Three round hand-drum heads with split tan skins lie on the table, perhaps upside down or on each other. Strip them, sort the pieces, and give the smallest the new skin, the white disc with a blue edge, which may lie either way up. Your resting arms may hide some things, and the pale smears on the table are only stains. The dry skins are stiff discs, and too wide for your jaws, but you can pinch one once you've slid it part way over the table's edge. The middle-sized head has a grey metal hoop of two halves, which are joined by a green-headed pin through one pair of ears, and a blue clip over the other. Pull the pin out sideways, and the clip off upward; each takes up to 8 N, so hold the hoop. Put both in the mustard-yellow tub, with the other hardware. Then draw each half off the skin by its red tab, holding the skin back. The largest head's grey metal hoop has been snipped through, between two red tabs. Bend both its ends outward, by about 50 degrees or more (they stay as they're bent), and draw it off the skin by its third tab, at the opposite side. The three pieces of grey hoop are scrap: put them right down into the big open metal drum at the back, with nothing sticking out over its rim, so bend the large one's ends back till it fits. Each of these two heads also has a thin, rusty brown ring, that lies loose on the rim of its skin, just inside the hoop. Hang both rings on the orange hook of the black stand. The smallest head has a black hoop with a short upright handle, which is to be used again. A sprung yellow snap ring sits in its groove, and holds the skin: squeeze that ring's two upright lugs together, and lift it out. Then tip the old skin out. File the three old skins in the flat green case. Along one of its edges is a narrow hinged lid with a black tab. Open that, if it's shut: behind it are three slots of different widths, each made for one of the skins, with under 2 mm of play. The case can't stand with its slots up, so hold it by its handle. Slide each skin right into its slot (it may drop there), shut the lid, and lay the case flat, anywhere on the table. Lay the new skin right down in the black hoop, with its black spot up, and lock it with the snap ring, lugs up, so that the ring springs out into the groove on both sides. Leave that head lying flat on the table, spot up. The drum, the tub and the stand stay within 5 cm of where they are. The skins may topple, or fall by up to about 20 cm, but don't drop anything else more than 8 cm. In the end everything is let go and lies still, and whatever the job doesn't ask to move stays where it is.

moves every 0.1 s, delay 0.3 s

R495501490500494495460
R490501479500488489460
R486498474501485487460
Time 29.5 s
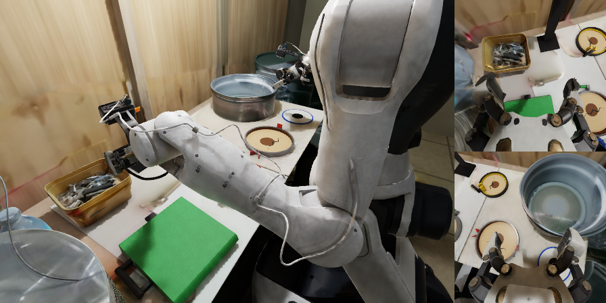C536 R549598511423560522527499596121e663573455 L438595379445558560574499568120e542586317

R485498474501484487460
R485499475501484487460
R485498476501485488465
R486500475501485488481
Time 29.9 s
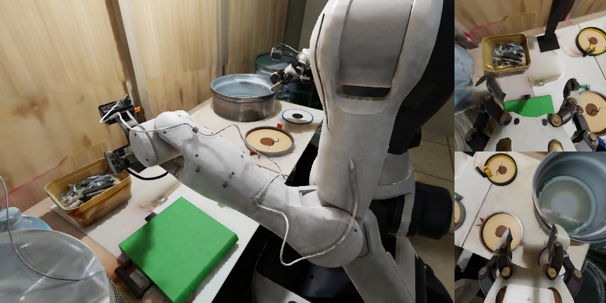C536 R546599503430571511512497599071e661570466 L438595379445558560574499568120e542586317

R487501474501485487492e475470554
R488502474501485487500e470465554
R490504475502484486500
R489506473502484489500
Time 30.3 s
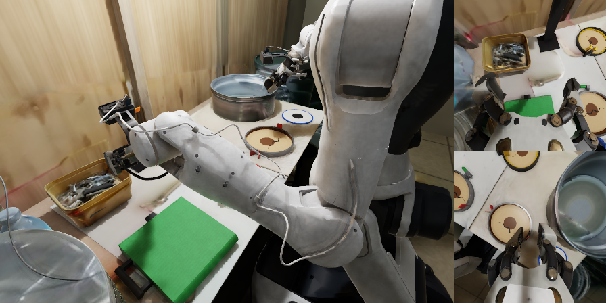C536 R540599492444582497490497599029e652565484 L438595379445558560574499568120e542586317

R486504470502483493500e463504516
R487506466503482496500e469504511
R489508467504481498500
R493506478502488500500
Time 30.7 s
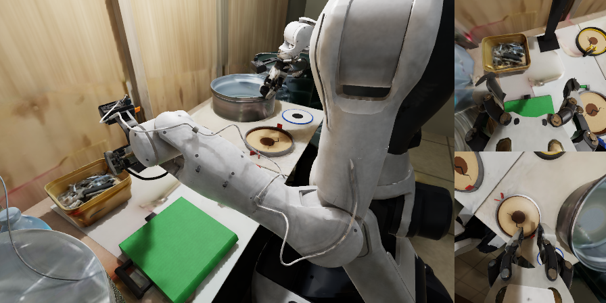C536 R537602480461591488468499595029e639559497 L438595379445558560574499568120e542586317

R494507477501489499500
R494511472502485498500e479501505
R495509474501488499500e482495508
R495509477503488499500
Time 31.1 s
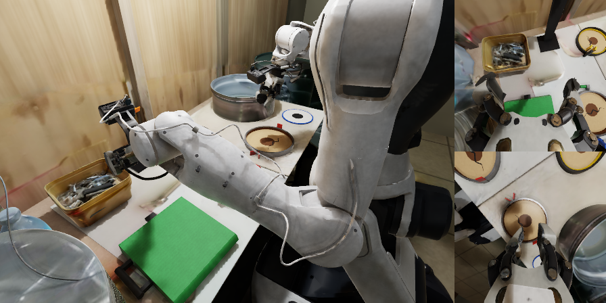C536 R534605469467593484448496585029e629562499 L438595379445558560574499568120e542586317

R495512472503485499500
R495510472501487499500e479502501
R495510474502488499500e477498503
R494511472503486499500
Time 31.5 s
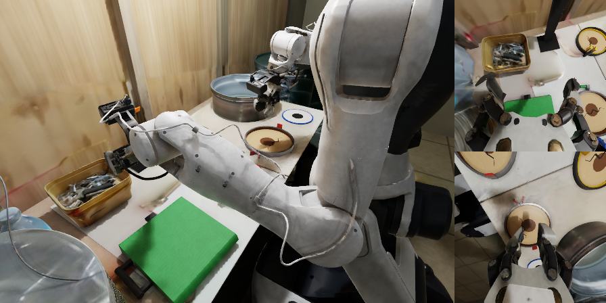C536 R532609459472594481433495574029e622563500 L438595379445558560574499568120e542586317

R495509474502488499500
R495510473502486498500
R495513470503483498500e467498499
R496509478502489499500e475489505
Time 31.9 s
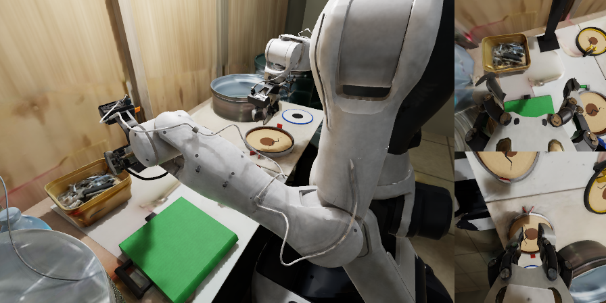C536 R531614447477595479420494560029e613565499 L438595379445558560574499568120e542586317

R496507484503488499500
R496509480503483499500
R496510476503481499500
R497510480505481499500e468490498
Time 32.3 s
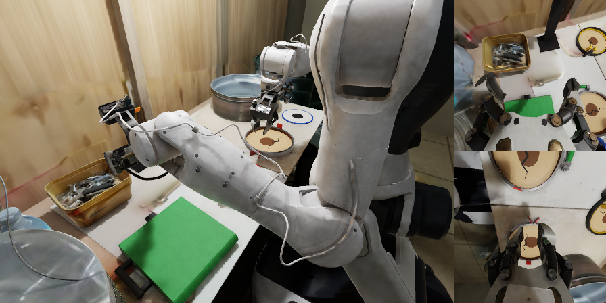C536 R529618438483596478410494544029e602565498 L438595379445558560574499568120e542586317

R497509483505481500500e468484500
R497508486506480500500
R497508488506481500500
R498507488505481500500
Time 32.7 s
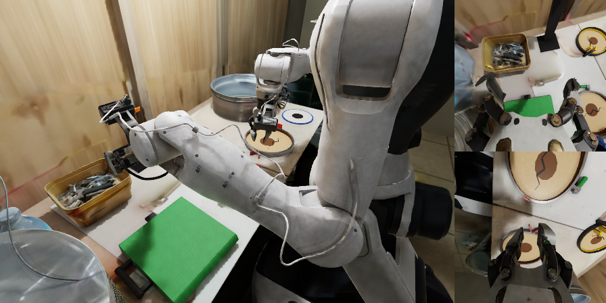C536 R528622428491598480401494515029e591564495 L438595379445558560574499568120e542586317

R499507491505481500500e475482498
R499506492505481500500e473478499
R497505496506481501500
R498505495506481501500
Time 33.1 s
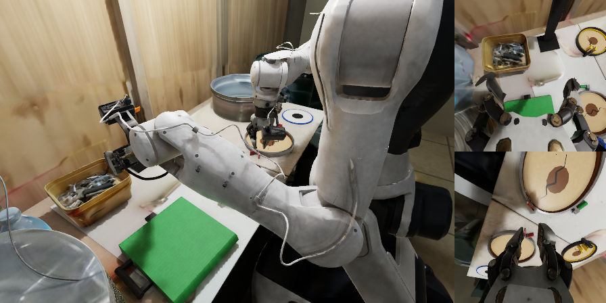C536 R528625424495599484401494490029e583562493 L438595379445558560574499568120e542586317

R500505494505481500500e479485494
R499505494505481500500e477481494
R498505497506483501500
R499505496505485501500
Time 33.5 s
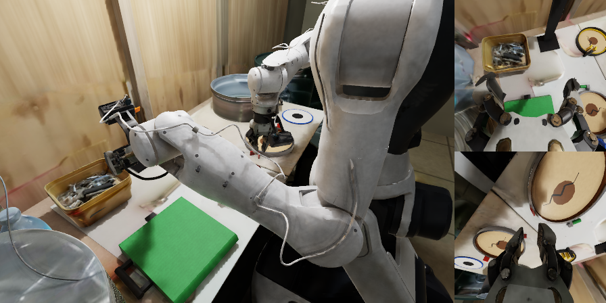C536 R528627421498600490407495463029e574556491 L438595379445558560574499568120e542586317

R500504496503488500500e476467494
R498502500504488500500e475463492
R497502501505487501500
R498503499505487501500
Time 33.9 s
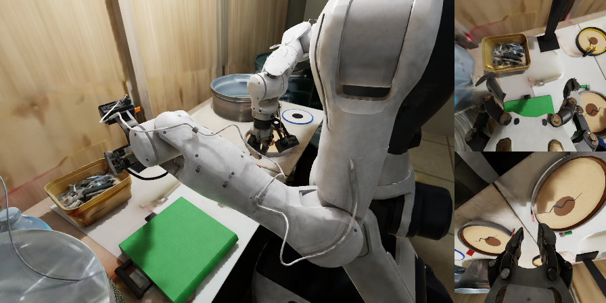C536 R529629418499600495418497443029e566548489 L438595379445558560574499568120e542586317

R499502499503492500500e487481490
R498501501e493488495
R498500502
hold
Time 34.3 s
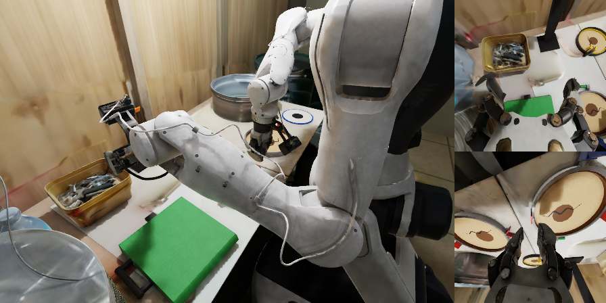C536 R529630417500600500430500429029e558538485 L438595379445558560574499568120e542586317

hold
hold
hold
R500509499
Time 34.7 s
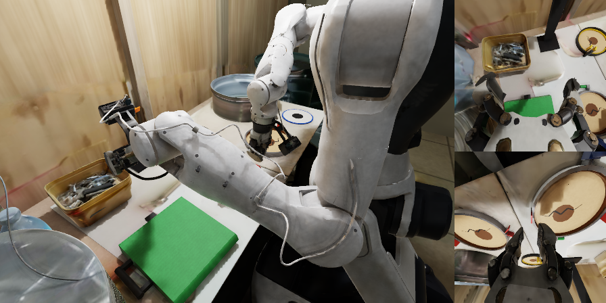C536 R528631418499600501430500429029e557536484 L438595379445558560574499568120e542586317

R501516498499501500500
R502516498
R502513498e491490491
R500512500e488484489
R498510504
R498507503
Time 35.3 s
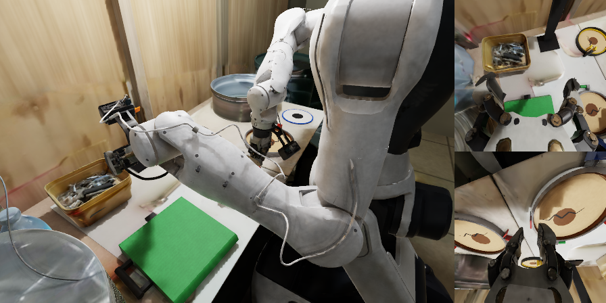C536 R528635416499600499429499430029e557538483 L438595379445558560574499568120e542586317

R500505500e492488491
R501506500e490483488
R498505504
R498506503
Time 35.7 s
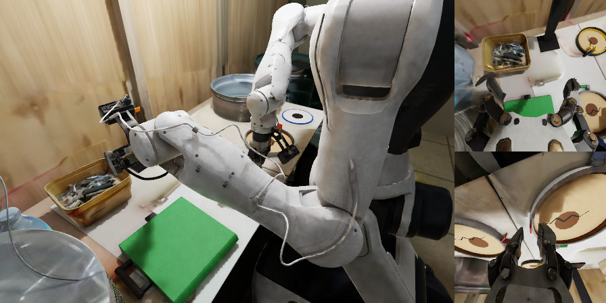C536 R528639416499600500429499430029e554535480 L438595379445558560574499568120e542586317

R499506501e493492490
R501505500e492487488
R499501503
R498500502
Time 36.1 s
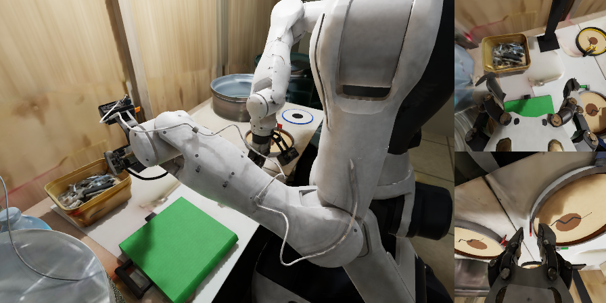C536 R528641416499600500429499430029e551531477 L438595379445558560574499568120e542586317

hold
hold
hold
R499500500500500500472 L500500500500500500460
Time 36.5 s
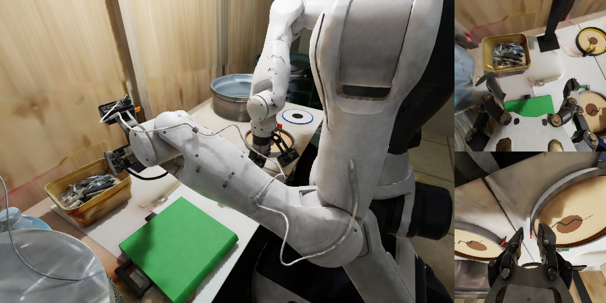C536 R528642417499600500429500429029e550528474 L438595379445558560574499568120e542586317

R500500500500500500472 L500500500500500500460
R500500500500500500484 L500500500500500500460
L500500500500500500460
L500500500500500500460
L500500500500500500468
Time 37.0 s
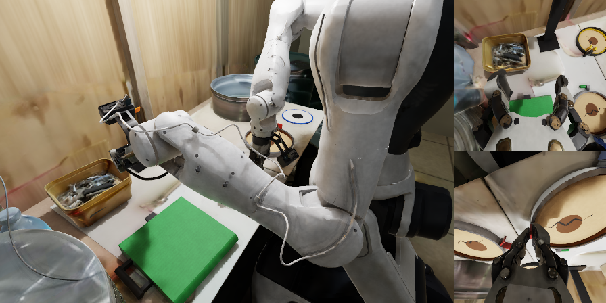C536 R528642417499600500429500429004e550528474 L438595379445558560574499568084e542586317

L500500500500500500484
L500500500500500500494
hold
hold
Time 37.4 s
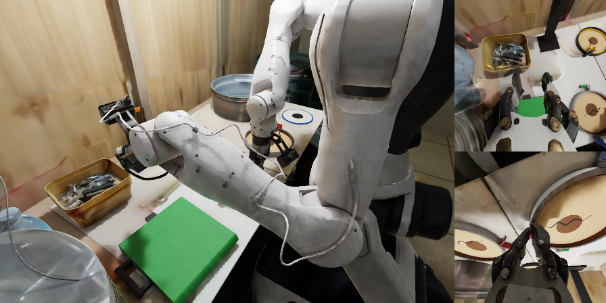C536 R528642417499600500429500429004e550528474 L438595379445558560574499568034e543586317

hold
R491500503500495500497 L514505502500503500500
R483500506500489500497 L528510504500505500500
R477500508501488501497e492484486 L536514505500506500500
R484500507501493501497e492481484 L524510503500504500500
R482500508502492502497 L524510503500504499500
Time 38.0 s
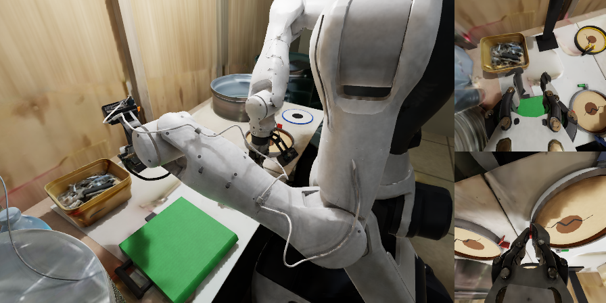C536 R526642417500600500435500424004e549526473 L443597380447558562576500565033e546586316

R479500509501489501497 L530510505500506500500
R475500509501488501497 L536514506499507500500
R482500508501493501497e495489486 L524510503500504500500
R482500506501492501497e495489485 L524509504500504499500
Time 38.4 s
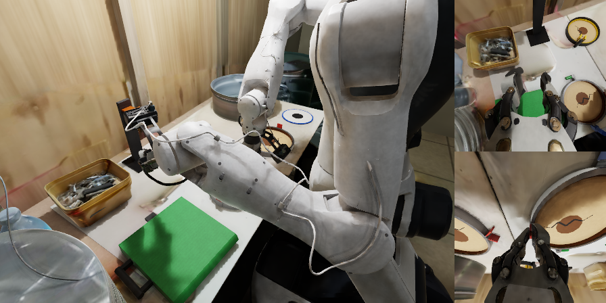C536 R520642418500600499445499417004e547522469 L452600382451558565580500561033e554585314

R479500508501488501497 L530511505500505500500
R474500509501488501497 L537513506500507500500
R482500507501493501497 L525510503500504499500
R491500504 L524509503500504499500
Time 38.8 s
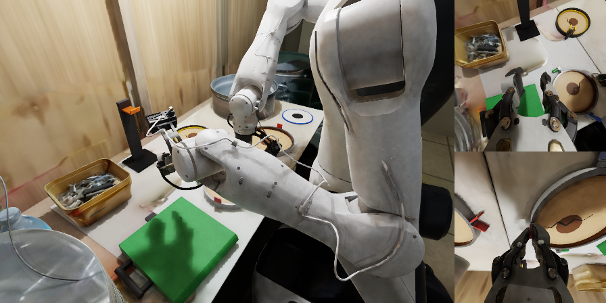C536 R513642420500600499458499409004e545519464 L463604383455558568584500555033e563583312

R498500502 L530510505500506500500
L537514505500507499500e520484483
Re501504505 L524509503500504499500e510487483
Re501504506 L524510503499504500500
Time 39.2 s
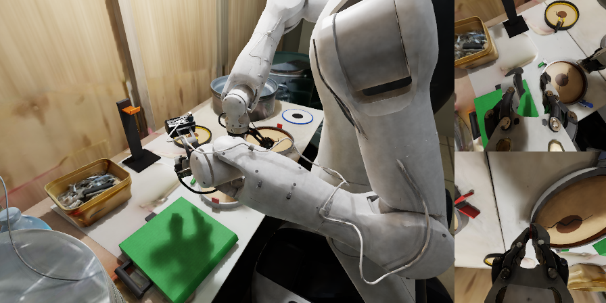C536 R508642422499600500465500406004e544519461 L474608385460558571587501549033e571580309

L530510505500506500500
L538514506500507499500
L524509503500504499500e507486485
L525508504500504499500e504485482
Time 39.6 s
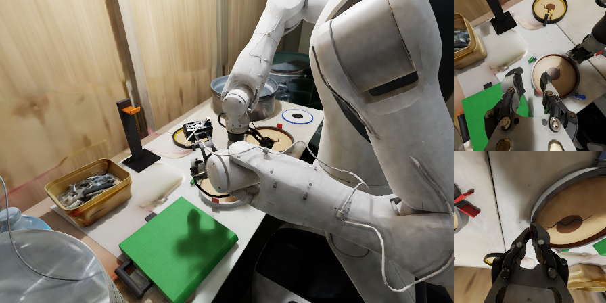C536 R508642422499600500466500406004e544519462 L485612387465558573591501542033e577575304

L530511504500506500500
L538514505500507499500
L525510503500504499500
L525509503500504499500
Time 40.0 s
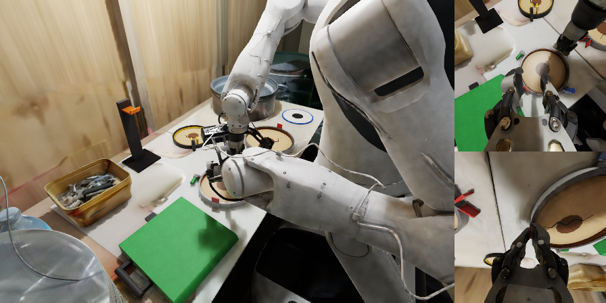C536 R508642422499600500466500406004e544520462 L497616389471558576594501535033e581569299

L530511504500506500500e502486486
L535513505500506499500e501485484
L526510503499504499500
L521508502500503499500
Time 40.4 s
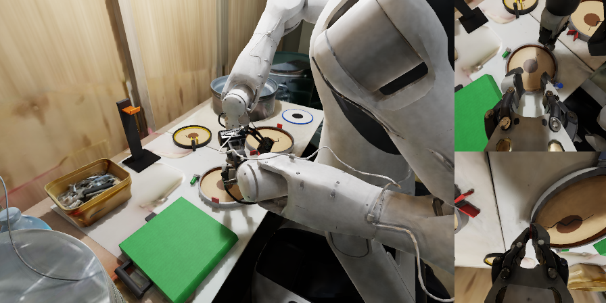C536 R508642422499600500466500406004e545520462 L506620390475558578596501529033e585565297

L519507502500504500500
L518508502499503499500
L515506502500502499500
L512504502500502500500
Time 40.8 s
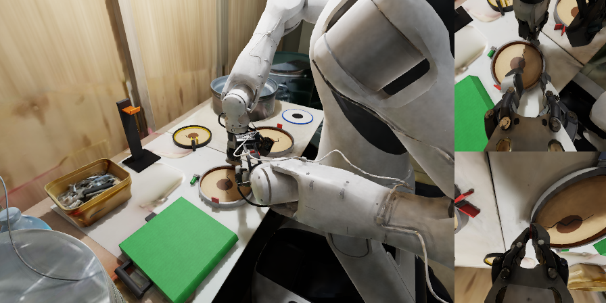C536 R508642422499600500466500406004e545520462 L516623392480558579597501523033e585561293

L510504501
L508503501500501500500
L507503500500501499500
L507503500500502499500
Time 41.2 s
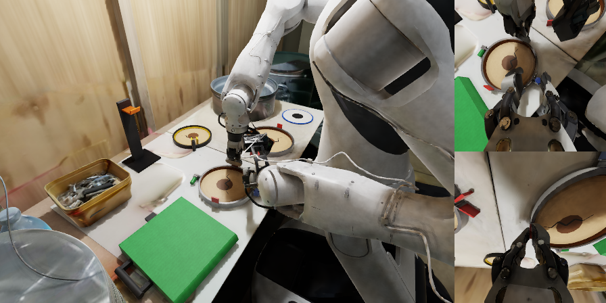C536 R508642422499600500466500406004e545520462 L522625393483559579598501520033e586559292

L507503501
L507503501
L505502500
L502501500
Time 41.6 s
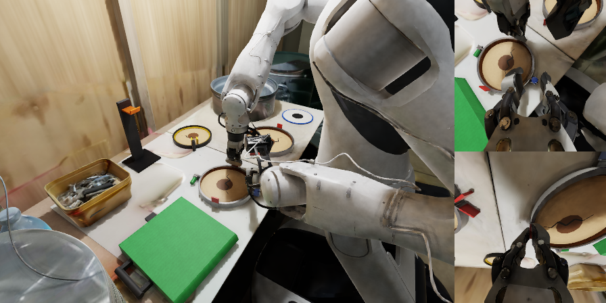C536 R508642422499600500466500406004e545520462 L524626393484559580598501519033e586559292

hold
hold
hold
L500509501500501500500
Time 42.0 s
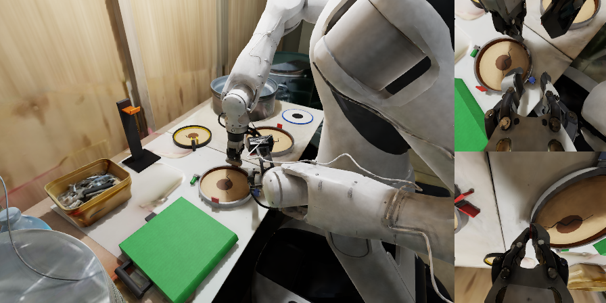C536 R508642422499600500466500406004e545520462 L525627393485559580598501518033e586559292

L499516502
L498515501500502500500
L499512501
L499511501
L500510500
L500506500
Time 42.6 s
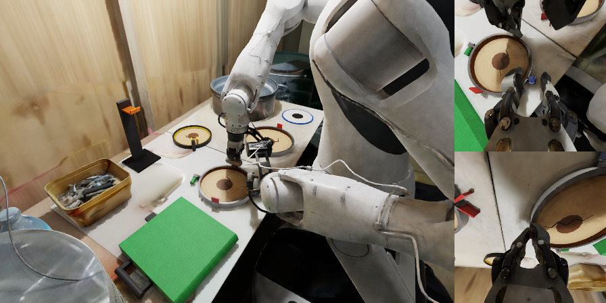C536 R508642422499600500466500406004e545520462 L525632393486559580599501516033e584561292

L500505500
L500506501
L499507500
L500507500
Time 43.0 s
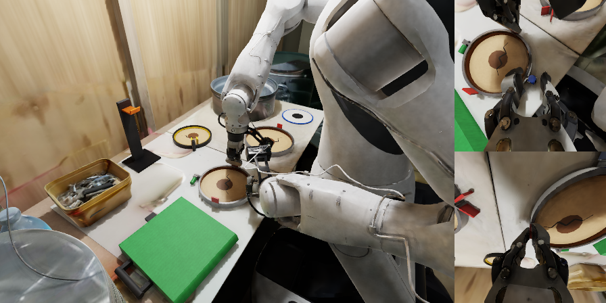C536 R508642422499600500466500406004e545520462 L525635393487559580599500516033e583562293

L500505500
hold
hold
hold
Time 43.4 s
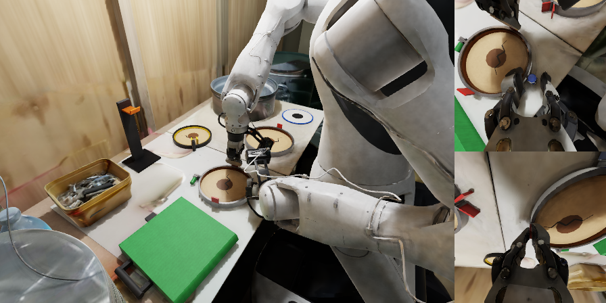C536 R508642422499600500466500406004e545520462 L525638393487559580599500516033e582563293

hold
L499499500500500500467
L499500500500500500467
L500500500500500500480
L500500500500500500484
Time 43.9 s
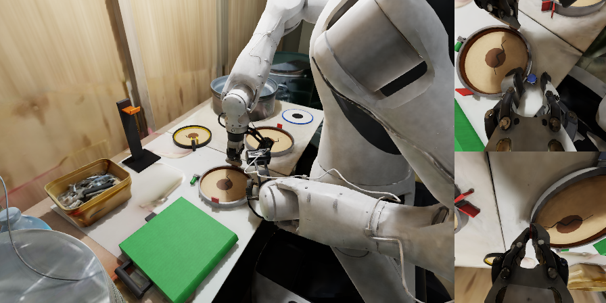C536 R508642422499600500466500406004e545520462 L525638394487559580599500516027e582563293

L500500500500500500484
L500500500500500500484
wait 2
L500494500
L500488500
L500484500
L500483500
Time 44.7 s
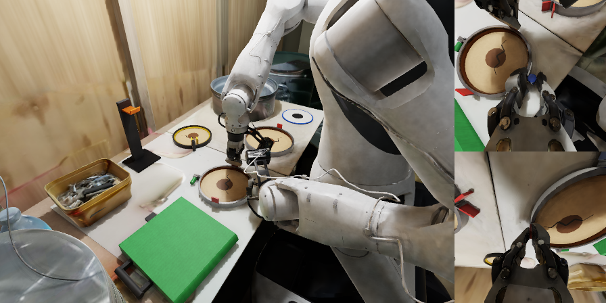C536 R508642422499600500466500406004e545520462 L525638394487559580599500516017e582563293

L500471500
L500460500
L499471500
L499490500
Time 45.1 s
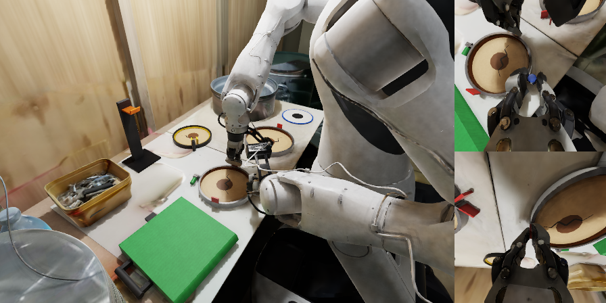C536 R508642422499600500466500406004e545520462 L525631394487559580599500516017e584561292

hold
hold
hold
R495500503500495500497 L485498498499498500490
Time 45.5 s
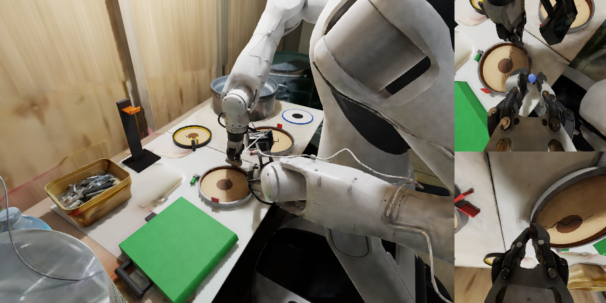C536 R508642422499600500466500406004e544519462 L524623394487558580599501516017e585559291

R490500507500490500497 L470495497498497500490
R486500511501487501497 L461493498498496501490
R490500509501492501497 L474494500500497501490
R490500509501493500497e501505504 L474495499500497501490e484509498
R489500509500489500497e501507505 L469496497499496500490e478512498
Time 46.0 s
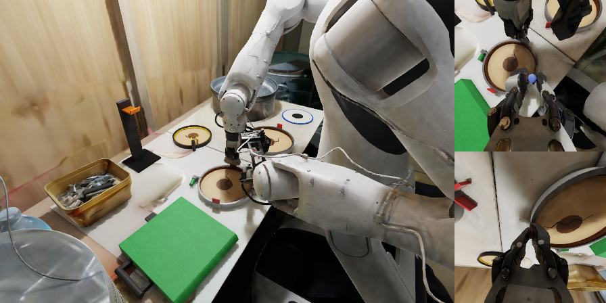C536 R506642423499600499475499403004e544519461 L518622393485560578598500519017e584561292

R487500508499488500497 L461494497498496501490
R492500505500493500497 L475496499
R491500505501493500497 L474495498499498501490
R489500506500489500497e500507501 L469495497498497500490
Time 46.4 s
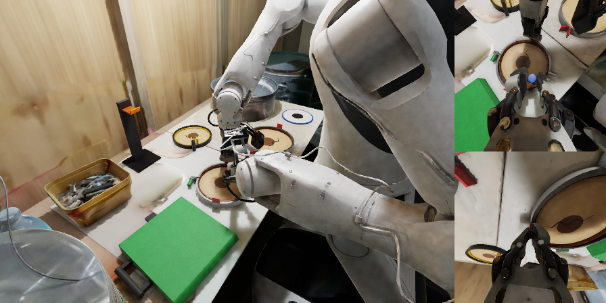C536 R501642427499600499489499401004e544520461 L506620392482561577597499524017e578566293

R486500508500487500497e501509503 L460493497498495501490
R492500503499494500497 L474495499499497501490
R492500502500493500497 L474496499499497501490e480506500
R490500503500489500497 L468496498499496500490e475508501
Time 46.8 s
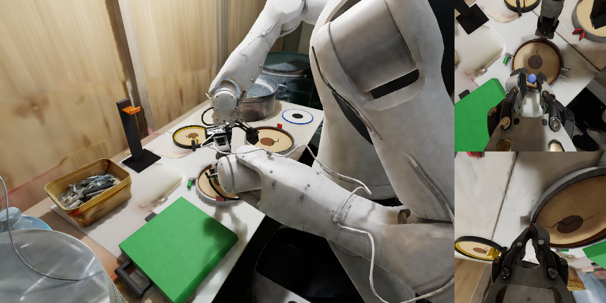C536 R497642430499600500503500400004e544521460 L495619391479563575596500528017e571571295

R487500506501488500497e500509498 L461494497498496501490
R492500504500493500497e501510503 L474495498
R492501501499493500497 L474495498499497501490
R490501503500489499497 L469495497499496499490
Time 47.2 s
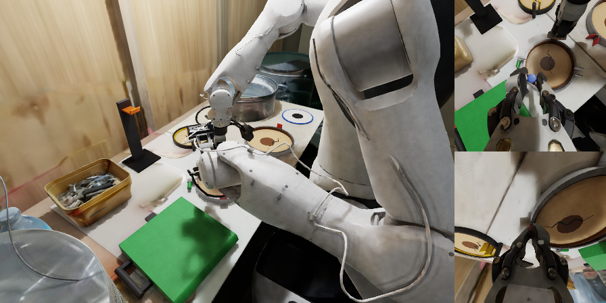C536 R492642432499600500519501402004e544523460 L482617390475564573594500533017e562575297

R487500505500488500497 L461493497499495500490
R491500503500493500497e501509501 L474495498
R497500501e502508505 L474495498499497501490
R501501498 L468495497498497500490
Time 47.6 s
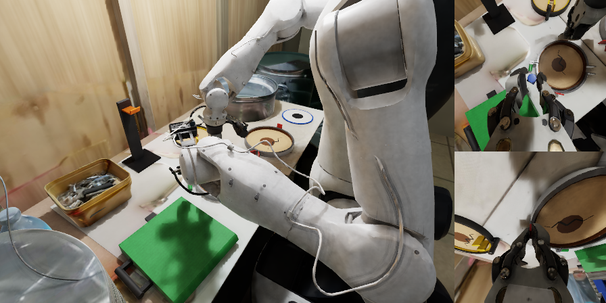C536 R488642433499600499532499405004e544526459 L470615389471565570593500537017e553578299

R501500498 L461493497498496500490
L474495498499497500490
L475495498500497500490
Re502505505 L469495498499496500490
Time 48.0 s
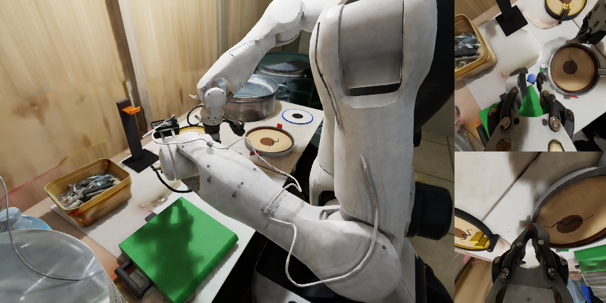C536 R487642434499600499534500406004e544528460 L461614389469566568591501541017e546579302

Re502506506 L461493497498495500490
R502501498 L475495499
R501501499 L475495499499497501490
L470496498499497500490
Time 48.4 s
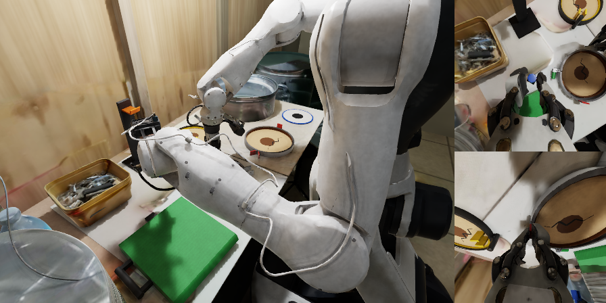C536 R487642434499600500534500406004e544529461 L449612388466567566589501545017e537580305

L462494498499496500490
L475496499
Re502505505 L476497499499497500490
Re502506505 L469498498498496499490
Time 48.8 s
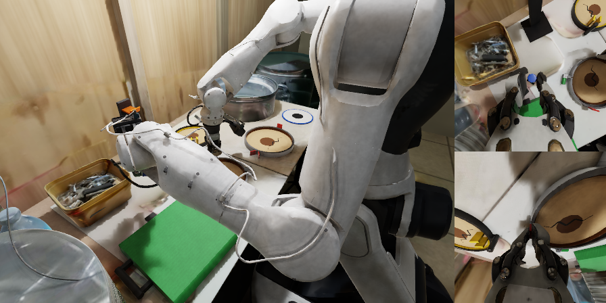C536 R487642434499600499534500406004e545530462 L438610387463568563587502549017e529579308

R501500498 L462496498498495500490
L476496499
L476498499500497500490
L468501499500496499490
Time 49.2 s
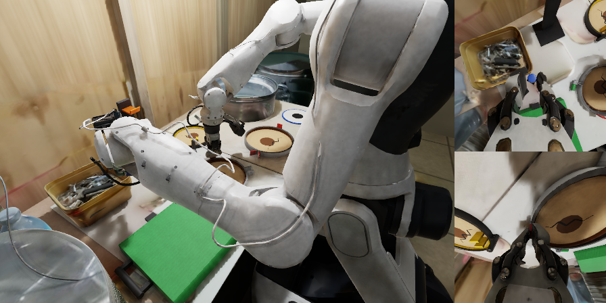C536 R487642434499600499534500406004e545531463 L426609386461570560585502553017e521578312

L461500499500495499490
L476499500500497500490
Re502505504 L478504502501497500490
Re502506505 L474511503500497499490
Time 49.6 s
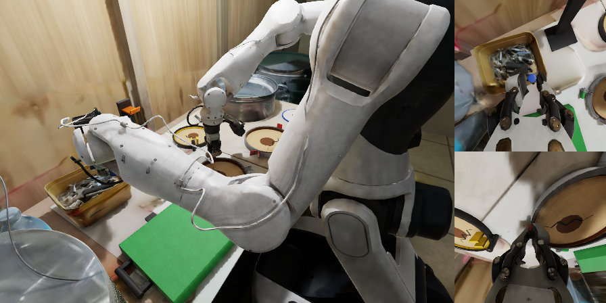C536 R487642434499600499534500406004e545531463 L415609385458571557582502558017e513576317

L480509503
L489511506
L493516507
L495518507
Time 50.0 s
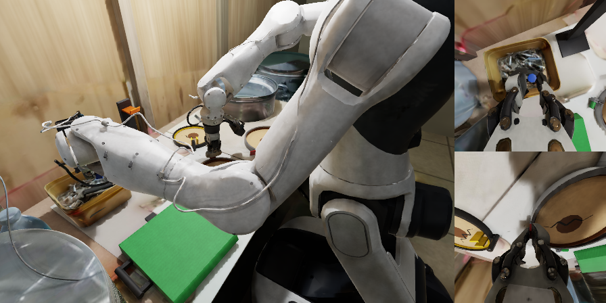C536 R487642434499600499534500406004e546532464 L405612385456571555579501561017e507573322

L497510504
L498508503
L498508503
L499509504
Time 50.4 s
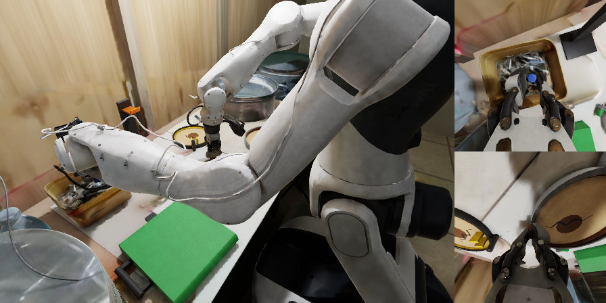C536 R487642434499600499534499406004e546532464 L402617387456571555579501562017e504571325

L499507504
L499506503
L498505503
L498505503
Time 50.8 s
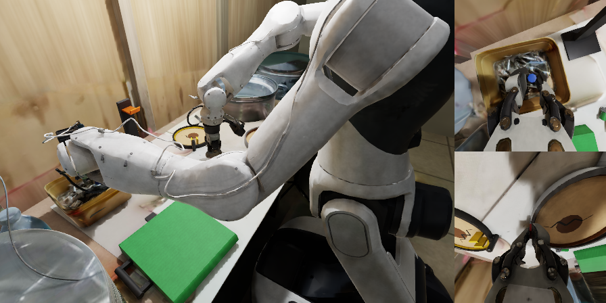C536 R487642434499600499534499406004e546532464 L401620388456571555579501562017e503571327

L499505503
L500504502
L500502501
hold
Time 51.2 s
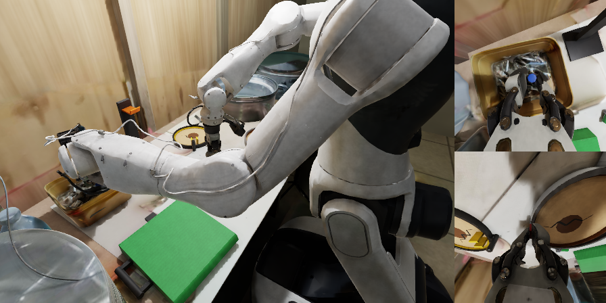C536 R487642434499600499534499406004e546532464 L400623389456571555579501562017e503571328

hold
hold
R500500500500500500525
R500500500500500500525
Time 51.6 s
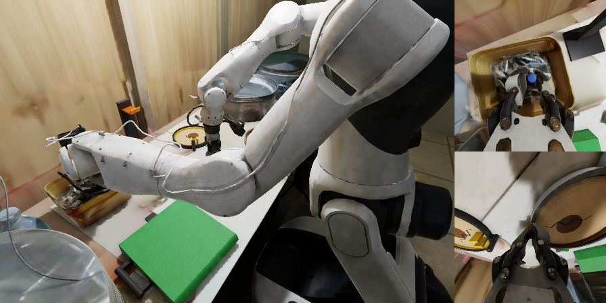C536 R487642434499600499534499406004e546532464 L400623389456571555579501562017e502571328

R500500500500500500519
R500501501
R500501501
hold
hold
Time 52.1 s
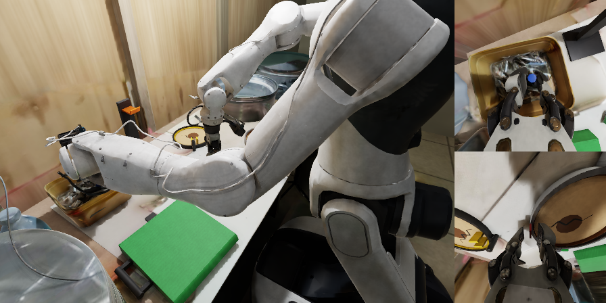C536 R487642434499600499534499406027e546532464 L400623389456571555579501561017e502571328

R501480498
R502459495
R503465482499500504500
R507483470498500506500
R513495465498499505500
R512497465498499505500
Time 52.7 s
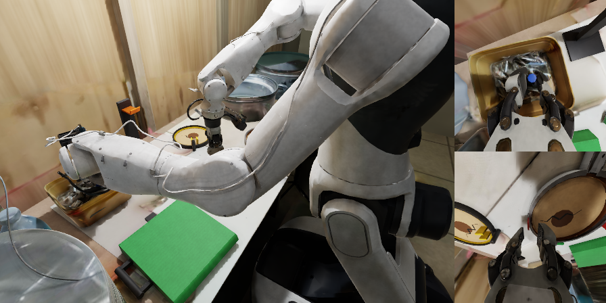C536 R488633432498600499533500406028e546527466 L400623389456571555579501561017e502571328

R512498464498499505500
R513499462497498505500
R510500474498498503500e500507500
R510500474498499503500e500509499
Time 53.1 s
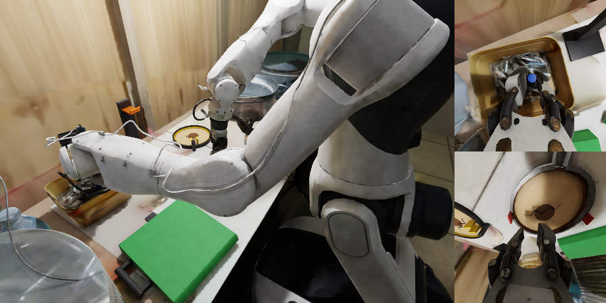C536 R492630418489599497533500405028e546524467 L400623389456571555579501561017e502571328

R511500469498501505500
R514500463498499505500
R511500472498498503500
R508499478498499502500
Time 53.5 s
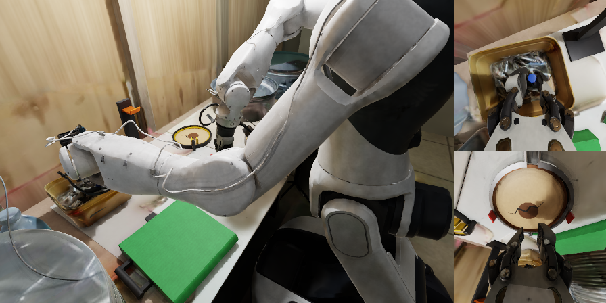C536 R495630409484599495533500406028e546526466 L400623389456571555579501561017e502571328

R507499481499500503500
R508500479
R507500483499499502500
R504500487
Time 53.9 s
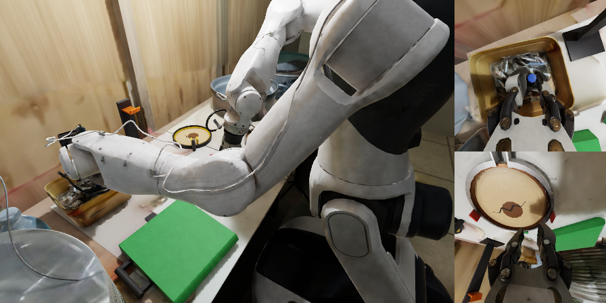C536 R499630399479598493533500406028e545528464 L400623389456571555579501561017e502571328

R504500489499499501500
R503499490
R503499491499500501500
R503500491
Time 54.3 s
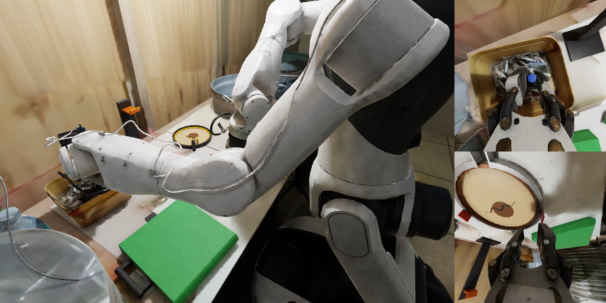C536 R501630393477597492534500406028e545530462 L400623389456571555579501561017e502571328

R504500492499500501500
R503499492
R502500494
R501500496
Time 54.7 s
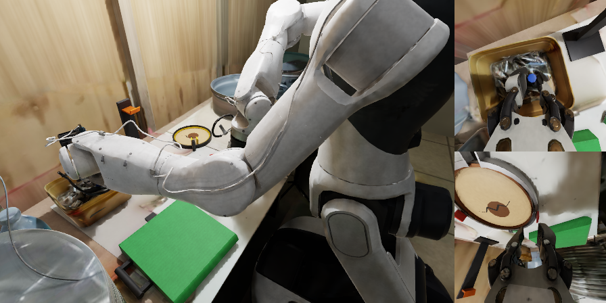C536 R502630391475597491533500406028e545531461 L400623389456571555579501561017e502571328

hold
hold
hold
R496504493500504501500
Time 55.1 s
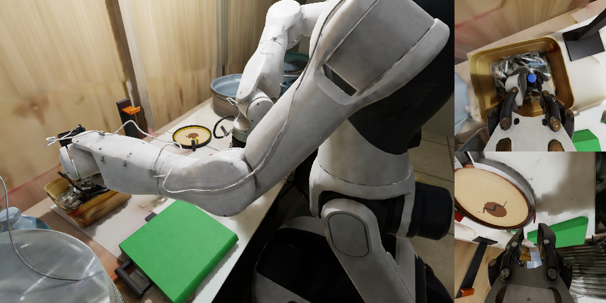C536 R503630390475596491534499406028e545532460 L400623389456571555579501561017e502571328

R492509487500509501500
R496508488500506501500
R500510494
R500513499
R500515501
R500511500
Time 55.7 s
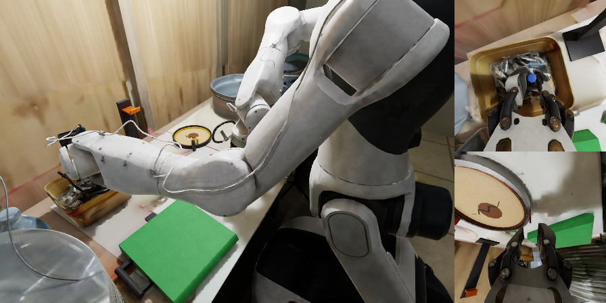C536 R501633386473596493526500403028e544536456 L400623389456571555579501561017e502571328

R500509500
R500507500
R500507500
R500507500
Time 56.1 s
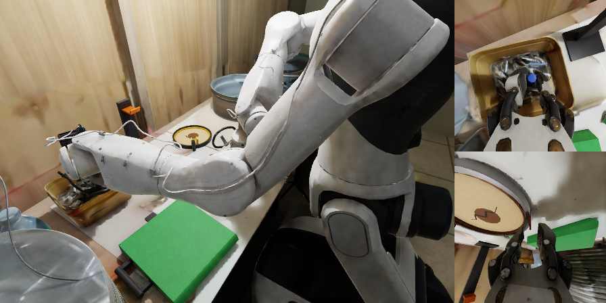C536 R501638386473596493526500403028e545539455 L400623389456571555579501561017e502571328

R500507500
R501507500
R500504500
hold
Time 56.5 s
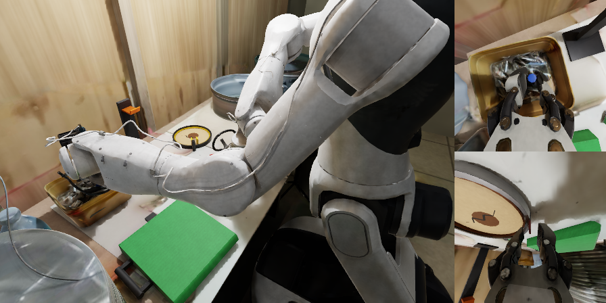C536 R501640386473596493526500403028e545540455 L400623389456571555579501561017e502571328

hold
hold
hold
R500500500500500500472 L500500500500499500516
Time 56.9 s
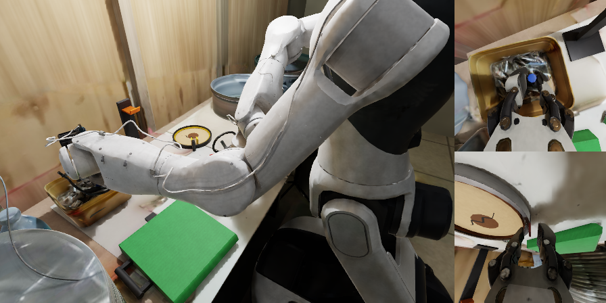C536 R501641386473596493526500403028e545541454 L400623389456571555579501561017e502571328

R500500500500500500472 L500500500500499500516
R500500500500500500484 L500500500500500500514
hold
hold
hold
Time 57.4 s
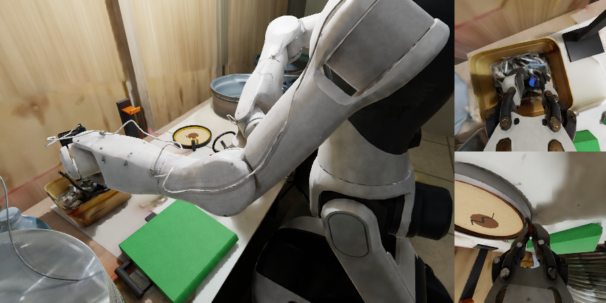C536 R501641386473596493526500403004e545541454 L400623390456571555579501562029e502571328

hold
L503486495
L506472491
L506463488
L504476491
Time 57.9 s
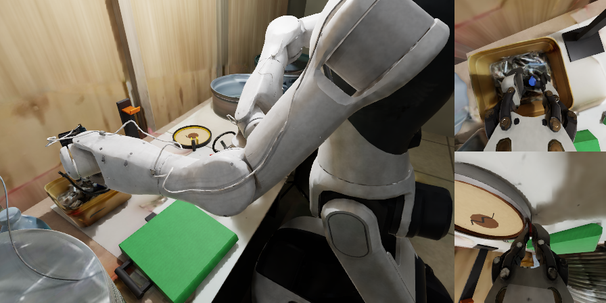C536 R501641386473596493526500403004e545541454 L401623389456571555579501562031e503571328

L508479493499502500500
L514476493497504497500
L515479495494510495500
L516487499492514494500
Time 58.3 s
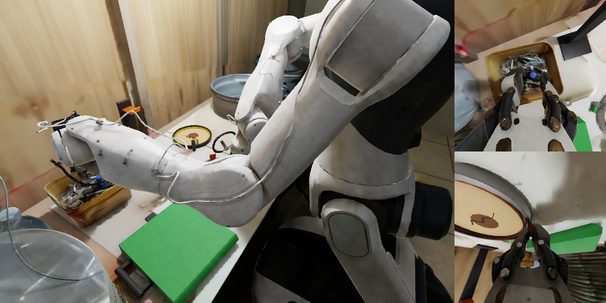C536 R501641386473596493526500403004e545541454 L404612386457571555579501561031e504571324

L516494502491515493500
L517496503491515493500
L518498503491515492500e481478497
L520500503490515492500e481476496
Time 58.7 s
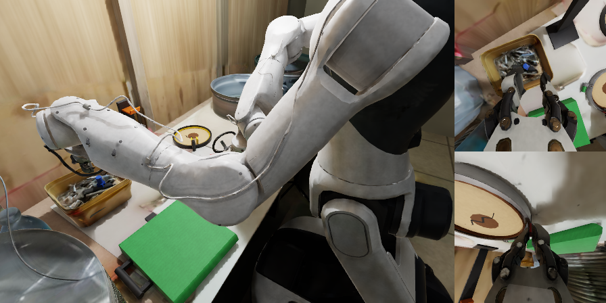C536 R501641386473596493526500403004e545541454 L411606385472579554588498548031e501568322

L523505499489515493500
L526507503490516492500
L529510504489509495500
L530512503488502499500
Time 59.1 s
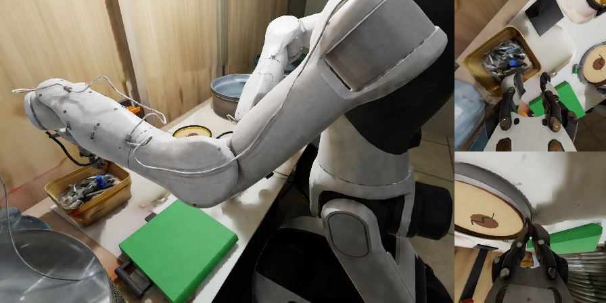C536 R501641386473596493526500403004e545541454 L421606387495588547596492526031e494560323

L523510502492500500500
L524513502493499500500
L528516502492498500500e503497484
L533518504492499500500e502495485
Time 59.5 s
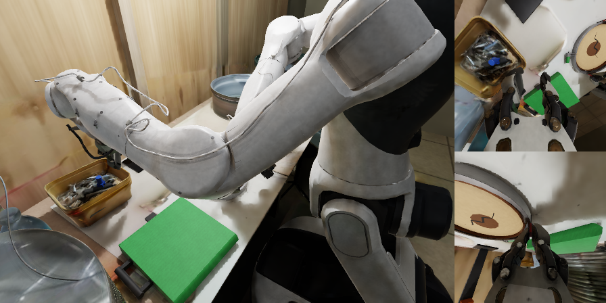C536 R501641386473596493526500403004e545541454 L431610389503594535597490520031e493557321

L532518501491499500500
L533518504492498500500
L535520505492498500500
L525514504495500500500e497493495
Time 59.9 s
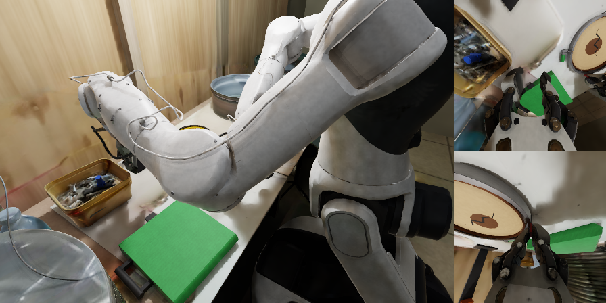C536 R501641386473596493526500403004e545541454 L441615390501597526597492525031e494557317

L525514504495500499500e494490495
L525514501492498501500
L532517505493499500500
L525513505496500500500
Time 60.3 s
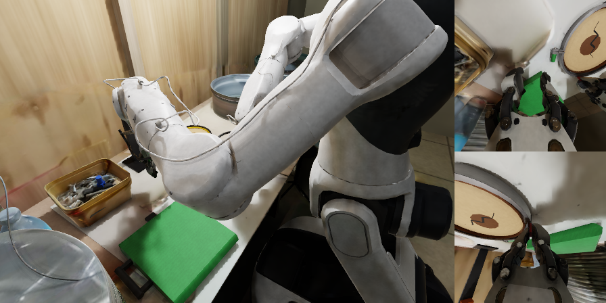C536 R501641386473596493526500403004e545541454 L452621392501599517596494528031e495559316

L520511502496499500500e494493501
L519510502495499500500e491489502
L515508501495500500500
L513506502497500500500
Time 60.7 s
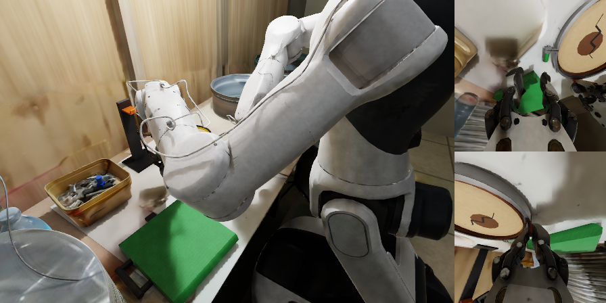C536 R501641386473596493526500403004e545541454 L461627393500600509595497531031e495559317

L511505502498499500500
L511505502e492490503
L510505501498500500500e490486503
L504503499497500501500
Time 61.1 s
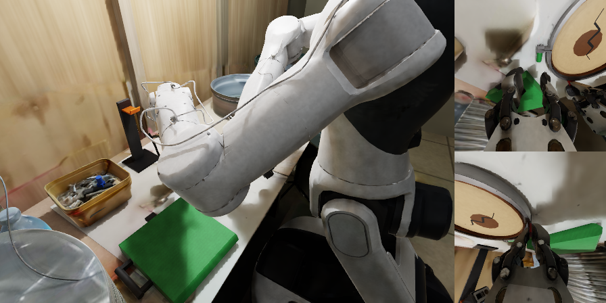C536 R501641386473596493526500403004e545541454 L466630394499600504595499532031e493556318

L505502501
L506503501
L506503500498500500500e493490503
L506503500e491486504
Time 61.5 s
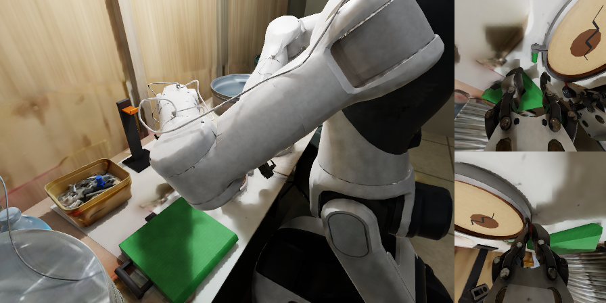C536 R501641386473596493526500403004e545541454 L469631394499600502594500533031e490553319

hold
hold
hold
hold
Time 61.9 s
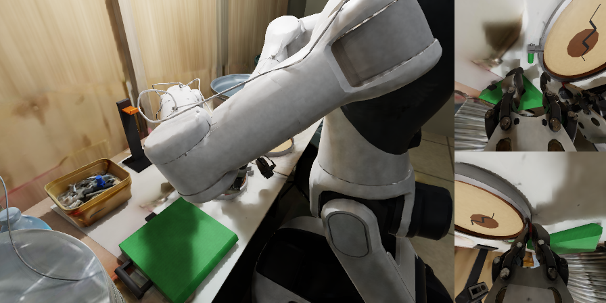C536 R501641386473596493526500403004e545541454 L471632395499600500594501533031e489551320

L499510500500504500493
L498519500500507500493
L499519499500506499495
L501517499500503499500
L500514499e497497506
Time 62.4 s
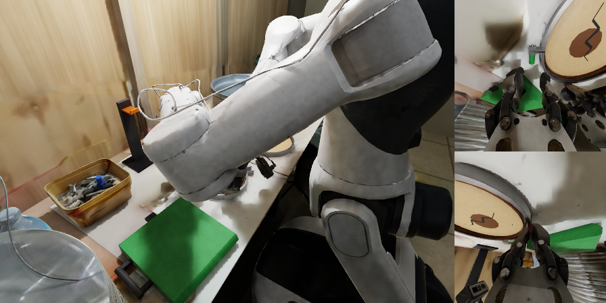C536 R501641386473596493526500403004e545541454 L470634395499600500596501530028e488551320

L501513499e496496506
L498507499499501500500
L499506500
L501507501
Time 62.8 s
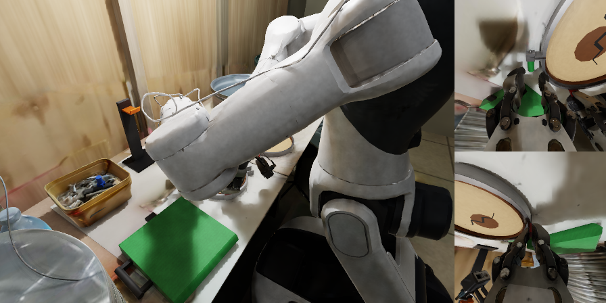C536 R501641386473596493526500403004e545541454 L471641394500600501597500526025e489551322

L501508500
L502509500
L501508500e498498504
L501506500e497496503
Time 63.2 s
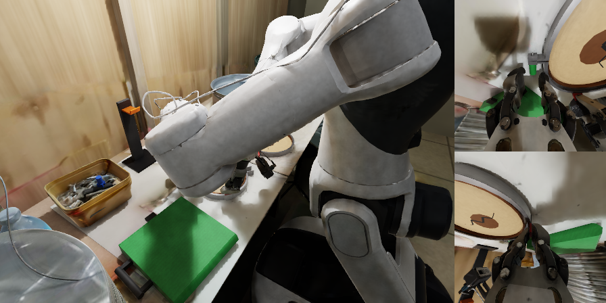C536 R501641386473596493526500403004e545541454 L470643395500600501597500525025e488551323

L500502499
hold
hold
hold
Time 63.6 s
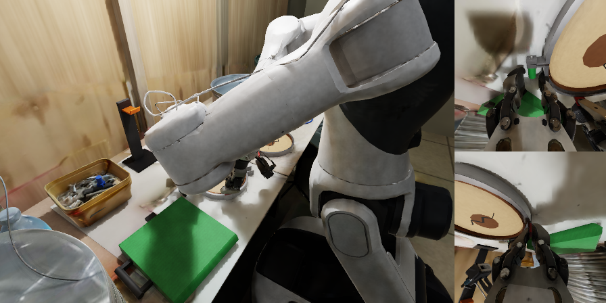C536 R501641386473596493526500403004e545541454 L470646394500600500597500525025e488551324

L500500501500500500475
L500500501500500500475
L500500500500500500486
L500500500500500500488
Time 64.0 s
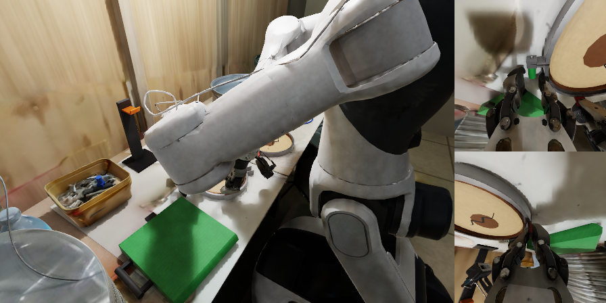C536 R501641386473596493526500403004e545541454 L470646394500600500597500525020e488551324

L500500500500500500488
L500500501500500500488
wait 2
L502500494
L503500488
L504501484
R499501503 L505501485
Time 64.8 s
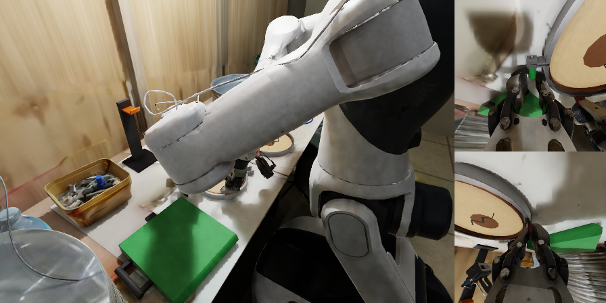C536 R501641386473596493526500403004e545541454 L470646394500600501597500525013e488550323

R498501505 L505502486
R497501507 L504502489
R496501508 L504503489
R496501508 L505503487
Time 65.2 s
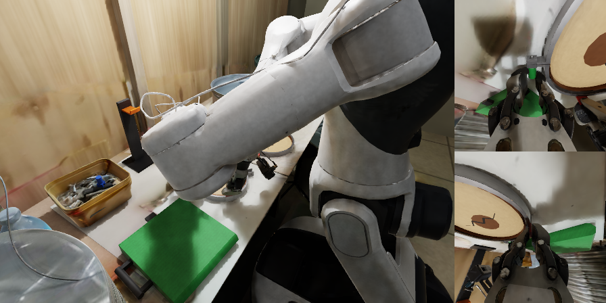C536 R502641384474596491528499404004e545541454 L471645391499600502597501525013e488549320

R496502509 L506503486
R496502509 L506503486
R498501503 L502501491
R499500502 L501501495
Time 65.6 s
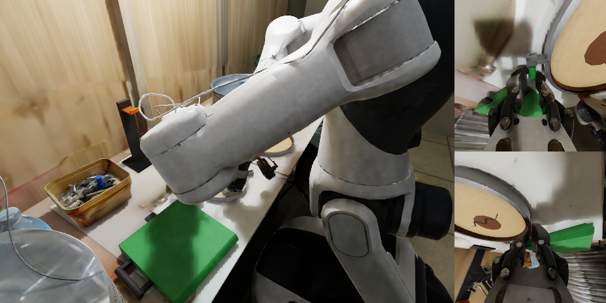C536 R502641385474596492527499404004e545541454 L472645388499600502597500525013e488549318

R499500502 L500501498
hold
hold
hold
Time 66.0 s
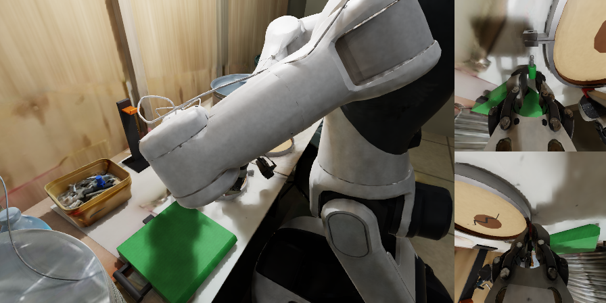C536 R501641386473596493526500403004e545541454 L473646386500600500597500525013e489548316

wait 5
L501485498
L501470497
L499460499
L498460501
L484471502503496503490
L469481503505492506490
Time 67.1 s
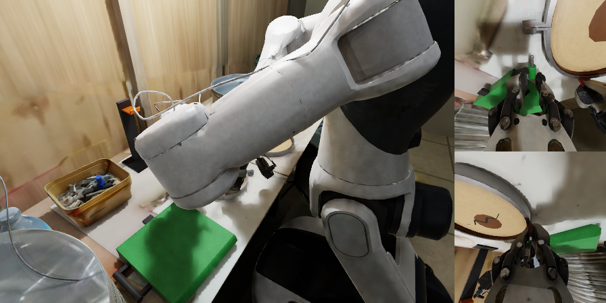C536 R501641386473596493526500403004e545541454 L474639384501600499597500525013e489546313

L462486502506490506490
L474490501504493504490
L474490501504492504490
L469489502505491505490
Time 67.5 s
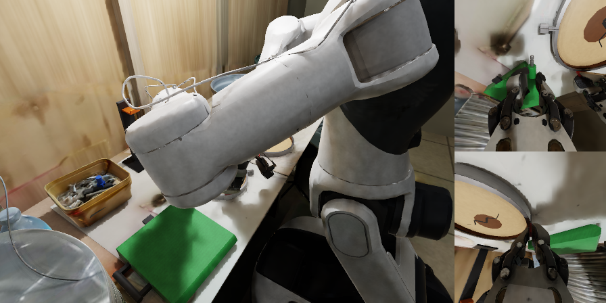C536 R501641386473596493526500403004e545541454 L466629384496600503595503531013e488541310

L461487501506489506490
L474490501504493504490
L474490501504493504490
L469488502505491505490
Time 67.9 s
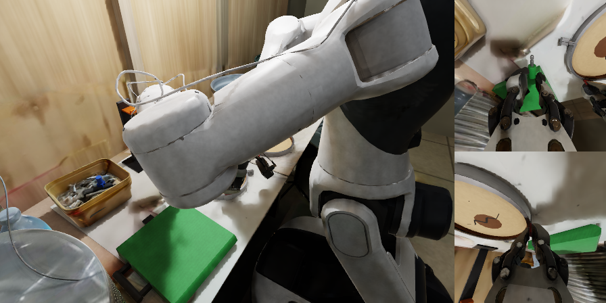C536 R501641386473596493526500403004e545541454 L455626384489599508590506543013e488540308

L462486502506489507490
L474490501504493505490
L474490501504493504490
L468488502505491505490
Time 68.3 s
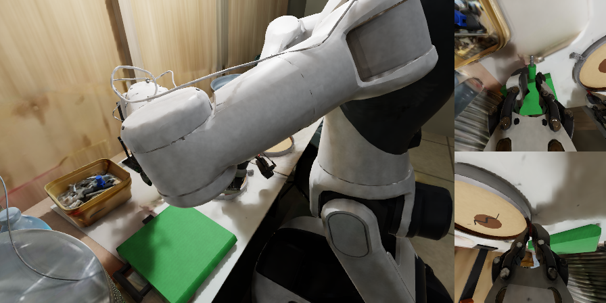C536 R501641386473596493526500403004e545541454 L443622384481597513584509553013e488539308

L462486502506489506490
L475490502504493504490
L475491501504493504490
L469490501506491505490
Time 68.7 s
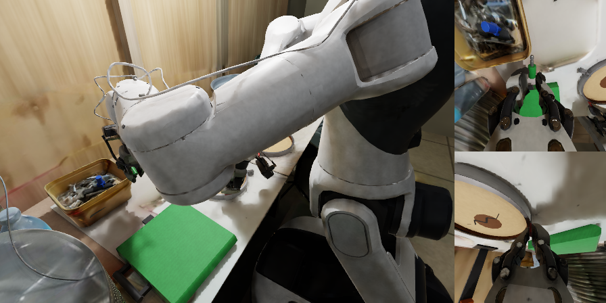C536 R501641386473596493526500403004e545541454 L431618384473595516577511563013e488539308

L462488499506489506490
L477492500504493504490
L478494497505494502490
L471496492507492502490
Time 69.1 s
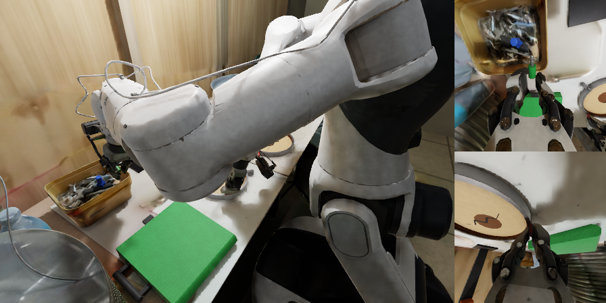C536 R501641386473596493526500403004e545541454 L420615383465592518568512572013e487539310

L467497488507491503490
L473505484508492501490
L477513481509493500490
L482513481506495500490
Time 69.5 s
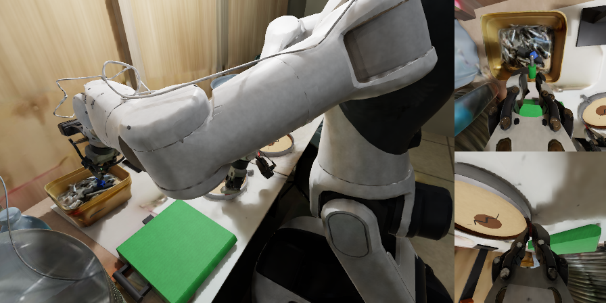C536 R501641386473596493526500403004e545541454 L409613381459589521559509580013e487539311

L488516490503497500490
L491517499
L495519502
L497510500
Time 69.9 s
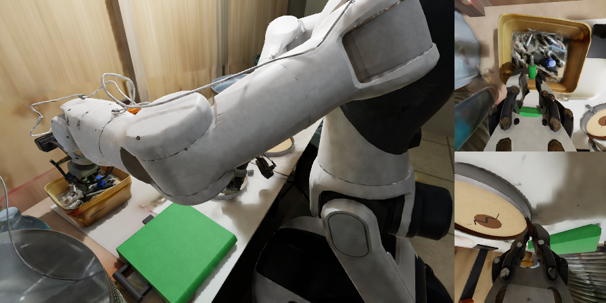C536 R501641386473596493526500403004e545541454 L400618374456586526552501585013e488542311

L498508501
L497508503
L498509503
L499508502
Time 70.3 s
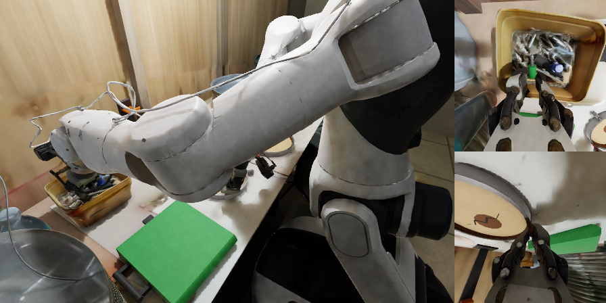C536 R501641386473596493526500403004e545541454 L398624374457586526552501585013e487544314

L499507502e501508507
L499507502
L499507503
L498505502
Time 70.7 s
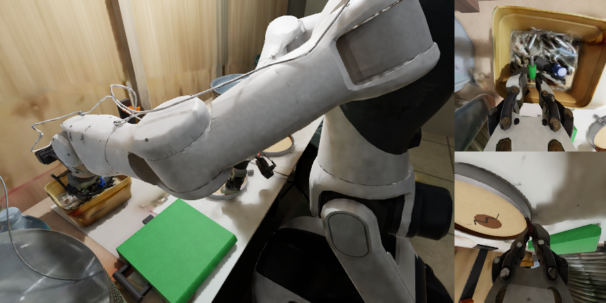C536 R501641386473596493526500403004e545541454 L397627374456586526552501585013e487546317

L499502502
hold
L499499502
L499499502
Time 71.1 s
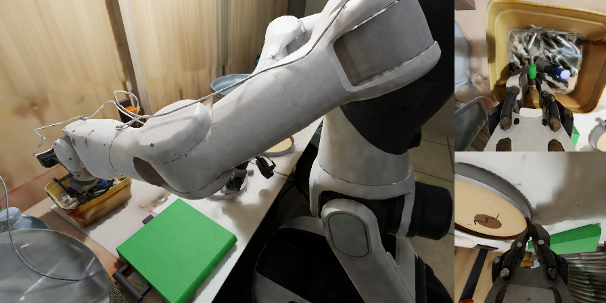C536 R501641386473596493526500403004e545541454 L397629375457586526552501585013e488548318

L500498502
L500498502
L499498502
L499498501
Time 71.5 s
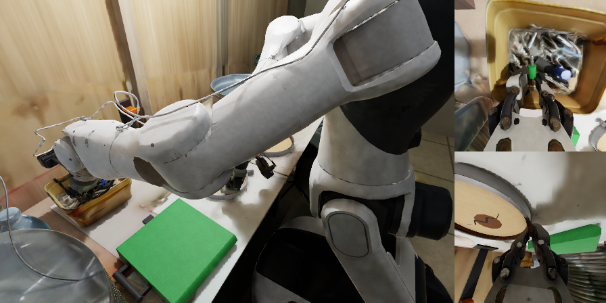C536 R501641386473596493526500403004e545541454 L397630375457586526552501585013e488548318

hold
L499498501
L499498501
L499498501
L499498501
L499498501500500500520
L499499501500500500520
L500499501500500500517
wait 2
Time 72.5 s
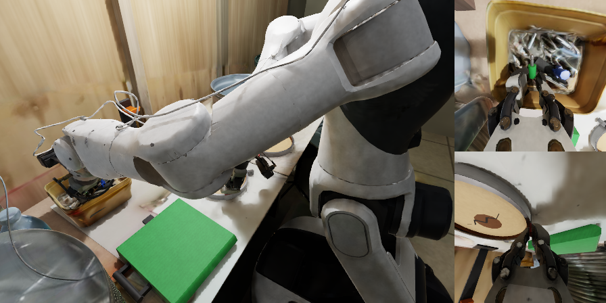C536 R501641386473596493526500403004e545541454 L397629375457586526552501585021e488548318

hold
hold
L505478497
L510457494
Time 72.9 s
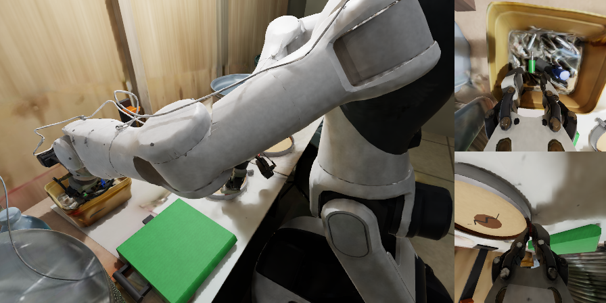C536 R501641386473596493526500403004e545541454 L397629375457586526552501585031e488547317

L515452499500503501500
L522459507500506501500
L529478515499508500500
L531491519498509500500
L534500521497510500500
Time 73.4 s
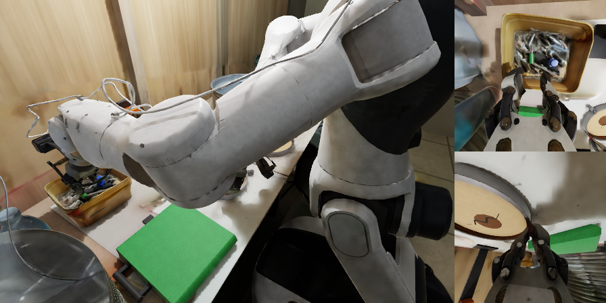C536 R501641386473596493526500403004e545541454 L402615374457587526554501584031e489542309

L534505519496510499500
L534507518495510498500e502507501
L533508518495510497500e501509504
L533509521496510496500
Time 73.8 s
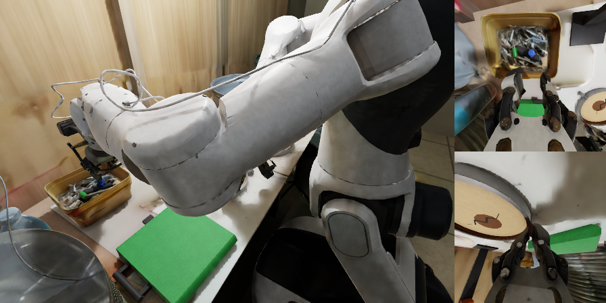C536 R501641386473596493526500403004e545541454 L414611381461587528564504577031e490540305

L532510520495511496500
L533511520494511496500
L532510520494511496500
L532510520494511496500
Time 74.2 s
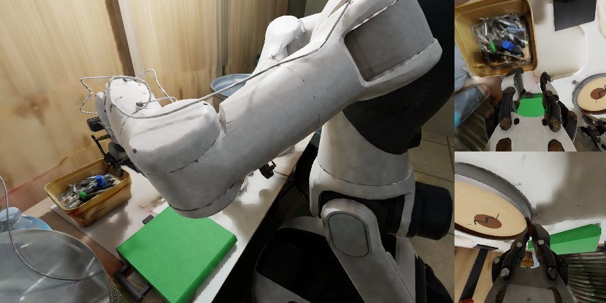C536 R501641386473596493526500403004e545541454 L427615388468591526574506567031e490542307

L532510520494511497500
L520506513497507498500
L521507513497507498500
L525509514495509497500
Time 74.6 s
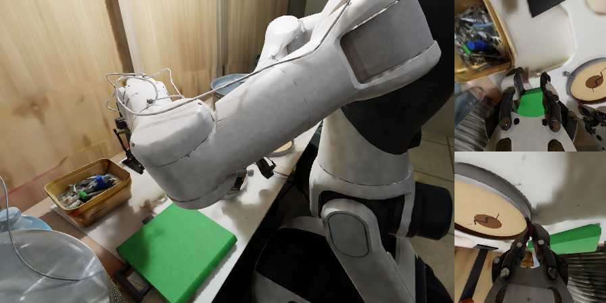C536 R501641386473596493526500403004e545541454 L440619395477595522583508555031e489544312

L534511520494511496500
L519506513497506498500
L519507512497507498500
L525509514495509497500
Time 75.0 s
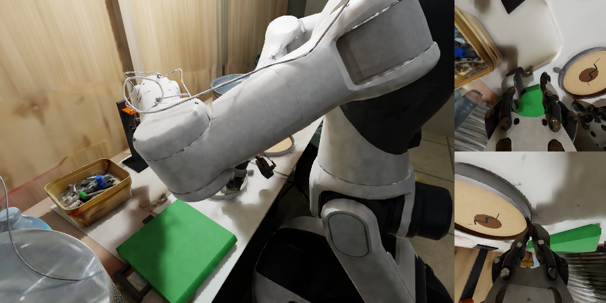C536 R501641386473596493526500403004e545541454 L451623402484597517590507543031e487546317

L533511519494511496500
L519506512497506498500
L518507511497506498500
L524509514495509497500
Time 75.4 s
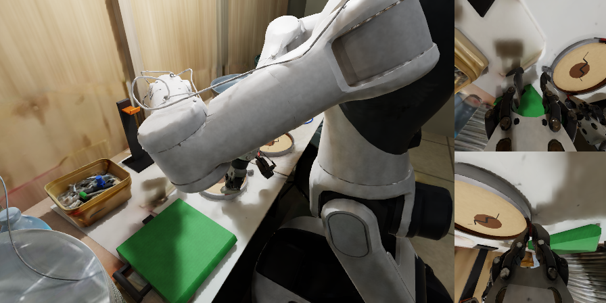C536 R501641386473596493526500403004e545541454 L459626406489598514594506534031e487548323

L530511518494510496500
L519507512496506498500e496495519
L515506509497505499500e495492515
L512504508497505499500
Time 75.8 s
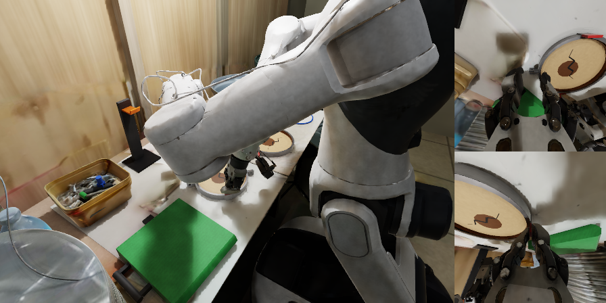C536 R501641386473596493526500403004e545541454 L468629412494599509597504523031e486550330

L514505509497505498500
L511504507498504499500
L509504506498504499500e497492511
L507503504498503499500e496490510
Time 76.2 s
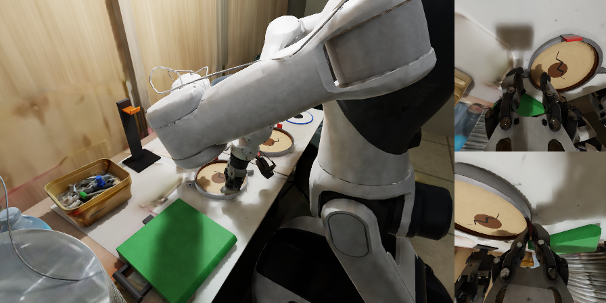C536 R501641386473596493526500403004e545541454 L475631416497600504599502516031e485549337

L504502504
L505502504499502500500
L506502504
L506502504499503499500e497491509
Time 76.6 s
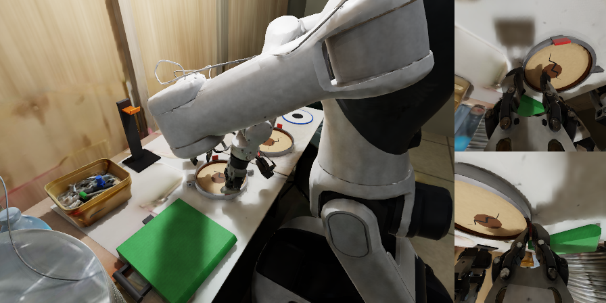C536 R501641386473596493526500403004e545541454 L479633417499600502599501511031e484547341

L504502502e496489508
hold
hold
hold
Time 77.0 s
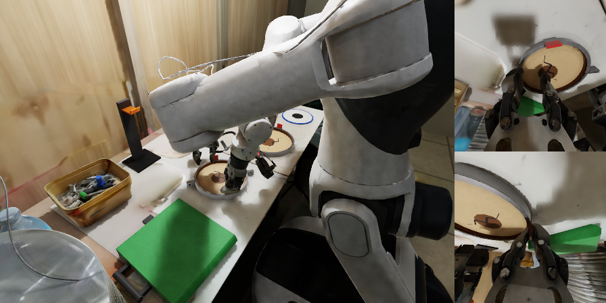C536 R501641386473596493526500403004e545541454 L481634419500600500600500508031e484546343

hold
L502504498500504500468
L505509495500508501468
L504515495500506501480
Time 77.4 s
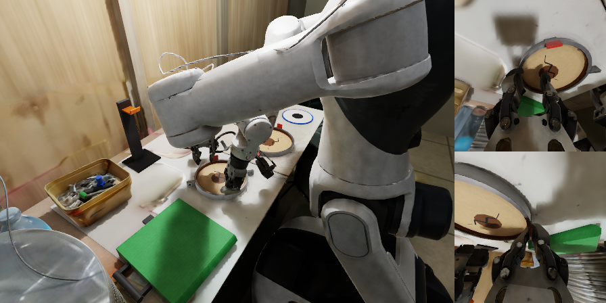C536 R501641386473596493526500403004e545541454 L481634419500600500600500508031e484545344

L503517497
L501515498e501501506
L501512499e500499506
L499509499
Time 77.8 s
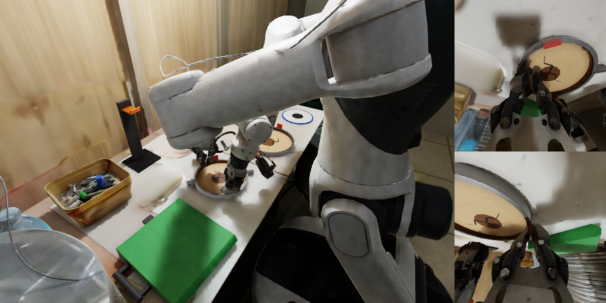C536 R501641386473596493526500403004e545541454 L482637418499600501600501501000e484545344

L500508500
L501508500
L501508499
L501508499
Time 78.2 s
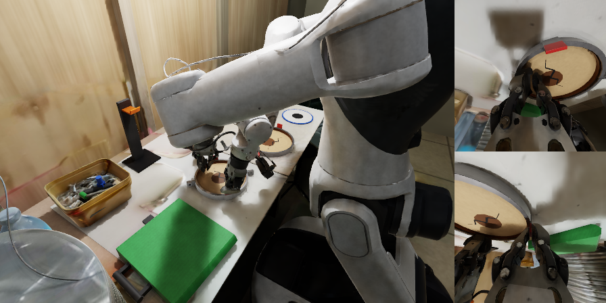C536 R501641386473596493526500403004e545541454 L482642418499600501600501501000e484546345

L501507499
L501504499
hold
hold
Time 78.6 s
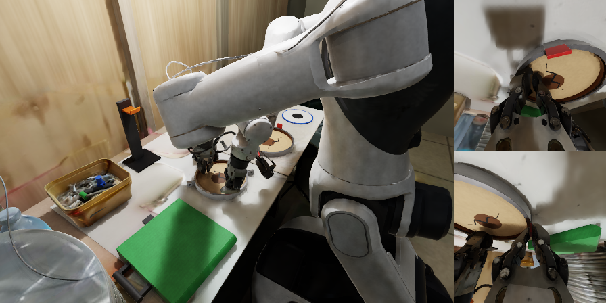C536 R501641386473596493526500403004e545541454 L482644418499600501600501501000e485547346

hold
L501502500
L500502500
hold
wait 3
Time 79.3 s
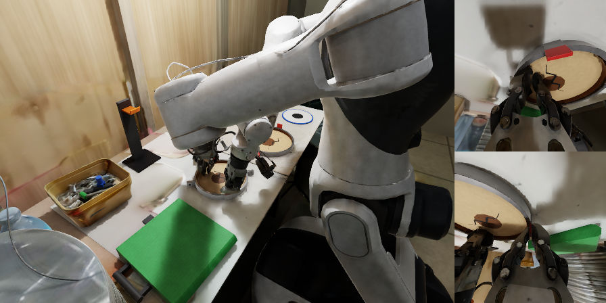C536 R501641386473596493526500403004e545541454 L482645418499600501600501501000e485548346

L500501500
L500502500
L500502500
L501502500
L501502500
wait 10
R502500494
R503500488
R506500478
R509500471 L501502499
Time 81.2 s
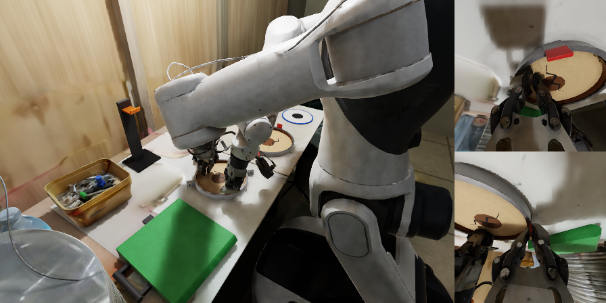C536 R501641386473596493526500403004e545541454 L482646418499600501600501501000e485548347

R510494470 L501502499
R509488472 L501502499
R504469482 L501502499
R502453489 L501502499
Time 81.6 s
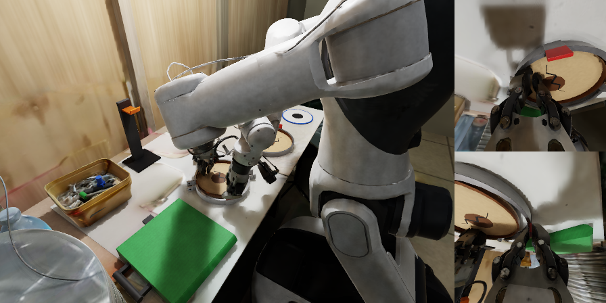C536 R502641380473596494526501403004e545542449 L482646418499600501600501501000e485548347

R498465495 L501502499
R498487498 L501502499
L501502499
L501502499
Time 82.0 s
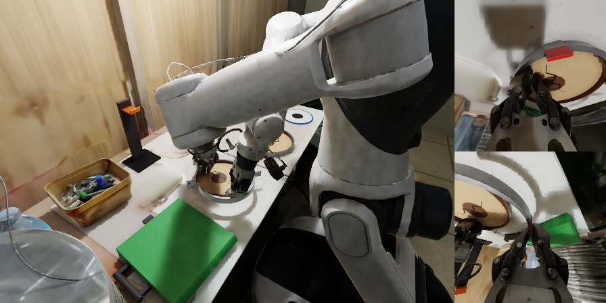C536 R505630373473596493526500403004e543537447 L482646418499600501600501501000e485548347

L501502499
L501502499
L501502499
L501502499
L501502499
L501502499
L501502499
L501502499
L501502499
R510496510497497497497 L501502499500500499522
R521493520495493495497 L501502499500500499522
R524491528495492495497 L500502499499500500518
R516493519496495497497 L497503497499499501506
R516493518496495496497 L497503496
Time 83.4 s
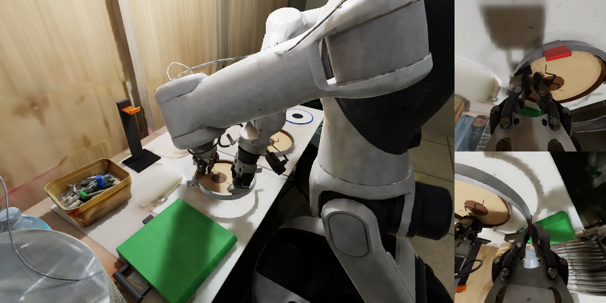C536 R507627375476597489529497404004e543535451 L483645418500600501600500500009e485548347

R522492520495493495497e509482530 L497503496
R524491527495492495497e512479534 L497503496
R515495520497495497497 L497503496
R516495521497495497497 L497503496
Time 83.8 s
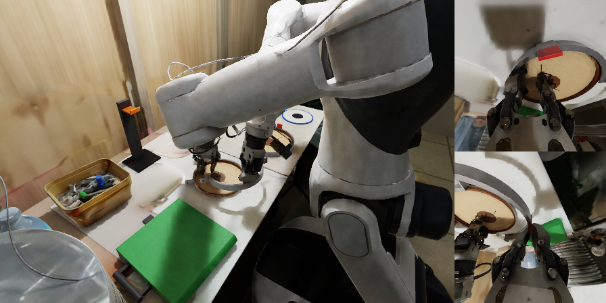C536 R516624383484597481537488408004e546530465 L483645419500600501600500500019e485548347

R522493522495492495497 L497503496
R525492529495492494497 L497503496
R514494519497496497497 L497503496
R514494520498499498497 L497503496
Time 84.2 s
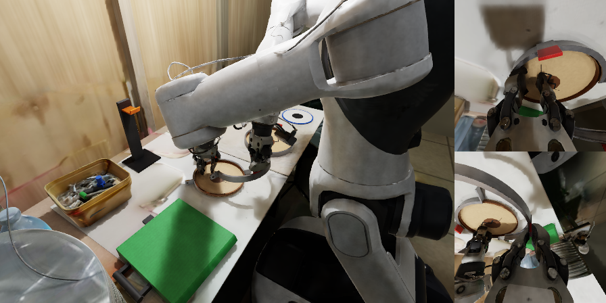C536 R524621391492596473545479413004e550525476 L483645419500600501600500500019e485548347

R519491523497499497497 L497503496
R520490527498499496497 L497503496
R518488528501506498497 L497503496
R517487530503513500497 L497503496
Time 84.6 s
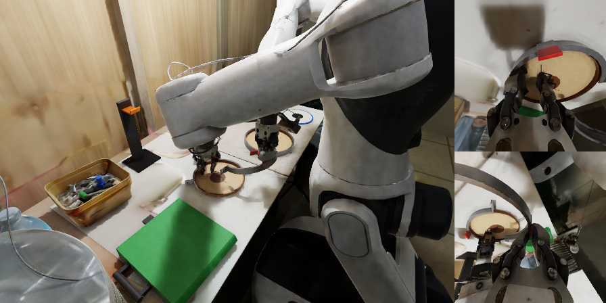C536 R531618400499595468549472417004e557520486 L483645419500600501600500500019e485548347

R515489523503512500497 L497503496
R509489525503511500497 L497503496e498496501
R505487530503513501497 L497503496e498496501
R503489528503512501497 L497503496
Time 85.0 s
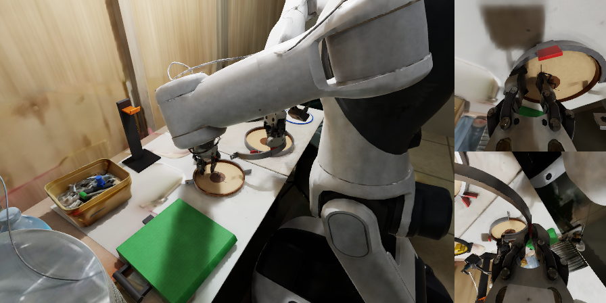C536 R539613412498595470537473411004e568516497 L483645419500600501600500500019e485547347

R501490527502506501497 L498503496
R497490532 L498503496
R495490535501500501497 L498503496
R493491535501499502497 L498491495
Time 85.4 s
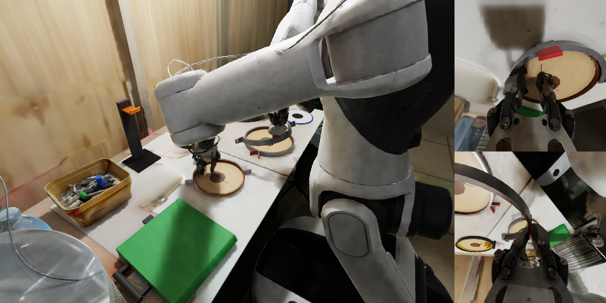C536 R540608423493596474525477406004e578512503 L483645419500600501600500500019e485546347

R491492536 L499479494
R490492538 L500470497
R492495526 L500477502
R492495526501501502497 L503487498501505500500
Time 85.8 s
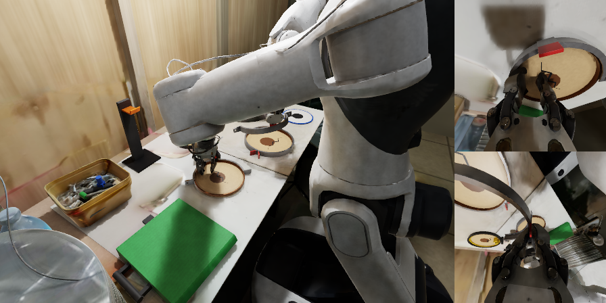C536 R539605434492596475527477406004e587508507 L483644417500600500600500501020e484546347

R492493531 L507492492500510500500
R489492538500500501497 L509493490500512500500
R492495527 L506495493500508500500
R492495527501501501497 L507497492500508500500
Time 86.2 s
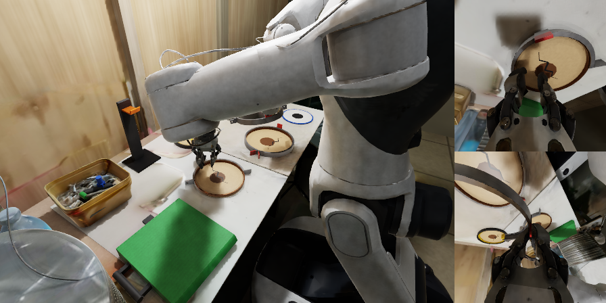C536 R536602445491596475527478406004e594505509 L484636416500600501600500496021e482542344

R492493531501500501497 L509498490500510500500e497490496
R489492538501500502497 L511499489500512500500e497490495
R492495527 L506498492500508501500
R492495527 L508498492500508500500
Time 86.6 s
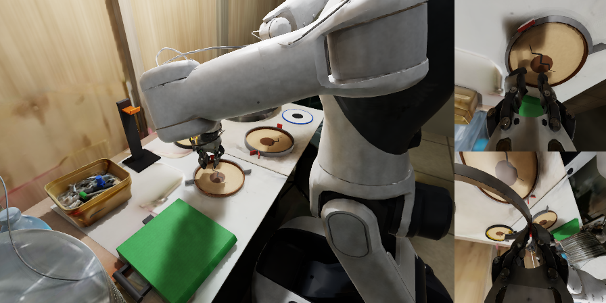C536 R532599459490596475529479407004e601504510 L488635413500600501598500481021e482540341

R492494531500500501497e506494499 L510498491500510500500
R489492539e506494499 L511499489500512500500
R493494527 L508499492500508500500
R493495527501500501497 L508499492500508500500
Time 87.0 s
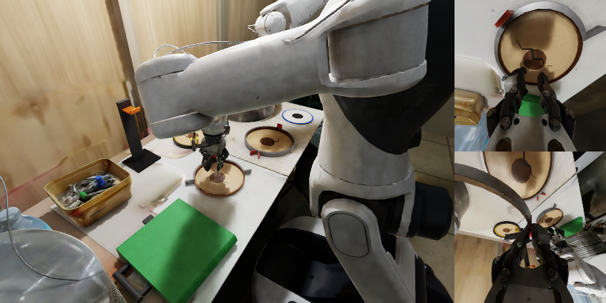C536 R530597468490596475530479407004e604504510 L491635410500600501595501469021e481538339

R493494531 L509498491500511500500
R490493539501500502497 L511499488500512500500
R493495527 L507499492500507500500
R495497527 L508499492500508500500
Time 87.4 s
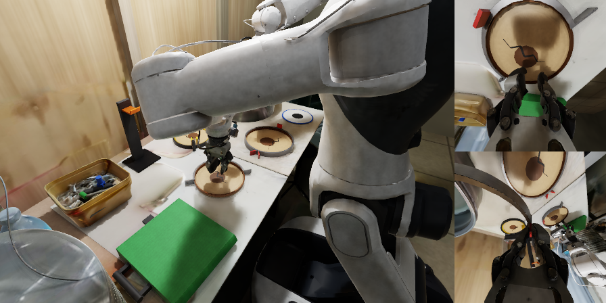C536 R527594479489596475531479407004e606503510 L494635406500600501590501456021e481537337

R496497532 L510498491500511500500
R494498539501500501497 L513498488500512500500
R497500525 L508499492500507500500
R499502526501502499497 L508499492500508500500
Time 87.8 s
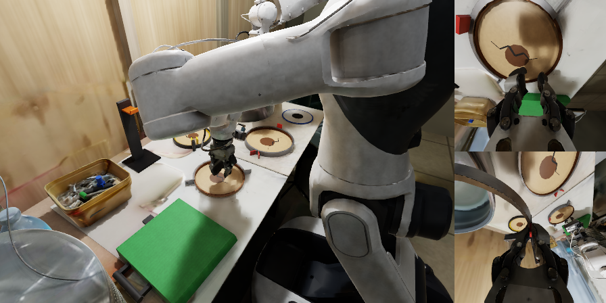C536 R523591493487596475532481407004e606503511 L499635402500600500582501442021e480535334

R500503532e491496498 L509499491500511500500
R499503540502502498497e489497498 L512499488500512499500
R499501526502502498497 L507498492500507500500
R501504524502502498497 L507498492500507500500
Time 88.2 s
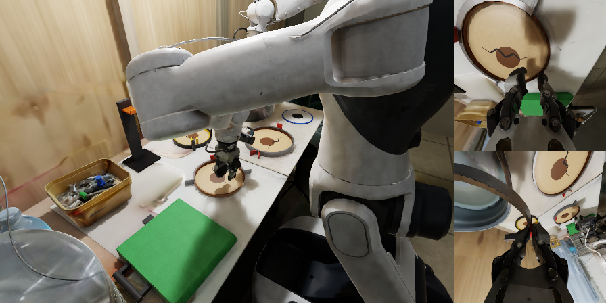C536 R522591502486596476532481407004e605504511 L502635399499600501575501433021e480535332

R502507530502502498497 L509498491500510500500
R504508539502503498497 L512499488500512500500
R503507526 L508499493500508500500
R503509525501502498497 L504499497
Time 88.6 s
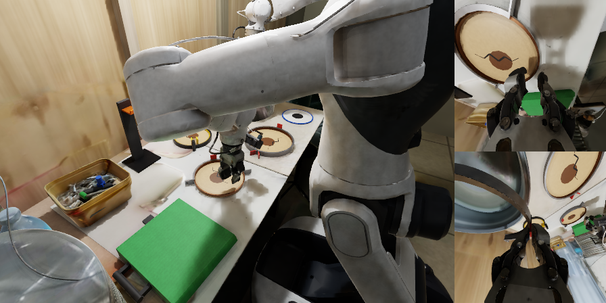C536 R522592514488597478530482406004e602503510 L505634395500600501565501424021e480534330

R504511529502502497497 Le501503497
R505513534503503497497 Le501503497
R504523525
R503533517
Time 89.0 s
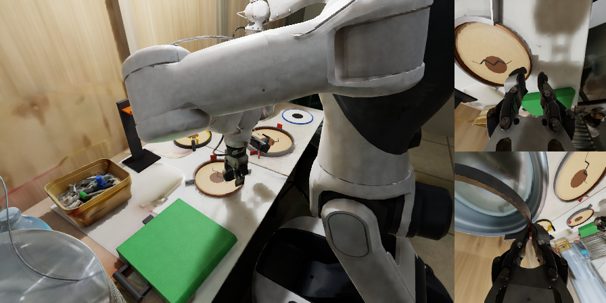C536 R523594526489597480527484405004e599506510 L508634393500600500558500419021e480533329

R503525507
R502525502
R499531501
R501528500
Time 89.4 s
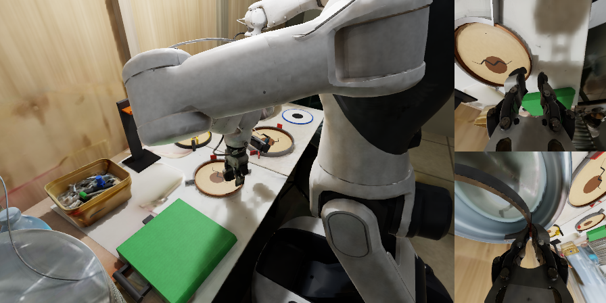C536 R525604535491598482525485404004e594512510 L508634393500600501558501419021e480534329

R502528500
R500528500e486510496
R502529499e485510496
R503517501
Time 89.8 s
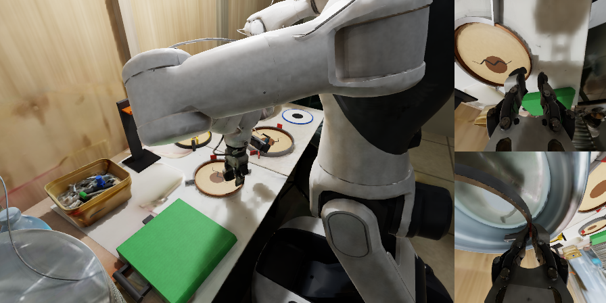C536 R524613535491598482525485404004e591516510 L508634393500600501558501419021e480534329

R502514501
R500513500
R500514499
R500512500
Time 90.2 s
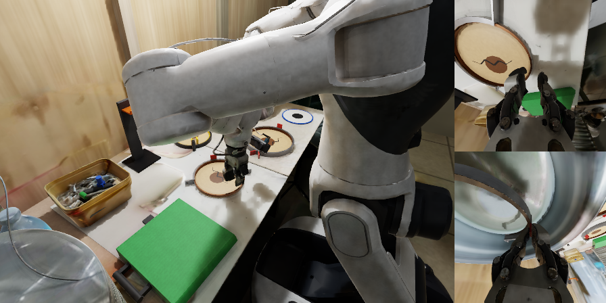C536 R524621535491598482524485404004e587519508 L508634393500600501558501419021e480534329

R500510500
R500508500e490500496
R499507500e490499496
R501506502
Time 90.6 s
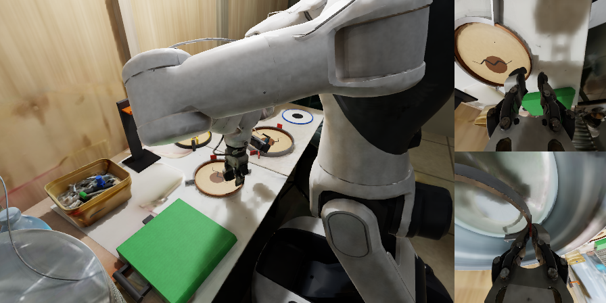C536 R525626535491598482524485404004e586522508 L508634393500600501558501419021e480534329

R500506502
R501507500
R501504500
hold
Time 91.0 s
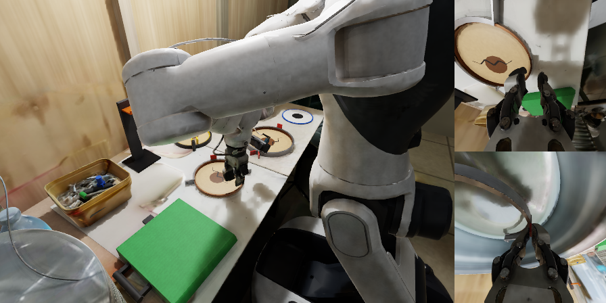C536 R524628535491598482525485404004e583522507 L508634393500600501558501419021e480534329

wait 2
L499509501
L498516501
L499515500
L500513499
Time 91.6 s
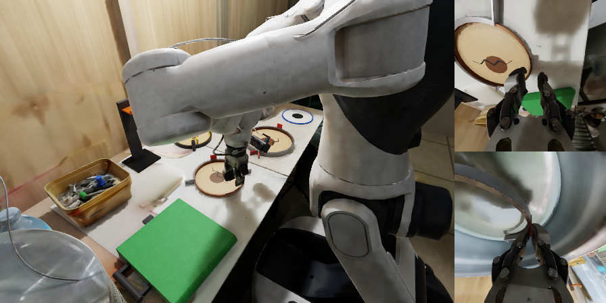C536 R525629535491598482525485404004e583523507 L508634393500600501558501419021e481534329

L500512500
L500511500
L500508500
L501507500
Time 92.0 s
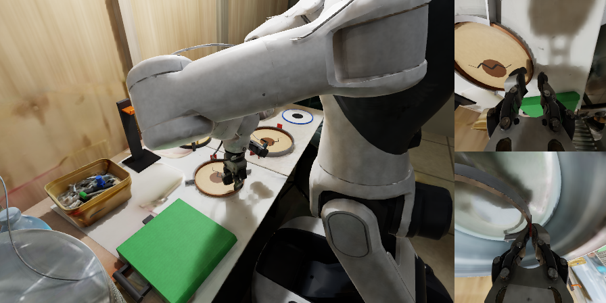C536 R525629535491598482525485404004e583523507 L507640393499600501558501418021e481537330

L501508500
L501508500
L501508500
L501506500
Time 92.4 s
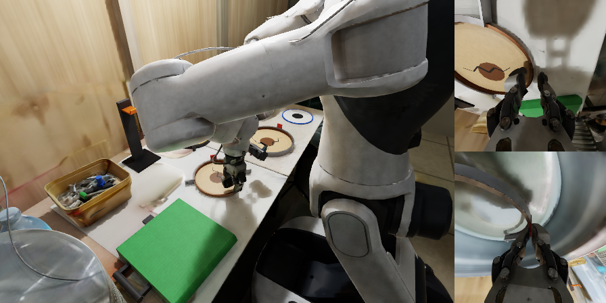C536 R525629535491598482525485404004e583523507 L507643393500600501558501418021e481538331

L501503500
hold
hold
hold
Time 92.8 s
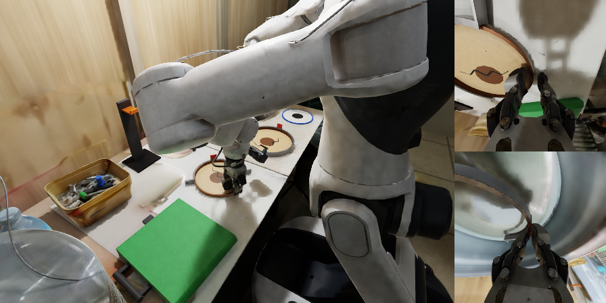C536 R525629535491598482525485404004e583523507 L507645393500600501558501418021e482539331

R500500500500500500525 L500501500500500500479
R500500500500500500525 L500501500500500500479
R500500500500500500519 L500501500500500500488
hold
hold
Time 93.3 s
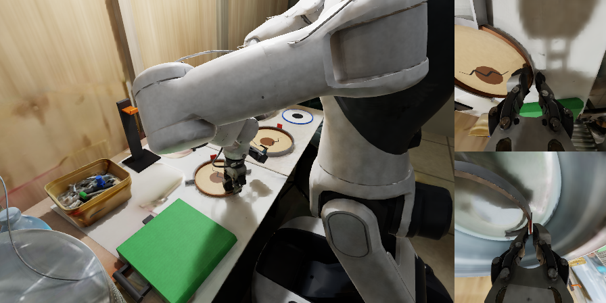C536 R525629535491598482525485404016e583523507 L507645393500600500558501418008e482540332

hold
hold
R500485500 L500502500
R500470500 L500504500
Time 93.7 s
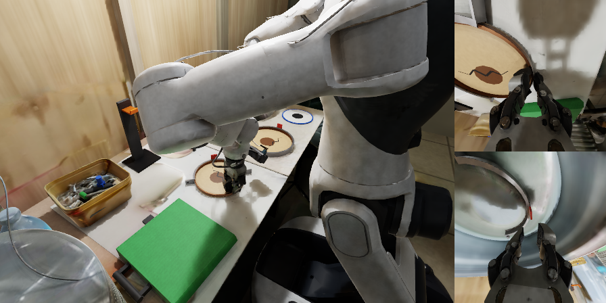C536 R525629535491598482525485404027e583522507 L507645393500600500558501418004e482540332

R498461501 L500505500
R499475501 L500505500
R499475499 L500505500
R500469497 L500504500
R497465497 L500504500
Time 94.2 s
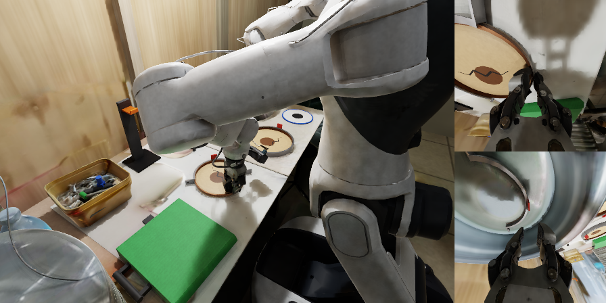C536 R524618535491598482525485404027e586515508 L507645393500600500558500418004e482540332

R492478485502500500500 L500504500
R488490473503500499500 L500504500
R487495467502498498500 L500504500
R486496467503498498500 L500504500
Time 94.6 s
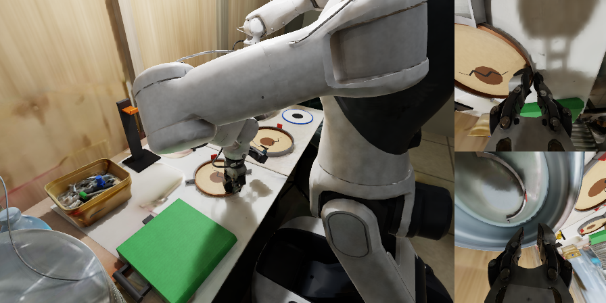C536 R523609533491598483524486404027e589509508 L507645393500600500558500418004e482540332

R485497466503499499500 L500504500
R484497463503498499500 L500504500
R490498477 L500504500
R490499476502498499500 L500504500
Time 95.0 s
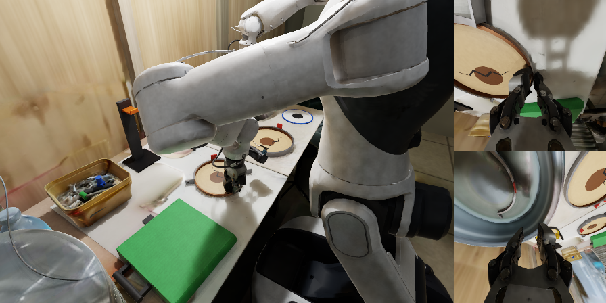C536 R519607522493599488524490404027e587504506 L507645393500600500558500418004e482540332

R488501472503500498500 L500504500
R484501462503498498500 L500504500
R485502464503498499500 L500504500
R487504463 L500504500
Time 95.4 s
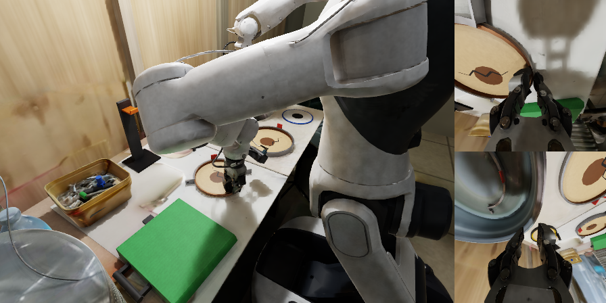C536 R514607512495600492525493403027e583502504 L507645393500600500557500418004e482540332

R488506463501499499500 L500504500
R488508463 L500504500
R488509463 L500504500
R489510463 L500504500
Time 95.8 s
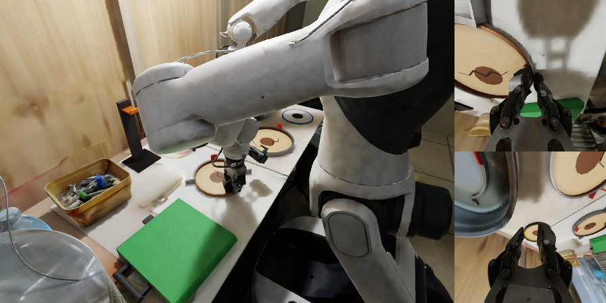C536 R508608498496600496526497403027e576500499 L507645393500600500557501418004e482540332

R490511463500499499500 L500504500
R490513463 L500504500
R490513463 L500504500
R494508478 L500504500
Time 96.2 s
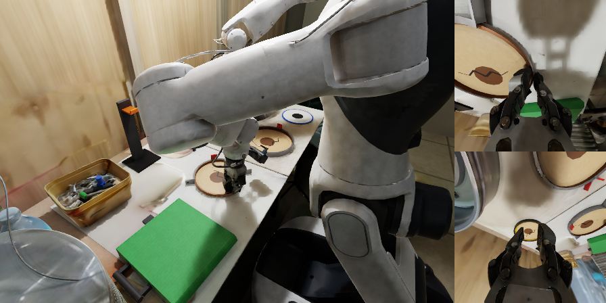C536 R503612485497600497526498403027e570502495 L507645393500600500557501418004e482540332

R493507478501500500500 L500504500
R491510473 L500504500
R489513462 L500504500
R494508477 L500504500
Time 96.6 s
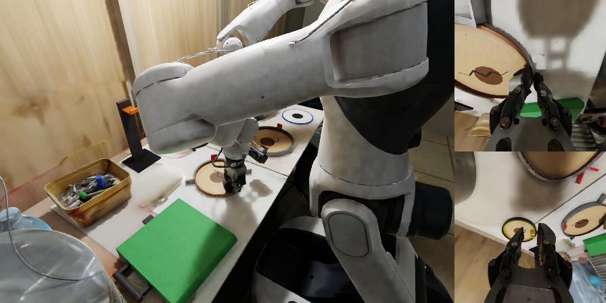C536 R500616473498600497527498404027e563505490 L507645393500600500557501418004e482540332

R493507478 L500504500
R491510473 L500504500
R490513463 L500504500
R494508477 L500504500
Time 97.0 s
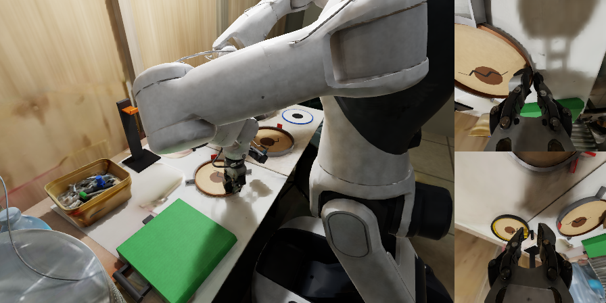C536 R497620463498600498527499404027e558508485 L507645393500600500557501418004e482540332

R493508478500499499500 L500504500
R491510473 L500504500
R491512466 L500504500
R495508477 L500504500
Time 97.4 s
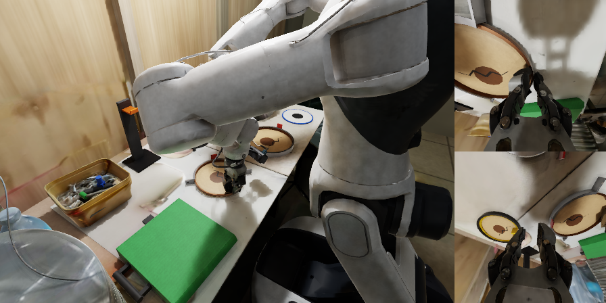C536 R494623453498600498527499404027e553512479 L507645393500600500557501418004e482540332

R495506483 L500504500
R495505484 L500504500
R496506482 L500504500
R497505486501500499500 L500504500
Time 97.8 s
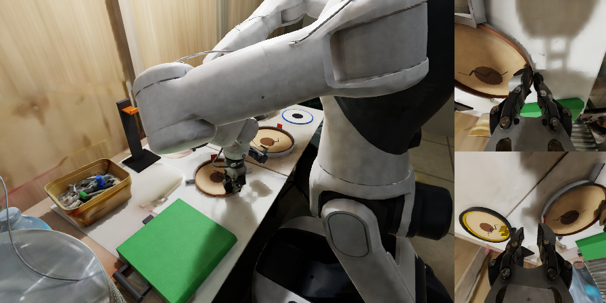C536 R491627443498600498527499404027e549516472 L507645393500600500557501418004e482540332

R498504489 L500504500
R498503491e499509498 L500504500
R499502493e500509501 L500504500
R499502492 L500504500
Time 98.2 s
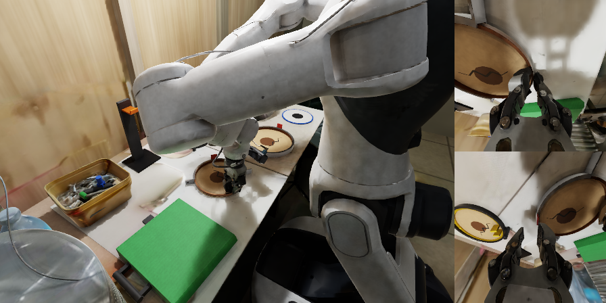C536 R489629437498600499528500404028e547519468 L507645393500600500557501418004e482540332

R499502494 L500504500
R499502494 L500504500
R499502494 L500504500
R500501496 L500504500
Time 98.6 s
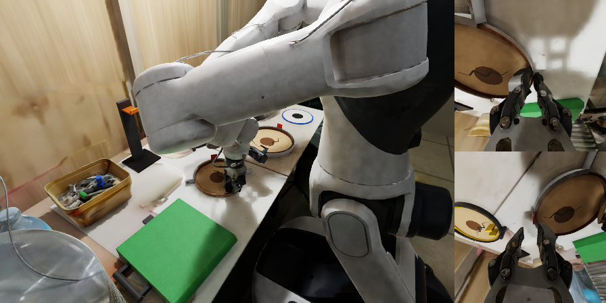C536 R488630434498600499528500404028e546522467 L507645393500600500557501418004e482540332

L500504500
L500504500
L500504500
L500504500
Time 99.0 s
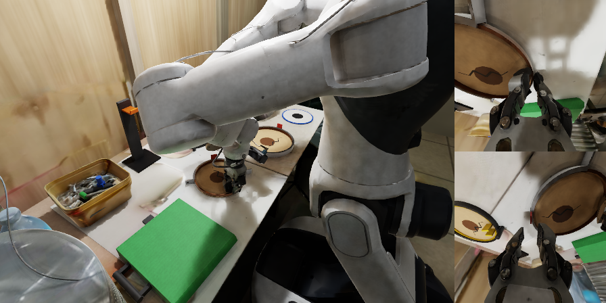C536 R488631433498600500528500404028e546523466 L507645393500600500557501418004e482540332

L500504500
L500504500
L500504500
L500504500
L500504500
L500504500
L500504500
L500504500
L500504500
R500509501 L500504500
R500516501500501500500 L500504500
R500516501 L500504500
R500513500 L500504500
R499511501 L500504500
R499510501 L500504500
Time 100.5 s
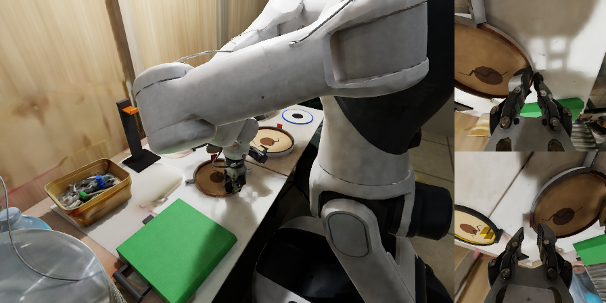C536 R488634433499600499527499404028e546525465 L507645393500600500557501418004e482540332

R498507501 L500504500
R498506500e502510502 L500504500
R498506500e502510502 L500504500
R500506499 L500504500
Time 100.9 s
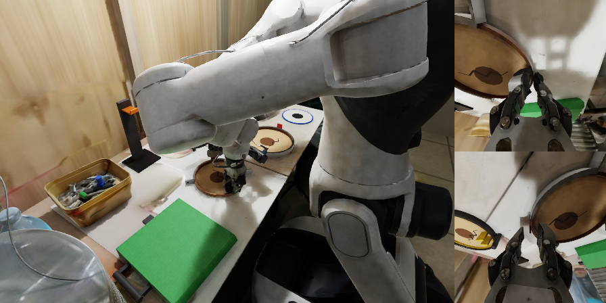C536 R489638433499600499526499404028e545528464 L507645393500600500557501418004e482540332

R499506501 L500504500
R498506501 L500504500
R499504501 L500504500
R499502501 L500504500
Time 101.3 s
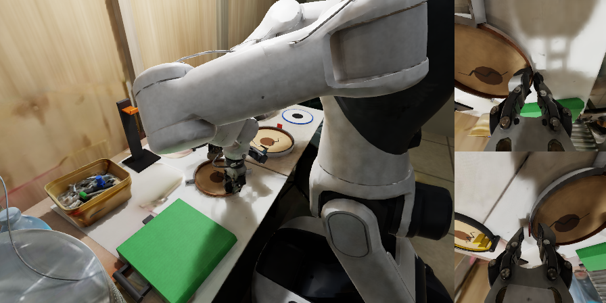C536 R488641432499600499526499404028e546531464 L507645393500600500557501418004e482540332

L500504500
L500504500
L500504500
L500504500
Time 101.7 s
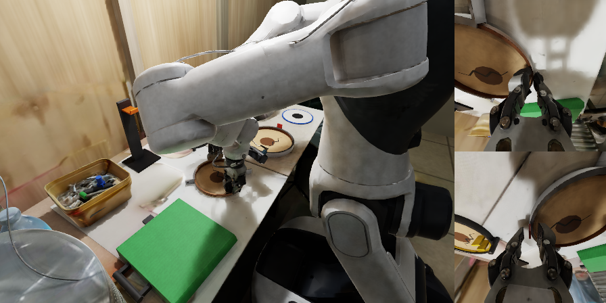C536 R488642433499600499526499404028e546532464 L507645393500600500557501418004e482540332

L500504500
L500504500
L500504500
L500504500
L500504500
L500504500
L500504500
L500504500
R500500500500500500472 L500504500
R500500500500500500472 L500504500
R500500500500500500484 L500504500
L500504500
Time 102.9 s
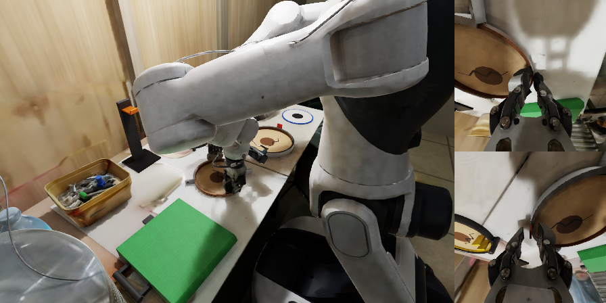C536 R488642433499600499527500404022e546532464 L507645393500600500557501418004e482540332

L500504500
L500504500
R498500506 L500504500
R497499513 L500504500
R494499524 L500504500
R492499533 L500504499
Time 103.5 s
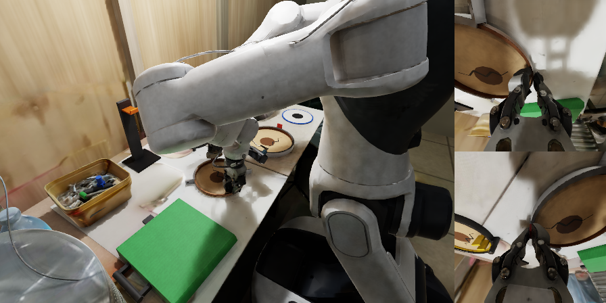C536 R488642433499600499527499404004e546532464 L507645393500600500557501418004e482540332

R491495537 L500504499
R492491531 L500504498
R494469521 L500504498
R496450512 L500504498
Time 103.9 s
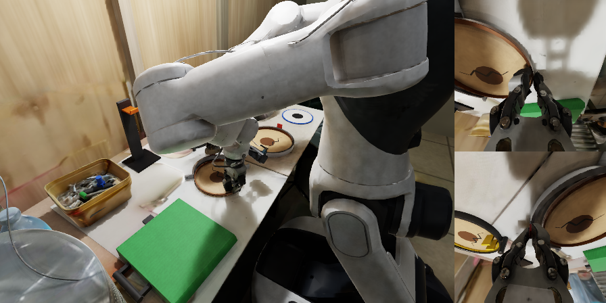C536 R486642442499600499527499404004e547531467 L507645394500600501557501418005e482540332

R496462504 L500504498
R497485501 L500504498
L500504498
L500504498
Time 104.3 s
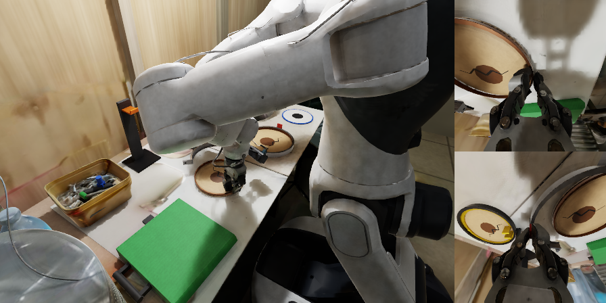C536 R484630448499600500527500404004e548525471 L507645394500600501557501418005e482540332

L500504498
L500504498
L500504498
L500504498
L500504498
L500504498
L500504498
L500504498
L500504498
R507495512499506500497 L500504498
R514489524498511500497 L500504498
R516486533497513500497 L500504498
R510491519498507500497 L500504498
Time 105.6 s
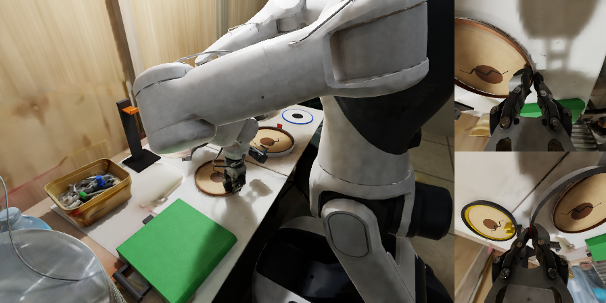C536 R485628449499600499524499403004e549522474 L507645394500600501557501418005e482540332

R510491518498507500497 L501498498
R514489522497510500497 L501491497
R516486532497513500497 L501486497
R509491519498507500497 L499489500
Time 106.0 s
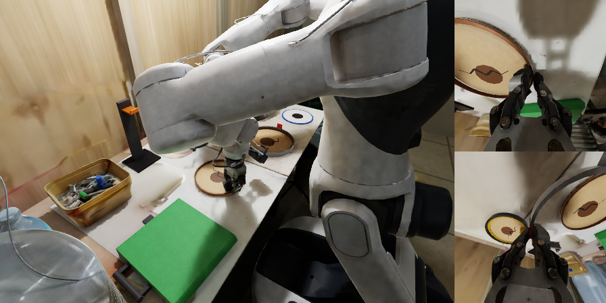C536 R491624458500600496510496401004e555518483 L507645394500600501558501418005e482539332

R508492518498507500497 L501480498
R513490522498510499497 L503469494
R516487531498513499497 L504462494
R511491520498508500497 L502474497
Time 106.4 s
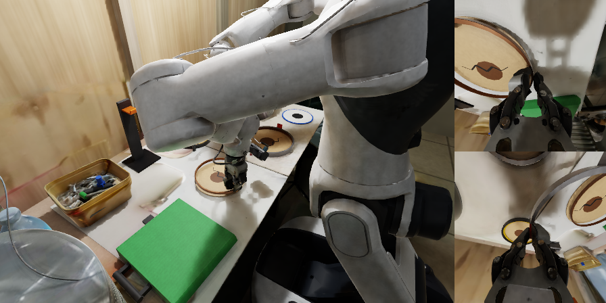C536 R495620467499600493498493400004e561515490 L508641393500600500558500419005e481537330

R512492521498508500497 L493486505505496502496e502498486
R515490525497510499497 L486492510508492503496e504502484
R517487532497513499497 L485494511509490502496
R511492520499508500497 L492496507505494501496
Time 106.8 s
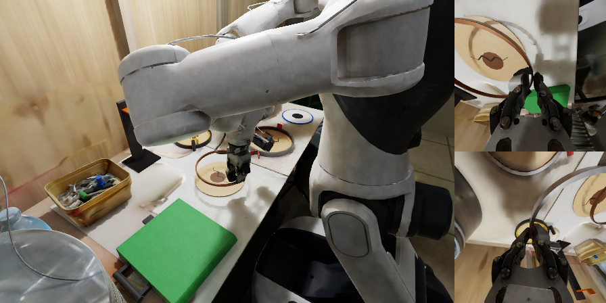C536 R500616476499599489484489402004e568513496 L509631391500600501559501419005e481533326

R511492519499508500497 L491496507505494501496
R514490523497510499497 L487494511507492502496
R517487533497513499497 L484493512509490503496
R510492521499508500497e518502509 L491496507505494502496
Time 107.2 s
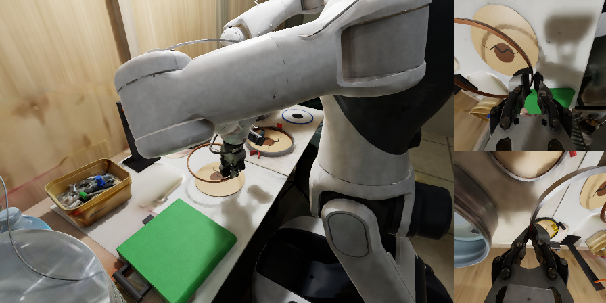C536 R505611485498599486469486406004e577511502 L504629395496599512568511427005e482533320

R510492521499508500497e518502509 L492496507505494501496
R514490522497510500497 L487495511507492502496
R518488531497513499497 L483494512509490503496
R510492520498508500497 L490496507505494502496
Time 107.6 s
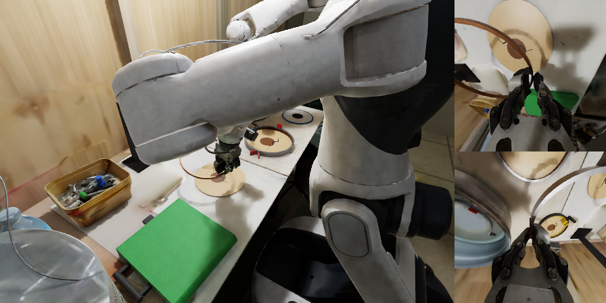C536 R510607495497599484458484411004e584510506 L499627398491598519574519435005e483533318

R510494521498509500497 L490496507505494502496
R514493526497512499497 L486494511508491502496e504506492
R516492532498513499497 L485494511509490502496e505507491
R515493532500513499497 L484494511509490503496
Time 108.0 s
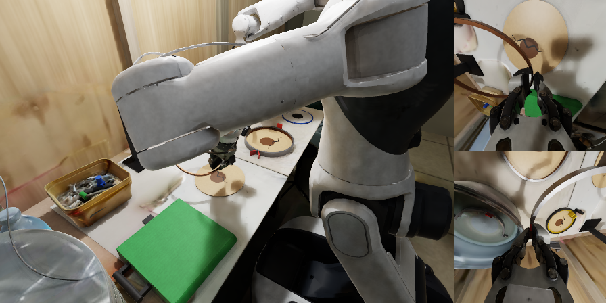C536 R515604503495598480446481418004e591510509 L494626402486595527579527446005e483533316

R516495533501515498497 L482493513510489503496
R514496528501513499497 L484494511508491502496
R514498528502513498497 L483495511508490503496
R516500532504514497497 L481493514510488503496
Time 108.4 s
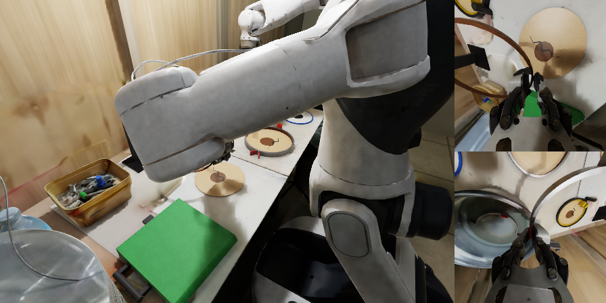C536 R522601516493598480430481432004e597510511 L487623408477590538585538464005e485536313

R513500527504512498497 L486495512508491502496
R513502527504512498497 L485494512508491503496
R514503531504515497497 L482493514510489503496
R512503527504512498497 L486494512508491502496
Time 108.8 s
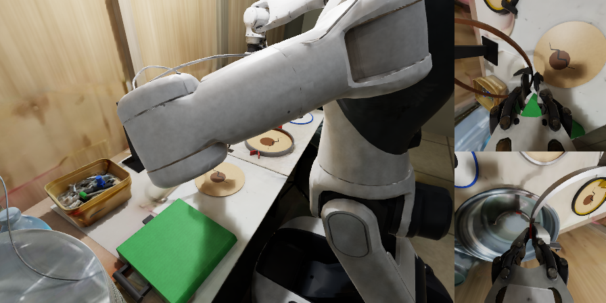C536 R527600525493598484419485443004e601510511 L481621412468584543588544479005e485537313

R513505526504512497497 L485495511508491502496e503512502
R515506530504514496497 L482493515510489503496e504515504
R512505525504511497497 L486495511508491502496
R512506525504512498497 L487495512508491502496
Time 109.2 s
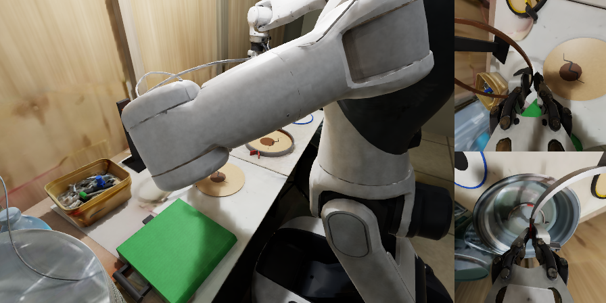C536 R531601536494599490410490458004e603510512 L475619417459578548587548496005e486540314

R515507530504515497497 L481493514510488503496
R514505526503512497497 L486494512508491503496
R510510521503510498497 L485495512509491503496
R509517521504511497497 L480493515511488503496
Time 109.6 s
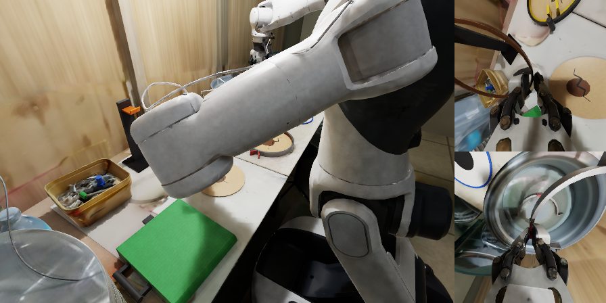C536 R537603548497600497403496478004e603512512 L467616423447568551584551519005e487545317

R509528516503508497497 L476493518513485504496
R504535508 L475493519513485504496
R502525502 L486497511507492502496e510521508
R502525501 L485498511502497501496e509516505
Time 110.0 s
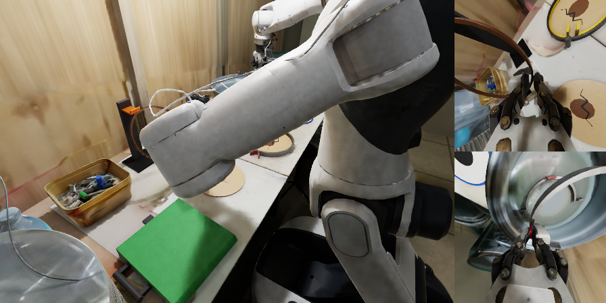C536 R540607555499600501401499490004e602515512 L461614427437559551578551536005e488549321

R499531501 L480500513
R501527500 L482497512
R502528500 L480496513
R500529501 L478498516
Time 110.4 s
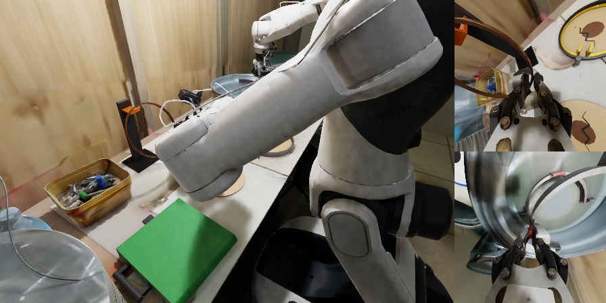C536 R541618557499600501400500491004e598521512 L454613433431553549572550548005e490556326

R501528499 L479496514e503506511
R501515500 L482499511e504507509
R500505501 L486505509
Re496496499 L487505507
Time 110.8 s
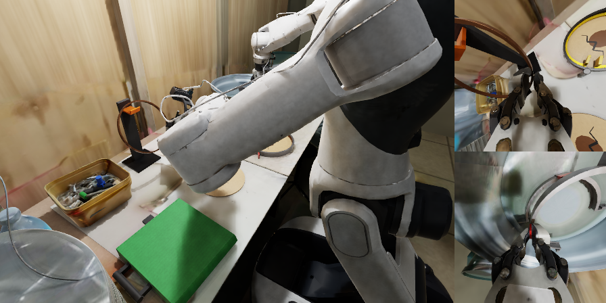C536 R541629556500600501400500491004e595527511 L446612438430553549572550548005e490557331

Re496495499 L492502505
R501500502 L496503502
R501500502 L499505501
L499506500
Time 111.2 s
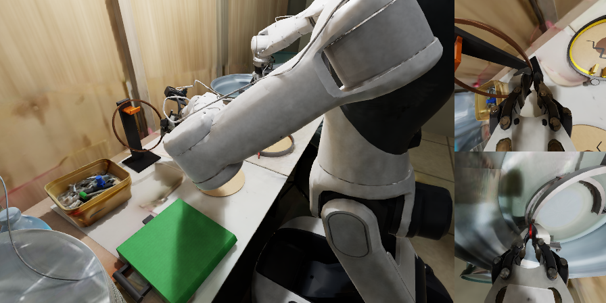C536 R541631556500600500400500492004e593528510 L441614441430553548572550549005e491559334

L500506500
L500506501
L500506500
L500506500
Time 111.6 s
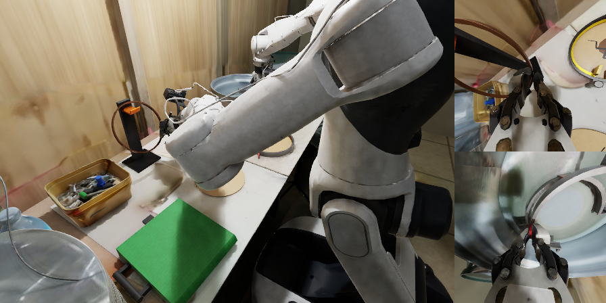C536 R541631556500600501400500492004e593528510 L440616442430552548571550549005e492560335

L500504500
L501502500
hold
hold
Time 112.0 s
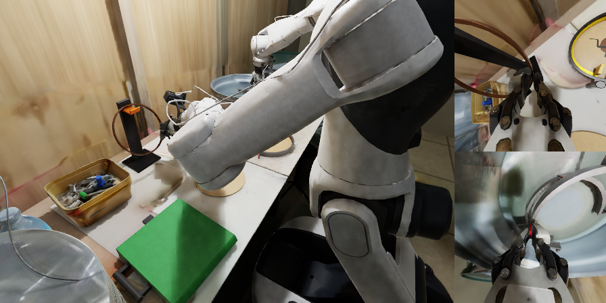C536 R541631556500600501400500491004e593528510 L440618442430552548571550549005e492561336

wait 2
R501501500500500500525 L500500500501500500526
R501501500500500500525 L500500500501500500526
R500500499500500501519 L499500500500500499520
L498499500500500500505
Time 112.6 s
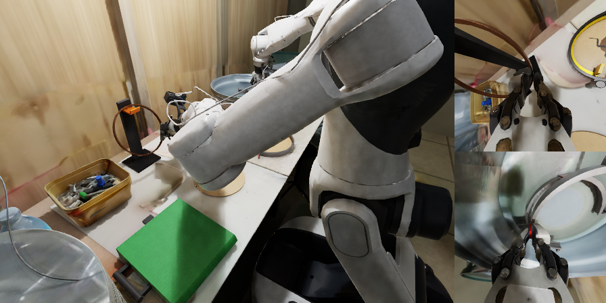C536 R541631557500600502400500491006e593528510 L440618442430552549571550549007e493561336

R499499498 L498498499
R498499498 L498499499
R498499499
R499484499 L506495495
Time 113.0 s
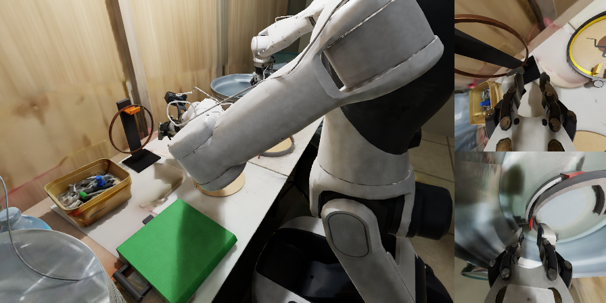C536 R542631557500600503400500491028e593528510 L441619442431552549572549549029e493561335

R499469499 L512492490
R498460499 L517491487
R498472499 L512495491
R498472497 L513494491
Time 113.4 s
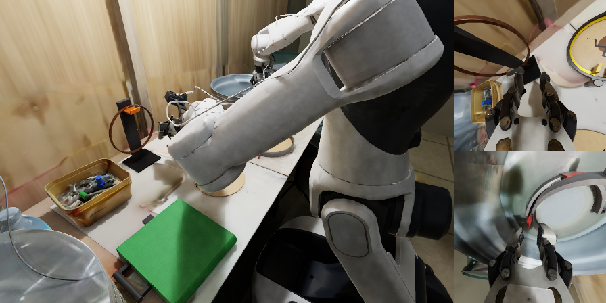C536 R542628557500600503400501491028e595526511 L442617441430552549571550549029e492561334

R501467495 L516492487
R499463495 L518491486
R503475482496494499500 L511495492e505504490
R508486469493489498500e510480499 L504499498e506507496
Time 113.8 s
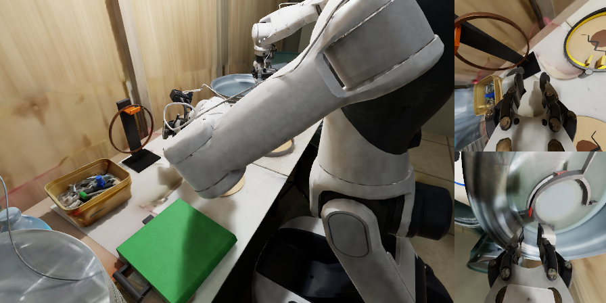C536 R542616556500600503400501491028e599518512 L447614437430552549571550549029e492560329

R509492466493489498500 L500501499
R510494467494489498500
R510495464494489498500
R511496462493488497500
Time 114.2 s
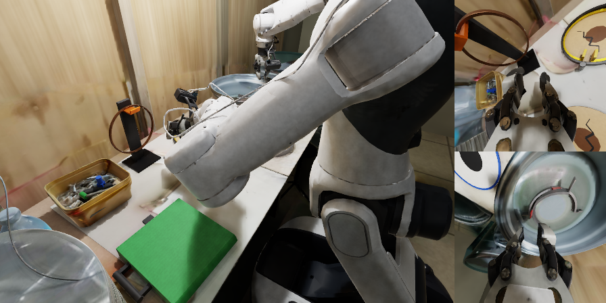C536 R544608548502600498402502481028e603511512 L451613434430552549572550549029e493560326

R506497476495493498500
R506498477496493499500
R509498469494490498500
R511498462493489497500e503488497 Le504505499
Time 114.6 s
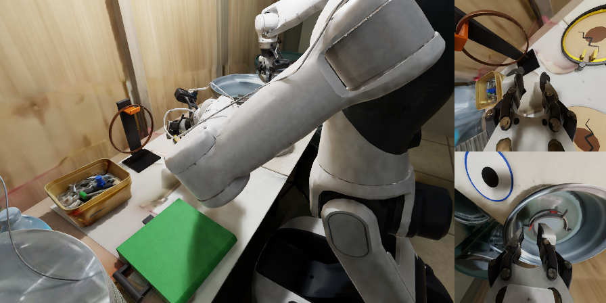C536 R548606536507599491406504466028e607507512 L451613434430552549572550549029e493560326

R510502464493488497500e500490497 Le505506499
R510505464493487497500
R509506466494488497500
R508510467494489497500
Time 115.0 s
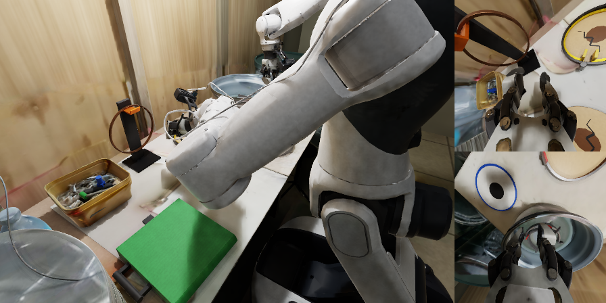C536 R552607524512598485412504453028e609504511 L451612434430552549572550549029e494561326

R508514467493488495500
R509516469493489495500
R507520471493489495500
R506524472493489495500
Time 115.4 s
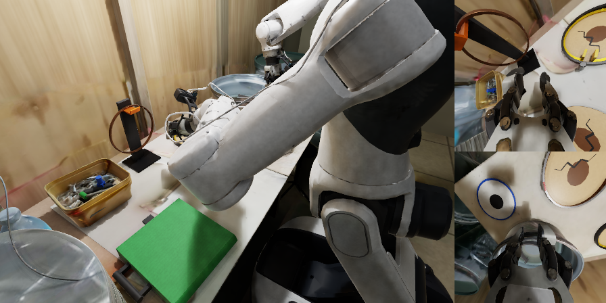C536 R555610512519596480421503439028e607504511 L451613434430552549572550549029e495562325

R506524474493490494500
R504516483496494496500
R503513486497495497500
R502513487496495498500
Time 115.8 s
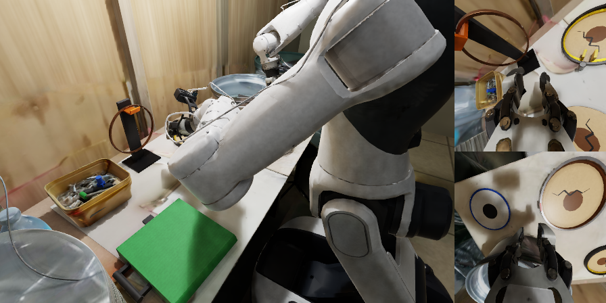C536 R559619501529592476432502427028e599507510 L451613434430552549572550549029e495562325

R502513487496495498500 Le504504499
R502510490497496498500 Le504505499
R501507491498497498500
R500506493498498499500
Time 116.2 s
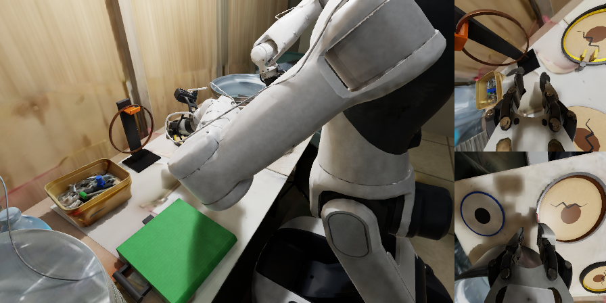C536 R560625495535590474438501421028e594511510 L451612434430552549572550549029e495562325

R500505493498498499500
R500504494
R500503495499498499500
R500503495
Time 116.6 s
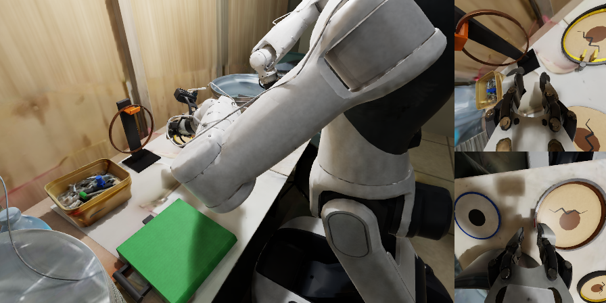C536 R561628493538589473442501419028e591513509 L451613434430552549572550549029e496563325

R500504495498498499500
R500502496
R499500498
R499499498
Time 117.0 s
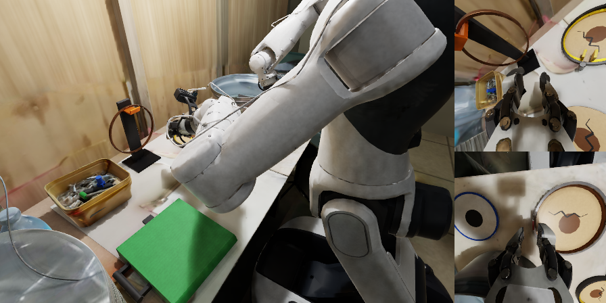C536 R561630491540588473444500417028e589514509 L451613434430552549572550549029e496563325

R499499498
R499499498
R499499498
R499498498
R499498498
R499498498
R499499499
R499499499
R500499499
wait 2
R500508497
R500515496
R500515497
R499512498
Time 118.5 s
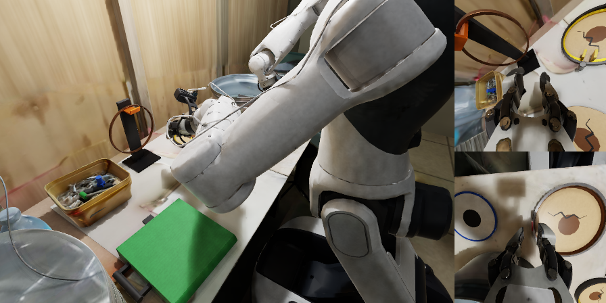C536 R561631490540587473444500417028e588516508 L451613434430552549572550549029e496563325

R499511499
R499510499
R499506499
R499505499
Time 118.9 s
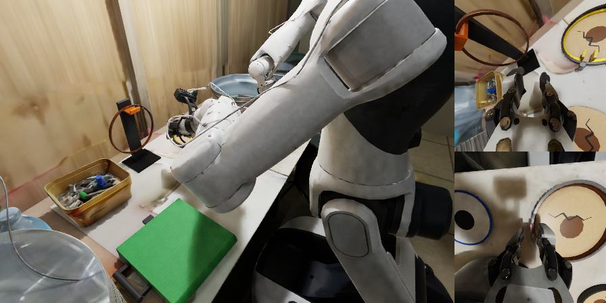C536 R561636490541587473445500417028e586519508 L451613434430552549572550549029e496563325

R499506500
R499506500
R499506499
R499506499
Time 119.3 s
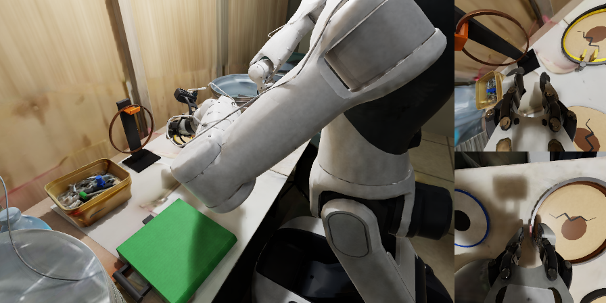C536 R561639490541587473445500417028e585521508 L451613434430552549572550549029e496563325

R500504499
R499502500
hold
hold
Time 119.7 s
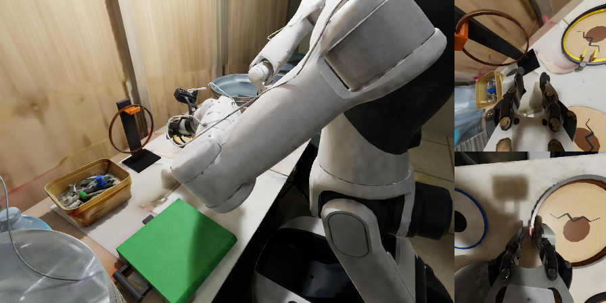C536 R561641489541587473444500417028e584522507 L451613434430552549572550549029e496563325

hold
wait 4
R500500500500500500472 L500500500500500500489
R500500500500500500472 L500500500500500500489
R500500500500500500484 L500500500500500500493
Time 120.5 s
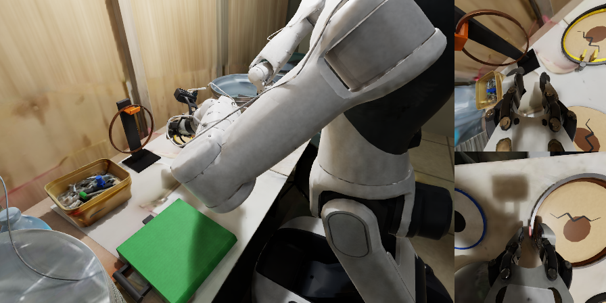C536 R561641489540587473444500417028e584523507 L451613434430552549572550549029e496563325

hold
hold
hold
R503497496500503500497 L515504503495505497500
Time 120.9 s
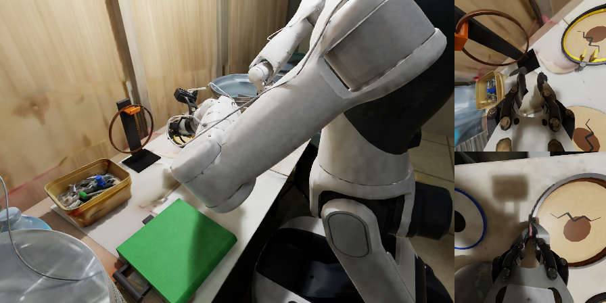C536 R561641489540587473444500417004e585523507 L451613434430552549572550549019e495563325

R506495493500506500497 L529509505490511494500
R512496485500512500497 L535509507489514494500
R515497479500517500497 L534509506489514495500
R518498475499519500497 L535509506488514494500
R518498475499519501497 L535509507488514494500
R517498474499519501497 L534508508489514495500
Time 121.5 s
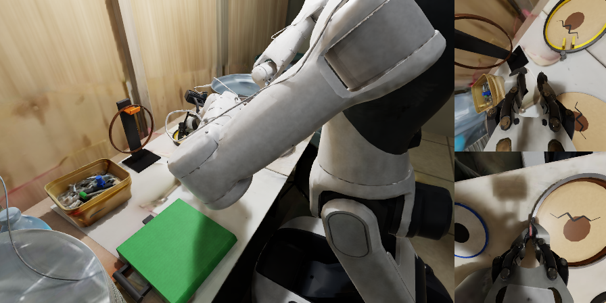C536 R565640484536587467432501427004e592522510 L464617436444566551583549528019e494561327

R516498473499519500497 L535509507489514494500
R514498472499519500497 L536509507489514494500e501503514
R514498470499519500497 L534509507489514494500e502504517
R513498470499519501497 L534510506489514494500
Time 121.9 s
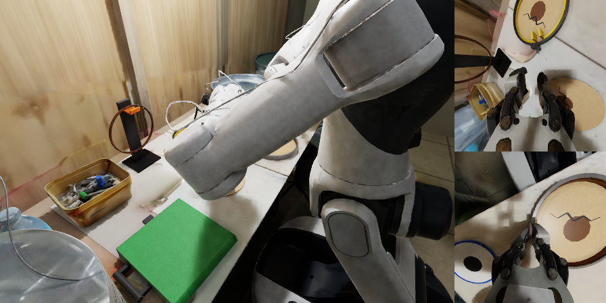C536 R572640475525588459414501449004e606524513 L478622439461579548590543502019e492560331

R513498470498518501497 L533509506489514494500
R510501477498513500497e518501498 L534510506488514494500
R507503484499508500497e505499499 L533510507488514495500
R503502494500503500497 L533510507489514495500
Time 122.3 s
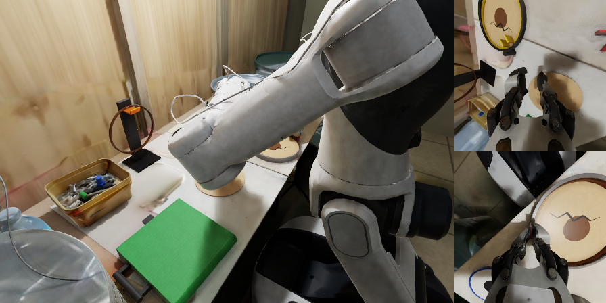C536 R576640465514588454404500470004e618527513 L491626441476588541592535480019e493561337

R503500497 L533510506489513494500
R502500499 L530509505489512495500
R502500499 L525508505491510496500
R502500499e494494501 L520507504493509497500e501490524
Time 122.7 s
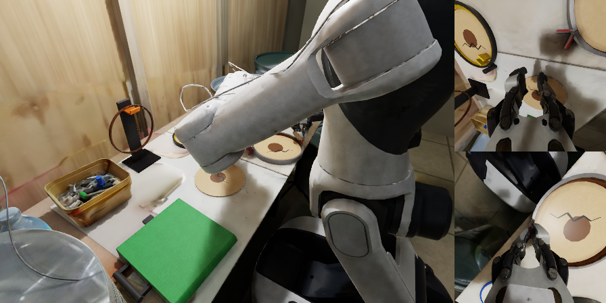C536 R578641460509587452402500480004e622527513 L507631443493596527587519455019e494561349

Re492493501 L510504502496505498500e496488516
R502500500 L506502502497504500500
L508503502496504499500
L511503502496505498500
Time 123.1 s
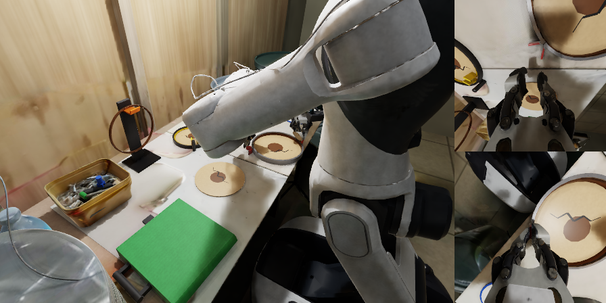C536 R578641460509587452402499481004e621526513 L516633444501598518582510444019e495560358

L507503501497503499500e498489513
L506502500497502499500e496487512
Re493494501 L503501501498503500500
Re491493501 L504502502498503500500
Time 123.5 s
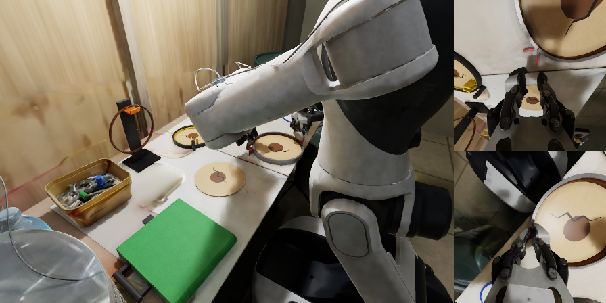C536 R578641460509587452402500480004e620525513 L520634445504599513579505439019e495558362

L505502501498502499500
L505502501498502499500e499491509
L502501500e497488508
hold
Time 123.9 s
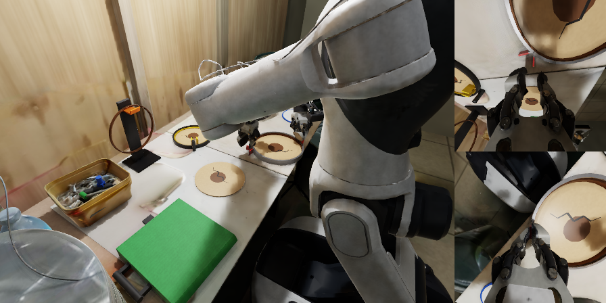C536 R578641460509587452402500481004e618524513 L522635445506599510577502436019e495555366

hold
hold
hold
L500508501
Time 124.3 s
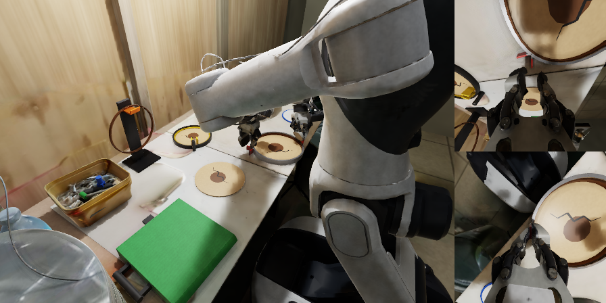C536 R578641460509587452402500481004e618524513 L523635445507599508576501435019e495552368

L500515501
L501515500
L501512499
L501510500
L500510499
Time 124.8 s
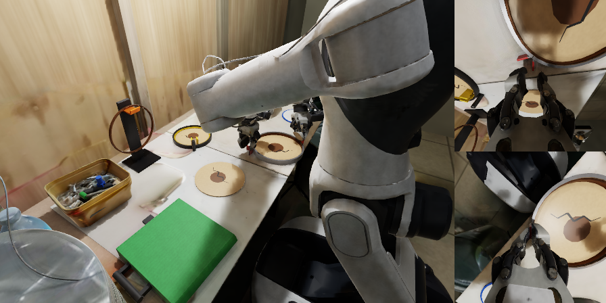C536 R578641460509587452402500481004e618524513 L522639446506599509576501435019e495553369

L501507499
L501506499e500498503
L501507500e500498503
L498507500
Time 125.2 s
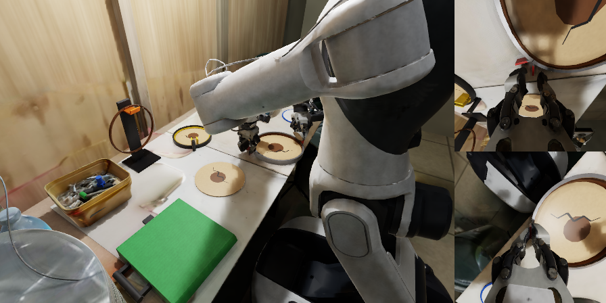C536 R579641460509587452402500480004e618524513 L522643446506599509576501435019e497554369

L499507500
L500504499
L501502499
hold
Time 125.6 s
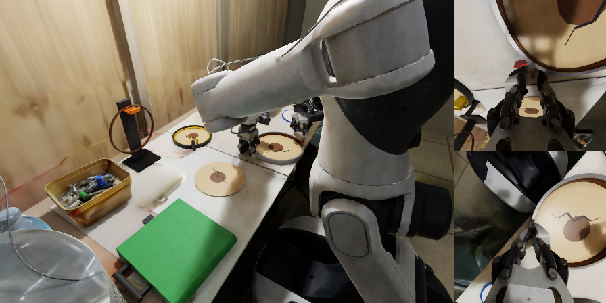C536 R579641460509587452402500480004e618524513 L522645446506599509576501435019e497554370

hold
L501501499500501500480
L501501499500501500480
L500500499500501500490
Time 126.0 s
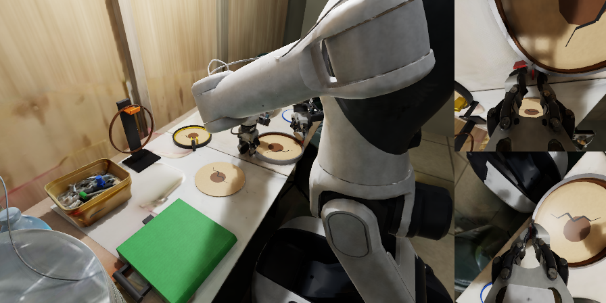C536 R579641460509587452402500480004e618524513 L522645446506599509576501435019e497554370

L500500500
hold
hold
L497500490500492500497
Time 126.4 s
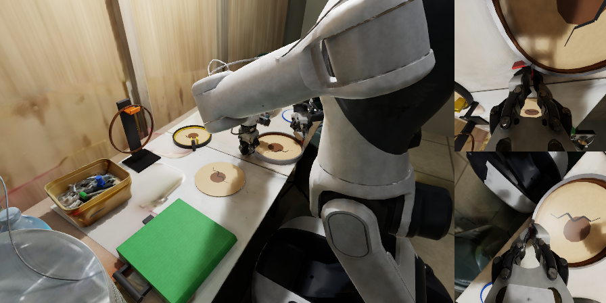C536 R578641460509587452402500480004e618524513 L523645446507599509575501434004e497555369

L493500480500484500497
L493500473500481500497
L494500473500481500497
L496500473499481500497
L498500473499481499497
L500500472500481499497
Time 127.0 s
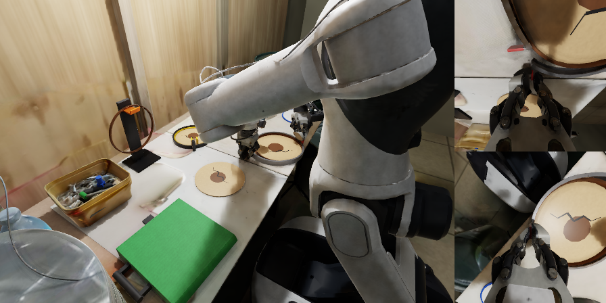C536 R579641460509587452402500480004e618524513 L521645439504599510587501451004e494556362

L501500472500481500497
L504500472500481500497
L506500473499481500497
L508500473499481499497
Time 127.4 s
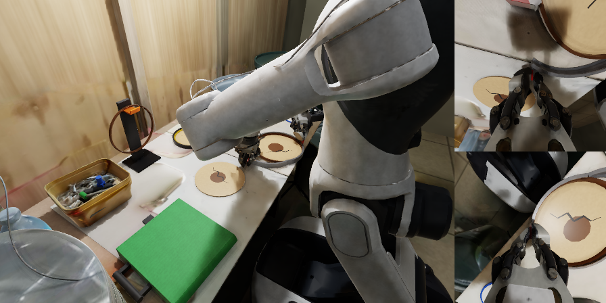C536 R578641460509587452402500480004e617524513 L520645429501599511597501477004e492558351

L509500474500481499497
L510500476500483499497e500502482
L510500481500486500497e500501487
L509500485499489500497
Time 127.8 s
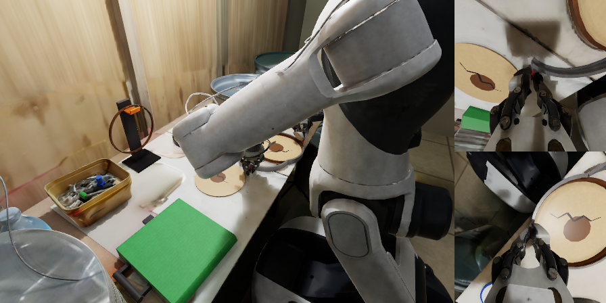C536 R579641460509587452402500480004e617524513 L522646418498599511600501505004e493561342

L506500490500494500497
L505500492500495499497
L505500492500494499497
L505500492499493500497
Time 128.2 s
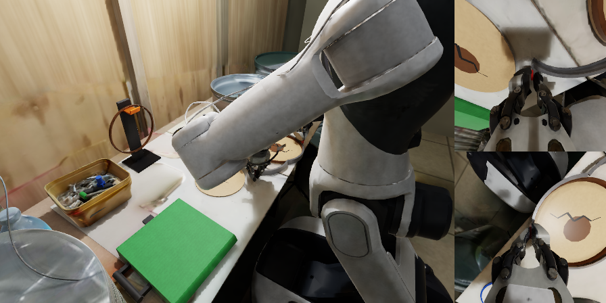C536 R579641460509587452402500480004e617524513 L525645412496599511597501523004e493562337

L505500493499494500497
L505500493500495500497
L505500493500495499497
L505500493500495499497
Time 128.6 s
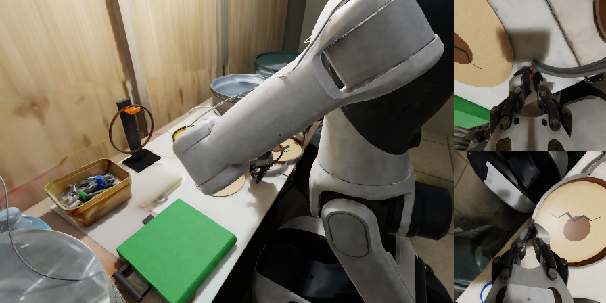C536 R579641460509587452402500480004e617524513 L527645409495599510595501531004e494563335

L503500496500497500497
L501500498
Le503503497
Le503503497
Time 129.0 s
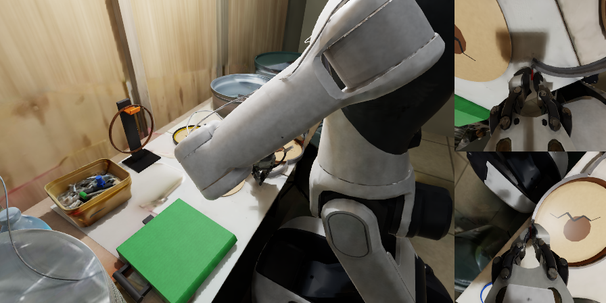C536 R579641460509587452402500480004e617524513 L529645407495599510593501537004e495564333

hold
hold
hold
L500500499499500499517
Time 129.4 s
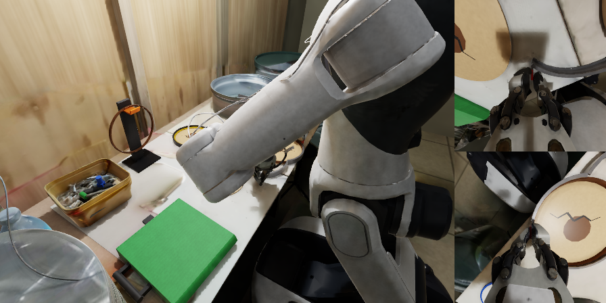C536 R579641460509587452402500480004e617524513 L529646407494599510593501537004e496565332

L500500499499500499517
L500500500500500500513
hold
hold
hold
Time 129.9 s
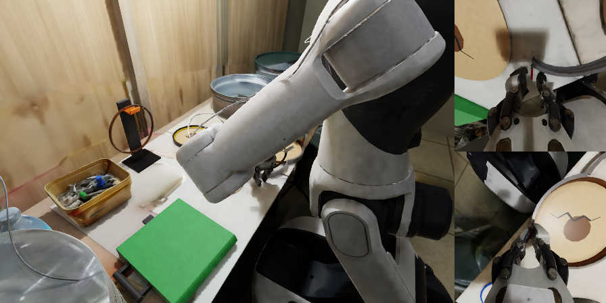C536 R579641460509587452402500480004e617524513 L529645407496599509593501537018e496564332

hold
L500478500
L500455500
L498465503
L497487504
hold
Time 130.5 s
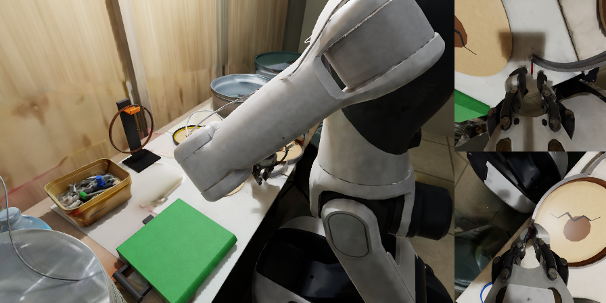C536 R579641460509587452402500480004e617524513 L529638406496600508593501537018e494563332

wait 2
R500498502500498500497 L491488496498500498500
R500497505500496500497 L481477492496500497500
R499496506500495500497 L473471493497500497500
R499497503 L483482497
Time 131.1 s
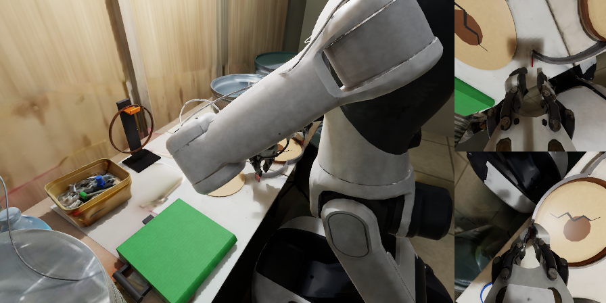C536 R579641460510587452402500480004e617524513 L529634406496600509593500537018e492559332

R498498510500491500497 L486484500498498496500e489481500
R497499517500484500497e472488500 L489481499494498492500e487477504
R494499523501481500497e466486499 L482481504493496491500
R495499523500481500497 L488485505492494487500
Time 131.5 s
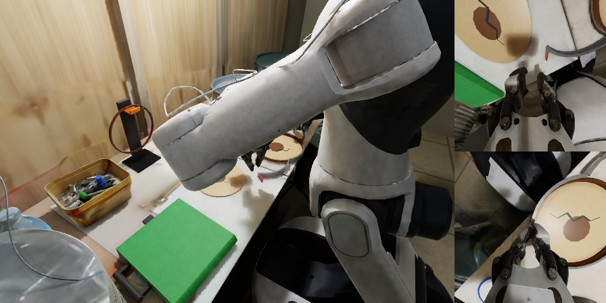C536 R579640462513587453404500473004e615522513 L522626403502600504593497537018e488553329

R494499522500481500497 L493489508492492485500
R494499522501481500497 L494491510492492485500e495490516
R492499520500481501497 L497493510491493485500e494488519
R491499519500481500497 L494494510491493486500
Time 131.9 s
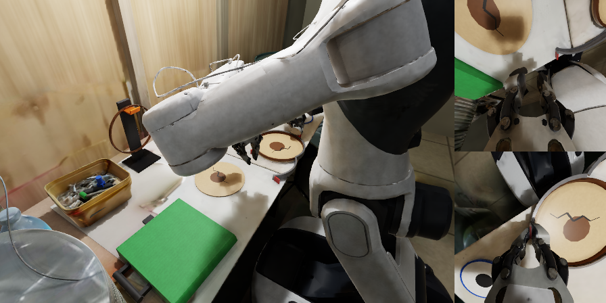C536 R578640471525587457414500449004e604519513 L519619403520598493589485544018e485548332

R491500518500481500497 L500495510491493485500
R491500518500481500497 L502495510491493485500
R494502513500487499497 L505496510491493485500
R496505508500492499497 L507497510491493485500
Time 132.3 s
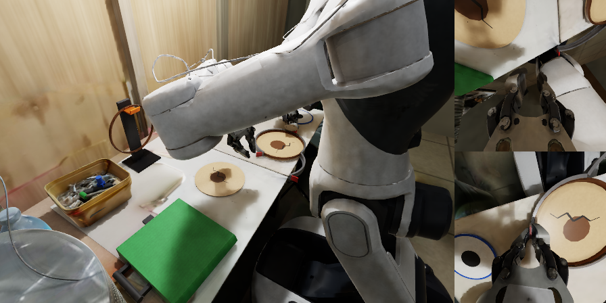C536 R575640479535587466431500428004e593516510 L519616406543589485578472555018e484545339

R499504502500496500497 L512497511492492486500e501493521
L515498511493491488500e502499516
L520499512496487491500
L526499513498483492500
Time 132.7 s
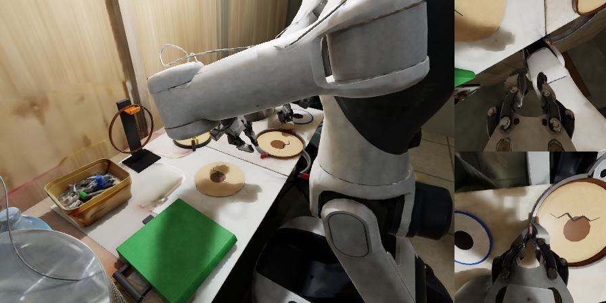C536 R572641484540587472443500418004e586516508 L523613411565574481564462567018e483543347

L532498512499483492500
L535498512499484493500e504514483
L527499508500489495500e502507489
L522502506500489495500
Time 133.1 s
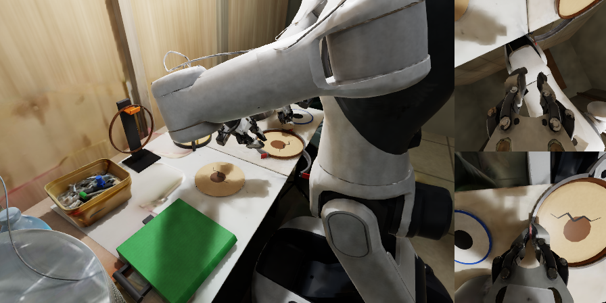C536 R572641484540587473444500417004e586516508 L532612416577563492543458580018e484545347

L523504510499484493500
L522505510498484496500
L517506510497485500500
L511506510496488507500
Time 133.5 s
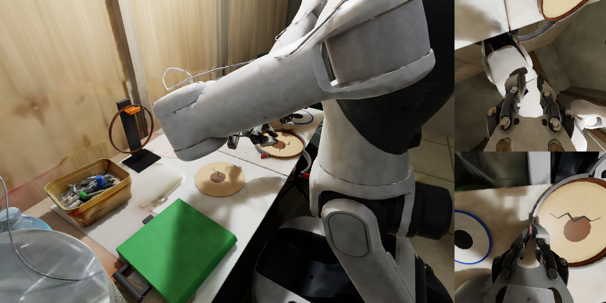C536 R572641484540587473444500417004e586516508 L544612422582556510519455587018e487552340

L508508509493490512500e500499501
L505506510493492515500e488482513
L501509507492493517500
L498510507492493517500
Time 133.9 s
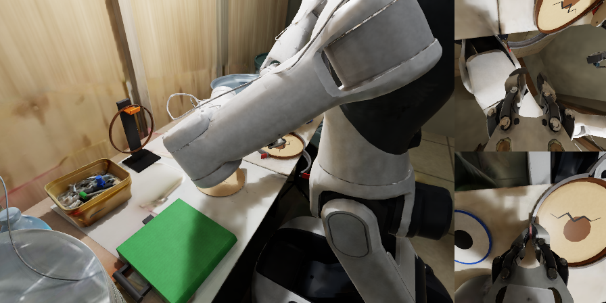C536 R572641484540587473444500417004e586516508 L548616426574563522504463593018e490557336

L497511507493493516500
L494511508493493516500
L494512508492493516500e497487527
L493512509493493516500e496481533
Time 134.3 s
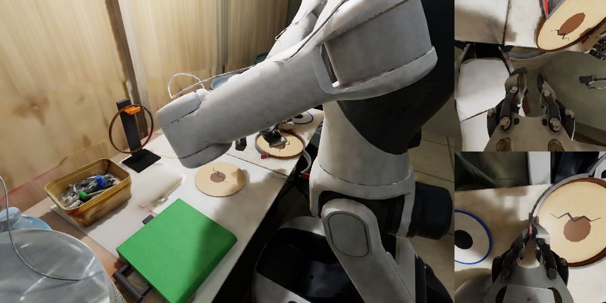C536 R572641484540587473444500417004e586516508 L547619429557579521500474597018e487552342

L489512508493493517500
L487513507492492517500
L489512509492492516500e506483538
L489512509492492516500e509483540
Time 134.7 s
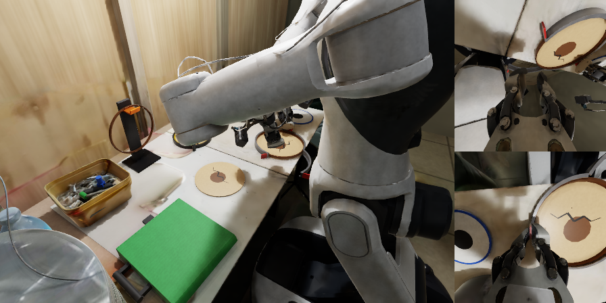C536 R572641484540587473444500417004e586516508 L544624432536592517494485599018e486548353

L486513509492492517500
L489512508493492515500
L492510507494494513500
L493508506495495511500
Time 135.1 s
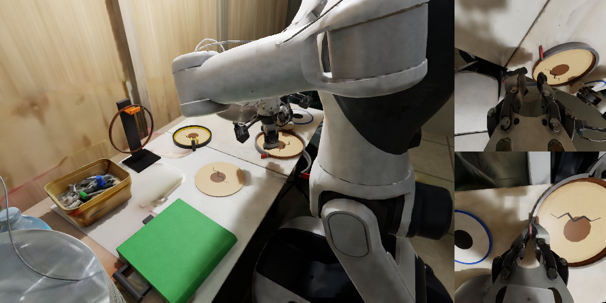C536 R572641484540587473444500417004e586516508 L539629435512599508483494598018e489543366

L496505504498497506500
L496504503498498504500
L495504502497497505500e507491515
L497504503497497506500e509489518
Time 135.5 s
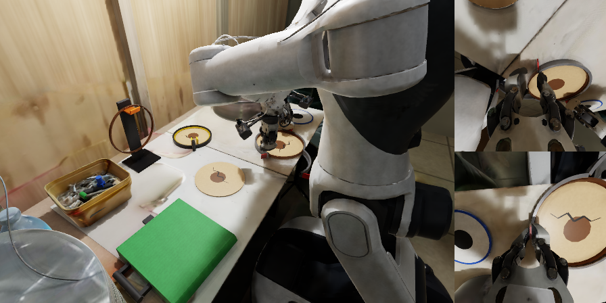C536 R572641484540587473444500417004e586516508 L536632437496600501476498597018e495542377

L495504504498497507500
L494504503498497506500
L496504502498497505500
L498503501498498503500e507493510
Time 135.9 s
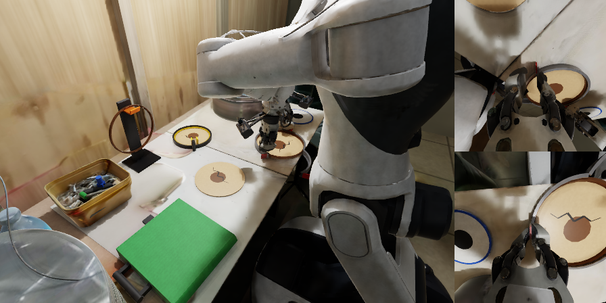C536 R572641484540587473444500417004e586516508 L535634438489599497472500596018e497540382

Le504493507
L497500502
hold
hold
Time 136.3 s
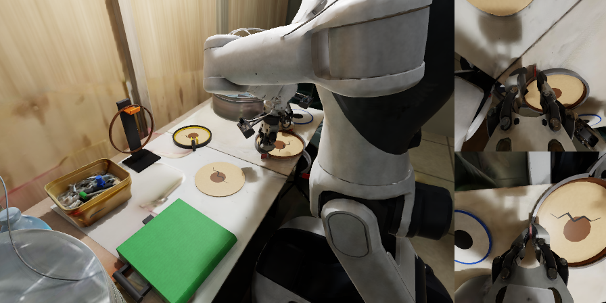C536 R572641484540587473444500417004e586516508 L534635439484599493469502595018e500540385

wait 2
L498508502501501500500
L497514503
L498514500499501500500
L500511500
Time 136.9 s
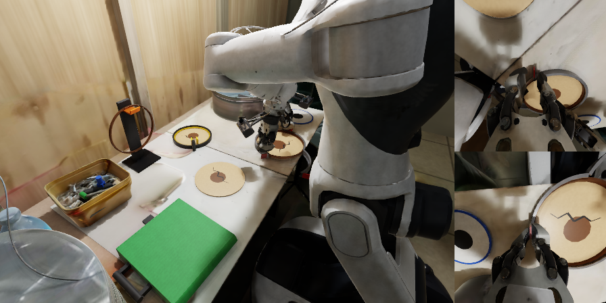C536 R572641484540587473444500417004e586516508 L533636440483598494469500595018e501539386

L500510500
L500510499
L501507499
L501506499
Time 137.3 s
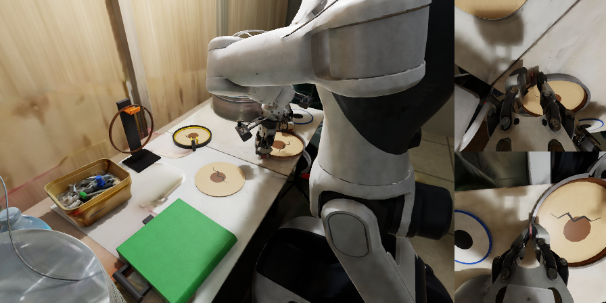C536 R572641484540587473444500417004e586516508 L532640440483598494470501595018e502541386

L501506500
L501507499
L501507499
L501505499
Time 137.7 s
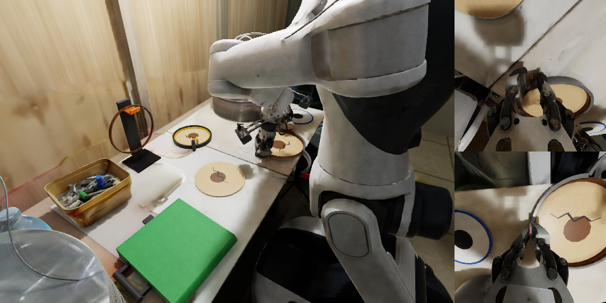C536 R572641484540587473444500417004e586516508 L532643440483598494470501595018e503543386

L501502500
hold
hold
hold
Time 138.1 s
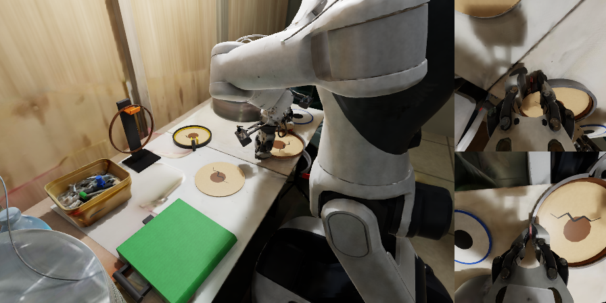C536 R572641484540587473444500417004e586516508 L532645440483598494470501595019e504544386

L501501499500501500481
L501500499500501500481
L501500499500500500490
hold
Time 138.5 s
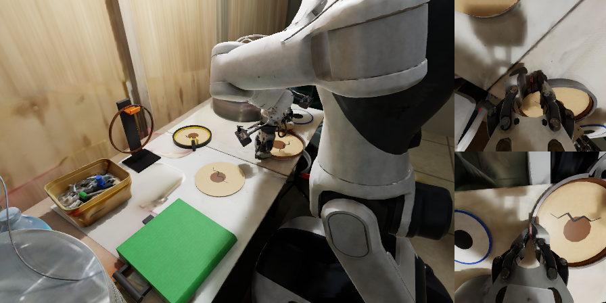C536 R572641484540587473444500417004e586516508 L532645440483598494470501595014e504544386

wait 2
L490500502500508500497
L480500503500516500497
L471500505501518500497
L469500506501518501497
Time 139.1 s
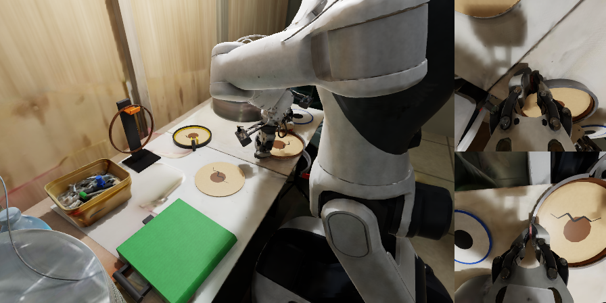C536 R572641484540587473444500417004e586516508 L532645440483598494473501596004e503544386

L469499508500518502497
L469499509500518502497
L470500511500517501497
L471500512500517501497e501478510
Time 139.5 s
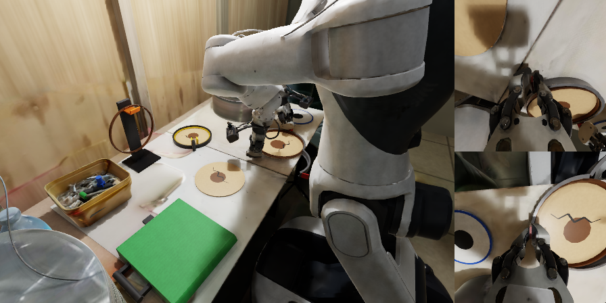C536 R572641484540587473444500417004e586516508 L523645442484599499499500600004e500540385

L473499515500517501497e506475515
L472499517501519503497
L474499519501518502497
L476499520501518502497
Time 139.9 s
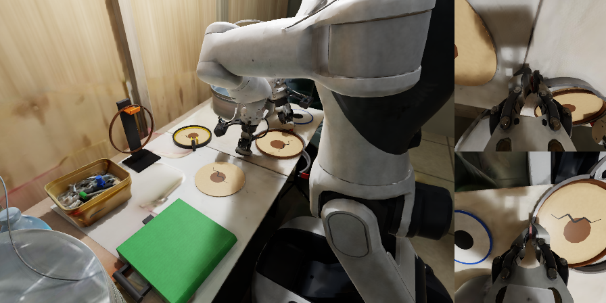C536 R572641484540587473444500417004e586516508 L514645446485599503526501597004e499534386

L484499513501511502497
L487499512500509501497
L488500513500511501497
L487499514501511501497
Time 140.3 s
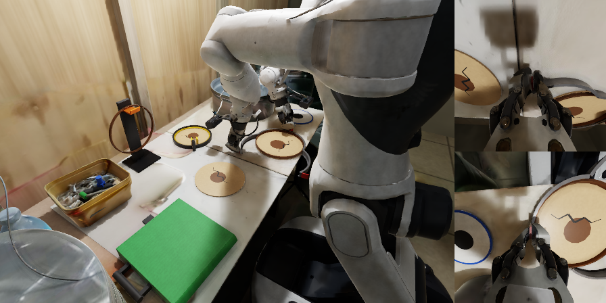C536 R572641484540587473444500417004e586516508 L506645453485599508549500587004e502529391

L491499509501507501497
L493499508500505501497
L493500508500506501497
L493500508500506501497e500508498
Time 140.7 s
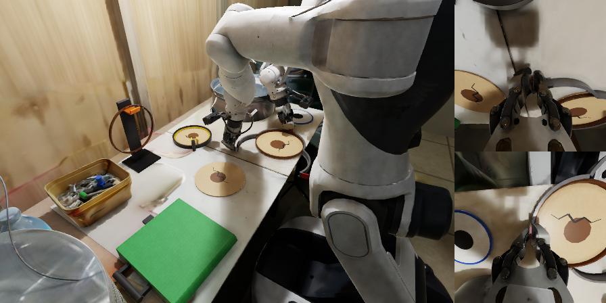C536 R572641484540587473444500417004e586516508 L502645458487599510561500579004e505528393

L494499508500505501497e498509497
L496500507501503500497
L495500507501504500497
L495500506500504500497
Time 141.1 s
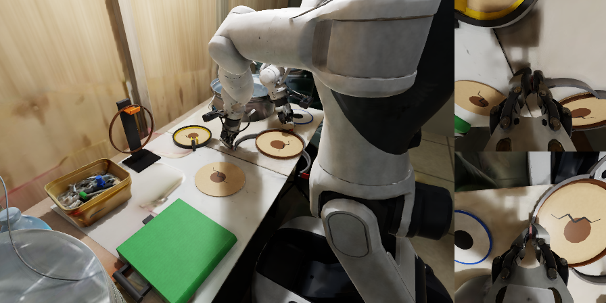C536 R572641484540587473444500417004e586516508 L501645460487598511568501573004e507529394

L496499504
L497499502e498504498
L498500501e497503497
hold
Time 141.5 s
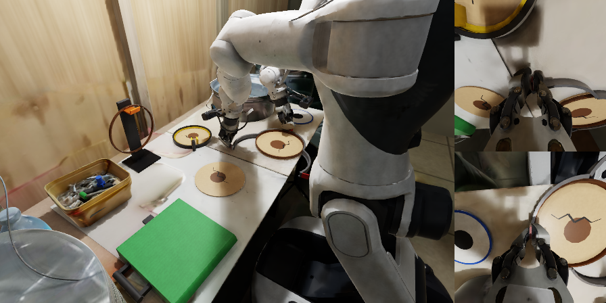C536 R572641484540587473444500417004e586516508 L500645462488599512571500570004e507531394

hold
hold
hold
hold
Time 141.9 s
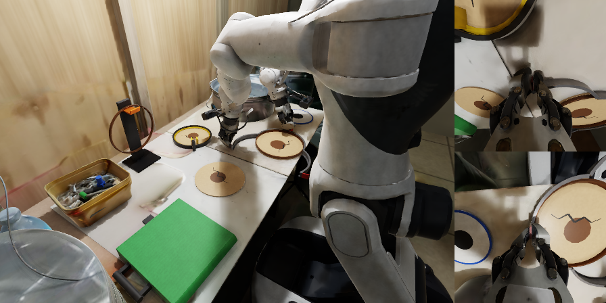C536 R572641484540587473444500417004e586516508 L499645463488599512572501570004e507532394

L499499500501500500517
L499499500501500500517
L499500500500500500513
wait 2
L502500499
L502500499
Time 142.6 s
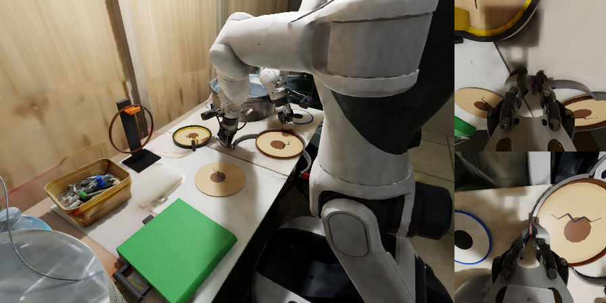C536 R572641484540587473444500417004e586516508 L498645463487598513571500570019e507532394

L504480498
L505459498
L515465495503494498500
L527483489505488495500e475497478
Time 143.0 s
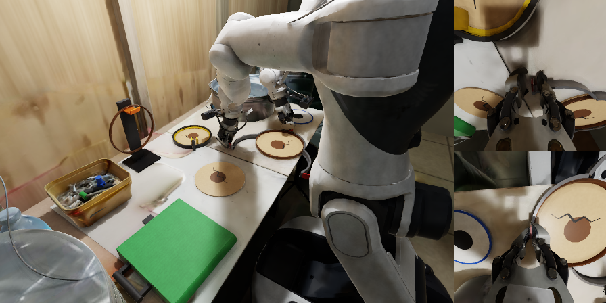C536 R572641484540587473444500417004e586516508 L499644462488598512571500570019e506531393

L529497486502491494500e482507481
L531499488503490493500
L532500487504488494500
L531501485503490493500
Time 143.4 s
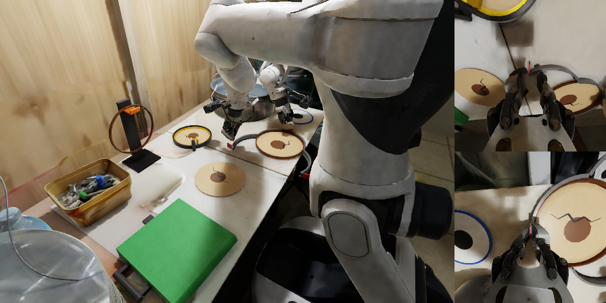C536 R572641484540587473444500417004e586516508 L505634460489598515563496577019e499525388

L533501486503490493500e492508488
L534500485504488494500e493508488
L530500486504491495500
L531500486504490494500
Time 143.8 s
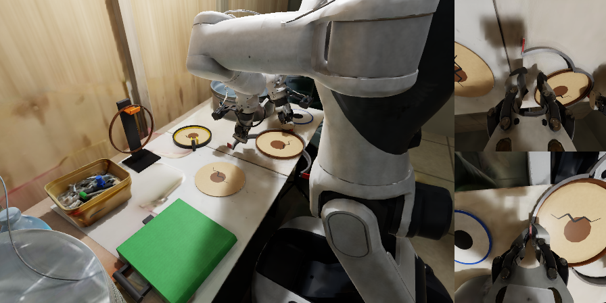C536 R572641484540587473444500417004e586516508 L516634455494598518549487586019e493530381

L533500486504487493500e497511491
L531501488503490494500e499504497
L528500487500491497500
L532500486497489497500
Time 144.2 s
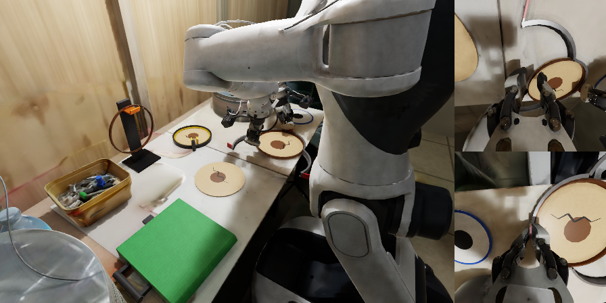C536 R572641484540587473444500417004e586516508 L528634450498597524533478592019e491535376

L530500490497493496500
L526499493494494498500
L523499493491492499500e515499520
L525498495492494499500e516498521
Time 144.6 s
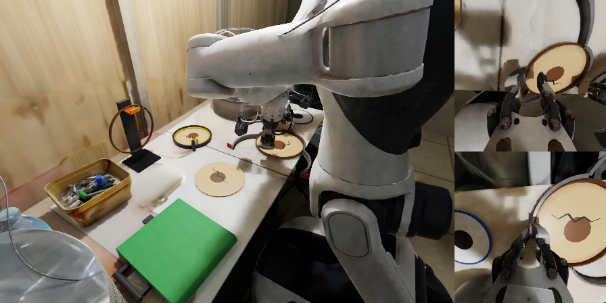C536 R572641484540587473444500417004e586516508 L539635445499597523517478596019e493538377

L511499499495497501500
L509500499496497500500
L511499498495496500500
L512499498496497500500
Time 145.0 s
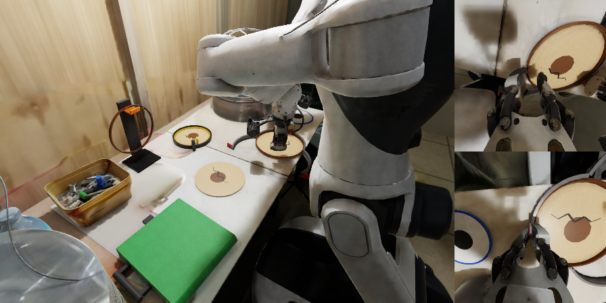C536 R572641484540587473444500417004e586516508 L548635442500599512507488599019e498539382

L510499499497497500500
L508500498497497500500
L508499499497498500500
L507499499497498499500
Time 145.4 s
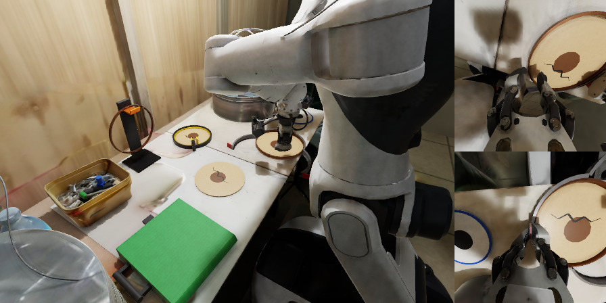C536 R572641484540587473444500417004e586516508 L552635440499600505502495600019e501540385

L507499499497498499500
L505500500
L503500501
hold
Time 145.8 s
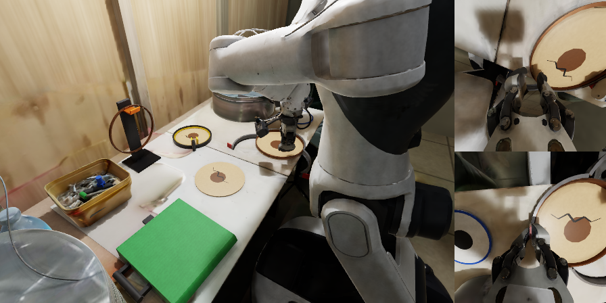C536 R572641484540587473444500417004e586516508 L555635439500600501499499600019e503541387

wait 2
L501507499500499501500
L501514498500497501500
L501515497
L500512498
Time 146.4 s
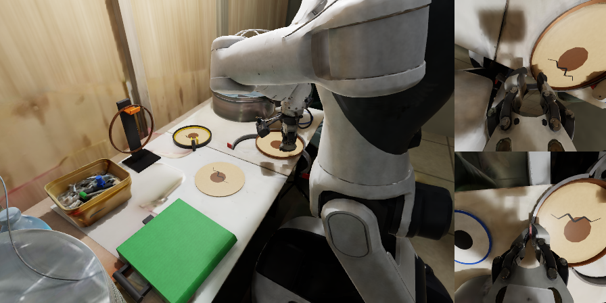C536 R572641484540587473444500417004e586516508 L556635440500600500498500600019e504542388

L501511499e503513495
L501510499e502514495
L501506498
L500505500
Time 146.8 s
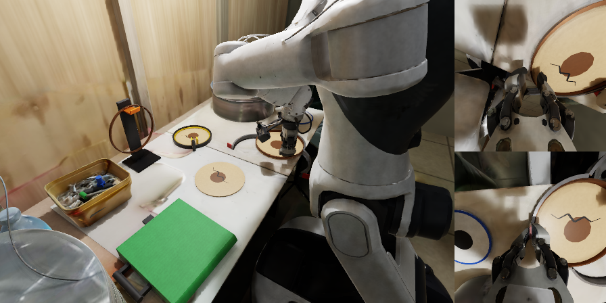C536 R572641484540587473444500417004e586516508 L556640439499600500496500600019e505544388

L499506500
L500508499
L501508499
L501505499
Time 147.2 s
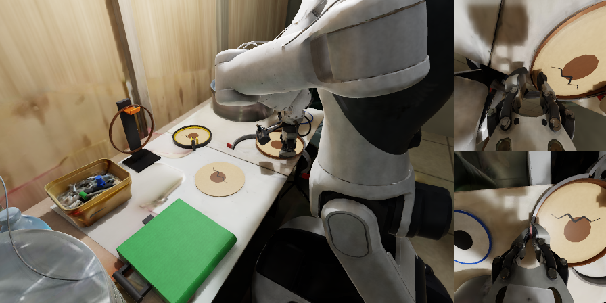C536 R572641484540587473444500417004e586516508 L556643439499600500495500600019e506548387

L501502499e501505497
Le500504497
hold
hold
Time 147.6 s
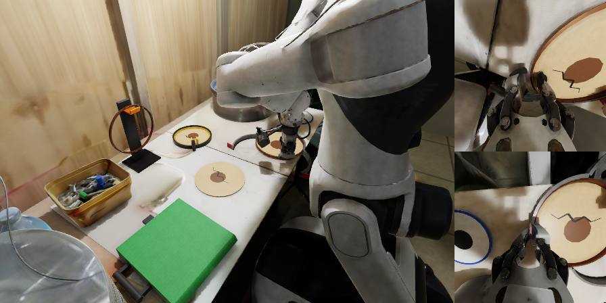C536 R572641484540587473444500417004e586516508 L556645439499600500495500600019e507549387

hold
L499500500500499500481
L499500500500500500481
L500500500500500500490
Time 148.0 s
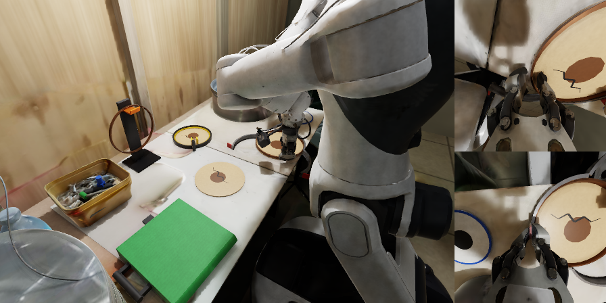C536 R572641484540587473444500417004e586516508 L557645439499600499495501600019e507550386

hold
hold
hold
L500502500
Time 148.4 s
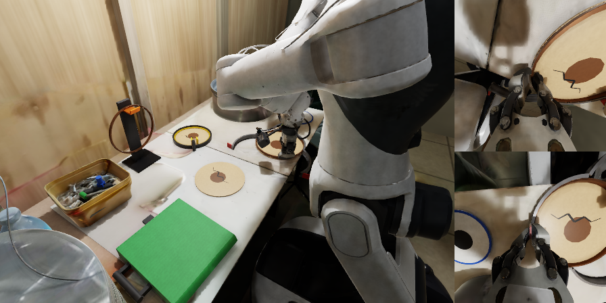C536 R572641484540587473444500417004e586516508 L556645439499600499495501600004e507550386

L500505500
L500504500
L500503500
L500503500
L500503500
L500503500
L500503500
L500503500
L500503500
L500503500
L500503500
L500503500
L500503500
L500503500
R504500505 L500503500
R508499510 L500503500
R513499518 L500503500
R517499524 L499503499
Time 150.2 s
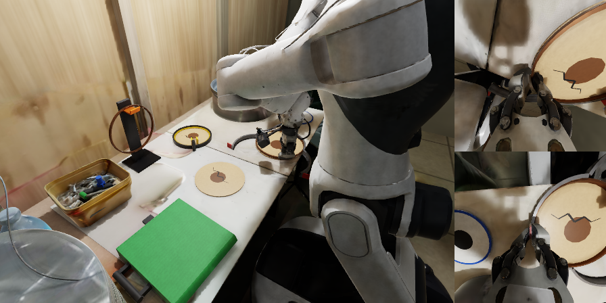C536 R572641484540587473444500417004e586516508 L556645439499600499496501600004e507550386

R517497525 L498503499
R514495522 L498503498
R509495515 L498503498
R504483510 L498503498
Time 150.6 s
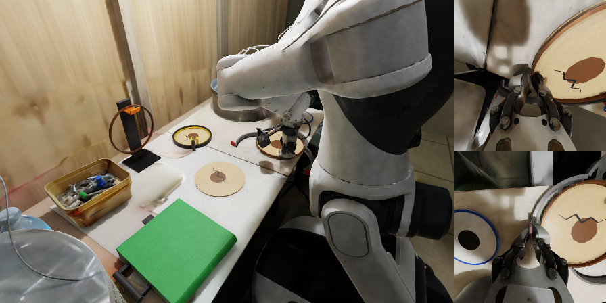C536 R576641489540587472445499417004e589515509 L557645439500600500495500600004e507550386

R503471507 L498502498
R500478505 L498502498
R499492503 L498503498
R501498501 L498503498
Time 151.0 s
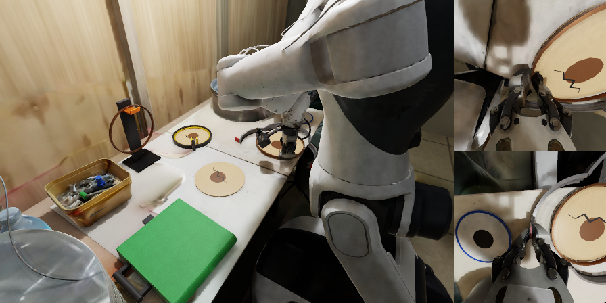C536 R580637494540587473445500417004e593513510 L557645439500600500495500600004e508550386

R501498501 L498502498
R501499501 L498502498
R501499502 L498503498
R501499502 L498503498
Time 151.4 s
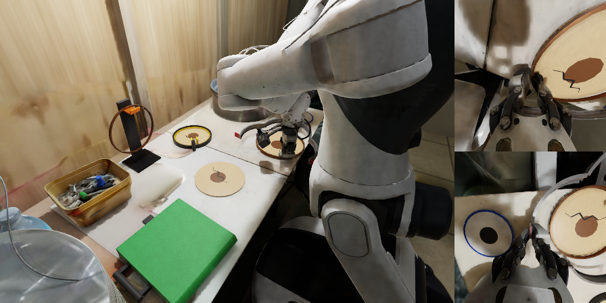C536 R580633495540588473445499417004e595509510 L557645439500600500495500600004e508550386

R501499502 L498502498
R501499502 L498502498
R500499502 L498502498
R500499502 L498503498
L498503498
L498502498
L498502498
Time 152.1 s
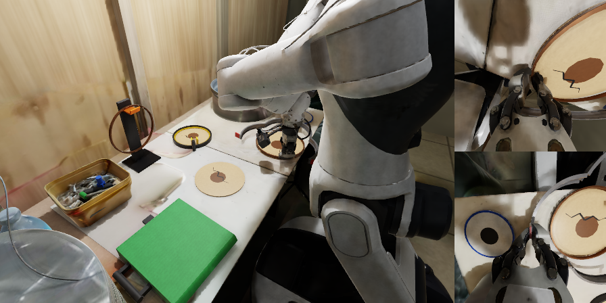C536 R580633495540587473444500417004e595509510 L557645439500600500495500600004e507550386

L498502498
L498493497
L498483497
L500462494
L501447490
L488462494506494500497
L474482499511488500497
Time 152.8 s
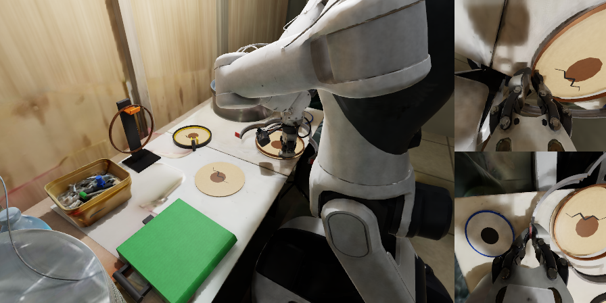C536 R580633495540587473444500417004e595509510 L556641437499600498495502600004e505548385

L466493498511485500497
L469493498511485499497
L470493498511485499497
L470494498511484499497e482496469
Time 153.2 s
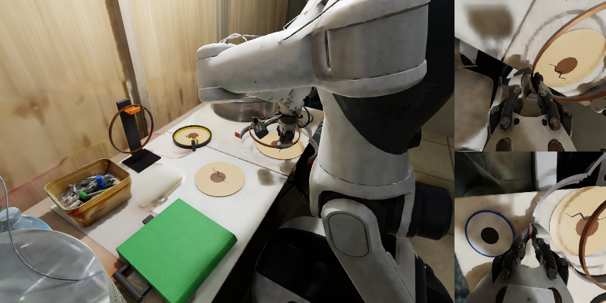C536 R580633495540587473444500417004e595509510 L549630435498600508483492598004e496543378

L470494498511484499497e485497470
L468494498511485500497
L469494497511485500497
L470495497510485500497
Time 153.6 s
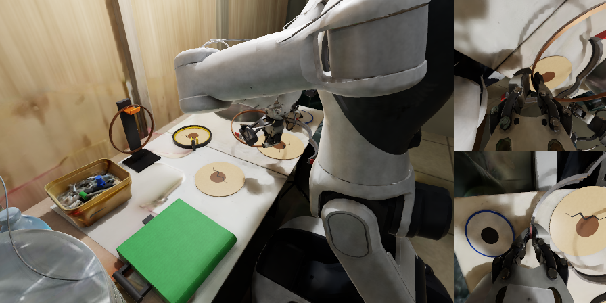C536 R580633495540587473444500417004e595509510 L536627435495597523461477589004e488542365

L470495497510485499497
L470494498511485499497
L469494498511484500497
L470494498511484500497e500509470
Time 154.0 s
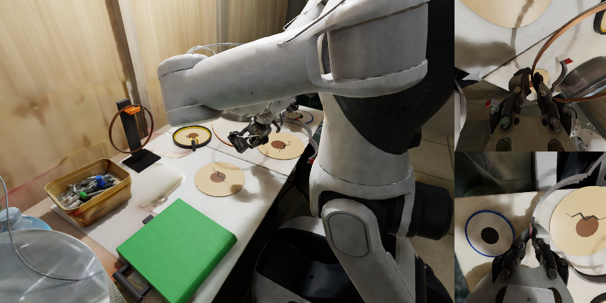C536 R580633495540587473444500417004e595509510 L521625434486592537441462571004e484542351

L470494499511485499497e502510471
L470494498511485499497
L469494499512484500497
L469494499512484500497
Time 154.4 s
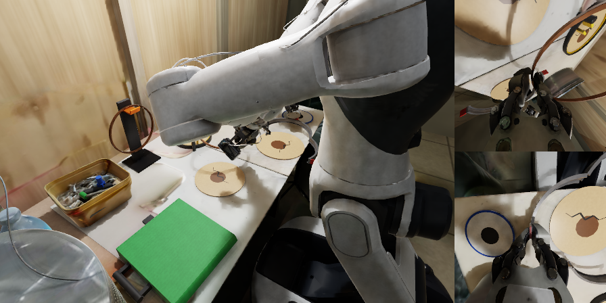C536 R580633495540587473444500417004e595509510 L509624433477586546429453552004e483544341

L469495498511485499497
L467494498511484500497
L467494499511484500497
L468494499511485500497
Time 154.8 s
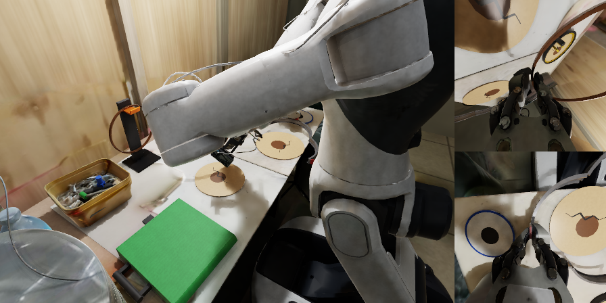C536 R580633495540587473444500417004e595509510 L495621432465577554419447523004e484547332

L466494499511484500497e508512488
L467494499511484500497e509514490
L468495499511484500497
L467495498511484500497
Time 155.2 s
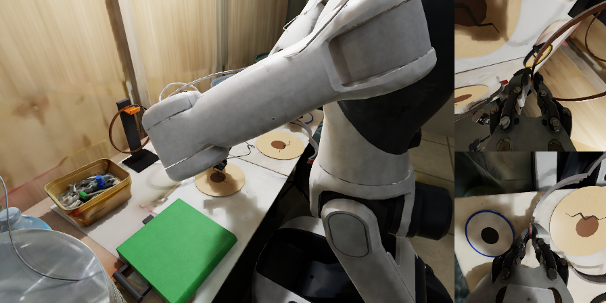C536 R580633495540587473444500417004e595509510 L483620432454569556417445499004e486549327

L467494500512484500497
L468494502512484500497
L469495505509487500497e512519502
L469496508507490500497e513520503
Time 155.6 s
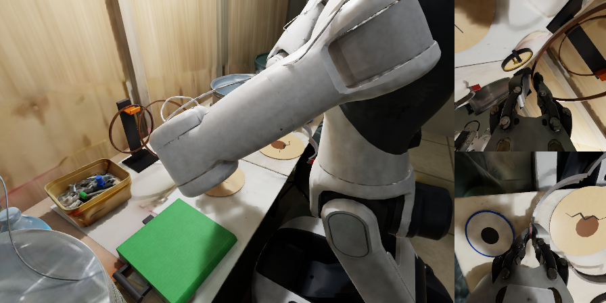C536 R580633495540587473444500417004e595509510 L470618431441560553420447472004e489554325

L471498512504494499497
L474498515
L481496514
L485498512e505507507
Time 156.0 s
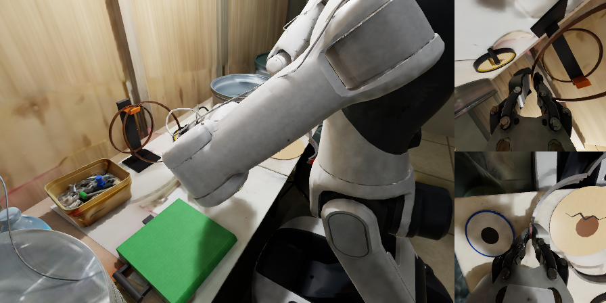C536 R580633495540587473444500417004e595509510 L457617432432554549427451453004e493559326

L488502511e506509507
L489505509
L494502505
L498502503
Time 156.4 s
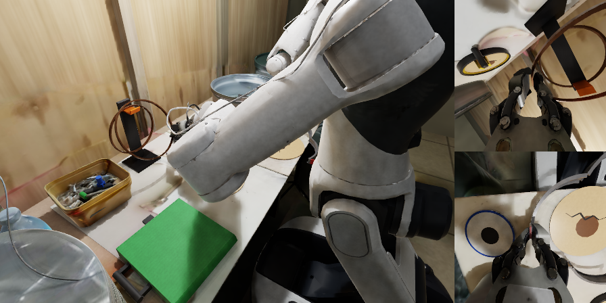C536 R580633495540587473444500417004e595509510 L450617437432554549427451452004e493561330

L500504503
L501506502
L501506502
L501506502
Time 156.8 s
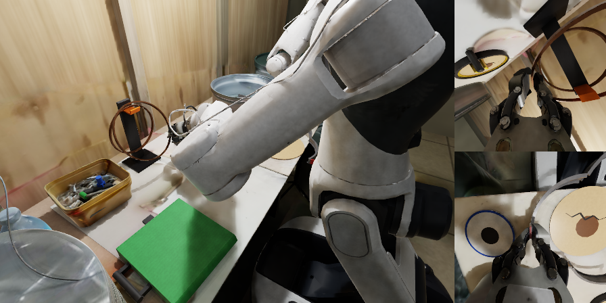C536 R580633495540587473444500417004e595509510 L447619438431554549427451452004e494563331

L501506502
L501504502e505506500
L501501502e505505499
L501499502
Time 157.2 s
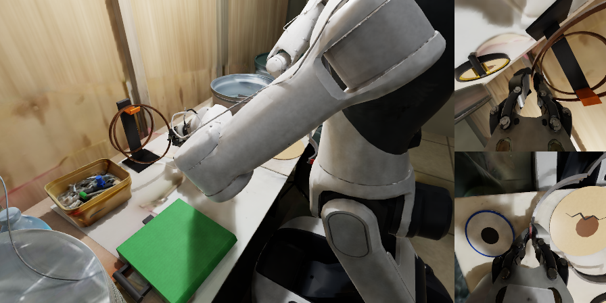C536 R580633495540587473444500417004e595509510 L447622438431554549427451452004e495564332

L500498502
L500498502
L500498501
hold
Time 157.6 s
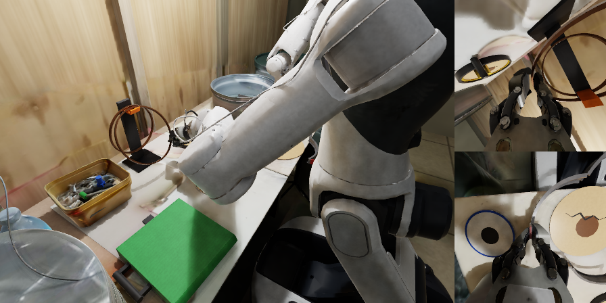C536 R580633495540587473444500417004e595509510 L448623438432554549427451452004e497566332

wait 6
L500500500500500500527
L500500500500500500527
L500500500500500500521
hold
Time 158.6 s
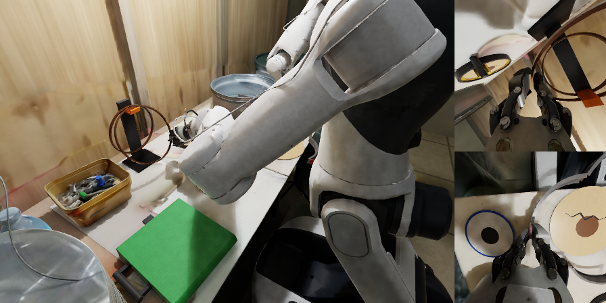C536 R580633495540587473444500417004e595509510 L448623439432554549427451452006e497566332

hold
hold
hold
R489500498500497500497 L511494492
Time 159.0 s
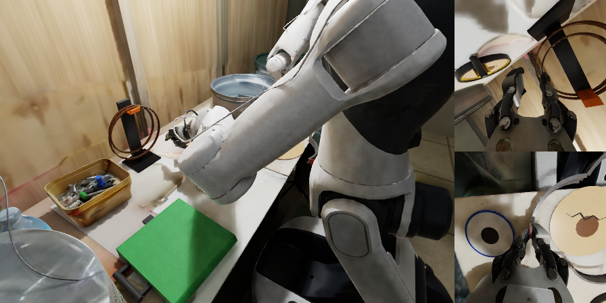C536 R580633495540587473444500417004e595509510 L448623439432554549427451452029e497566332

R479500496500494500497 L522488484
R473500494500493500497 L529487482
R469500493500492500497 L528493490497503496500
R465501493499491500497 L526498498493504493500e501500497
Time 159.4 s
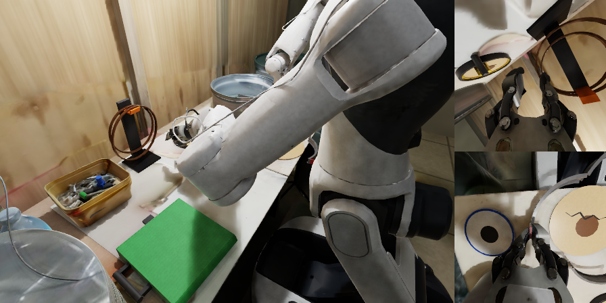C536 R578633495541587474446500416004e593510509 L450621436431554549427451451029e497565330

R475501495499494500497 L515498502495502495500e502503501
R476501495500494500497 L512501509494502493500
R470501493500492500497 L515507512490504489500
R474501494500493501497 L508501512494503493500
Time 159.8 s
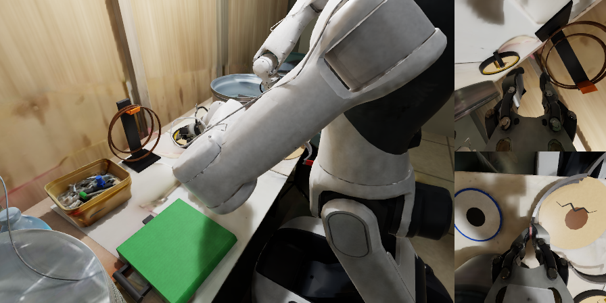C536 R566633493544587478455500411004e582511505 L460618433436560547423453457029e496564326

R475501494500493500497 L507501511493503494500
R470501494500492499497 L512508512489504490500
R474501494500494501497 L508502513494503493500
R476501495500493501497 L506502512494503493500
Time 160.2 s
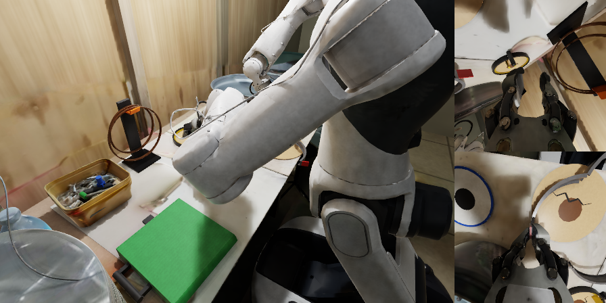C536 R556633491545587482463500407004e574513501 L465621436446573543416458465029e495563331

R470501494500491500497 L512507511489504490500
R474501493500494500497 L508502512493503493500
R490501496 L507502513493503493500
L512508512489504489500
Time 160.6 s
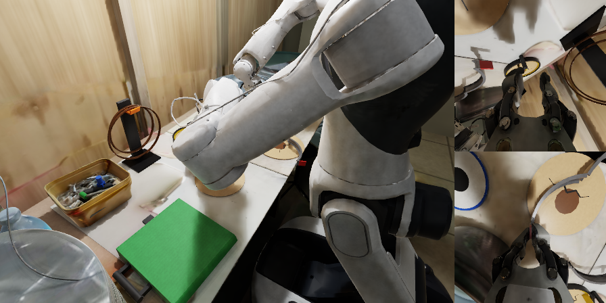C536 R546633490547587487472500404004e567516497 L470624440459584535409466475029e494562339

L515506518488504488500
L513506517488504488500
L512506516489504489500
L509505513490503491500
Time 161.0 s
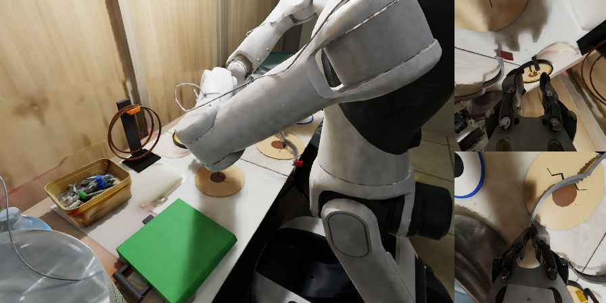C536 R542633489547587489476501403004e564518493 L475626445473593525404477485029e494561350

L508504510492502493500
L504501506496501496500e500487518
L503501505496501496500e498486515
L500502504495502497500
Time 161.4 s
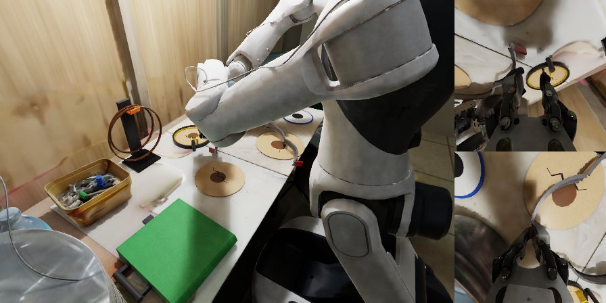C536 R542633489548587489476501403004e564518493 L481629450489599511401490493029e496557364

L503502505496502497500
L504503504497501497500
L504502504497501497500
L503502504496501497500e504487516
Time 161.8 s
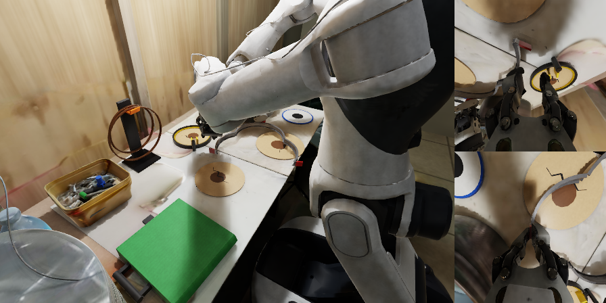C536 R542633489548587489476501403004e564518493 L483629452496600506400496496029e497553371

Re496497496 L503501505496501497500e504486517
Re496497496 L498500503
R499500503
R499500503
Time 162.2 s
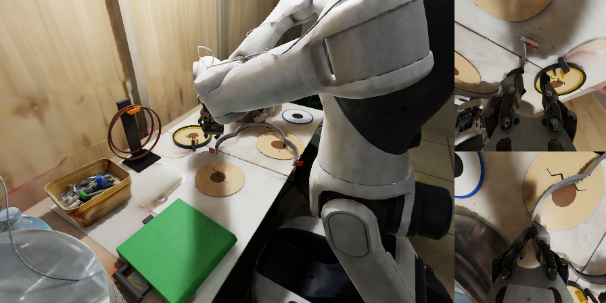C536 R542633488548587488476500403004e563518493 L485631454501600501400501498029e499551377

R499500502
R499500502
R499500502
R499500502
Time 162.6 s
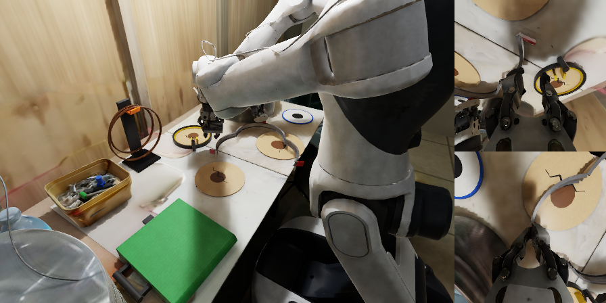C536 R542633488548587488476500403004e563517492 L485631454501600499400501498029e500549379

R499500502
R499500502
hold
hold
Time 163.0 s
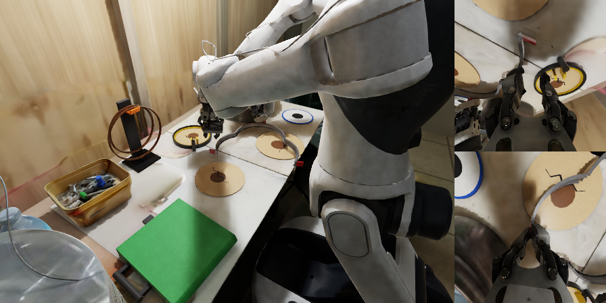C536 R542633488548587488476500403004e563517492 L485631454501600499400501498029e500549379

hold
hold
hold
hold
hold
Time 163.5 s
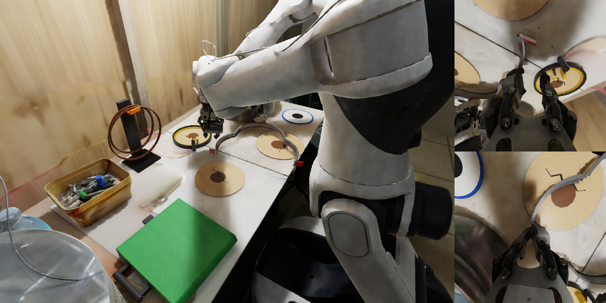C536 R542633488548587488476500403004e563517492 L485631454501600499400501498029e500549379

hold
hold
hold
L500500500500500500470
L500500500500500500470
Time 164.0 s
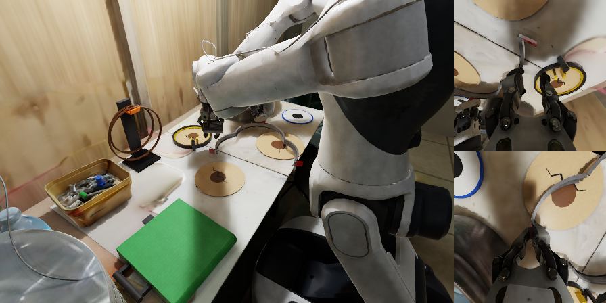C536 R542633488548587488476500403004e563517492 L485631454501600499400501498029e500549379

L500500500500500500482
hold
hold
hold
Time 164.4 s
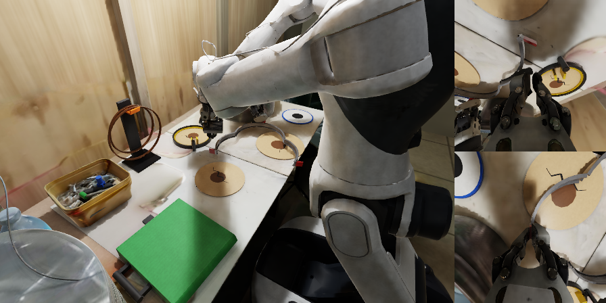C536 R542633488548587488476500403004e563517492 L485631454501600499400501498000e500549379

L499511501
L498522501501500500500
L498529499
L498529498500500500500
L509518488500494500500
L518507476500488500500
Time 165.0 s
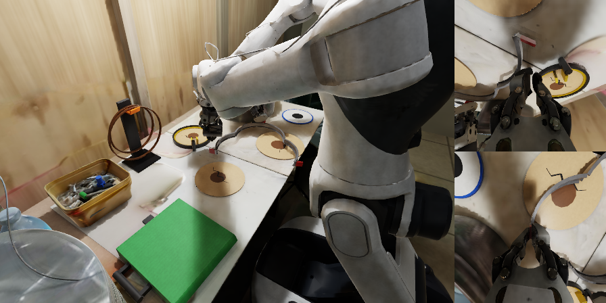C536 R542633488548587488476500403004e563517492 L484636455501600501400501499000e502550380

L526502473500486499500
L531502476500486498500
L536502481500486498500
L536501484500486499500
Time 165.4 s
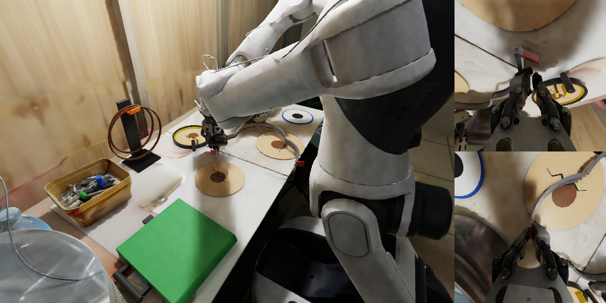C536 R542633489548587489476501403005e563517492 L487641449499600501401499486000e501555375

L538501488500486498500
L538501492500486498500e500504493
L534501496500488498500e500501499
L528500498500491500500
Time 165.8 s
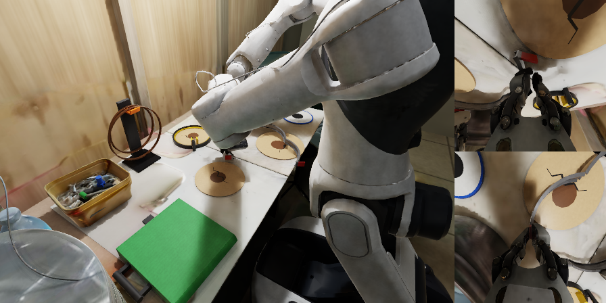C536 R542633489548587489476501403005e563517492 L499642442499600501407500464000e499560365

L507488500500495500500
L490477500
L485465501
R501500502 L492460501
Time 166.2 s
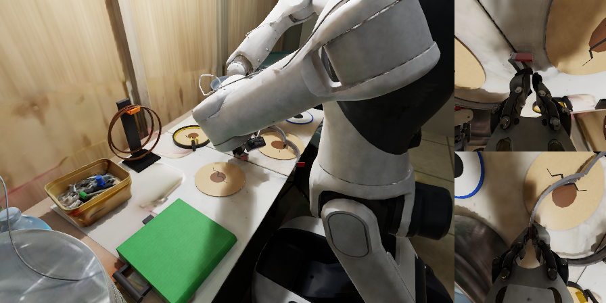C536 R542633489548587489476501403005e563517492 L510641441501600501414501449000e498560364

R501500502 L500474502e488483500
L498491501e493490500
L497500499
hold
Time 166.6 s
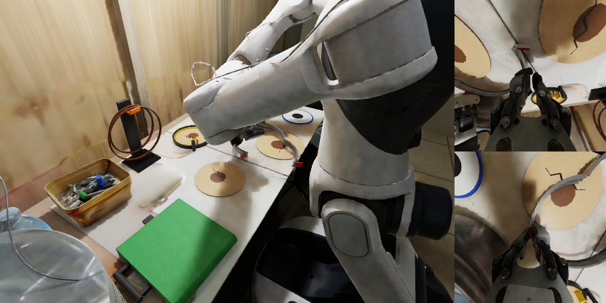C536 R541633488547587488476500403004e563517492 L507629441501600501414501449000e495556363

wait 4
R491500497500506500497 L506501495500508500500
R480500494500513500497 L512501491500516500500
R473501492499516501497 L516501489500519500500
R473501492499516501497 L515501489500519500500
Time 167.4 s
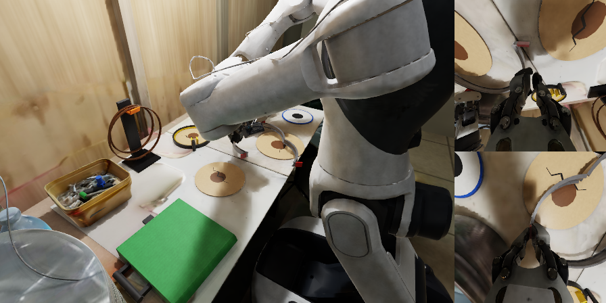C536 R541633488548587488474500403004e562518492 L506628441501600501413501451000e493554363

R474501492500516500497 L515501489500520500500e493490497
R473502491500516500497 L515501489500520500500e492488498
R484502494500509500497 L514501489500520501500
R495502498 L515501489500519501500
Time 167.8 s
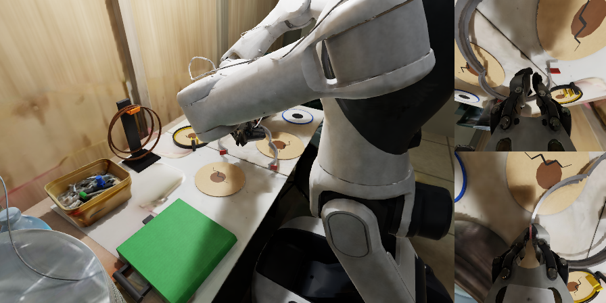C536 R531633486543587477454500411004e561523491 L513629437502600501403502475000e492553361

R500501498 L515501489500519501500
R500500498 L515501489500519500500
R500500498 L515501489500519500500
L515501489500520500500e495489502
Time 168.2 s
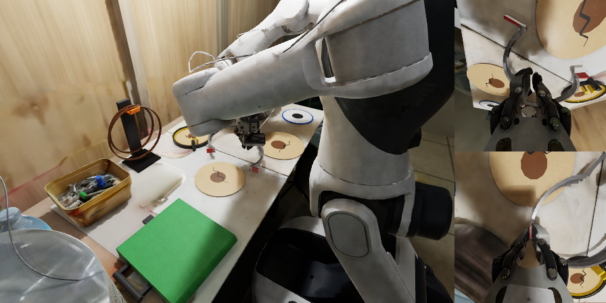C536 R526633485541587473444500417004e559526489 L519629433501600500400501502000e490550361

Re496497496 L516501489500520500500e495487504
Re496497495 L514501489500520501500
L516501490500520500500
L517501490500519500500
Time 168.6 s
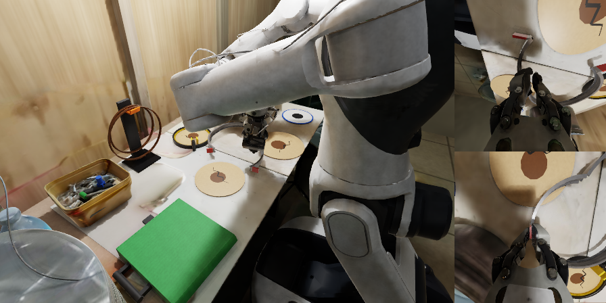C536 R526633484541587472444500417004e559526488 L525630428501600500405501533000e488547361

L515501491500518500500
L514501492500516500500e498489507
L511500493500512500500e498487508
L505499496500507501500
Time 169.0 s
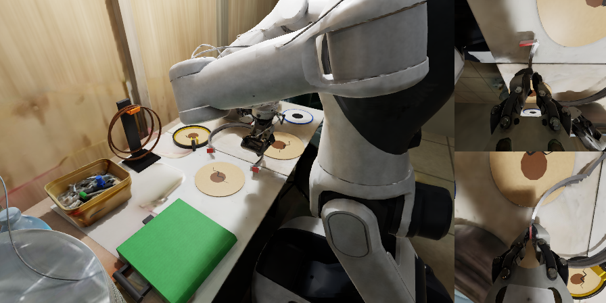C536 R526633485541587473444500417004e558526488 L530630425501600500416501554000e488544362

L504500497500506500500
L506500497500507500500
L506500496500507500500
L506500496500507500500
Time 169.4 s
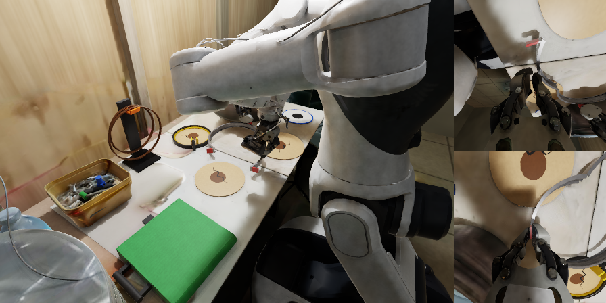C536 R526633484541587473444500417004e558526488 L534630423501600499424501565000e487541364

Re496497496 L506500497500507500500e499491506
Re496497495 L507500497500507500500e499490507
R501500502 L503500498501504500500
L501500499
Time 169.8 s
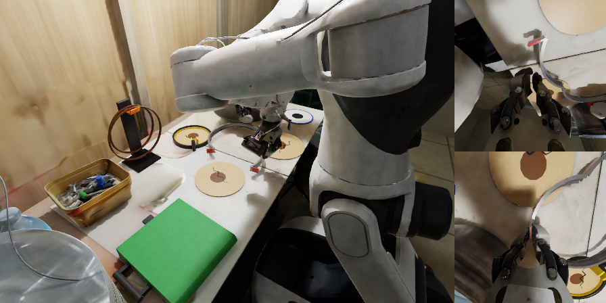C536 R526633484541587472444500417004e558525487 L536630421501600499431501572000e487540365

hold
hold
hold
L501512500
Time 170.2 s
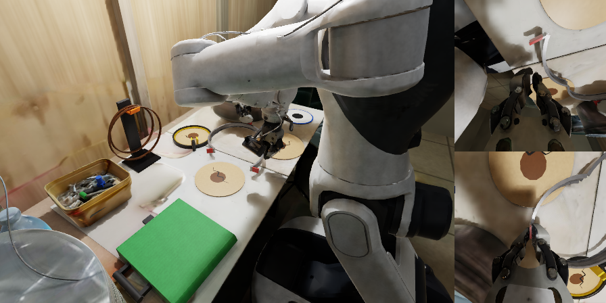C536 R526633484541587473444500417004e557525486 L537630421501600500434501575000e487539366

L501523500
L502530498500501500500
L502530499
L488519497500506500500
L473507497499511501500
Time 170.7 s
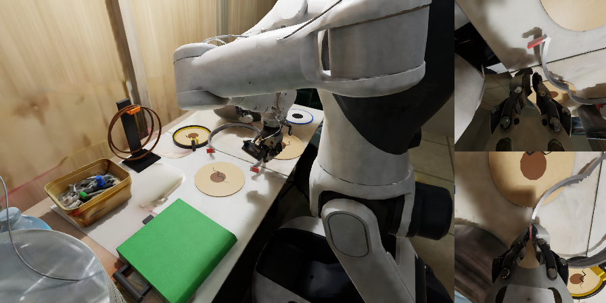C536 R526633484541587473444500417004e557525486 L537636421501600501434500575000e488540366

L462501501500514502500
L460500506500515502500
L459500511500514502500
L460499515501514502500e497493497
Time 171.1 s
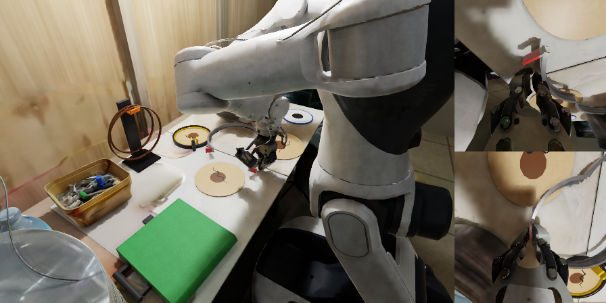C536 R526633484540587473444500417005e557525486 L532642420501600501444500583000e488541365

L464499519501514502500e499496501
L469499521500514501500
L475499522500513501500
L478498522501510501500
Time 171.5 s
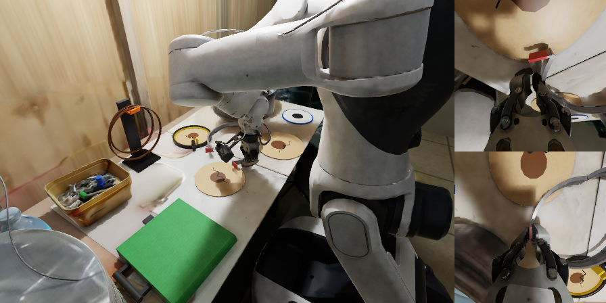C536 R526633485540587473444500417005e557525486 L516642425500600500467500594000e486536365

L495487505501505501500
L509476490e492477496
L511466490e492469495
R498500502 L502462496
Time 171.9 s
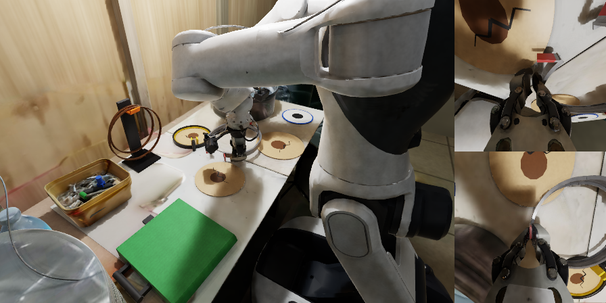C536 R526633484541587473444500417005e557525486 L509642431500600500481500598000e486534367

R498500502 L496475501
R498500502 L499490502
R498500501 L500499499
hold
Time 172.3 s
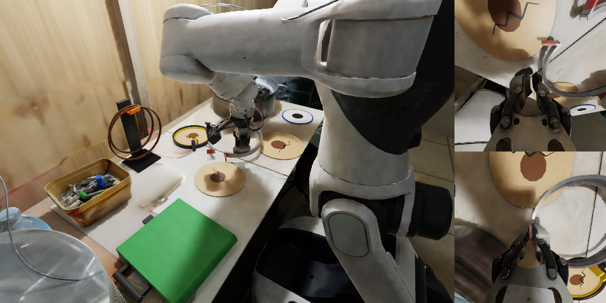C536 R527633484541587473444500417005e557525486 L512630428500600501481499598000e484525366

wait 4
R507478506503506501497
R514456511505512502496
R517443515505515503497
R517445514505515503496
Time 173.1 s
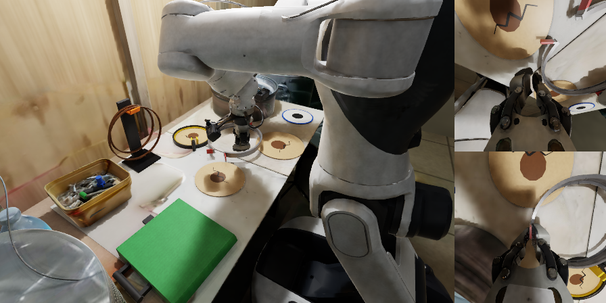C536 R527632484541587473443501418005e558522487 L512628428500600501481499598000e484524365

R516454517505515503496
R513461520506514503497
R511470524504517503497
R509475526502519503497e534486513
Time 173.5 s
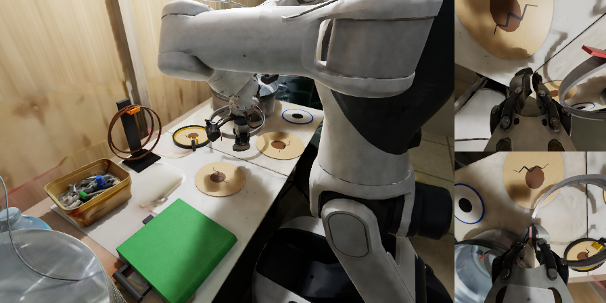C536 R533613489532591472427505431005e570503495 L512628428500600501481499598000e484524365

R509483530502520503496
R507487530502520503497
R506491532501520503497
R505493534501520503497
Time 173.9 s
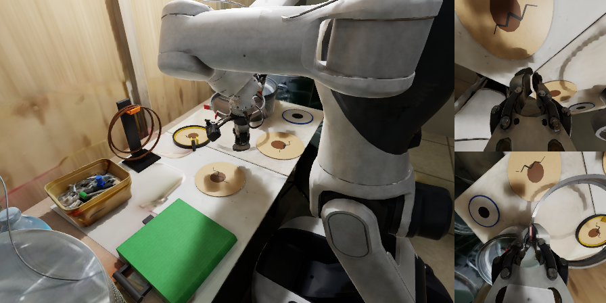C536 R536601499522593471413505451005e583494500 L512628428500600501481499598000e484524365

R505495536502520503497
R505496535502520503497e512498503
R505496535502520503497e509497501
R507497537503520502497
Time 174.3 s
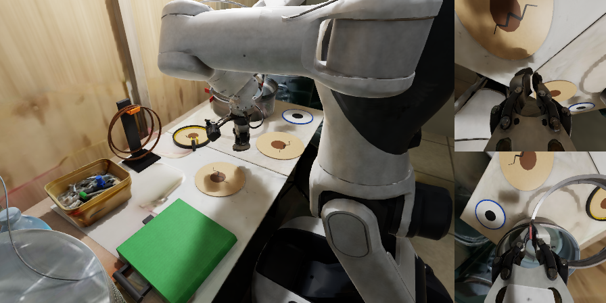C536 R538598511510594468403502478005e592494504 L512628428500600501481499598000e484524365

R508498536502520501497
R509499534501520499497
R509502532500520498497e495504500
R511505531500520498497e491504499
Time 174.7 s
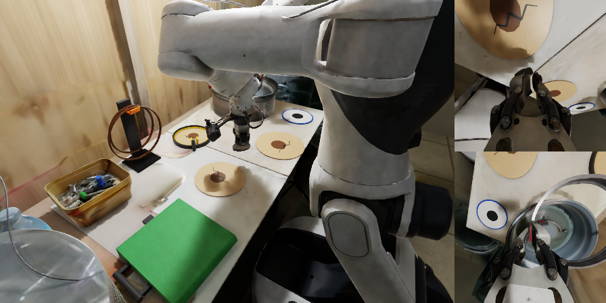C536 R540597524497595469400499506004e596494505 L512628428500600501481499598000e484524365

R512513528501516496497
R511519522500512497497
R507529511500506498497
R504535506e484519501
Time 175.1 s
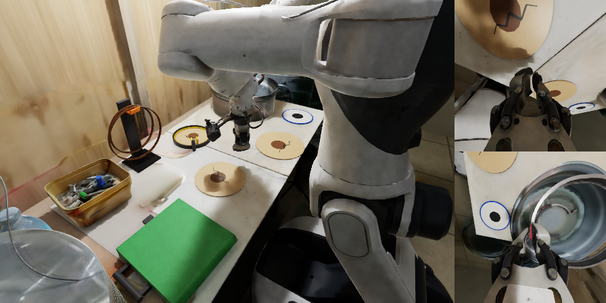C536 R542598536491595471406501533004e595496506 L512628428500600501481499598000e484524365

R502525501e483512498
R504524501
R502526501
R502527500
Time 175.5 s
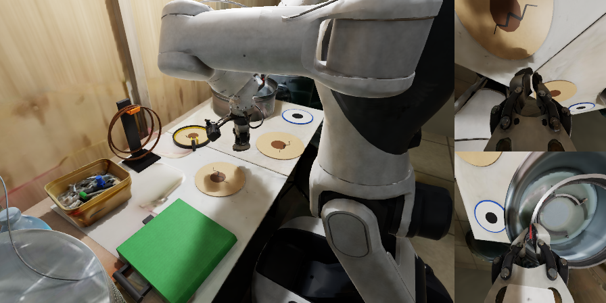C536 R544608541490595472409502540004e592503507 L512628428500600501481499598000e484524365

R501516500
R501513501
R501513501e490508497
R502514500e489508497
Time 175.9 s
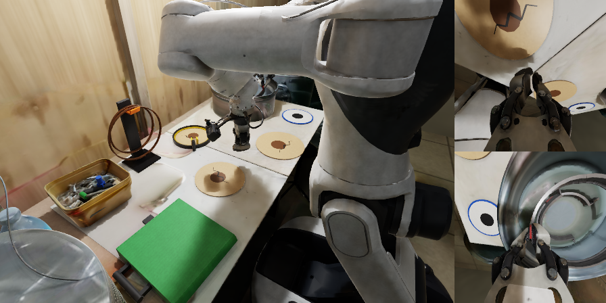C536 R545617541491595471409503540004e588509507 L512628428500600501481499598000e484524365

R505513501
R505511501
R503508501
R501506501
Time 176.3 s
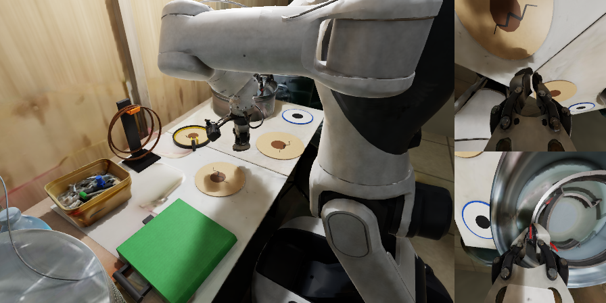C536 R544621541490595472409502540004e585512507 L512628428500600501481499598000e484524365

R500506501
R501507500
R501506500
R502504501e493502497
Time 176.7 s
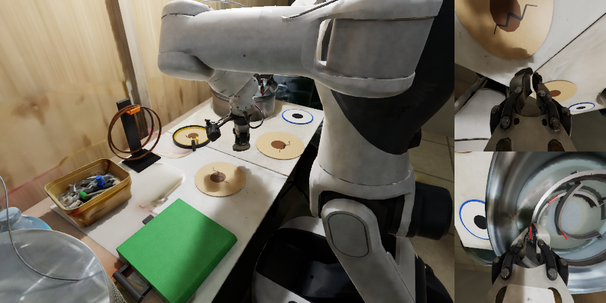C536 R544625541490595472409503541004e584514507 L512628428500600501481499598000e484524365

R503503501e494501497
R504501502
R503501501
R503501501
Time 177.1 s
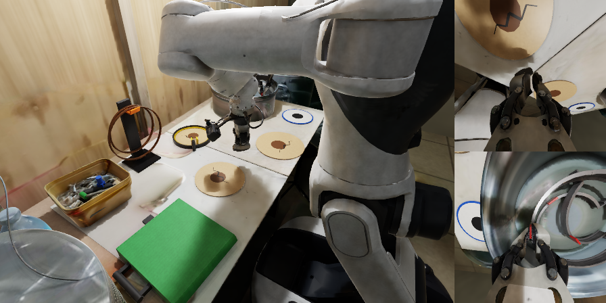C536 R544626541490595471409502541004e583515507 L512628428500600501481499598000e484524365

R503501501
R503501501
R503501501
R503501501
R502501500
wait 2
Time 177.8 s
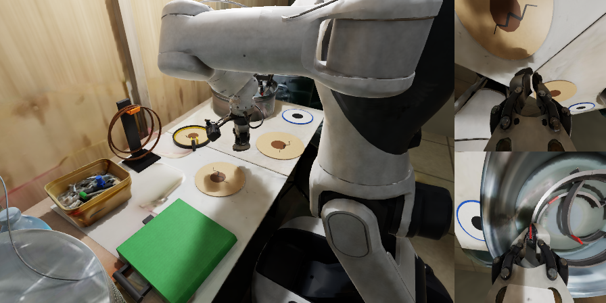C536 R544626541490595472409503540004e583515506 L512628428500600501481499598000e484524365

R501501500500500500525
R501501500500500500525
R500500500500500500519
hold
hold
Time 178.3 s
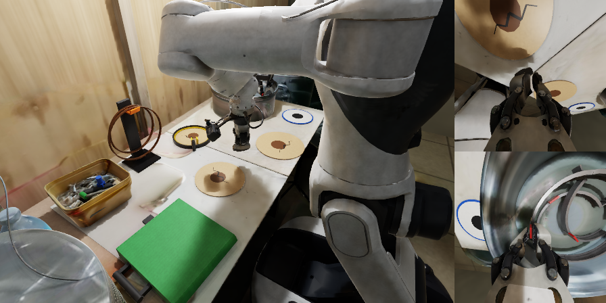C536 R545626541490595472409503540016e583515506 L512628428500600501481499598000e484524365

hold
hold
R500477500
R500454500
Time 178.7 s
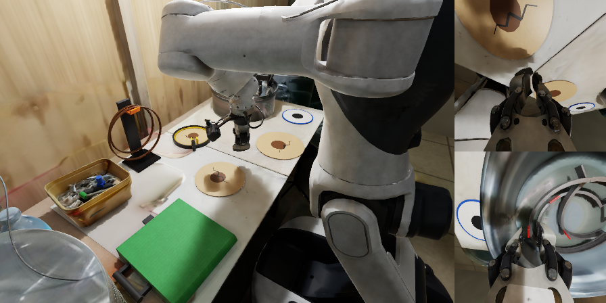C536 R545626541491595472409503540028e583514506 L512628428500600501481499598000e484524365

R497449494501498502500
R498457485501496503500
R499478473501492504500
R498493466502489505500
R500502460501488504500
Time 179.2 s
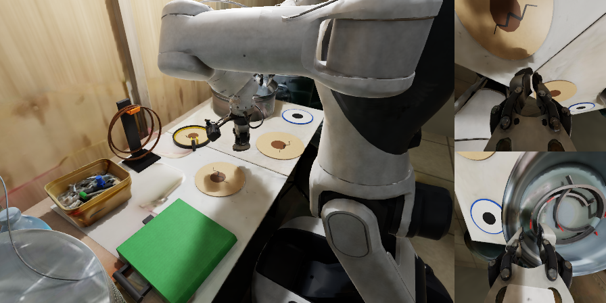C536 R545612539491596472408503539028e586503505 L512628428500600501481499598000e484524365

R500501475500493502500
R499501476501493502500
R499503470503489504500
R500503460502487504500
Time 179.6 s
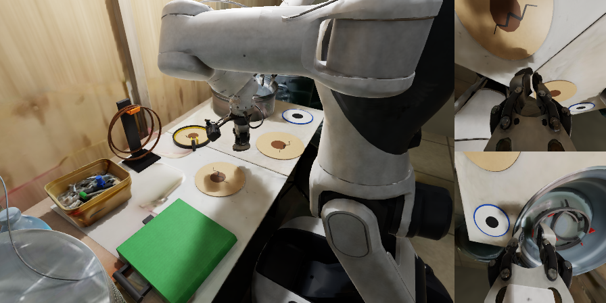C536 R545609527490596473403497526028e590492503 L512628428500600501481499598000e484524365

R499500474500493503500
R498501475500493503500
R498503470502490504500
R500504460502487504500
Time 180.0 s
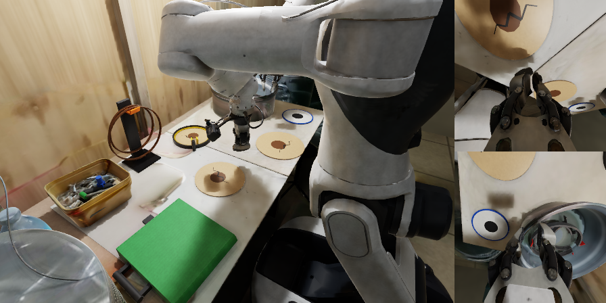C536 R546611515489596474401492512028e592487501 L512628428500600501481499598000e484524365

R499501475501492502500
R499504475501493502500e504499500
R498507470502490504500e503500501
R499509460500488505500
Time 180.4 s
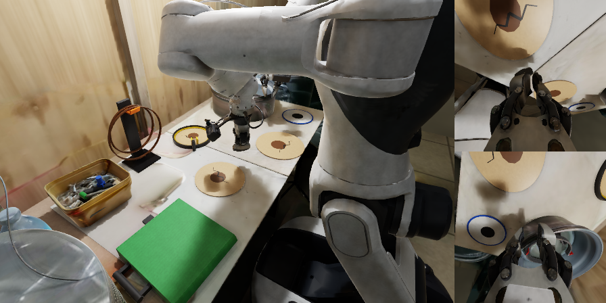C536 R546613504488596475401487498028e592485499 L512628428500600501481499598000e484524365

R499511463503489501500
R499514464505490498500
R499515463505490498500
R499518465505490497500
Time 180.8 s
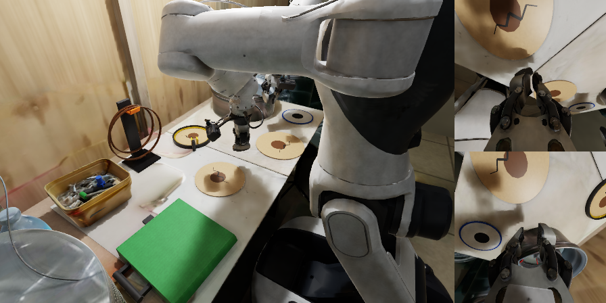C536 R546616494487596477403483485028e592485499 L512628428500600501481499598000e484524365

R499520465506491495500
R499521465506491495500
R499522465506491495500e468518489
R499524467506491495500
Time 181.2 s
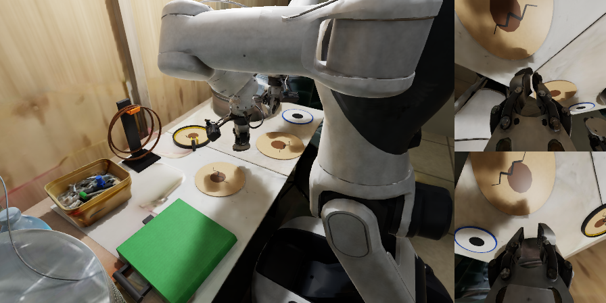C536 R545623480493599486405490470028e580488495 L512628428500600501481499598000e484524365

R498522468505492495500
R499515478504494497500
R498512483503495498500
R498512485503496498500
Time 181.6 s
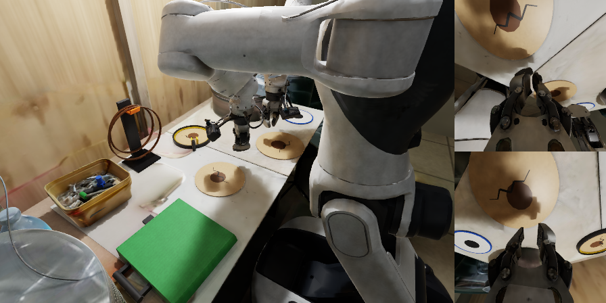C536 R545632468501600495409499459028e568494490 L512628428500600501481499598000e484524365

R498512484503496498500
R498509487503497498500
R499507489502497498500
R498506491
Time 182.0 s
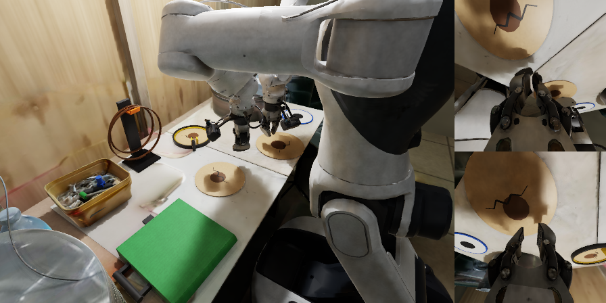C536 R544636463504600500411503454028e562498485 L512628428500600501481499598000e484524365

R499505493501498500500
R498504494
R499504493501499499500
R498504494501499499500
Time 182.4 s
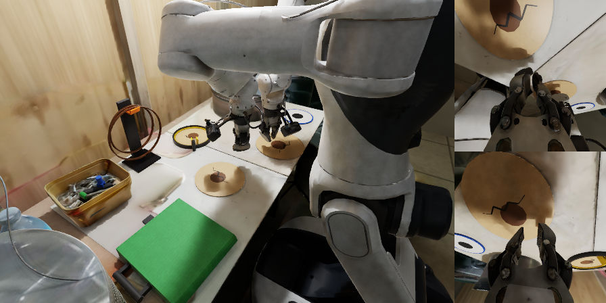C536 R544639460506600503413506451028e558501482 L512628428500600501481499598000e484524365

R498504494501498499500
R499502496
R499501497e501503503
Re502502504
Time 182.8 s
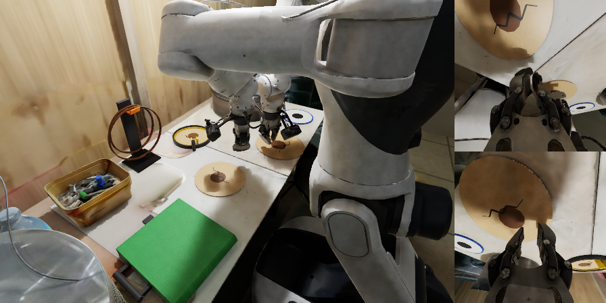C536 R544640458507600505414508450028e556503480 L512628428500600501481499598000e484524365

hold
hold
hold
hold
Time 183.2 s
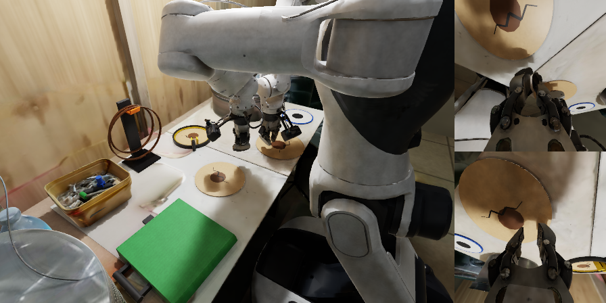C536 R544641457507600506414509449028e555504480 L512628428500600501481499598000e484524365

hold
hold
R500500500500500500540
R500500500500500500540
R500500500500500500540
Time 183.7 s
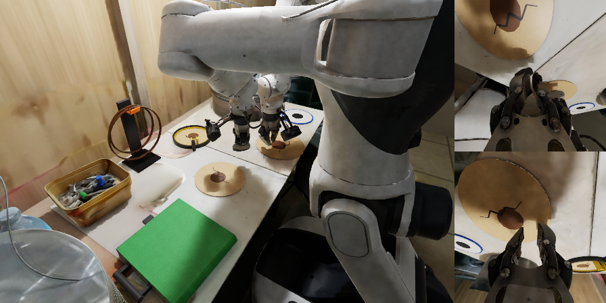C536 R544641457507600505414509449028e556504480 L512628428500600501481499598000e484524365

R500500500500500500540
R500500500500500500540
R500500500500500500531
R500500500500500500515
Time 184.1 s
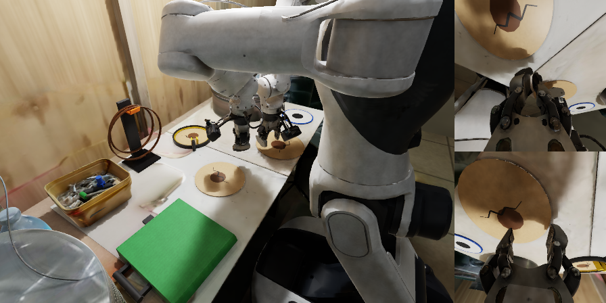C536 R544641457507600505414509449078e556504480 L512628428500600501481499598000e484524365

R500500500500500500505
hold
hold
hold
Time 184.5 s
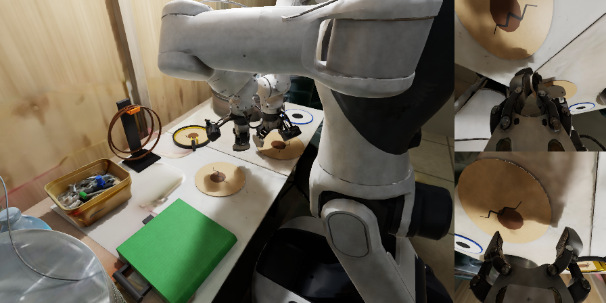C536 R544641457507600505414509449115e555504480 L512628428500600501481499598000e484524365

R501506501
R501512502
R502513502
R502511502
R502509501
R502505501500501500500
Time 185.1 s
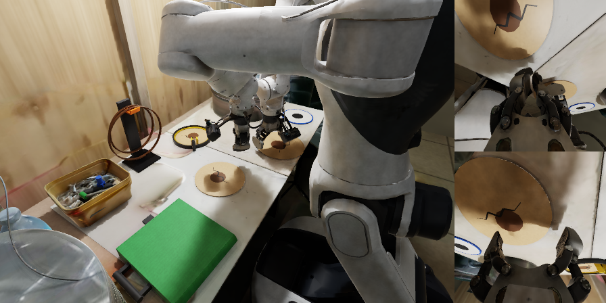C536 R544644457507600505414508449116e555507481 L512628428500600501481499598000e484524365

R501504500
R501505501
R501505501
R501505501
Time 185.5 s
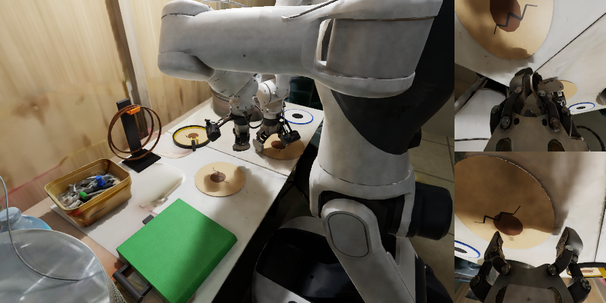C536 R544646457507600505414508450116e554510481 L512628428500600501481499598000e484524365

R500505500
R500504500
R500502500
hold
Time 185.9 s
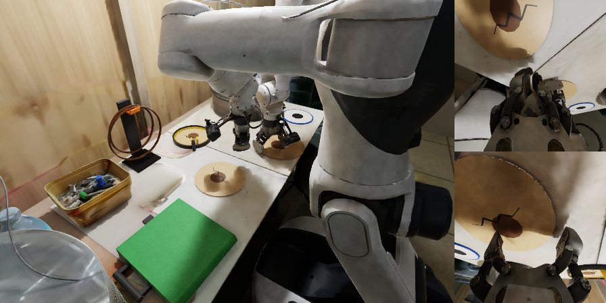C536 R544648457507600505414508450116e554511481 L512628428500600501481499598000e484524365

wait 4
R504500503
R508499505
R521499511
R529499517
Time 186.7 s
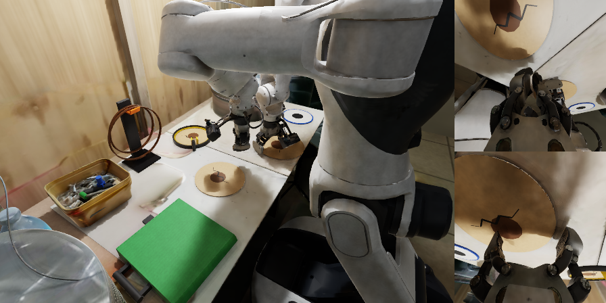C536 R544649458507600505414508450116e554511481 L512628428500600501481499598000e484524365

R535499520
R538499520
R532500516e515500518
R528500514e515500517
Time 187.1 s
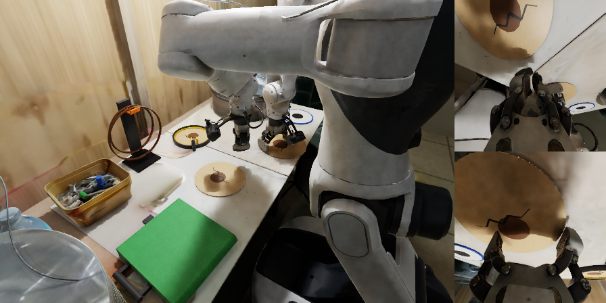C536 R553649463505600505414507449117e557510485 L512628428500600501481499598000e484524365

R525500512
R525500512
R520499510
R516499508
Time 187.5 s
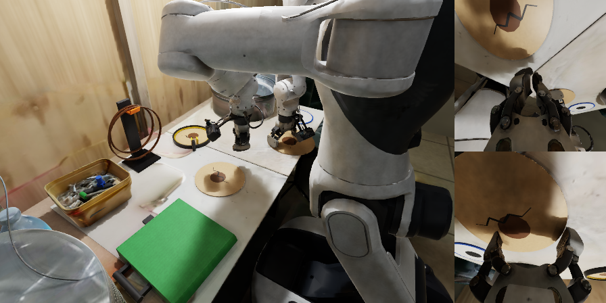C536 R562649468505600505414507449118e562510490 L512628428500600501481499598000e484524365

R508490503
R502482500
R497486498
R498494498
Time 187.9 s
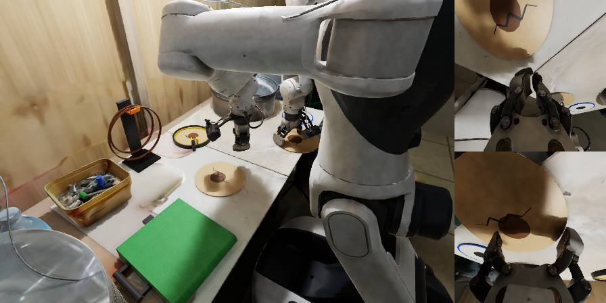C536 R568648472506600505414508450117e564509492 L512628428500600501481499598000e484524365

R501498498
R501499498
hold
hold
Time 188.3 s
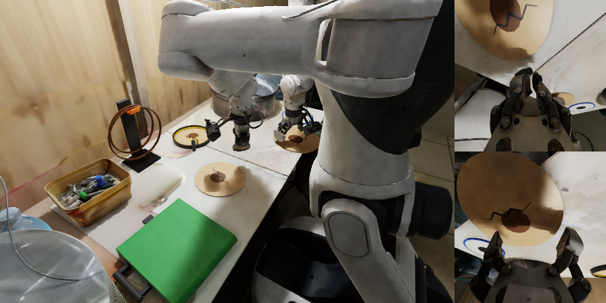C536 R568644472507600506414508450117e565504492 L512628428500600501481499598000e484524365

R502486506501502500500
R504473512502505500500
R506480525504510501500
R508494533506513501500
R508500529505511501500
R506501529505510501500
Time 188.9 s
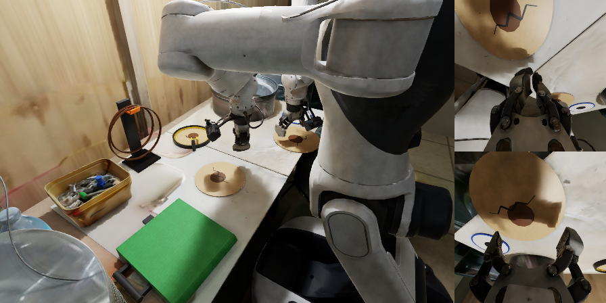C536 R569639475507600507412509454117e568500493 L512628428500600501481499598000e484524365

R508501534506512501500
R506501530506511501500e515501511
R507501529505511501500e516502511
R508501532505513501500
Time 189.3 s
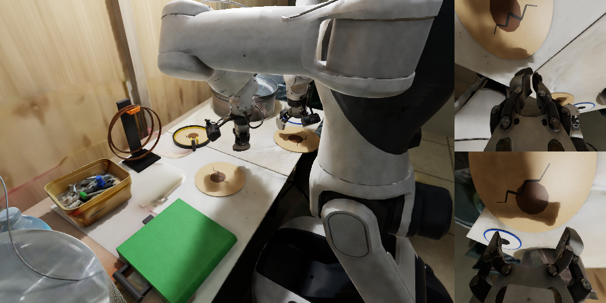C536 R572638487507599513405511470117e573498496 L512628428500600501481499598000e484524365

R507500530505511501500
R506500530506511501500
R508501533506513501500
R507501529505511501500
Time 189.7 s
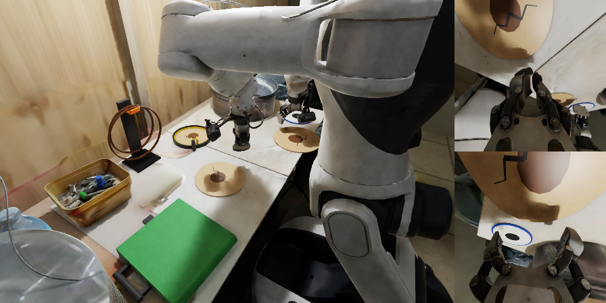C536 R575639499509598519402512486117e579499500 L512628428500600501481499598000e484524365

R507501529505510501500
R507501530505511501500
R508501529505511500500
R505501516503506500500
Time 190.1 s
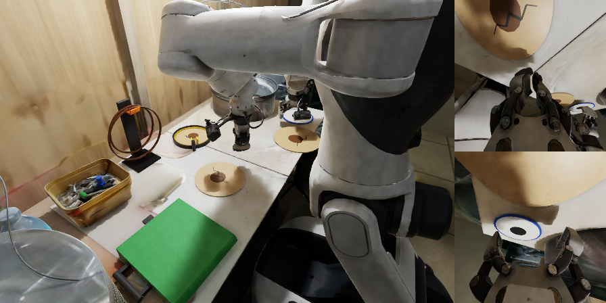C536 R578639511511596525401511502117e582500502 L512628428500600501481499598000e484524365

R504501513503504500500e508504505
R505501513503505500500e509504505
R504501513502506501500
R502501511501505501500
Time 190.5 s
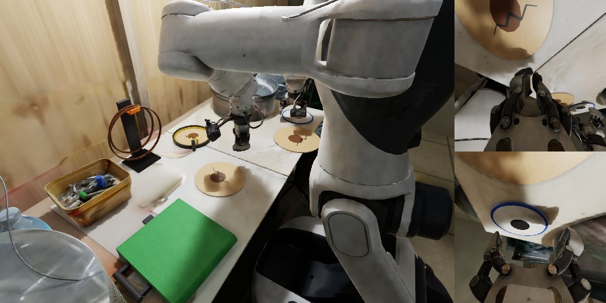C536 R580639520514595529402510515117e585501504 L512628428500600501481499598000e484524365

R502501509501504500500
R503501507
R503501506501502500500
R503501506501503500500
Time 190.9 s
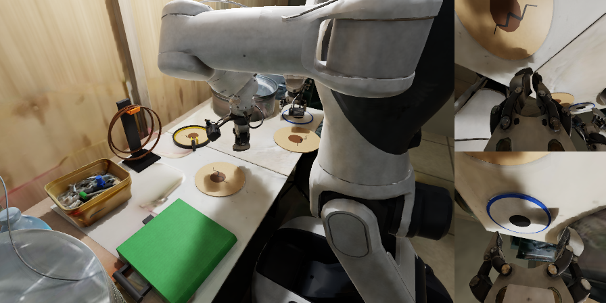C536 R581640525515594531403509521117e587502505 L512628428500600501481499598000e484524365

R502501506501503500500
R502500506501502500500
R502500503
R502500501
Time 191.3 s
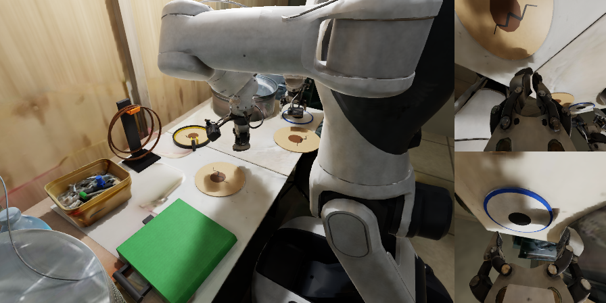C536 R582640527516594531403509524117e588502506 L512628428500600501481499598000e484524365

hold
hold
R501507501
R501512501
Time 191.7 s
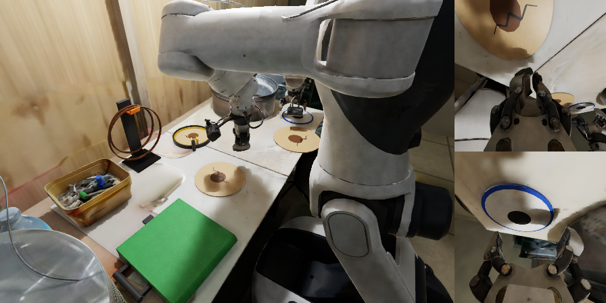C536 R582640528517593532404509525117e588503506 L512628428500600501481499598000e484524365

R501514500
R501512499
R501509499501501500500
R500507500
R499506499
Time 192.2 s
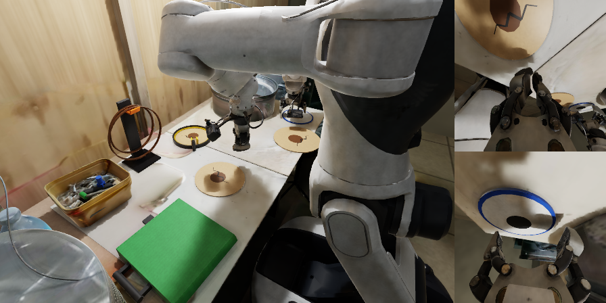C536 R583644529517593532404509526117e587506506 L512628428500600501481499598000e484524365

R499505500
R499505500
R498506500
R498505499
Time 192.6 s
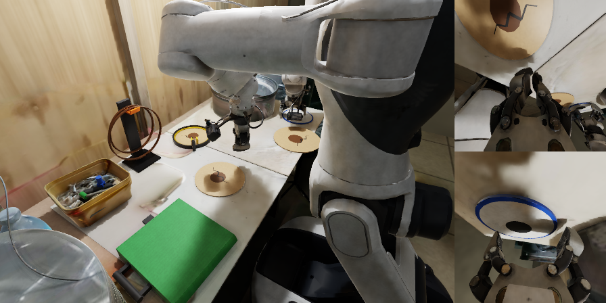C536 R583647529517593532404509527117e586509507 L512628428500600501481499598000e484524365

R499503499
hold
hold
hold
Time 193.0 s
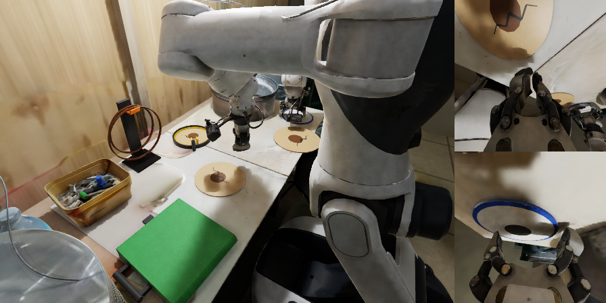C536 R583648529517593533404509527117e586511507 L512628428500600501481499598000e484524365

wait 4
R499501499
R499502500
R500502500
R501502499
R501502499
R501502499
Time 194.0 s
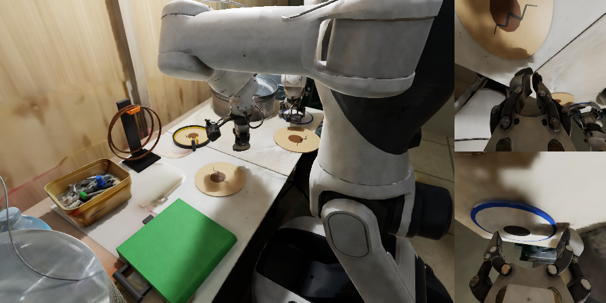C536 R583649529517593533404508527117e585511507 L512628428500600501481499598000e484524365

R501502498
R502501498
R502501498
R502502498
R502502498
R502501498
R502501498
R502502498
R502502498
R506501498
R510500497
R523500496
R533500496
R540500496
R542500495
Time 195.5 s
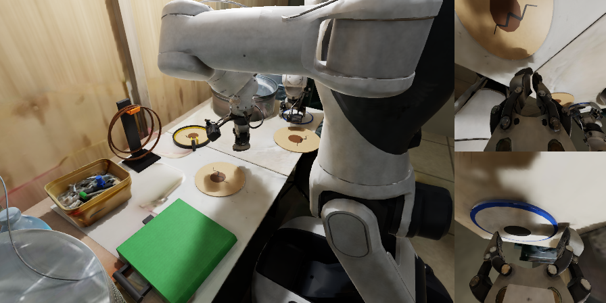C536 R584649529516593533404507526117e586511507 L512628428500600501481499598000e484524365

R534500495
R530500495
R528500496
R527500496
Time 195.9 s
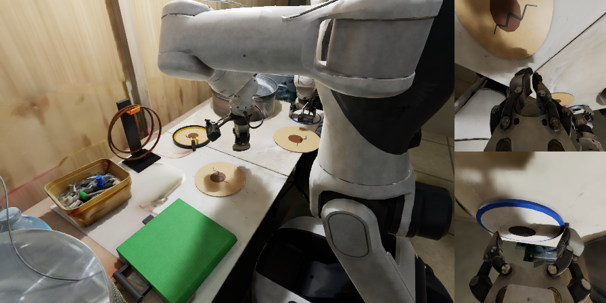C536 R597649528516593533404507526117e592510509 L512628428500600501481499598000e484524365

R523500496
R518500496
R509491497
R502482497
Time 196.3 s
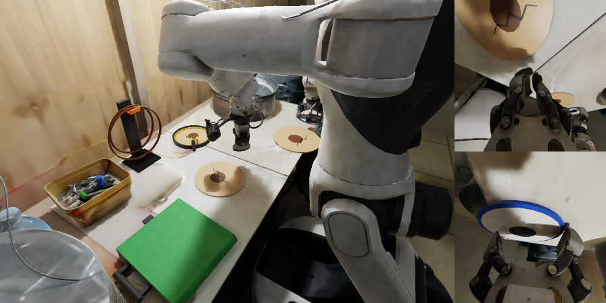C536 R605649528516593533404507526118e595510510 L512628428500600501481499598000e484524365

R498486499
R498494500
hold
hold
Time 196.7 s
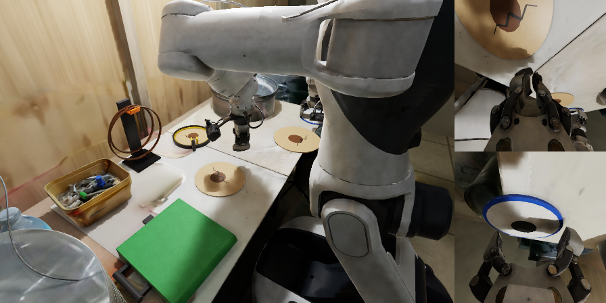C536 R608645527517593533404508526117e596507510 L512628428500600501481499598000e484524365

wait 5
R501487500 L494502496500508499540
R501473500 L487505491501517499540
R499479501 L483506487501519499540
R498492502 L485507486501518499540e496486493
L486506486501518499535e498479498
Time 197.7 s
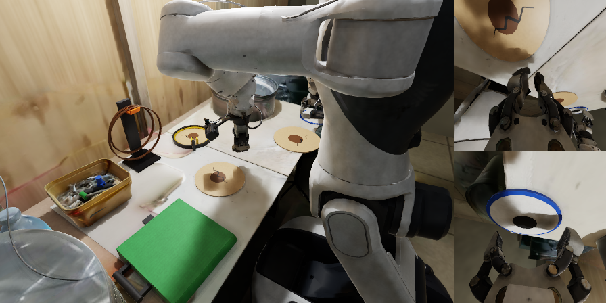C536 R609641526517593532404509527117e596503509 L510628428500600502490498599018e483523364

L481505486501520500522
L482505487501519499507
L482505487501518499500e501480503
L482505487501519500500e503479506
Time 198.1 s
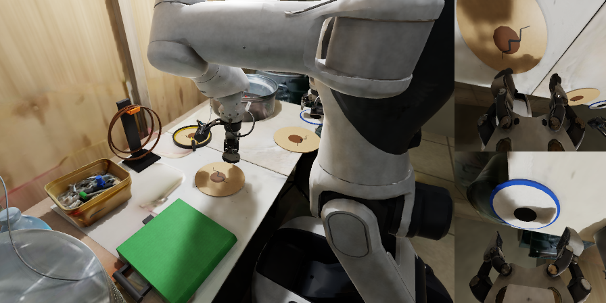C536 R608638527517593532404508527117e596499507 L504631423502600504519495598071e482519361

L479505486500520501500
L481505487500519500500
L481505488501519500500
L482505488501519500500
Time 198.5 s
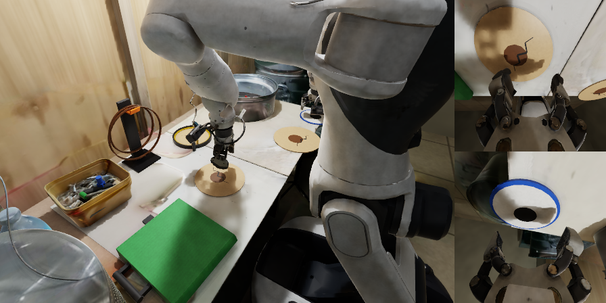C536 R608638527517593532404508527117e596499507 L497633418506600505549493587075e482512361

L482505487501519500500
L482505487501519499500
L481506487501519499500e498501494
L482505488501517500500e498503494
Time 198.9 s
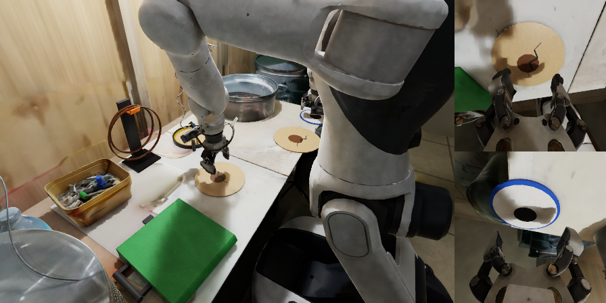C536 R608638527517593532404508527117e596499507 L492635414508600506569491572075e482510361

L487505490501514500500
L490504491500512499500
L493502495500506500500
L494502496500505500500
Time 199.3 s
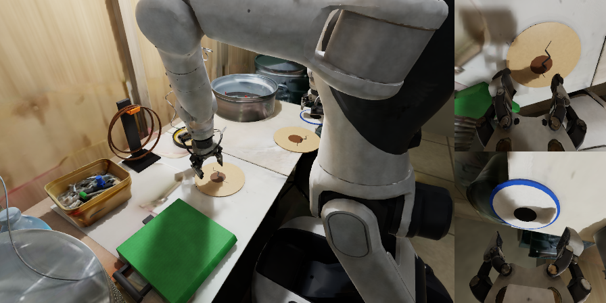C536 R608638527517593532404508527117e596499507 L485637409510599506586488549075e482509360

L495502496500506500500
L494502495500506500500
L495502496500506500500
L495502496500506500500
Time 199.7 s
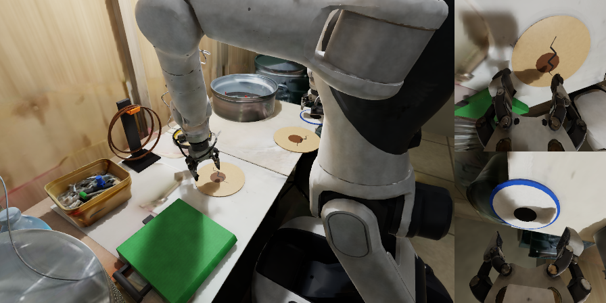C536 R608638527517593532404508527117e596499507 L483638407511599505590488541075e482509360

L495502496500506500500
L496502496500504499500
L498502498e498503496
L499501498
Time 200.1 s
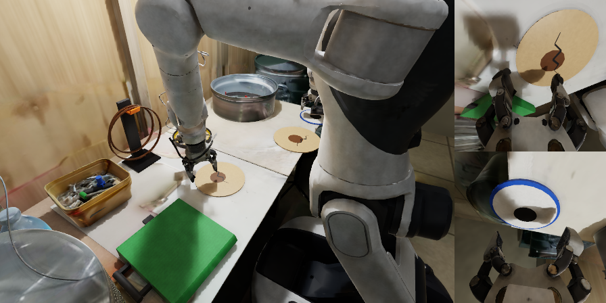C536 R608638527517593532404508527117e596499507 L481638406512599505593487533075e482510360

hold
hold
hold
hold
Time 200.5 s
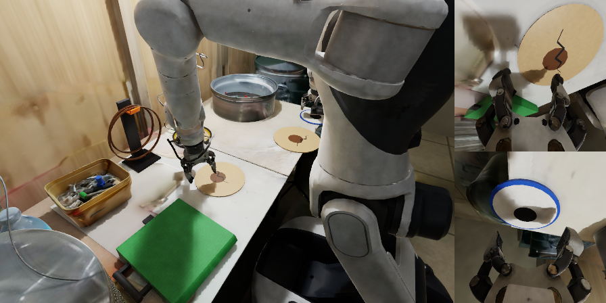C536 R608638527517593532404508527117e596499507 L480639405513599504594487531075e481511359

L500507503500501501500
L500512505
L500513505500502500500
L499510505
L499507504
L500506502
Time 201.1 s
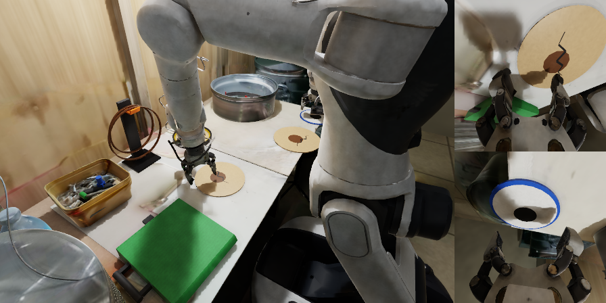C536 R608638527517593532404508527117e596499507 L480642406512599504595487530075e482513360

L500507501
L500505501
L501505501
L500506501
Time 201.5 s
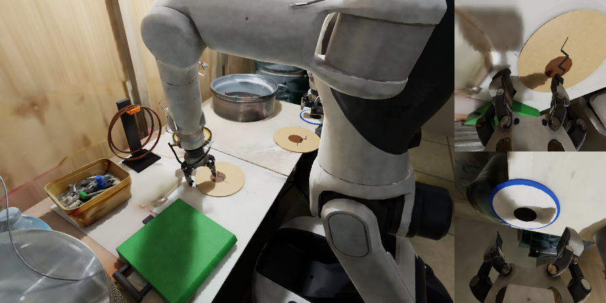C536 R608638527517593532404508527117e596499507 L479645407512599504595487529075e482515362

L500505501
L500503501
L501503500
L501503500
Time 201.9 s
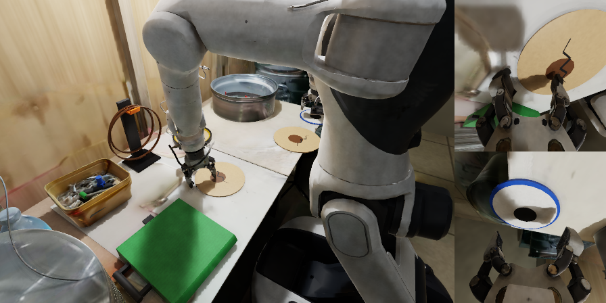C536 R608638527517593532404508527117e596499507 L479646407512599504595487529075e482517362

L501503500
L502503499
L502503499
L502503499
L502503499
L502503499
L502503499
L502503499
L502503499
L502503499
L505502500
L509501502
L522500505
L534500509
L540501511
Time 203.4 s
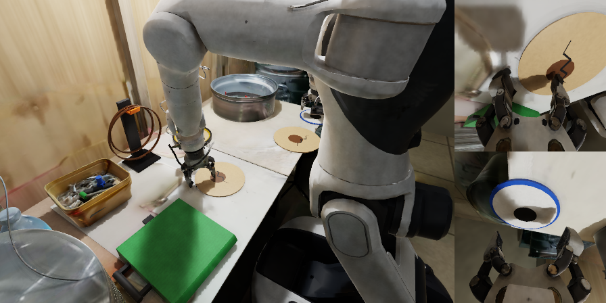C536 R608638527517593532404508527117e596499507 L479646408511599504595488530075e482517363

L540501511
L534500509e501505503
L535500509e501507503
L537501510
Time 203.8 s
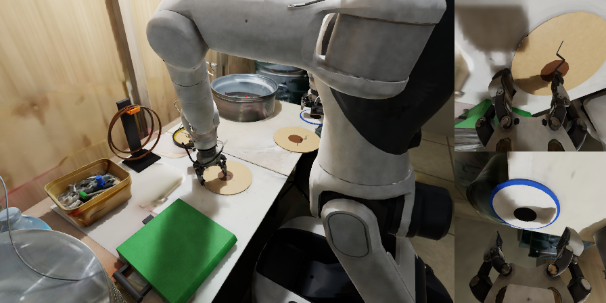C536 R608638527517593532404508527117e596499507 L490646411511599504595488530076e483517365

L533501509
L534501509
L536501509
L535500509
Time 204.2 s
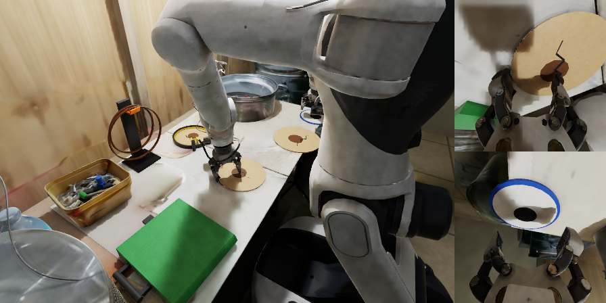C536 R608638527517593532404508527117e596499507 L503646415511599504595488530076e484518368

L534501508e504512506
L536501510e505514507
L535500508
L536501508
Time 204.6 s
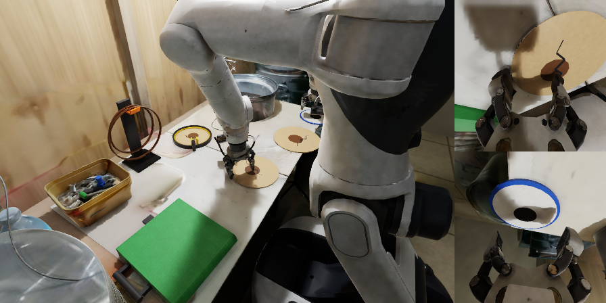C536 R608638527517593532404508527117e596499507 L515646419511599504595489529076e487521372

L535501509
L534501509
L532501507
L527501506
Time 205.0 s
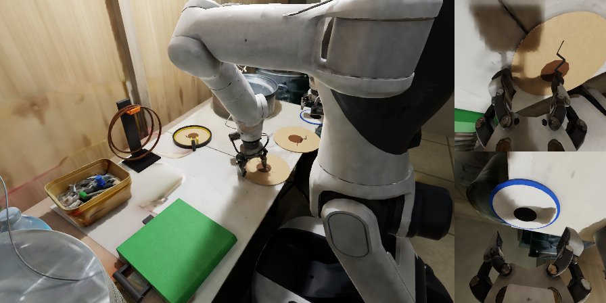C536 R608638527517593532404508527117e596499507 L528646423511599504595489530077e489525376

L526501506e506513505
L521501505e505512503
L518501503
L508492501
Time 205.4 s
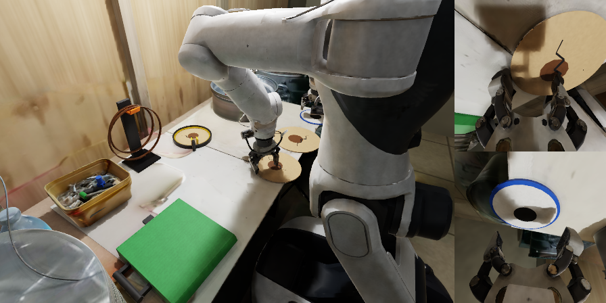C536 R608638527517593532404508527117e596499507 L537646425511599504595488529077e492528379

L500483499
L497486500
L498495501
hold
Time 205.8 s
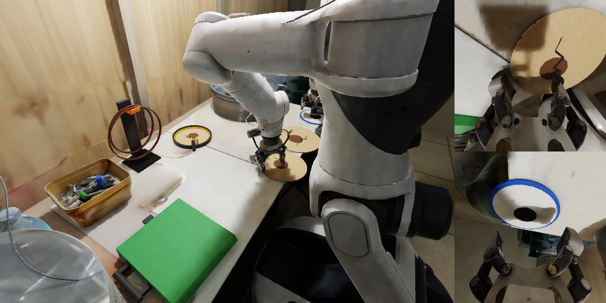C536 R608638527517593532404508527117e596499507 L542643426512599504595487529076e493530380

hold
hold
L492485504501500501470
L483470509502500501470
L472475516504500502480
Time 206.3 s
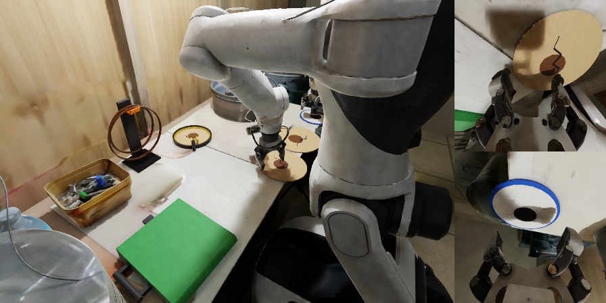C536 R608638527517593532404508527117e596499507 L541642426512599504595487529076e491526379

L468488518505500503495
L466495518504499504500
L477497511502499502500
L477497511503499502500e496501493
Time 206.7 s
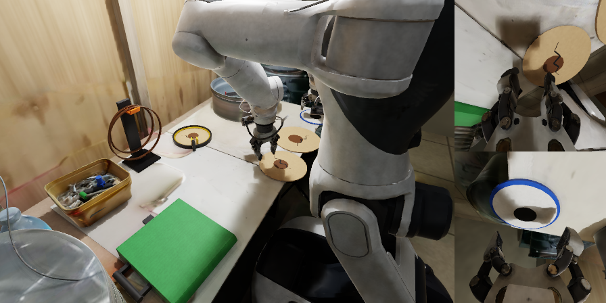C536 R608638527517593532404508527117e596499507 L534634430511599507595488528047e490521377

L471497514503499502500e495501492
L466496518504498502500
L479497512503499502500
L478497512503499502500
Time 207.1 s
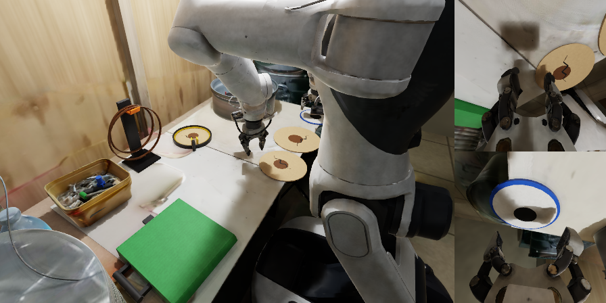C536 R608638527517593532404508527117e596499507 L524633435507599512595490528046e488519375

L472497515503500503500
L463495518504499504500
L477497511503499502500e497502495
L477497510503499502500e497505495
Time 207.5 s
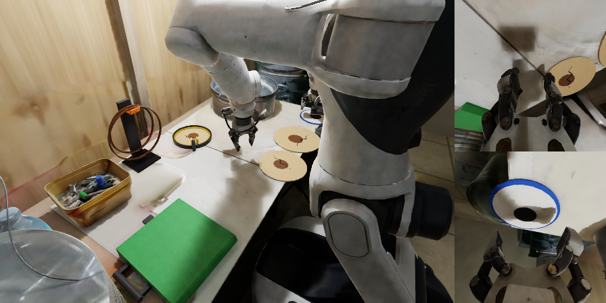C536 R608638527517593532404508527117e596499507 L512631442504599517595491529046e487519374

L474497514503499502500
L466495518504499503500
L479497512503499502500
L479498511502499502500
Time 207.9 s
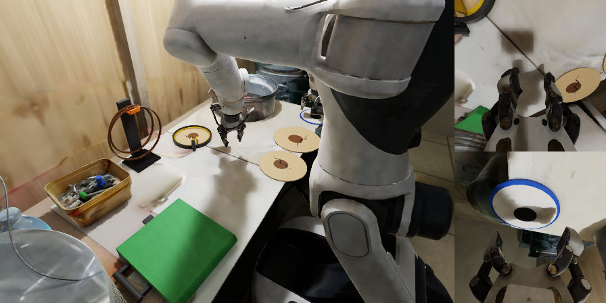C536 R608638527517593532404508527117e596499507 L503630446501598520595493529046e487519373

L473498515503500502500
L465497517504499503500e500509499
L478499510502499502500e499508498
L480500511503499501500
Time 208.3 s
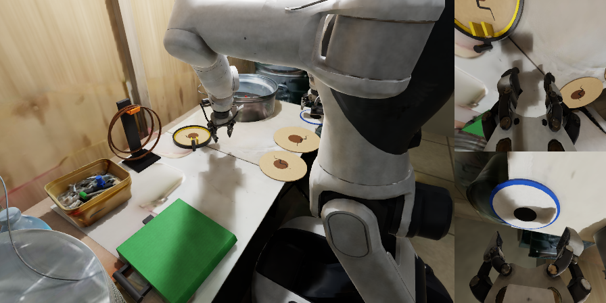C536 R608638527517593532404508527117e596499507 L492628453497597525595495530046e487519373

L474501515504499502500
L468500516505499503500
L480501511503499502500
L484503508503499502500
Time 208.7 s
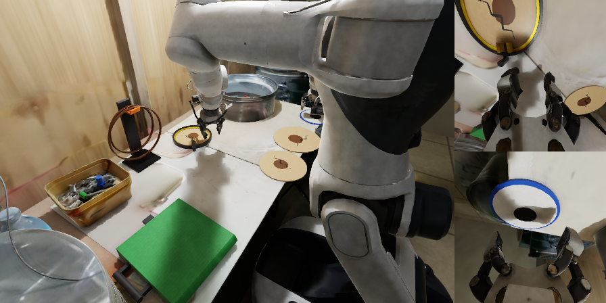C536 R608638527517593532404508527117e596499507 L481628457494595529595497531046e487522373

L485505508503500502500
L484506507503500502500
L487505506503499502500
L490504505
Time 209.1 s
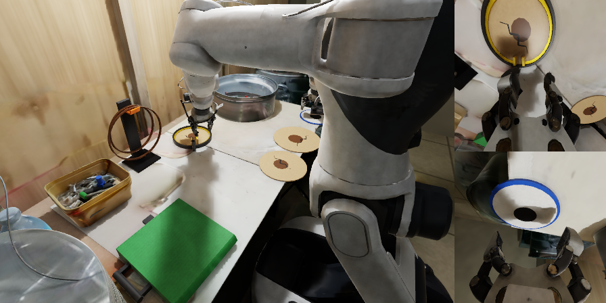C536 R608638527517593532404508527117e596499507 L474628461491594533595498531046e488524374

L493504504501500501500
L494503503e501508499
L494503503501500501500e500508498
L494502504502499500500
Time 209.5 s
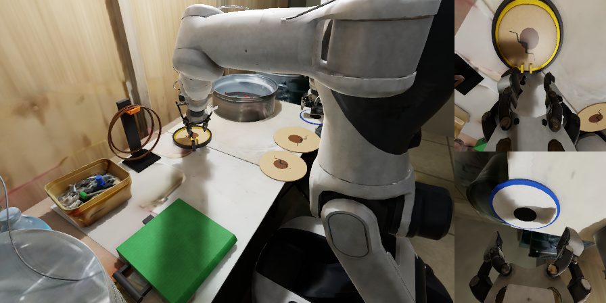C536 R608638527517593532404508527117e596499507 L469629463489592536595499532046e489527375

L494502503502500501500
L496502503
L499501502
hold
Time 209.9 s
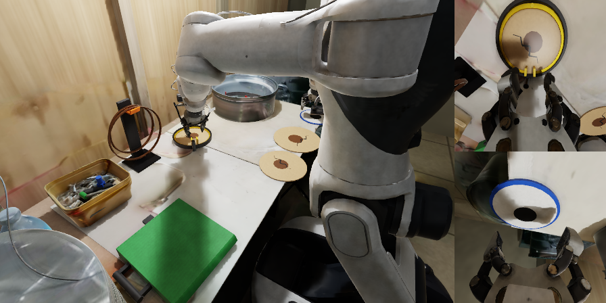C536 R608638527517593532404508527117e596499507 L466630464488592538595499532046e489529375

hold
hold
L500510500500502500500
L499517499
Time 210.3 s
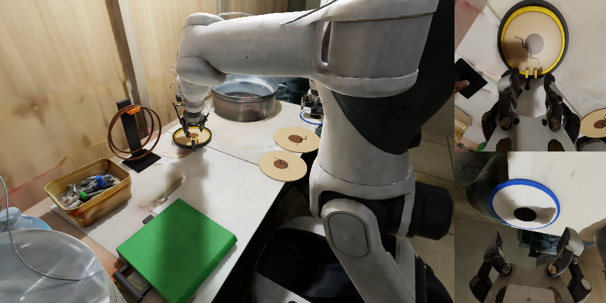C536 R608638527517593532404508527117e596499507 L466630465487592538595500532046e490530376

L499517498500502500500
L500514499
L500512499
L500511499
L500507500
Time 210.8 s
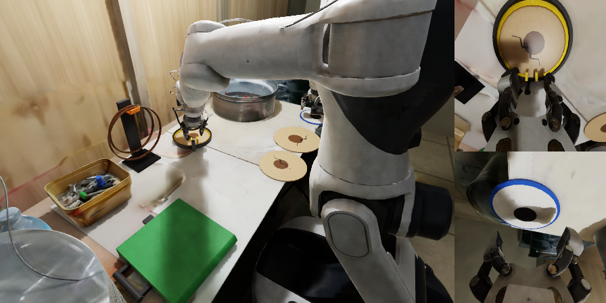C536 R608638527517593532404508527117e596499507 L465636465488591539596500529046e491534377

L500506500
L500507500
L500508500
L500508500
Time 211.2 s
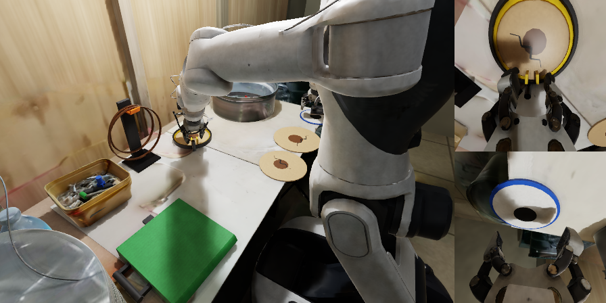C536 R608638527517593532404508527117e596499507 L465639465489591539596500529046e493536377

L501506500
L500503500
hold
hold
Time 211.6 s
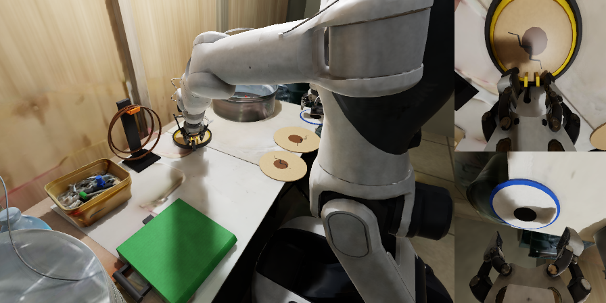C536 R608638527517593532404508527117e596499507 L465641465489591539596500529046e494538378

hold
hold
L501500500500500500460
L500500500500500500460
L500500500500500500466
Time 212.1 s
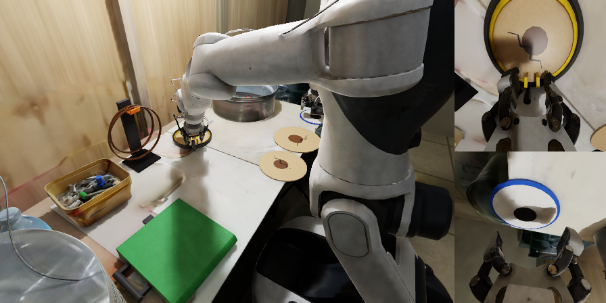C536 R608638527517593532404508527117e596499507 L465642465489591539596500529046e494539378

L500500500500500500485
L500500500500500500488
L500500500500500500488
L500500500500500500488
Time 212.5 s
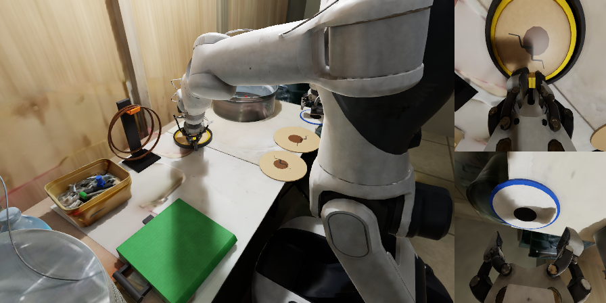C536 R608638527517593532404508527117e596499507 L466642465489591539596500529012e494539378

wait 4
L502499500499500499490
L503498501
L503494502495500498490
L502490502492500498490
L500487502492501498490
L500486500493500498490
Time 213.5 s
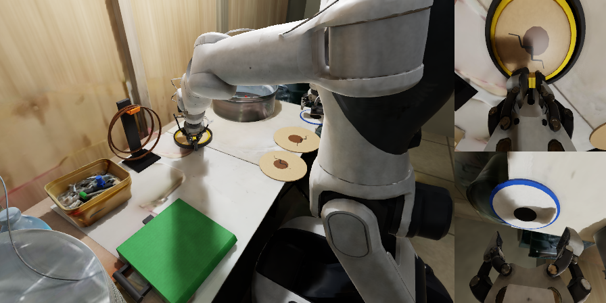C536 R608638527517593532404508527117e596499507 L466642465489592537596499529012e495539379

L499481499496499499490
L499475500
L498463500504500501490
L498453500508500502490
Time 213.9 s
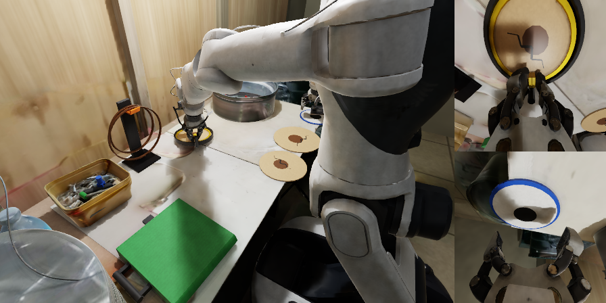C536 R608638527517593532404508527117e596499507 L467636464493596526596499529012e496535382

L498467501506500502490e480479477
L500486501e493495490
L504499501
hold
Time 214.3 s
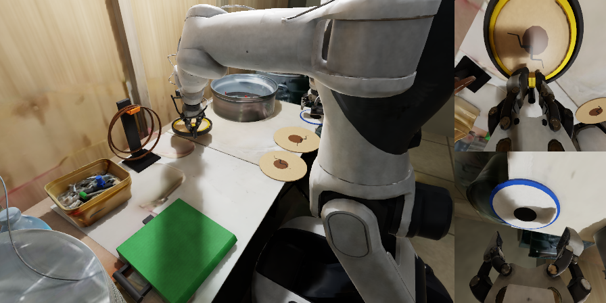C536 R608638527517593532404508527117e596499507 L466624464490594531596500529012e490527377

hold
hold
hold
L500509501502500500490
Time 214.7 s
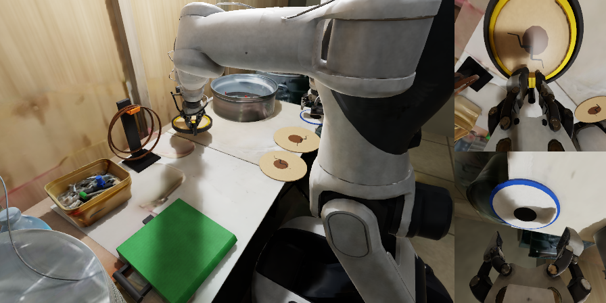C536 R608638527517593532404508527117e596499507 L466623464490594532596500529012e489526375

L500519501
L500526500503500500490
L500526501503500501490
L501517500
L501514500501500500490
L500514502
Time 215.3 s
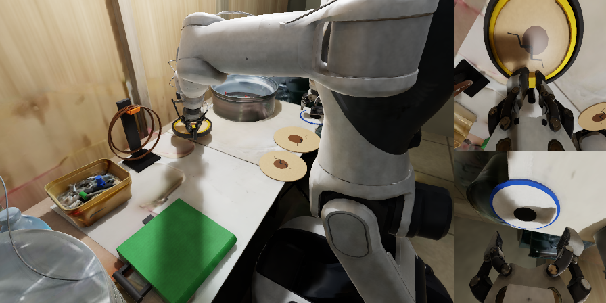C536 R608638527517593532404508527117e596499507 L466631465489592537596499529012e490531376

L500516500502500500490
L501511501
L500509500
L499507500
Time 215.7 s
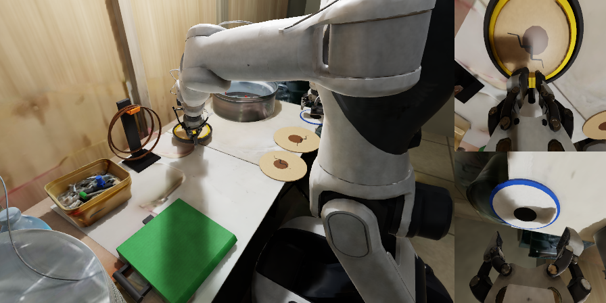C536 R608638527517593532404508527117e596499507 L466635465489592538596499529012e491535376

L501508500
L500506500
L500506501
L500506501
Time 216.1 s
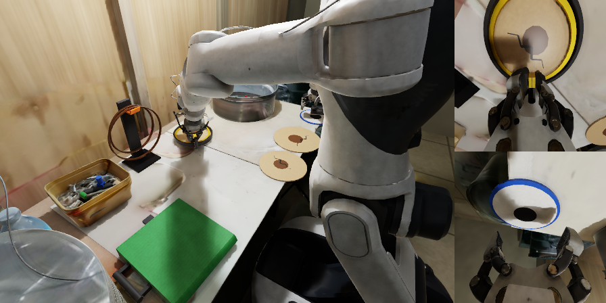C536 R608638527517593532404508527117e596499507 L466639465489592539596498530012e493538377

L501505501
L501503500
Le499504497
hold
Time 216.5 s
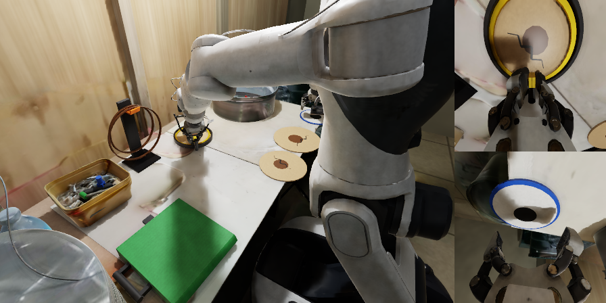C536 R608638527517593532404508527117e596499507 L466641465490592539596498530012e494539377

hold
hold
hold
hold
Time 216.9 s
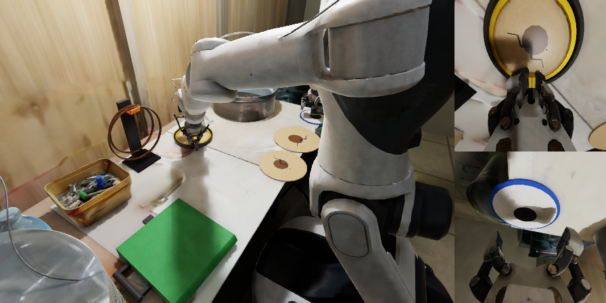C536 R608638527517593532404508527117e596499507 L466642465489591539596499529012e494541377

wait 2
L500498501499500500490
L501496502497500500490
L501491504494501499490
L500488504493501498490
L499486503494500498490
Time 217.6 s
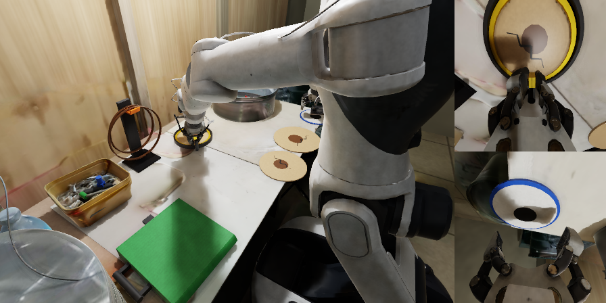C536 R608638527517593532404508527117e596499507 L466642465490592537596499529012e494540378

L499486501494500498490
L500480501
L500475501501500501490
L499464500505500502490
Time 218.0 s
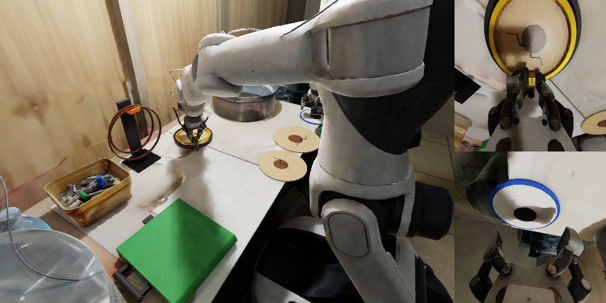C536 R608638527517593532404508527117e596499507 L467638464493596528596499529012e497539382

L500456500508501502490
L501470502506501501490
L502488502e495498492
L503499501e500505498
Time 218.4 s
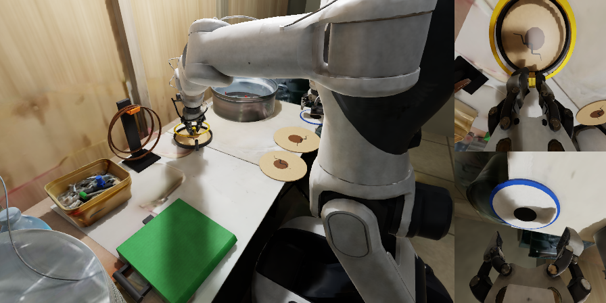C536 R608638527517593532404508527117e596499507 L466627464491595530595499530012e492532378

L502500501
hold
hold
hold
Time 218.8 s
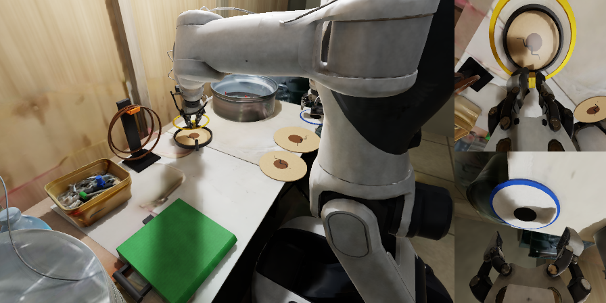C536 R608638527517593532404508527117e596499507 L466622464491594533596499529012e488528373

hold
R486499493498503503460 L501499486503504499490
R473499486496506507460 L501497472506508499490
R464498482495508509460 L497495463507509500490
R476499487496506506460 L500496476505506500490
R475499487496505506462 L501497476505506499490
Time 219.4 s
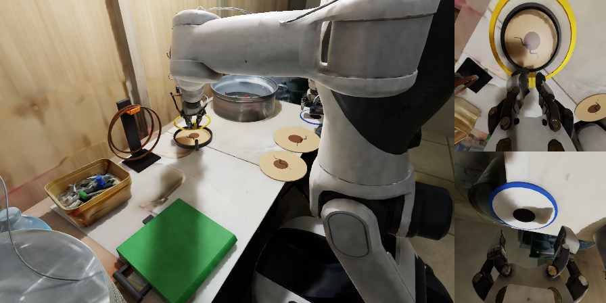C536 R605637525516594531405507529095e597498507 L467622461493593537597498525012e486527369

R471498484495507507477 L501496471507509499490
R464498481495508509492 L497496462507509499490
R476498487497505507500 L499497475505506499490
R476498487497505506500 L497497477505506499490e498503470
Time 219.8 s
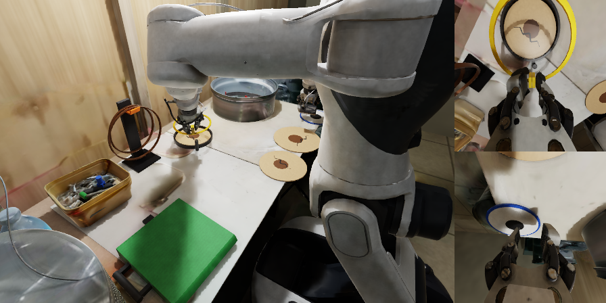C536 R595637520510597524408500538041e599497507 L467620451498589545599495514012e480524354

R471498484496507507500 L496496473507508499490e499503465
R464498482495508509500 L492497466507507499490
R477499488496505506500 L496498478505505499490
R477499488496505506500 L492499479504504500490
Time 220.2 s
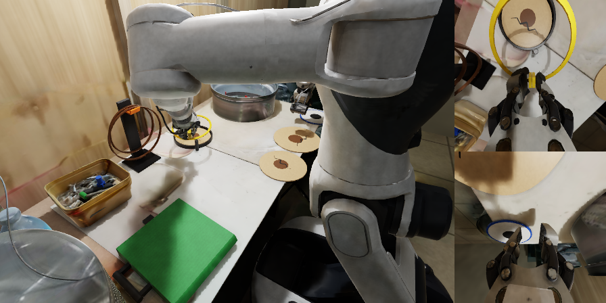C536 R584636514502598518412494547037e601496508 L466618439504585553600494502012e478523341

R472498485496507507500 L489498476505505501490
R465498482495508509500 L484499468505505501490
R477499488497505506500 L490499479503503500490
R478499488497506505500 L485500481503503500490e503506485
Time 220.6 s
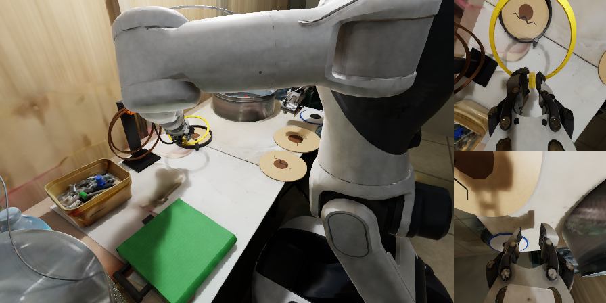C536 R573636508494599512417488555037e603498508 L463617430509580559600494493012e479523330

R472499485496508507500 L481499479505505501490e504508484
R465498482495508508500 L472499473506503501490
R478499488496505505500 L482499482504502500490
R477499488497505506500e504511504 L481500482503502501490
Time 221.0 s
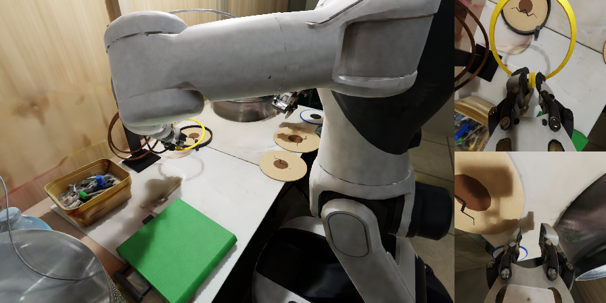C536 R562635502486599508425484564037e604500509 L458616421513577562599495486012e480524323

R472499485496507507500e503515504 L479499479505504501490
R467498482494508508500 L472499473505504501490
R478499489496506505500 L480500482503502500490
R478499488497506506500 L491500493
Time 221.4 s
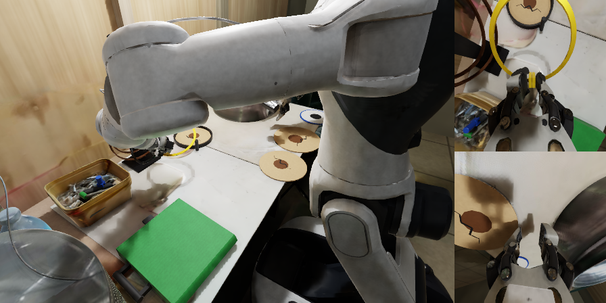C536 R551634496477597504432481571037e604504510 L450616413515573567598498480012e481525319

R472499485496507507500
R467498481495507508500
R477499487497505505500
R478500486496505505500e497514501
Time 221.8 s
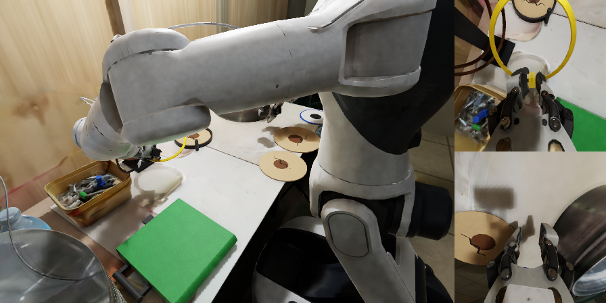C536 R541633491469595501442480579037e603509511 L444616406517571569597499478012e481527318

R472499485496507507500e495518501
R467498483495508508500
R478500486496505505500
R478500487496505506500
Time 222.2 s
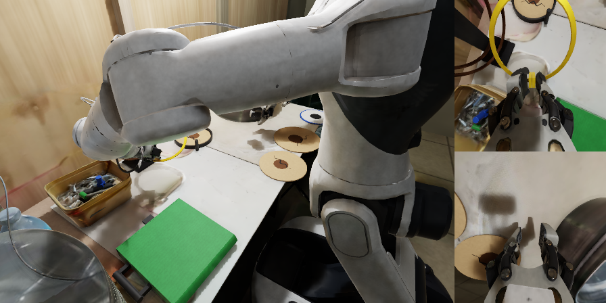C536 R530632485460592499451479585037e599513512 L444616407517571569597499477012e481527318

R472499485496507507500 Le498494503
R467498481495508508500 Le498494504
R478499485496505505500e493516498
R479500486497505505500e494518498
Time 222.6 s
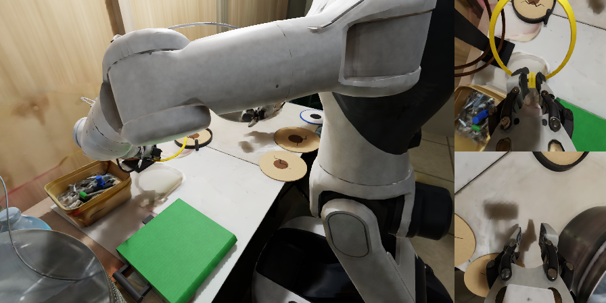C536 R519632480451587498462480590037e596519511 L445616407517570569597499477012e481527319

R472499486496507507500
R467498480494507508500
R478500486496505505500
R478500487497505505500
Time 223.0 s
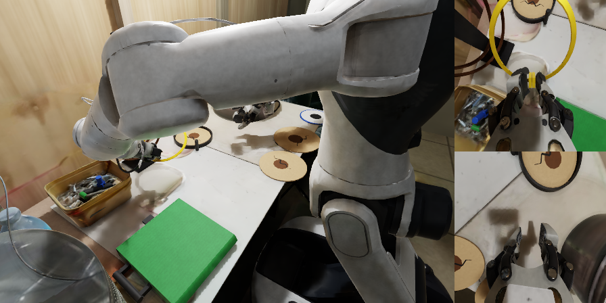C536 R508631474443582499472482594037e592525510 L445616407517571569597499477012e481525319

R472499485496507507500
R466498480495508508500e487527490
R479500486496505505500e493521493 Le498494504
R479500486496505505500 Le498494504
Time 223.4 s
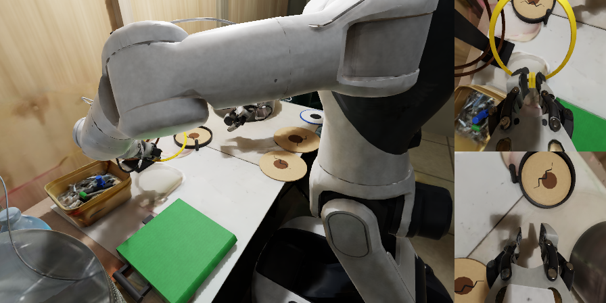C536 R498630469436577500482485597037e587531508 L444616407517571569597499477012e481525319

R472499485496507507500
R468498480495507508500
R479500486496505505500
R483500489497505504500
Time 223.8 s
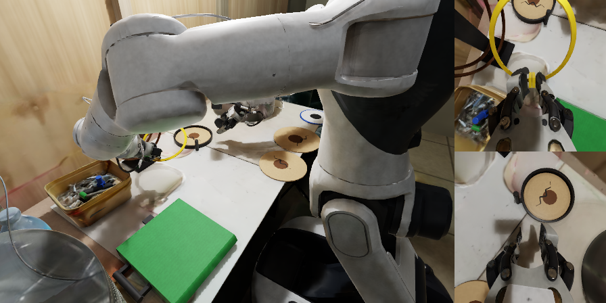C536 R487629463429571502493489599037e583539504 L444616407517570569597499477012e480524320

R482500491497505504500
R483500489497504504500e495517490
R487500492498503503500e497515491
R491500493498503502500
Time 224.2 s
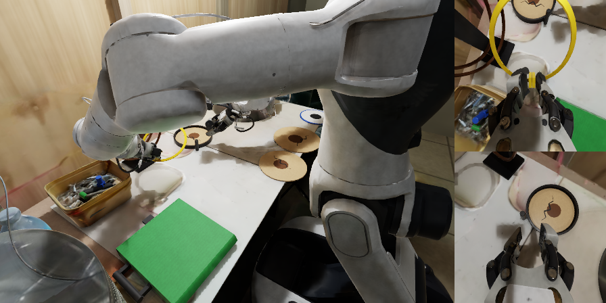C536 R478628458424565505501494600037e578546500 L444616407517571569597499477012e480524320

R492500495498502502500 Le499494504
R493500495498502502500 Le499494504
R494501496
R495500496499501501500
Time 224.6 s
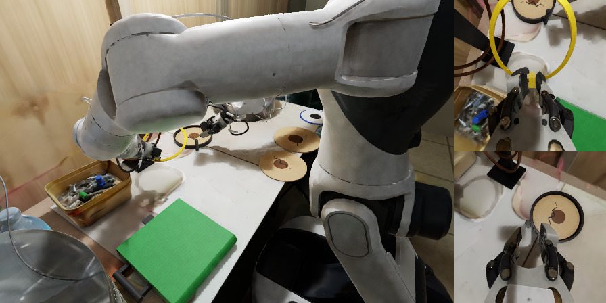C536 R473628455422562506506497600037e576551496 L444616407517570569597499477012e480524321

R494499497499501502500
R494500496
R496500497499501501500
R498500498
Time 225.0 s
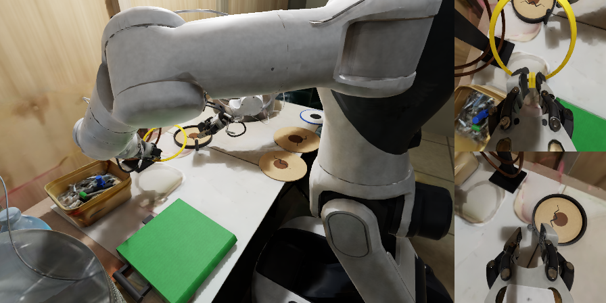C536 R471628454421560507508499600037e575552495 L444616407517571569597499477012e480522322

hold
hold
hold
hold
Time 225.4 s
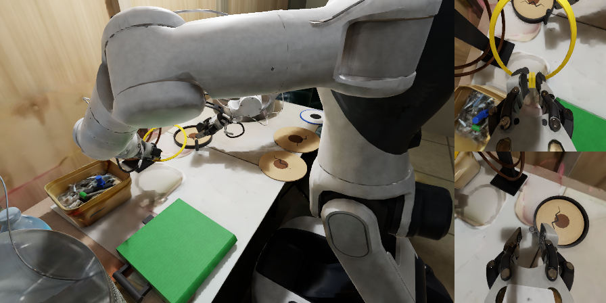C536 R469628453420559507509500600037e575553494 L444616407517571569597499477012e480522322

R506501501500493500500
R512502502500486500500
R507510507501491499500
R498515506
R496512500
R497511499
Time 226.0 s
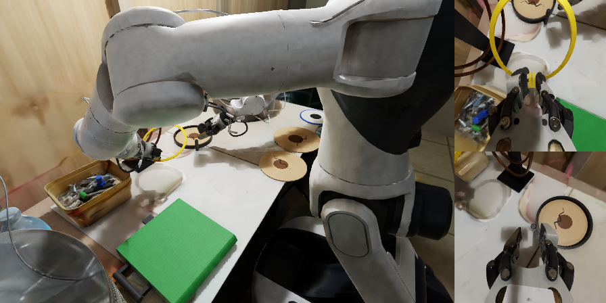C536 R471629453419559498498501600037e577551496 L444616407517571569597499477012e480522322

R495510499
R495511500
R497507499
R498506499
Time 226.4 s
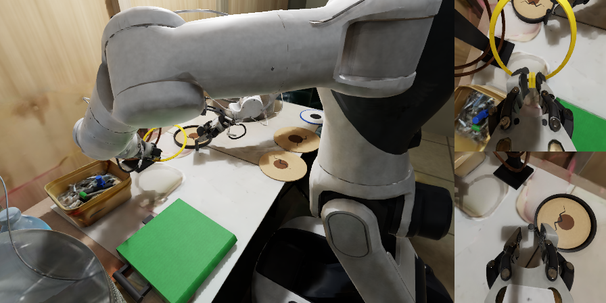C536 R469634454420560497497500600037e576553494 L444616407517571569597499477012e480522322

R498505499
R498506500
R497506500
R497506499
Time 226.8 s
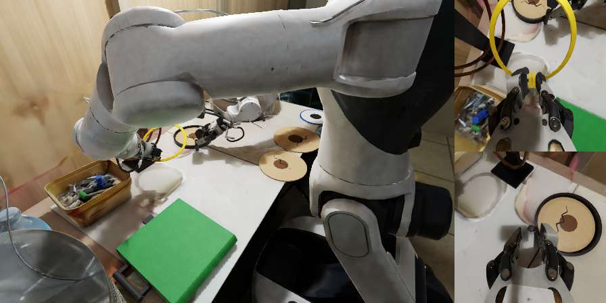C536 R468636454420560497497500600037e574554493 L444616407517571569597499477012e480522322

R498504499
R499502499
hold
hold
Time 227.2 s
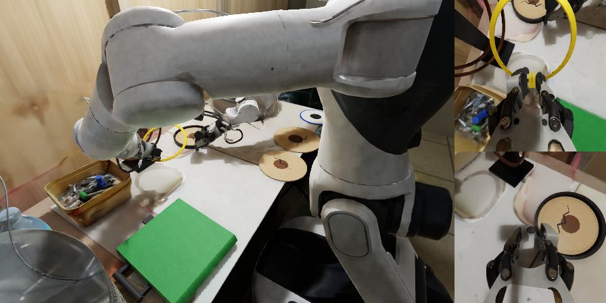C536 R467638454420560497497500600037e574555491 L444616407517571569597499477012e480522322

hold
R500500500500500500463
R500500500500500500463
R500500500500500500476
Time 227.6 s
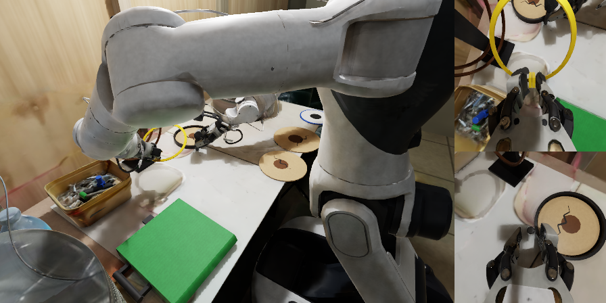C536 R467638454420560497497500600037e573556491 L444616407517571569597499477012e480522322

R500500500500500500486
R500500500500500500486
R500500500500500500486
R500493500
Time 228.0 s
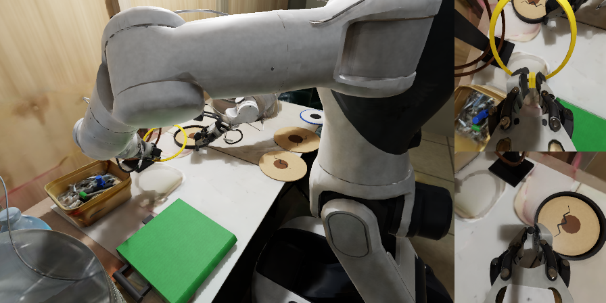C536 R467639454420560497497500600015e573555491 L444616407517571569597499477012e480522322

R500485500
R499466501
R498453502
R497465501
R498485500
hold
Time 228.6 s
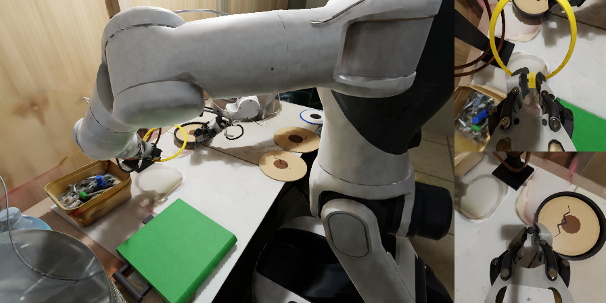C536 R468631454421561497497500600015e574552494 L444616407517571569597499477012e480522322

hold
hold
hold
hold
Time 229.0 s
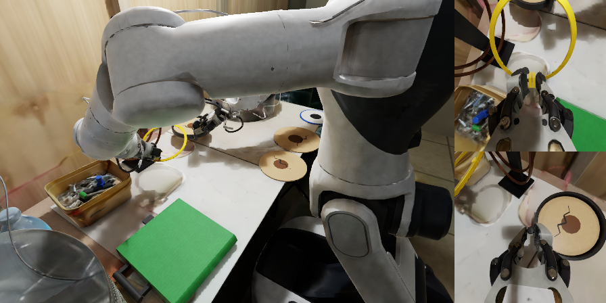C536 R467625453420560497497500600015e576549497 L444616407517571569597499477012e480522322

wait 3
R514485507500501507490
R528471513500502513490
R536467516500502515490
R537467514500502515490
R537467514499502515490
R537467514499502515490e551502512
R537467515500502515490e552502508
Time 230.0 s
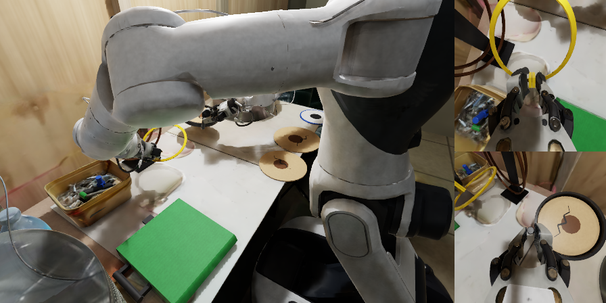C536 R477613459410544500499499600015e588547504 L444616407517571569597499477012e480522322

R537467516499503515490
R523481509479506509490
R508495502460508503490
R500499500454509502490
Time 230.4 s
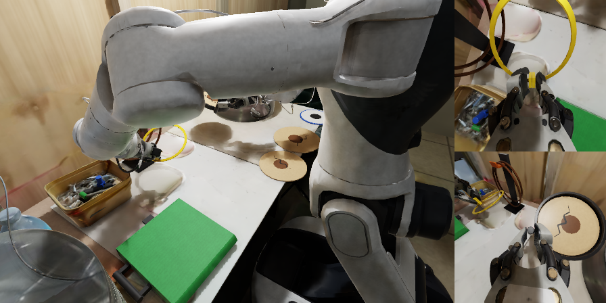C536 R491598466403523503502499600015e606548508 L444616407517571569597499477012e480522322

R500499501454509503490
R501500502454509503490e516517491
R501501503454509502490e516516491
R501502503453509501490
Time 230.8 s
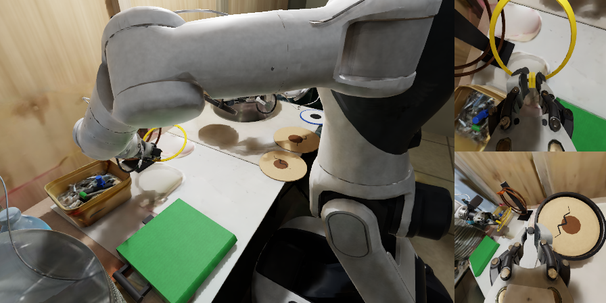C536 R495595466402519502512551585015e616551507 L444616407517571569597499477012e480522322

R501502502454509501490
R500501502454509502490
R500501501454508502490
R500501500454508502490
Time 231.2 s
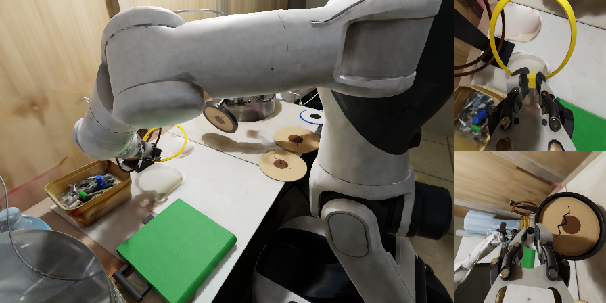C536 R495595466402518501518593531015e621556505 L444616407517571569597499477012e480522322

R500500500454509502490e510515489
R500500500454509502490e511517487
R500501500453509502490
R500501500453509502490
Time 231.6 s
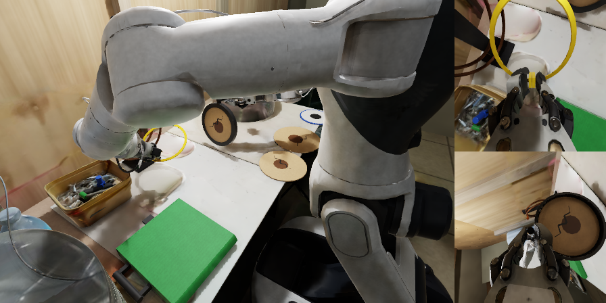C536 R495595467402518501516592463015e624559502 L444616407517571569597499477012e480522322

R500501501454509502490
R500501501496501501490
R500501501538494499490
R500502502553491498490
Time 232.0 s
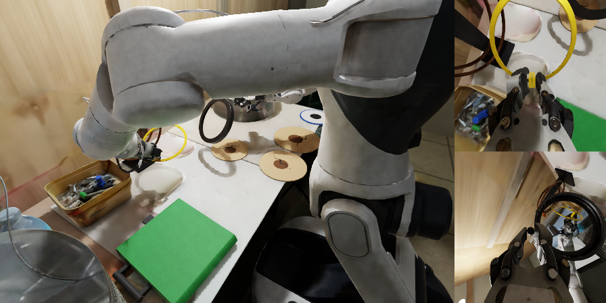C536 R495595466401517501507547412015e627564499 L444616407517571569597499477012e480522322

R500500502553491498490e496494505
R500500502553491498490e498496503
R500499502552492498490
R500499501552491498490
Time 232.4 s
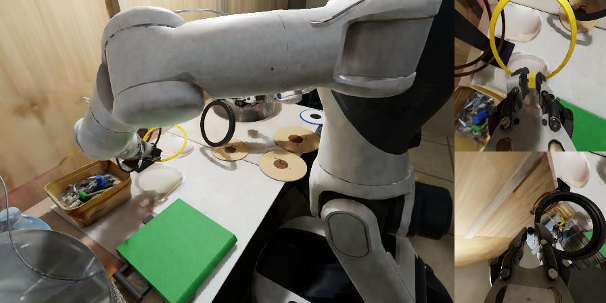C536 R495596466401517501514582444015e626562500 L444616407517571569597499477012e480522322

R499498500552491498490
R499499501552491499490
R499498499552490499490
R500500500553491498490e496495503
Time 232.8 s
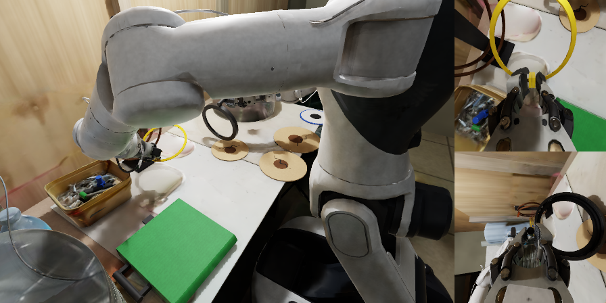C536 R495596467402519502519594530015e624559502 L444616407517571569597499477012e480522322

R500499500553491498490e495495503
R500499499552490498490
R499499498552490498490
R499499500530495499490
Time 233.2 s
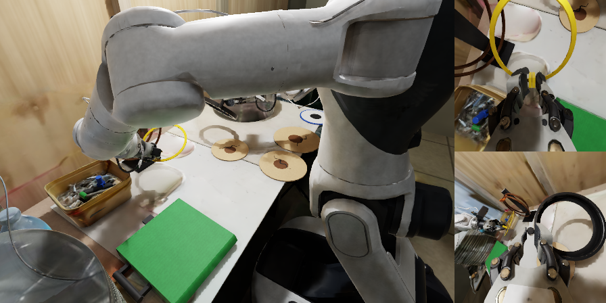C536 R495596467402519503513552584015e621557504 L444616407517571569597499477012e480522322

R499499498507498500490
R500499498
hold
hold
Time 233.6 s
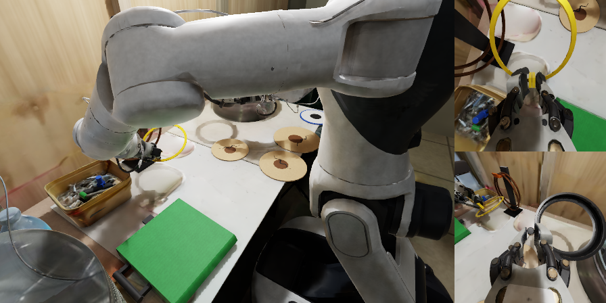C536 R495595468402519504504500600015e618553506 L444616407517571569597499477012e480522322

hold
R495507486503498497490
R489514474505497494490
R486516466505496493490
R490510478504497496490
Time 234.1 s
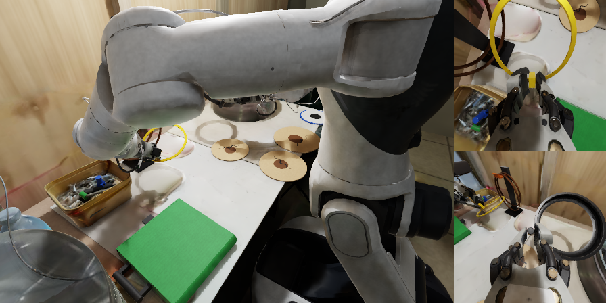C536 R494596466402520503503498600015e616554506 L444616407517571569597499477012e480522322

R490510478504497496490
R488514475506498494490e477514490
R486515466506496494490e473516486
R490511477503498496490
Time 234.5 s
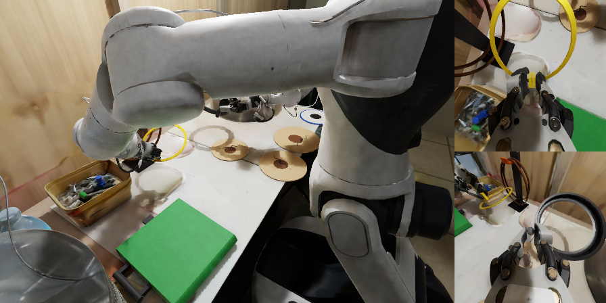C536 R490602456404528501499491600015e607557504 L444616407517571569597499477012e480522322

R490512478504498495490
R488514474506497494490
R486514467506496494490e472512483
R490510478504497496490e485513486
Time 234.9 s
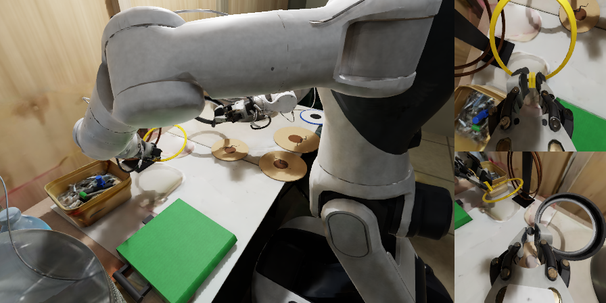C536 R487607446406534500494485599015e599561500 L444616407517571569597499477012e480522322

R491511478504498496490
R489515474506498494490
R487515465506496493490
R490508477504497496490e486511482
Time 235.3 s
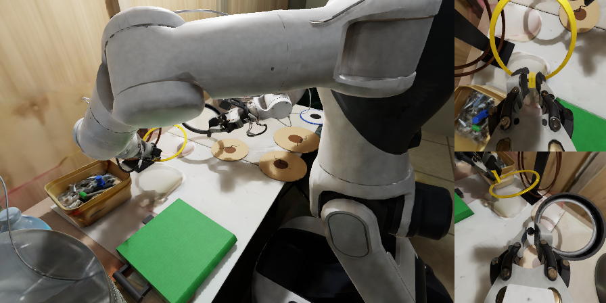C536 R483612437409541499489478597015e590564495 L444616407517571569597499477012e480522322

R490508478500499497490e494518479
R491514474496503495490
R489515465496502495490
R492509476498501497490
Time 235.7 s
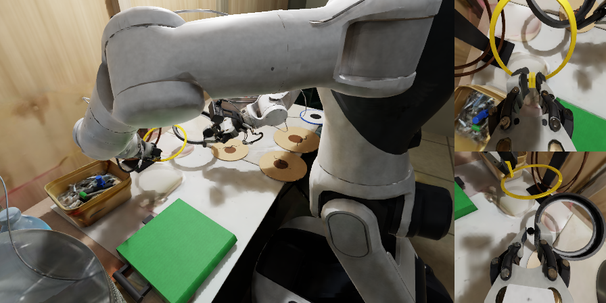C536 R479616426412548498483473595015e581566488 L444616407517571569597499477012e480522322

R493509477495503497490e500520473
R492512472491505497490e504526464
R493515463488506496490
R495510475492504497490
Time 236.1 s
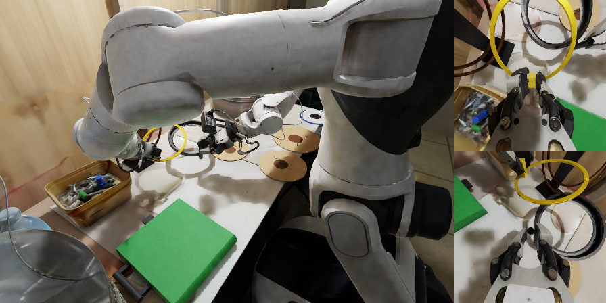C536 R475621416415553498484478596015e576572478 L444616407517571569597499477012e480522322

R494510476492504497490
R493513475492505497490e505517463
R494514472492505497490e507517460
R498512482493504497490
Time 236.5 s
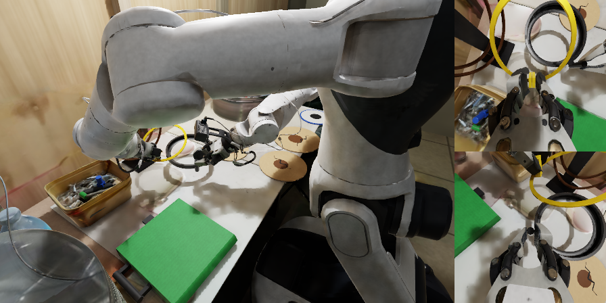C536 R473625405417556497490490599015e577579466 L444616407517571569597499477012e480522322

R499513492497502499490
R499514497
R501516497
R500512497e508507487
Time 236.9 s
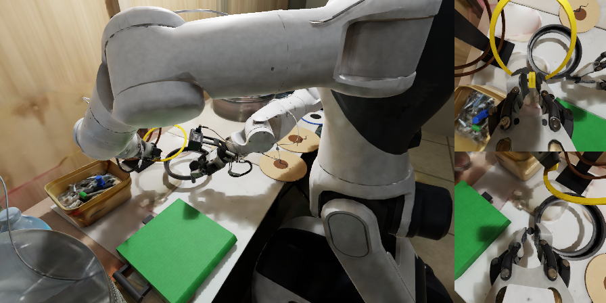C536 R470630397418558496495499600015e579584454 L444616407517571569597499477012e480522322

R500510498e509507487
R502508498
R501507499
R500505498
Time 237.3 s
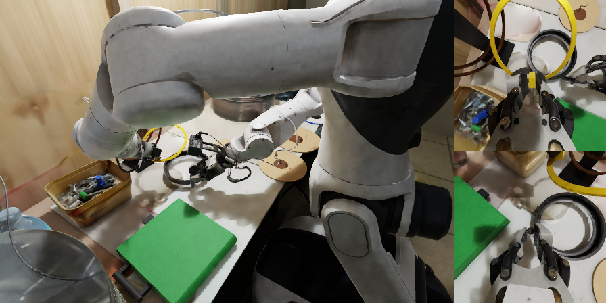C536 R470634396418557496495499600015e580585451 L444616407517571569597499477012e480522322

R500507499
R500507499
R500506499
R500503498e505503493
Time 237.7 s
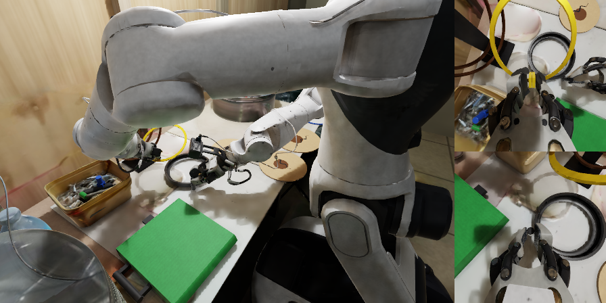C536 R470637396419558496495499600015e581586449 L444616407517571569597499477012e480522322

R501501498e505503494
R502502499
hold
hold
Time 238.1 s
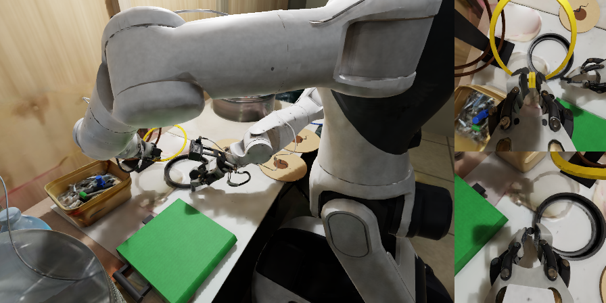C536 R470638396418558497495499600015e582587448 L444616407517571569597499477012e480522322

R501501499500500499520
R501501499500500499520
R500500499499500500517
hold
hold
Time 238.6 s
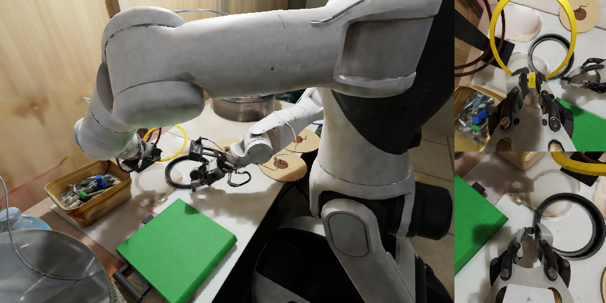C536 R470638396419558497495499600024e583587448 L444616407517571569597499477012e480522322

hold
hold
R510480500
R520460501
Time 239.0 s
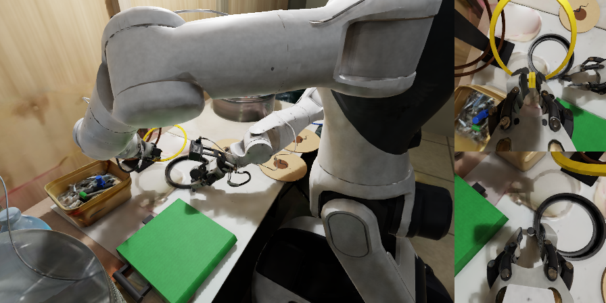C536 R470638396419558496495500600034e583587448 L444616407517571569597499477012e480522322

R523463510496502500500
R524479520493504499500e530509515
R521493522493505498500e533510506
R522499522491505497500
R522501526490506497500
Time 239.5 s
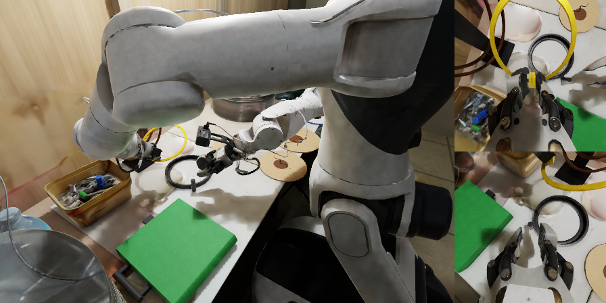C536 R477626399419558496497503600034e587588455 L444616407517571569597499477012e480522322

R523503532489507497500e540506506
R524502530489507498500e542506502
R525503531489508497500
R524503530489508497500
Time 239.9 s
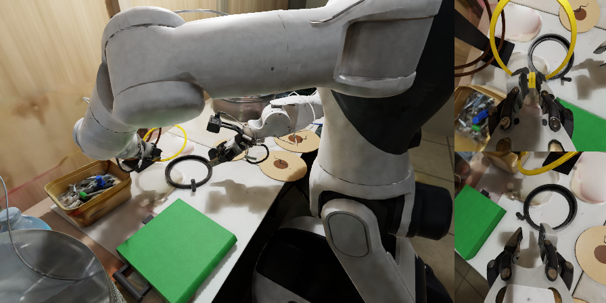C536 R486625408421561494505516599034e600591459 L444616407517571569597499477012e480522322

R523502531489507498500
R524503531490507498500
R524503532490507497500e536496500
R524502530490507497500e535495498
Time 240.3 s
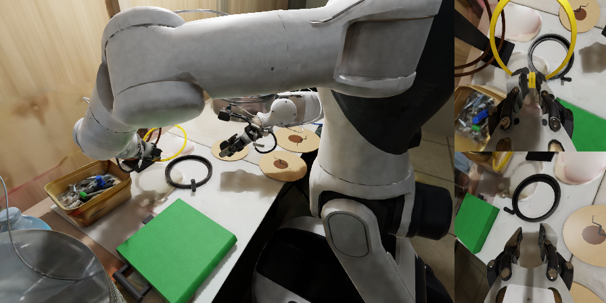C536 R496626421422562491517534593034e617591461 L444616407517571569597499477012e480522322

R525503531489508497500
R525503530489507497500
R524502531490507497500
R524502532490507497500
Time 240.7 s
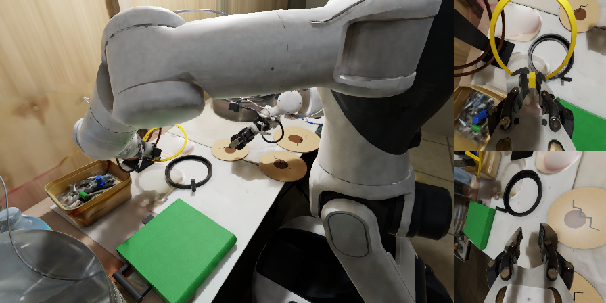C536 R504626432424564489525545586034e628589462 L444616407517571569597499477012e480522322

R524502532490507497500
R524503532490508497500
R524502531490508498500
R524503531490507497500
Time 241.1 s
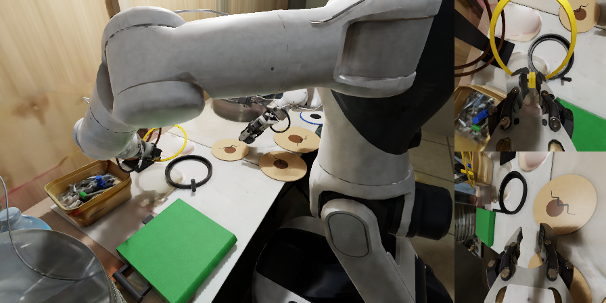C536 R513627443425565486535557575034e639585464 L444616407517571569597499477012e480522322

R525503532490507497500
R525503532490507497500e519490493
R525503531490507497500e517492492
R526504529490508497500
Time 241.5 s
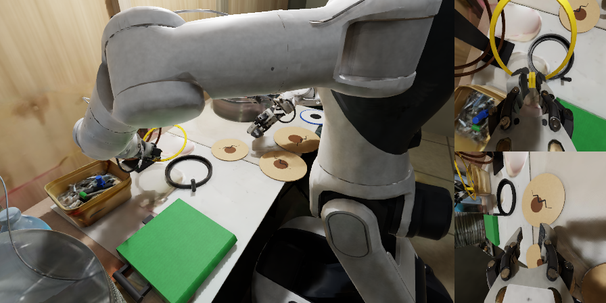C536 R523627457426565483545567559034e649580463 L444616407517571569597499477012e480522322

R528505528489508496500
R528505526489507496500
R529505526493508499500
R532506524495510500500
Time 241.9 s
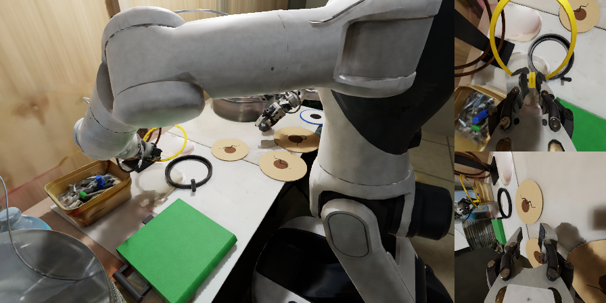C536 R532627467426564481551573546034e656577461 L444616407517571569597499477012e480522322

R532507520495511500500
R533506518497512501500
R535506517498513503500
R535506515498513503500
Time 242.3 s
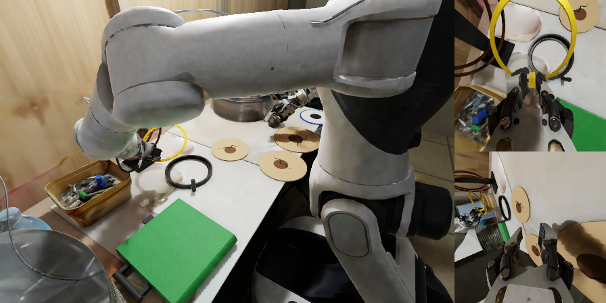C536 R542628476424563483556576532034e662573456 L444616407517571569597499477012e480522322

R536507514499513502500
R537507513499513502500
R538507512498513503500
R538507512499513503500e505488466
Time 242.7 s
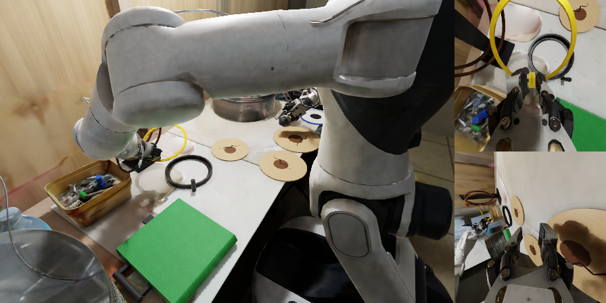C536 R555629483419558495556580520034e669567445 L444616407517571569597499477012e480522322

R539508512499513502500e502489467
R538507512498513503500
R538507513499513503500
R539508513499514502500
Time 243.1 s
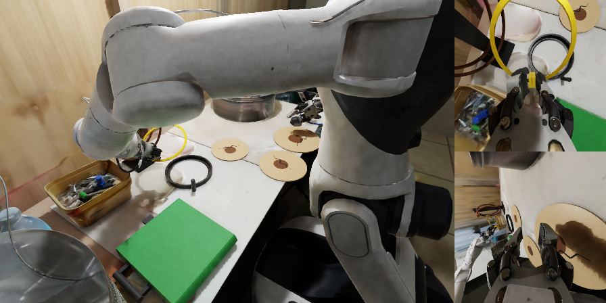C536 R568630488416554508554583510034e672562433 L444616407517571569597499477012e480522322

R538507512498514503500
R538507511498513503500
R539507512499513503500
R538507512499513503500
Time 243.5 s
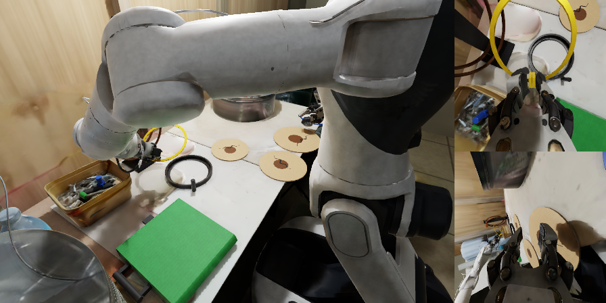C536 R582632494416549523551586499034e673558423 L444616407517571569597499477012e480522322

R538507511499513503500
R538507511499513503500
R538507511498513503500
R537506511498513503500
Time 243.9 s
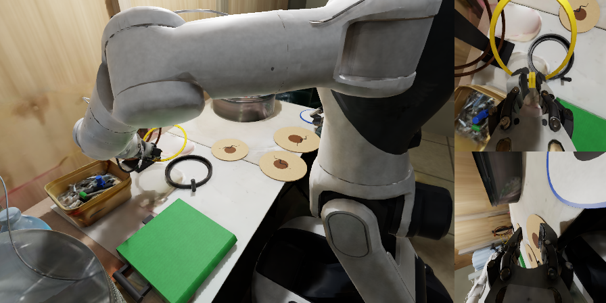C536 R596633499419545537544589490034e672557417 L444616407517571569597499477012e480522322

R537506511499513503500
R534506509499511503500
R522505506499507502500
R517504505499506501500
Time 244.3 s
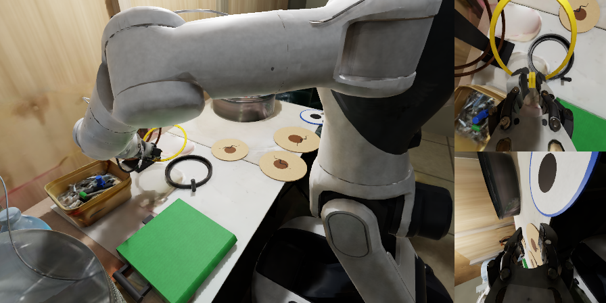C536 R613635505425541553536591480034e670556413 L444616407517571569597499477012e480522322

R517503505499506502500
R517503505499506502500
R514503504500505501500
R510502503500504501500
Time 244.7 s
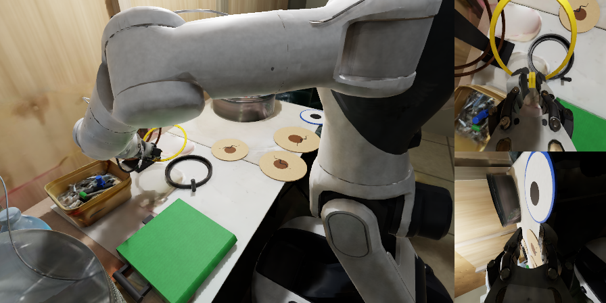C536 R620636508429540558532592476034e669557412 L444616407517571569597499477012e480522322

R509503502499503501500
R507502502500503501500
R506502501
R506502501500502501500
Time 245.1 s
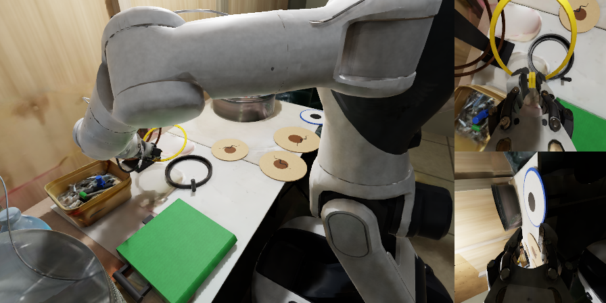C536 R625637509432539563529592474034e669557412 L444616407517571569597499477012e480522322

R507502501499502501500
R506502501499502501500
R503502501
hold
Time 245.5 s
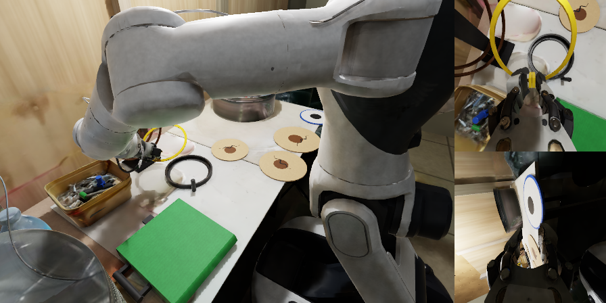C536 R628637510434538565527593473034e668558412 L444616407517571569597499477012e480522322

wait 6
R500511500
R501523500
R497526501
R494523504
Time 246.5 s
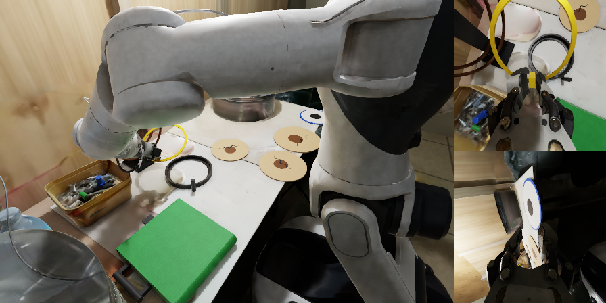C536 R629638511435538566526593473034e668559412 L444616407517571569597499477012e480522322

R490513508
R488505510
R488501510
R492499506
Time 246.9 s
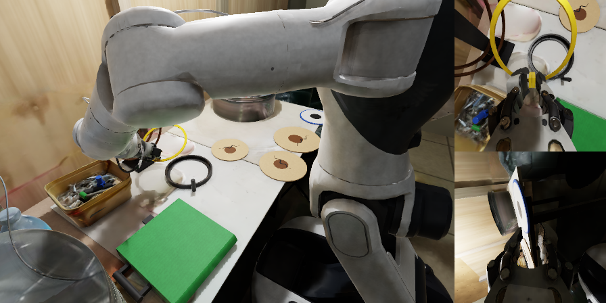C536 R628647511435538566526593472034e666564416 L444616407517571569597499477012e480522322

R493499505
R493500505
R492499506
R493499505
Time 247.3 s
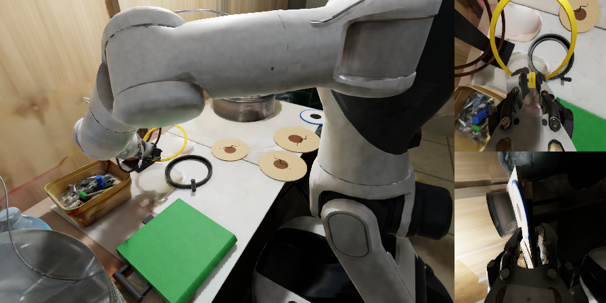C536 R625648514435538566526593472034e665566418 L444616407517571569597499477012e480522322

R494499505
R494500504
R493499504
R495499503
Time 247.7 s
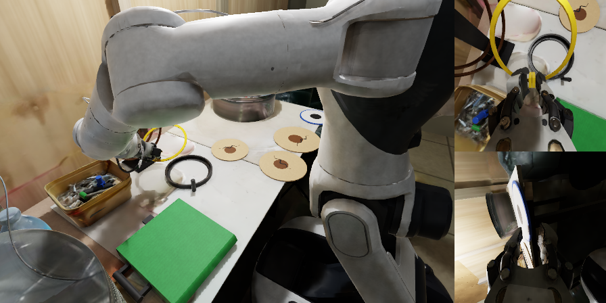C536 R623648516435538566526593472034e665567419 L444616407517571569597499477012e480522322

R497499502
hold
hold
hold
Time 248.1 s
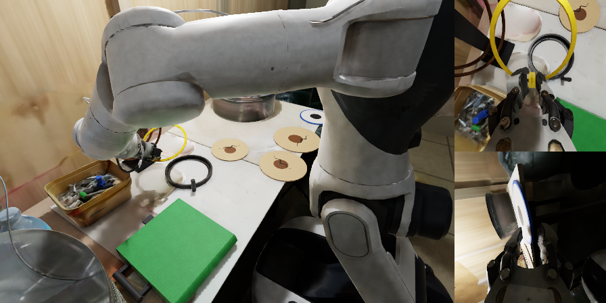C536 R622648517435538566526593472034e665568419 L444616407517571569597499477012e480522322

hold
R499500500500500499466
R500500500500500499466
R499499500500500500479
R501502498500500500488
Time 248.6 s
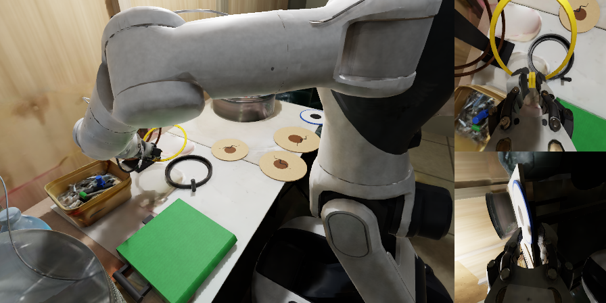C536 R621648518435538566526592472022e665568420 L444616407517571569597499477012e480522322

R501502498500500500488
R501502498499500500488
R501494498
R501485498
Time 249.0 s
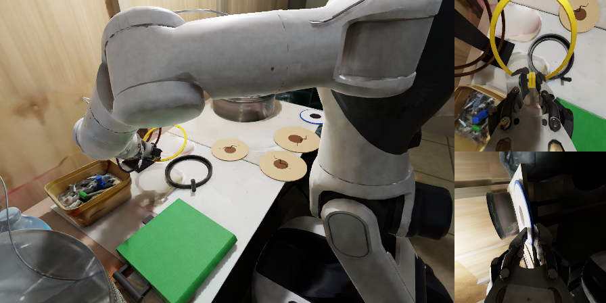C536 R621647518435537566526593474013e665567419 L444616407517571569597499477012e480522322

R502470498
R502460498500501499490
R503452498500501499492
R503449498500500499495
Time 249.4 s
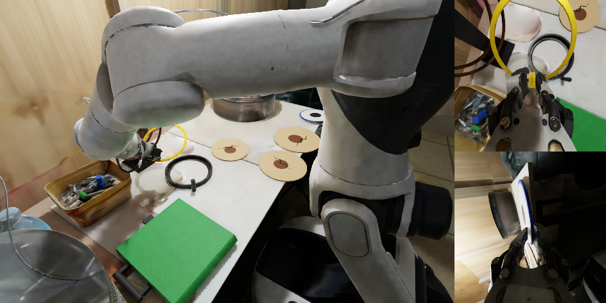C536 R620643518434537566526593473010e666565418 L444616407517571569597499477012e480522322

R502467499
R501488500
hold
hold
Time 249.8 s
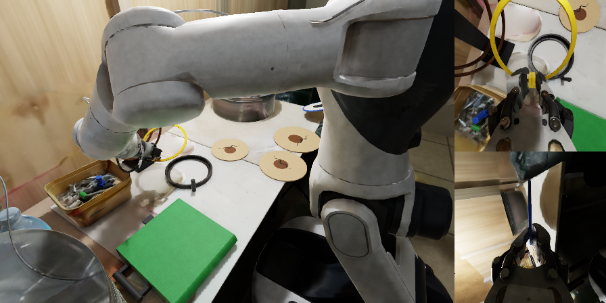C536 R621625518435538566526592472005e669556412 L444616407517571569597499477012e480522322

hold
R488498492500496501496
R475496485500492502496
R466495480500490502496
R479497487500494501496
R478496487500494502496
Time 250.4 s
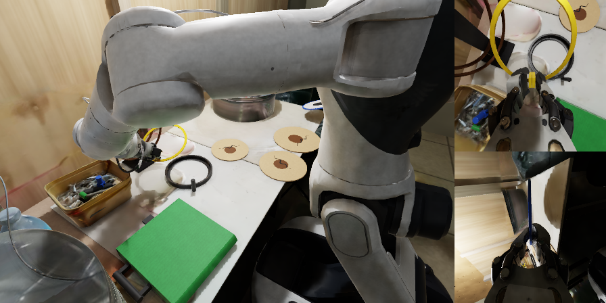C536 R618624516433538564527593474005e670554411 L444616407517571569597499477012e480522322

R473496484500492502496
R465495480500490502496
R478496488500494501496
R478496488500494502496
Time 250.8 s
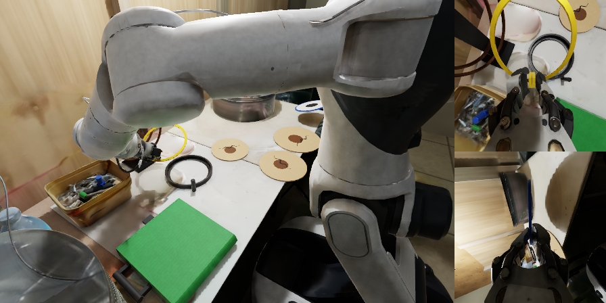C536 R608622510426536557528593476005e670554411 L444616407517571569597499477012e480522322

R473496484500491502496
R465494480500489503496
R477495488501494502496
R477496488500494502496
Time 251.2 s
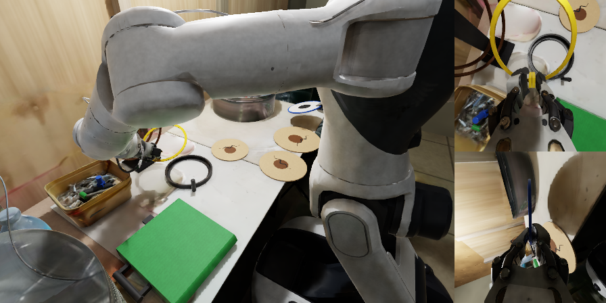C536 R598621504420535549528594479005e670554411 L444616407517571569597499477012e480522322

R472496484500492502496
R465494481500490502496
R478495488500493502496
R477495488501493502496
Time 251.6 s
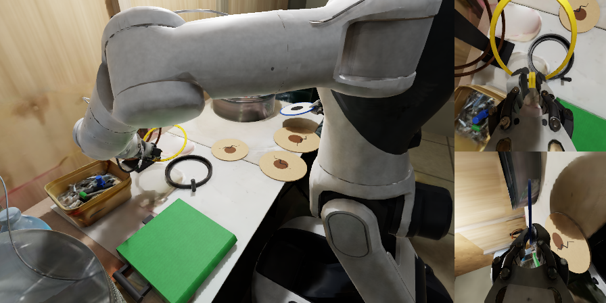C536 R588620498415533540528594482005e670555412 L444616407517571569597499477012e480522322

R472497484501492502496
R465496481500490503496
R478497488500494502496
R477497488500493501496
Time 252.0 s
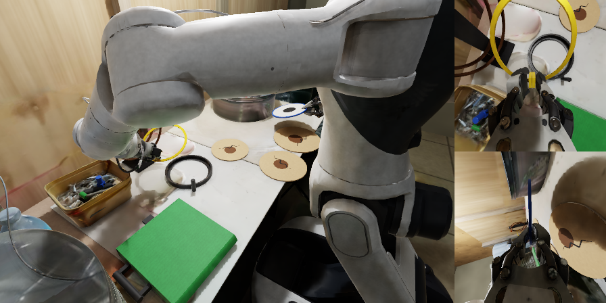C536 R578619492410532531528595485005e670557415 L444616407517571569597499477012e480522322

R472498484500491500496
R465496481501489501496e494515510
R477497488501493501496e494511505
R477498489501493501496
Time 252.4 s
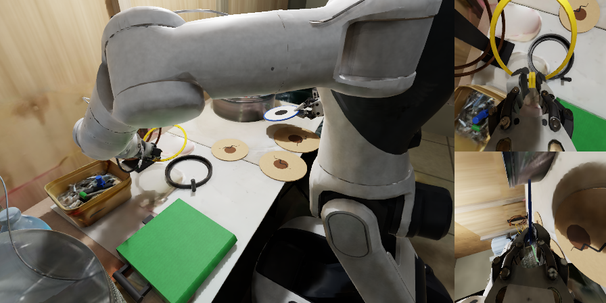C536 R569619486407531521529595488005e670560417 L444616407517571569597499477012e480522322

R472500484501491500496
R466499480501489500496
R478498487500493501496
R477498488500493501496
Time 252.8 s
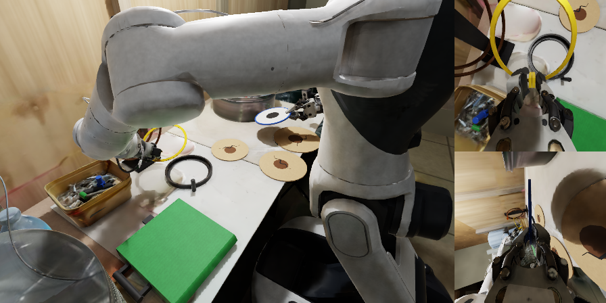C536 R559619480406531511530595492005e668564421 L444616407517571569597499477012e480522322

R472502484501491500496
R466501480501489500496
R479500487500493500496
R478500488501493501496
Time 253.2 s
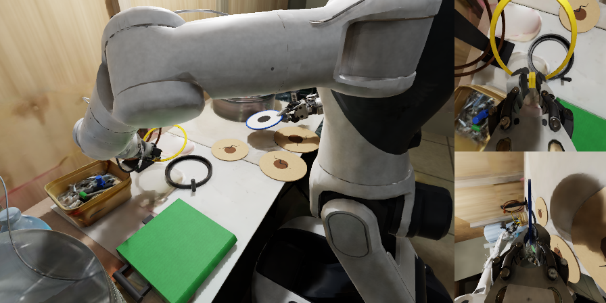C536 R547619473405531499531595497005e665570427 L444616407517571569597499477012e480522322

R473503484501491500496
R466502480500489500496
R479500488500493500496
R479500488501493500496
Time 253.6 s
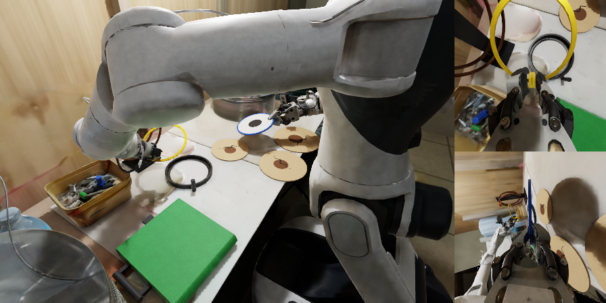C536 R539620468406532491532595500005e661575432 L444616407517571569597499477012e480522322

R473503484501490499496
R466501480501489500496
R478499489501493501496
R479500488500493501496
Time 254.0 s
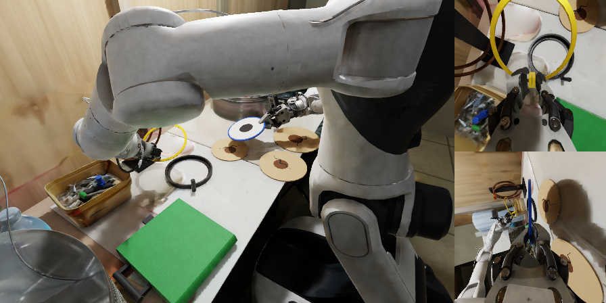C536 R529621462408533480533594505005e655580438 L444616407517571569597499477012e480522322

R473503485500491499496
R467502481501489499496
R478499489501493501496
R479500488501493501496
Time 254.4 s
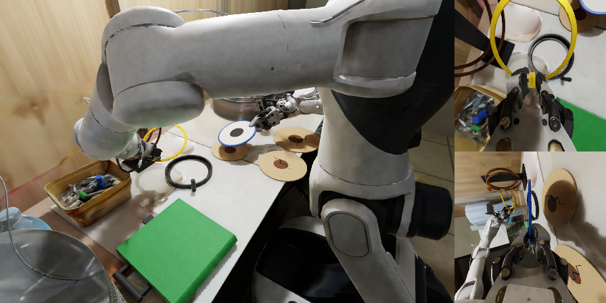C536 R519622456411533470532594509005e647585444 L444616407517571569597499477012e480522322

R473503484501491499496
R466501480501489499496
R478499488500493501496
R478500488500493501496
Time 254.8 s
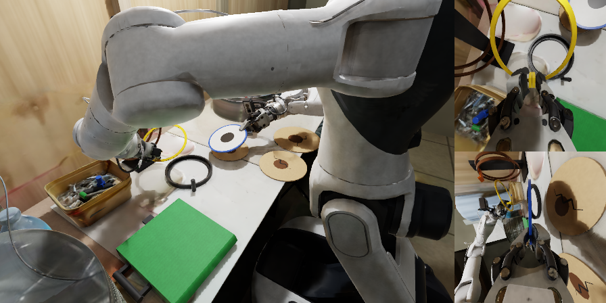C536 R510623450415535460532594514005e638589449 L444616407517571569597499477012e480522322

R473503484500491499496
R466500480501489500496
R478499488501494500496
R478500488500494500496
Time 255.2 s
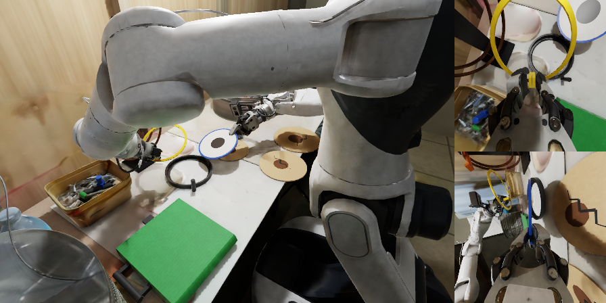C536 R498625443422536449531593518005e625592454 L444616407517571569597499477012e480522322

R473502484500491499496
R469500482501490500496
R478499489501493501496
R483500490500494500496
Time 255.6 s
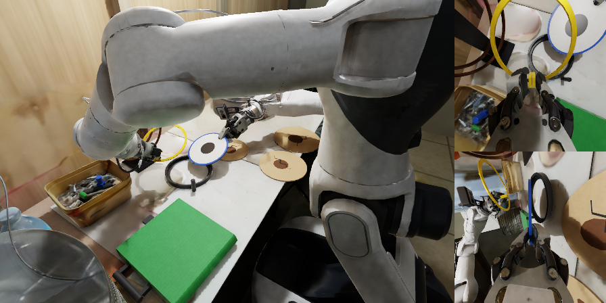C536 R490626439427537443530593522005e614592457 L444616407517571569597499477012e480522322

R484501490500494499496
R484499490500495500496
R486500492500496500496e480496497
R490501493500496500496
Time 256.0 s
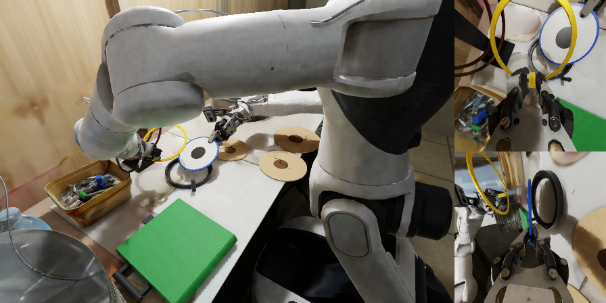C536 R482626434433537436528593525005e602591459 L444616407517571569597499477012e480522322

R491499495
R493499497500498500496
R494499495
R494499496500498500496
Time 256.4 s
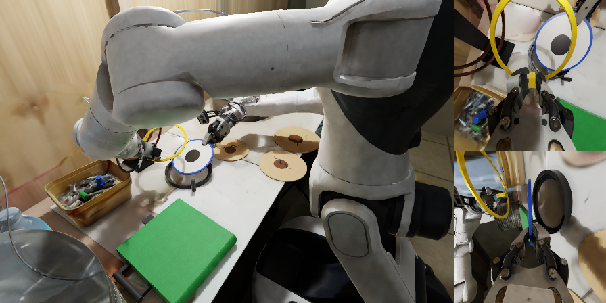C536 R477626431436538433526593527005e594590458 L444616407517571569597499477012e480522322

R494500496500498500496
R495500496500497500496
R497499496
R498499498
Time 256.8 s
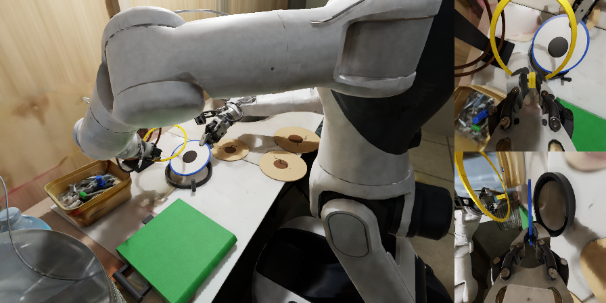C536 R475627430438538431526593528005e591588458 L444616407517571569597499477012e480522322

hold
hold
R500499498
R500499498
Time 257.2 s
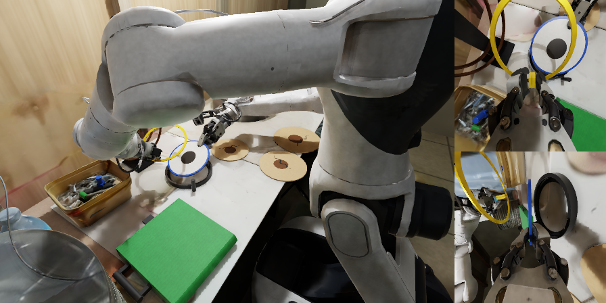C536 R474627429439538430526592528005e589588459 L444616407517571569597499477012e480522322

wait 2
R501510499
R501521499
R501518500
R497506497
R492499494
R491499491
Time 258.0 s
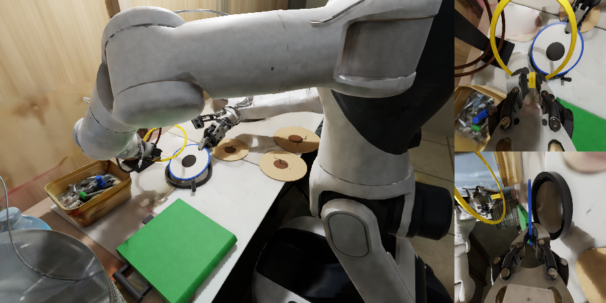C536 R474631429440538430525593528005e587587458 L444616407517571569597499477012e480522322

R492500491
R496501496
R499501500
R501504502500501501496
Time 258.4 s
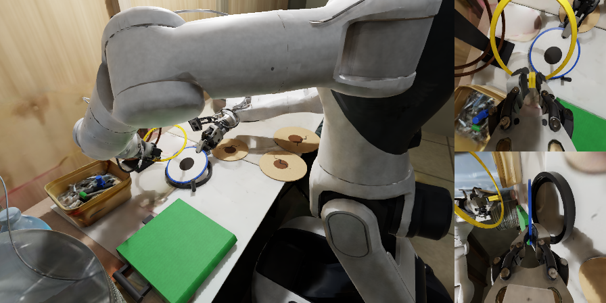C536 R472632426440538430525593528005e585587457 L444616407517571569597499477012e480522322

R501507502499501502496
R501510502
R501509502498501500496
R499504502
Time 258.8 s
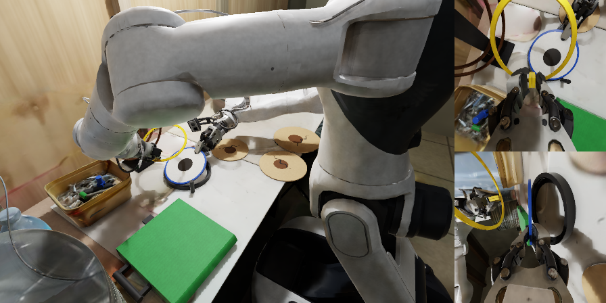C536 R471632425439537430524593528005e584586457 L444616407517571569597499477012e480522322

R499504501498500502496
R498503500498500503496
R498504500497501502496
R498504500497501502496
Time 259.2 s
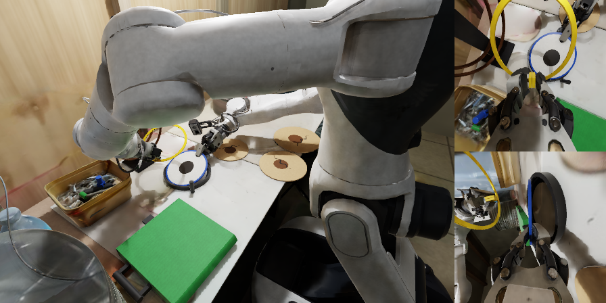C536 R472635425439535429523594526005e584586456 L444616407517571569597499477012e480522322

R498502501
hold
hold
hold
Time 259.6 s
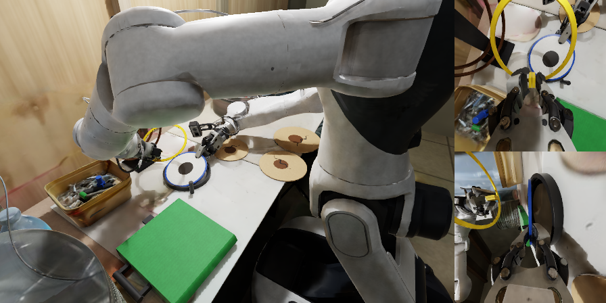C536 R471637425437530428520595523005e582585456 L444616407517571569597499477012e480522322

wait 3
R501498501502500497538
R501496501505500495538
R500498499510499493529
R500503497513499489509
R499503496514499489500
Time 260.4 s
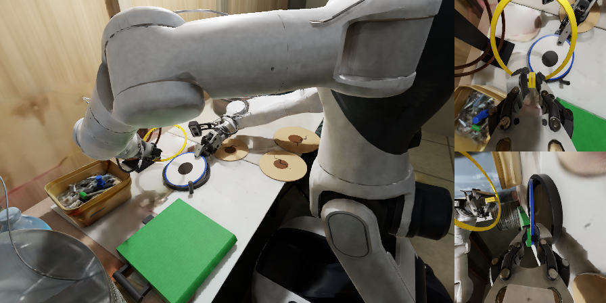C536 R471636426438533429523594524023e582585456 L444616407517571569597499477012e480522322

R497501496514499489500
R499500498514499489500
R499498498514499489500
R501497500512499491500
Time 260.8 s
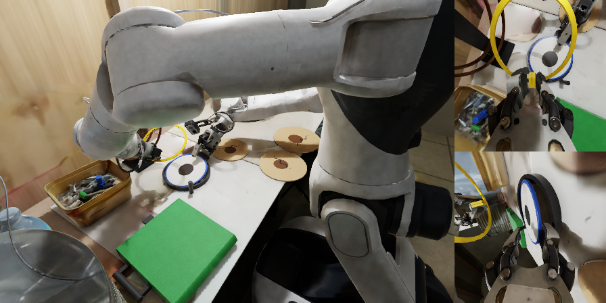C536 R471638425445554437537584540041e582585457 L444616407517571569597499477012e480522322

R502495501510498493500
R504492503506499496500
R505489504503499498500
R506486506
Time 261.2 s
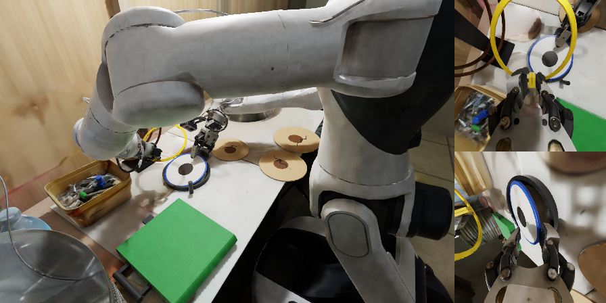C536 R471638426456574449550567555041e579583458 L444616407517571569597499477012e480522322

R506484507502500499500
R503470505
R502459502
R500471501
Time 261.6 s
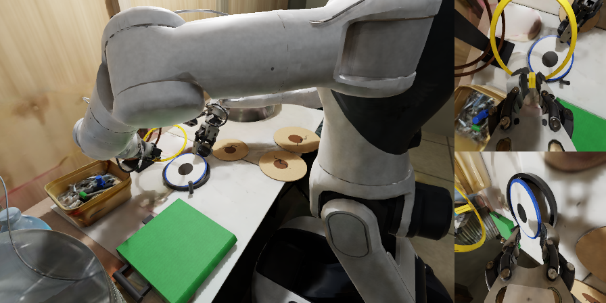C536 R473632428458576451551565557041e578582460 L444616407517571569597499477012e480522322

R500490501
R502502501
R502502501
R502502501
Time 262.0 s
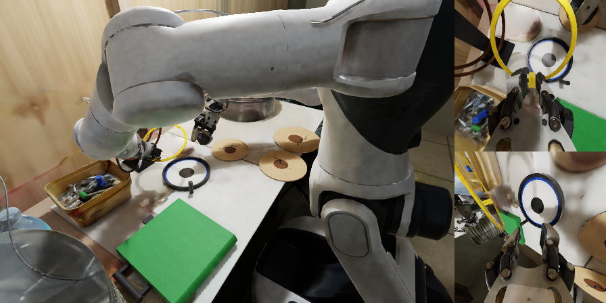C536 R473621428457576451551565557041e578581463 L444616407517571569597499477012e480522322

R502502501
R502502501
R502502501
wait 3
R505499513500503499500
R510498528500507499500
R512497535500508500500
R512497534500508501500
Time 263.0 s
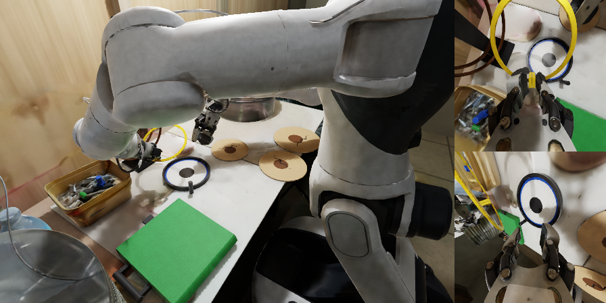C536 R474622429458577452551564557041e579582464 L444616407517571569597499477012e480522322

R512497534500509500500
R512497534500509500500
R512497534500508501500e517506502 L502503500496504503490
R512497535500509500500e516506501 L504505500493508505490
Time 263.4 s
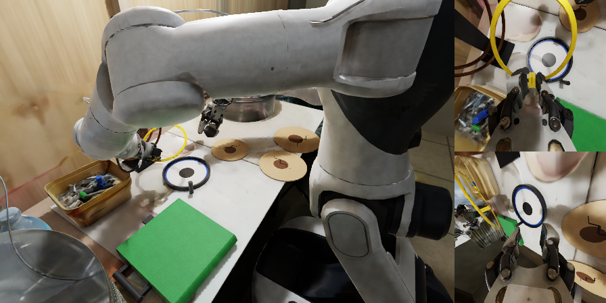C536 R478621442453577457557564552041e586583468 L444616407517571569597499477012e480522322

R512497533499509500500 L505504502493509505490
R512497534500508500500 L504505501493509505490
R512497535500509500500 L504506500492509505490e497490517
R512497534500509500500 L504505501492508505490e497490518
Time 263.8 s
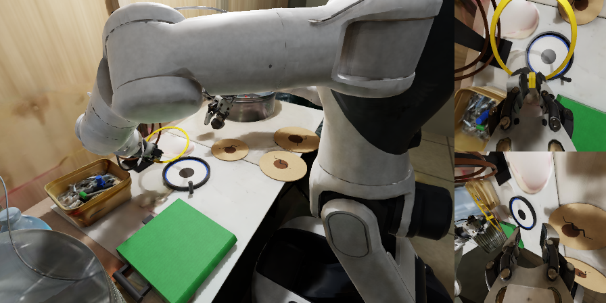C536 R483619457448577464564564543041e593585470 L446617407519576562595502469012e479521325

R512497534500509501500 L503505501492509505490
R512497536500509500500 L504506500492509505490
R512497535500508500500 L504506500492509505490
R511497532500508500500e508502499 L504504500493508505490
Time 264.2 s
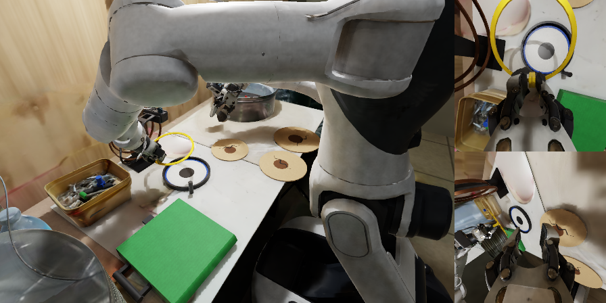C536 R488618470444577470568564536041e599585472 L448620407520584551590504457012e478518330

R510498527499507500500e506503497 L504504501494507504490
R507497521499506501500 L503503500495506503490
R506498517500504501500 L502503500495505503490e500492515
R505499515500504500500 L500502499496504503490e500491514
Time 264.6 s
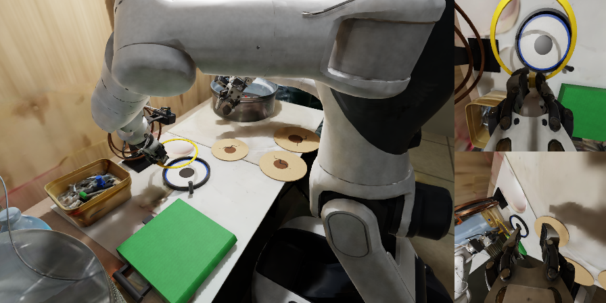C536 R492617482441577476572563529041e602586474 L449622407520589541585505448012e478517335

R504499511 L500501500497503502490
R502499506 L502504499495505503490
R501500502 L504505500493508505490
L504505501493509505490
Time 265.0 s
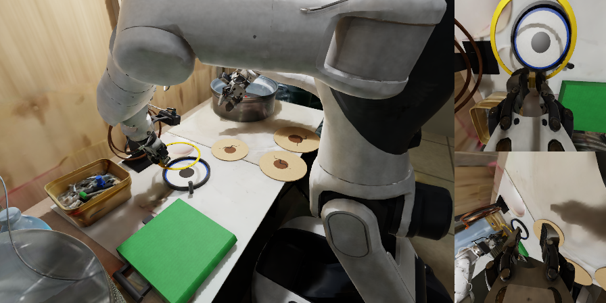C536 R494617488440577479573564525041e604586474 L450623407519592534581504442012e478515340

L503503500496505502490
L502503499496504502490e502493516
L501504498494506504490e503492519
L502504500493508505490
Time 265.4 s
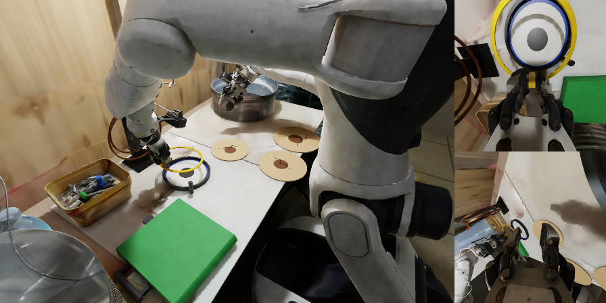C536 R495617489440577479573564525041e604586474 L452625407517595525575504434012e478514344

L502504500494507504490
Re497502495 L502502500497503502490
Re497502496
hold
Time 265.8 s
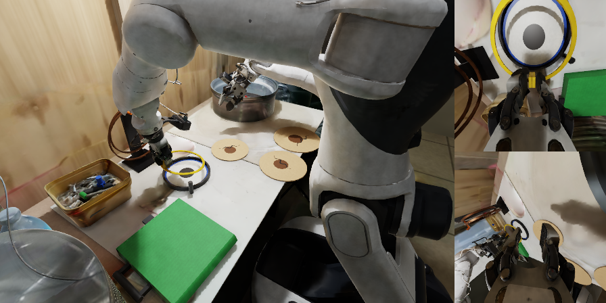C536 R495617489440577479573564524041e604586474 L453627407514598515569501427012e479512350

hold
hold
hold
hold
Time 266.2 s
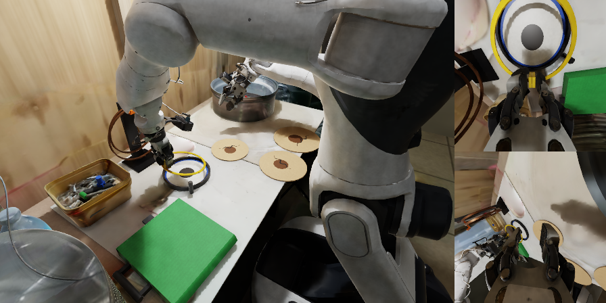C536 R495617489440577479573564524041e604586473 L453627407513598514568501427012e479512351

hold
L500507500
L500514500
L502518500
L502518501
L505513504
L508508507501500498490e503503511
L506506506502501497490e502503509
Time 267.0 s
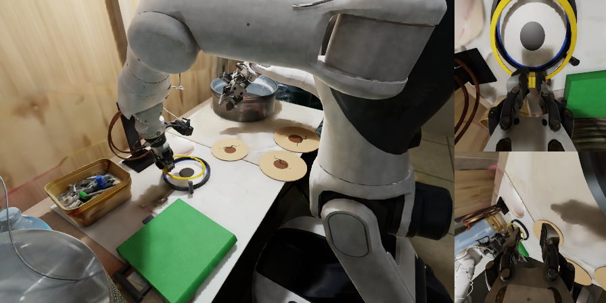C536 R495617489440577479573564524041e604586473 L452632407513598514569502427012e479515353

L502506502503501497490
L500508500504500496490
L500509499504500495490
L499509499504500495490
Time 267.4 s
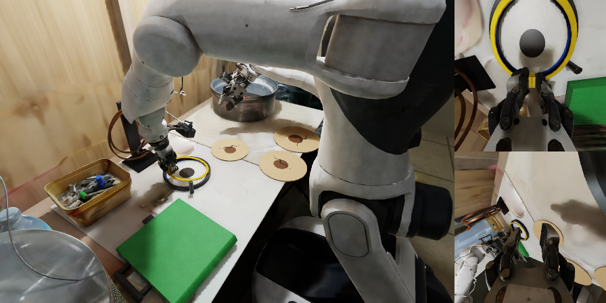C536 R495617489440577479573564524041e604586473 L455635409516597517568501427012e480518355

L499509499504499495490
L501506500503499496490
L502504501e502503507
L502504502e502502509
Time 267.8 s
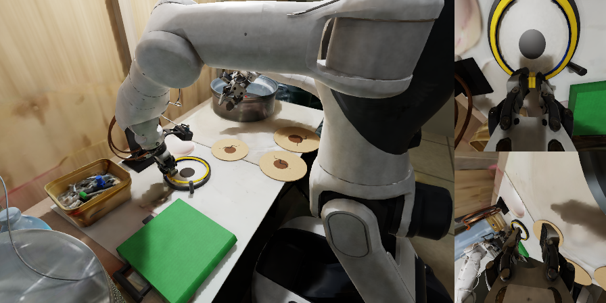C536 R495617489440577479573564524041e604586473 L454638409522595522568501427012e480522355

L501505501501501499490
L500505501502500498490
L501507500502500498490
L501507501
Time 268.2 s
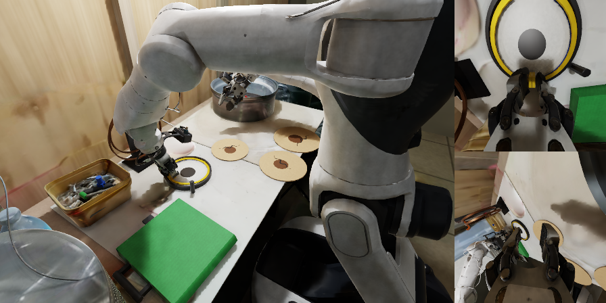C536 R495617489440577479573564524041e604586473 L455640409525594525568501427012e481524356

L501507501501500498490
L501504501
L501503499
L501502499
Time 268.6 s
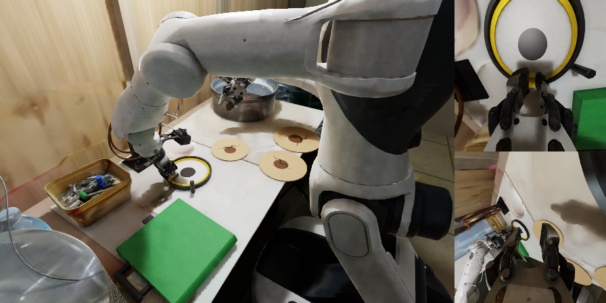C536 R495617489440577479573564524041e604586473 L455642409527592527569502427012e481527357

L501502499
L501502499
L501502499
L501502499
L501501499
L502501499
L501501499
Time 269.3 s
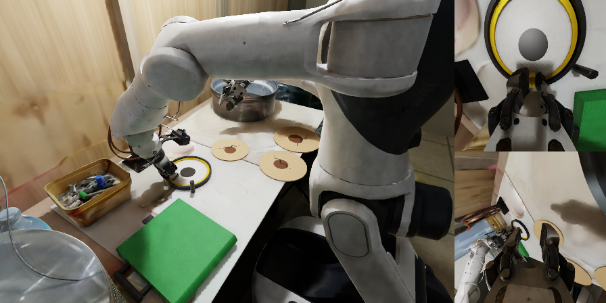C536 R495617489440577479573564524041e604586473 L455642409527592528569501427012e481528357

L501501499
L501502499
L501502499
L501501499500500500532
L502501499500501500532
L502501500500501500526
L501501500500500500507
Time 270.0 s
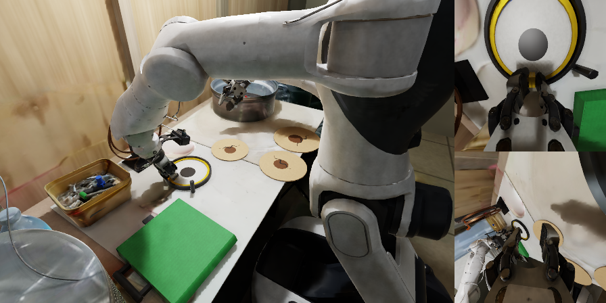C536 R495617489440577479573564524041e604586473 L455642409527592528569501427015e481529357

hold
hold
hold
hold
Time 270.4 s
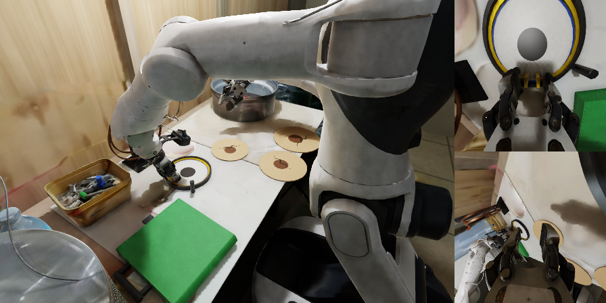C536 R495617489440577479573564524041e604586473 L455643409527592527568501427043e481528357

hold
L501493500
L501485500
L499464501
L497448501
L496462503
L498485502
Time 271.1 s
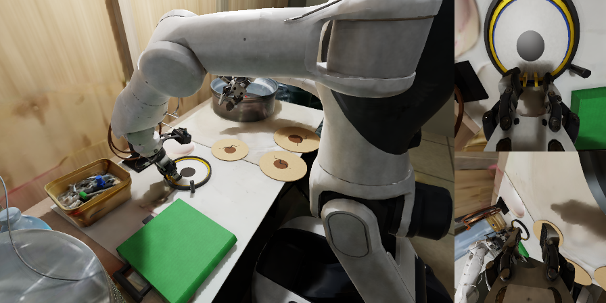C536 R495617489440577479573564524041e604586473 L456639409528592527568501427043e481525356

hold
hold
L498498500
L498498500
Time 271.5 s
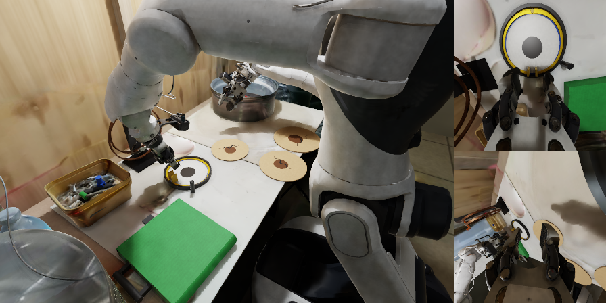C536 R495617489440577479573564524041e604586473 L456628409528592527568501427043e479515353

hold
hold
hold
L497493489496492499540
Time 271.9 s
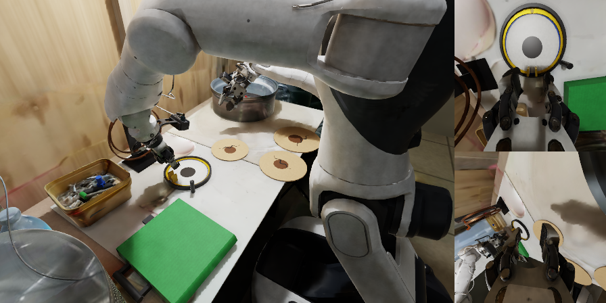C536 R495617489440577479573564524041e604586473 L455628409527592527568501427043e479515352

L494486477493485498540
L493482471492483498540
L495482471492482498540
L496483471492482498530
L495483470492483498516
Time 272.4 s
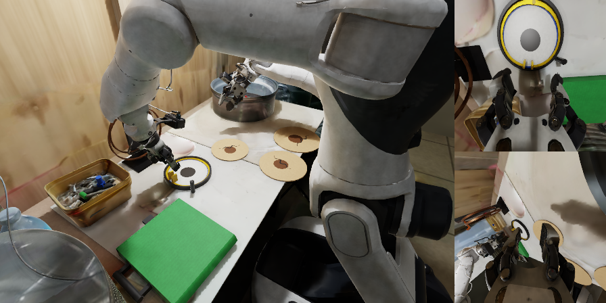C536 R495617489440577479573564524041e604586473 L454624403525593525578495438079e479511349

L496485470492483498500
L497487470492482498500
L498492468492482498500
L499494467492483498500
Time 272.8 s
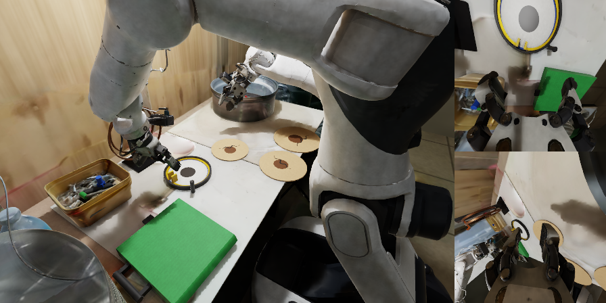C536 R495617489440577479573564524041e604586473 L452618392523595521591487462114e480502342

L501498467493482499500
L502500467494481500500
L506504465495481500500
L507507465496481500500
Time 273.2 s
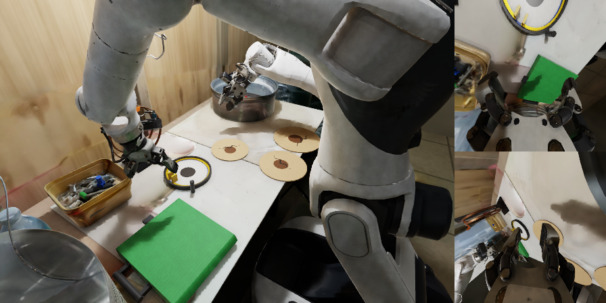C536 R495617489440577479573564524041e604586473 L451615379521596517597481489115e481496338

L509510465496481499500e503499472
L510512465496481500500e503502471
L507508479498488500500
L508509479498489499500
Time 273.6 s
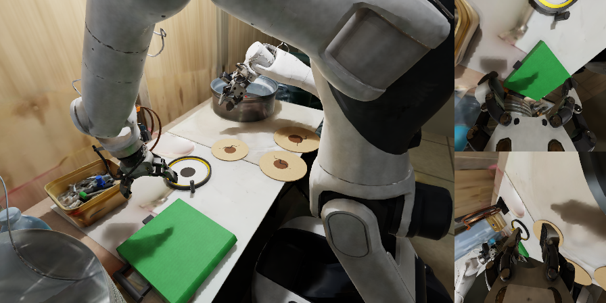C536 R495617489440577479573564524041e604586473 L453616366516597515597481517115e483492331

L507511473497484500500
L508510476497488500500
L508509477497489500500
L508511473497484500500
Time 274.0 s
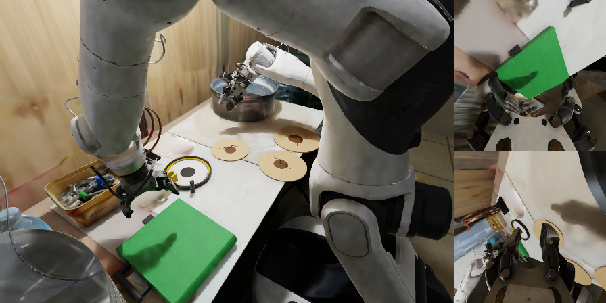C536 R495617489440577479573564524041e604586473 L455621354512598515589483541115e484493322

L508509478497488499500
L507508480498489500500e504505483
L505509480498488500500e505506481
L509510477497488499500
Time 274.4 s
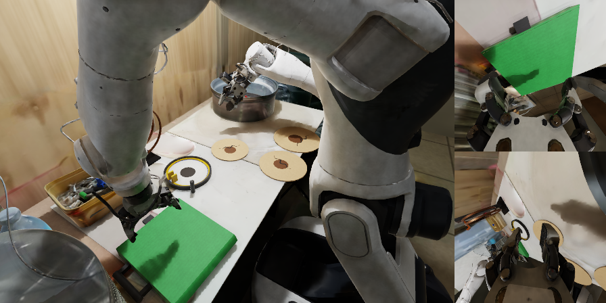C536 R495617489440577479573564524041e604586473 L458625345511599513582484556115e485494317

L505506488498493500500
L504504490499495500500
L503504490499494500500
L504505489499494500500
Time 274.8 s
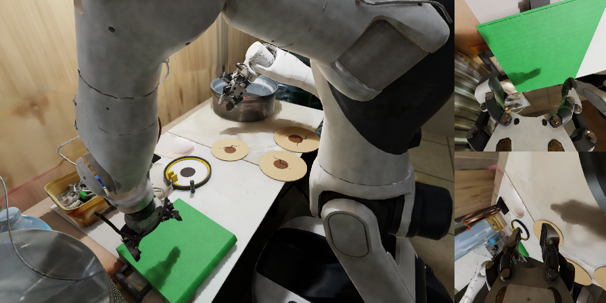C536 R495617489440577479573564524041e604586473 L460628337509599511572486568115e487495311

L503504492499495500500
L502503493499496500500
L502503493499496500500
L502503493499496500500
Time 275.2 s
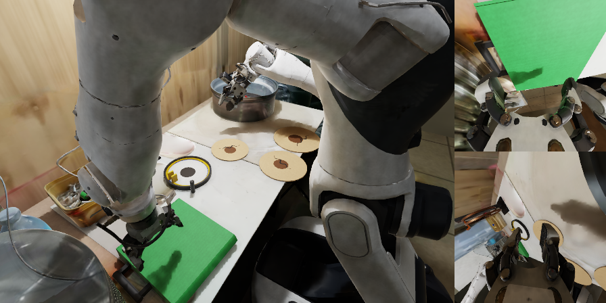C536 R495617489440577479573564524041e604586473 L461630333508599510566487574115e488496309

L502503494499496500500
L502502495
L501501498
hold
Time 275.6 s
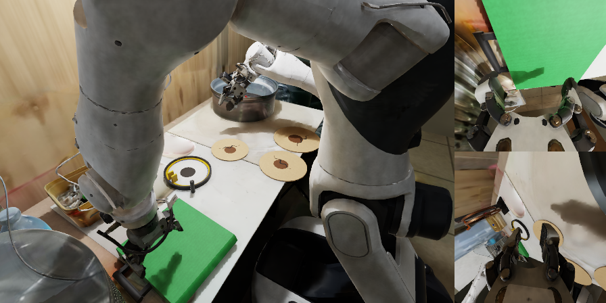C536 R495617489440577479573564524041e604586473 L462631331508599509562488577115e488497308

hold
hold
L500507500
L501514499
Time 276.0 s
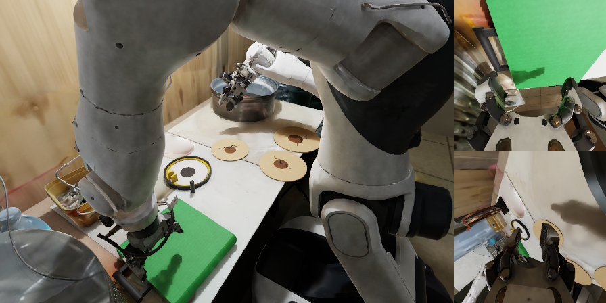C536 R495617489440577479573564524041e604586473 L462631330508599509561488578115e488497307

L502518497500499501500
L502518497
L502518498
L501517498
L505511503
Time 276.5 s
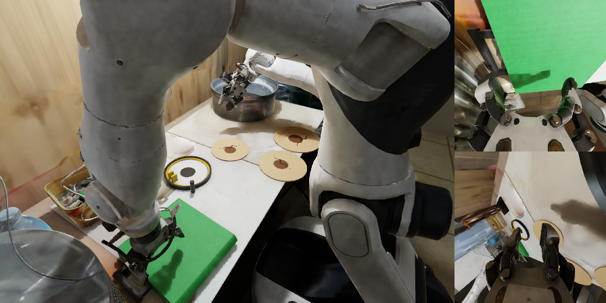C536 R495617489440577479573564524041e604586473 L463636329506599510561488579115e487500308

L508504508
L512500515
L514500518
L516500522e500501499
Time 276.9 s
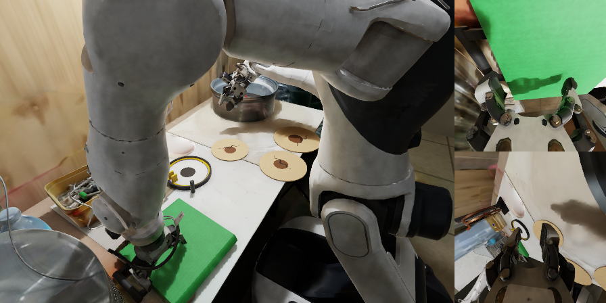C536 R495617489440577479573564524041e604586473 L464641330506599509560489579115e485504309

L516500522e500501499
L513500515
L506494505
L500488498
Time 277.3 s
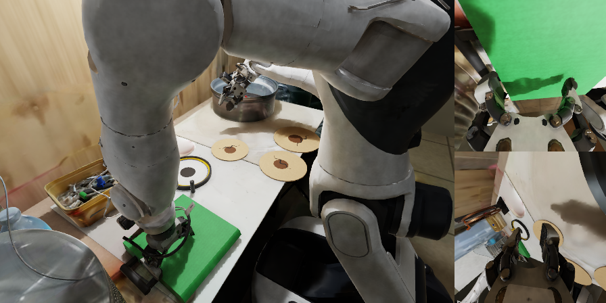C536 R495617489440577479573564524041e604586473 L468641336506599509561490579115e485504310

L498479497
L499474498
L499482501
L499493501
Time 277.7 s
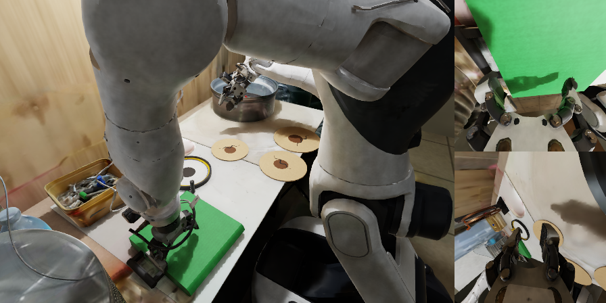C536 R495617489440577479573564524041e604586473 L470637338507599509561489579115e486501308

hold
hold
hold
hold
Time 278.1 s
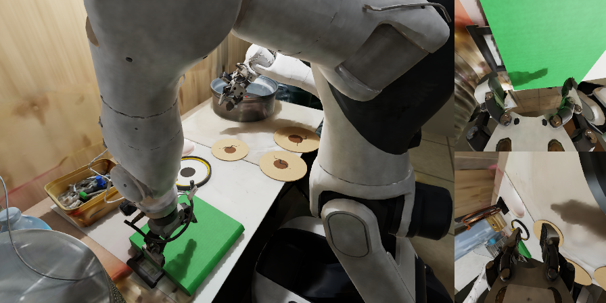C536 R495617489440577479573564524041e604586473 L470632338506599510561489579115e489498305

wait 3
Le505507488
Le510514476
L499500502e513518471
L499500503e514520472
L499500503e515522474
L499500503e515523475
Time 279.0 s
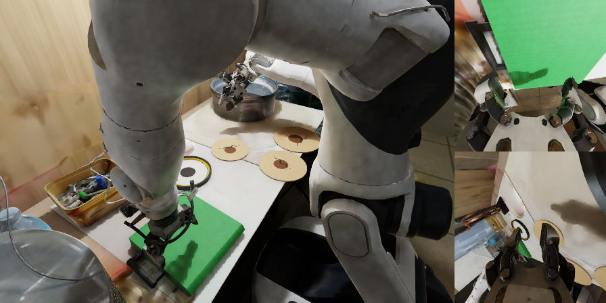C536 R495617489440577479573564524041e604586473 L470632337507599508561489578115e491501300

L499500503e516525477
Le517526479
Le516525483
Le513521488
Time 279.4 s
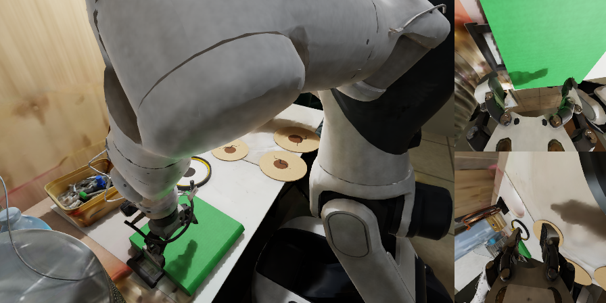C536 R495617489440577479573564524041e604586473 L470632337507599509561489578115e497510290

L501501499e510517491
L502502498e508514493
L502502498e508514494
L503502498e508515495
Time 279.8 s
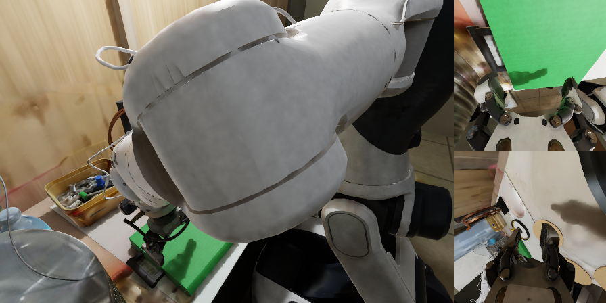C536 R495617489440577479573564524041e604586473 L469632338506599510561489578115e503519284

L503502498e509517495
L503503498e512521494
L504503499e516527492
L503503498e521533492
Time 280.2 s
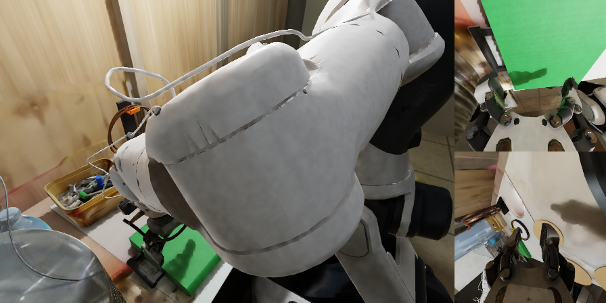C536 R495617489440577479573564524041e604586473 L469632338506599509561489578115e506524281

L503502497e525538493
L503502497e526538495
L502501499e523534499
Le520532503
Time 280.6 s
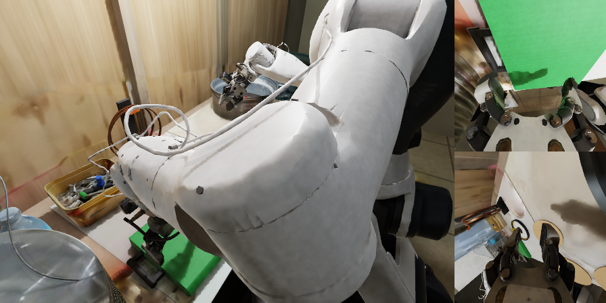C536 R495617489440577479573564524041e604586473 L469632338506599509562490578115e511532280

L500500502e519532505
L500501502e519532508
L500500502e516527508
L500500502
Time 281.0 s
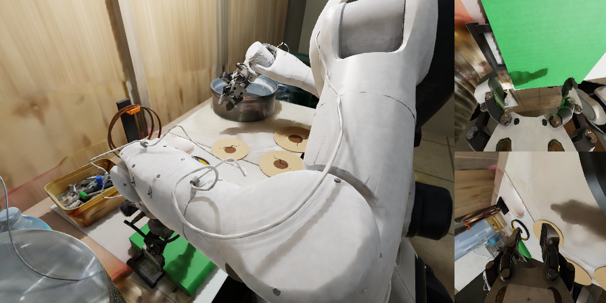C536 R495617489440577479573564524041e604586473 L470632337506599508561490578115e520546279

hold
hold
hold
L492499495500499503460
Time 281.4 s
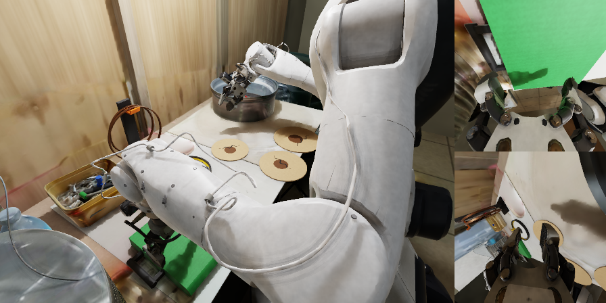C536 R495617489440577479573564524041e604586473 L470632338506599509561489579115e525554282

L483497490500499505460
L479495487501499507460e493478490
L478495486501499507460e491474489
L479495483499499506461
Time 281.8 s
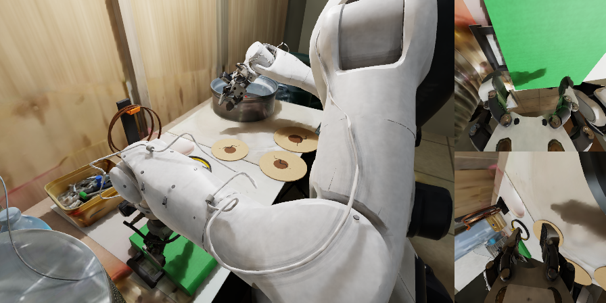C536 R495617489440577479573564524041e604586473 L468632337504599510561490579095e525554281

L479496486500499506475
L480496488501499507490
L483496489500499505500e497487495
L487497491500500504500e496487496
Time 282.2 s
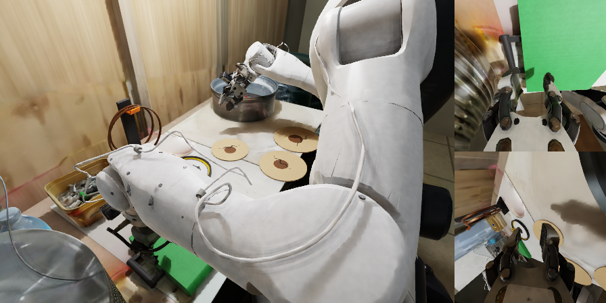C536 R495617489440577479573564524041e604586473 L460630332495599511560495579040e523547278

L492498494
L495500495500500502500
L493498496
L492498495500499502500
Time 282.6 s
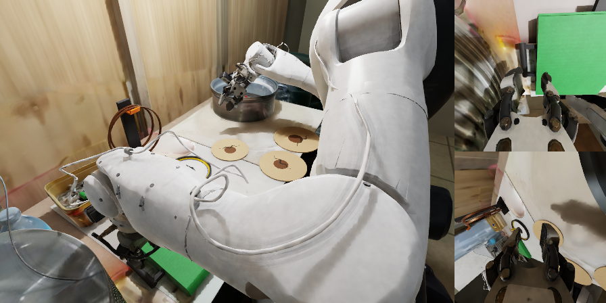C536 R495617489440577479573564524041e604586473 L453629328488599511560498580035e523544277

L492498496
L492498496500500503500
L492498497500500503500
L495499498
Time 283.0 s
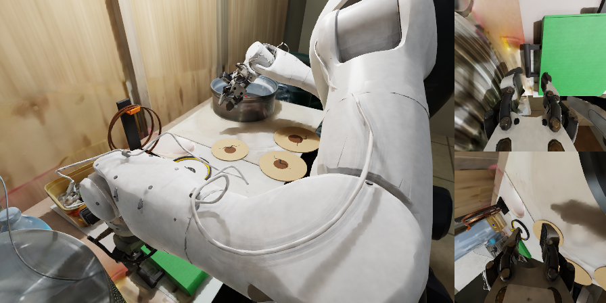C536 R495617489440577479573564524041e604586473 L451628327486598511560500580035e523543277

L497499499
L498499500
hold
hold
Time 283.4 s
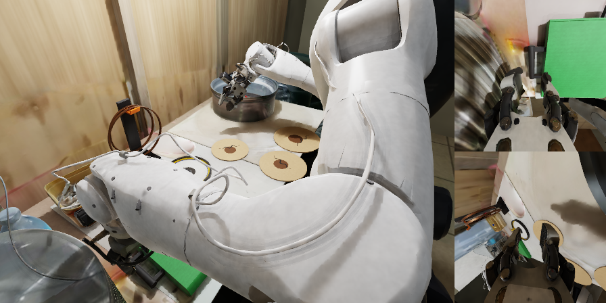C536 R495617489440577479573564524041e604586473 L449628325483598511560501580035e523543277

L498511500
L497524501501501501500
L499529501
L500525501
L500515501
L500513501
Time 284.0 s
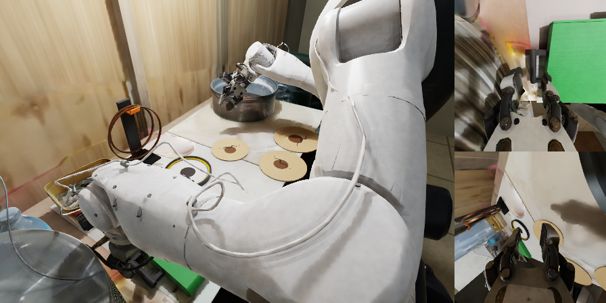C536 R495617489440577479573564524041e604586473 L448633325482598512561502579035e522545278

L500512501
L501512501
L501507501
L500506501
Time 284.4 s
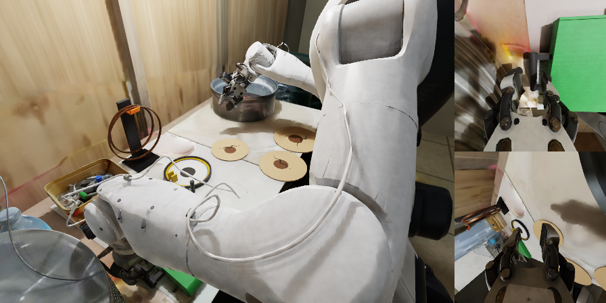C536 R495617489440577479573564524041e604586473 L448641325482598512561501580035e522549280

L500507501
L501508500
L501508500
L501508501
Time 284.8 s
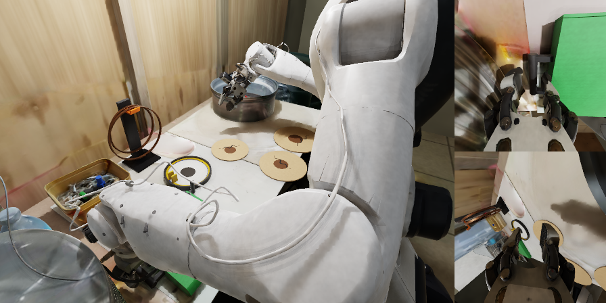C536 R495617489440577479573564524041e604586473 L448643325482598512561501580035e522551281

L501506501
L501503501
hold
hold
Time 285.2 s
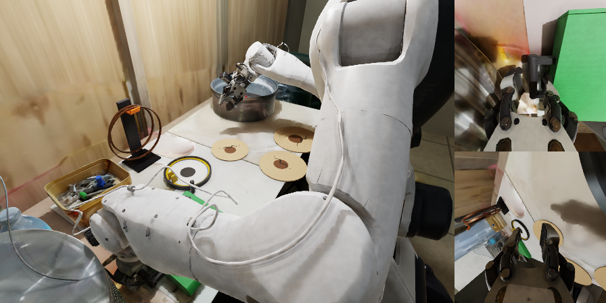C536 R495617489440577479573564524041e604586473 L448646325482598512561501580035e522552282

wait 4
L500500500500500500465
L500500500500500500465
L500500500500500500478
L500500500500500500483
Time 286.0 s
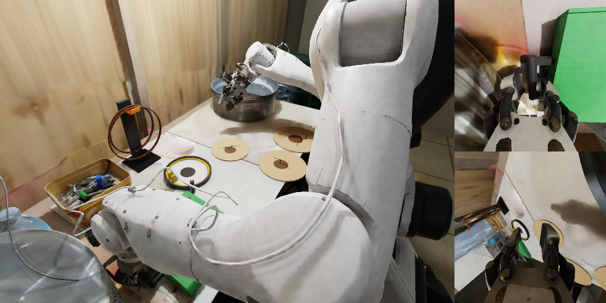C536 R495617489440577479573564524041e604586473 L448646326482598512561501580028e522553282

L500500500500500500483
L500500500500500500483
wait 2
L500491499505500506490
L501483499509500511490
L505479495509500512490
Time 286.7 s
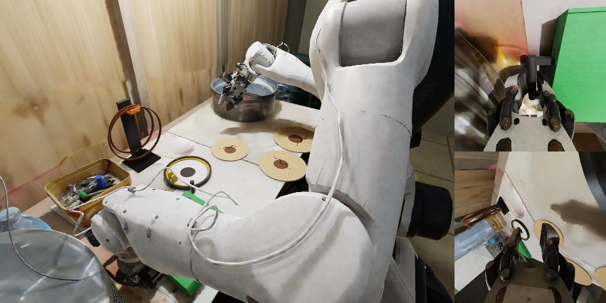C536 R495617489440577479573564524041e604586473 L448646326482598512561501580018e523552281

L507479495509500512490
L507479494509500512490
L508479495510500512490
L507479494509500511490
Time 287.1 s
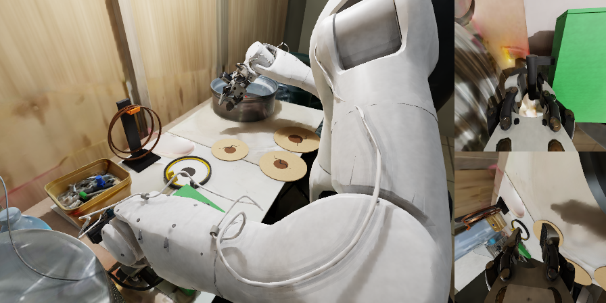C536 R495617489440577479573564524041e604586473 L448639326468592523560501580018e530547276

L507479494507500509490
L506479495507500509490
L506478496508500509490
L507479495507499509490
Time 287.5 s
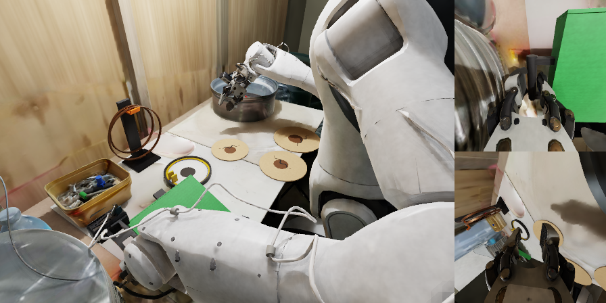C536 R495617489440577479573564524041e604586473 L450631324453581535561501579018e544545272

L506478495507499509490
L503478511509501510490
L499479525511503512490
L499487521508503508490
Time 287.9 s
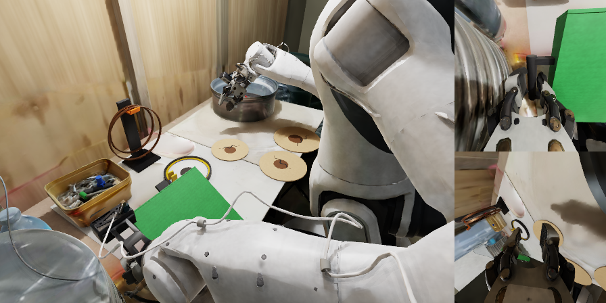C536 R495617489440577479573564524041e604586473 L453623322443571542560501580018e555544271

L500488521508502508490
L498482528510503511490
L500488522508502507490
L499487522508502507490
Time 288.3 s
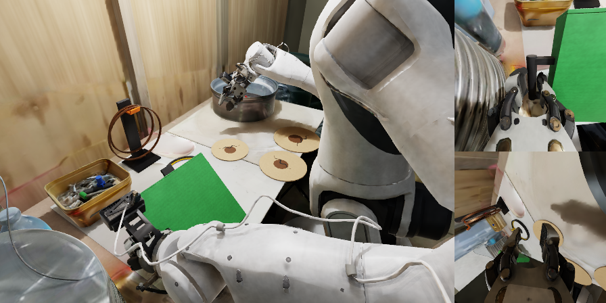C536 R495617489440577479573564524041e604586473 L452615329435555552563501578018e561546273

L498482528510503511490
L499487521508502507490
L499488521508502507490
L497483527510503511490
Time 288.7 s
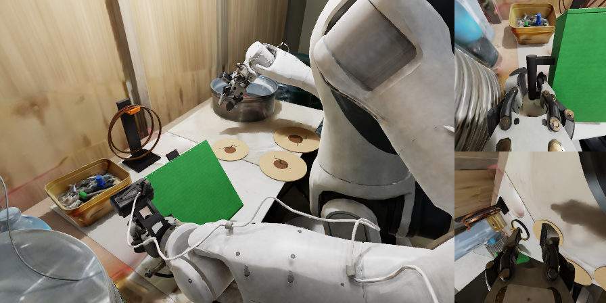C536 R495617489440577479573564524041e604586473 L452609340431539561566500575018e563551276

L499488521508502507490
L499489518507502506490
L498487520507502508490
L498487521508502508490
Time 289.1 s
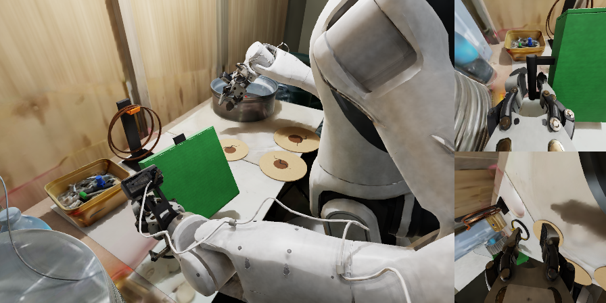C536 R495617489440577479573564524041e604586473 L452605347429526566568499573018e563555278

L499492512505501504490
L499494509504501503490
L499492510504501504490
L499492511504501504490
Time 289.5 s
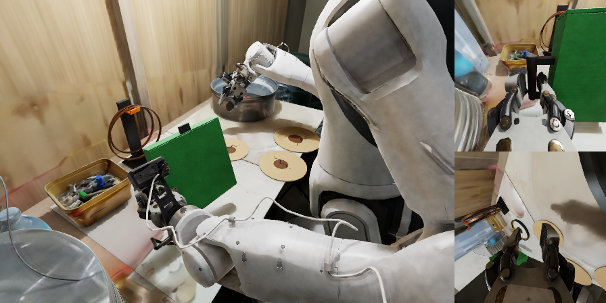C536 R495617489440577479573564524041e604586473 L451601354429513569570499571018e562559281

L499493509504501504490
L499494507503501503490
L499495507503500503490
L499495507503500503490
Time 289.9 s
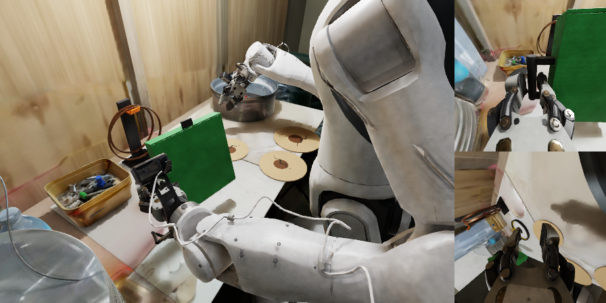C536 R495617489440577479573564524041e604586473 L451599358430506571571499570018e561562283

L499495507503501502490
L499495504
L499497502
L499498501
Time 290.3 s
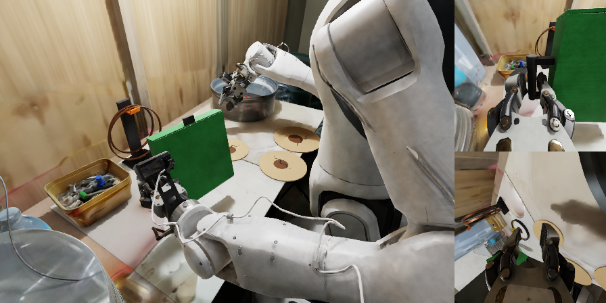C536 R495617489440577479573564524041e604586473 L451597361430500572572500570018e560564284

L499498501
L500498501
L500498501
L500498500
L500498500
L500498500
L500498500
L500498500
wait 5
R498489490503495503489 L497495507501505501490
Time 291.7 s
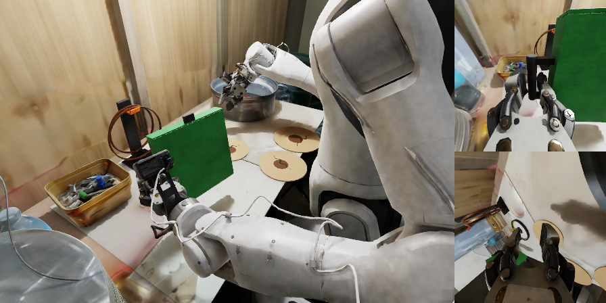C536 R495617489440577479573564524041e604586473 L451596361431500572572499569018e559564284

R497479479507491505489 L493491513501511502490
R498478478508490505492 L491491512501511502490
R498478477507490504500 L491492512501511501490
R498476476508489505500 L491492514501513501490
R497477478508490505500 L491491513501512501490
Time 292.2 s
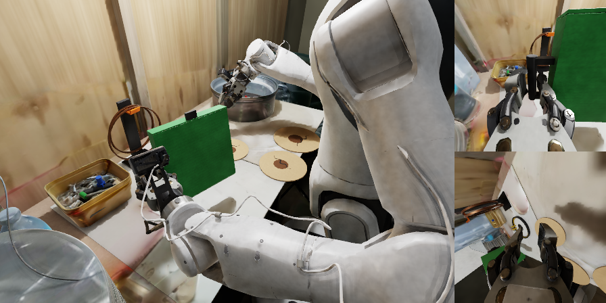C536 R493610483437575478567566535031e604586473 L449593365439497580580500561018e553564283

R498477479508490505500 L493496506500505501490
R498475476508489505500 L497500501
R497476478507490505500 L500502500
R497476479507490505500 L500502500
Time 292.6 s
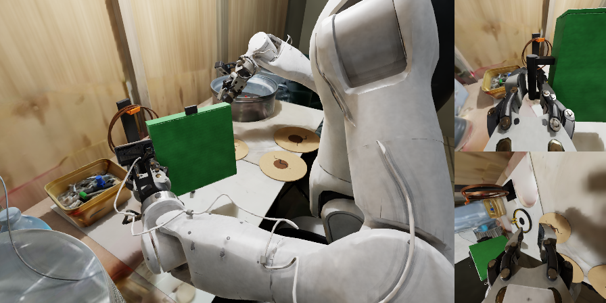C536 R493603475436573477558565549031e605585475 L447590369451495587587500549018e545564283

R497475477508489506500
R497477478508490506500e496490515
R498477478508490505500e495488517
R498475478509489505500
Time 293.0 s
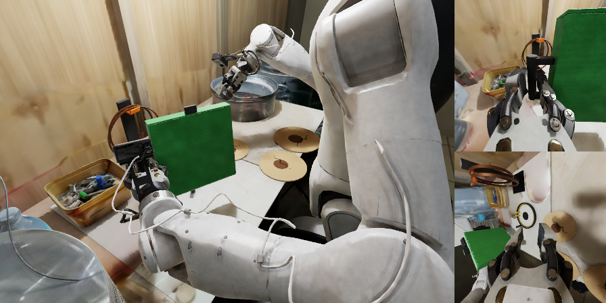C536 R492592464434571475543563564031e603583478 L446590369452495587587500548018e544564283

R497476479508490505500
R497476479508490505500
R497474476508489506500
R497476478507490506500
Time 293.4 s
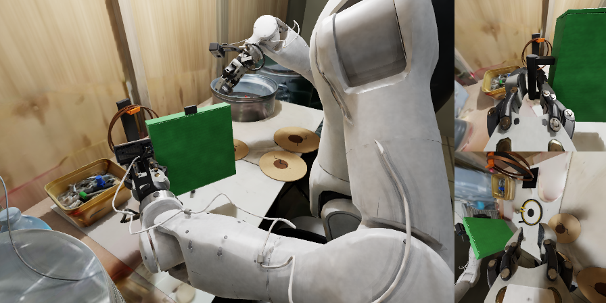C536 R491584456433569473530559575031e601580482 L446590369451496587587500549018e544564283

R497477476507490505500e487483515
R497476474508489505500e484479517
R497478479509490505500
R497480476508490506500
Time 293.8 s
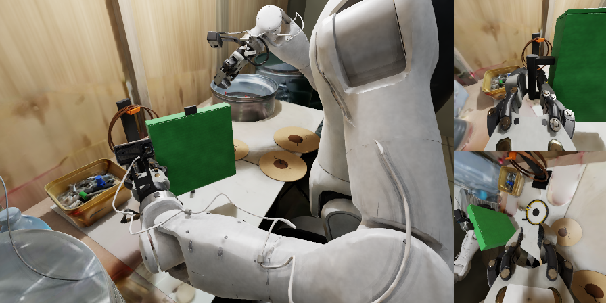C536 R490575447432567470515553583031e595577485 L446591369451496587587500549018e544564283

R496480470508489506500
R497482472507490505500e482482508
R497484471507490503500e478478508
R496487470508490501500
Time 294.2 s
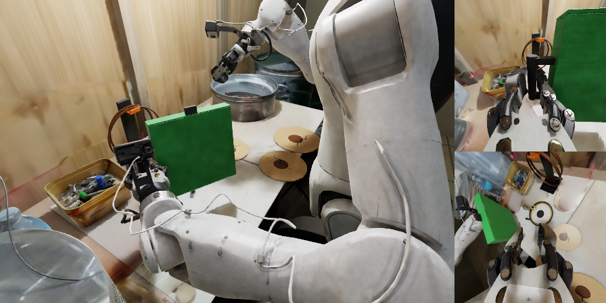C536 R489567438432565467499544590031e589570489 L446591369451496587587500549018e544564283

R496488469506490501500
R495491468506490500500
R495494466506490499500e472473498
R495494464506490499500e471469498
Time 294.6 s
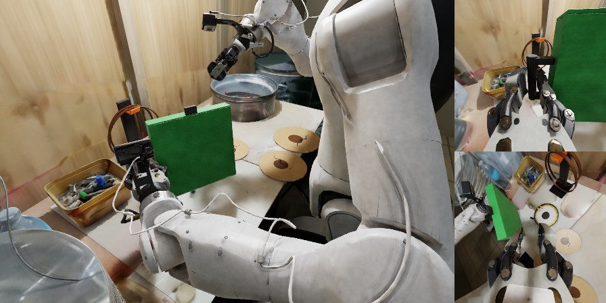C536 R488561425434566464484535592031e579563490 L446591369451496587587500549018e544564283

R494495466507491500500
R494496464507491500500
R495497465506491499500
R496498476504494500500e483478494
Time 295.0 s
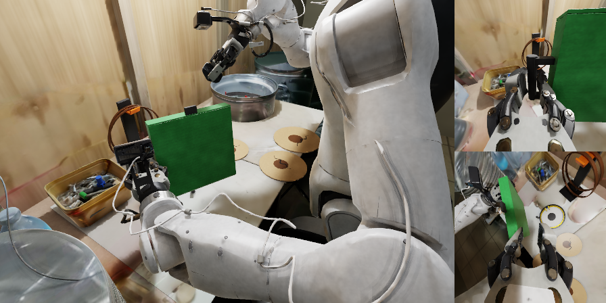C536 R486558412441570460472528592031e569554488 L446591369451496587587500549018e544564283

R497498481503495500500e487477497
R496499484504495500500
R496498483504495500500
R497499486503497499500
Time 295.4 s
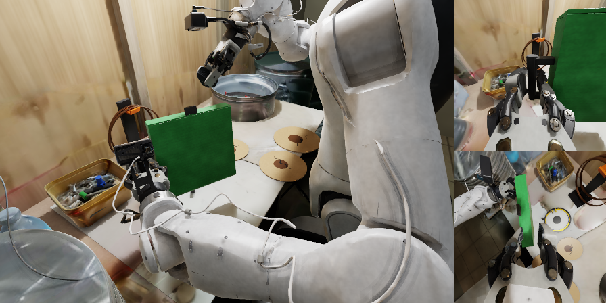C536 R485557399446573458462523590031e560547483 L446591369451496587587500549018e544564283

R498500489502498499500e493484497
R499500491501498500500e495484500
R498499495502498501500
R498500495
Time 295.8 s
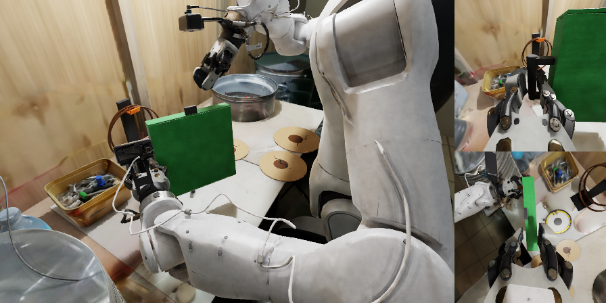C536 R484557392449575458457520588031e556542480 L446591369451496587587500549018e544564283

R498500494501499500500
R499500494501498500500e496489498
R499499494e496487499
R498499498
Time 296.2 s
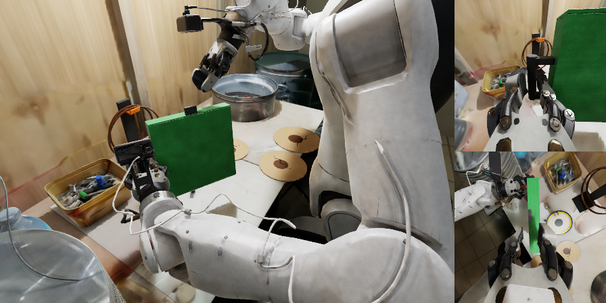C536 R484557390449575458455518587031e554538479 L446591369451496587587500549018e544564283

hold
hold
hold
hold
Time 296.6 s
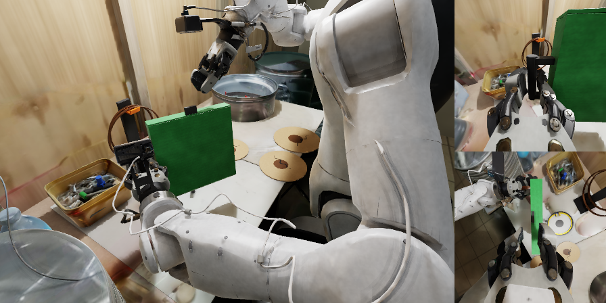C536 R484557388450576458453517587031e553535479 L446591369451496587587500549018e544564283

R497504498501500499500
R495508497
R494510496
R493510496500499500500
R494511495
R494511495
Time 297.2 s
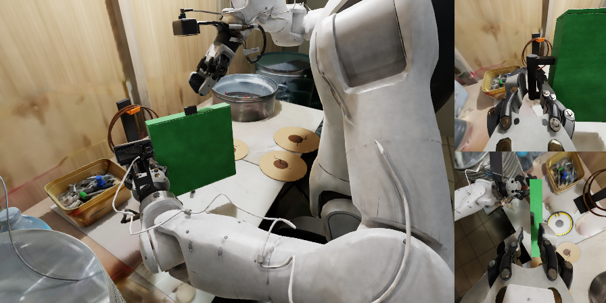C536 R482558388450576459454517587031e552535478 L446591369451496587587500549018e544564283

R494510495
R495508496499499499500
R496507497
R498505499
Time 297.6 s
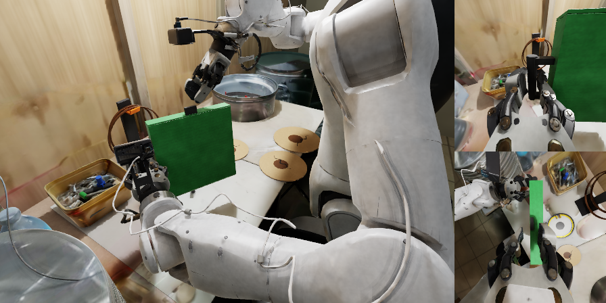C536 R479563385451576458453517587031e552537476 L446591369451496587587500549018e544564283

R499504498
R498504498
R497505498
R497506498
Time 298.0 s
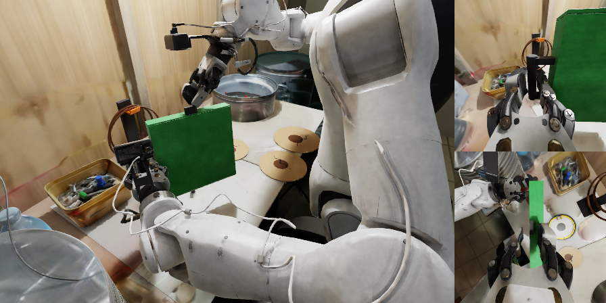C536 R478564385452576457452518586031e551538474 L446591369451496587587500549018e544564283

R498504498
R499502499
hold
hold
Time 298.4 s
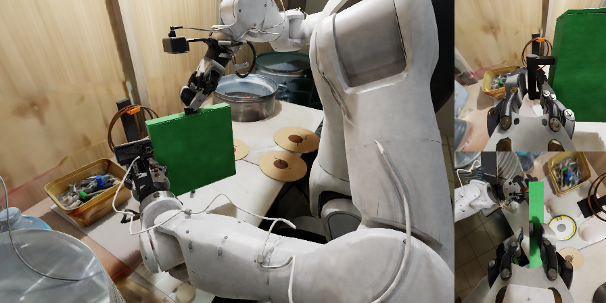C536 R477566384452576457452518586031e551539474 L446591369451496587587500549018e544564283

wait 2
R500501500500500500470
R500501500500500500470
R500500500500500500482
R501500500500500500493
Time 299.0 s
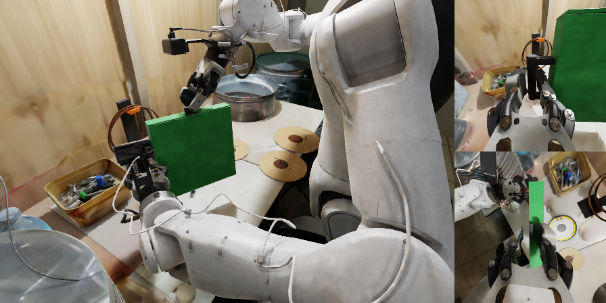C536 R477566384452576457452518586025e551539473 L446591369451496587587500549018e544564283

R501500500500500500493
R501500500500500500493
R500498501493500496493
R499497502486500492493
R498496504482500490493
R498496505482500490493
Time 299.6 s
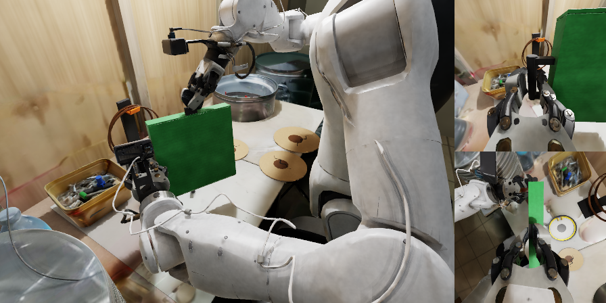C536 R477566384453576455452521585008e552541474 L446591369451496587587500549018e544564283

R498496505482500490493
R497497505482501490493
R497497506482501490493
R497497506482500490493
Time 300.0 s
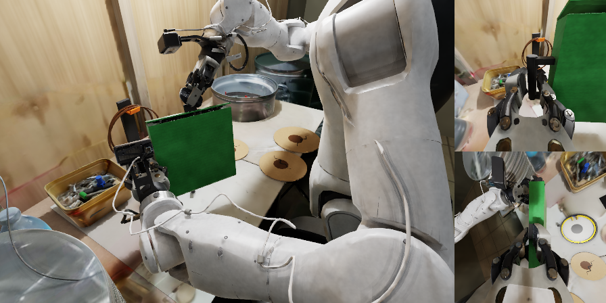C536 R476565385462569439456545578008e554547475 L446591369451496587587500549018e544564283

R497498506482500490493
R497498506483501490493
R497499506483501490493
R497499506482500490493e505517490
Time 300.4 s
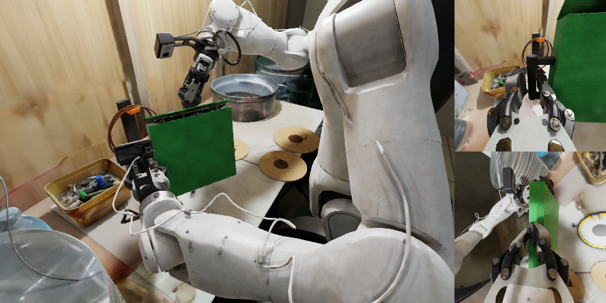C536 R475563386471557423464568564008e557553474 L446591369451496587587500549018e544564283

R497499506482500490493
R497500506482500490493
R497500506482500490493
R497500506482500490493
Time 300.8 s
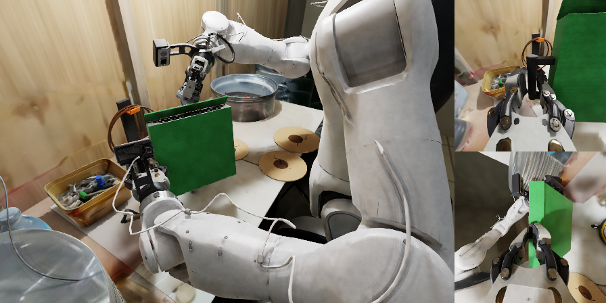C536 R474563388478537410477588542008e560560471 L446591369451496587587500549018e544564283

R497501506482500490493
R497501505482500490493
R497501505482500490493
R497502505482500490493
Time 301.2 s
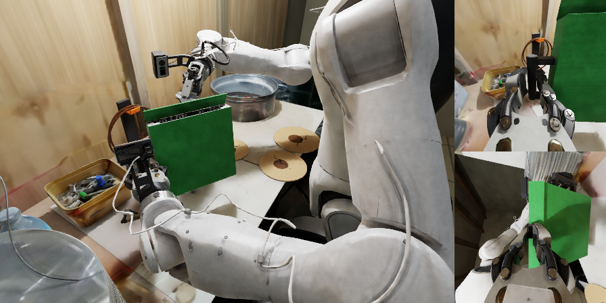C536 R473563390482519404488597522008e561564467 L446591369451496587587500549018e544564283

R497502505482501490493
R497502505483501490493e501504492
R498501503490500494493e500500498
R498502503490500495493
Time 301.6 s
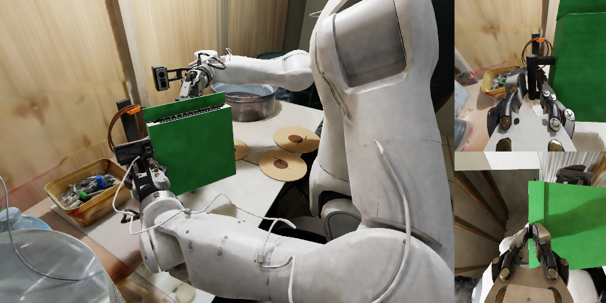C536 R472563392483497401502600497008e561567462 L446591369451496587587500549018e544564283

R498502504486500493493
R499502503489500494493
R499502503489500494493
R498502503486500493493
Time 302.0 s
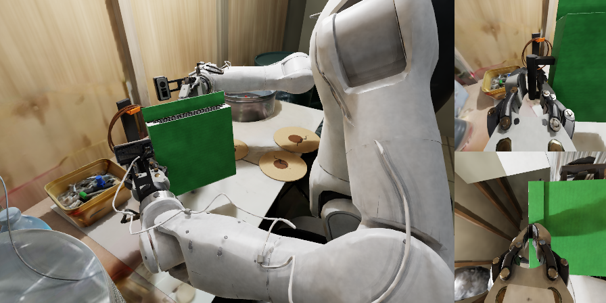C536 R472564393482482403512597479008e562569460 L446591369451496587587500549018e544564283

R499502503489500494493
R499500501496500498493e499498502
Re499497505
hold
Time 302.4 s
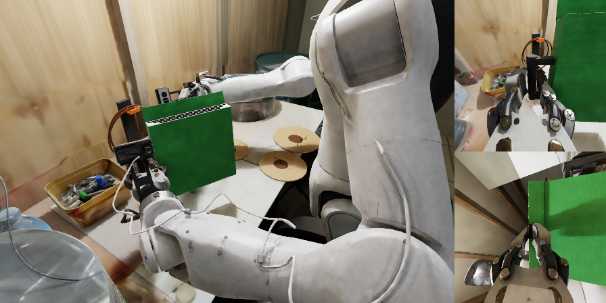C536 R471565394479468408521591464008e561570456 L446591369451496587587500549018e544564283

hold
hold
hold
R500500501500500500523
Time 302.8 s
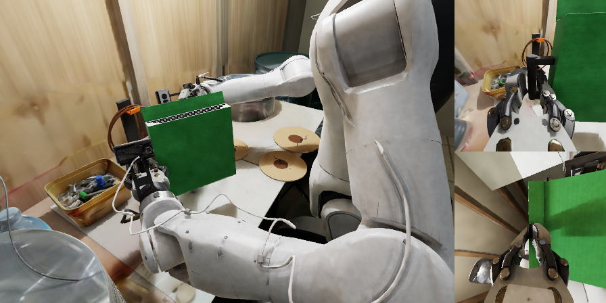C536 R471565394479466408522590462008e561570456 L446590369451495587587500549018e544564283

R500500501499500500523
R500500501500500500518
hold
hold
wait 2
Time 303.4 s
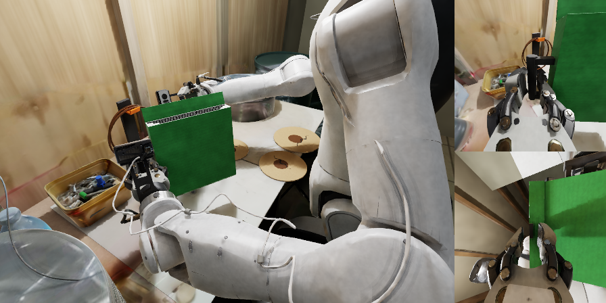C536 R471565394479466408522590462029e561569456 L446591369451496587587500549018e544564283

R504505513
R508511527
R509514533
R511517528499507501500
R514519524499514503500
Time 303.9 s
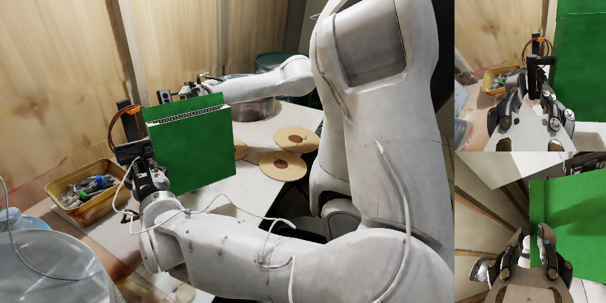C536 R473566399480466408521590462029e563571458 L446591369451496587587500549018e544564283

R522523519499517504500
R526523516499518505500
R530521513500516501500e561526510
R532520513502514497500e562519511
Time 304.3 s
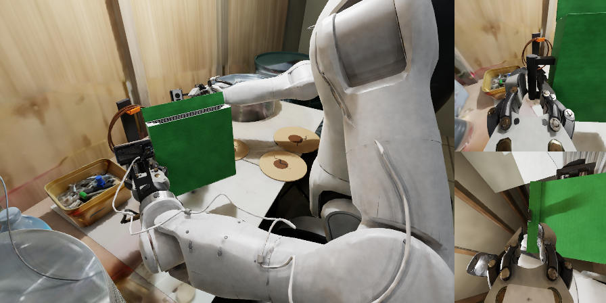C536 R476572409469465412513591460029e573577463 L446591369451496587587500549018e544564283

R528516508502510497500
R527514508502509497500
R529515510503511495500
R531516511503511494500
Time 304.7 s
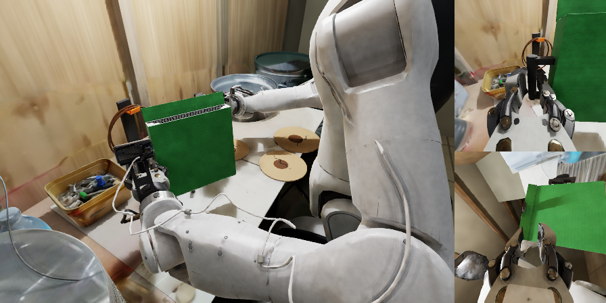C536 R486580415450467420504591460029e596587467 L446591369451496587587500549018e544564283

R533516509503510494500
R533516510503510495500
R534516511503510495500
R533516511503511494500
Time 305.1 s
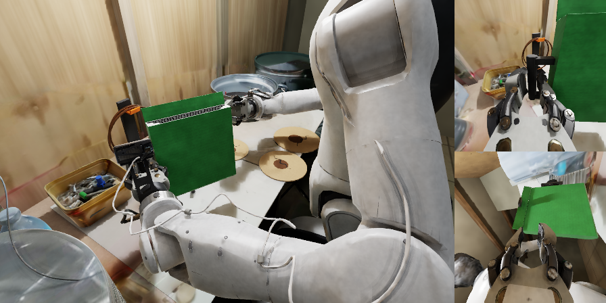C536 R497586419436474427504593463029e615588469 L446591369451496587587500549018e544564283

R534516511503511494500e548488494
R534516510503511494500e546486492
R533517510502511494500
R534517510502511494500
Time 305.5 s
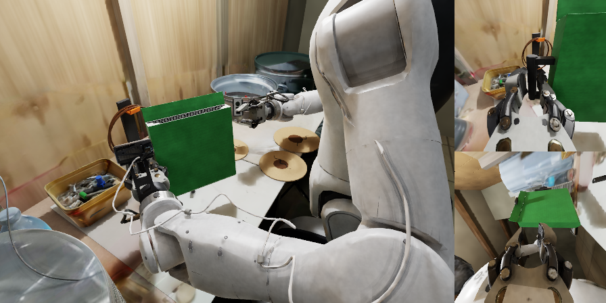C536 R509592424424483437505594468029e634585470 L446591369451496587587500549018e544564283

R534517510503510494500
R534516510503510494500
R534516511503511494500
R534517510503511493500
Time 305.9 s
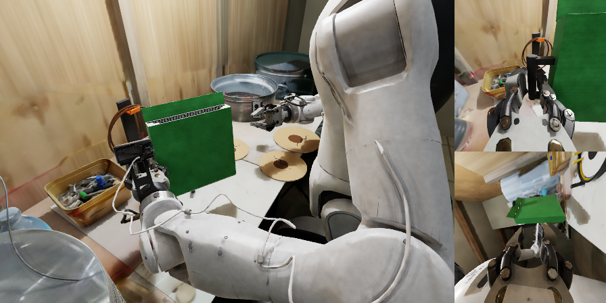C536 R521598429414491449507595471029e650578468 L446591369451496587587500549018e544564283

R534518510503511493500
R534517510503511494500e526475488
R534517510502510494500e524476486
R533517510502511493500
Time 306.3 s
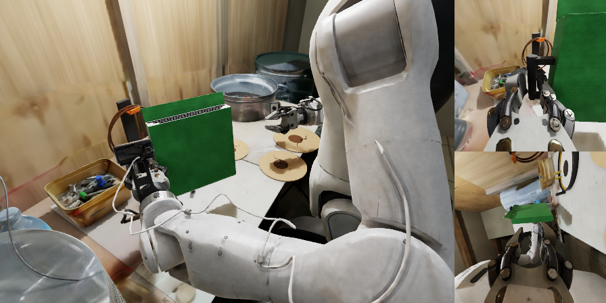C536 R534605434407500464510596474029e663568467 L446591369451496587587500549018e544564283

R533517511503511493500
R534516510503511494500
R534516511503511494500
R534517511502512494500
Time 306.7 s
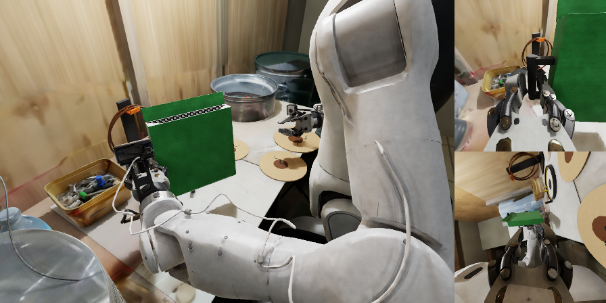C536 R546611439403509478514596477029e672558463 L446591369451496587587500549018e544564283

R534518511502511493500
R535519511503511493500
R535518512503512494500e510484475
R534518511503512494500e509486473
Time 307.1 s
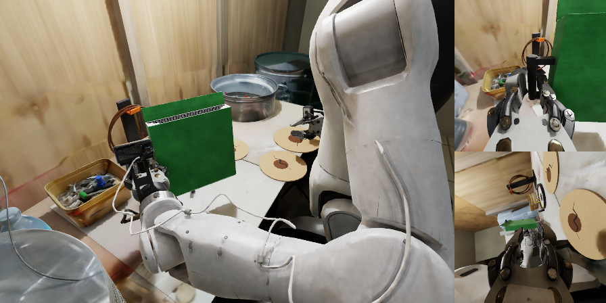C536 R559617444402517494518596479029e678550457 L446591369451496587587500549018e544564283

R534518512503512493500
R535518512503511493500
R535517511503511494500
R535517511503512494500
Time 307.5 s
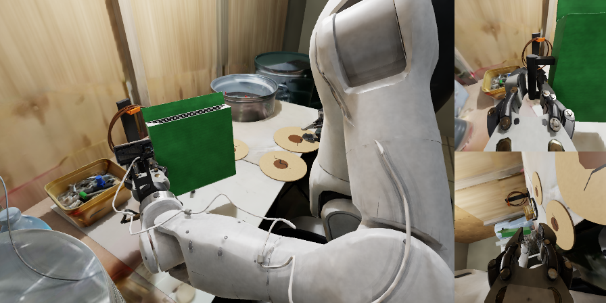C536 R572623449404524511522596481029e681545449 L446591369451496587587500549018e544564283

R535517512503512493500
R532516511503510494500
R521511507502507496500
R518509505501506497500e499498483
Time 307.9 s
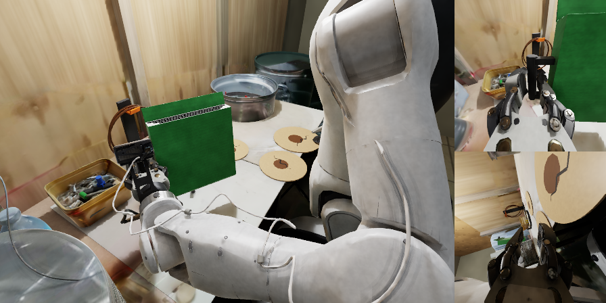C536 R586630455410532529527594481029e683541440 L446591369451496587587500549018e544564283

R517508506501506497500
R518509505501505496500
R514507504502504497500
R512505504501504498500
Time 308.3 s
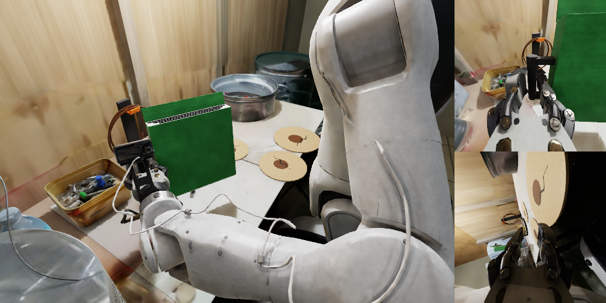C536 R594634458414535538530593481029e683540435 L446591369451496587587500549018e544564283

R510504503501503499500
R508503503501503499500
R508504502501503498500
R507504502
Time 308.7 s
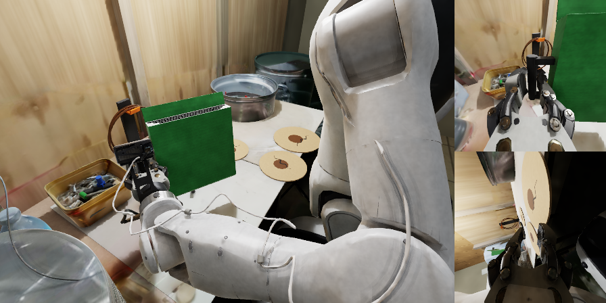C536 R597636459417536542531593481029e682540432 L446591369451496587587500549018e544564283

R508504502500502499500
R507503503
R504502502e499499492
R502501501e499499492
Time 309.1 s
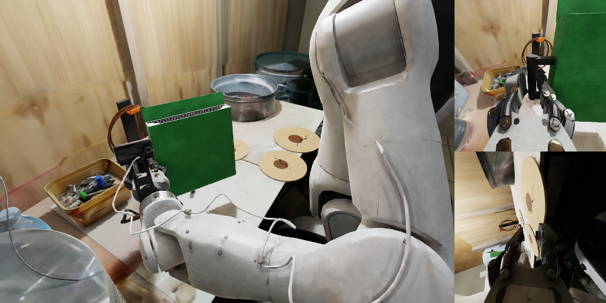C536 R600637460419537545532593481029e682540430 L446591369451496587587500549018e544564283

R502501501
R502501500
R502501499
hold
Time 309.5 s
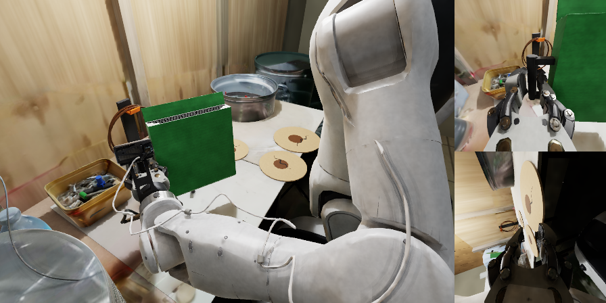C536 R601637461419537546532593481029e681541428 L446591369451496587587500549018e544564283

hold
R501515500500501499500
R500526501
R498522501
R492514505
R488510507
R488507506e494511494
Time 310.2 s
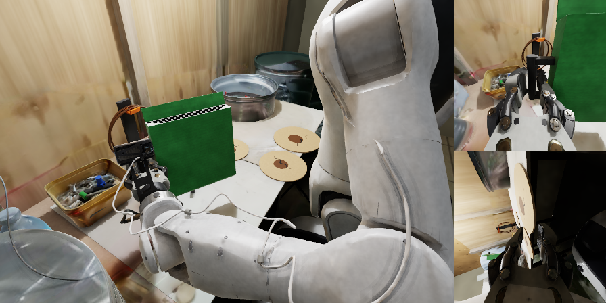C536 R601643461420538547533592481029e680545428 L446591369451496587587500549018e544564283

R490504505e495507493
R492502507
R492500507
R492499505
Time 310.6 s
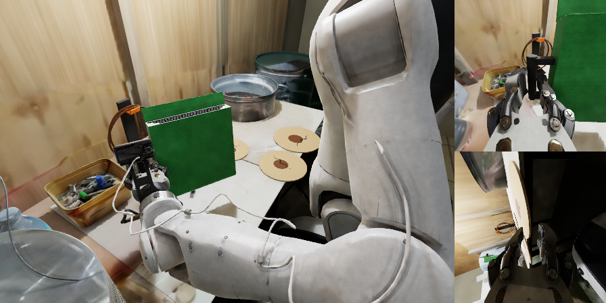C536 R598647463420538546533592480029e678549427 L446591369451496587587500549018e544564283

R493499504
R494499504
R494499504
R493500505
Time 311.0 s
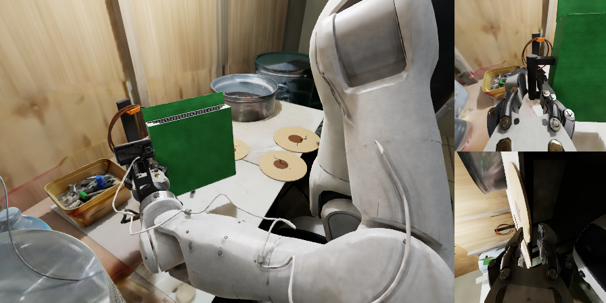C536 R595648465420538547533592480029e678551427 L446591369451496587587500549018e544564283

R495499504
R497499502e499501496
Re499500496
hold
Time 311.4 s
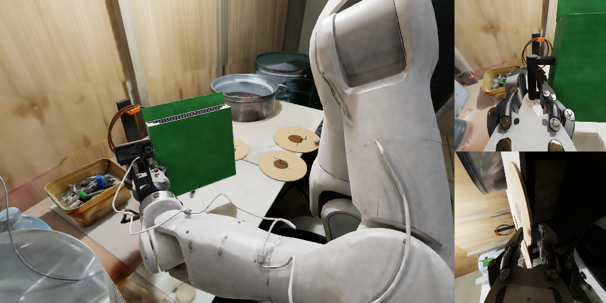C536 R593648466420538547533592480029e677552427 L446591369451496587587500549018e544564283

hold
hold
R500500501500500500470
R500500500500500500470
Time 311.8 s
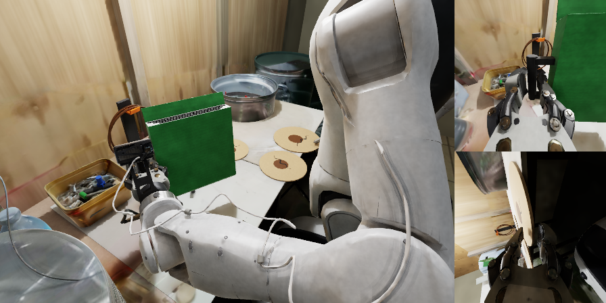C536 R593648466420538547533593480029e677552426 L446591369451496587587500549018e544564283

R500500500500500500482
R501501500500500499488
R501501500500500499488
R501502499500500499488
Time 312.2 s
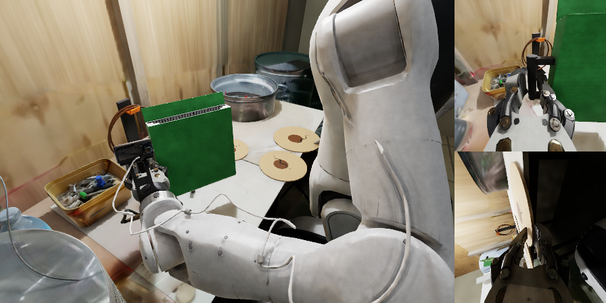C536 R593647466420537547532593481013e677552426 L446591369451496587587500549018e544564283

R501492499
R502482499
R502463499
R502450499500500499490
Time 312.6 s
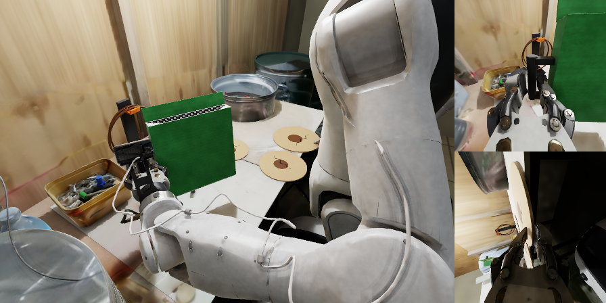C536 R592647466420537547532593481013e677551426 L446591369451496587587500549018e544564283

R502442499500500500492
R503441499499500500494
R502464499499500500495e503465493
R500487499500500500495e499487492
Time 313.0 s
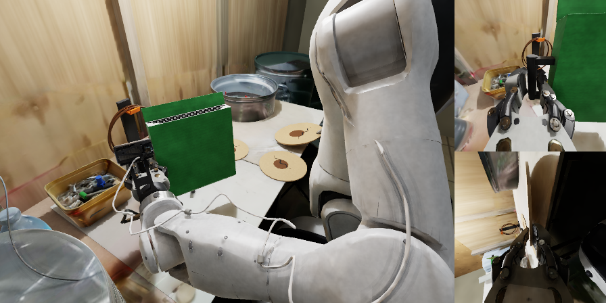C536 R592631466420538547533593481006e681539425 L446591369451496587587500549018e544564283

R501499500500501499495
hold
hold
hold
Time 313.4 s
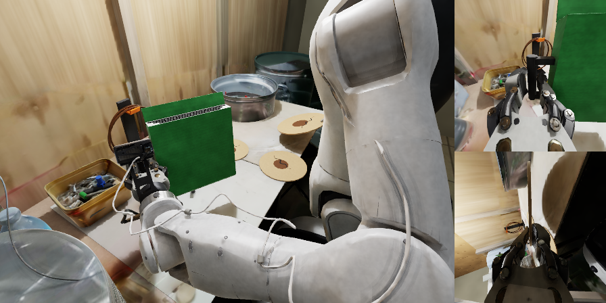C536 R593620466420538547533592481006e683527424 L446591369451496587587500549018e544564283

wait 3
R485489498506495504496
R469478495512491507496
R461473494513489509496
R461472494513489509496
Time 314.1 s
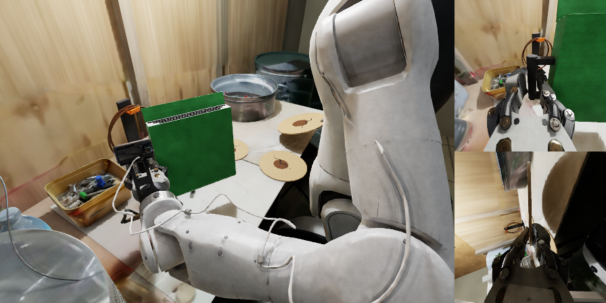C536 R592619466420537546533593482006e683527424 L446591369451496587587500549018e544564283

R461472493513489509496e495520493
R461471493513489510496e494523493
R461471494514489510496
R461471494514489509496
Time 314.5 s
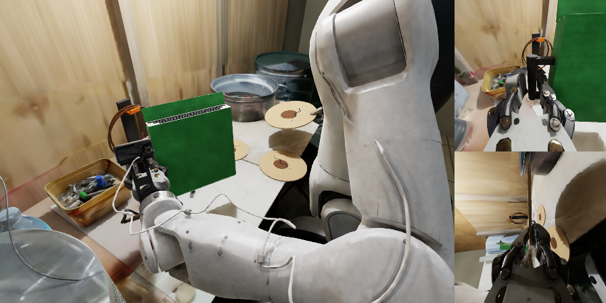C536 R578608463410520538524597505006e682533422 L446591369451496587587500549018e544564283

R461471494514489509496
R461471493514489509496
R461471493513489509496
R461470493513488509496
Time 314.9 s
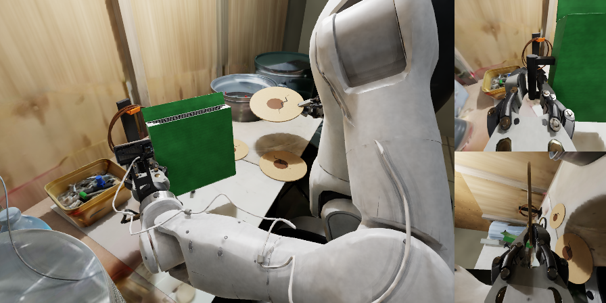C536 R561596459403500524507596529006e679544422 L446591369451496587587500549018e544564283

R463468494514488510496
R464466496514488510496
R467464498512487508496
R469462500511485506496
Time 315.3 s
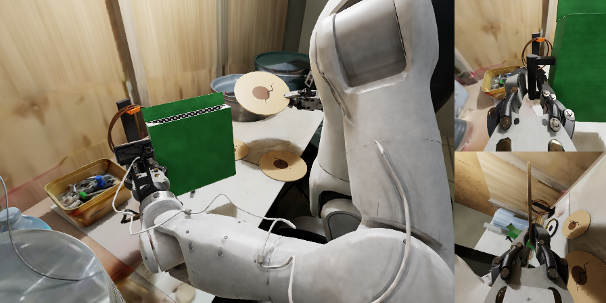C536 R548586456401488509493590544006e676555428 L446591369451496587587500549018e544564283

R472458504509483503496
R474456506508481501496
R477452507507480500496
R479452510507481500496
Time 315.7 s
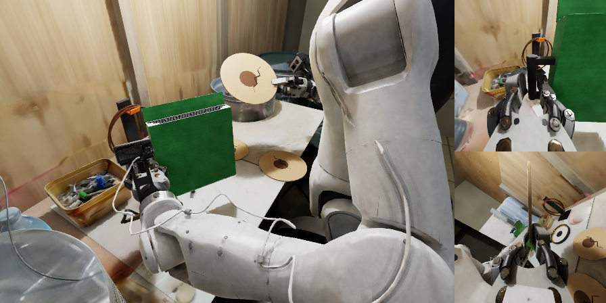C536 R535573456403479488476581553006e670565443 L446591369451496587587500549018e544564283

R480452508508481500496
R480455508508481499496
R481459501508482500496
R481463494508482500496
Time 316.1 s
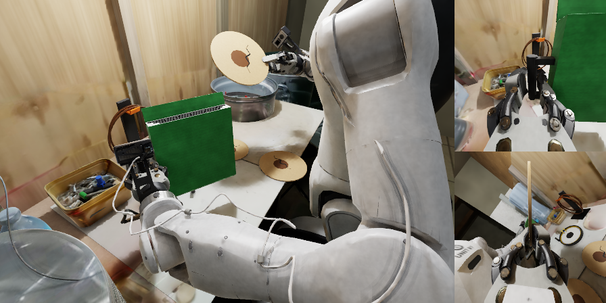C536 R525553458411482457461578549006e660566473 L446591369451496587587500549018e544564283

R481469484513488498496
R481472479518496498496
R486477470518498499496
R488482466516498499496
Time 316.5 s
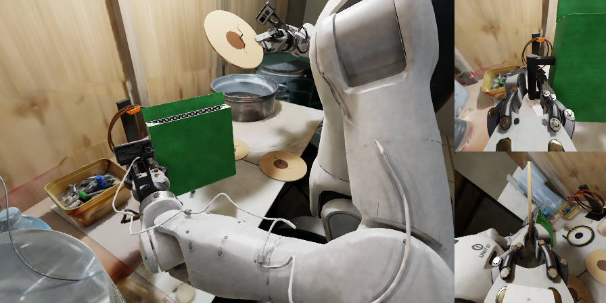C536 R519540456422489438452575546006e647561492 L446591369451496587587500549018e544564283

R491487469513498499496
R492487468512497500496
R490489466513497499496
R490488465513498499496
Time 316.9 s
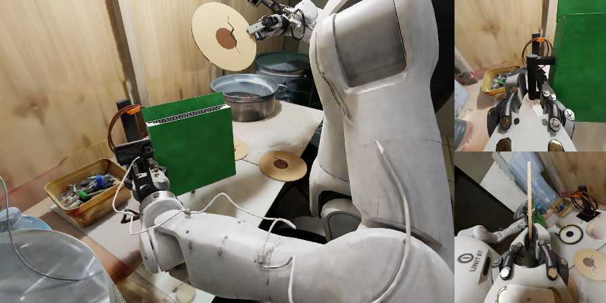C536 R513534446424507436454564561006e633558500 L446591369451496587587500549018e544564283

R491487464513498500496
R491487463513497500496
R491488464513497499496
R490488465513498499496
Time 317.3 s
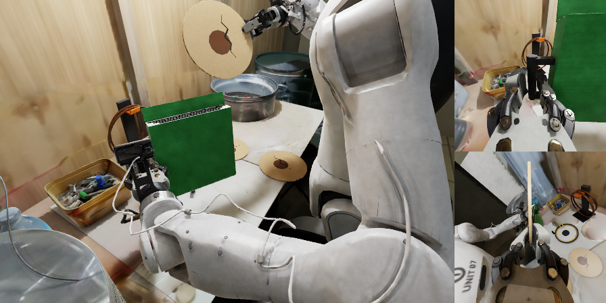C536 R508531433425521437455554571006e617559503 L446591369451496587587500549018e544564283

R489489465514498499496
R490489466513497499496
R490489466513498499496
R488490466514499499496
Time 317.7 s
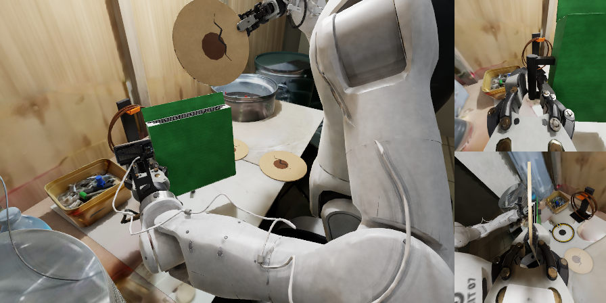C536 R505528420427534440455541579006e595553503 L446591369451496587587500549018e544564283

R489491466514498499496
R487496471511498499496
R486501477509499499496
R487504482507500499496
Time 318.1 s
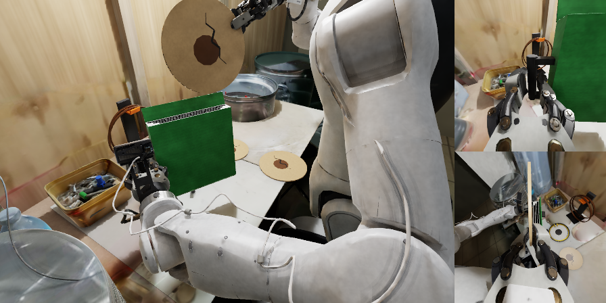C536 R500524404430547447453525585006e573539499 L446591369451496587587500549018e544564283

R492502490504500499496e486492488
R492505495e492502492
R491507497
R491509498
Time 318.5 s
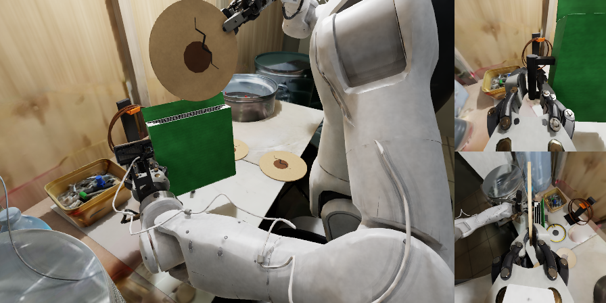C536 R496525397431552451452518586006e564531493 L446591369451496587587500549018e544564283

R493508499
R494506499
R494505499
R494505499
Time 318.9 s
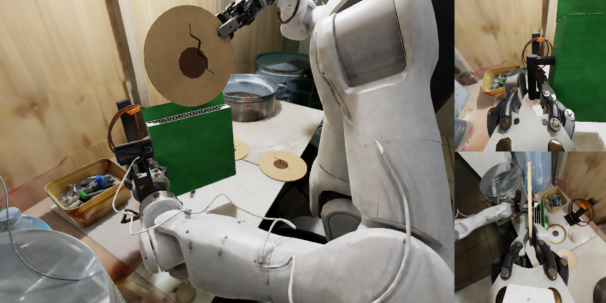C536 R494527395431553451452517586006e562532491 L446591369451496587587500549018e544564283

R495505500
R495505500
R496503500
R497502500
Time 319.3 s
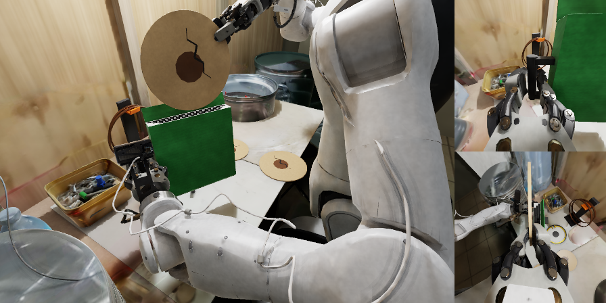C536 R492529395431553451452517586006e562533491 L446591369451496587587500549018e544564283

R498500501e498504497
R498500501
hold
hold
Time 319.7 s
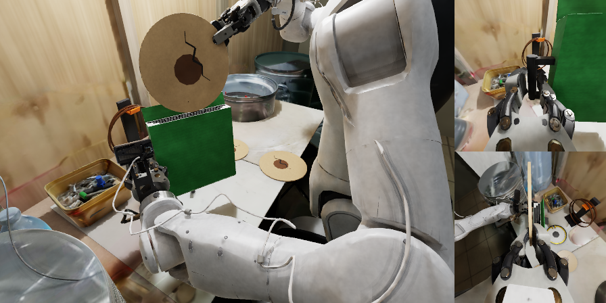C536 R491530394431553451452517586006e562534490 L446591369451496587587500549018e544564283

R499500502
R499500502
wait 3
R495503506
R492506511
R490508514500502500496
R490508513
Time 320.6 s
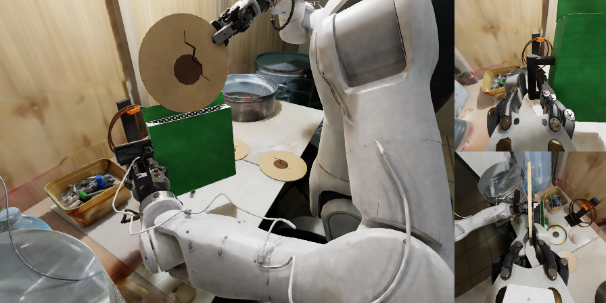C536 R491531395431553451452517586005e562535490 L446591369451496587587500549018e544564283

R491509512
R491509513
R494506509
R497503504
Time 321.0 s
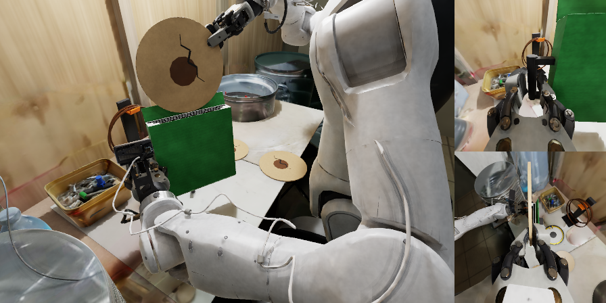C536 R488533399430553452453517586005e564537492 L446591369451496587587500549018e544564283

hold
R500505499
R500508499
R502510498
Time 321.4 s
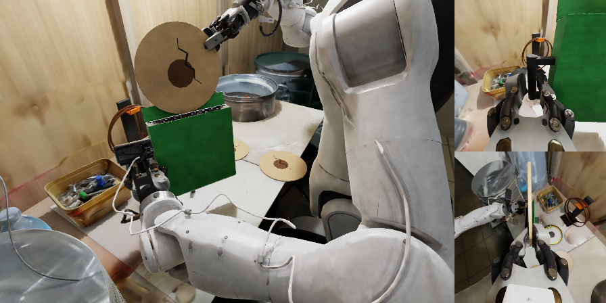C536 R486535402430553452453517587005e565538493 L446591369451496587587500549018e544564283

R502506498
R501507499e499507497
R501505499e499507497
R501506498
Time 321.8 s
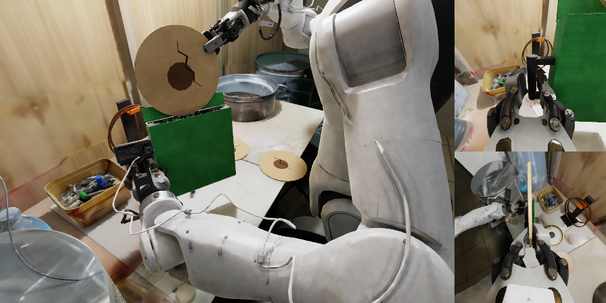C536 R486538402430553452453517587005e566540493 L446591369451496587587500549018e544564283

R502506498
R502506498
R501504498
R501501499
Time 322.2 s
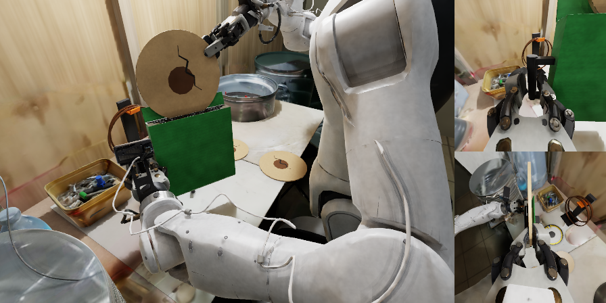C536 R486539402430553452453517587005e566542492 L446591369451496587587500549018e544564283

R501500499
hold
R501503498
R501506498
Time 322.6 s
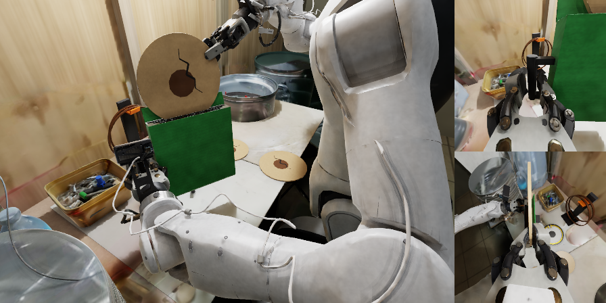C536 R486541401430553452453517587005e567543492 L446591369451496587587500549018e544564283

R501508498
R501507499
R501506499
R501506499
R501505498
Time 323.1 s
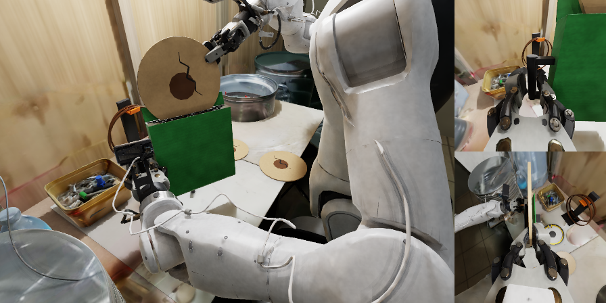C536 R486543401430553452453517587005e567544492 L446591369451496587587500549018e544564283

R501502499
R501500499
hold
hold
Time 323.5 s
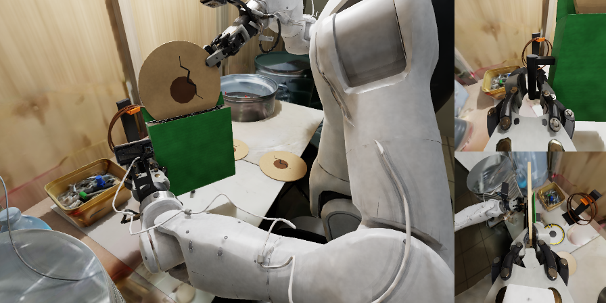C536 R486545401430553452453517587005e567545492 L446591369451496587587500549018e544564283

R501500500500500500515
R501500499500500500515
R500500500500501500512
hold
hold
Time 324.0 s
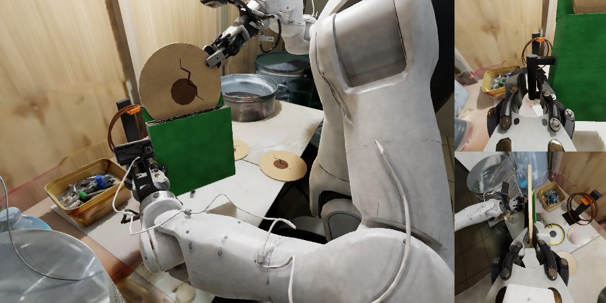C536 R486545401430553452453517587012e567545492 L446591369451496587587500549018e544564283

hold
hold
hold
hold
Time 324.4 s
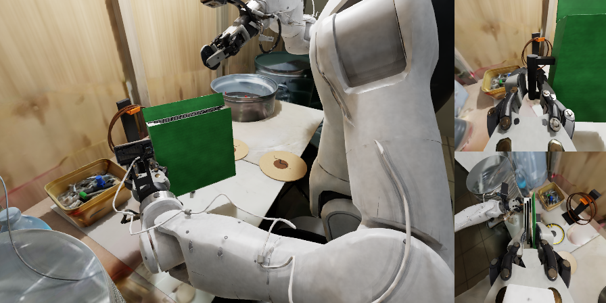C536 R486545401430553453454517587019e568545492 L447591369451496587587500549018e544564283

R513484508
R526468517
R522478522495501500500
R513500520490502498500
R510524516488504495500
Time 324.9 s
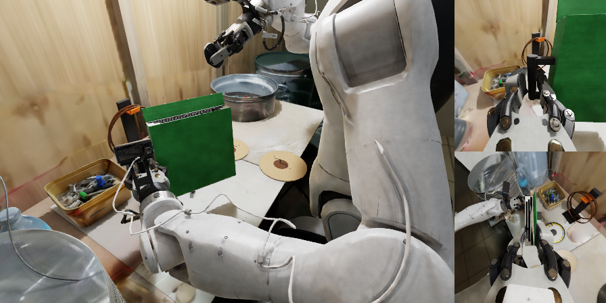C536 R490541402431554452454518587019e569545493 L447591369451496587587500549018e544564283

R510533512488504495500
R512537509488504494500e536541497
R513537509488504494500e539539495
R515536508488504495500
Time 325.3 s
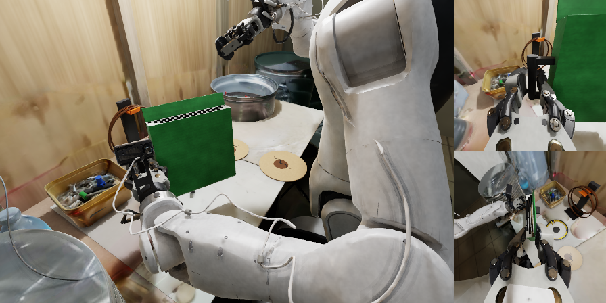C536 R495542409430549448457530585019e579551498 L447591369451496587587500549018e544564283

R515538508488504494500
R511525505493502496500
R511525506493503496500
R512528507491504496500
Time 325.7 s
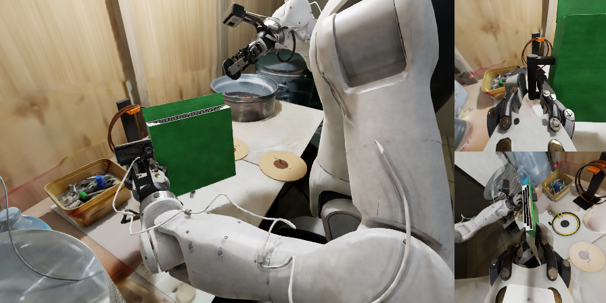C536 R501557412430544443465548580019e596565497 L447591369451496587587500549018e544564283

R516538508489504494500
R511525506493502496500
R512526506493503495500
R514528507490504496500e537507490
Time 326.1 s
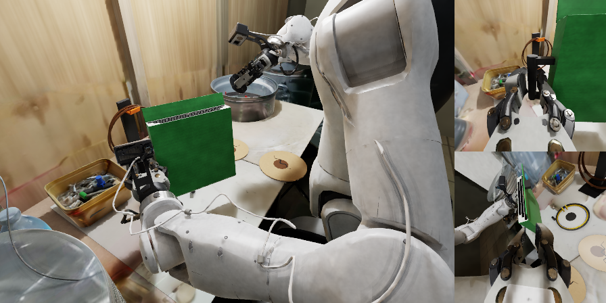C536 R505566414430541442469557576019e607569495 L446591369451496587587500549018e544564283

R518537508489504494500e543505489
R512526507493503495500
R513526507493504496500
R516527507491505497500
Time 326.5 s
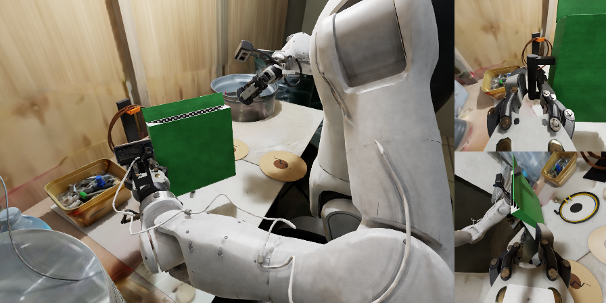C536 R510575416430537439475567570019e621572493 L446591369451496587587500549018e544564283

R521538509490505495500
R514526507494503497500
R515526507495504497500
R518526507493506499500
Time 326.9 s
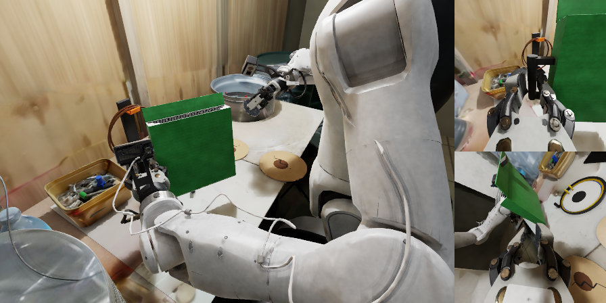C536 R515585418428532439481576562019e633571491 L446591369451496587587500549018e544564283

R524535508492507497500
R517525505495505497500
R518525505495504497500e518495493
R521526505493505499500e520493491
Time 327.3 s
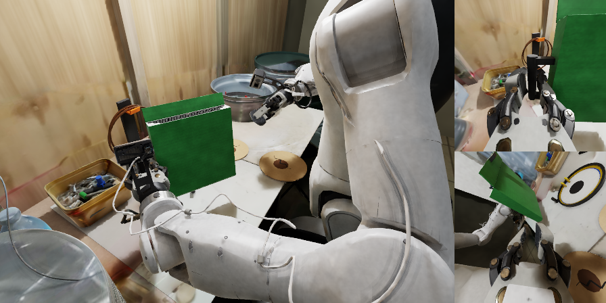C536 R521594421424526441486582555019e642567490 L446591369451496587587500549018e544564283

R526534508492507497500
R518524505495505497500
R520523503495504497500
R525523503493506499500
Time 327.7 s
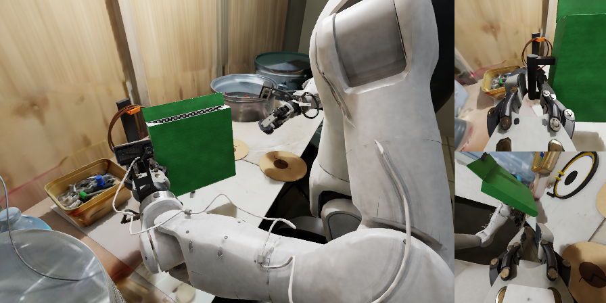C536 R529604423419521445491588547019e650564487 L446591369451496587587500549018e544564283

R531531504492507497500
R521522502495504497500
R522520501496504495500
R527520502495507494500
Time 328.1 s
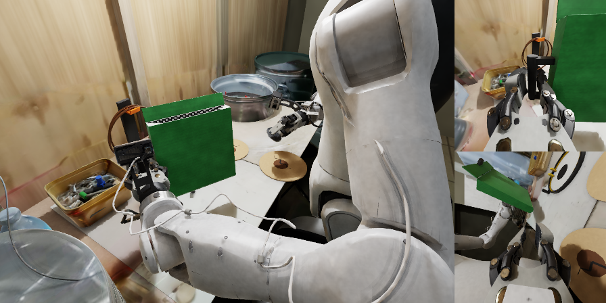C536 R538612425415517450495592539019e654562486 L446591369451496587587500549018e544564283

R534526501495508491500
R523517500497504494500
R523515499497504494500
R528517501496507493500
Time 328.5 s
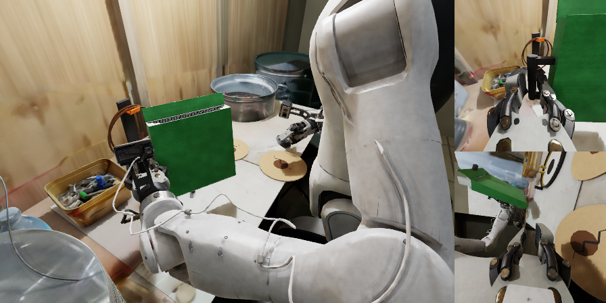C536 R545618426413519455504594534019e658559484 L446591369451496587587500549018e544564283

R537522499494508491500
R525515498496505494500e510493494
R525514498497504494500e510494493
R529515500496507494500
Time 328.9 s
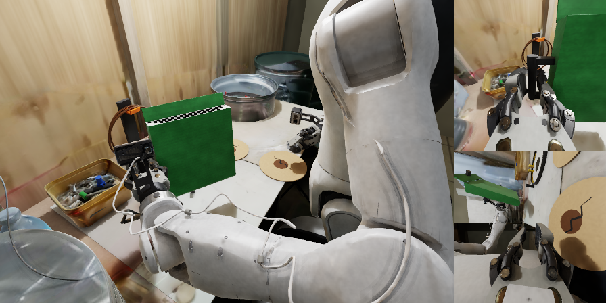C536 R555624426411524462514595528019e661556484 L446591369451496587587500549018e544564283

R535519499495508492500
R525514498496505494500
R520511498497504495500
R519510500497504496500
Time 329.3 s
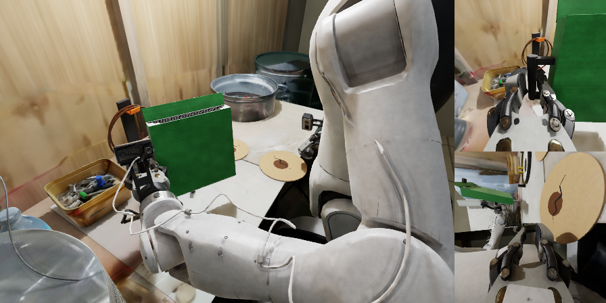C536 R565630426410529469524595521019e665553481 L446591369451496587587500549018e544564283

R519510498497504496500
R516509499498503496500
R513507499498502497500
R511506500498502497500
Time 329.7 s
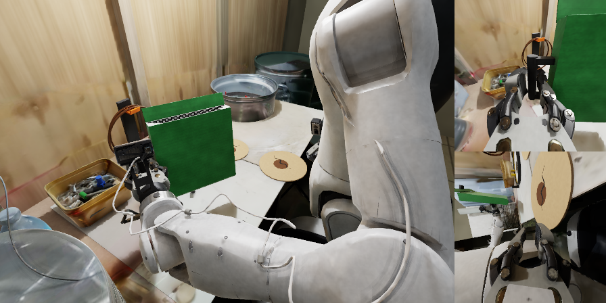C536 R573633426410533473531594515019e667552480 L446591369451496587587500549018e544564283

R509506500499502498500
R508504499499501498500
R508504499
R508504500499501498500
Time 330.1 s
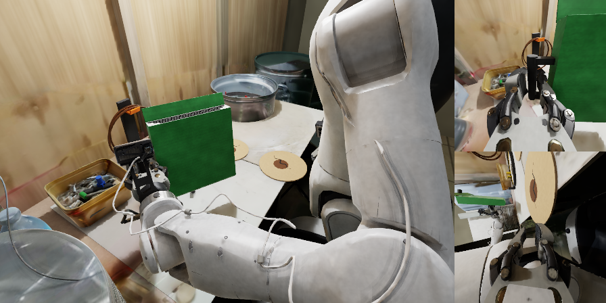C536 R577636426410536475534593511019e667551479 L446591369451496587587500549018e544564283

R508505500
R506503500
R503502500
R502501500
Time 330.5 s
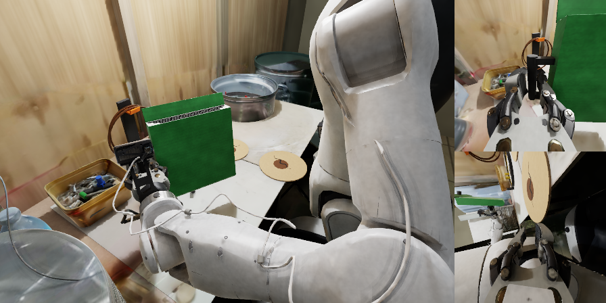C536 R579637426410537476536593510019e668551479 L446591369451496587587500549018e544564283

R502501500
R502501500
R502501500
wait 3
R500513500500501500515
R500525499500501500515
R494526499500501500510
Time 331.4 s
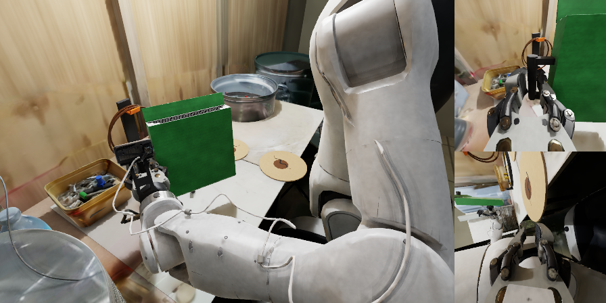C536 R580637426411538476537593509019e668552478 L446591369451496587587500549018e544564283

R489520500
R483510500
R482504500
R482500500
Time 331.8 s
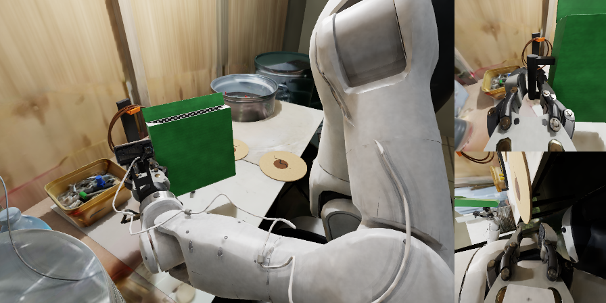C536 R579646425410538477537592509034e668556474 L446591369451496587587500549018e544564283

R488498499
R490498499
R490499499
R489499500
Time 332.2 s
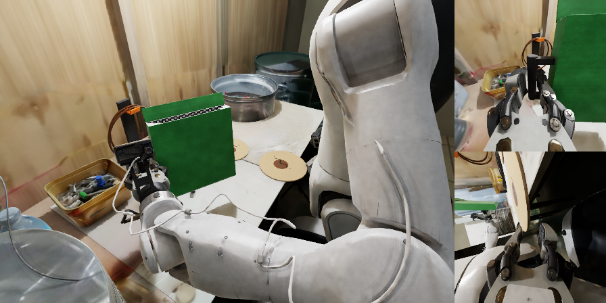C536 R574648425411538477537592509034e667560472 L446591369451496587587500549018e544564283

R491498500
R491499499
R491499499
R491498499
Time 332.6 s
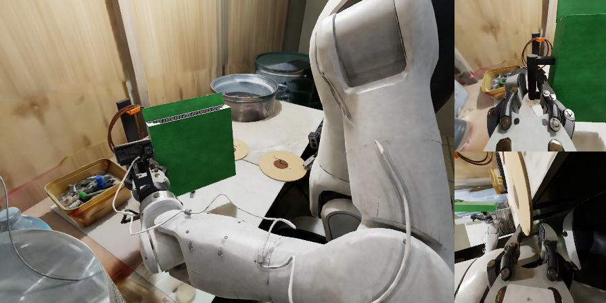C536 R571648425410538477537592509034e666561471 L446591369451496587587500549018e544564283

R494498499
R495498499
R497499500
R498499500
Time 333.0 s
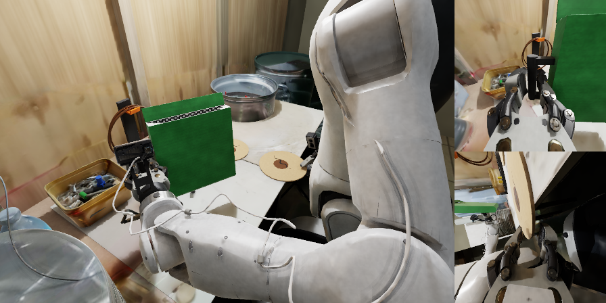C536 R569648425410538477537592509034e666562471 L446591369451496587587500549018e544564283

R498499499
R498499499
R498499499
R498499500
R498499500
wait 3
R499499500500500500466
R499499500500500500466
R500500500500500500479
R502503500500500499488
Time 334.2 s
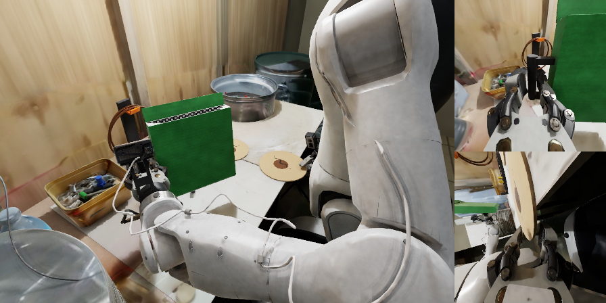C536 R569648425410538477537592509028e665562471 L446591369451496587587500549018e544564283

R501503500500500499488
R501503501500500499488
R502494501
R502484501
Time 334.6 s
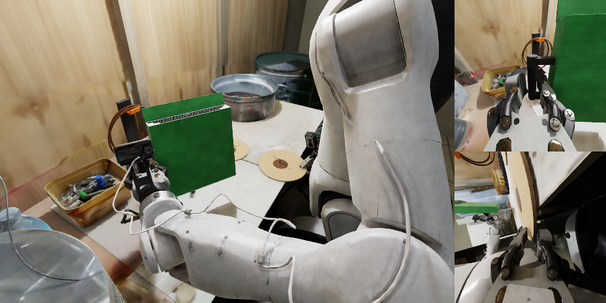C536 R568647425410537477536593508013e665562471 L446591369451496587587500549018e544564283

R502467501
R503456500500499499490
R503447499500499500492
R503446499500500500495
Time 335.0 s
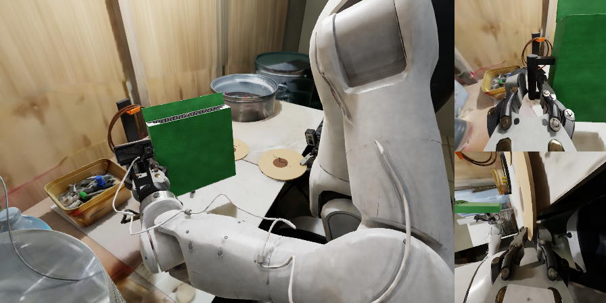C536 R568642425410537477537593508010e666559474 L446591369451496587587500549018e544564283

R501466498
R501488498
hold
hold
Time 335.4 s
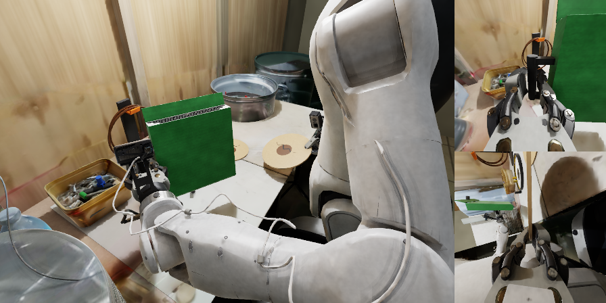C536 R568622425410537477537593508005e666547484 L446591369451496587587500549018e544564283

hold
R487495502503495506496
R473491502505490512496
R465487507509490512496
R465485510512492510496
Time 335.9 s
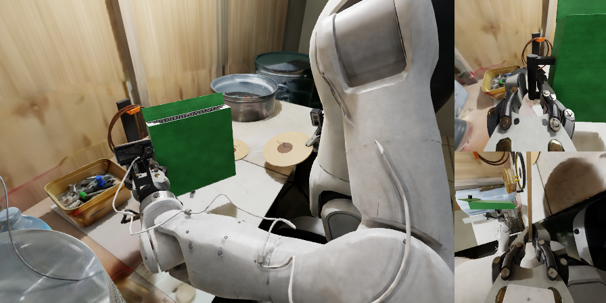C536 R568621425410537476536593509005e665546485 L446591369451496587587500549018e544564283

R476487506508496507496
R476487507510497505496
R472485507514496505496
R474483507510497505496
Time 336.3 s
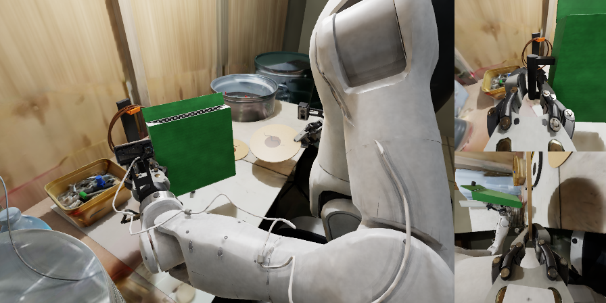C536 R556617427409528468520595524005e663550485 L446591369451496587587500549018e544564283

R475484507510497505496
R472483508513496505496
R475483507511497505496
R474483507511497505496e496512496
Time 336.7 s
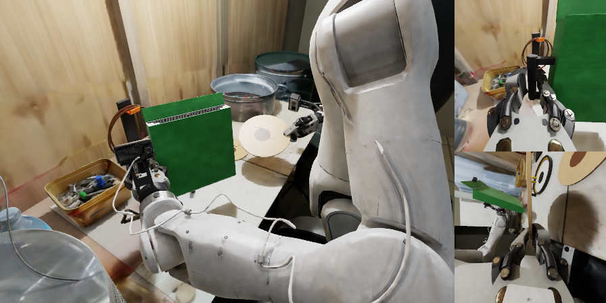C536 R547613429409528468514591540005e661552486 L446591369451496587587500549018e544564283

R471483508513496505496e493515495
R474483508510497506496
R474483508511497506496
R471483508514496505496
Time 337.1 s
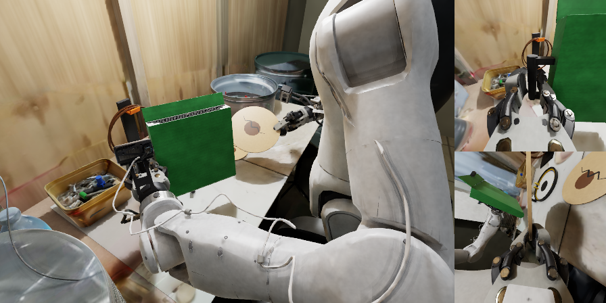C536 R536607432410529468505582558005e659556486 L446591369451496587587500549018e544564283

R475482507511497505496
R475482507510497505496
R472483507513496505496
R475484507511497505496
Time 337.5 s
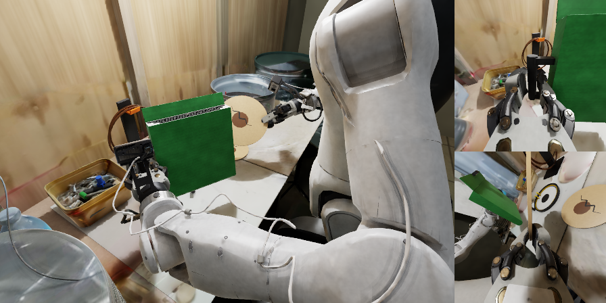C536 R526600435409528468497571570005e654562486 L446591369451496587587500549018e544564283

R473482507512497505496
R469480507516496505496
R465472505517495507496
R466470502517495508496
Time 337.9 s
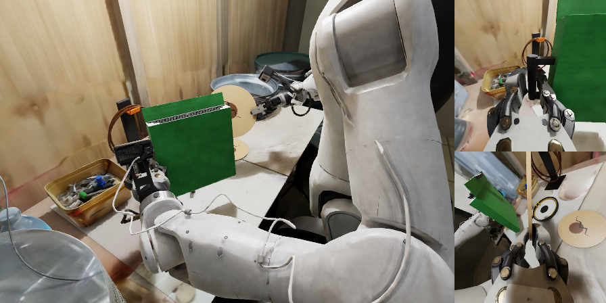C536 R518596437409528468490560580005e648566486 L446591369451496587587500549018e544564283

R469468496517494506496
R472466491516494503496
R475459483514494502496e453514501
R477455477513494501496e446512499
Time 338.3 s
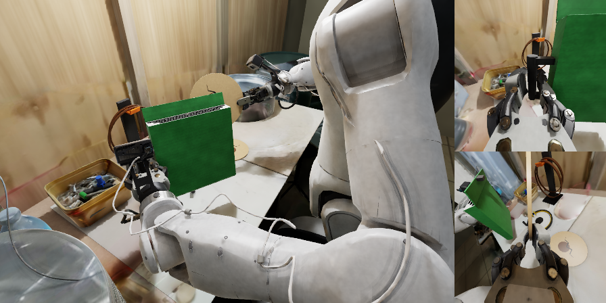C536 R505586438410529469480538591005e636572488 L446591369451496587587500549018e544564283

R481451471513494501496
R483449467514494501496
R484447464514493501496
R484447464513493501496
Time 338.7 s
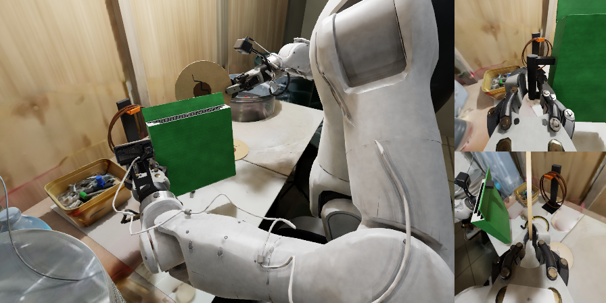C536 R496573432412536468474519595005e617576488 L446591369451496587587500549018e544564283

R484448466514493500496
R484450466514493500496
R485452467514494501496
R488457469514494500496
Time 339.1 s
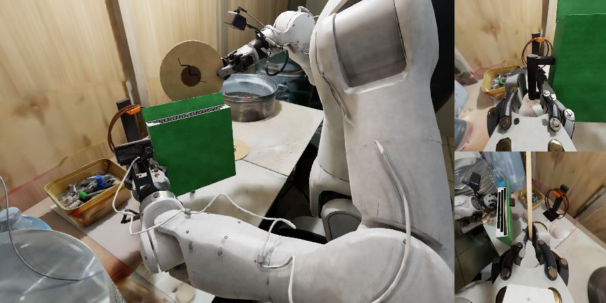C536 R491555419416544469465501594005e588570488 L446591369451496587587500549018e544564283

R495465472510495499496e459445494
R499472475505496498496e471450498
R506483481496497496496
R512491483487498493496
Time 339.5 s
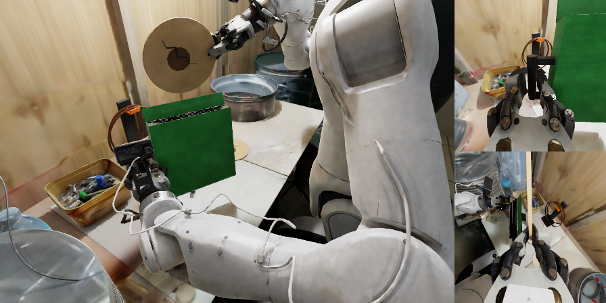C536 R487538406420551470457485589005e564554483 L446591369451496587587500549018e544564283

R519501487483499491496e506508503
R523507488483499491496e511511507
R515513492487500493496
R507516491489500495496
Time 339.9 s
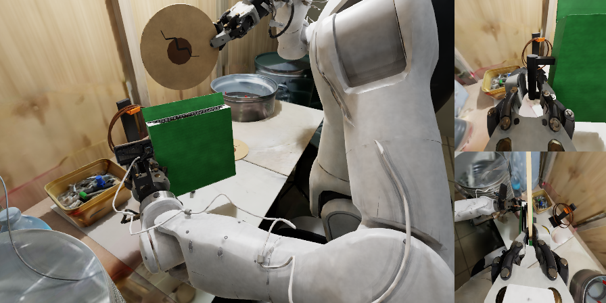C536 R492533397427554459452502588005e559547482 L446591369451496587587500549018e544564283

R502511495494500497496
R497509497e504497507
R493508497e502492508
R491510500
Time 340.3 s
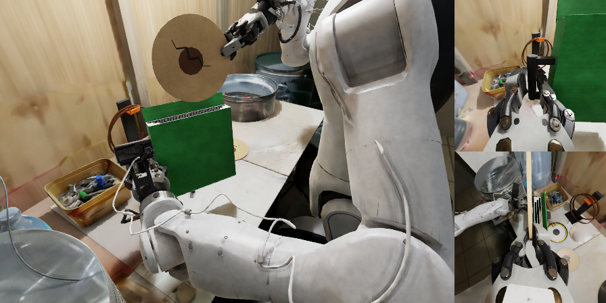C536 R496537394430553452453517587005e562552482 L446591369451496587587500549018e544564283

R493508499
R495507499
R495506498
R496505498
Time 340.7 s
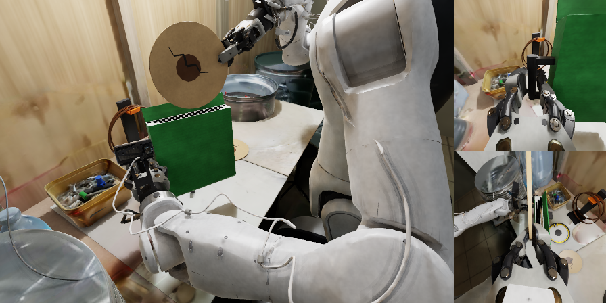C536 R494540393431553451453518586005e563552484 L446591369451496587587500549018e544564283

R496505498e500498502
R496505498e500497502
R496503500
R497501501
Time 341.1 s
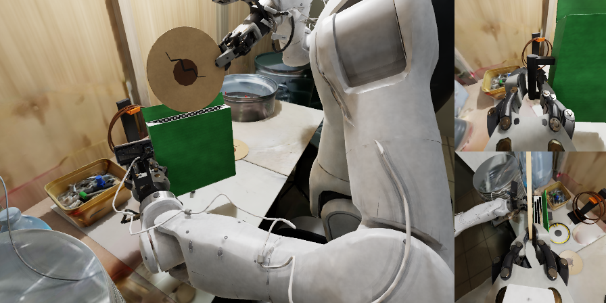C536 R492543392431553451453518586005e563552483 L446591369451496587587500549018e544564283

hold
hold
hold
R497502507
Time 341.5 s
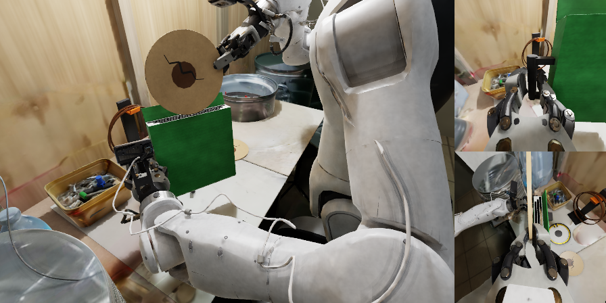C536 R491544392431553451453518586005e563552484 L446591369451496587587500549018e544564283

R495504514
R493505519
R494504518
R496503512
R498501506
R499500501
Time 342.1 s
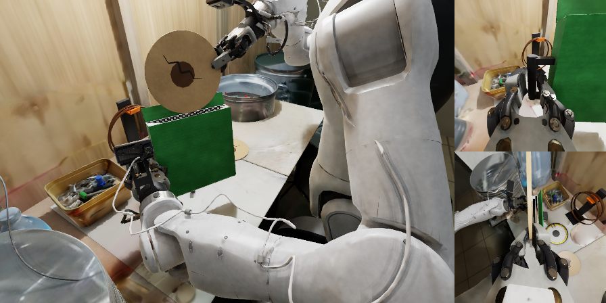C536 R490545398431553451453517586005e566553486 L446591369451496587587500549018e544564283

R500505500
R500509499
R501510499
R501506499
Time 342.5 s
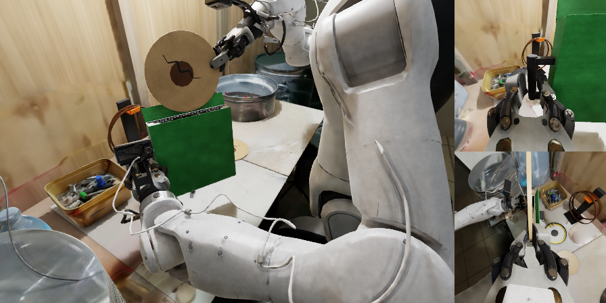C536 R489545399431553451453518586005e567554487 L446591369451496587587500549018e544564283

R501505499
R501505499
R502507499
R502507499
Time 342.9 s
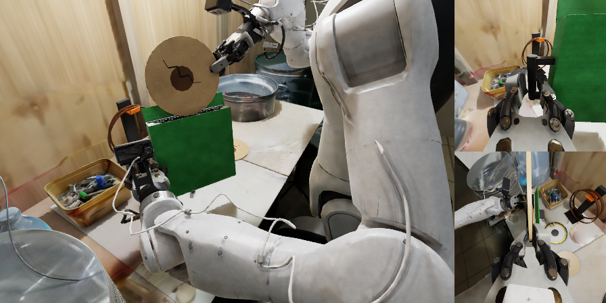C536 R489548399431553452453518587005e568555487 L446591369451496587587500549018e544564283

R502506498
R501503499
hold
hold
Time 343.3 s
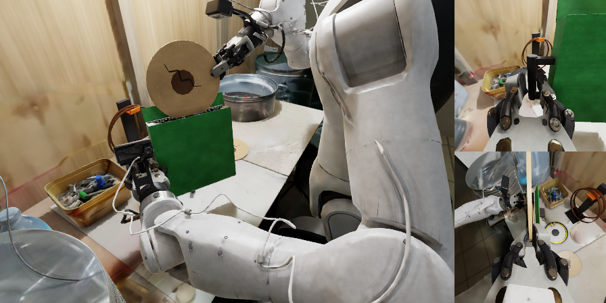C536 R489550398431553452453518587005e569556487 L446591369451496587587500549018e544564283

hold
R501504499
R501507499
R501508498
R501506499
R501506499
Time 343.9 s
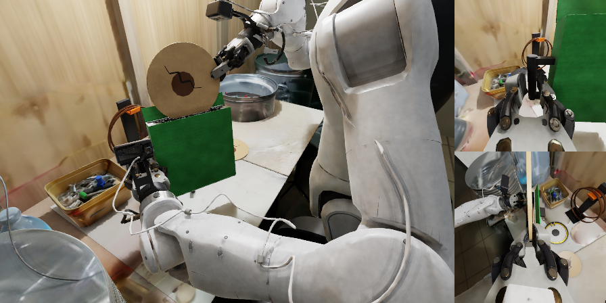C536 R489552398431553452453518587005e570557487 L446591369451496587587500549018e544564283

R501506499
R501505499
R501502499
hold
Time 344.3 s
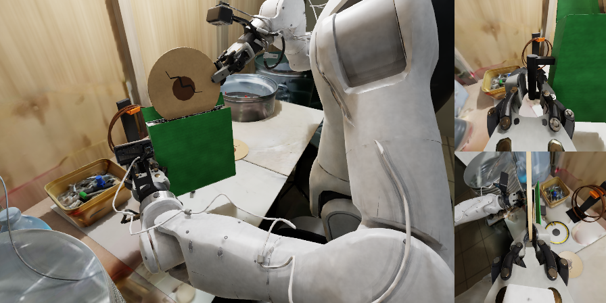C536 R490554398431553451453518587005e571558487 L446591369451496587587500549018e544564283

hold
hold
R500500500500501500516
R500500500500501500516
R500500499500500500512
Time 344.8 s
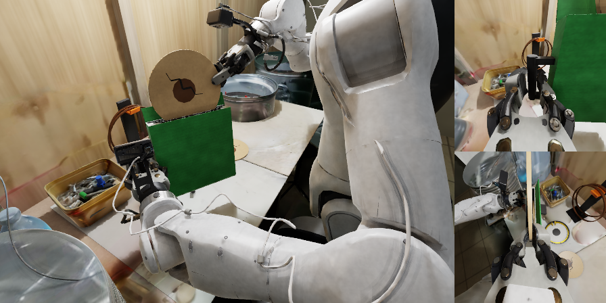C536 R490555398431553452453518587005e571559487 L446591369451496587587500549018e544564283

hold
hold
hold
hold
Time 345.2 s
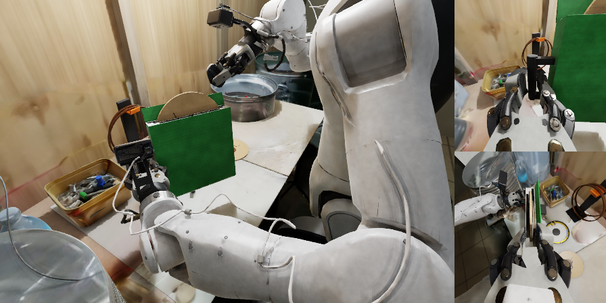C536 R490555398430553452454518587019e571559487 L446591369451496587587500549018e544564283

hold
hold
R512485509
R524470518
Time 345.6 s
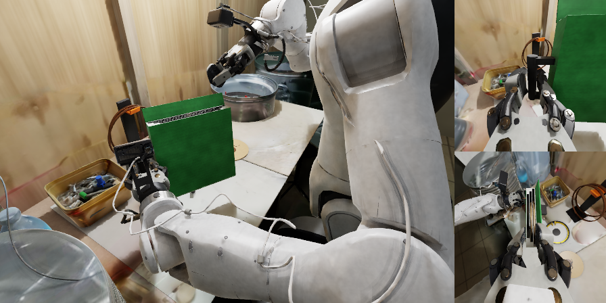C536 R490555397430553452454518587019e571558488 L446591369451496587587500549018e544564283

R522477525503499498500
R516494526506497495500
R508513526509496492500
R503524526510495491500
R500523521507497492500e508483514
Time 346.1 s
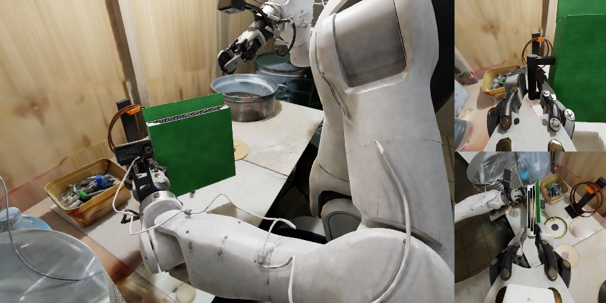C536 R498549404434557452452517586019e573555492 L446591369451496587587500549018e544564283

R500525520507497491500e507480515
R500528523510495491500
R500525522508497492500
R500525520508497492500
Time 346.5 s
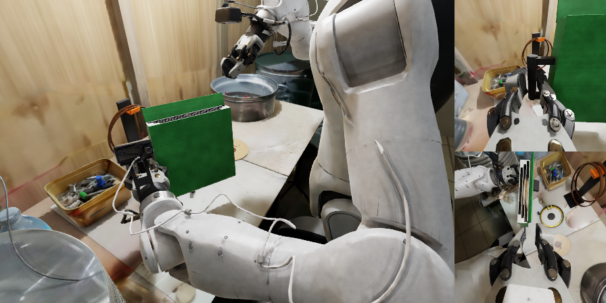C536 R500558412446571455447513584019e576550497 L446591369451496587587500549018e544564283

R501529521509495490500e500481507
R500527520508496491500e500478508
R498527522508497493500
R499530521508495492500
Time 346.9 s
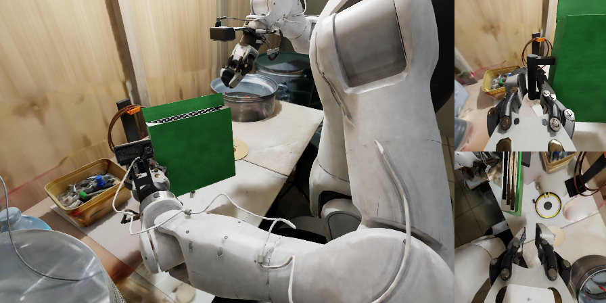C536 R501568419457581459443510581019e577546499 L446591369451496587587500549018e544564283

R500529520508495492500e496486502
R499528518507493494500e497485502
R498530520507491496500
R498531520506492496500
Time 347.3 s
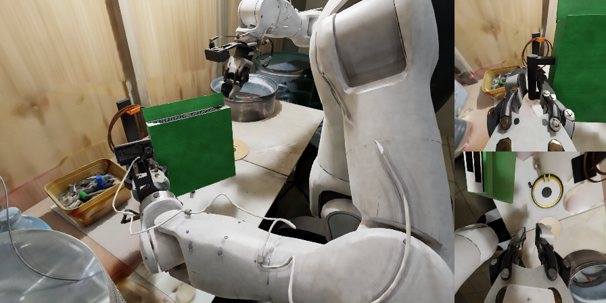C536 R501579427469589466438508578019e576541500 L446591369451496587587500549018e544564283

R498531518506491496500
R498533516506490495500e493493497
R499534517506491495500e492491497
R498533519507491496500
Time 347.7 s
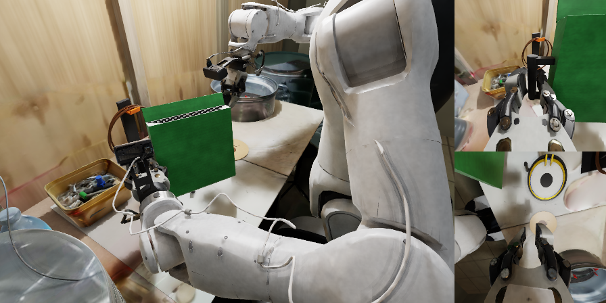C536 R500591434478593471428505569019e575538501 L446591369451496587587500549018e544564283

R497533518506491496500
R497533516506491496500
R498534517506490495500
R499535516506490495500e487501490
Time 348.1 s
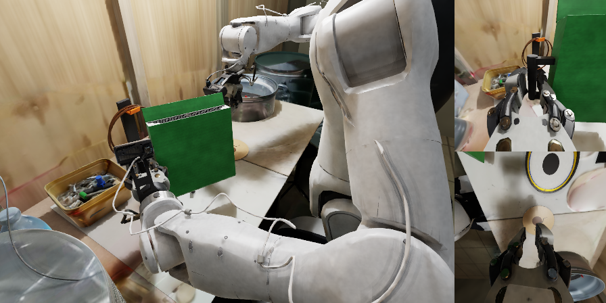C536 R499606441489597478418504557019e572537498 L446591369451496587587500549018e544564283

R498535517506491496500e487501489
R498533518506490496500
R497533518506490496500
R498532515506492496500
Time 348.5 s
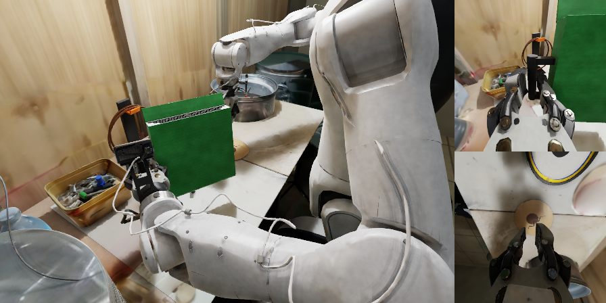C536 R499618446497599484411505546019e568539495 L446591369451496587587500549018e544564283

R500521509504495497500
R500517507503496498500
R499516508502495498500
R500517508502496498500
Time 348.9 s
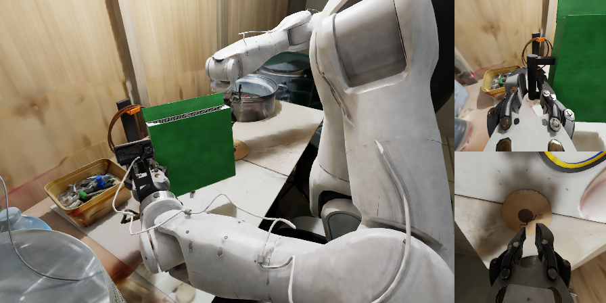C536 R498630453503600492406506534019e563541490 L446591369451496587587500549018e544564283

R499513507502497498500
R500511505502497498500e494499493
R499509504
R499506505502498500500
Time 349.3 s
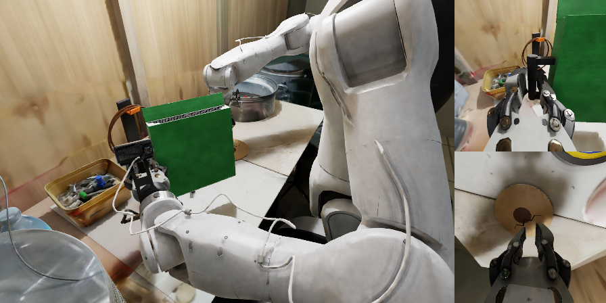C536 R497636456507600496404507527019e561543487 L446591369451496587587500549018e544564283

R499505504502498500500
R500506502
R500506503501499499500
R500506503501498499500e494495495
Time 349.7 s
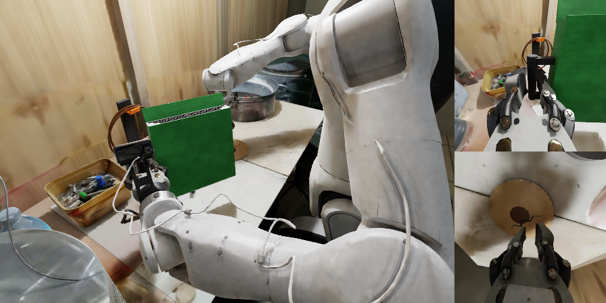C536 R497639458507600498403508525019e560543484 L446591369451496587587500549018e544564283

R500504501e495494497
R500500503
R499499502
hold
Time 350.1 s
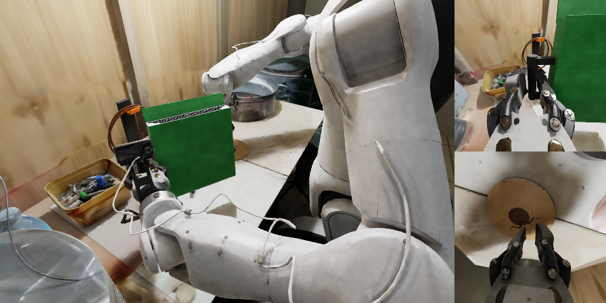C536 R497641458508600498403508523019e559543483 L446591369451496587587500549018e544564283

hold
R500500501500501500540
R500500501500501500540
R500500502500500500540
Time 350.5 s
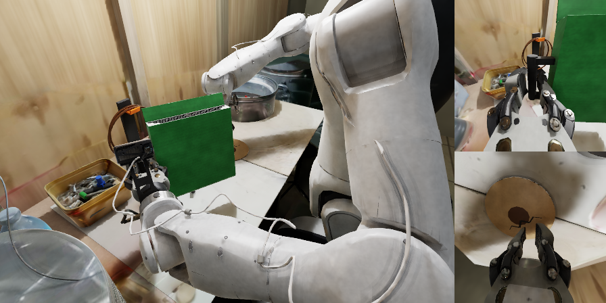C536 R497641458508600499403508522019e558543483 L446591369451496587587500549018e544564283

R500500502500500500540
R500500502501500500540
R500500502501501500539
R500500501500500500523
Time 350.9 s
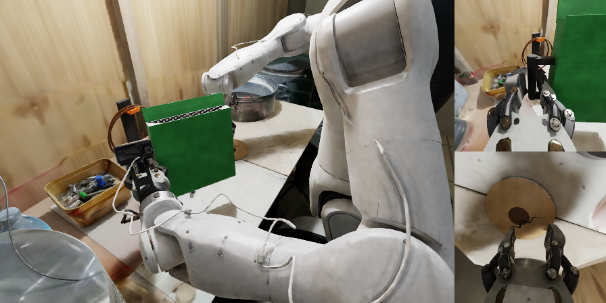C536 R497641458508600499403509522070e558543483 L446591369451496587587500549018e544564283

R499499500500500500510
hold
hold
hold
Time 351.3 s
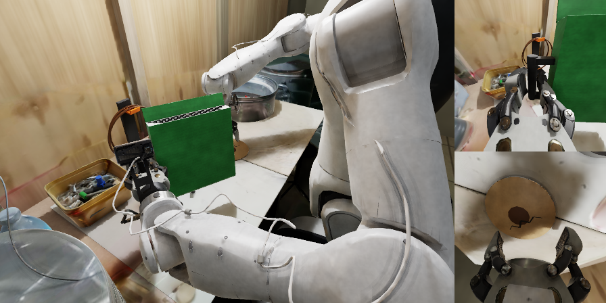C536 R497641458509600499403509523115e558543483 L446591369451496587587500549018e544564283

hold
R499507500
R499512499
R500514497500499499500
R501512497
R501509497
R502508499
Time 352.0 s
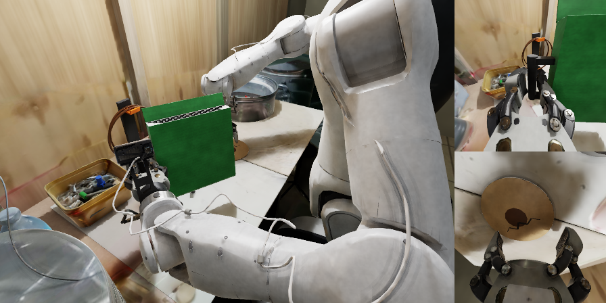C536 R496643458508600500403508523115e558544481 L446591369451496587587500549018e544564283

R501508499e496496496
R501507499e495495496
R500505502
R500505502
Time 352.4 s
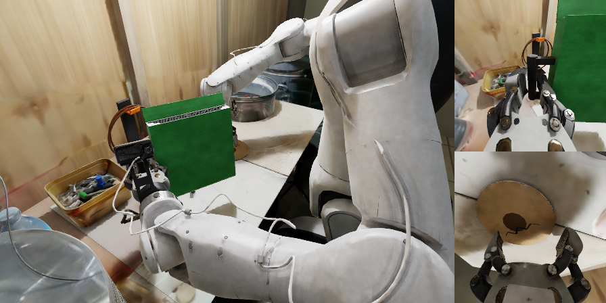C536 R496647457509600499403509523115e557546479 L446591369451496587587500549018e544564283

R501505500
R502504499
R502502499
R501502499
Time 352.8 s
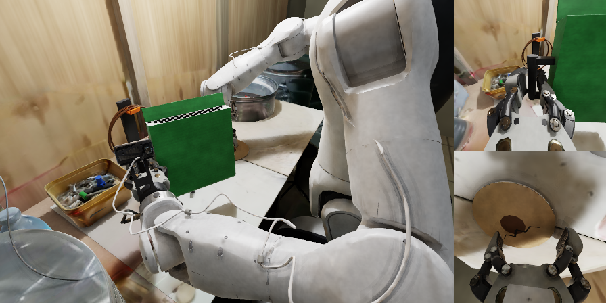C536 R496649458509600500403508522115e556545478 L446591369451496587587500549018e544564283

R501502499
R501501499
R502501499
R502501500
R502501500
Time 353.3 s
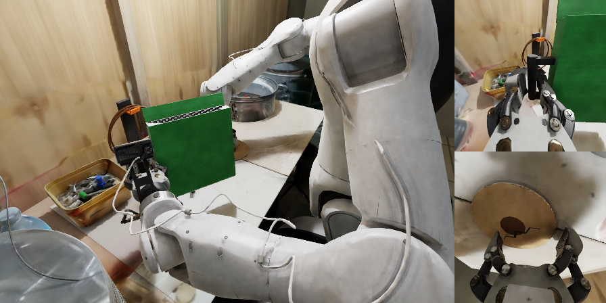C536 R496649458509600500403509522115e556545478 L446591369451496587587500549018e544564283

R502501500
R502501500
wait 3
R505501499
R509500498
R522500495
R532500493
R537500492
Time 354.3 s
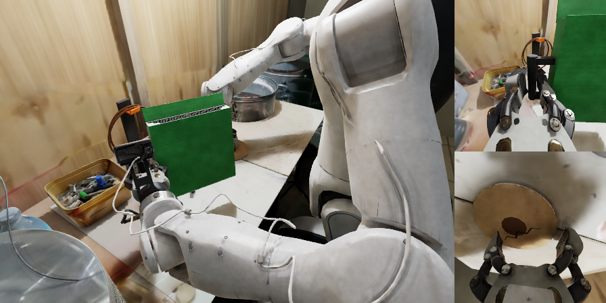C536 R497649457508600500403508522116e556545479 L446591369451496587587500549018e544564283

R539500491
R531500493
R531500493
R534500492
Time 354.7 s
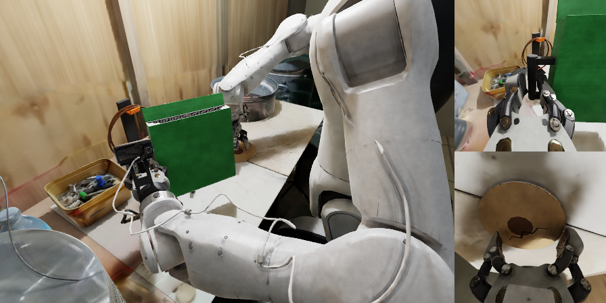C536 R508649455508600500403508523117e562543487 L446591369451496587587500549018e544564283

R531501493
R530500493
R534500493
R531500493
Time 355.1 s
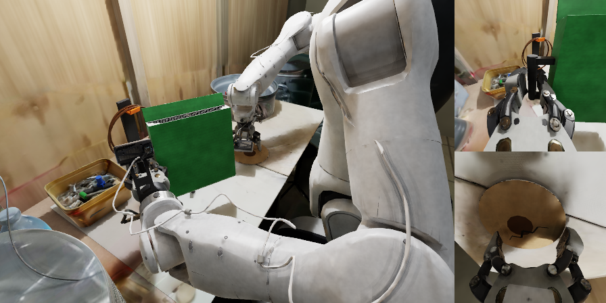C536 R522649452508600499403508522117e568542494 L446591369451496587587500549018e544564283

R532501493
R533500492
R532501493e518507509
R532501493e519508509
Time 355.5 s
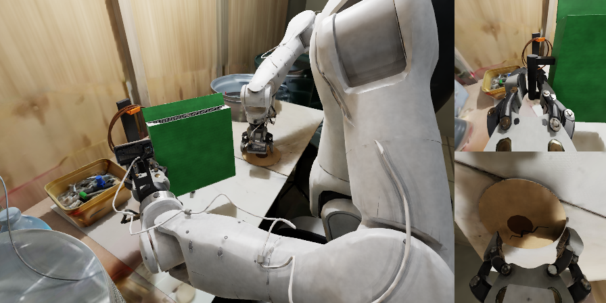C536 R533649449508600500403508523117e574543498 L446591369451496587587500549018e544564283

R535501491
R532501491
R528501493
R524500495
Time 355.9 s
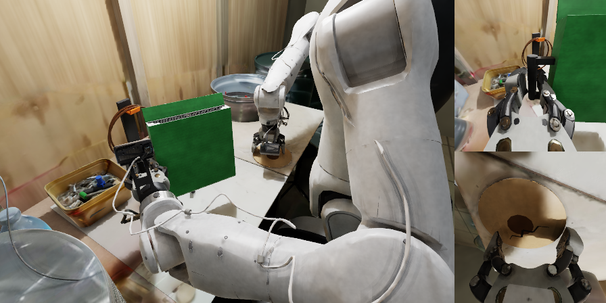C536 R544649447508600500403508523117e579544501 L446591369451496587587500549018e544564283

R524501495
R521501495
R517501496
R508492498e509501503
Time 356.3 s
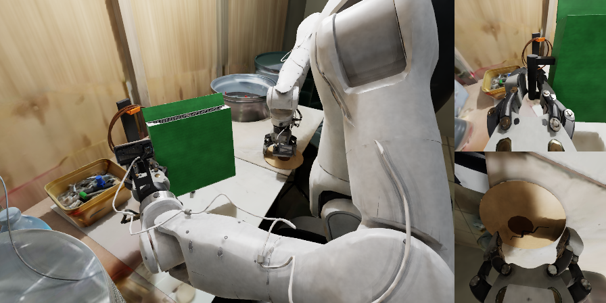C536 R554649445508600500403508522117e584545503 L446591369451496587587500549018e544564283

R501483501e507496504
R496487500
R495494501
R498499501
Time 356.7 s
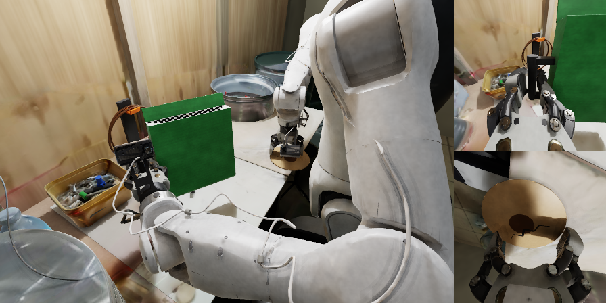C536 R559647444510600500403509522117e587545504 L446591369451496587587500549018e544564283

R498499501
R498499500
R498499500
R498499500
R498499500
R498499500
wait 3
R497486498498502501460
R495472496495504502460
R489475495491509504460
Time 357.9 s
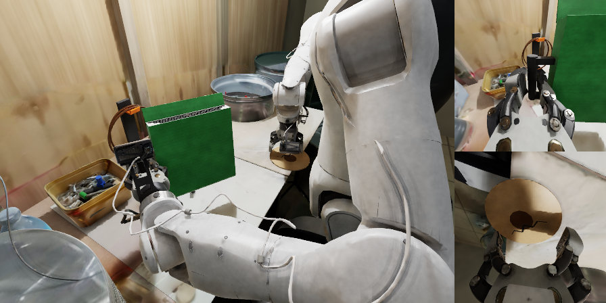C536 R558645444509600500403509522117e588543506 L446591369451496587587500549018e544564283

R487484494488513505460
R487490493487514504461
R487492492487514504475
R487493492487515504491
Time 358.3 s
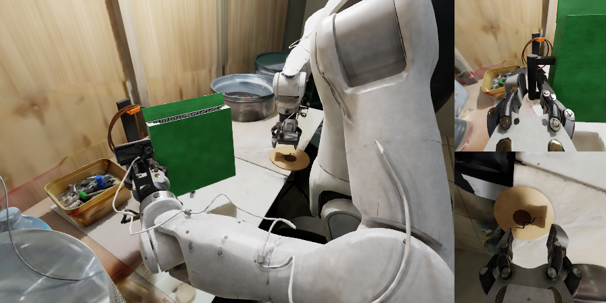C536 R555636441504599487406508532059e593541508 L446591369451496587587500549018e544564283

R488493493487515504500
R488493492487514504500
R488493492487514504500e524507501
R488493492486514504500e524508500
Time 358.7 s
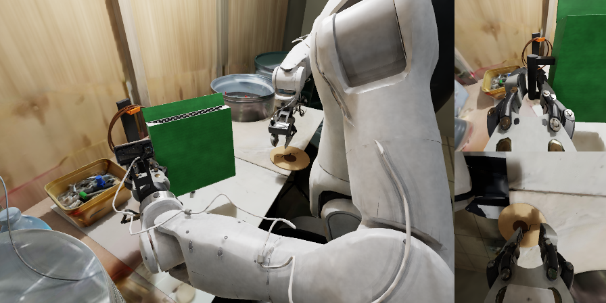C536 R550633437495595471412510546035e601540510 L446591369451496587587500549018e544564283

R489494492486515504500
R488495493487515504500
R489494493487514503500
R489494493487514503500
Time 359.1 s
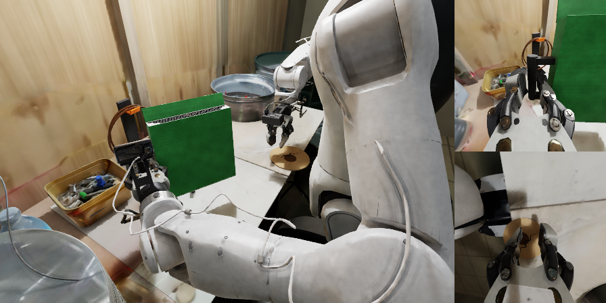C536 R544629433482587455422515560035e610542511 L446591369451496587587500549018e544564283

R489494494487514504500
R491495494487514504500
R492496495487514503500
R493497495487514503500
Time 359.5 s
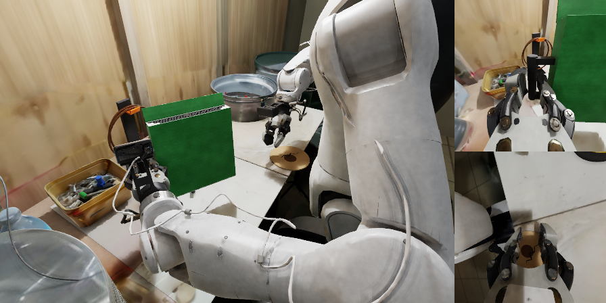C536 R539625429467576444434524571035e616543510 L446591369451496587587500549018e544564283

R494497495487514503500
R497498495487514503500
R498499496487514503500e515511494
R500500497486514503500e515511493
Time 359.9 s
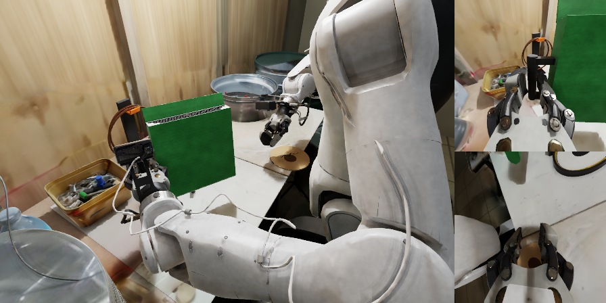C536 R534622426451562438447535577035e620546509 L446591369451496587587500549018e544564283

R502501497486515503500
R505503498487514502500
R508503498487514501500
R511505499487514499500
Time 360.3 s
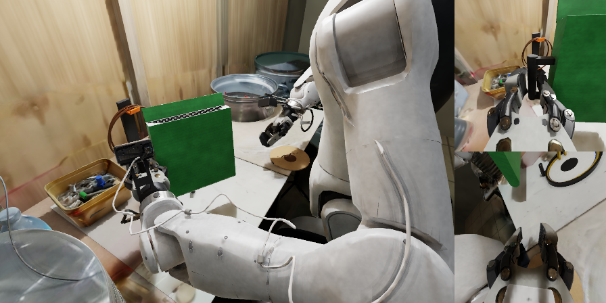C536 R532620424436546439460547578035e625549507 L446591369451496587587500549018e544564283

R514507499487514497500
R518508501487514496500
R521509502486514495500
R527512504486514495500
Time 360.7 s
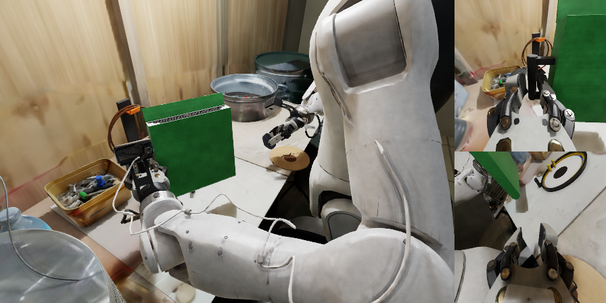C536 R534619423423533446474561575035e629552505 L446591369451496587587500549018e544564283

R532514506487514496500
R536516506487513495500
R537516506487513495500
R537516507487514495500e518505490
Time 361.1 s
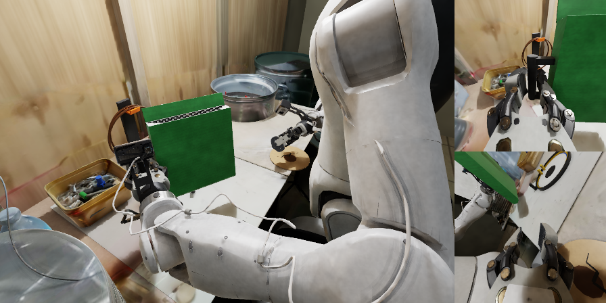C536 R543622425413526458493578563035e634555502 L446591369451496587587500549018e544564283

R537517507487514495500e517506489
R537516508487514496500
R536515507487514496500
R537515505486514495500
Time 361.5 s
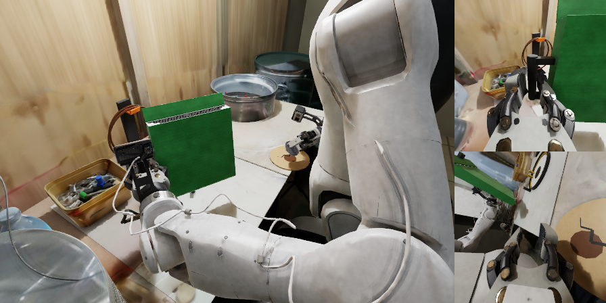C536 R554626428408524469506587548035e639556500 L446591369451496587587500549018e544564283

R537515504486513495500
R534514504488512496500
R529512504490510497500
R523510502492508497500
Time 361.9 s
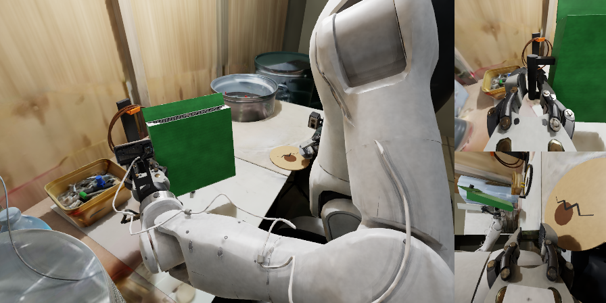C536 R567630432404524484518594528035e643559496 L446591369451496587587500549018e544564283

R514507501496504498500
R512505501496504498500e508501494
R512504502496505499500e509500493
R513505502496504498500
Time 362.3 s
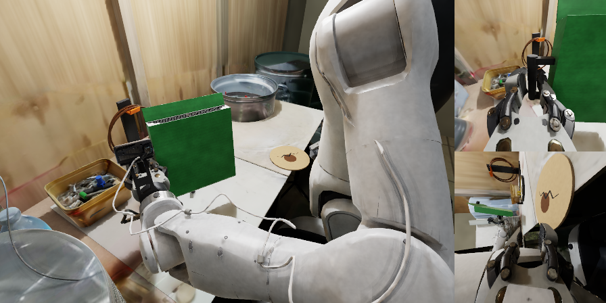C536 R577634433404525493524596512035e645561493 L446591369451496587587500549018e544564283

R511505502497503499500
R509504502498503499500
R508503501498503499500
R507502501497503499500
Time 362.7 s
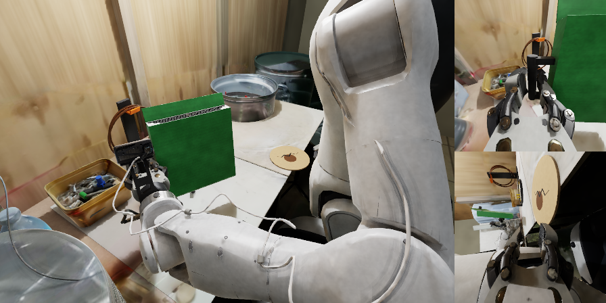C536 R581636434404527497526596505035e648562491 L446591369451496587587500549018e544564283

R507503501498502499500
R507503501498502499500
R506503501e507498496
R504502500e507498496
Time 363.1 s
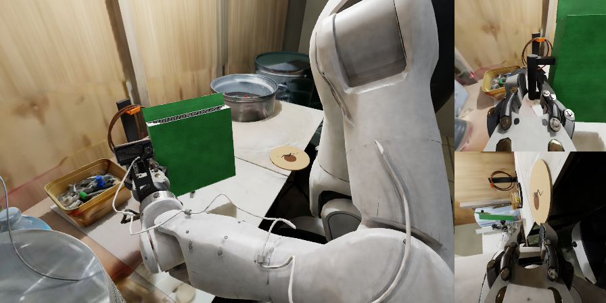C536 R583636435404527500527596501035e649562490 L446591369451496587587500549018e544564283

R503501501
R502501501
R502501500
R502501500
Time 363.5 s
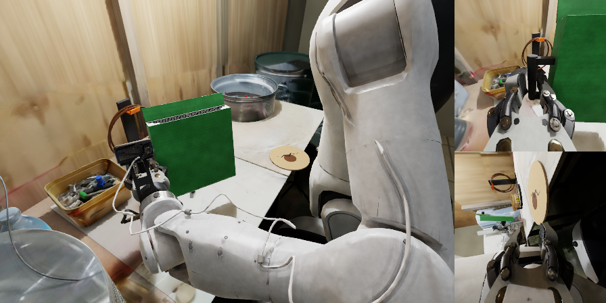C536 R584637435404528501528596499035e650562489 L446591369451496587587500549018e544564283

R502501500
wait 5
R500512501
R500524501
R496525501
R492521501
R486511503
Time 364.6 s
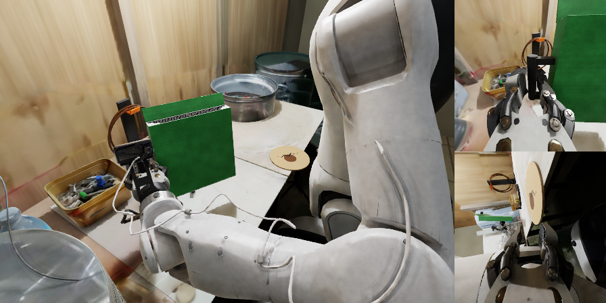C536 R585640435404528501528596499035e650563488 L446591369451496587587500549018e544564283

R483504503e499502498
R483500503e501500500
R490499502
R493499500
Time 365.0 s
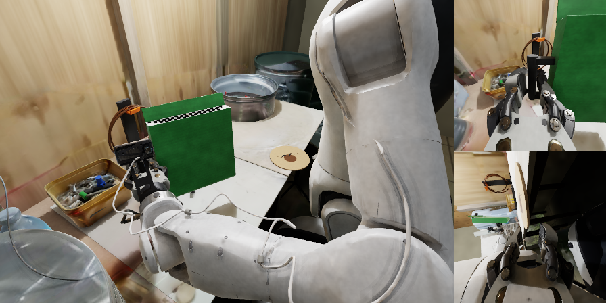C536 R582647436404528501528596500035e648568485 L446591369451496587587500549018e544564283

R492499500
R490499501
R491499501
R492499501
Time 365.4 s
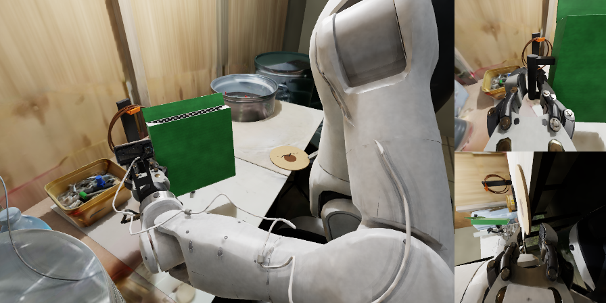C536 R578647436404528501528596500035e648568485 L446591369451496587587500549018e544564283

R492499501
R491499501
R494499500
R496498499
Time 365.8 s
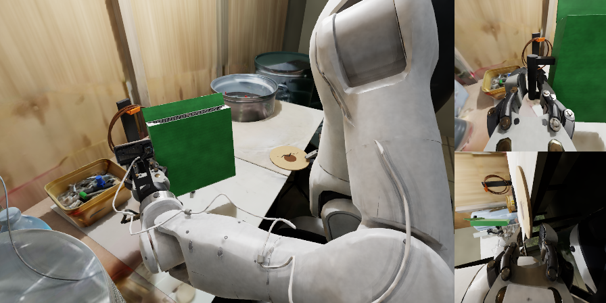C536 R575648437404528501528596500035e647568486 L446591369451496587587500549018e544564283

R498499499
R498499499
R498499499
hold
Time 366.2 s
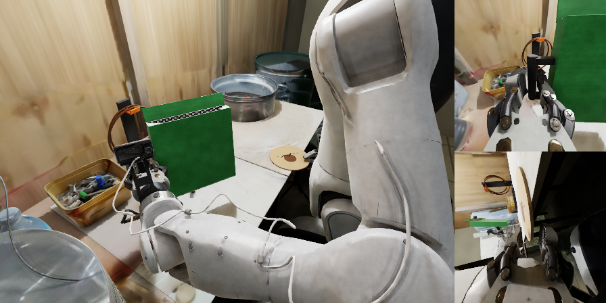C536 R574647437404528501528596500035e646568486 L446591369451496587587500549018e544564283

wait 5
R500500500500500500465
R500500500500500500465
R500500500500500500478
R501501501500500500491
R501501501500500500491
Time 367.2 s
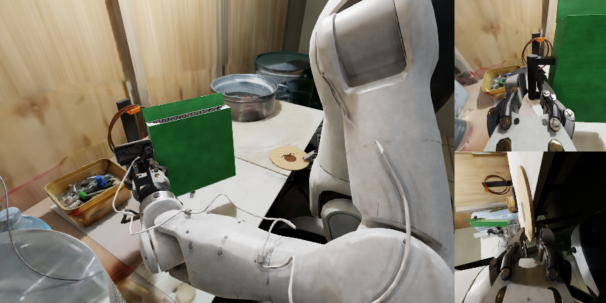C536 R573647437404528501528596499010e646568486 L446591369451496587587500549018e544564283

R501501501500500500491
R501494501
R501486501
R501475501
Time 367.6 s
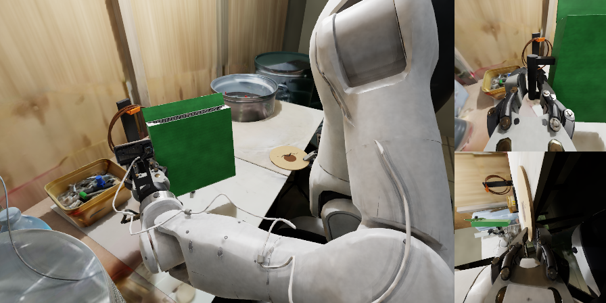C536 R573647437404528501528596499010e647568486 L446591369451496587587500549018e544564283

R502468501500500499492
R503462501500500499494
R503458500500500500495
R502473500
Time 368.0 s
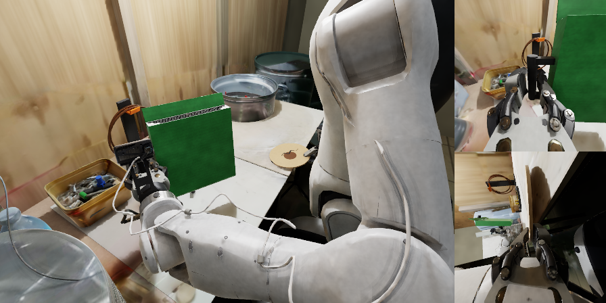C536 R573638437404528500528596500006e648563489 L446591369451496587587500549018e544564283

R502491500
R502500501
hold
hold
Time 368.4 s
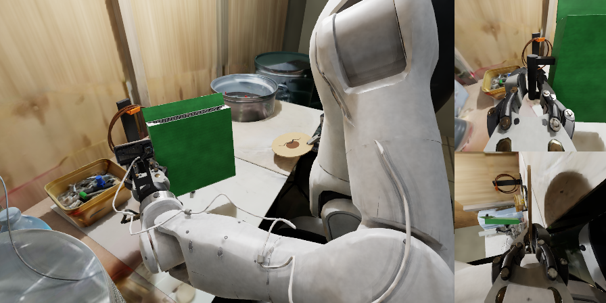C536 R573628437404527500527596500005e650557493 L446591369451496587587500549018e544564283

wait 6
R486493499502498504496
R472487498505497508496
R463483498506496510496
R476488499503497507496
R476488500503497507496
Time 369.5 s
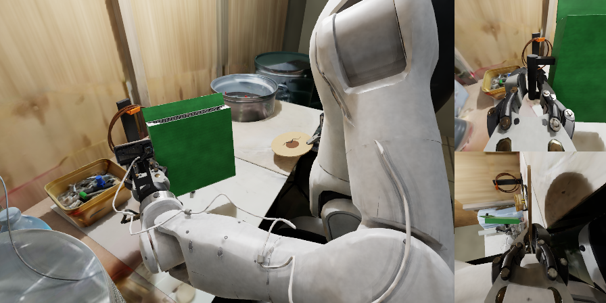C536 R571626437403525499525597502005e650557493 L446591369451496587587500549018e544564283

R470486498505496508496
R463483499506496511496
R475489500504498507496
R476490500504497507496
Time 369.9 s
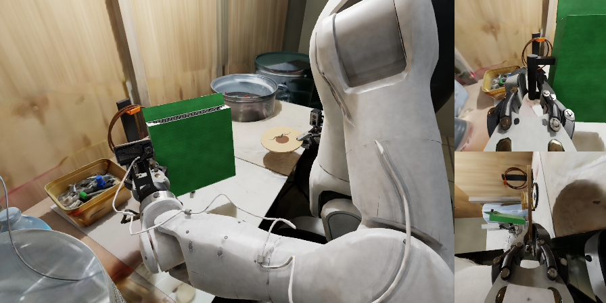C536 R559620436401514495513599510005e647560493 L446591369451496587587500549018e544564283

R471487499505496508496
R463483500506496511496
R476489500504497507496e496508496
R476489500504497506496e496507496
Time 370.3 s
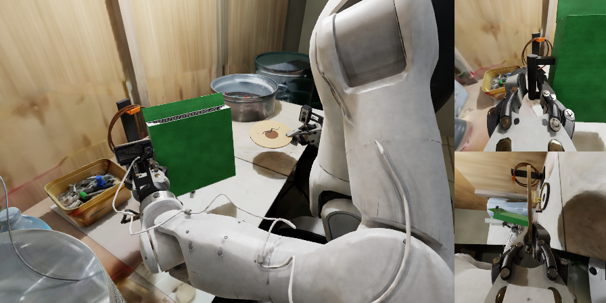C536 R550616435400505492503599515005e644562493 L446591369451496587587500549018e544564283

R472486499505497508496
R465481499506496510496
R477489500504498506496
R471483501506498504496
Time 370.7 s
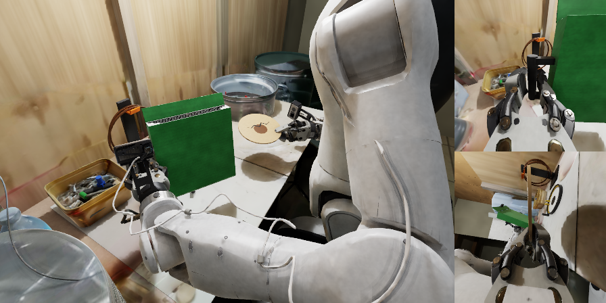C536 R539611434401495487492598520005e641565492 L446591369451496587587500549018e544564283

R460476500508497503496
R454459503510496504496
R459454503513496503496
R465450506516497502496e494488512
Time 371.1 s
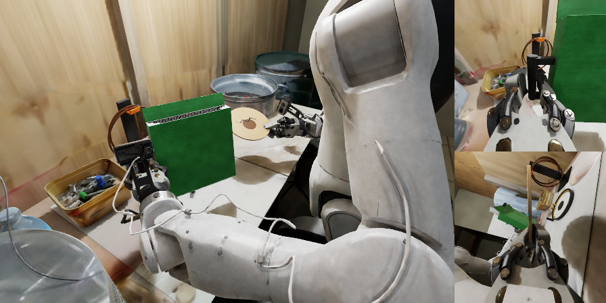C536 R528605434402490482485595528005e637567493 L446591369451496587587500549018e544564283

R468448507517497500496e496487512
R471445508518497499496
R472443508518497500496
R472443508518497500496
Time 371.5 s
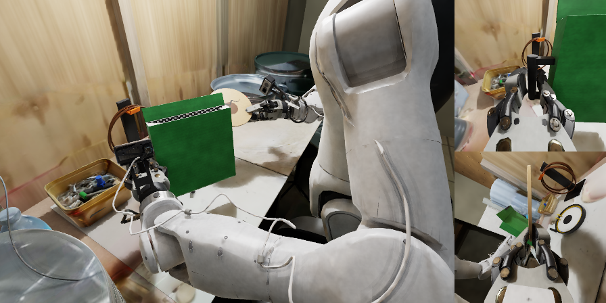C536 R513590434404493474482587545005e631564497 L446591369451496587587500549018e544564283

R472443507519497500496
R472441507519496500496
R472441507518496500496e469493508
R472441507518497501496e464493507
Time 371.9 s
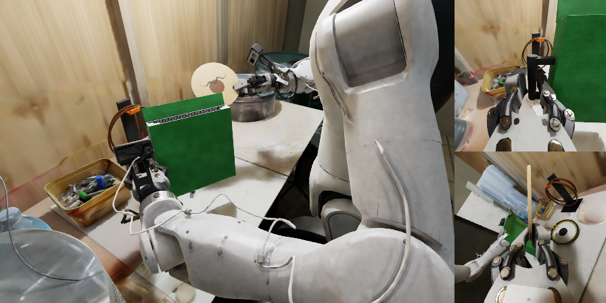C536 R502571437405505470483574566005e626559502 L446591369451496587587500549018e544564283

R473442505518497501496
R477449499519497500496
R481453494519497500496
R488464481515494498496
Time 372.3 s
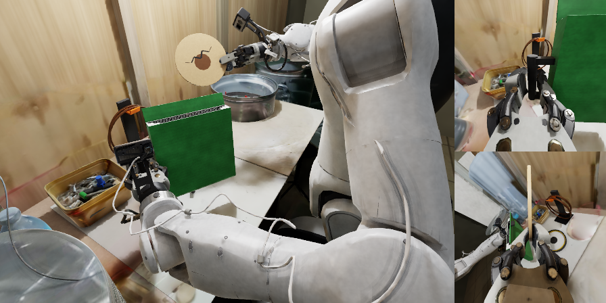C536 R491551439407516467481555581005e614554506 L446591369451496587587500549018e544564283

R493471475512492497496
R500482468510491496496
R504489466508491496496
R506494470506492496496e475492493
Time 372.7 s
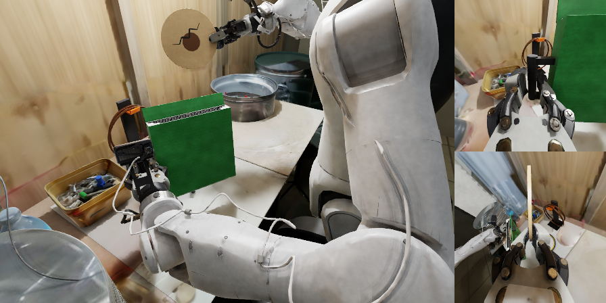C536 R486537435410528466477536590005e598545508 L446591369451496587587500549018e544564283

R507497471505494497496e476494492
R508498467505494497496
R510500462506492496496
R506498476504494498496
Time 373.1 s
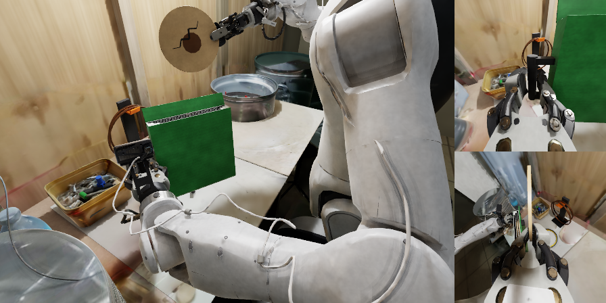C536 R488534422416537459468527591005e586539506 L446591369451496587587500549018e544564283

R505499478504495498496
R508501471505495496496
R511500462506492496496
R506499477504495498496
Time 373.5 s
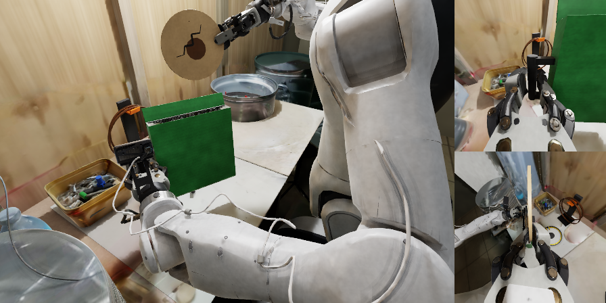C536 R491534411422543455461523589005e578535503 L446591369451496587587500549018e544564283

R500504482503497498496e483497488
R497508480503497497496e482499486
R499509477503496497496
R498505488502498498496
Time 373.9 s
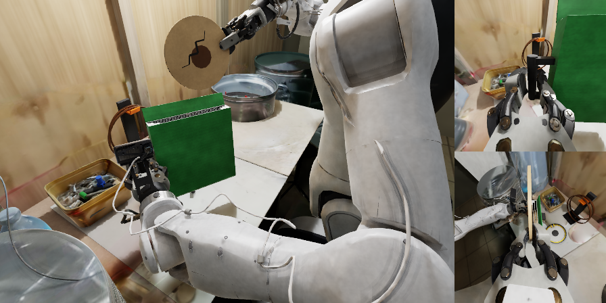C536 R494535399428550453455519588005e569530498 L446591369451496587587500549018e544564283

R495505495
R492507497
R492508497
R493507497
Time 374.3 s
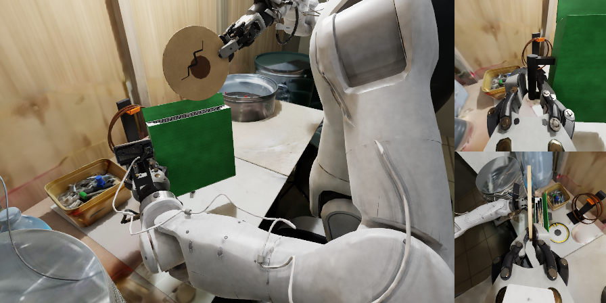C536 R494538393431553451453518586005e565530494 L446591369451496587587500549018e544564283

R494505498
R495505498
R495504498
R495504498
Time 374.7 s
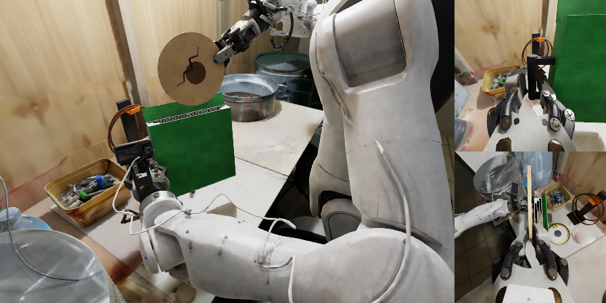C536 R492541392431554451453518586005e564531493 L446591369451496587587500549018e544564283

R495504498
R497503498
R498501499
hold
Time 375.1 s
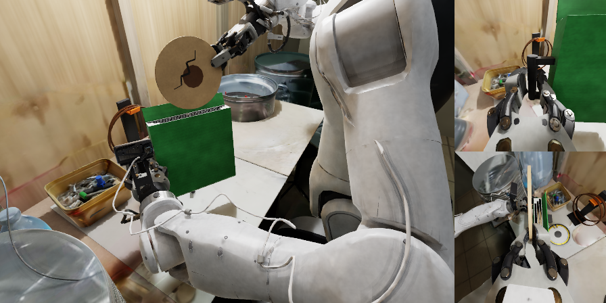C536 R490542392431554451453518586005e563532492 L446591369451496587587500549018e544564283

hold
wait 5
R498502503
R495505507
R493508510
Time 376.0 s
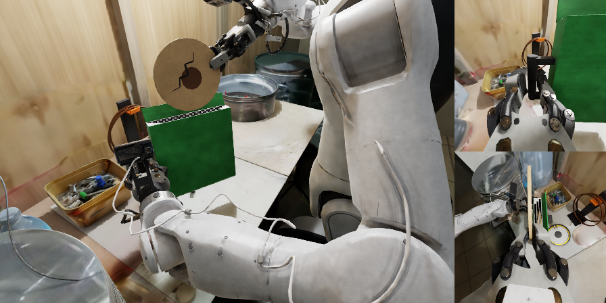C536 R489543392431554451453518586005e563532492 L446591369451496587587500549018e544564283

R493509511
R496506507
R498503504
R500506501
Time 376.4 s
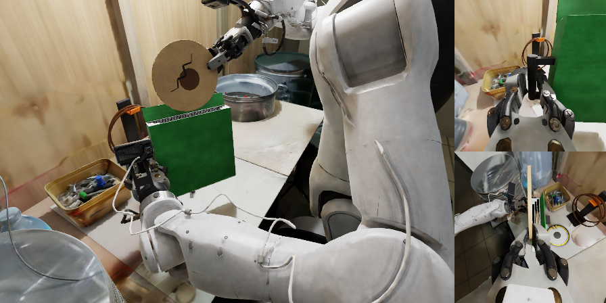C536 R487545393431553451452518586005e564533493 L446591369451496587587500549018e544564283

R501509500
R502510499
R502506499
R501505500
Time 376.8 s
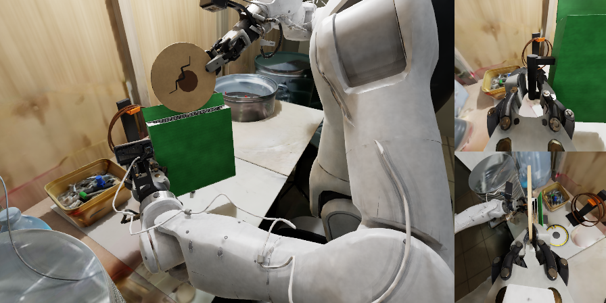C536 R487547395431553451453518586005e565534493 L446591369451496587587500549018e544564283

R501506500
R502507499
R502507499
R502506499
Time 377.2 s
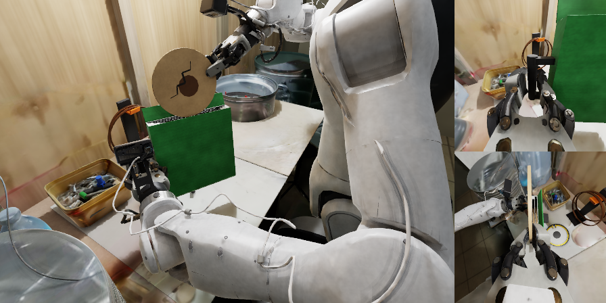C536 R487549394431553451453518586005e565536493 L446591369451496587587500549018e544564283

R502504499
R501501500
hold
Re500505499
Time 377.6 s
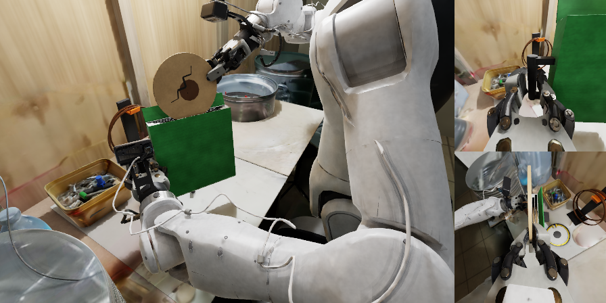C536 R487551394431553451453518586005e566537493 L446591369451496587587500549018e544564283

R501504499
R502506498
R503507498
R502506498
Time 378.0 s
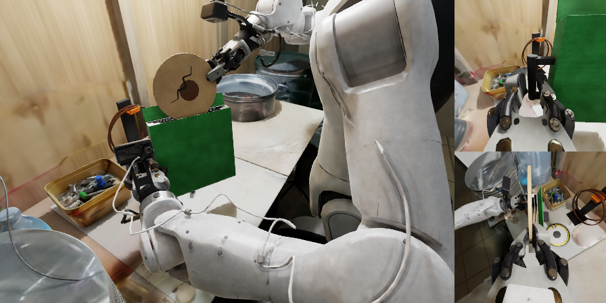C536 R487552394431553452453518587005e566538493 L446591369451496587587500549018e544564283

R502506499
R502507499
R502505499
R501503499
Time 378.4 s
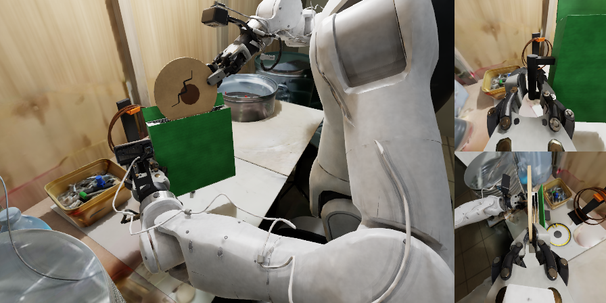C536 R487554394431553451453518586005e566539493 L446591369451496587587500549018e544564283

hold
hold
hold
R501500500500500501516
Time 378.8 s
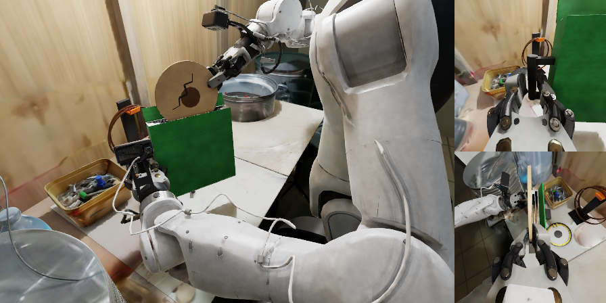C536 R487555393431554451453518586005e566540493 L446591369451496587587500549018e544564283

R501500500500501501516
R501501500500500500512
hold
hold
hold
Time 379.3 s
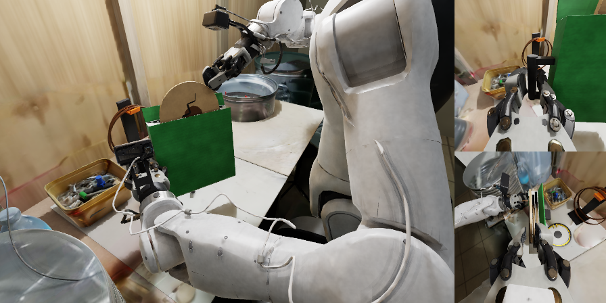C536 R487555393430553452453517587018e566540493 L446591369451496587587500549018e544564283

hold
hold
hold
R511486508
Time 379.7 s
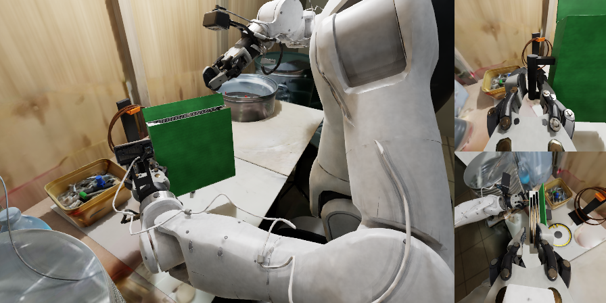C536 R488555393430553451453517586019e567540493 L446591369451496587587500549018e544564283

R522472515
R517472518500499499500
R509484518500497497500
R497500520500493493500
R489510521500491490500
R483515522499492489500
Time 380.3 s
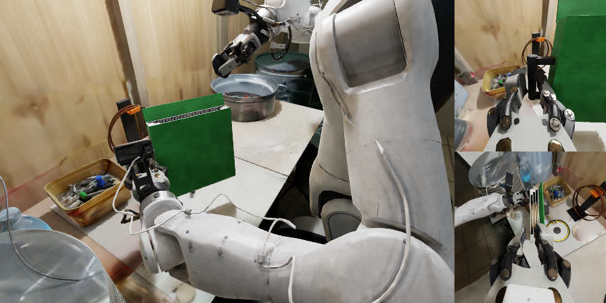C536 R494548398433555450452519585019e570537497 L446591369451496587587500549018e544564283

R484515517499493490500e497506496
R486514514500495492500e495507495
R493507506500497496500
R495505504499498497500
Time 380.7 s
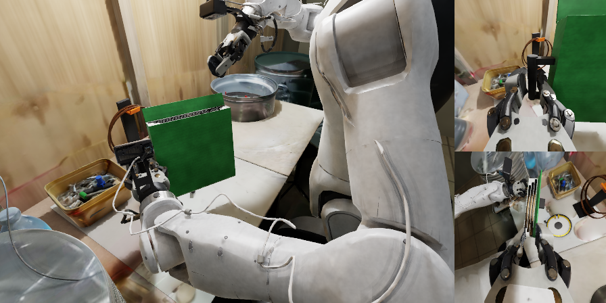C536 R491553406448563442444526578019e573537499 L446591369451496587587500549018e544564283

R495506504499497496500
R494507506500497496500
R495505504500497497500
R496504502500498497500
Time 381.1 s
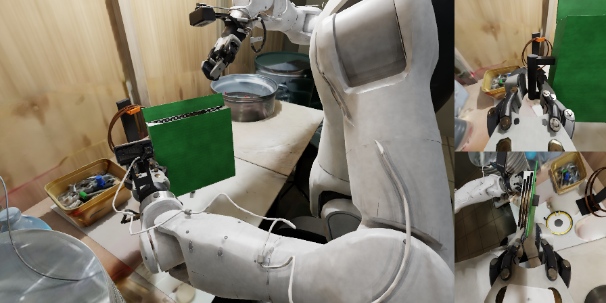C536 R487557409457566439442531575019e571538498 L446591369451496587587500549018e544564283

R497503502500498498500
R497503502500498498500
R497504502500498498500
R497503502500498498500
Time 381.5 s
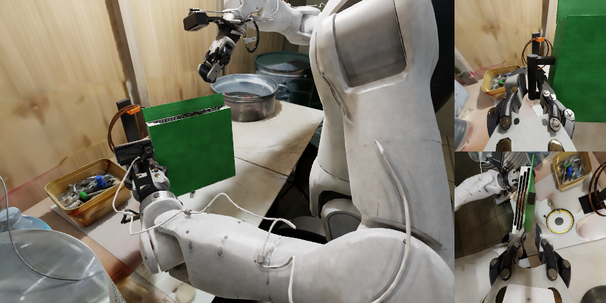C536 R486559411461568437441534573019e570538497 L446591369451496587587500549018e544564283

R499501501
hold
hold
hold
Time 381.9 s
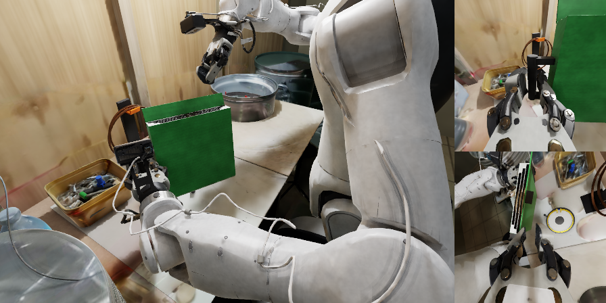C536 R485560412465568436440535572019e569538496 L446591369451496587587500549018e544564283

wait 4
R495509491500500500481
R490518483500500500481
R489524479500500499491
R489524480
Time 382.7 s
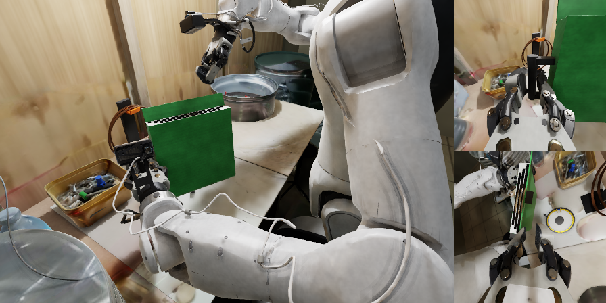C536 R484560411465569436440535572015e569538496 L446591369451496587587500549018e544564283

R496512480
R504501480
R508491481
R509488481
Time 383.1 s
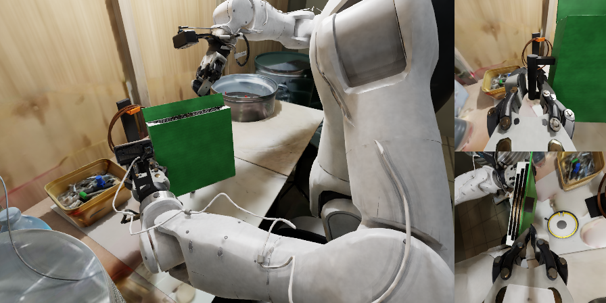C536 R481568404465569437440535572000e564541491 L446591369451496587587500549018e544564283

R510492480e495505493
R511497479e496509492
R512507480
R510512482
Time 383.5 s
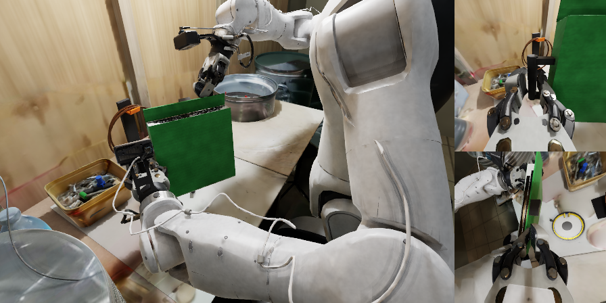C536 R483566397465569437440535572000e562541489 L446591369451496587587500549018e544564283

R506513489
R504510494
R502506498
R501504500
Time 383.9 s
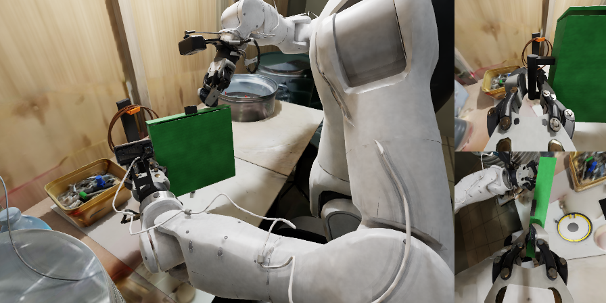C536 R487568390465569437440535572000e561544486 L446591369451496587587500549019e544564283

R505488509
R509473518
R508461524
R507460525
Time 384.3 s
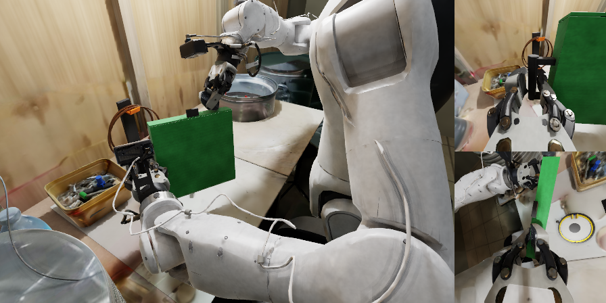C536 R488569389466569436440536571000e562544487 L446591369451496587587500549019e544564283

R503475515
R499490506e502501501
Re500505499
hold
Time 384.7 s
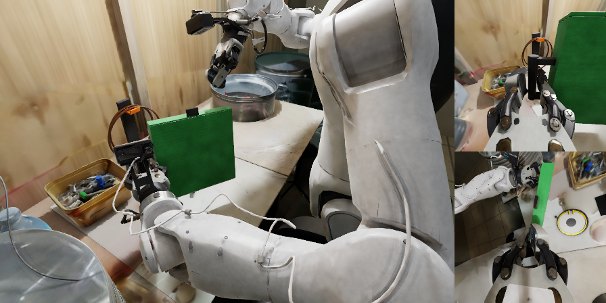C536 R492556397466569436440536571000e564540491 L446591369451496587587500549019e544564283

hold
hold
R500500500500500500536 L505505486499494498490
R500500500500500500536 L510510473498488496490
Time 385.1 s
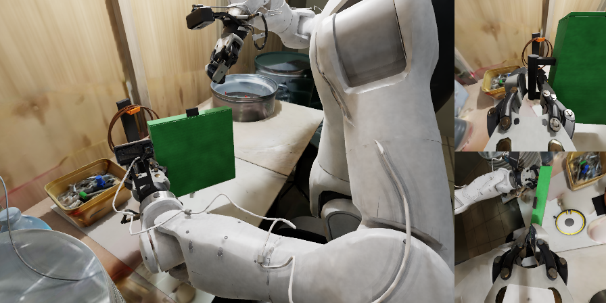C536 R492555398465569437440535572000e564540491 L446591369451496587587500549019e545563283

R500500500500500500527 L511512474497489495490
R500500500500500500508 L511511474497489495490
L512510470497486496490
L511511475498489496490
L512511475498489495490
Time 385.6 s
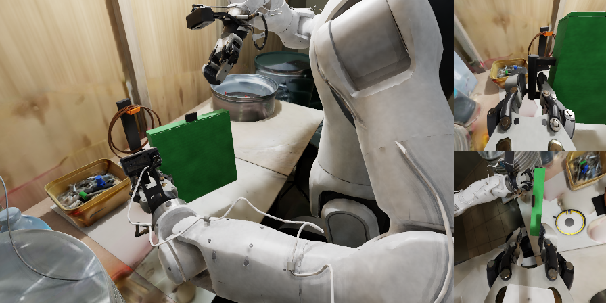C536 R492555398465569437440535572035e564540491 L449594361440500580580498560019e554561281

L512511469497486495490
L512511474497489496490
L511510475497489496490
L512511470497486495490
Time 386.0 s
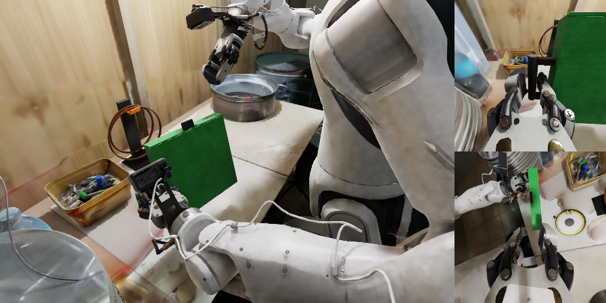C536 R492555398465569437440535572035e564540491 L453597350427506568568496573019e565558281

L511510474498489496490
L512510475498489496490
Re501495503 L512510470497486496490
Re501495503 L512510475497489495490
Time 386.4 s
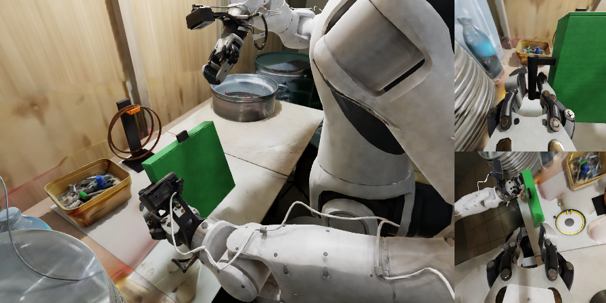C536 R492555398465569437440535572035e564540491 L458601339417513554554495584019e576555282

R499500502 L510512476497488495490
L509514472497485495490
L503521482496490490490
L495524495495497485490
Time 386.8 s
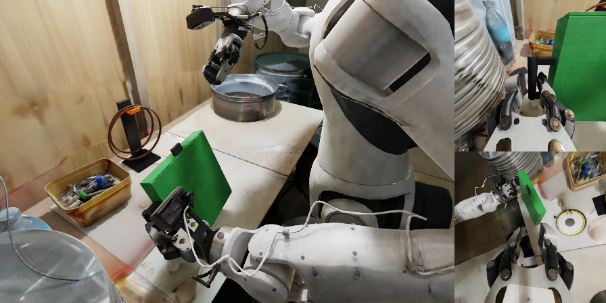C536 R492555398466569436440536571035e564539492 L461605329410519539539496592019e584552285

L487522503495501485490
L484520505495501486490
L483520506494501485490
L484518506494500483490
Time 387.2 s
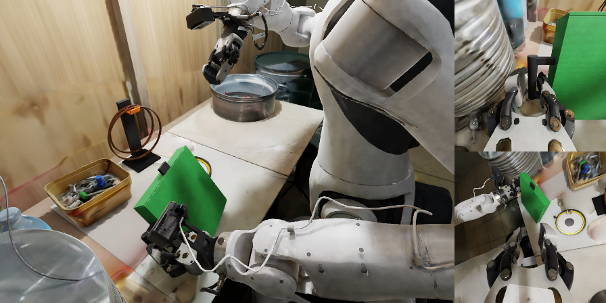C536 R492555398465569437440535572035e565539492 L462615323411536527527497596019e584552285

L484517506494500483490
L484516506494501483490
L484517505494501483490
L485518504493501483490
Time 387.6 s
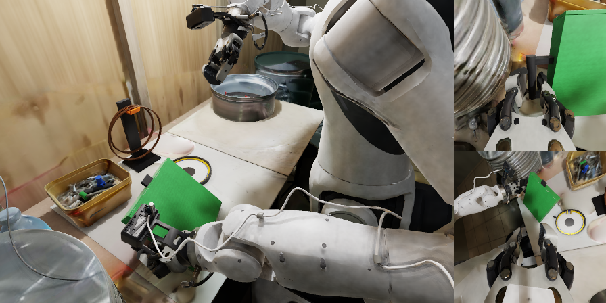C536 R492555398465569437440535572035e565538492 L456623325422559523527497596018e572555282

L488521503493501482490
L491523502493500482490
L493523500494500483490
L494520500494501485490
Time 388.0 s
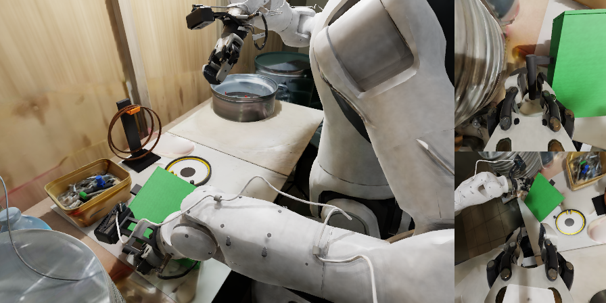C536 R492555398465569437440535572035e565538492 L450630327440578519527498596018e556558279

L495516499495500489490
L496513499496500491490
L498511498497500492490
L498509499497500493490
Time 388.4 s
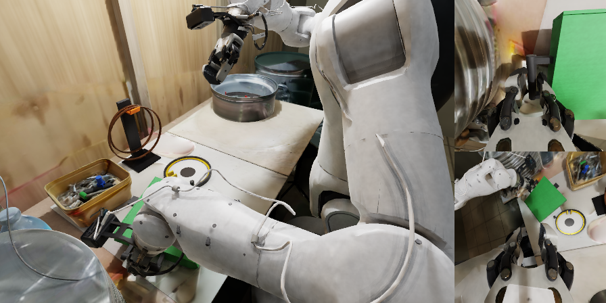C536 R492555398465569437440535572035e565538492 L447638328459590513527499596018e540560281

L499508498497500494490
L499505498498500496490
L500505498498500497490
L500506497498500496490
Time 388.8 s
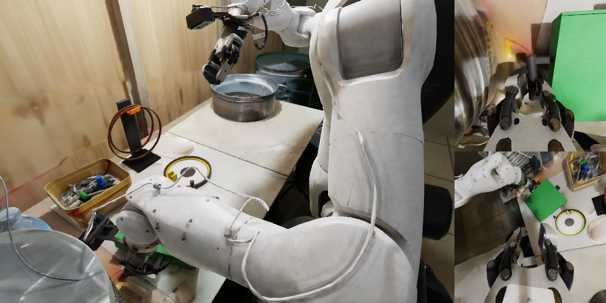C536 R492555398465569437440535572035e565538492 L447642328468594510527499596018e533561283

L501508497498500495490
L502507497498499495490
L502505497498499497490
L502503497
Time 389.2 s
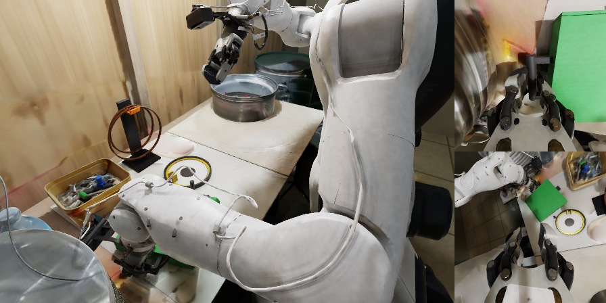C536 R492555398465569437440535572035e565538492 L446644329473596508527499596018e529562285

L502502496
L502502496
L503502496
L503502496
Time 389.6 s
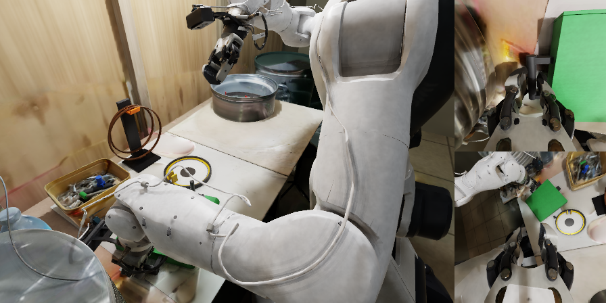C536 R492555398465569437440535572035e565538492 L446645329475597508527499596018e528562286

L502502496
L502502496
L502502496
L502502496
L502502496
L502502496
L502502497
L501501498
L501501498
L501501498
L501501499
L501501499
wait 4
L501501499500500500519
L501501499500500500519
L501500500500500500516
L499499501
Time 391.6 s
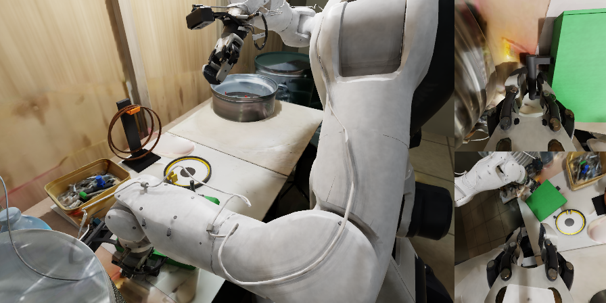C536 R492555398465569437440535572035e565538492 L446645328475597507526500596018e528562286

hold
hold
hold
L505478499
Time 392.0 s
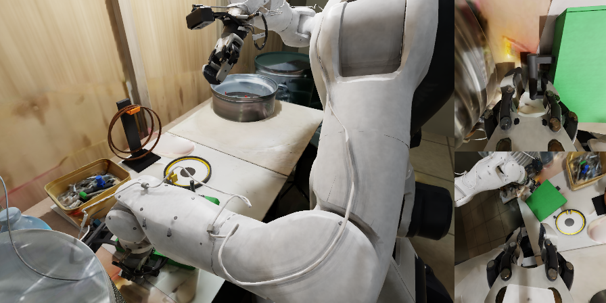C536 R492555398465569437440535572035e565538492 L446646327476597506526500597035e528560285

L511456498
L511444496
L512445496
L507467497
L502489500
L502500501
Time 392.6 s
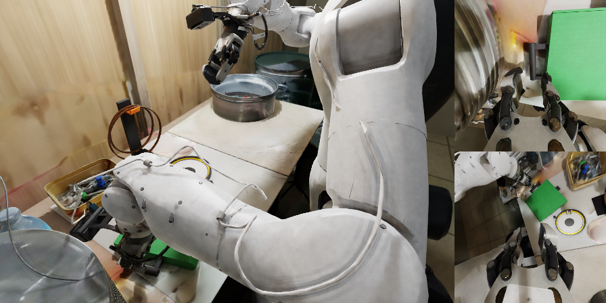C536 R492555398465569437440535572035e565538492 L450629326476597506526500597035e530555280

hold
hold
hold
hold
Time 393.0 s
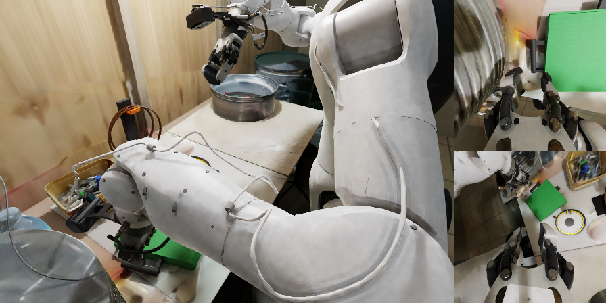C536 R492555398465569437440535572035e565538492 L451624326475597506526500596035e532552278

hold
hold
hold
hold
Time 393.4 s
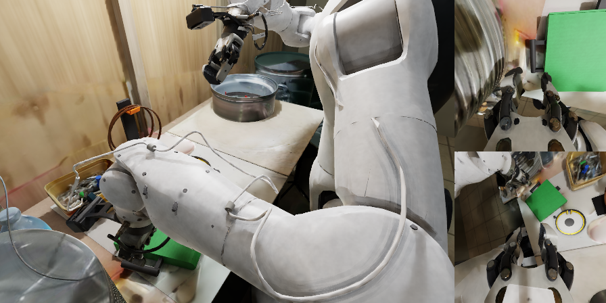C536 R492555398465569437440535572035e565538492 L451623326475597506526500596035e532552278

hold
hold
hold
hold
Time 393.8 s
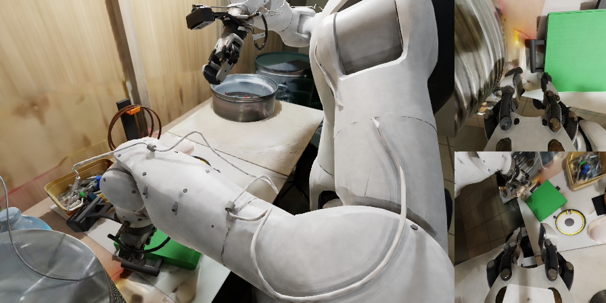C536 R492555398465569437440535572035e565538492 L451623326475597506526500596035e532552278

done
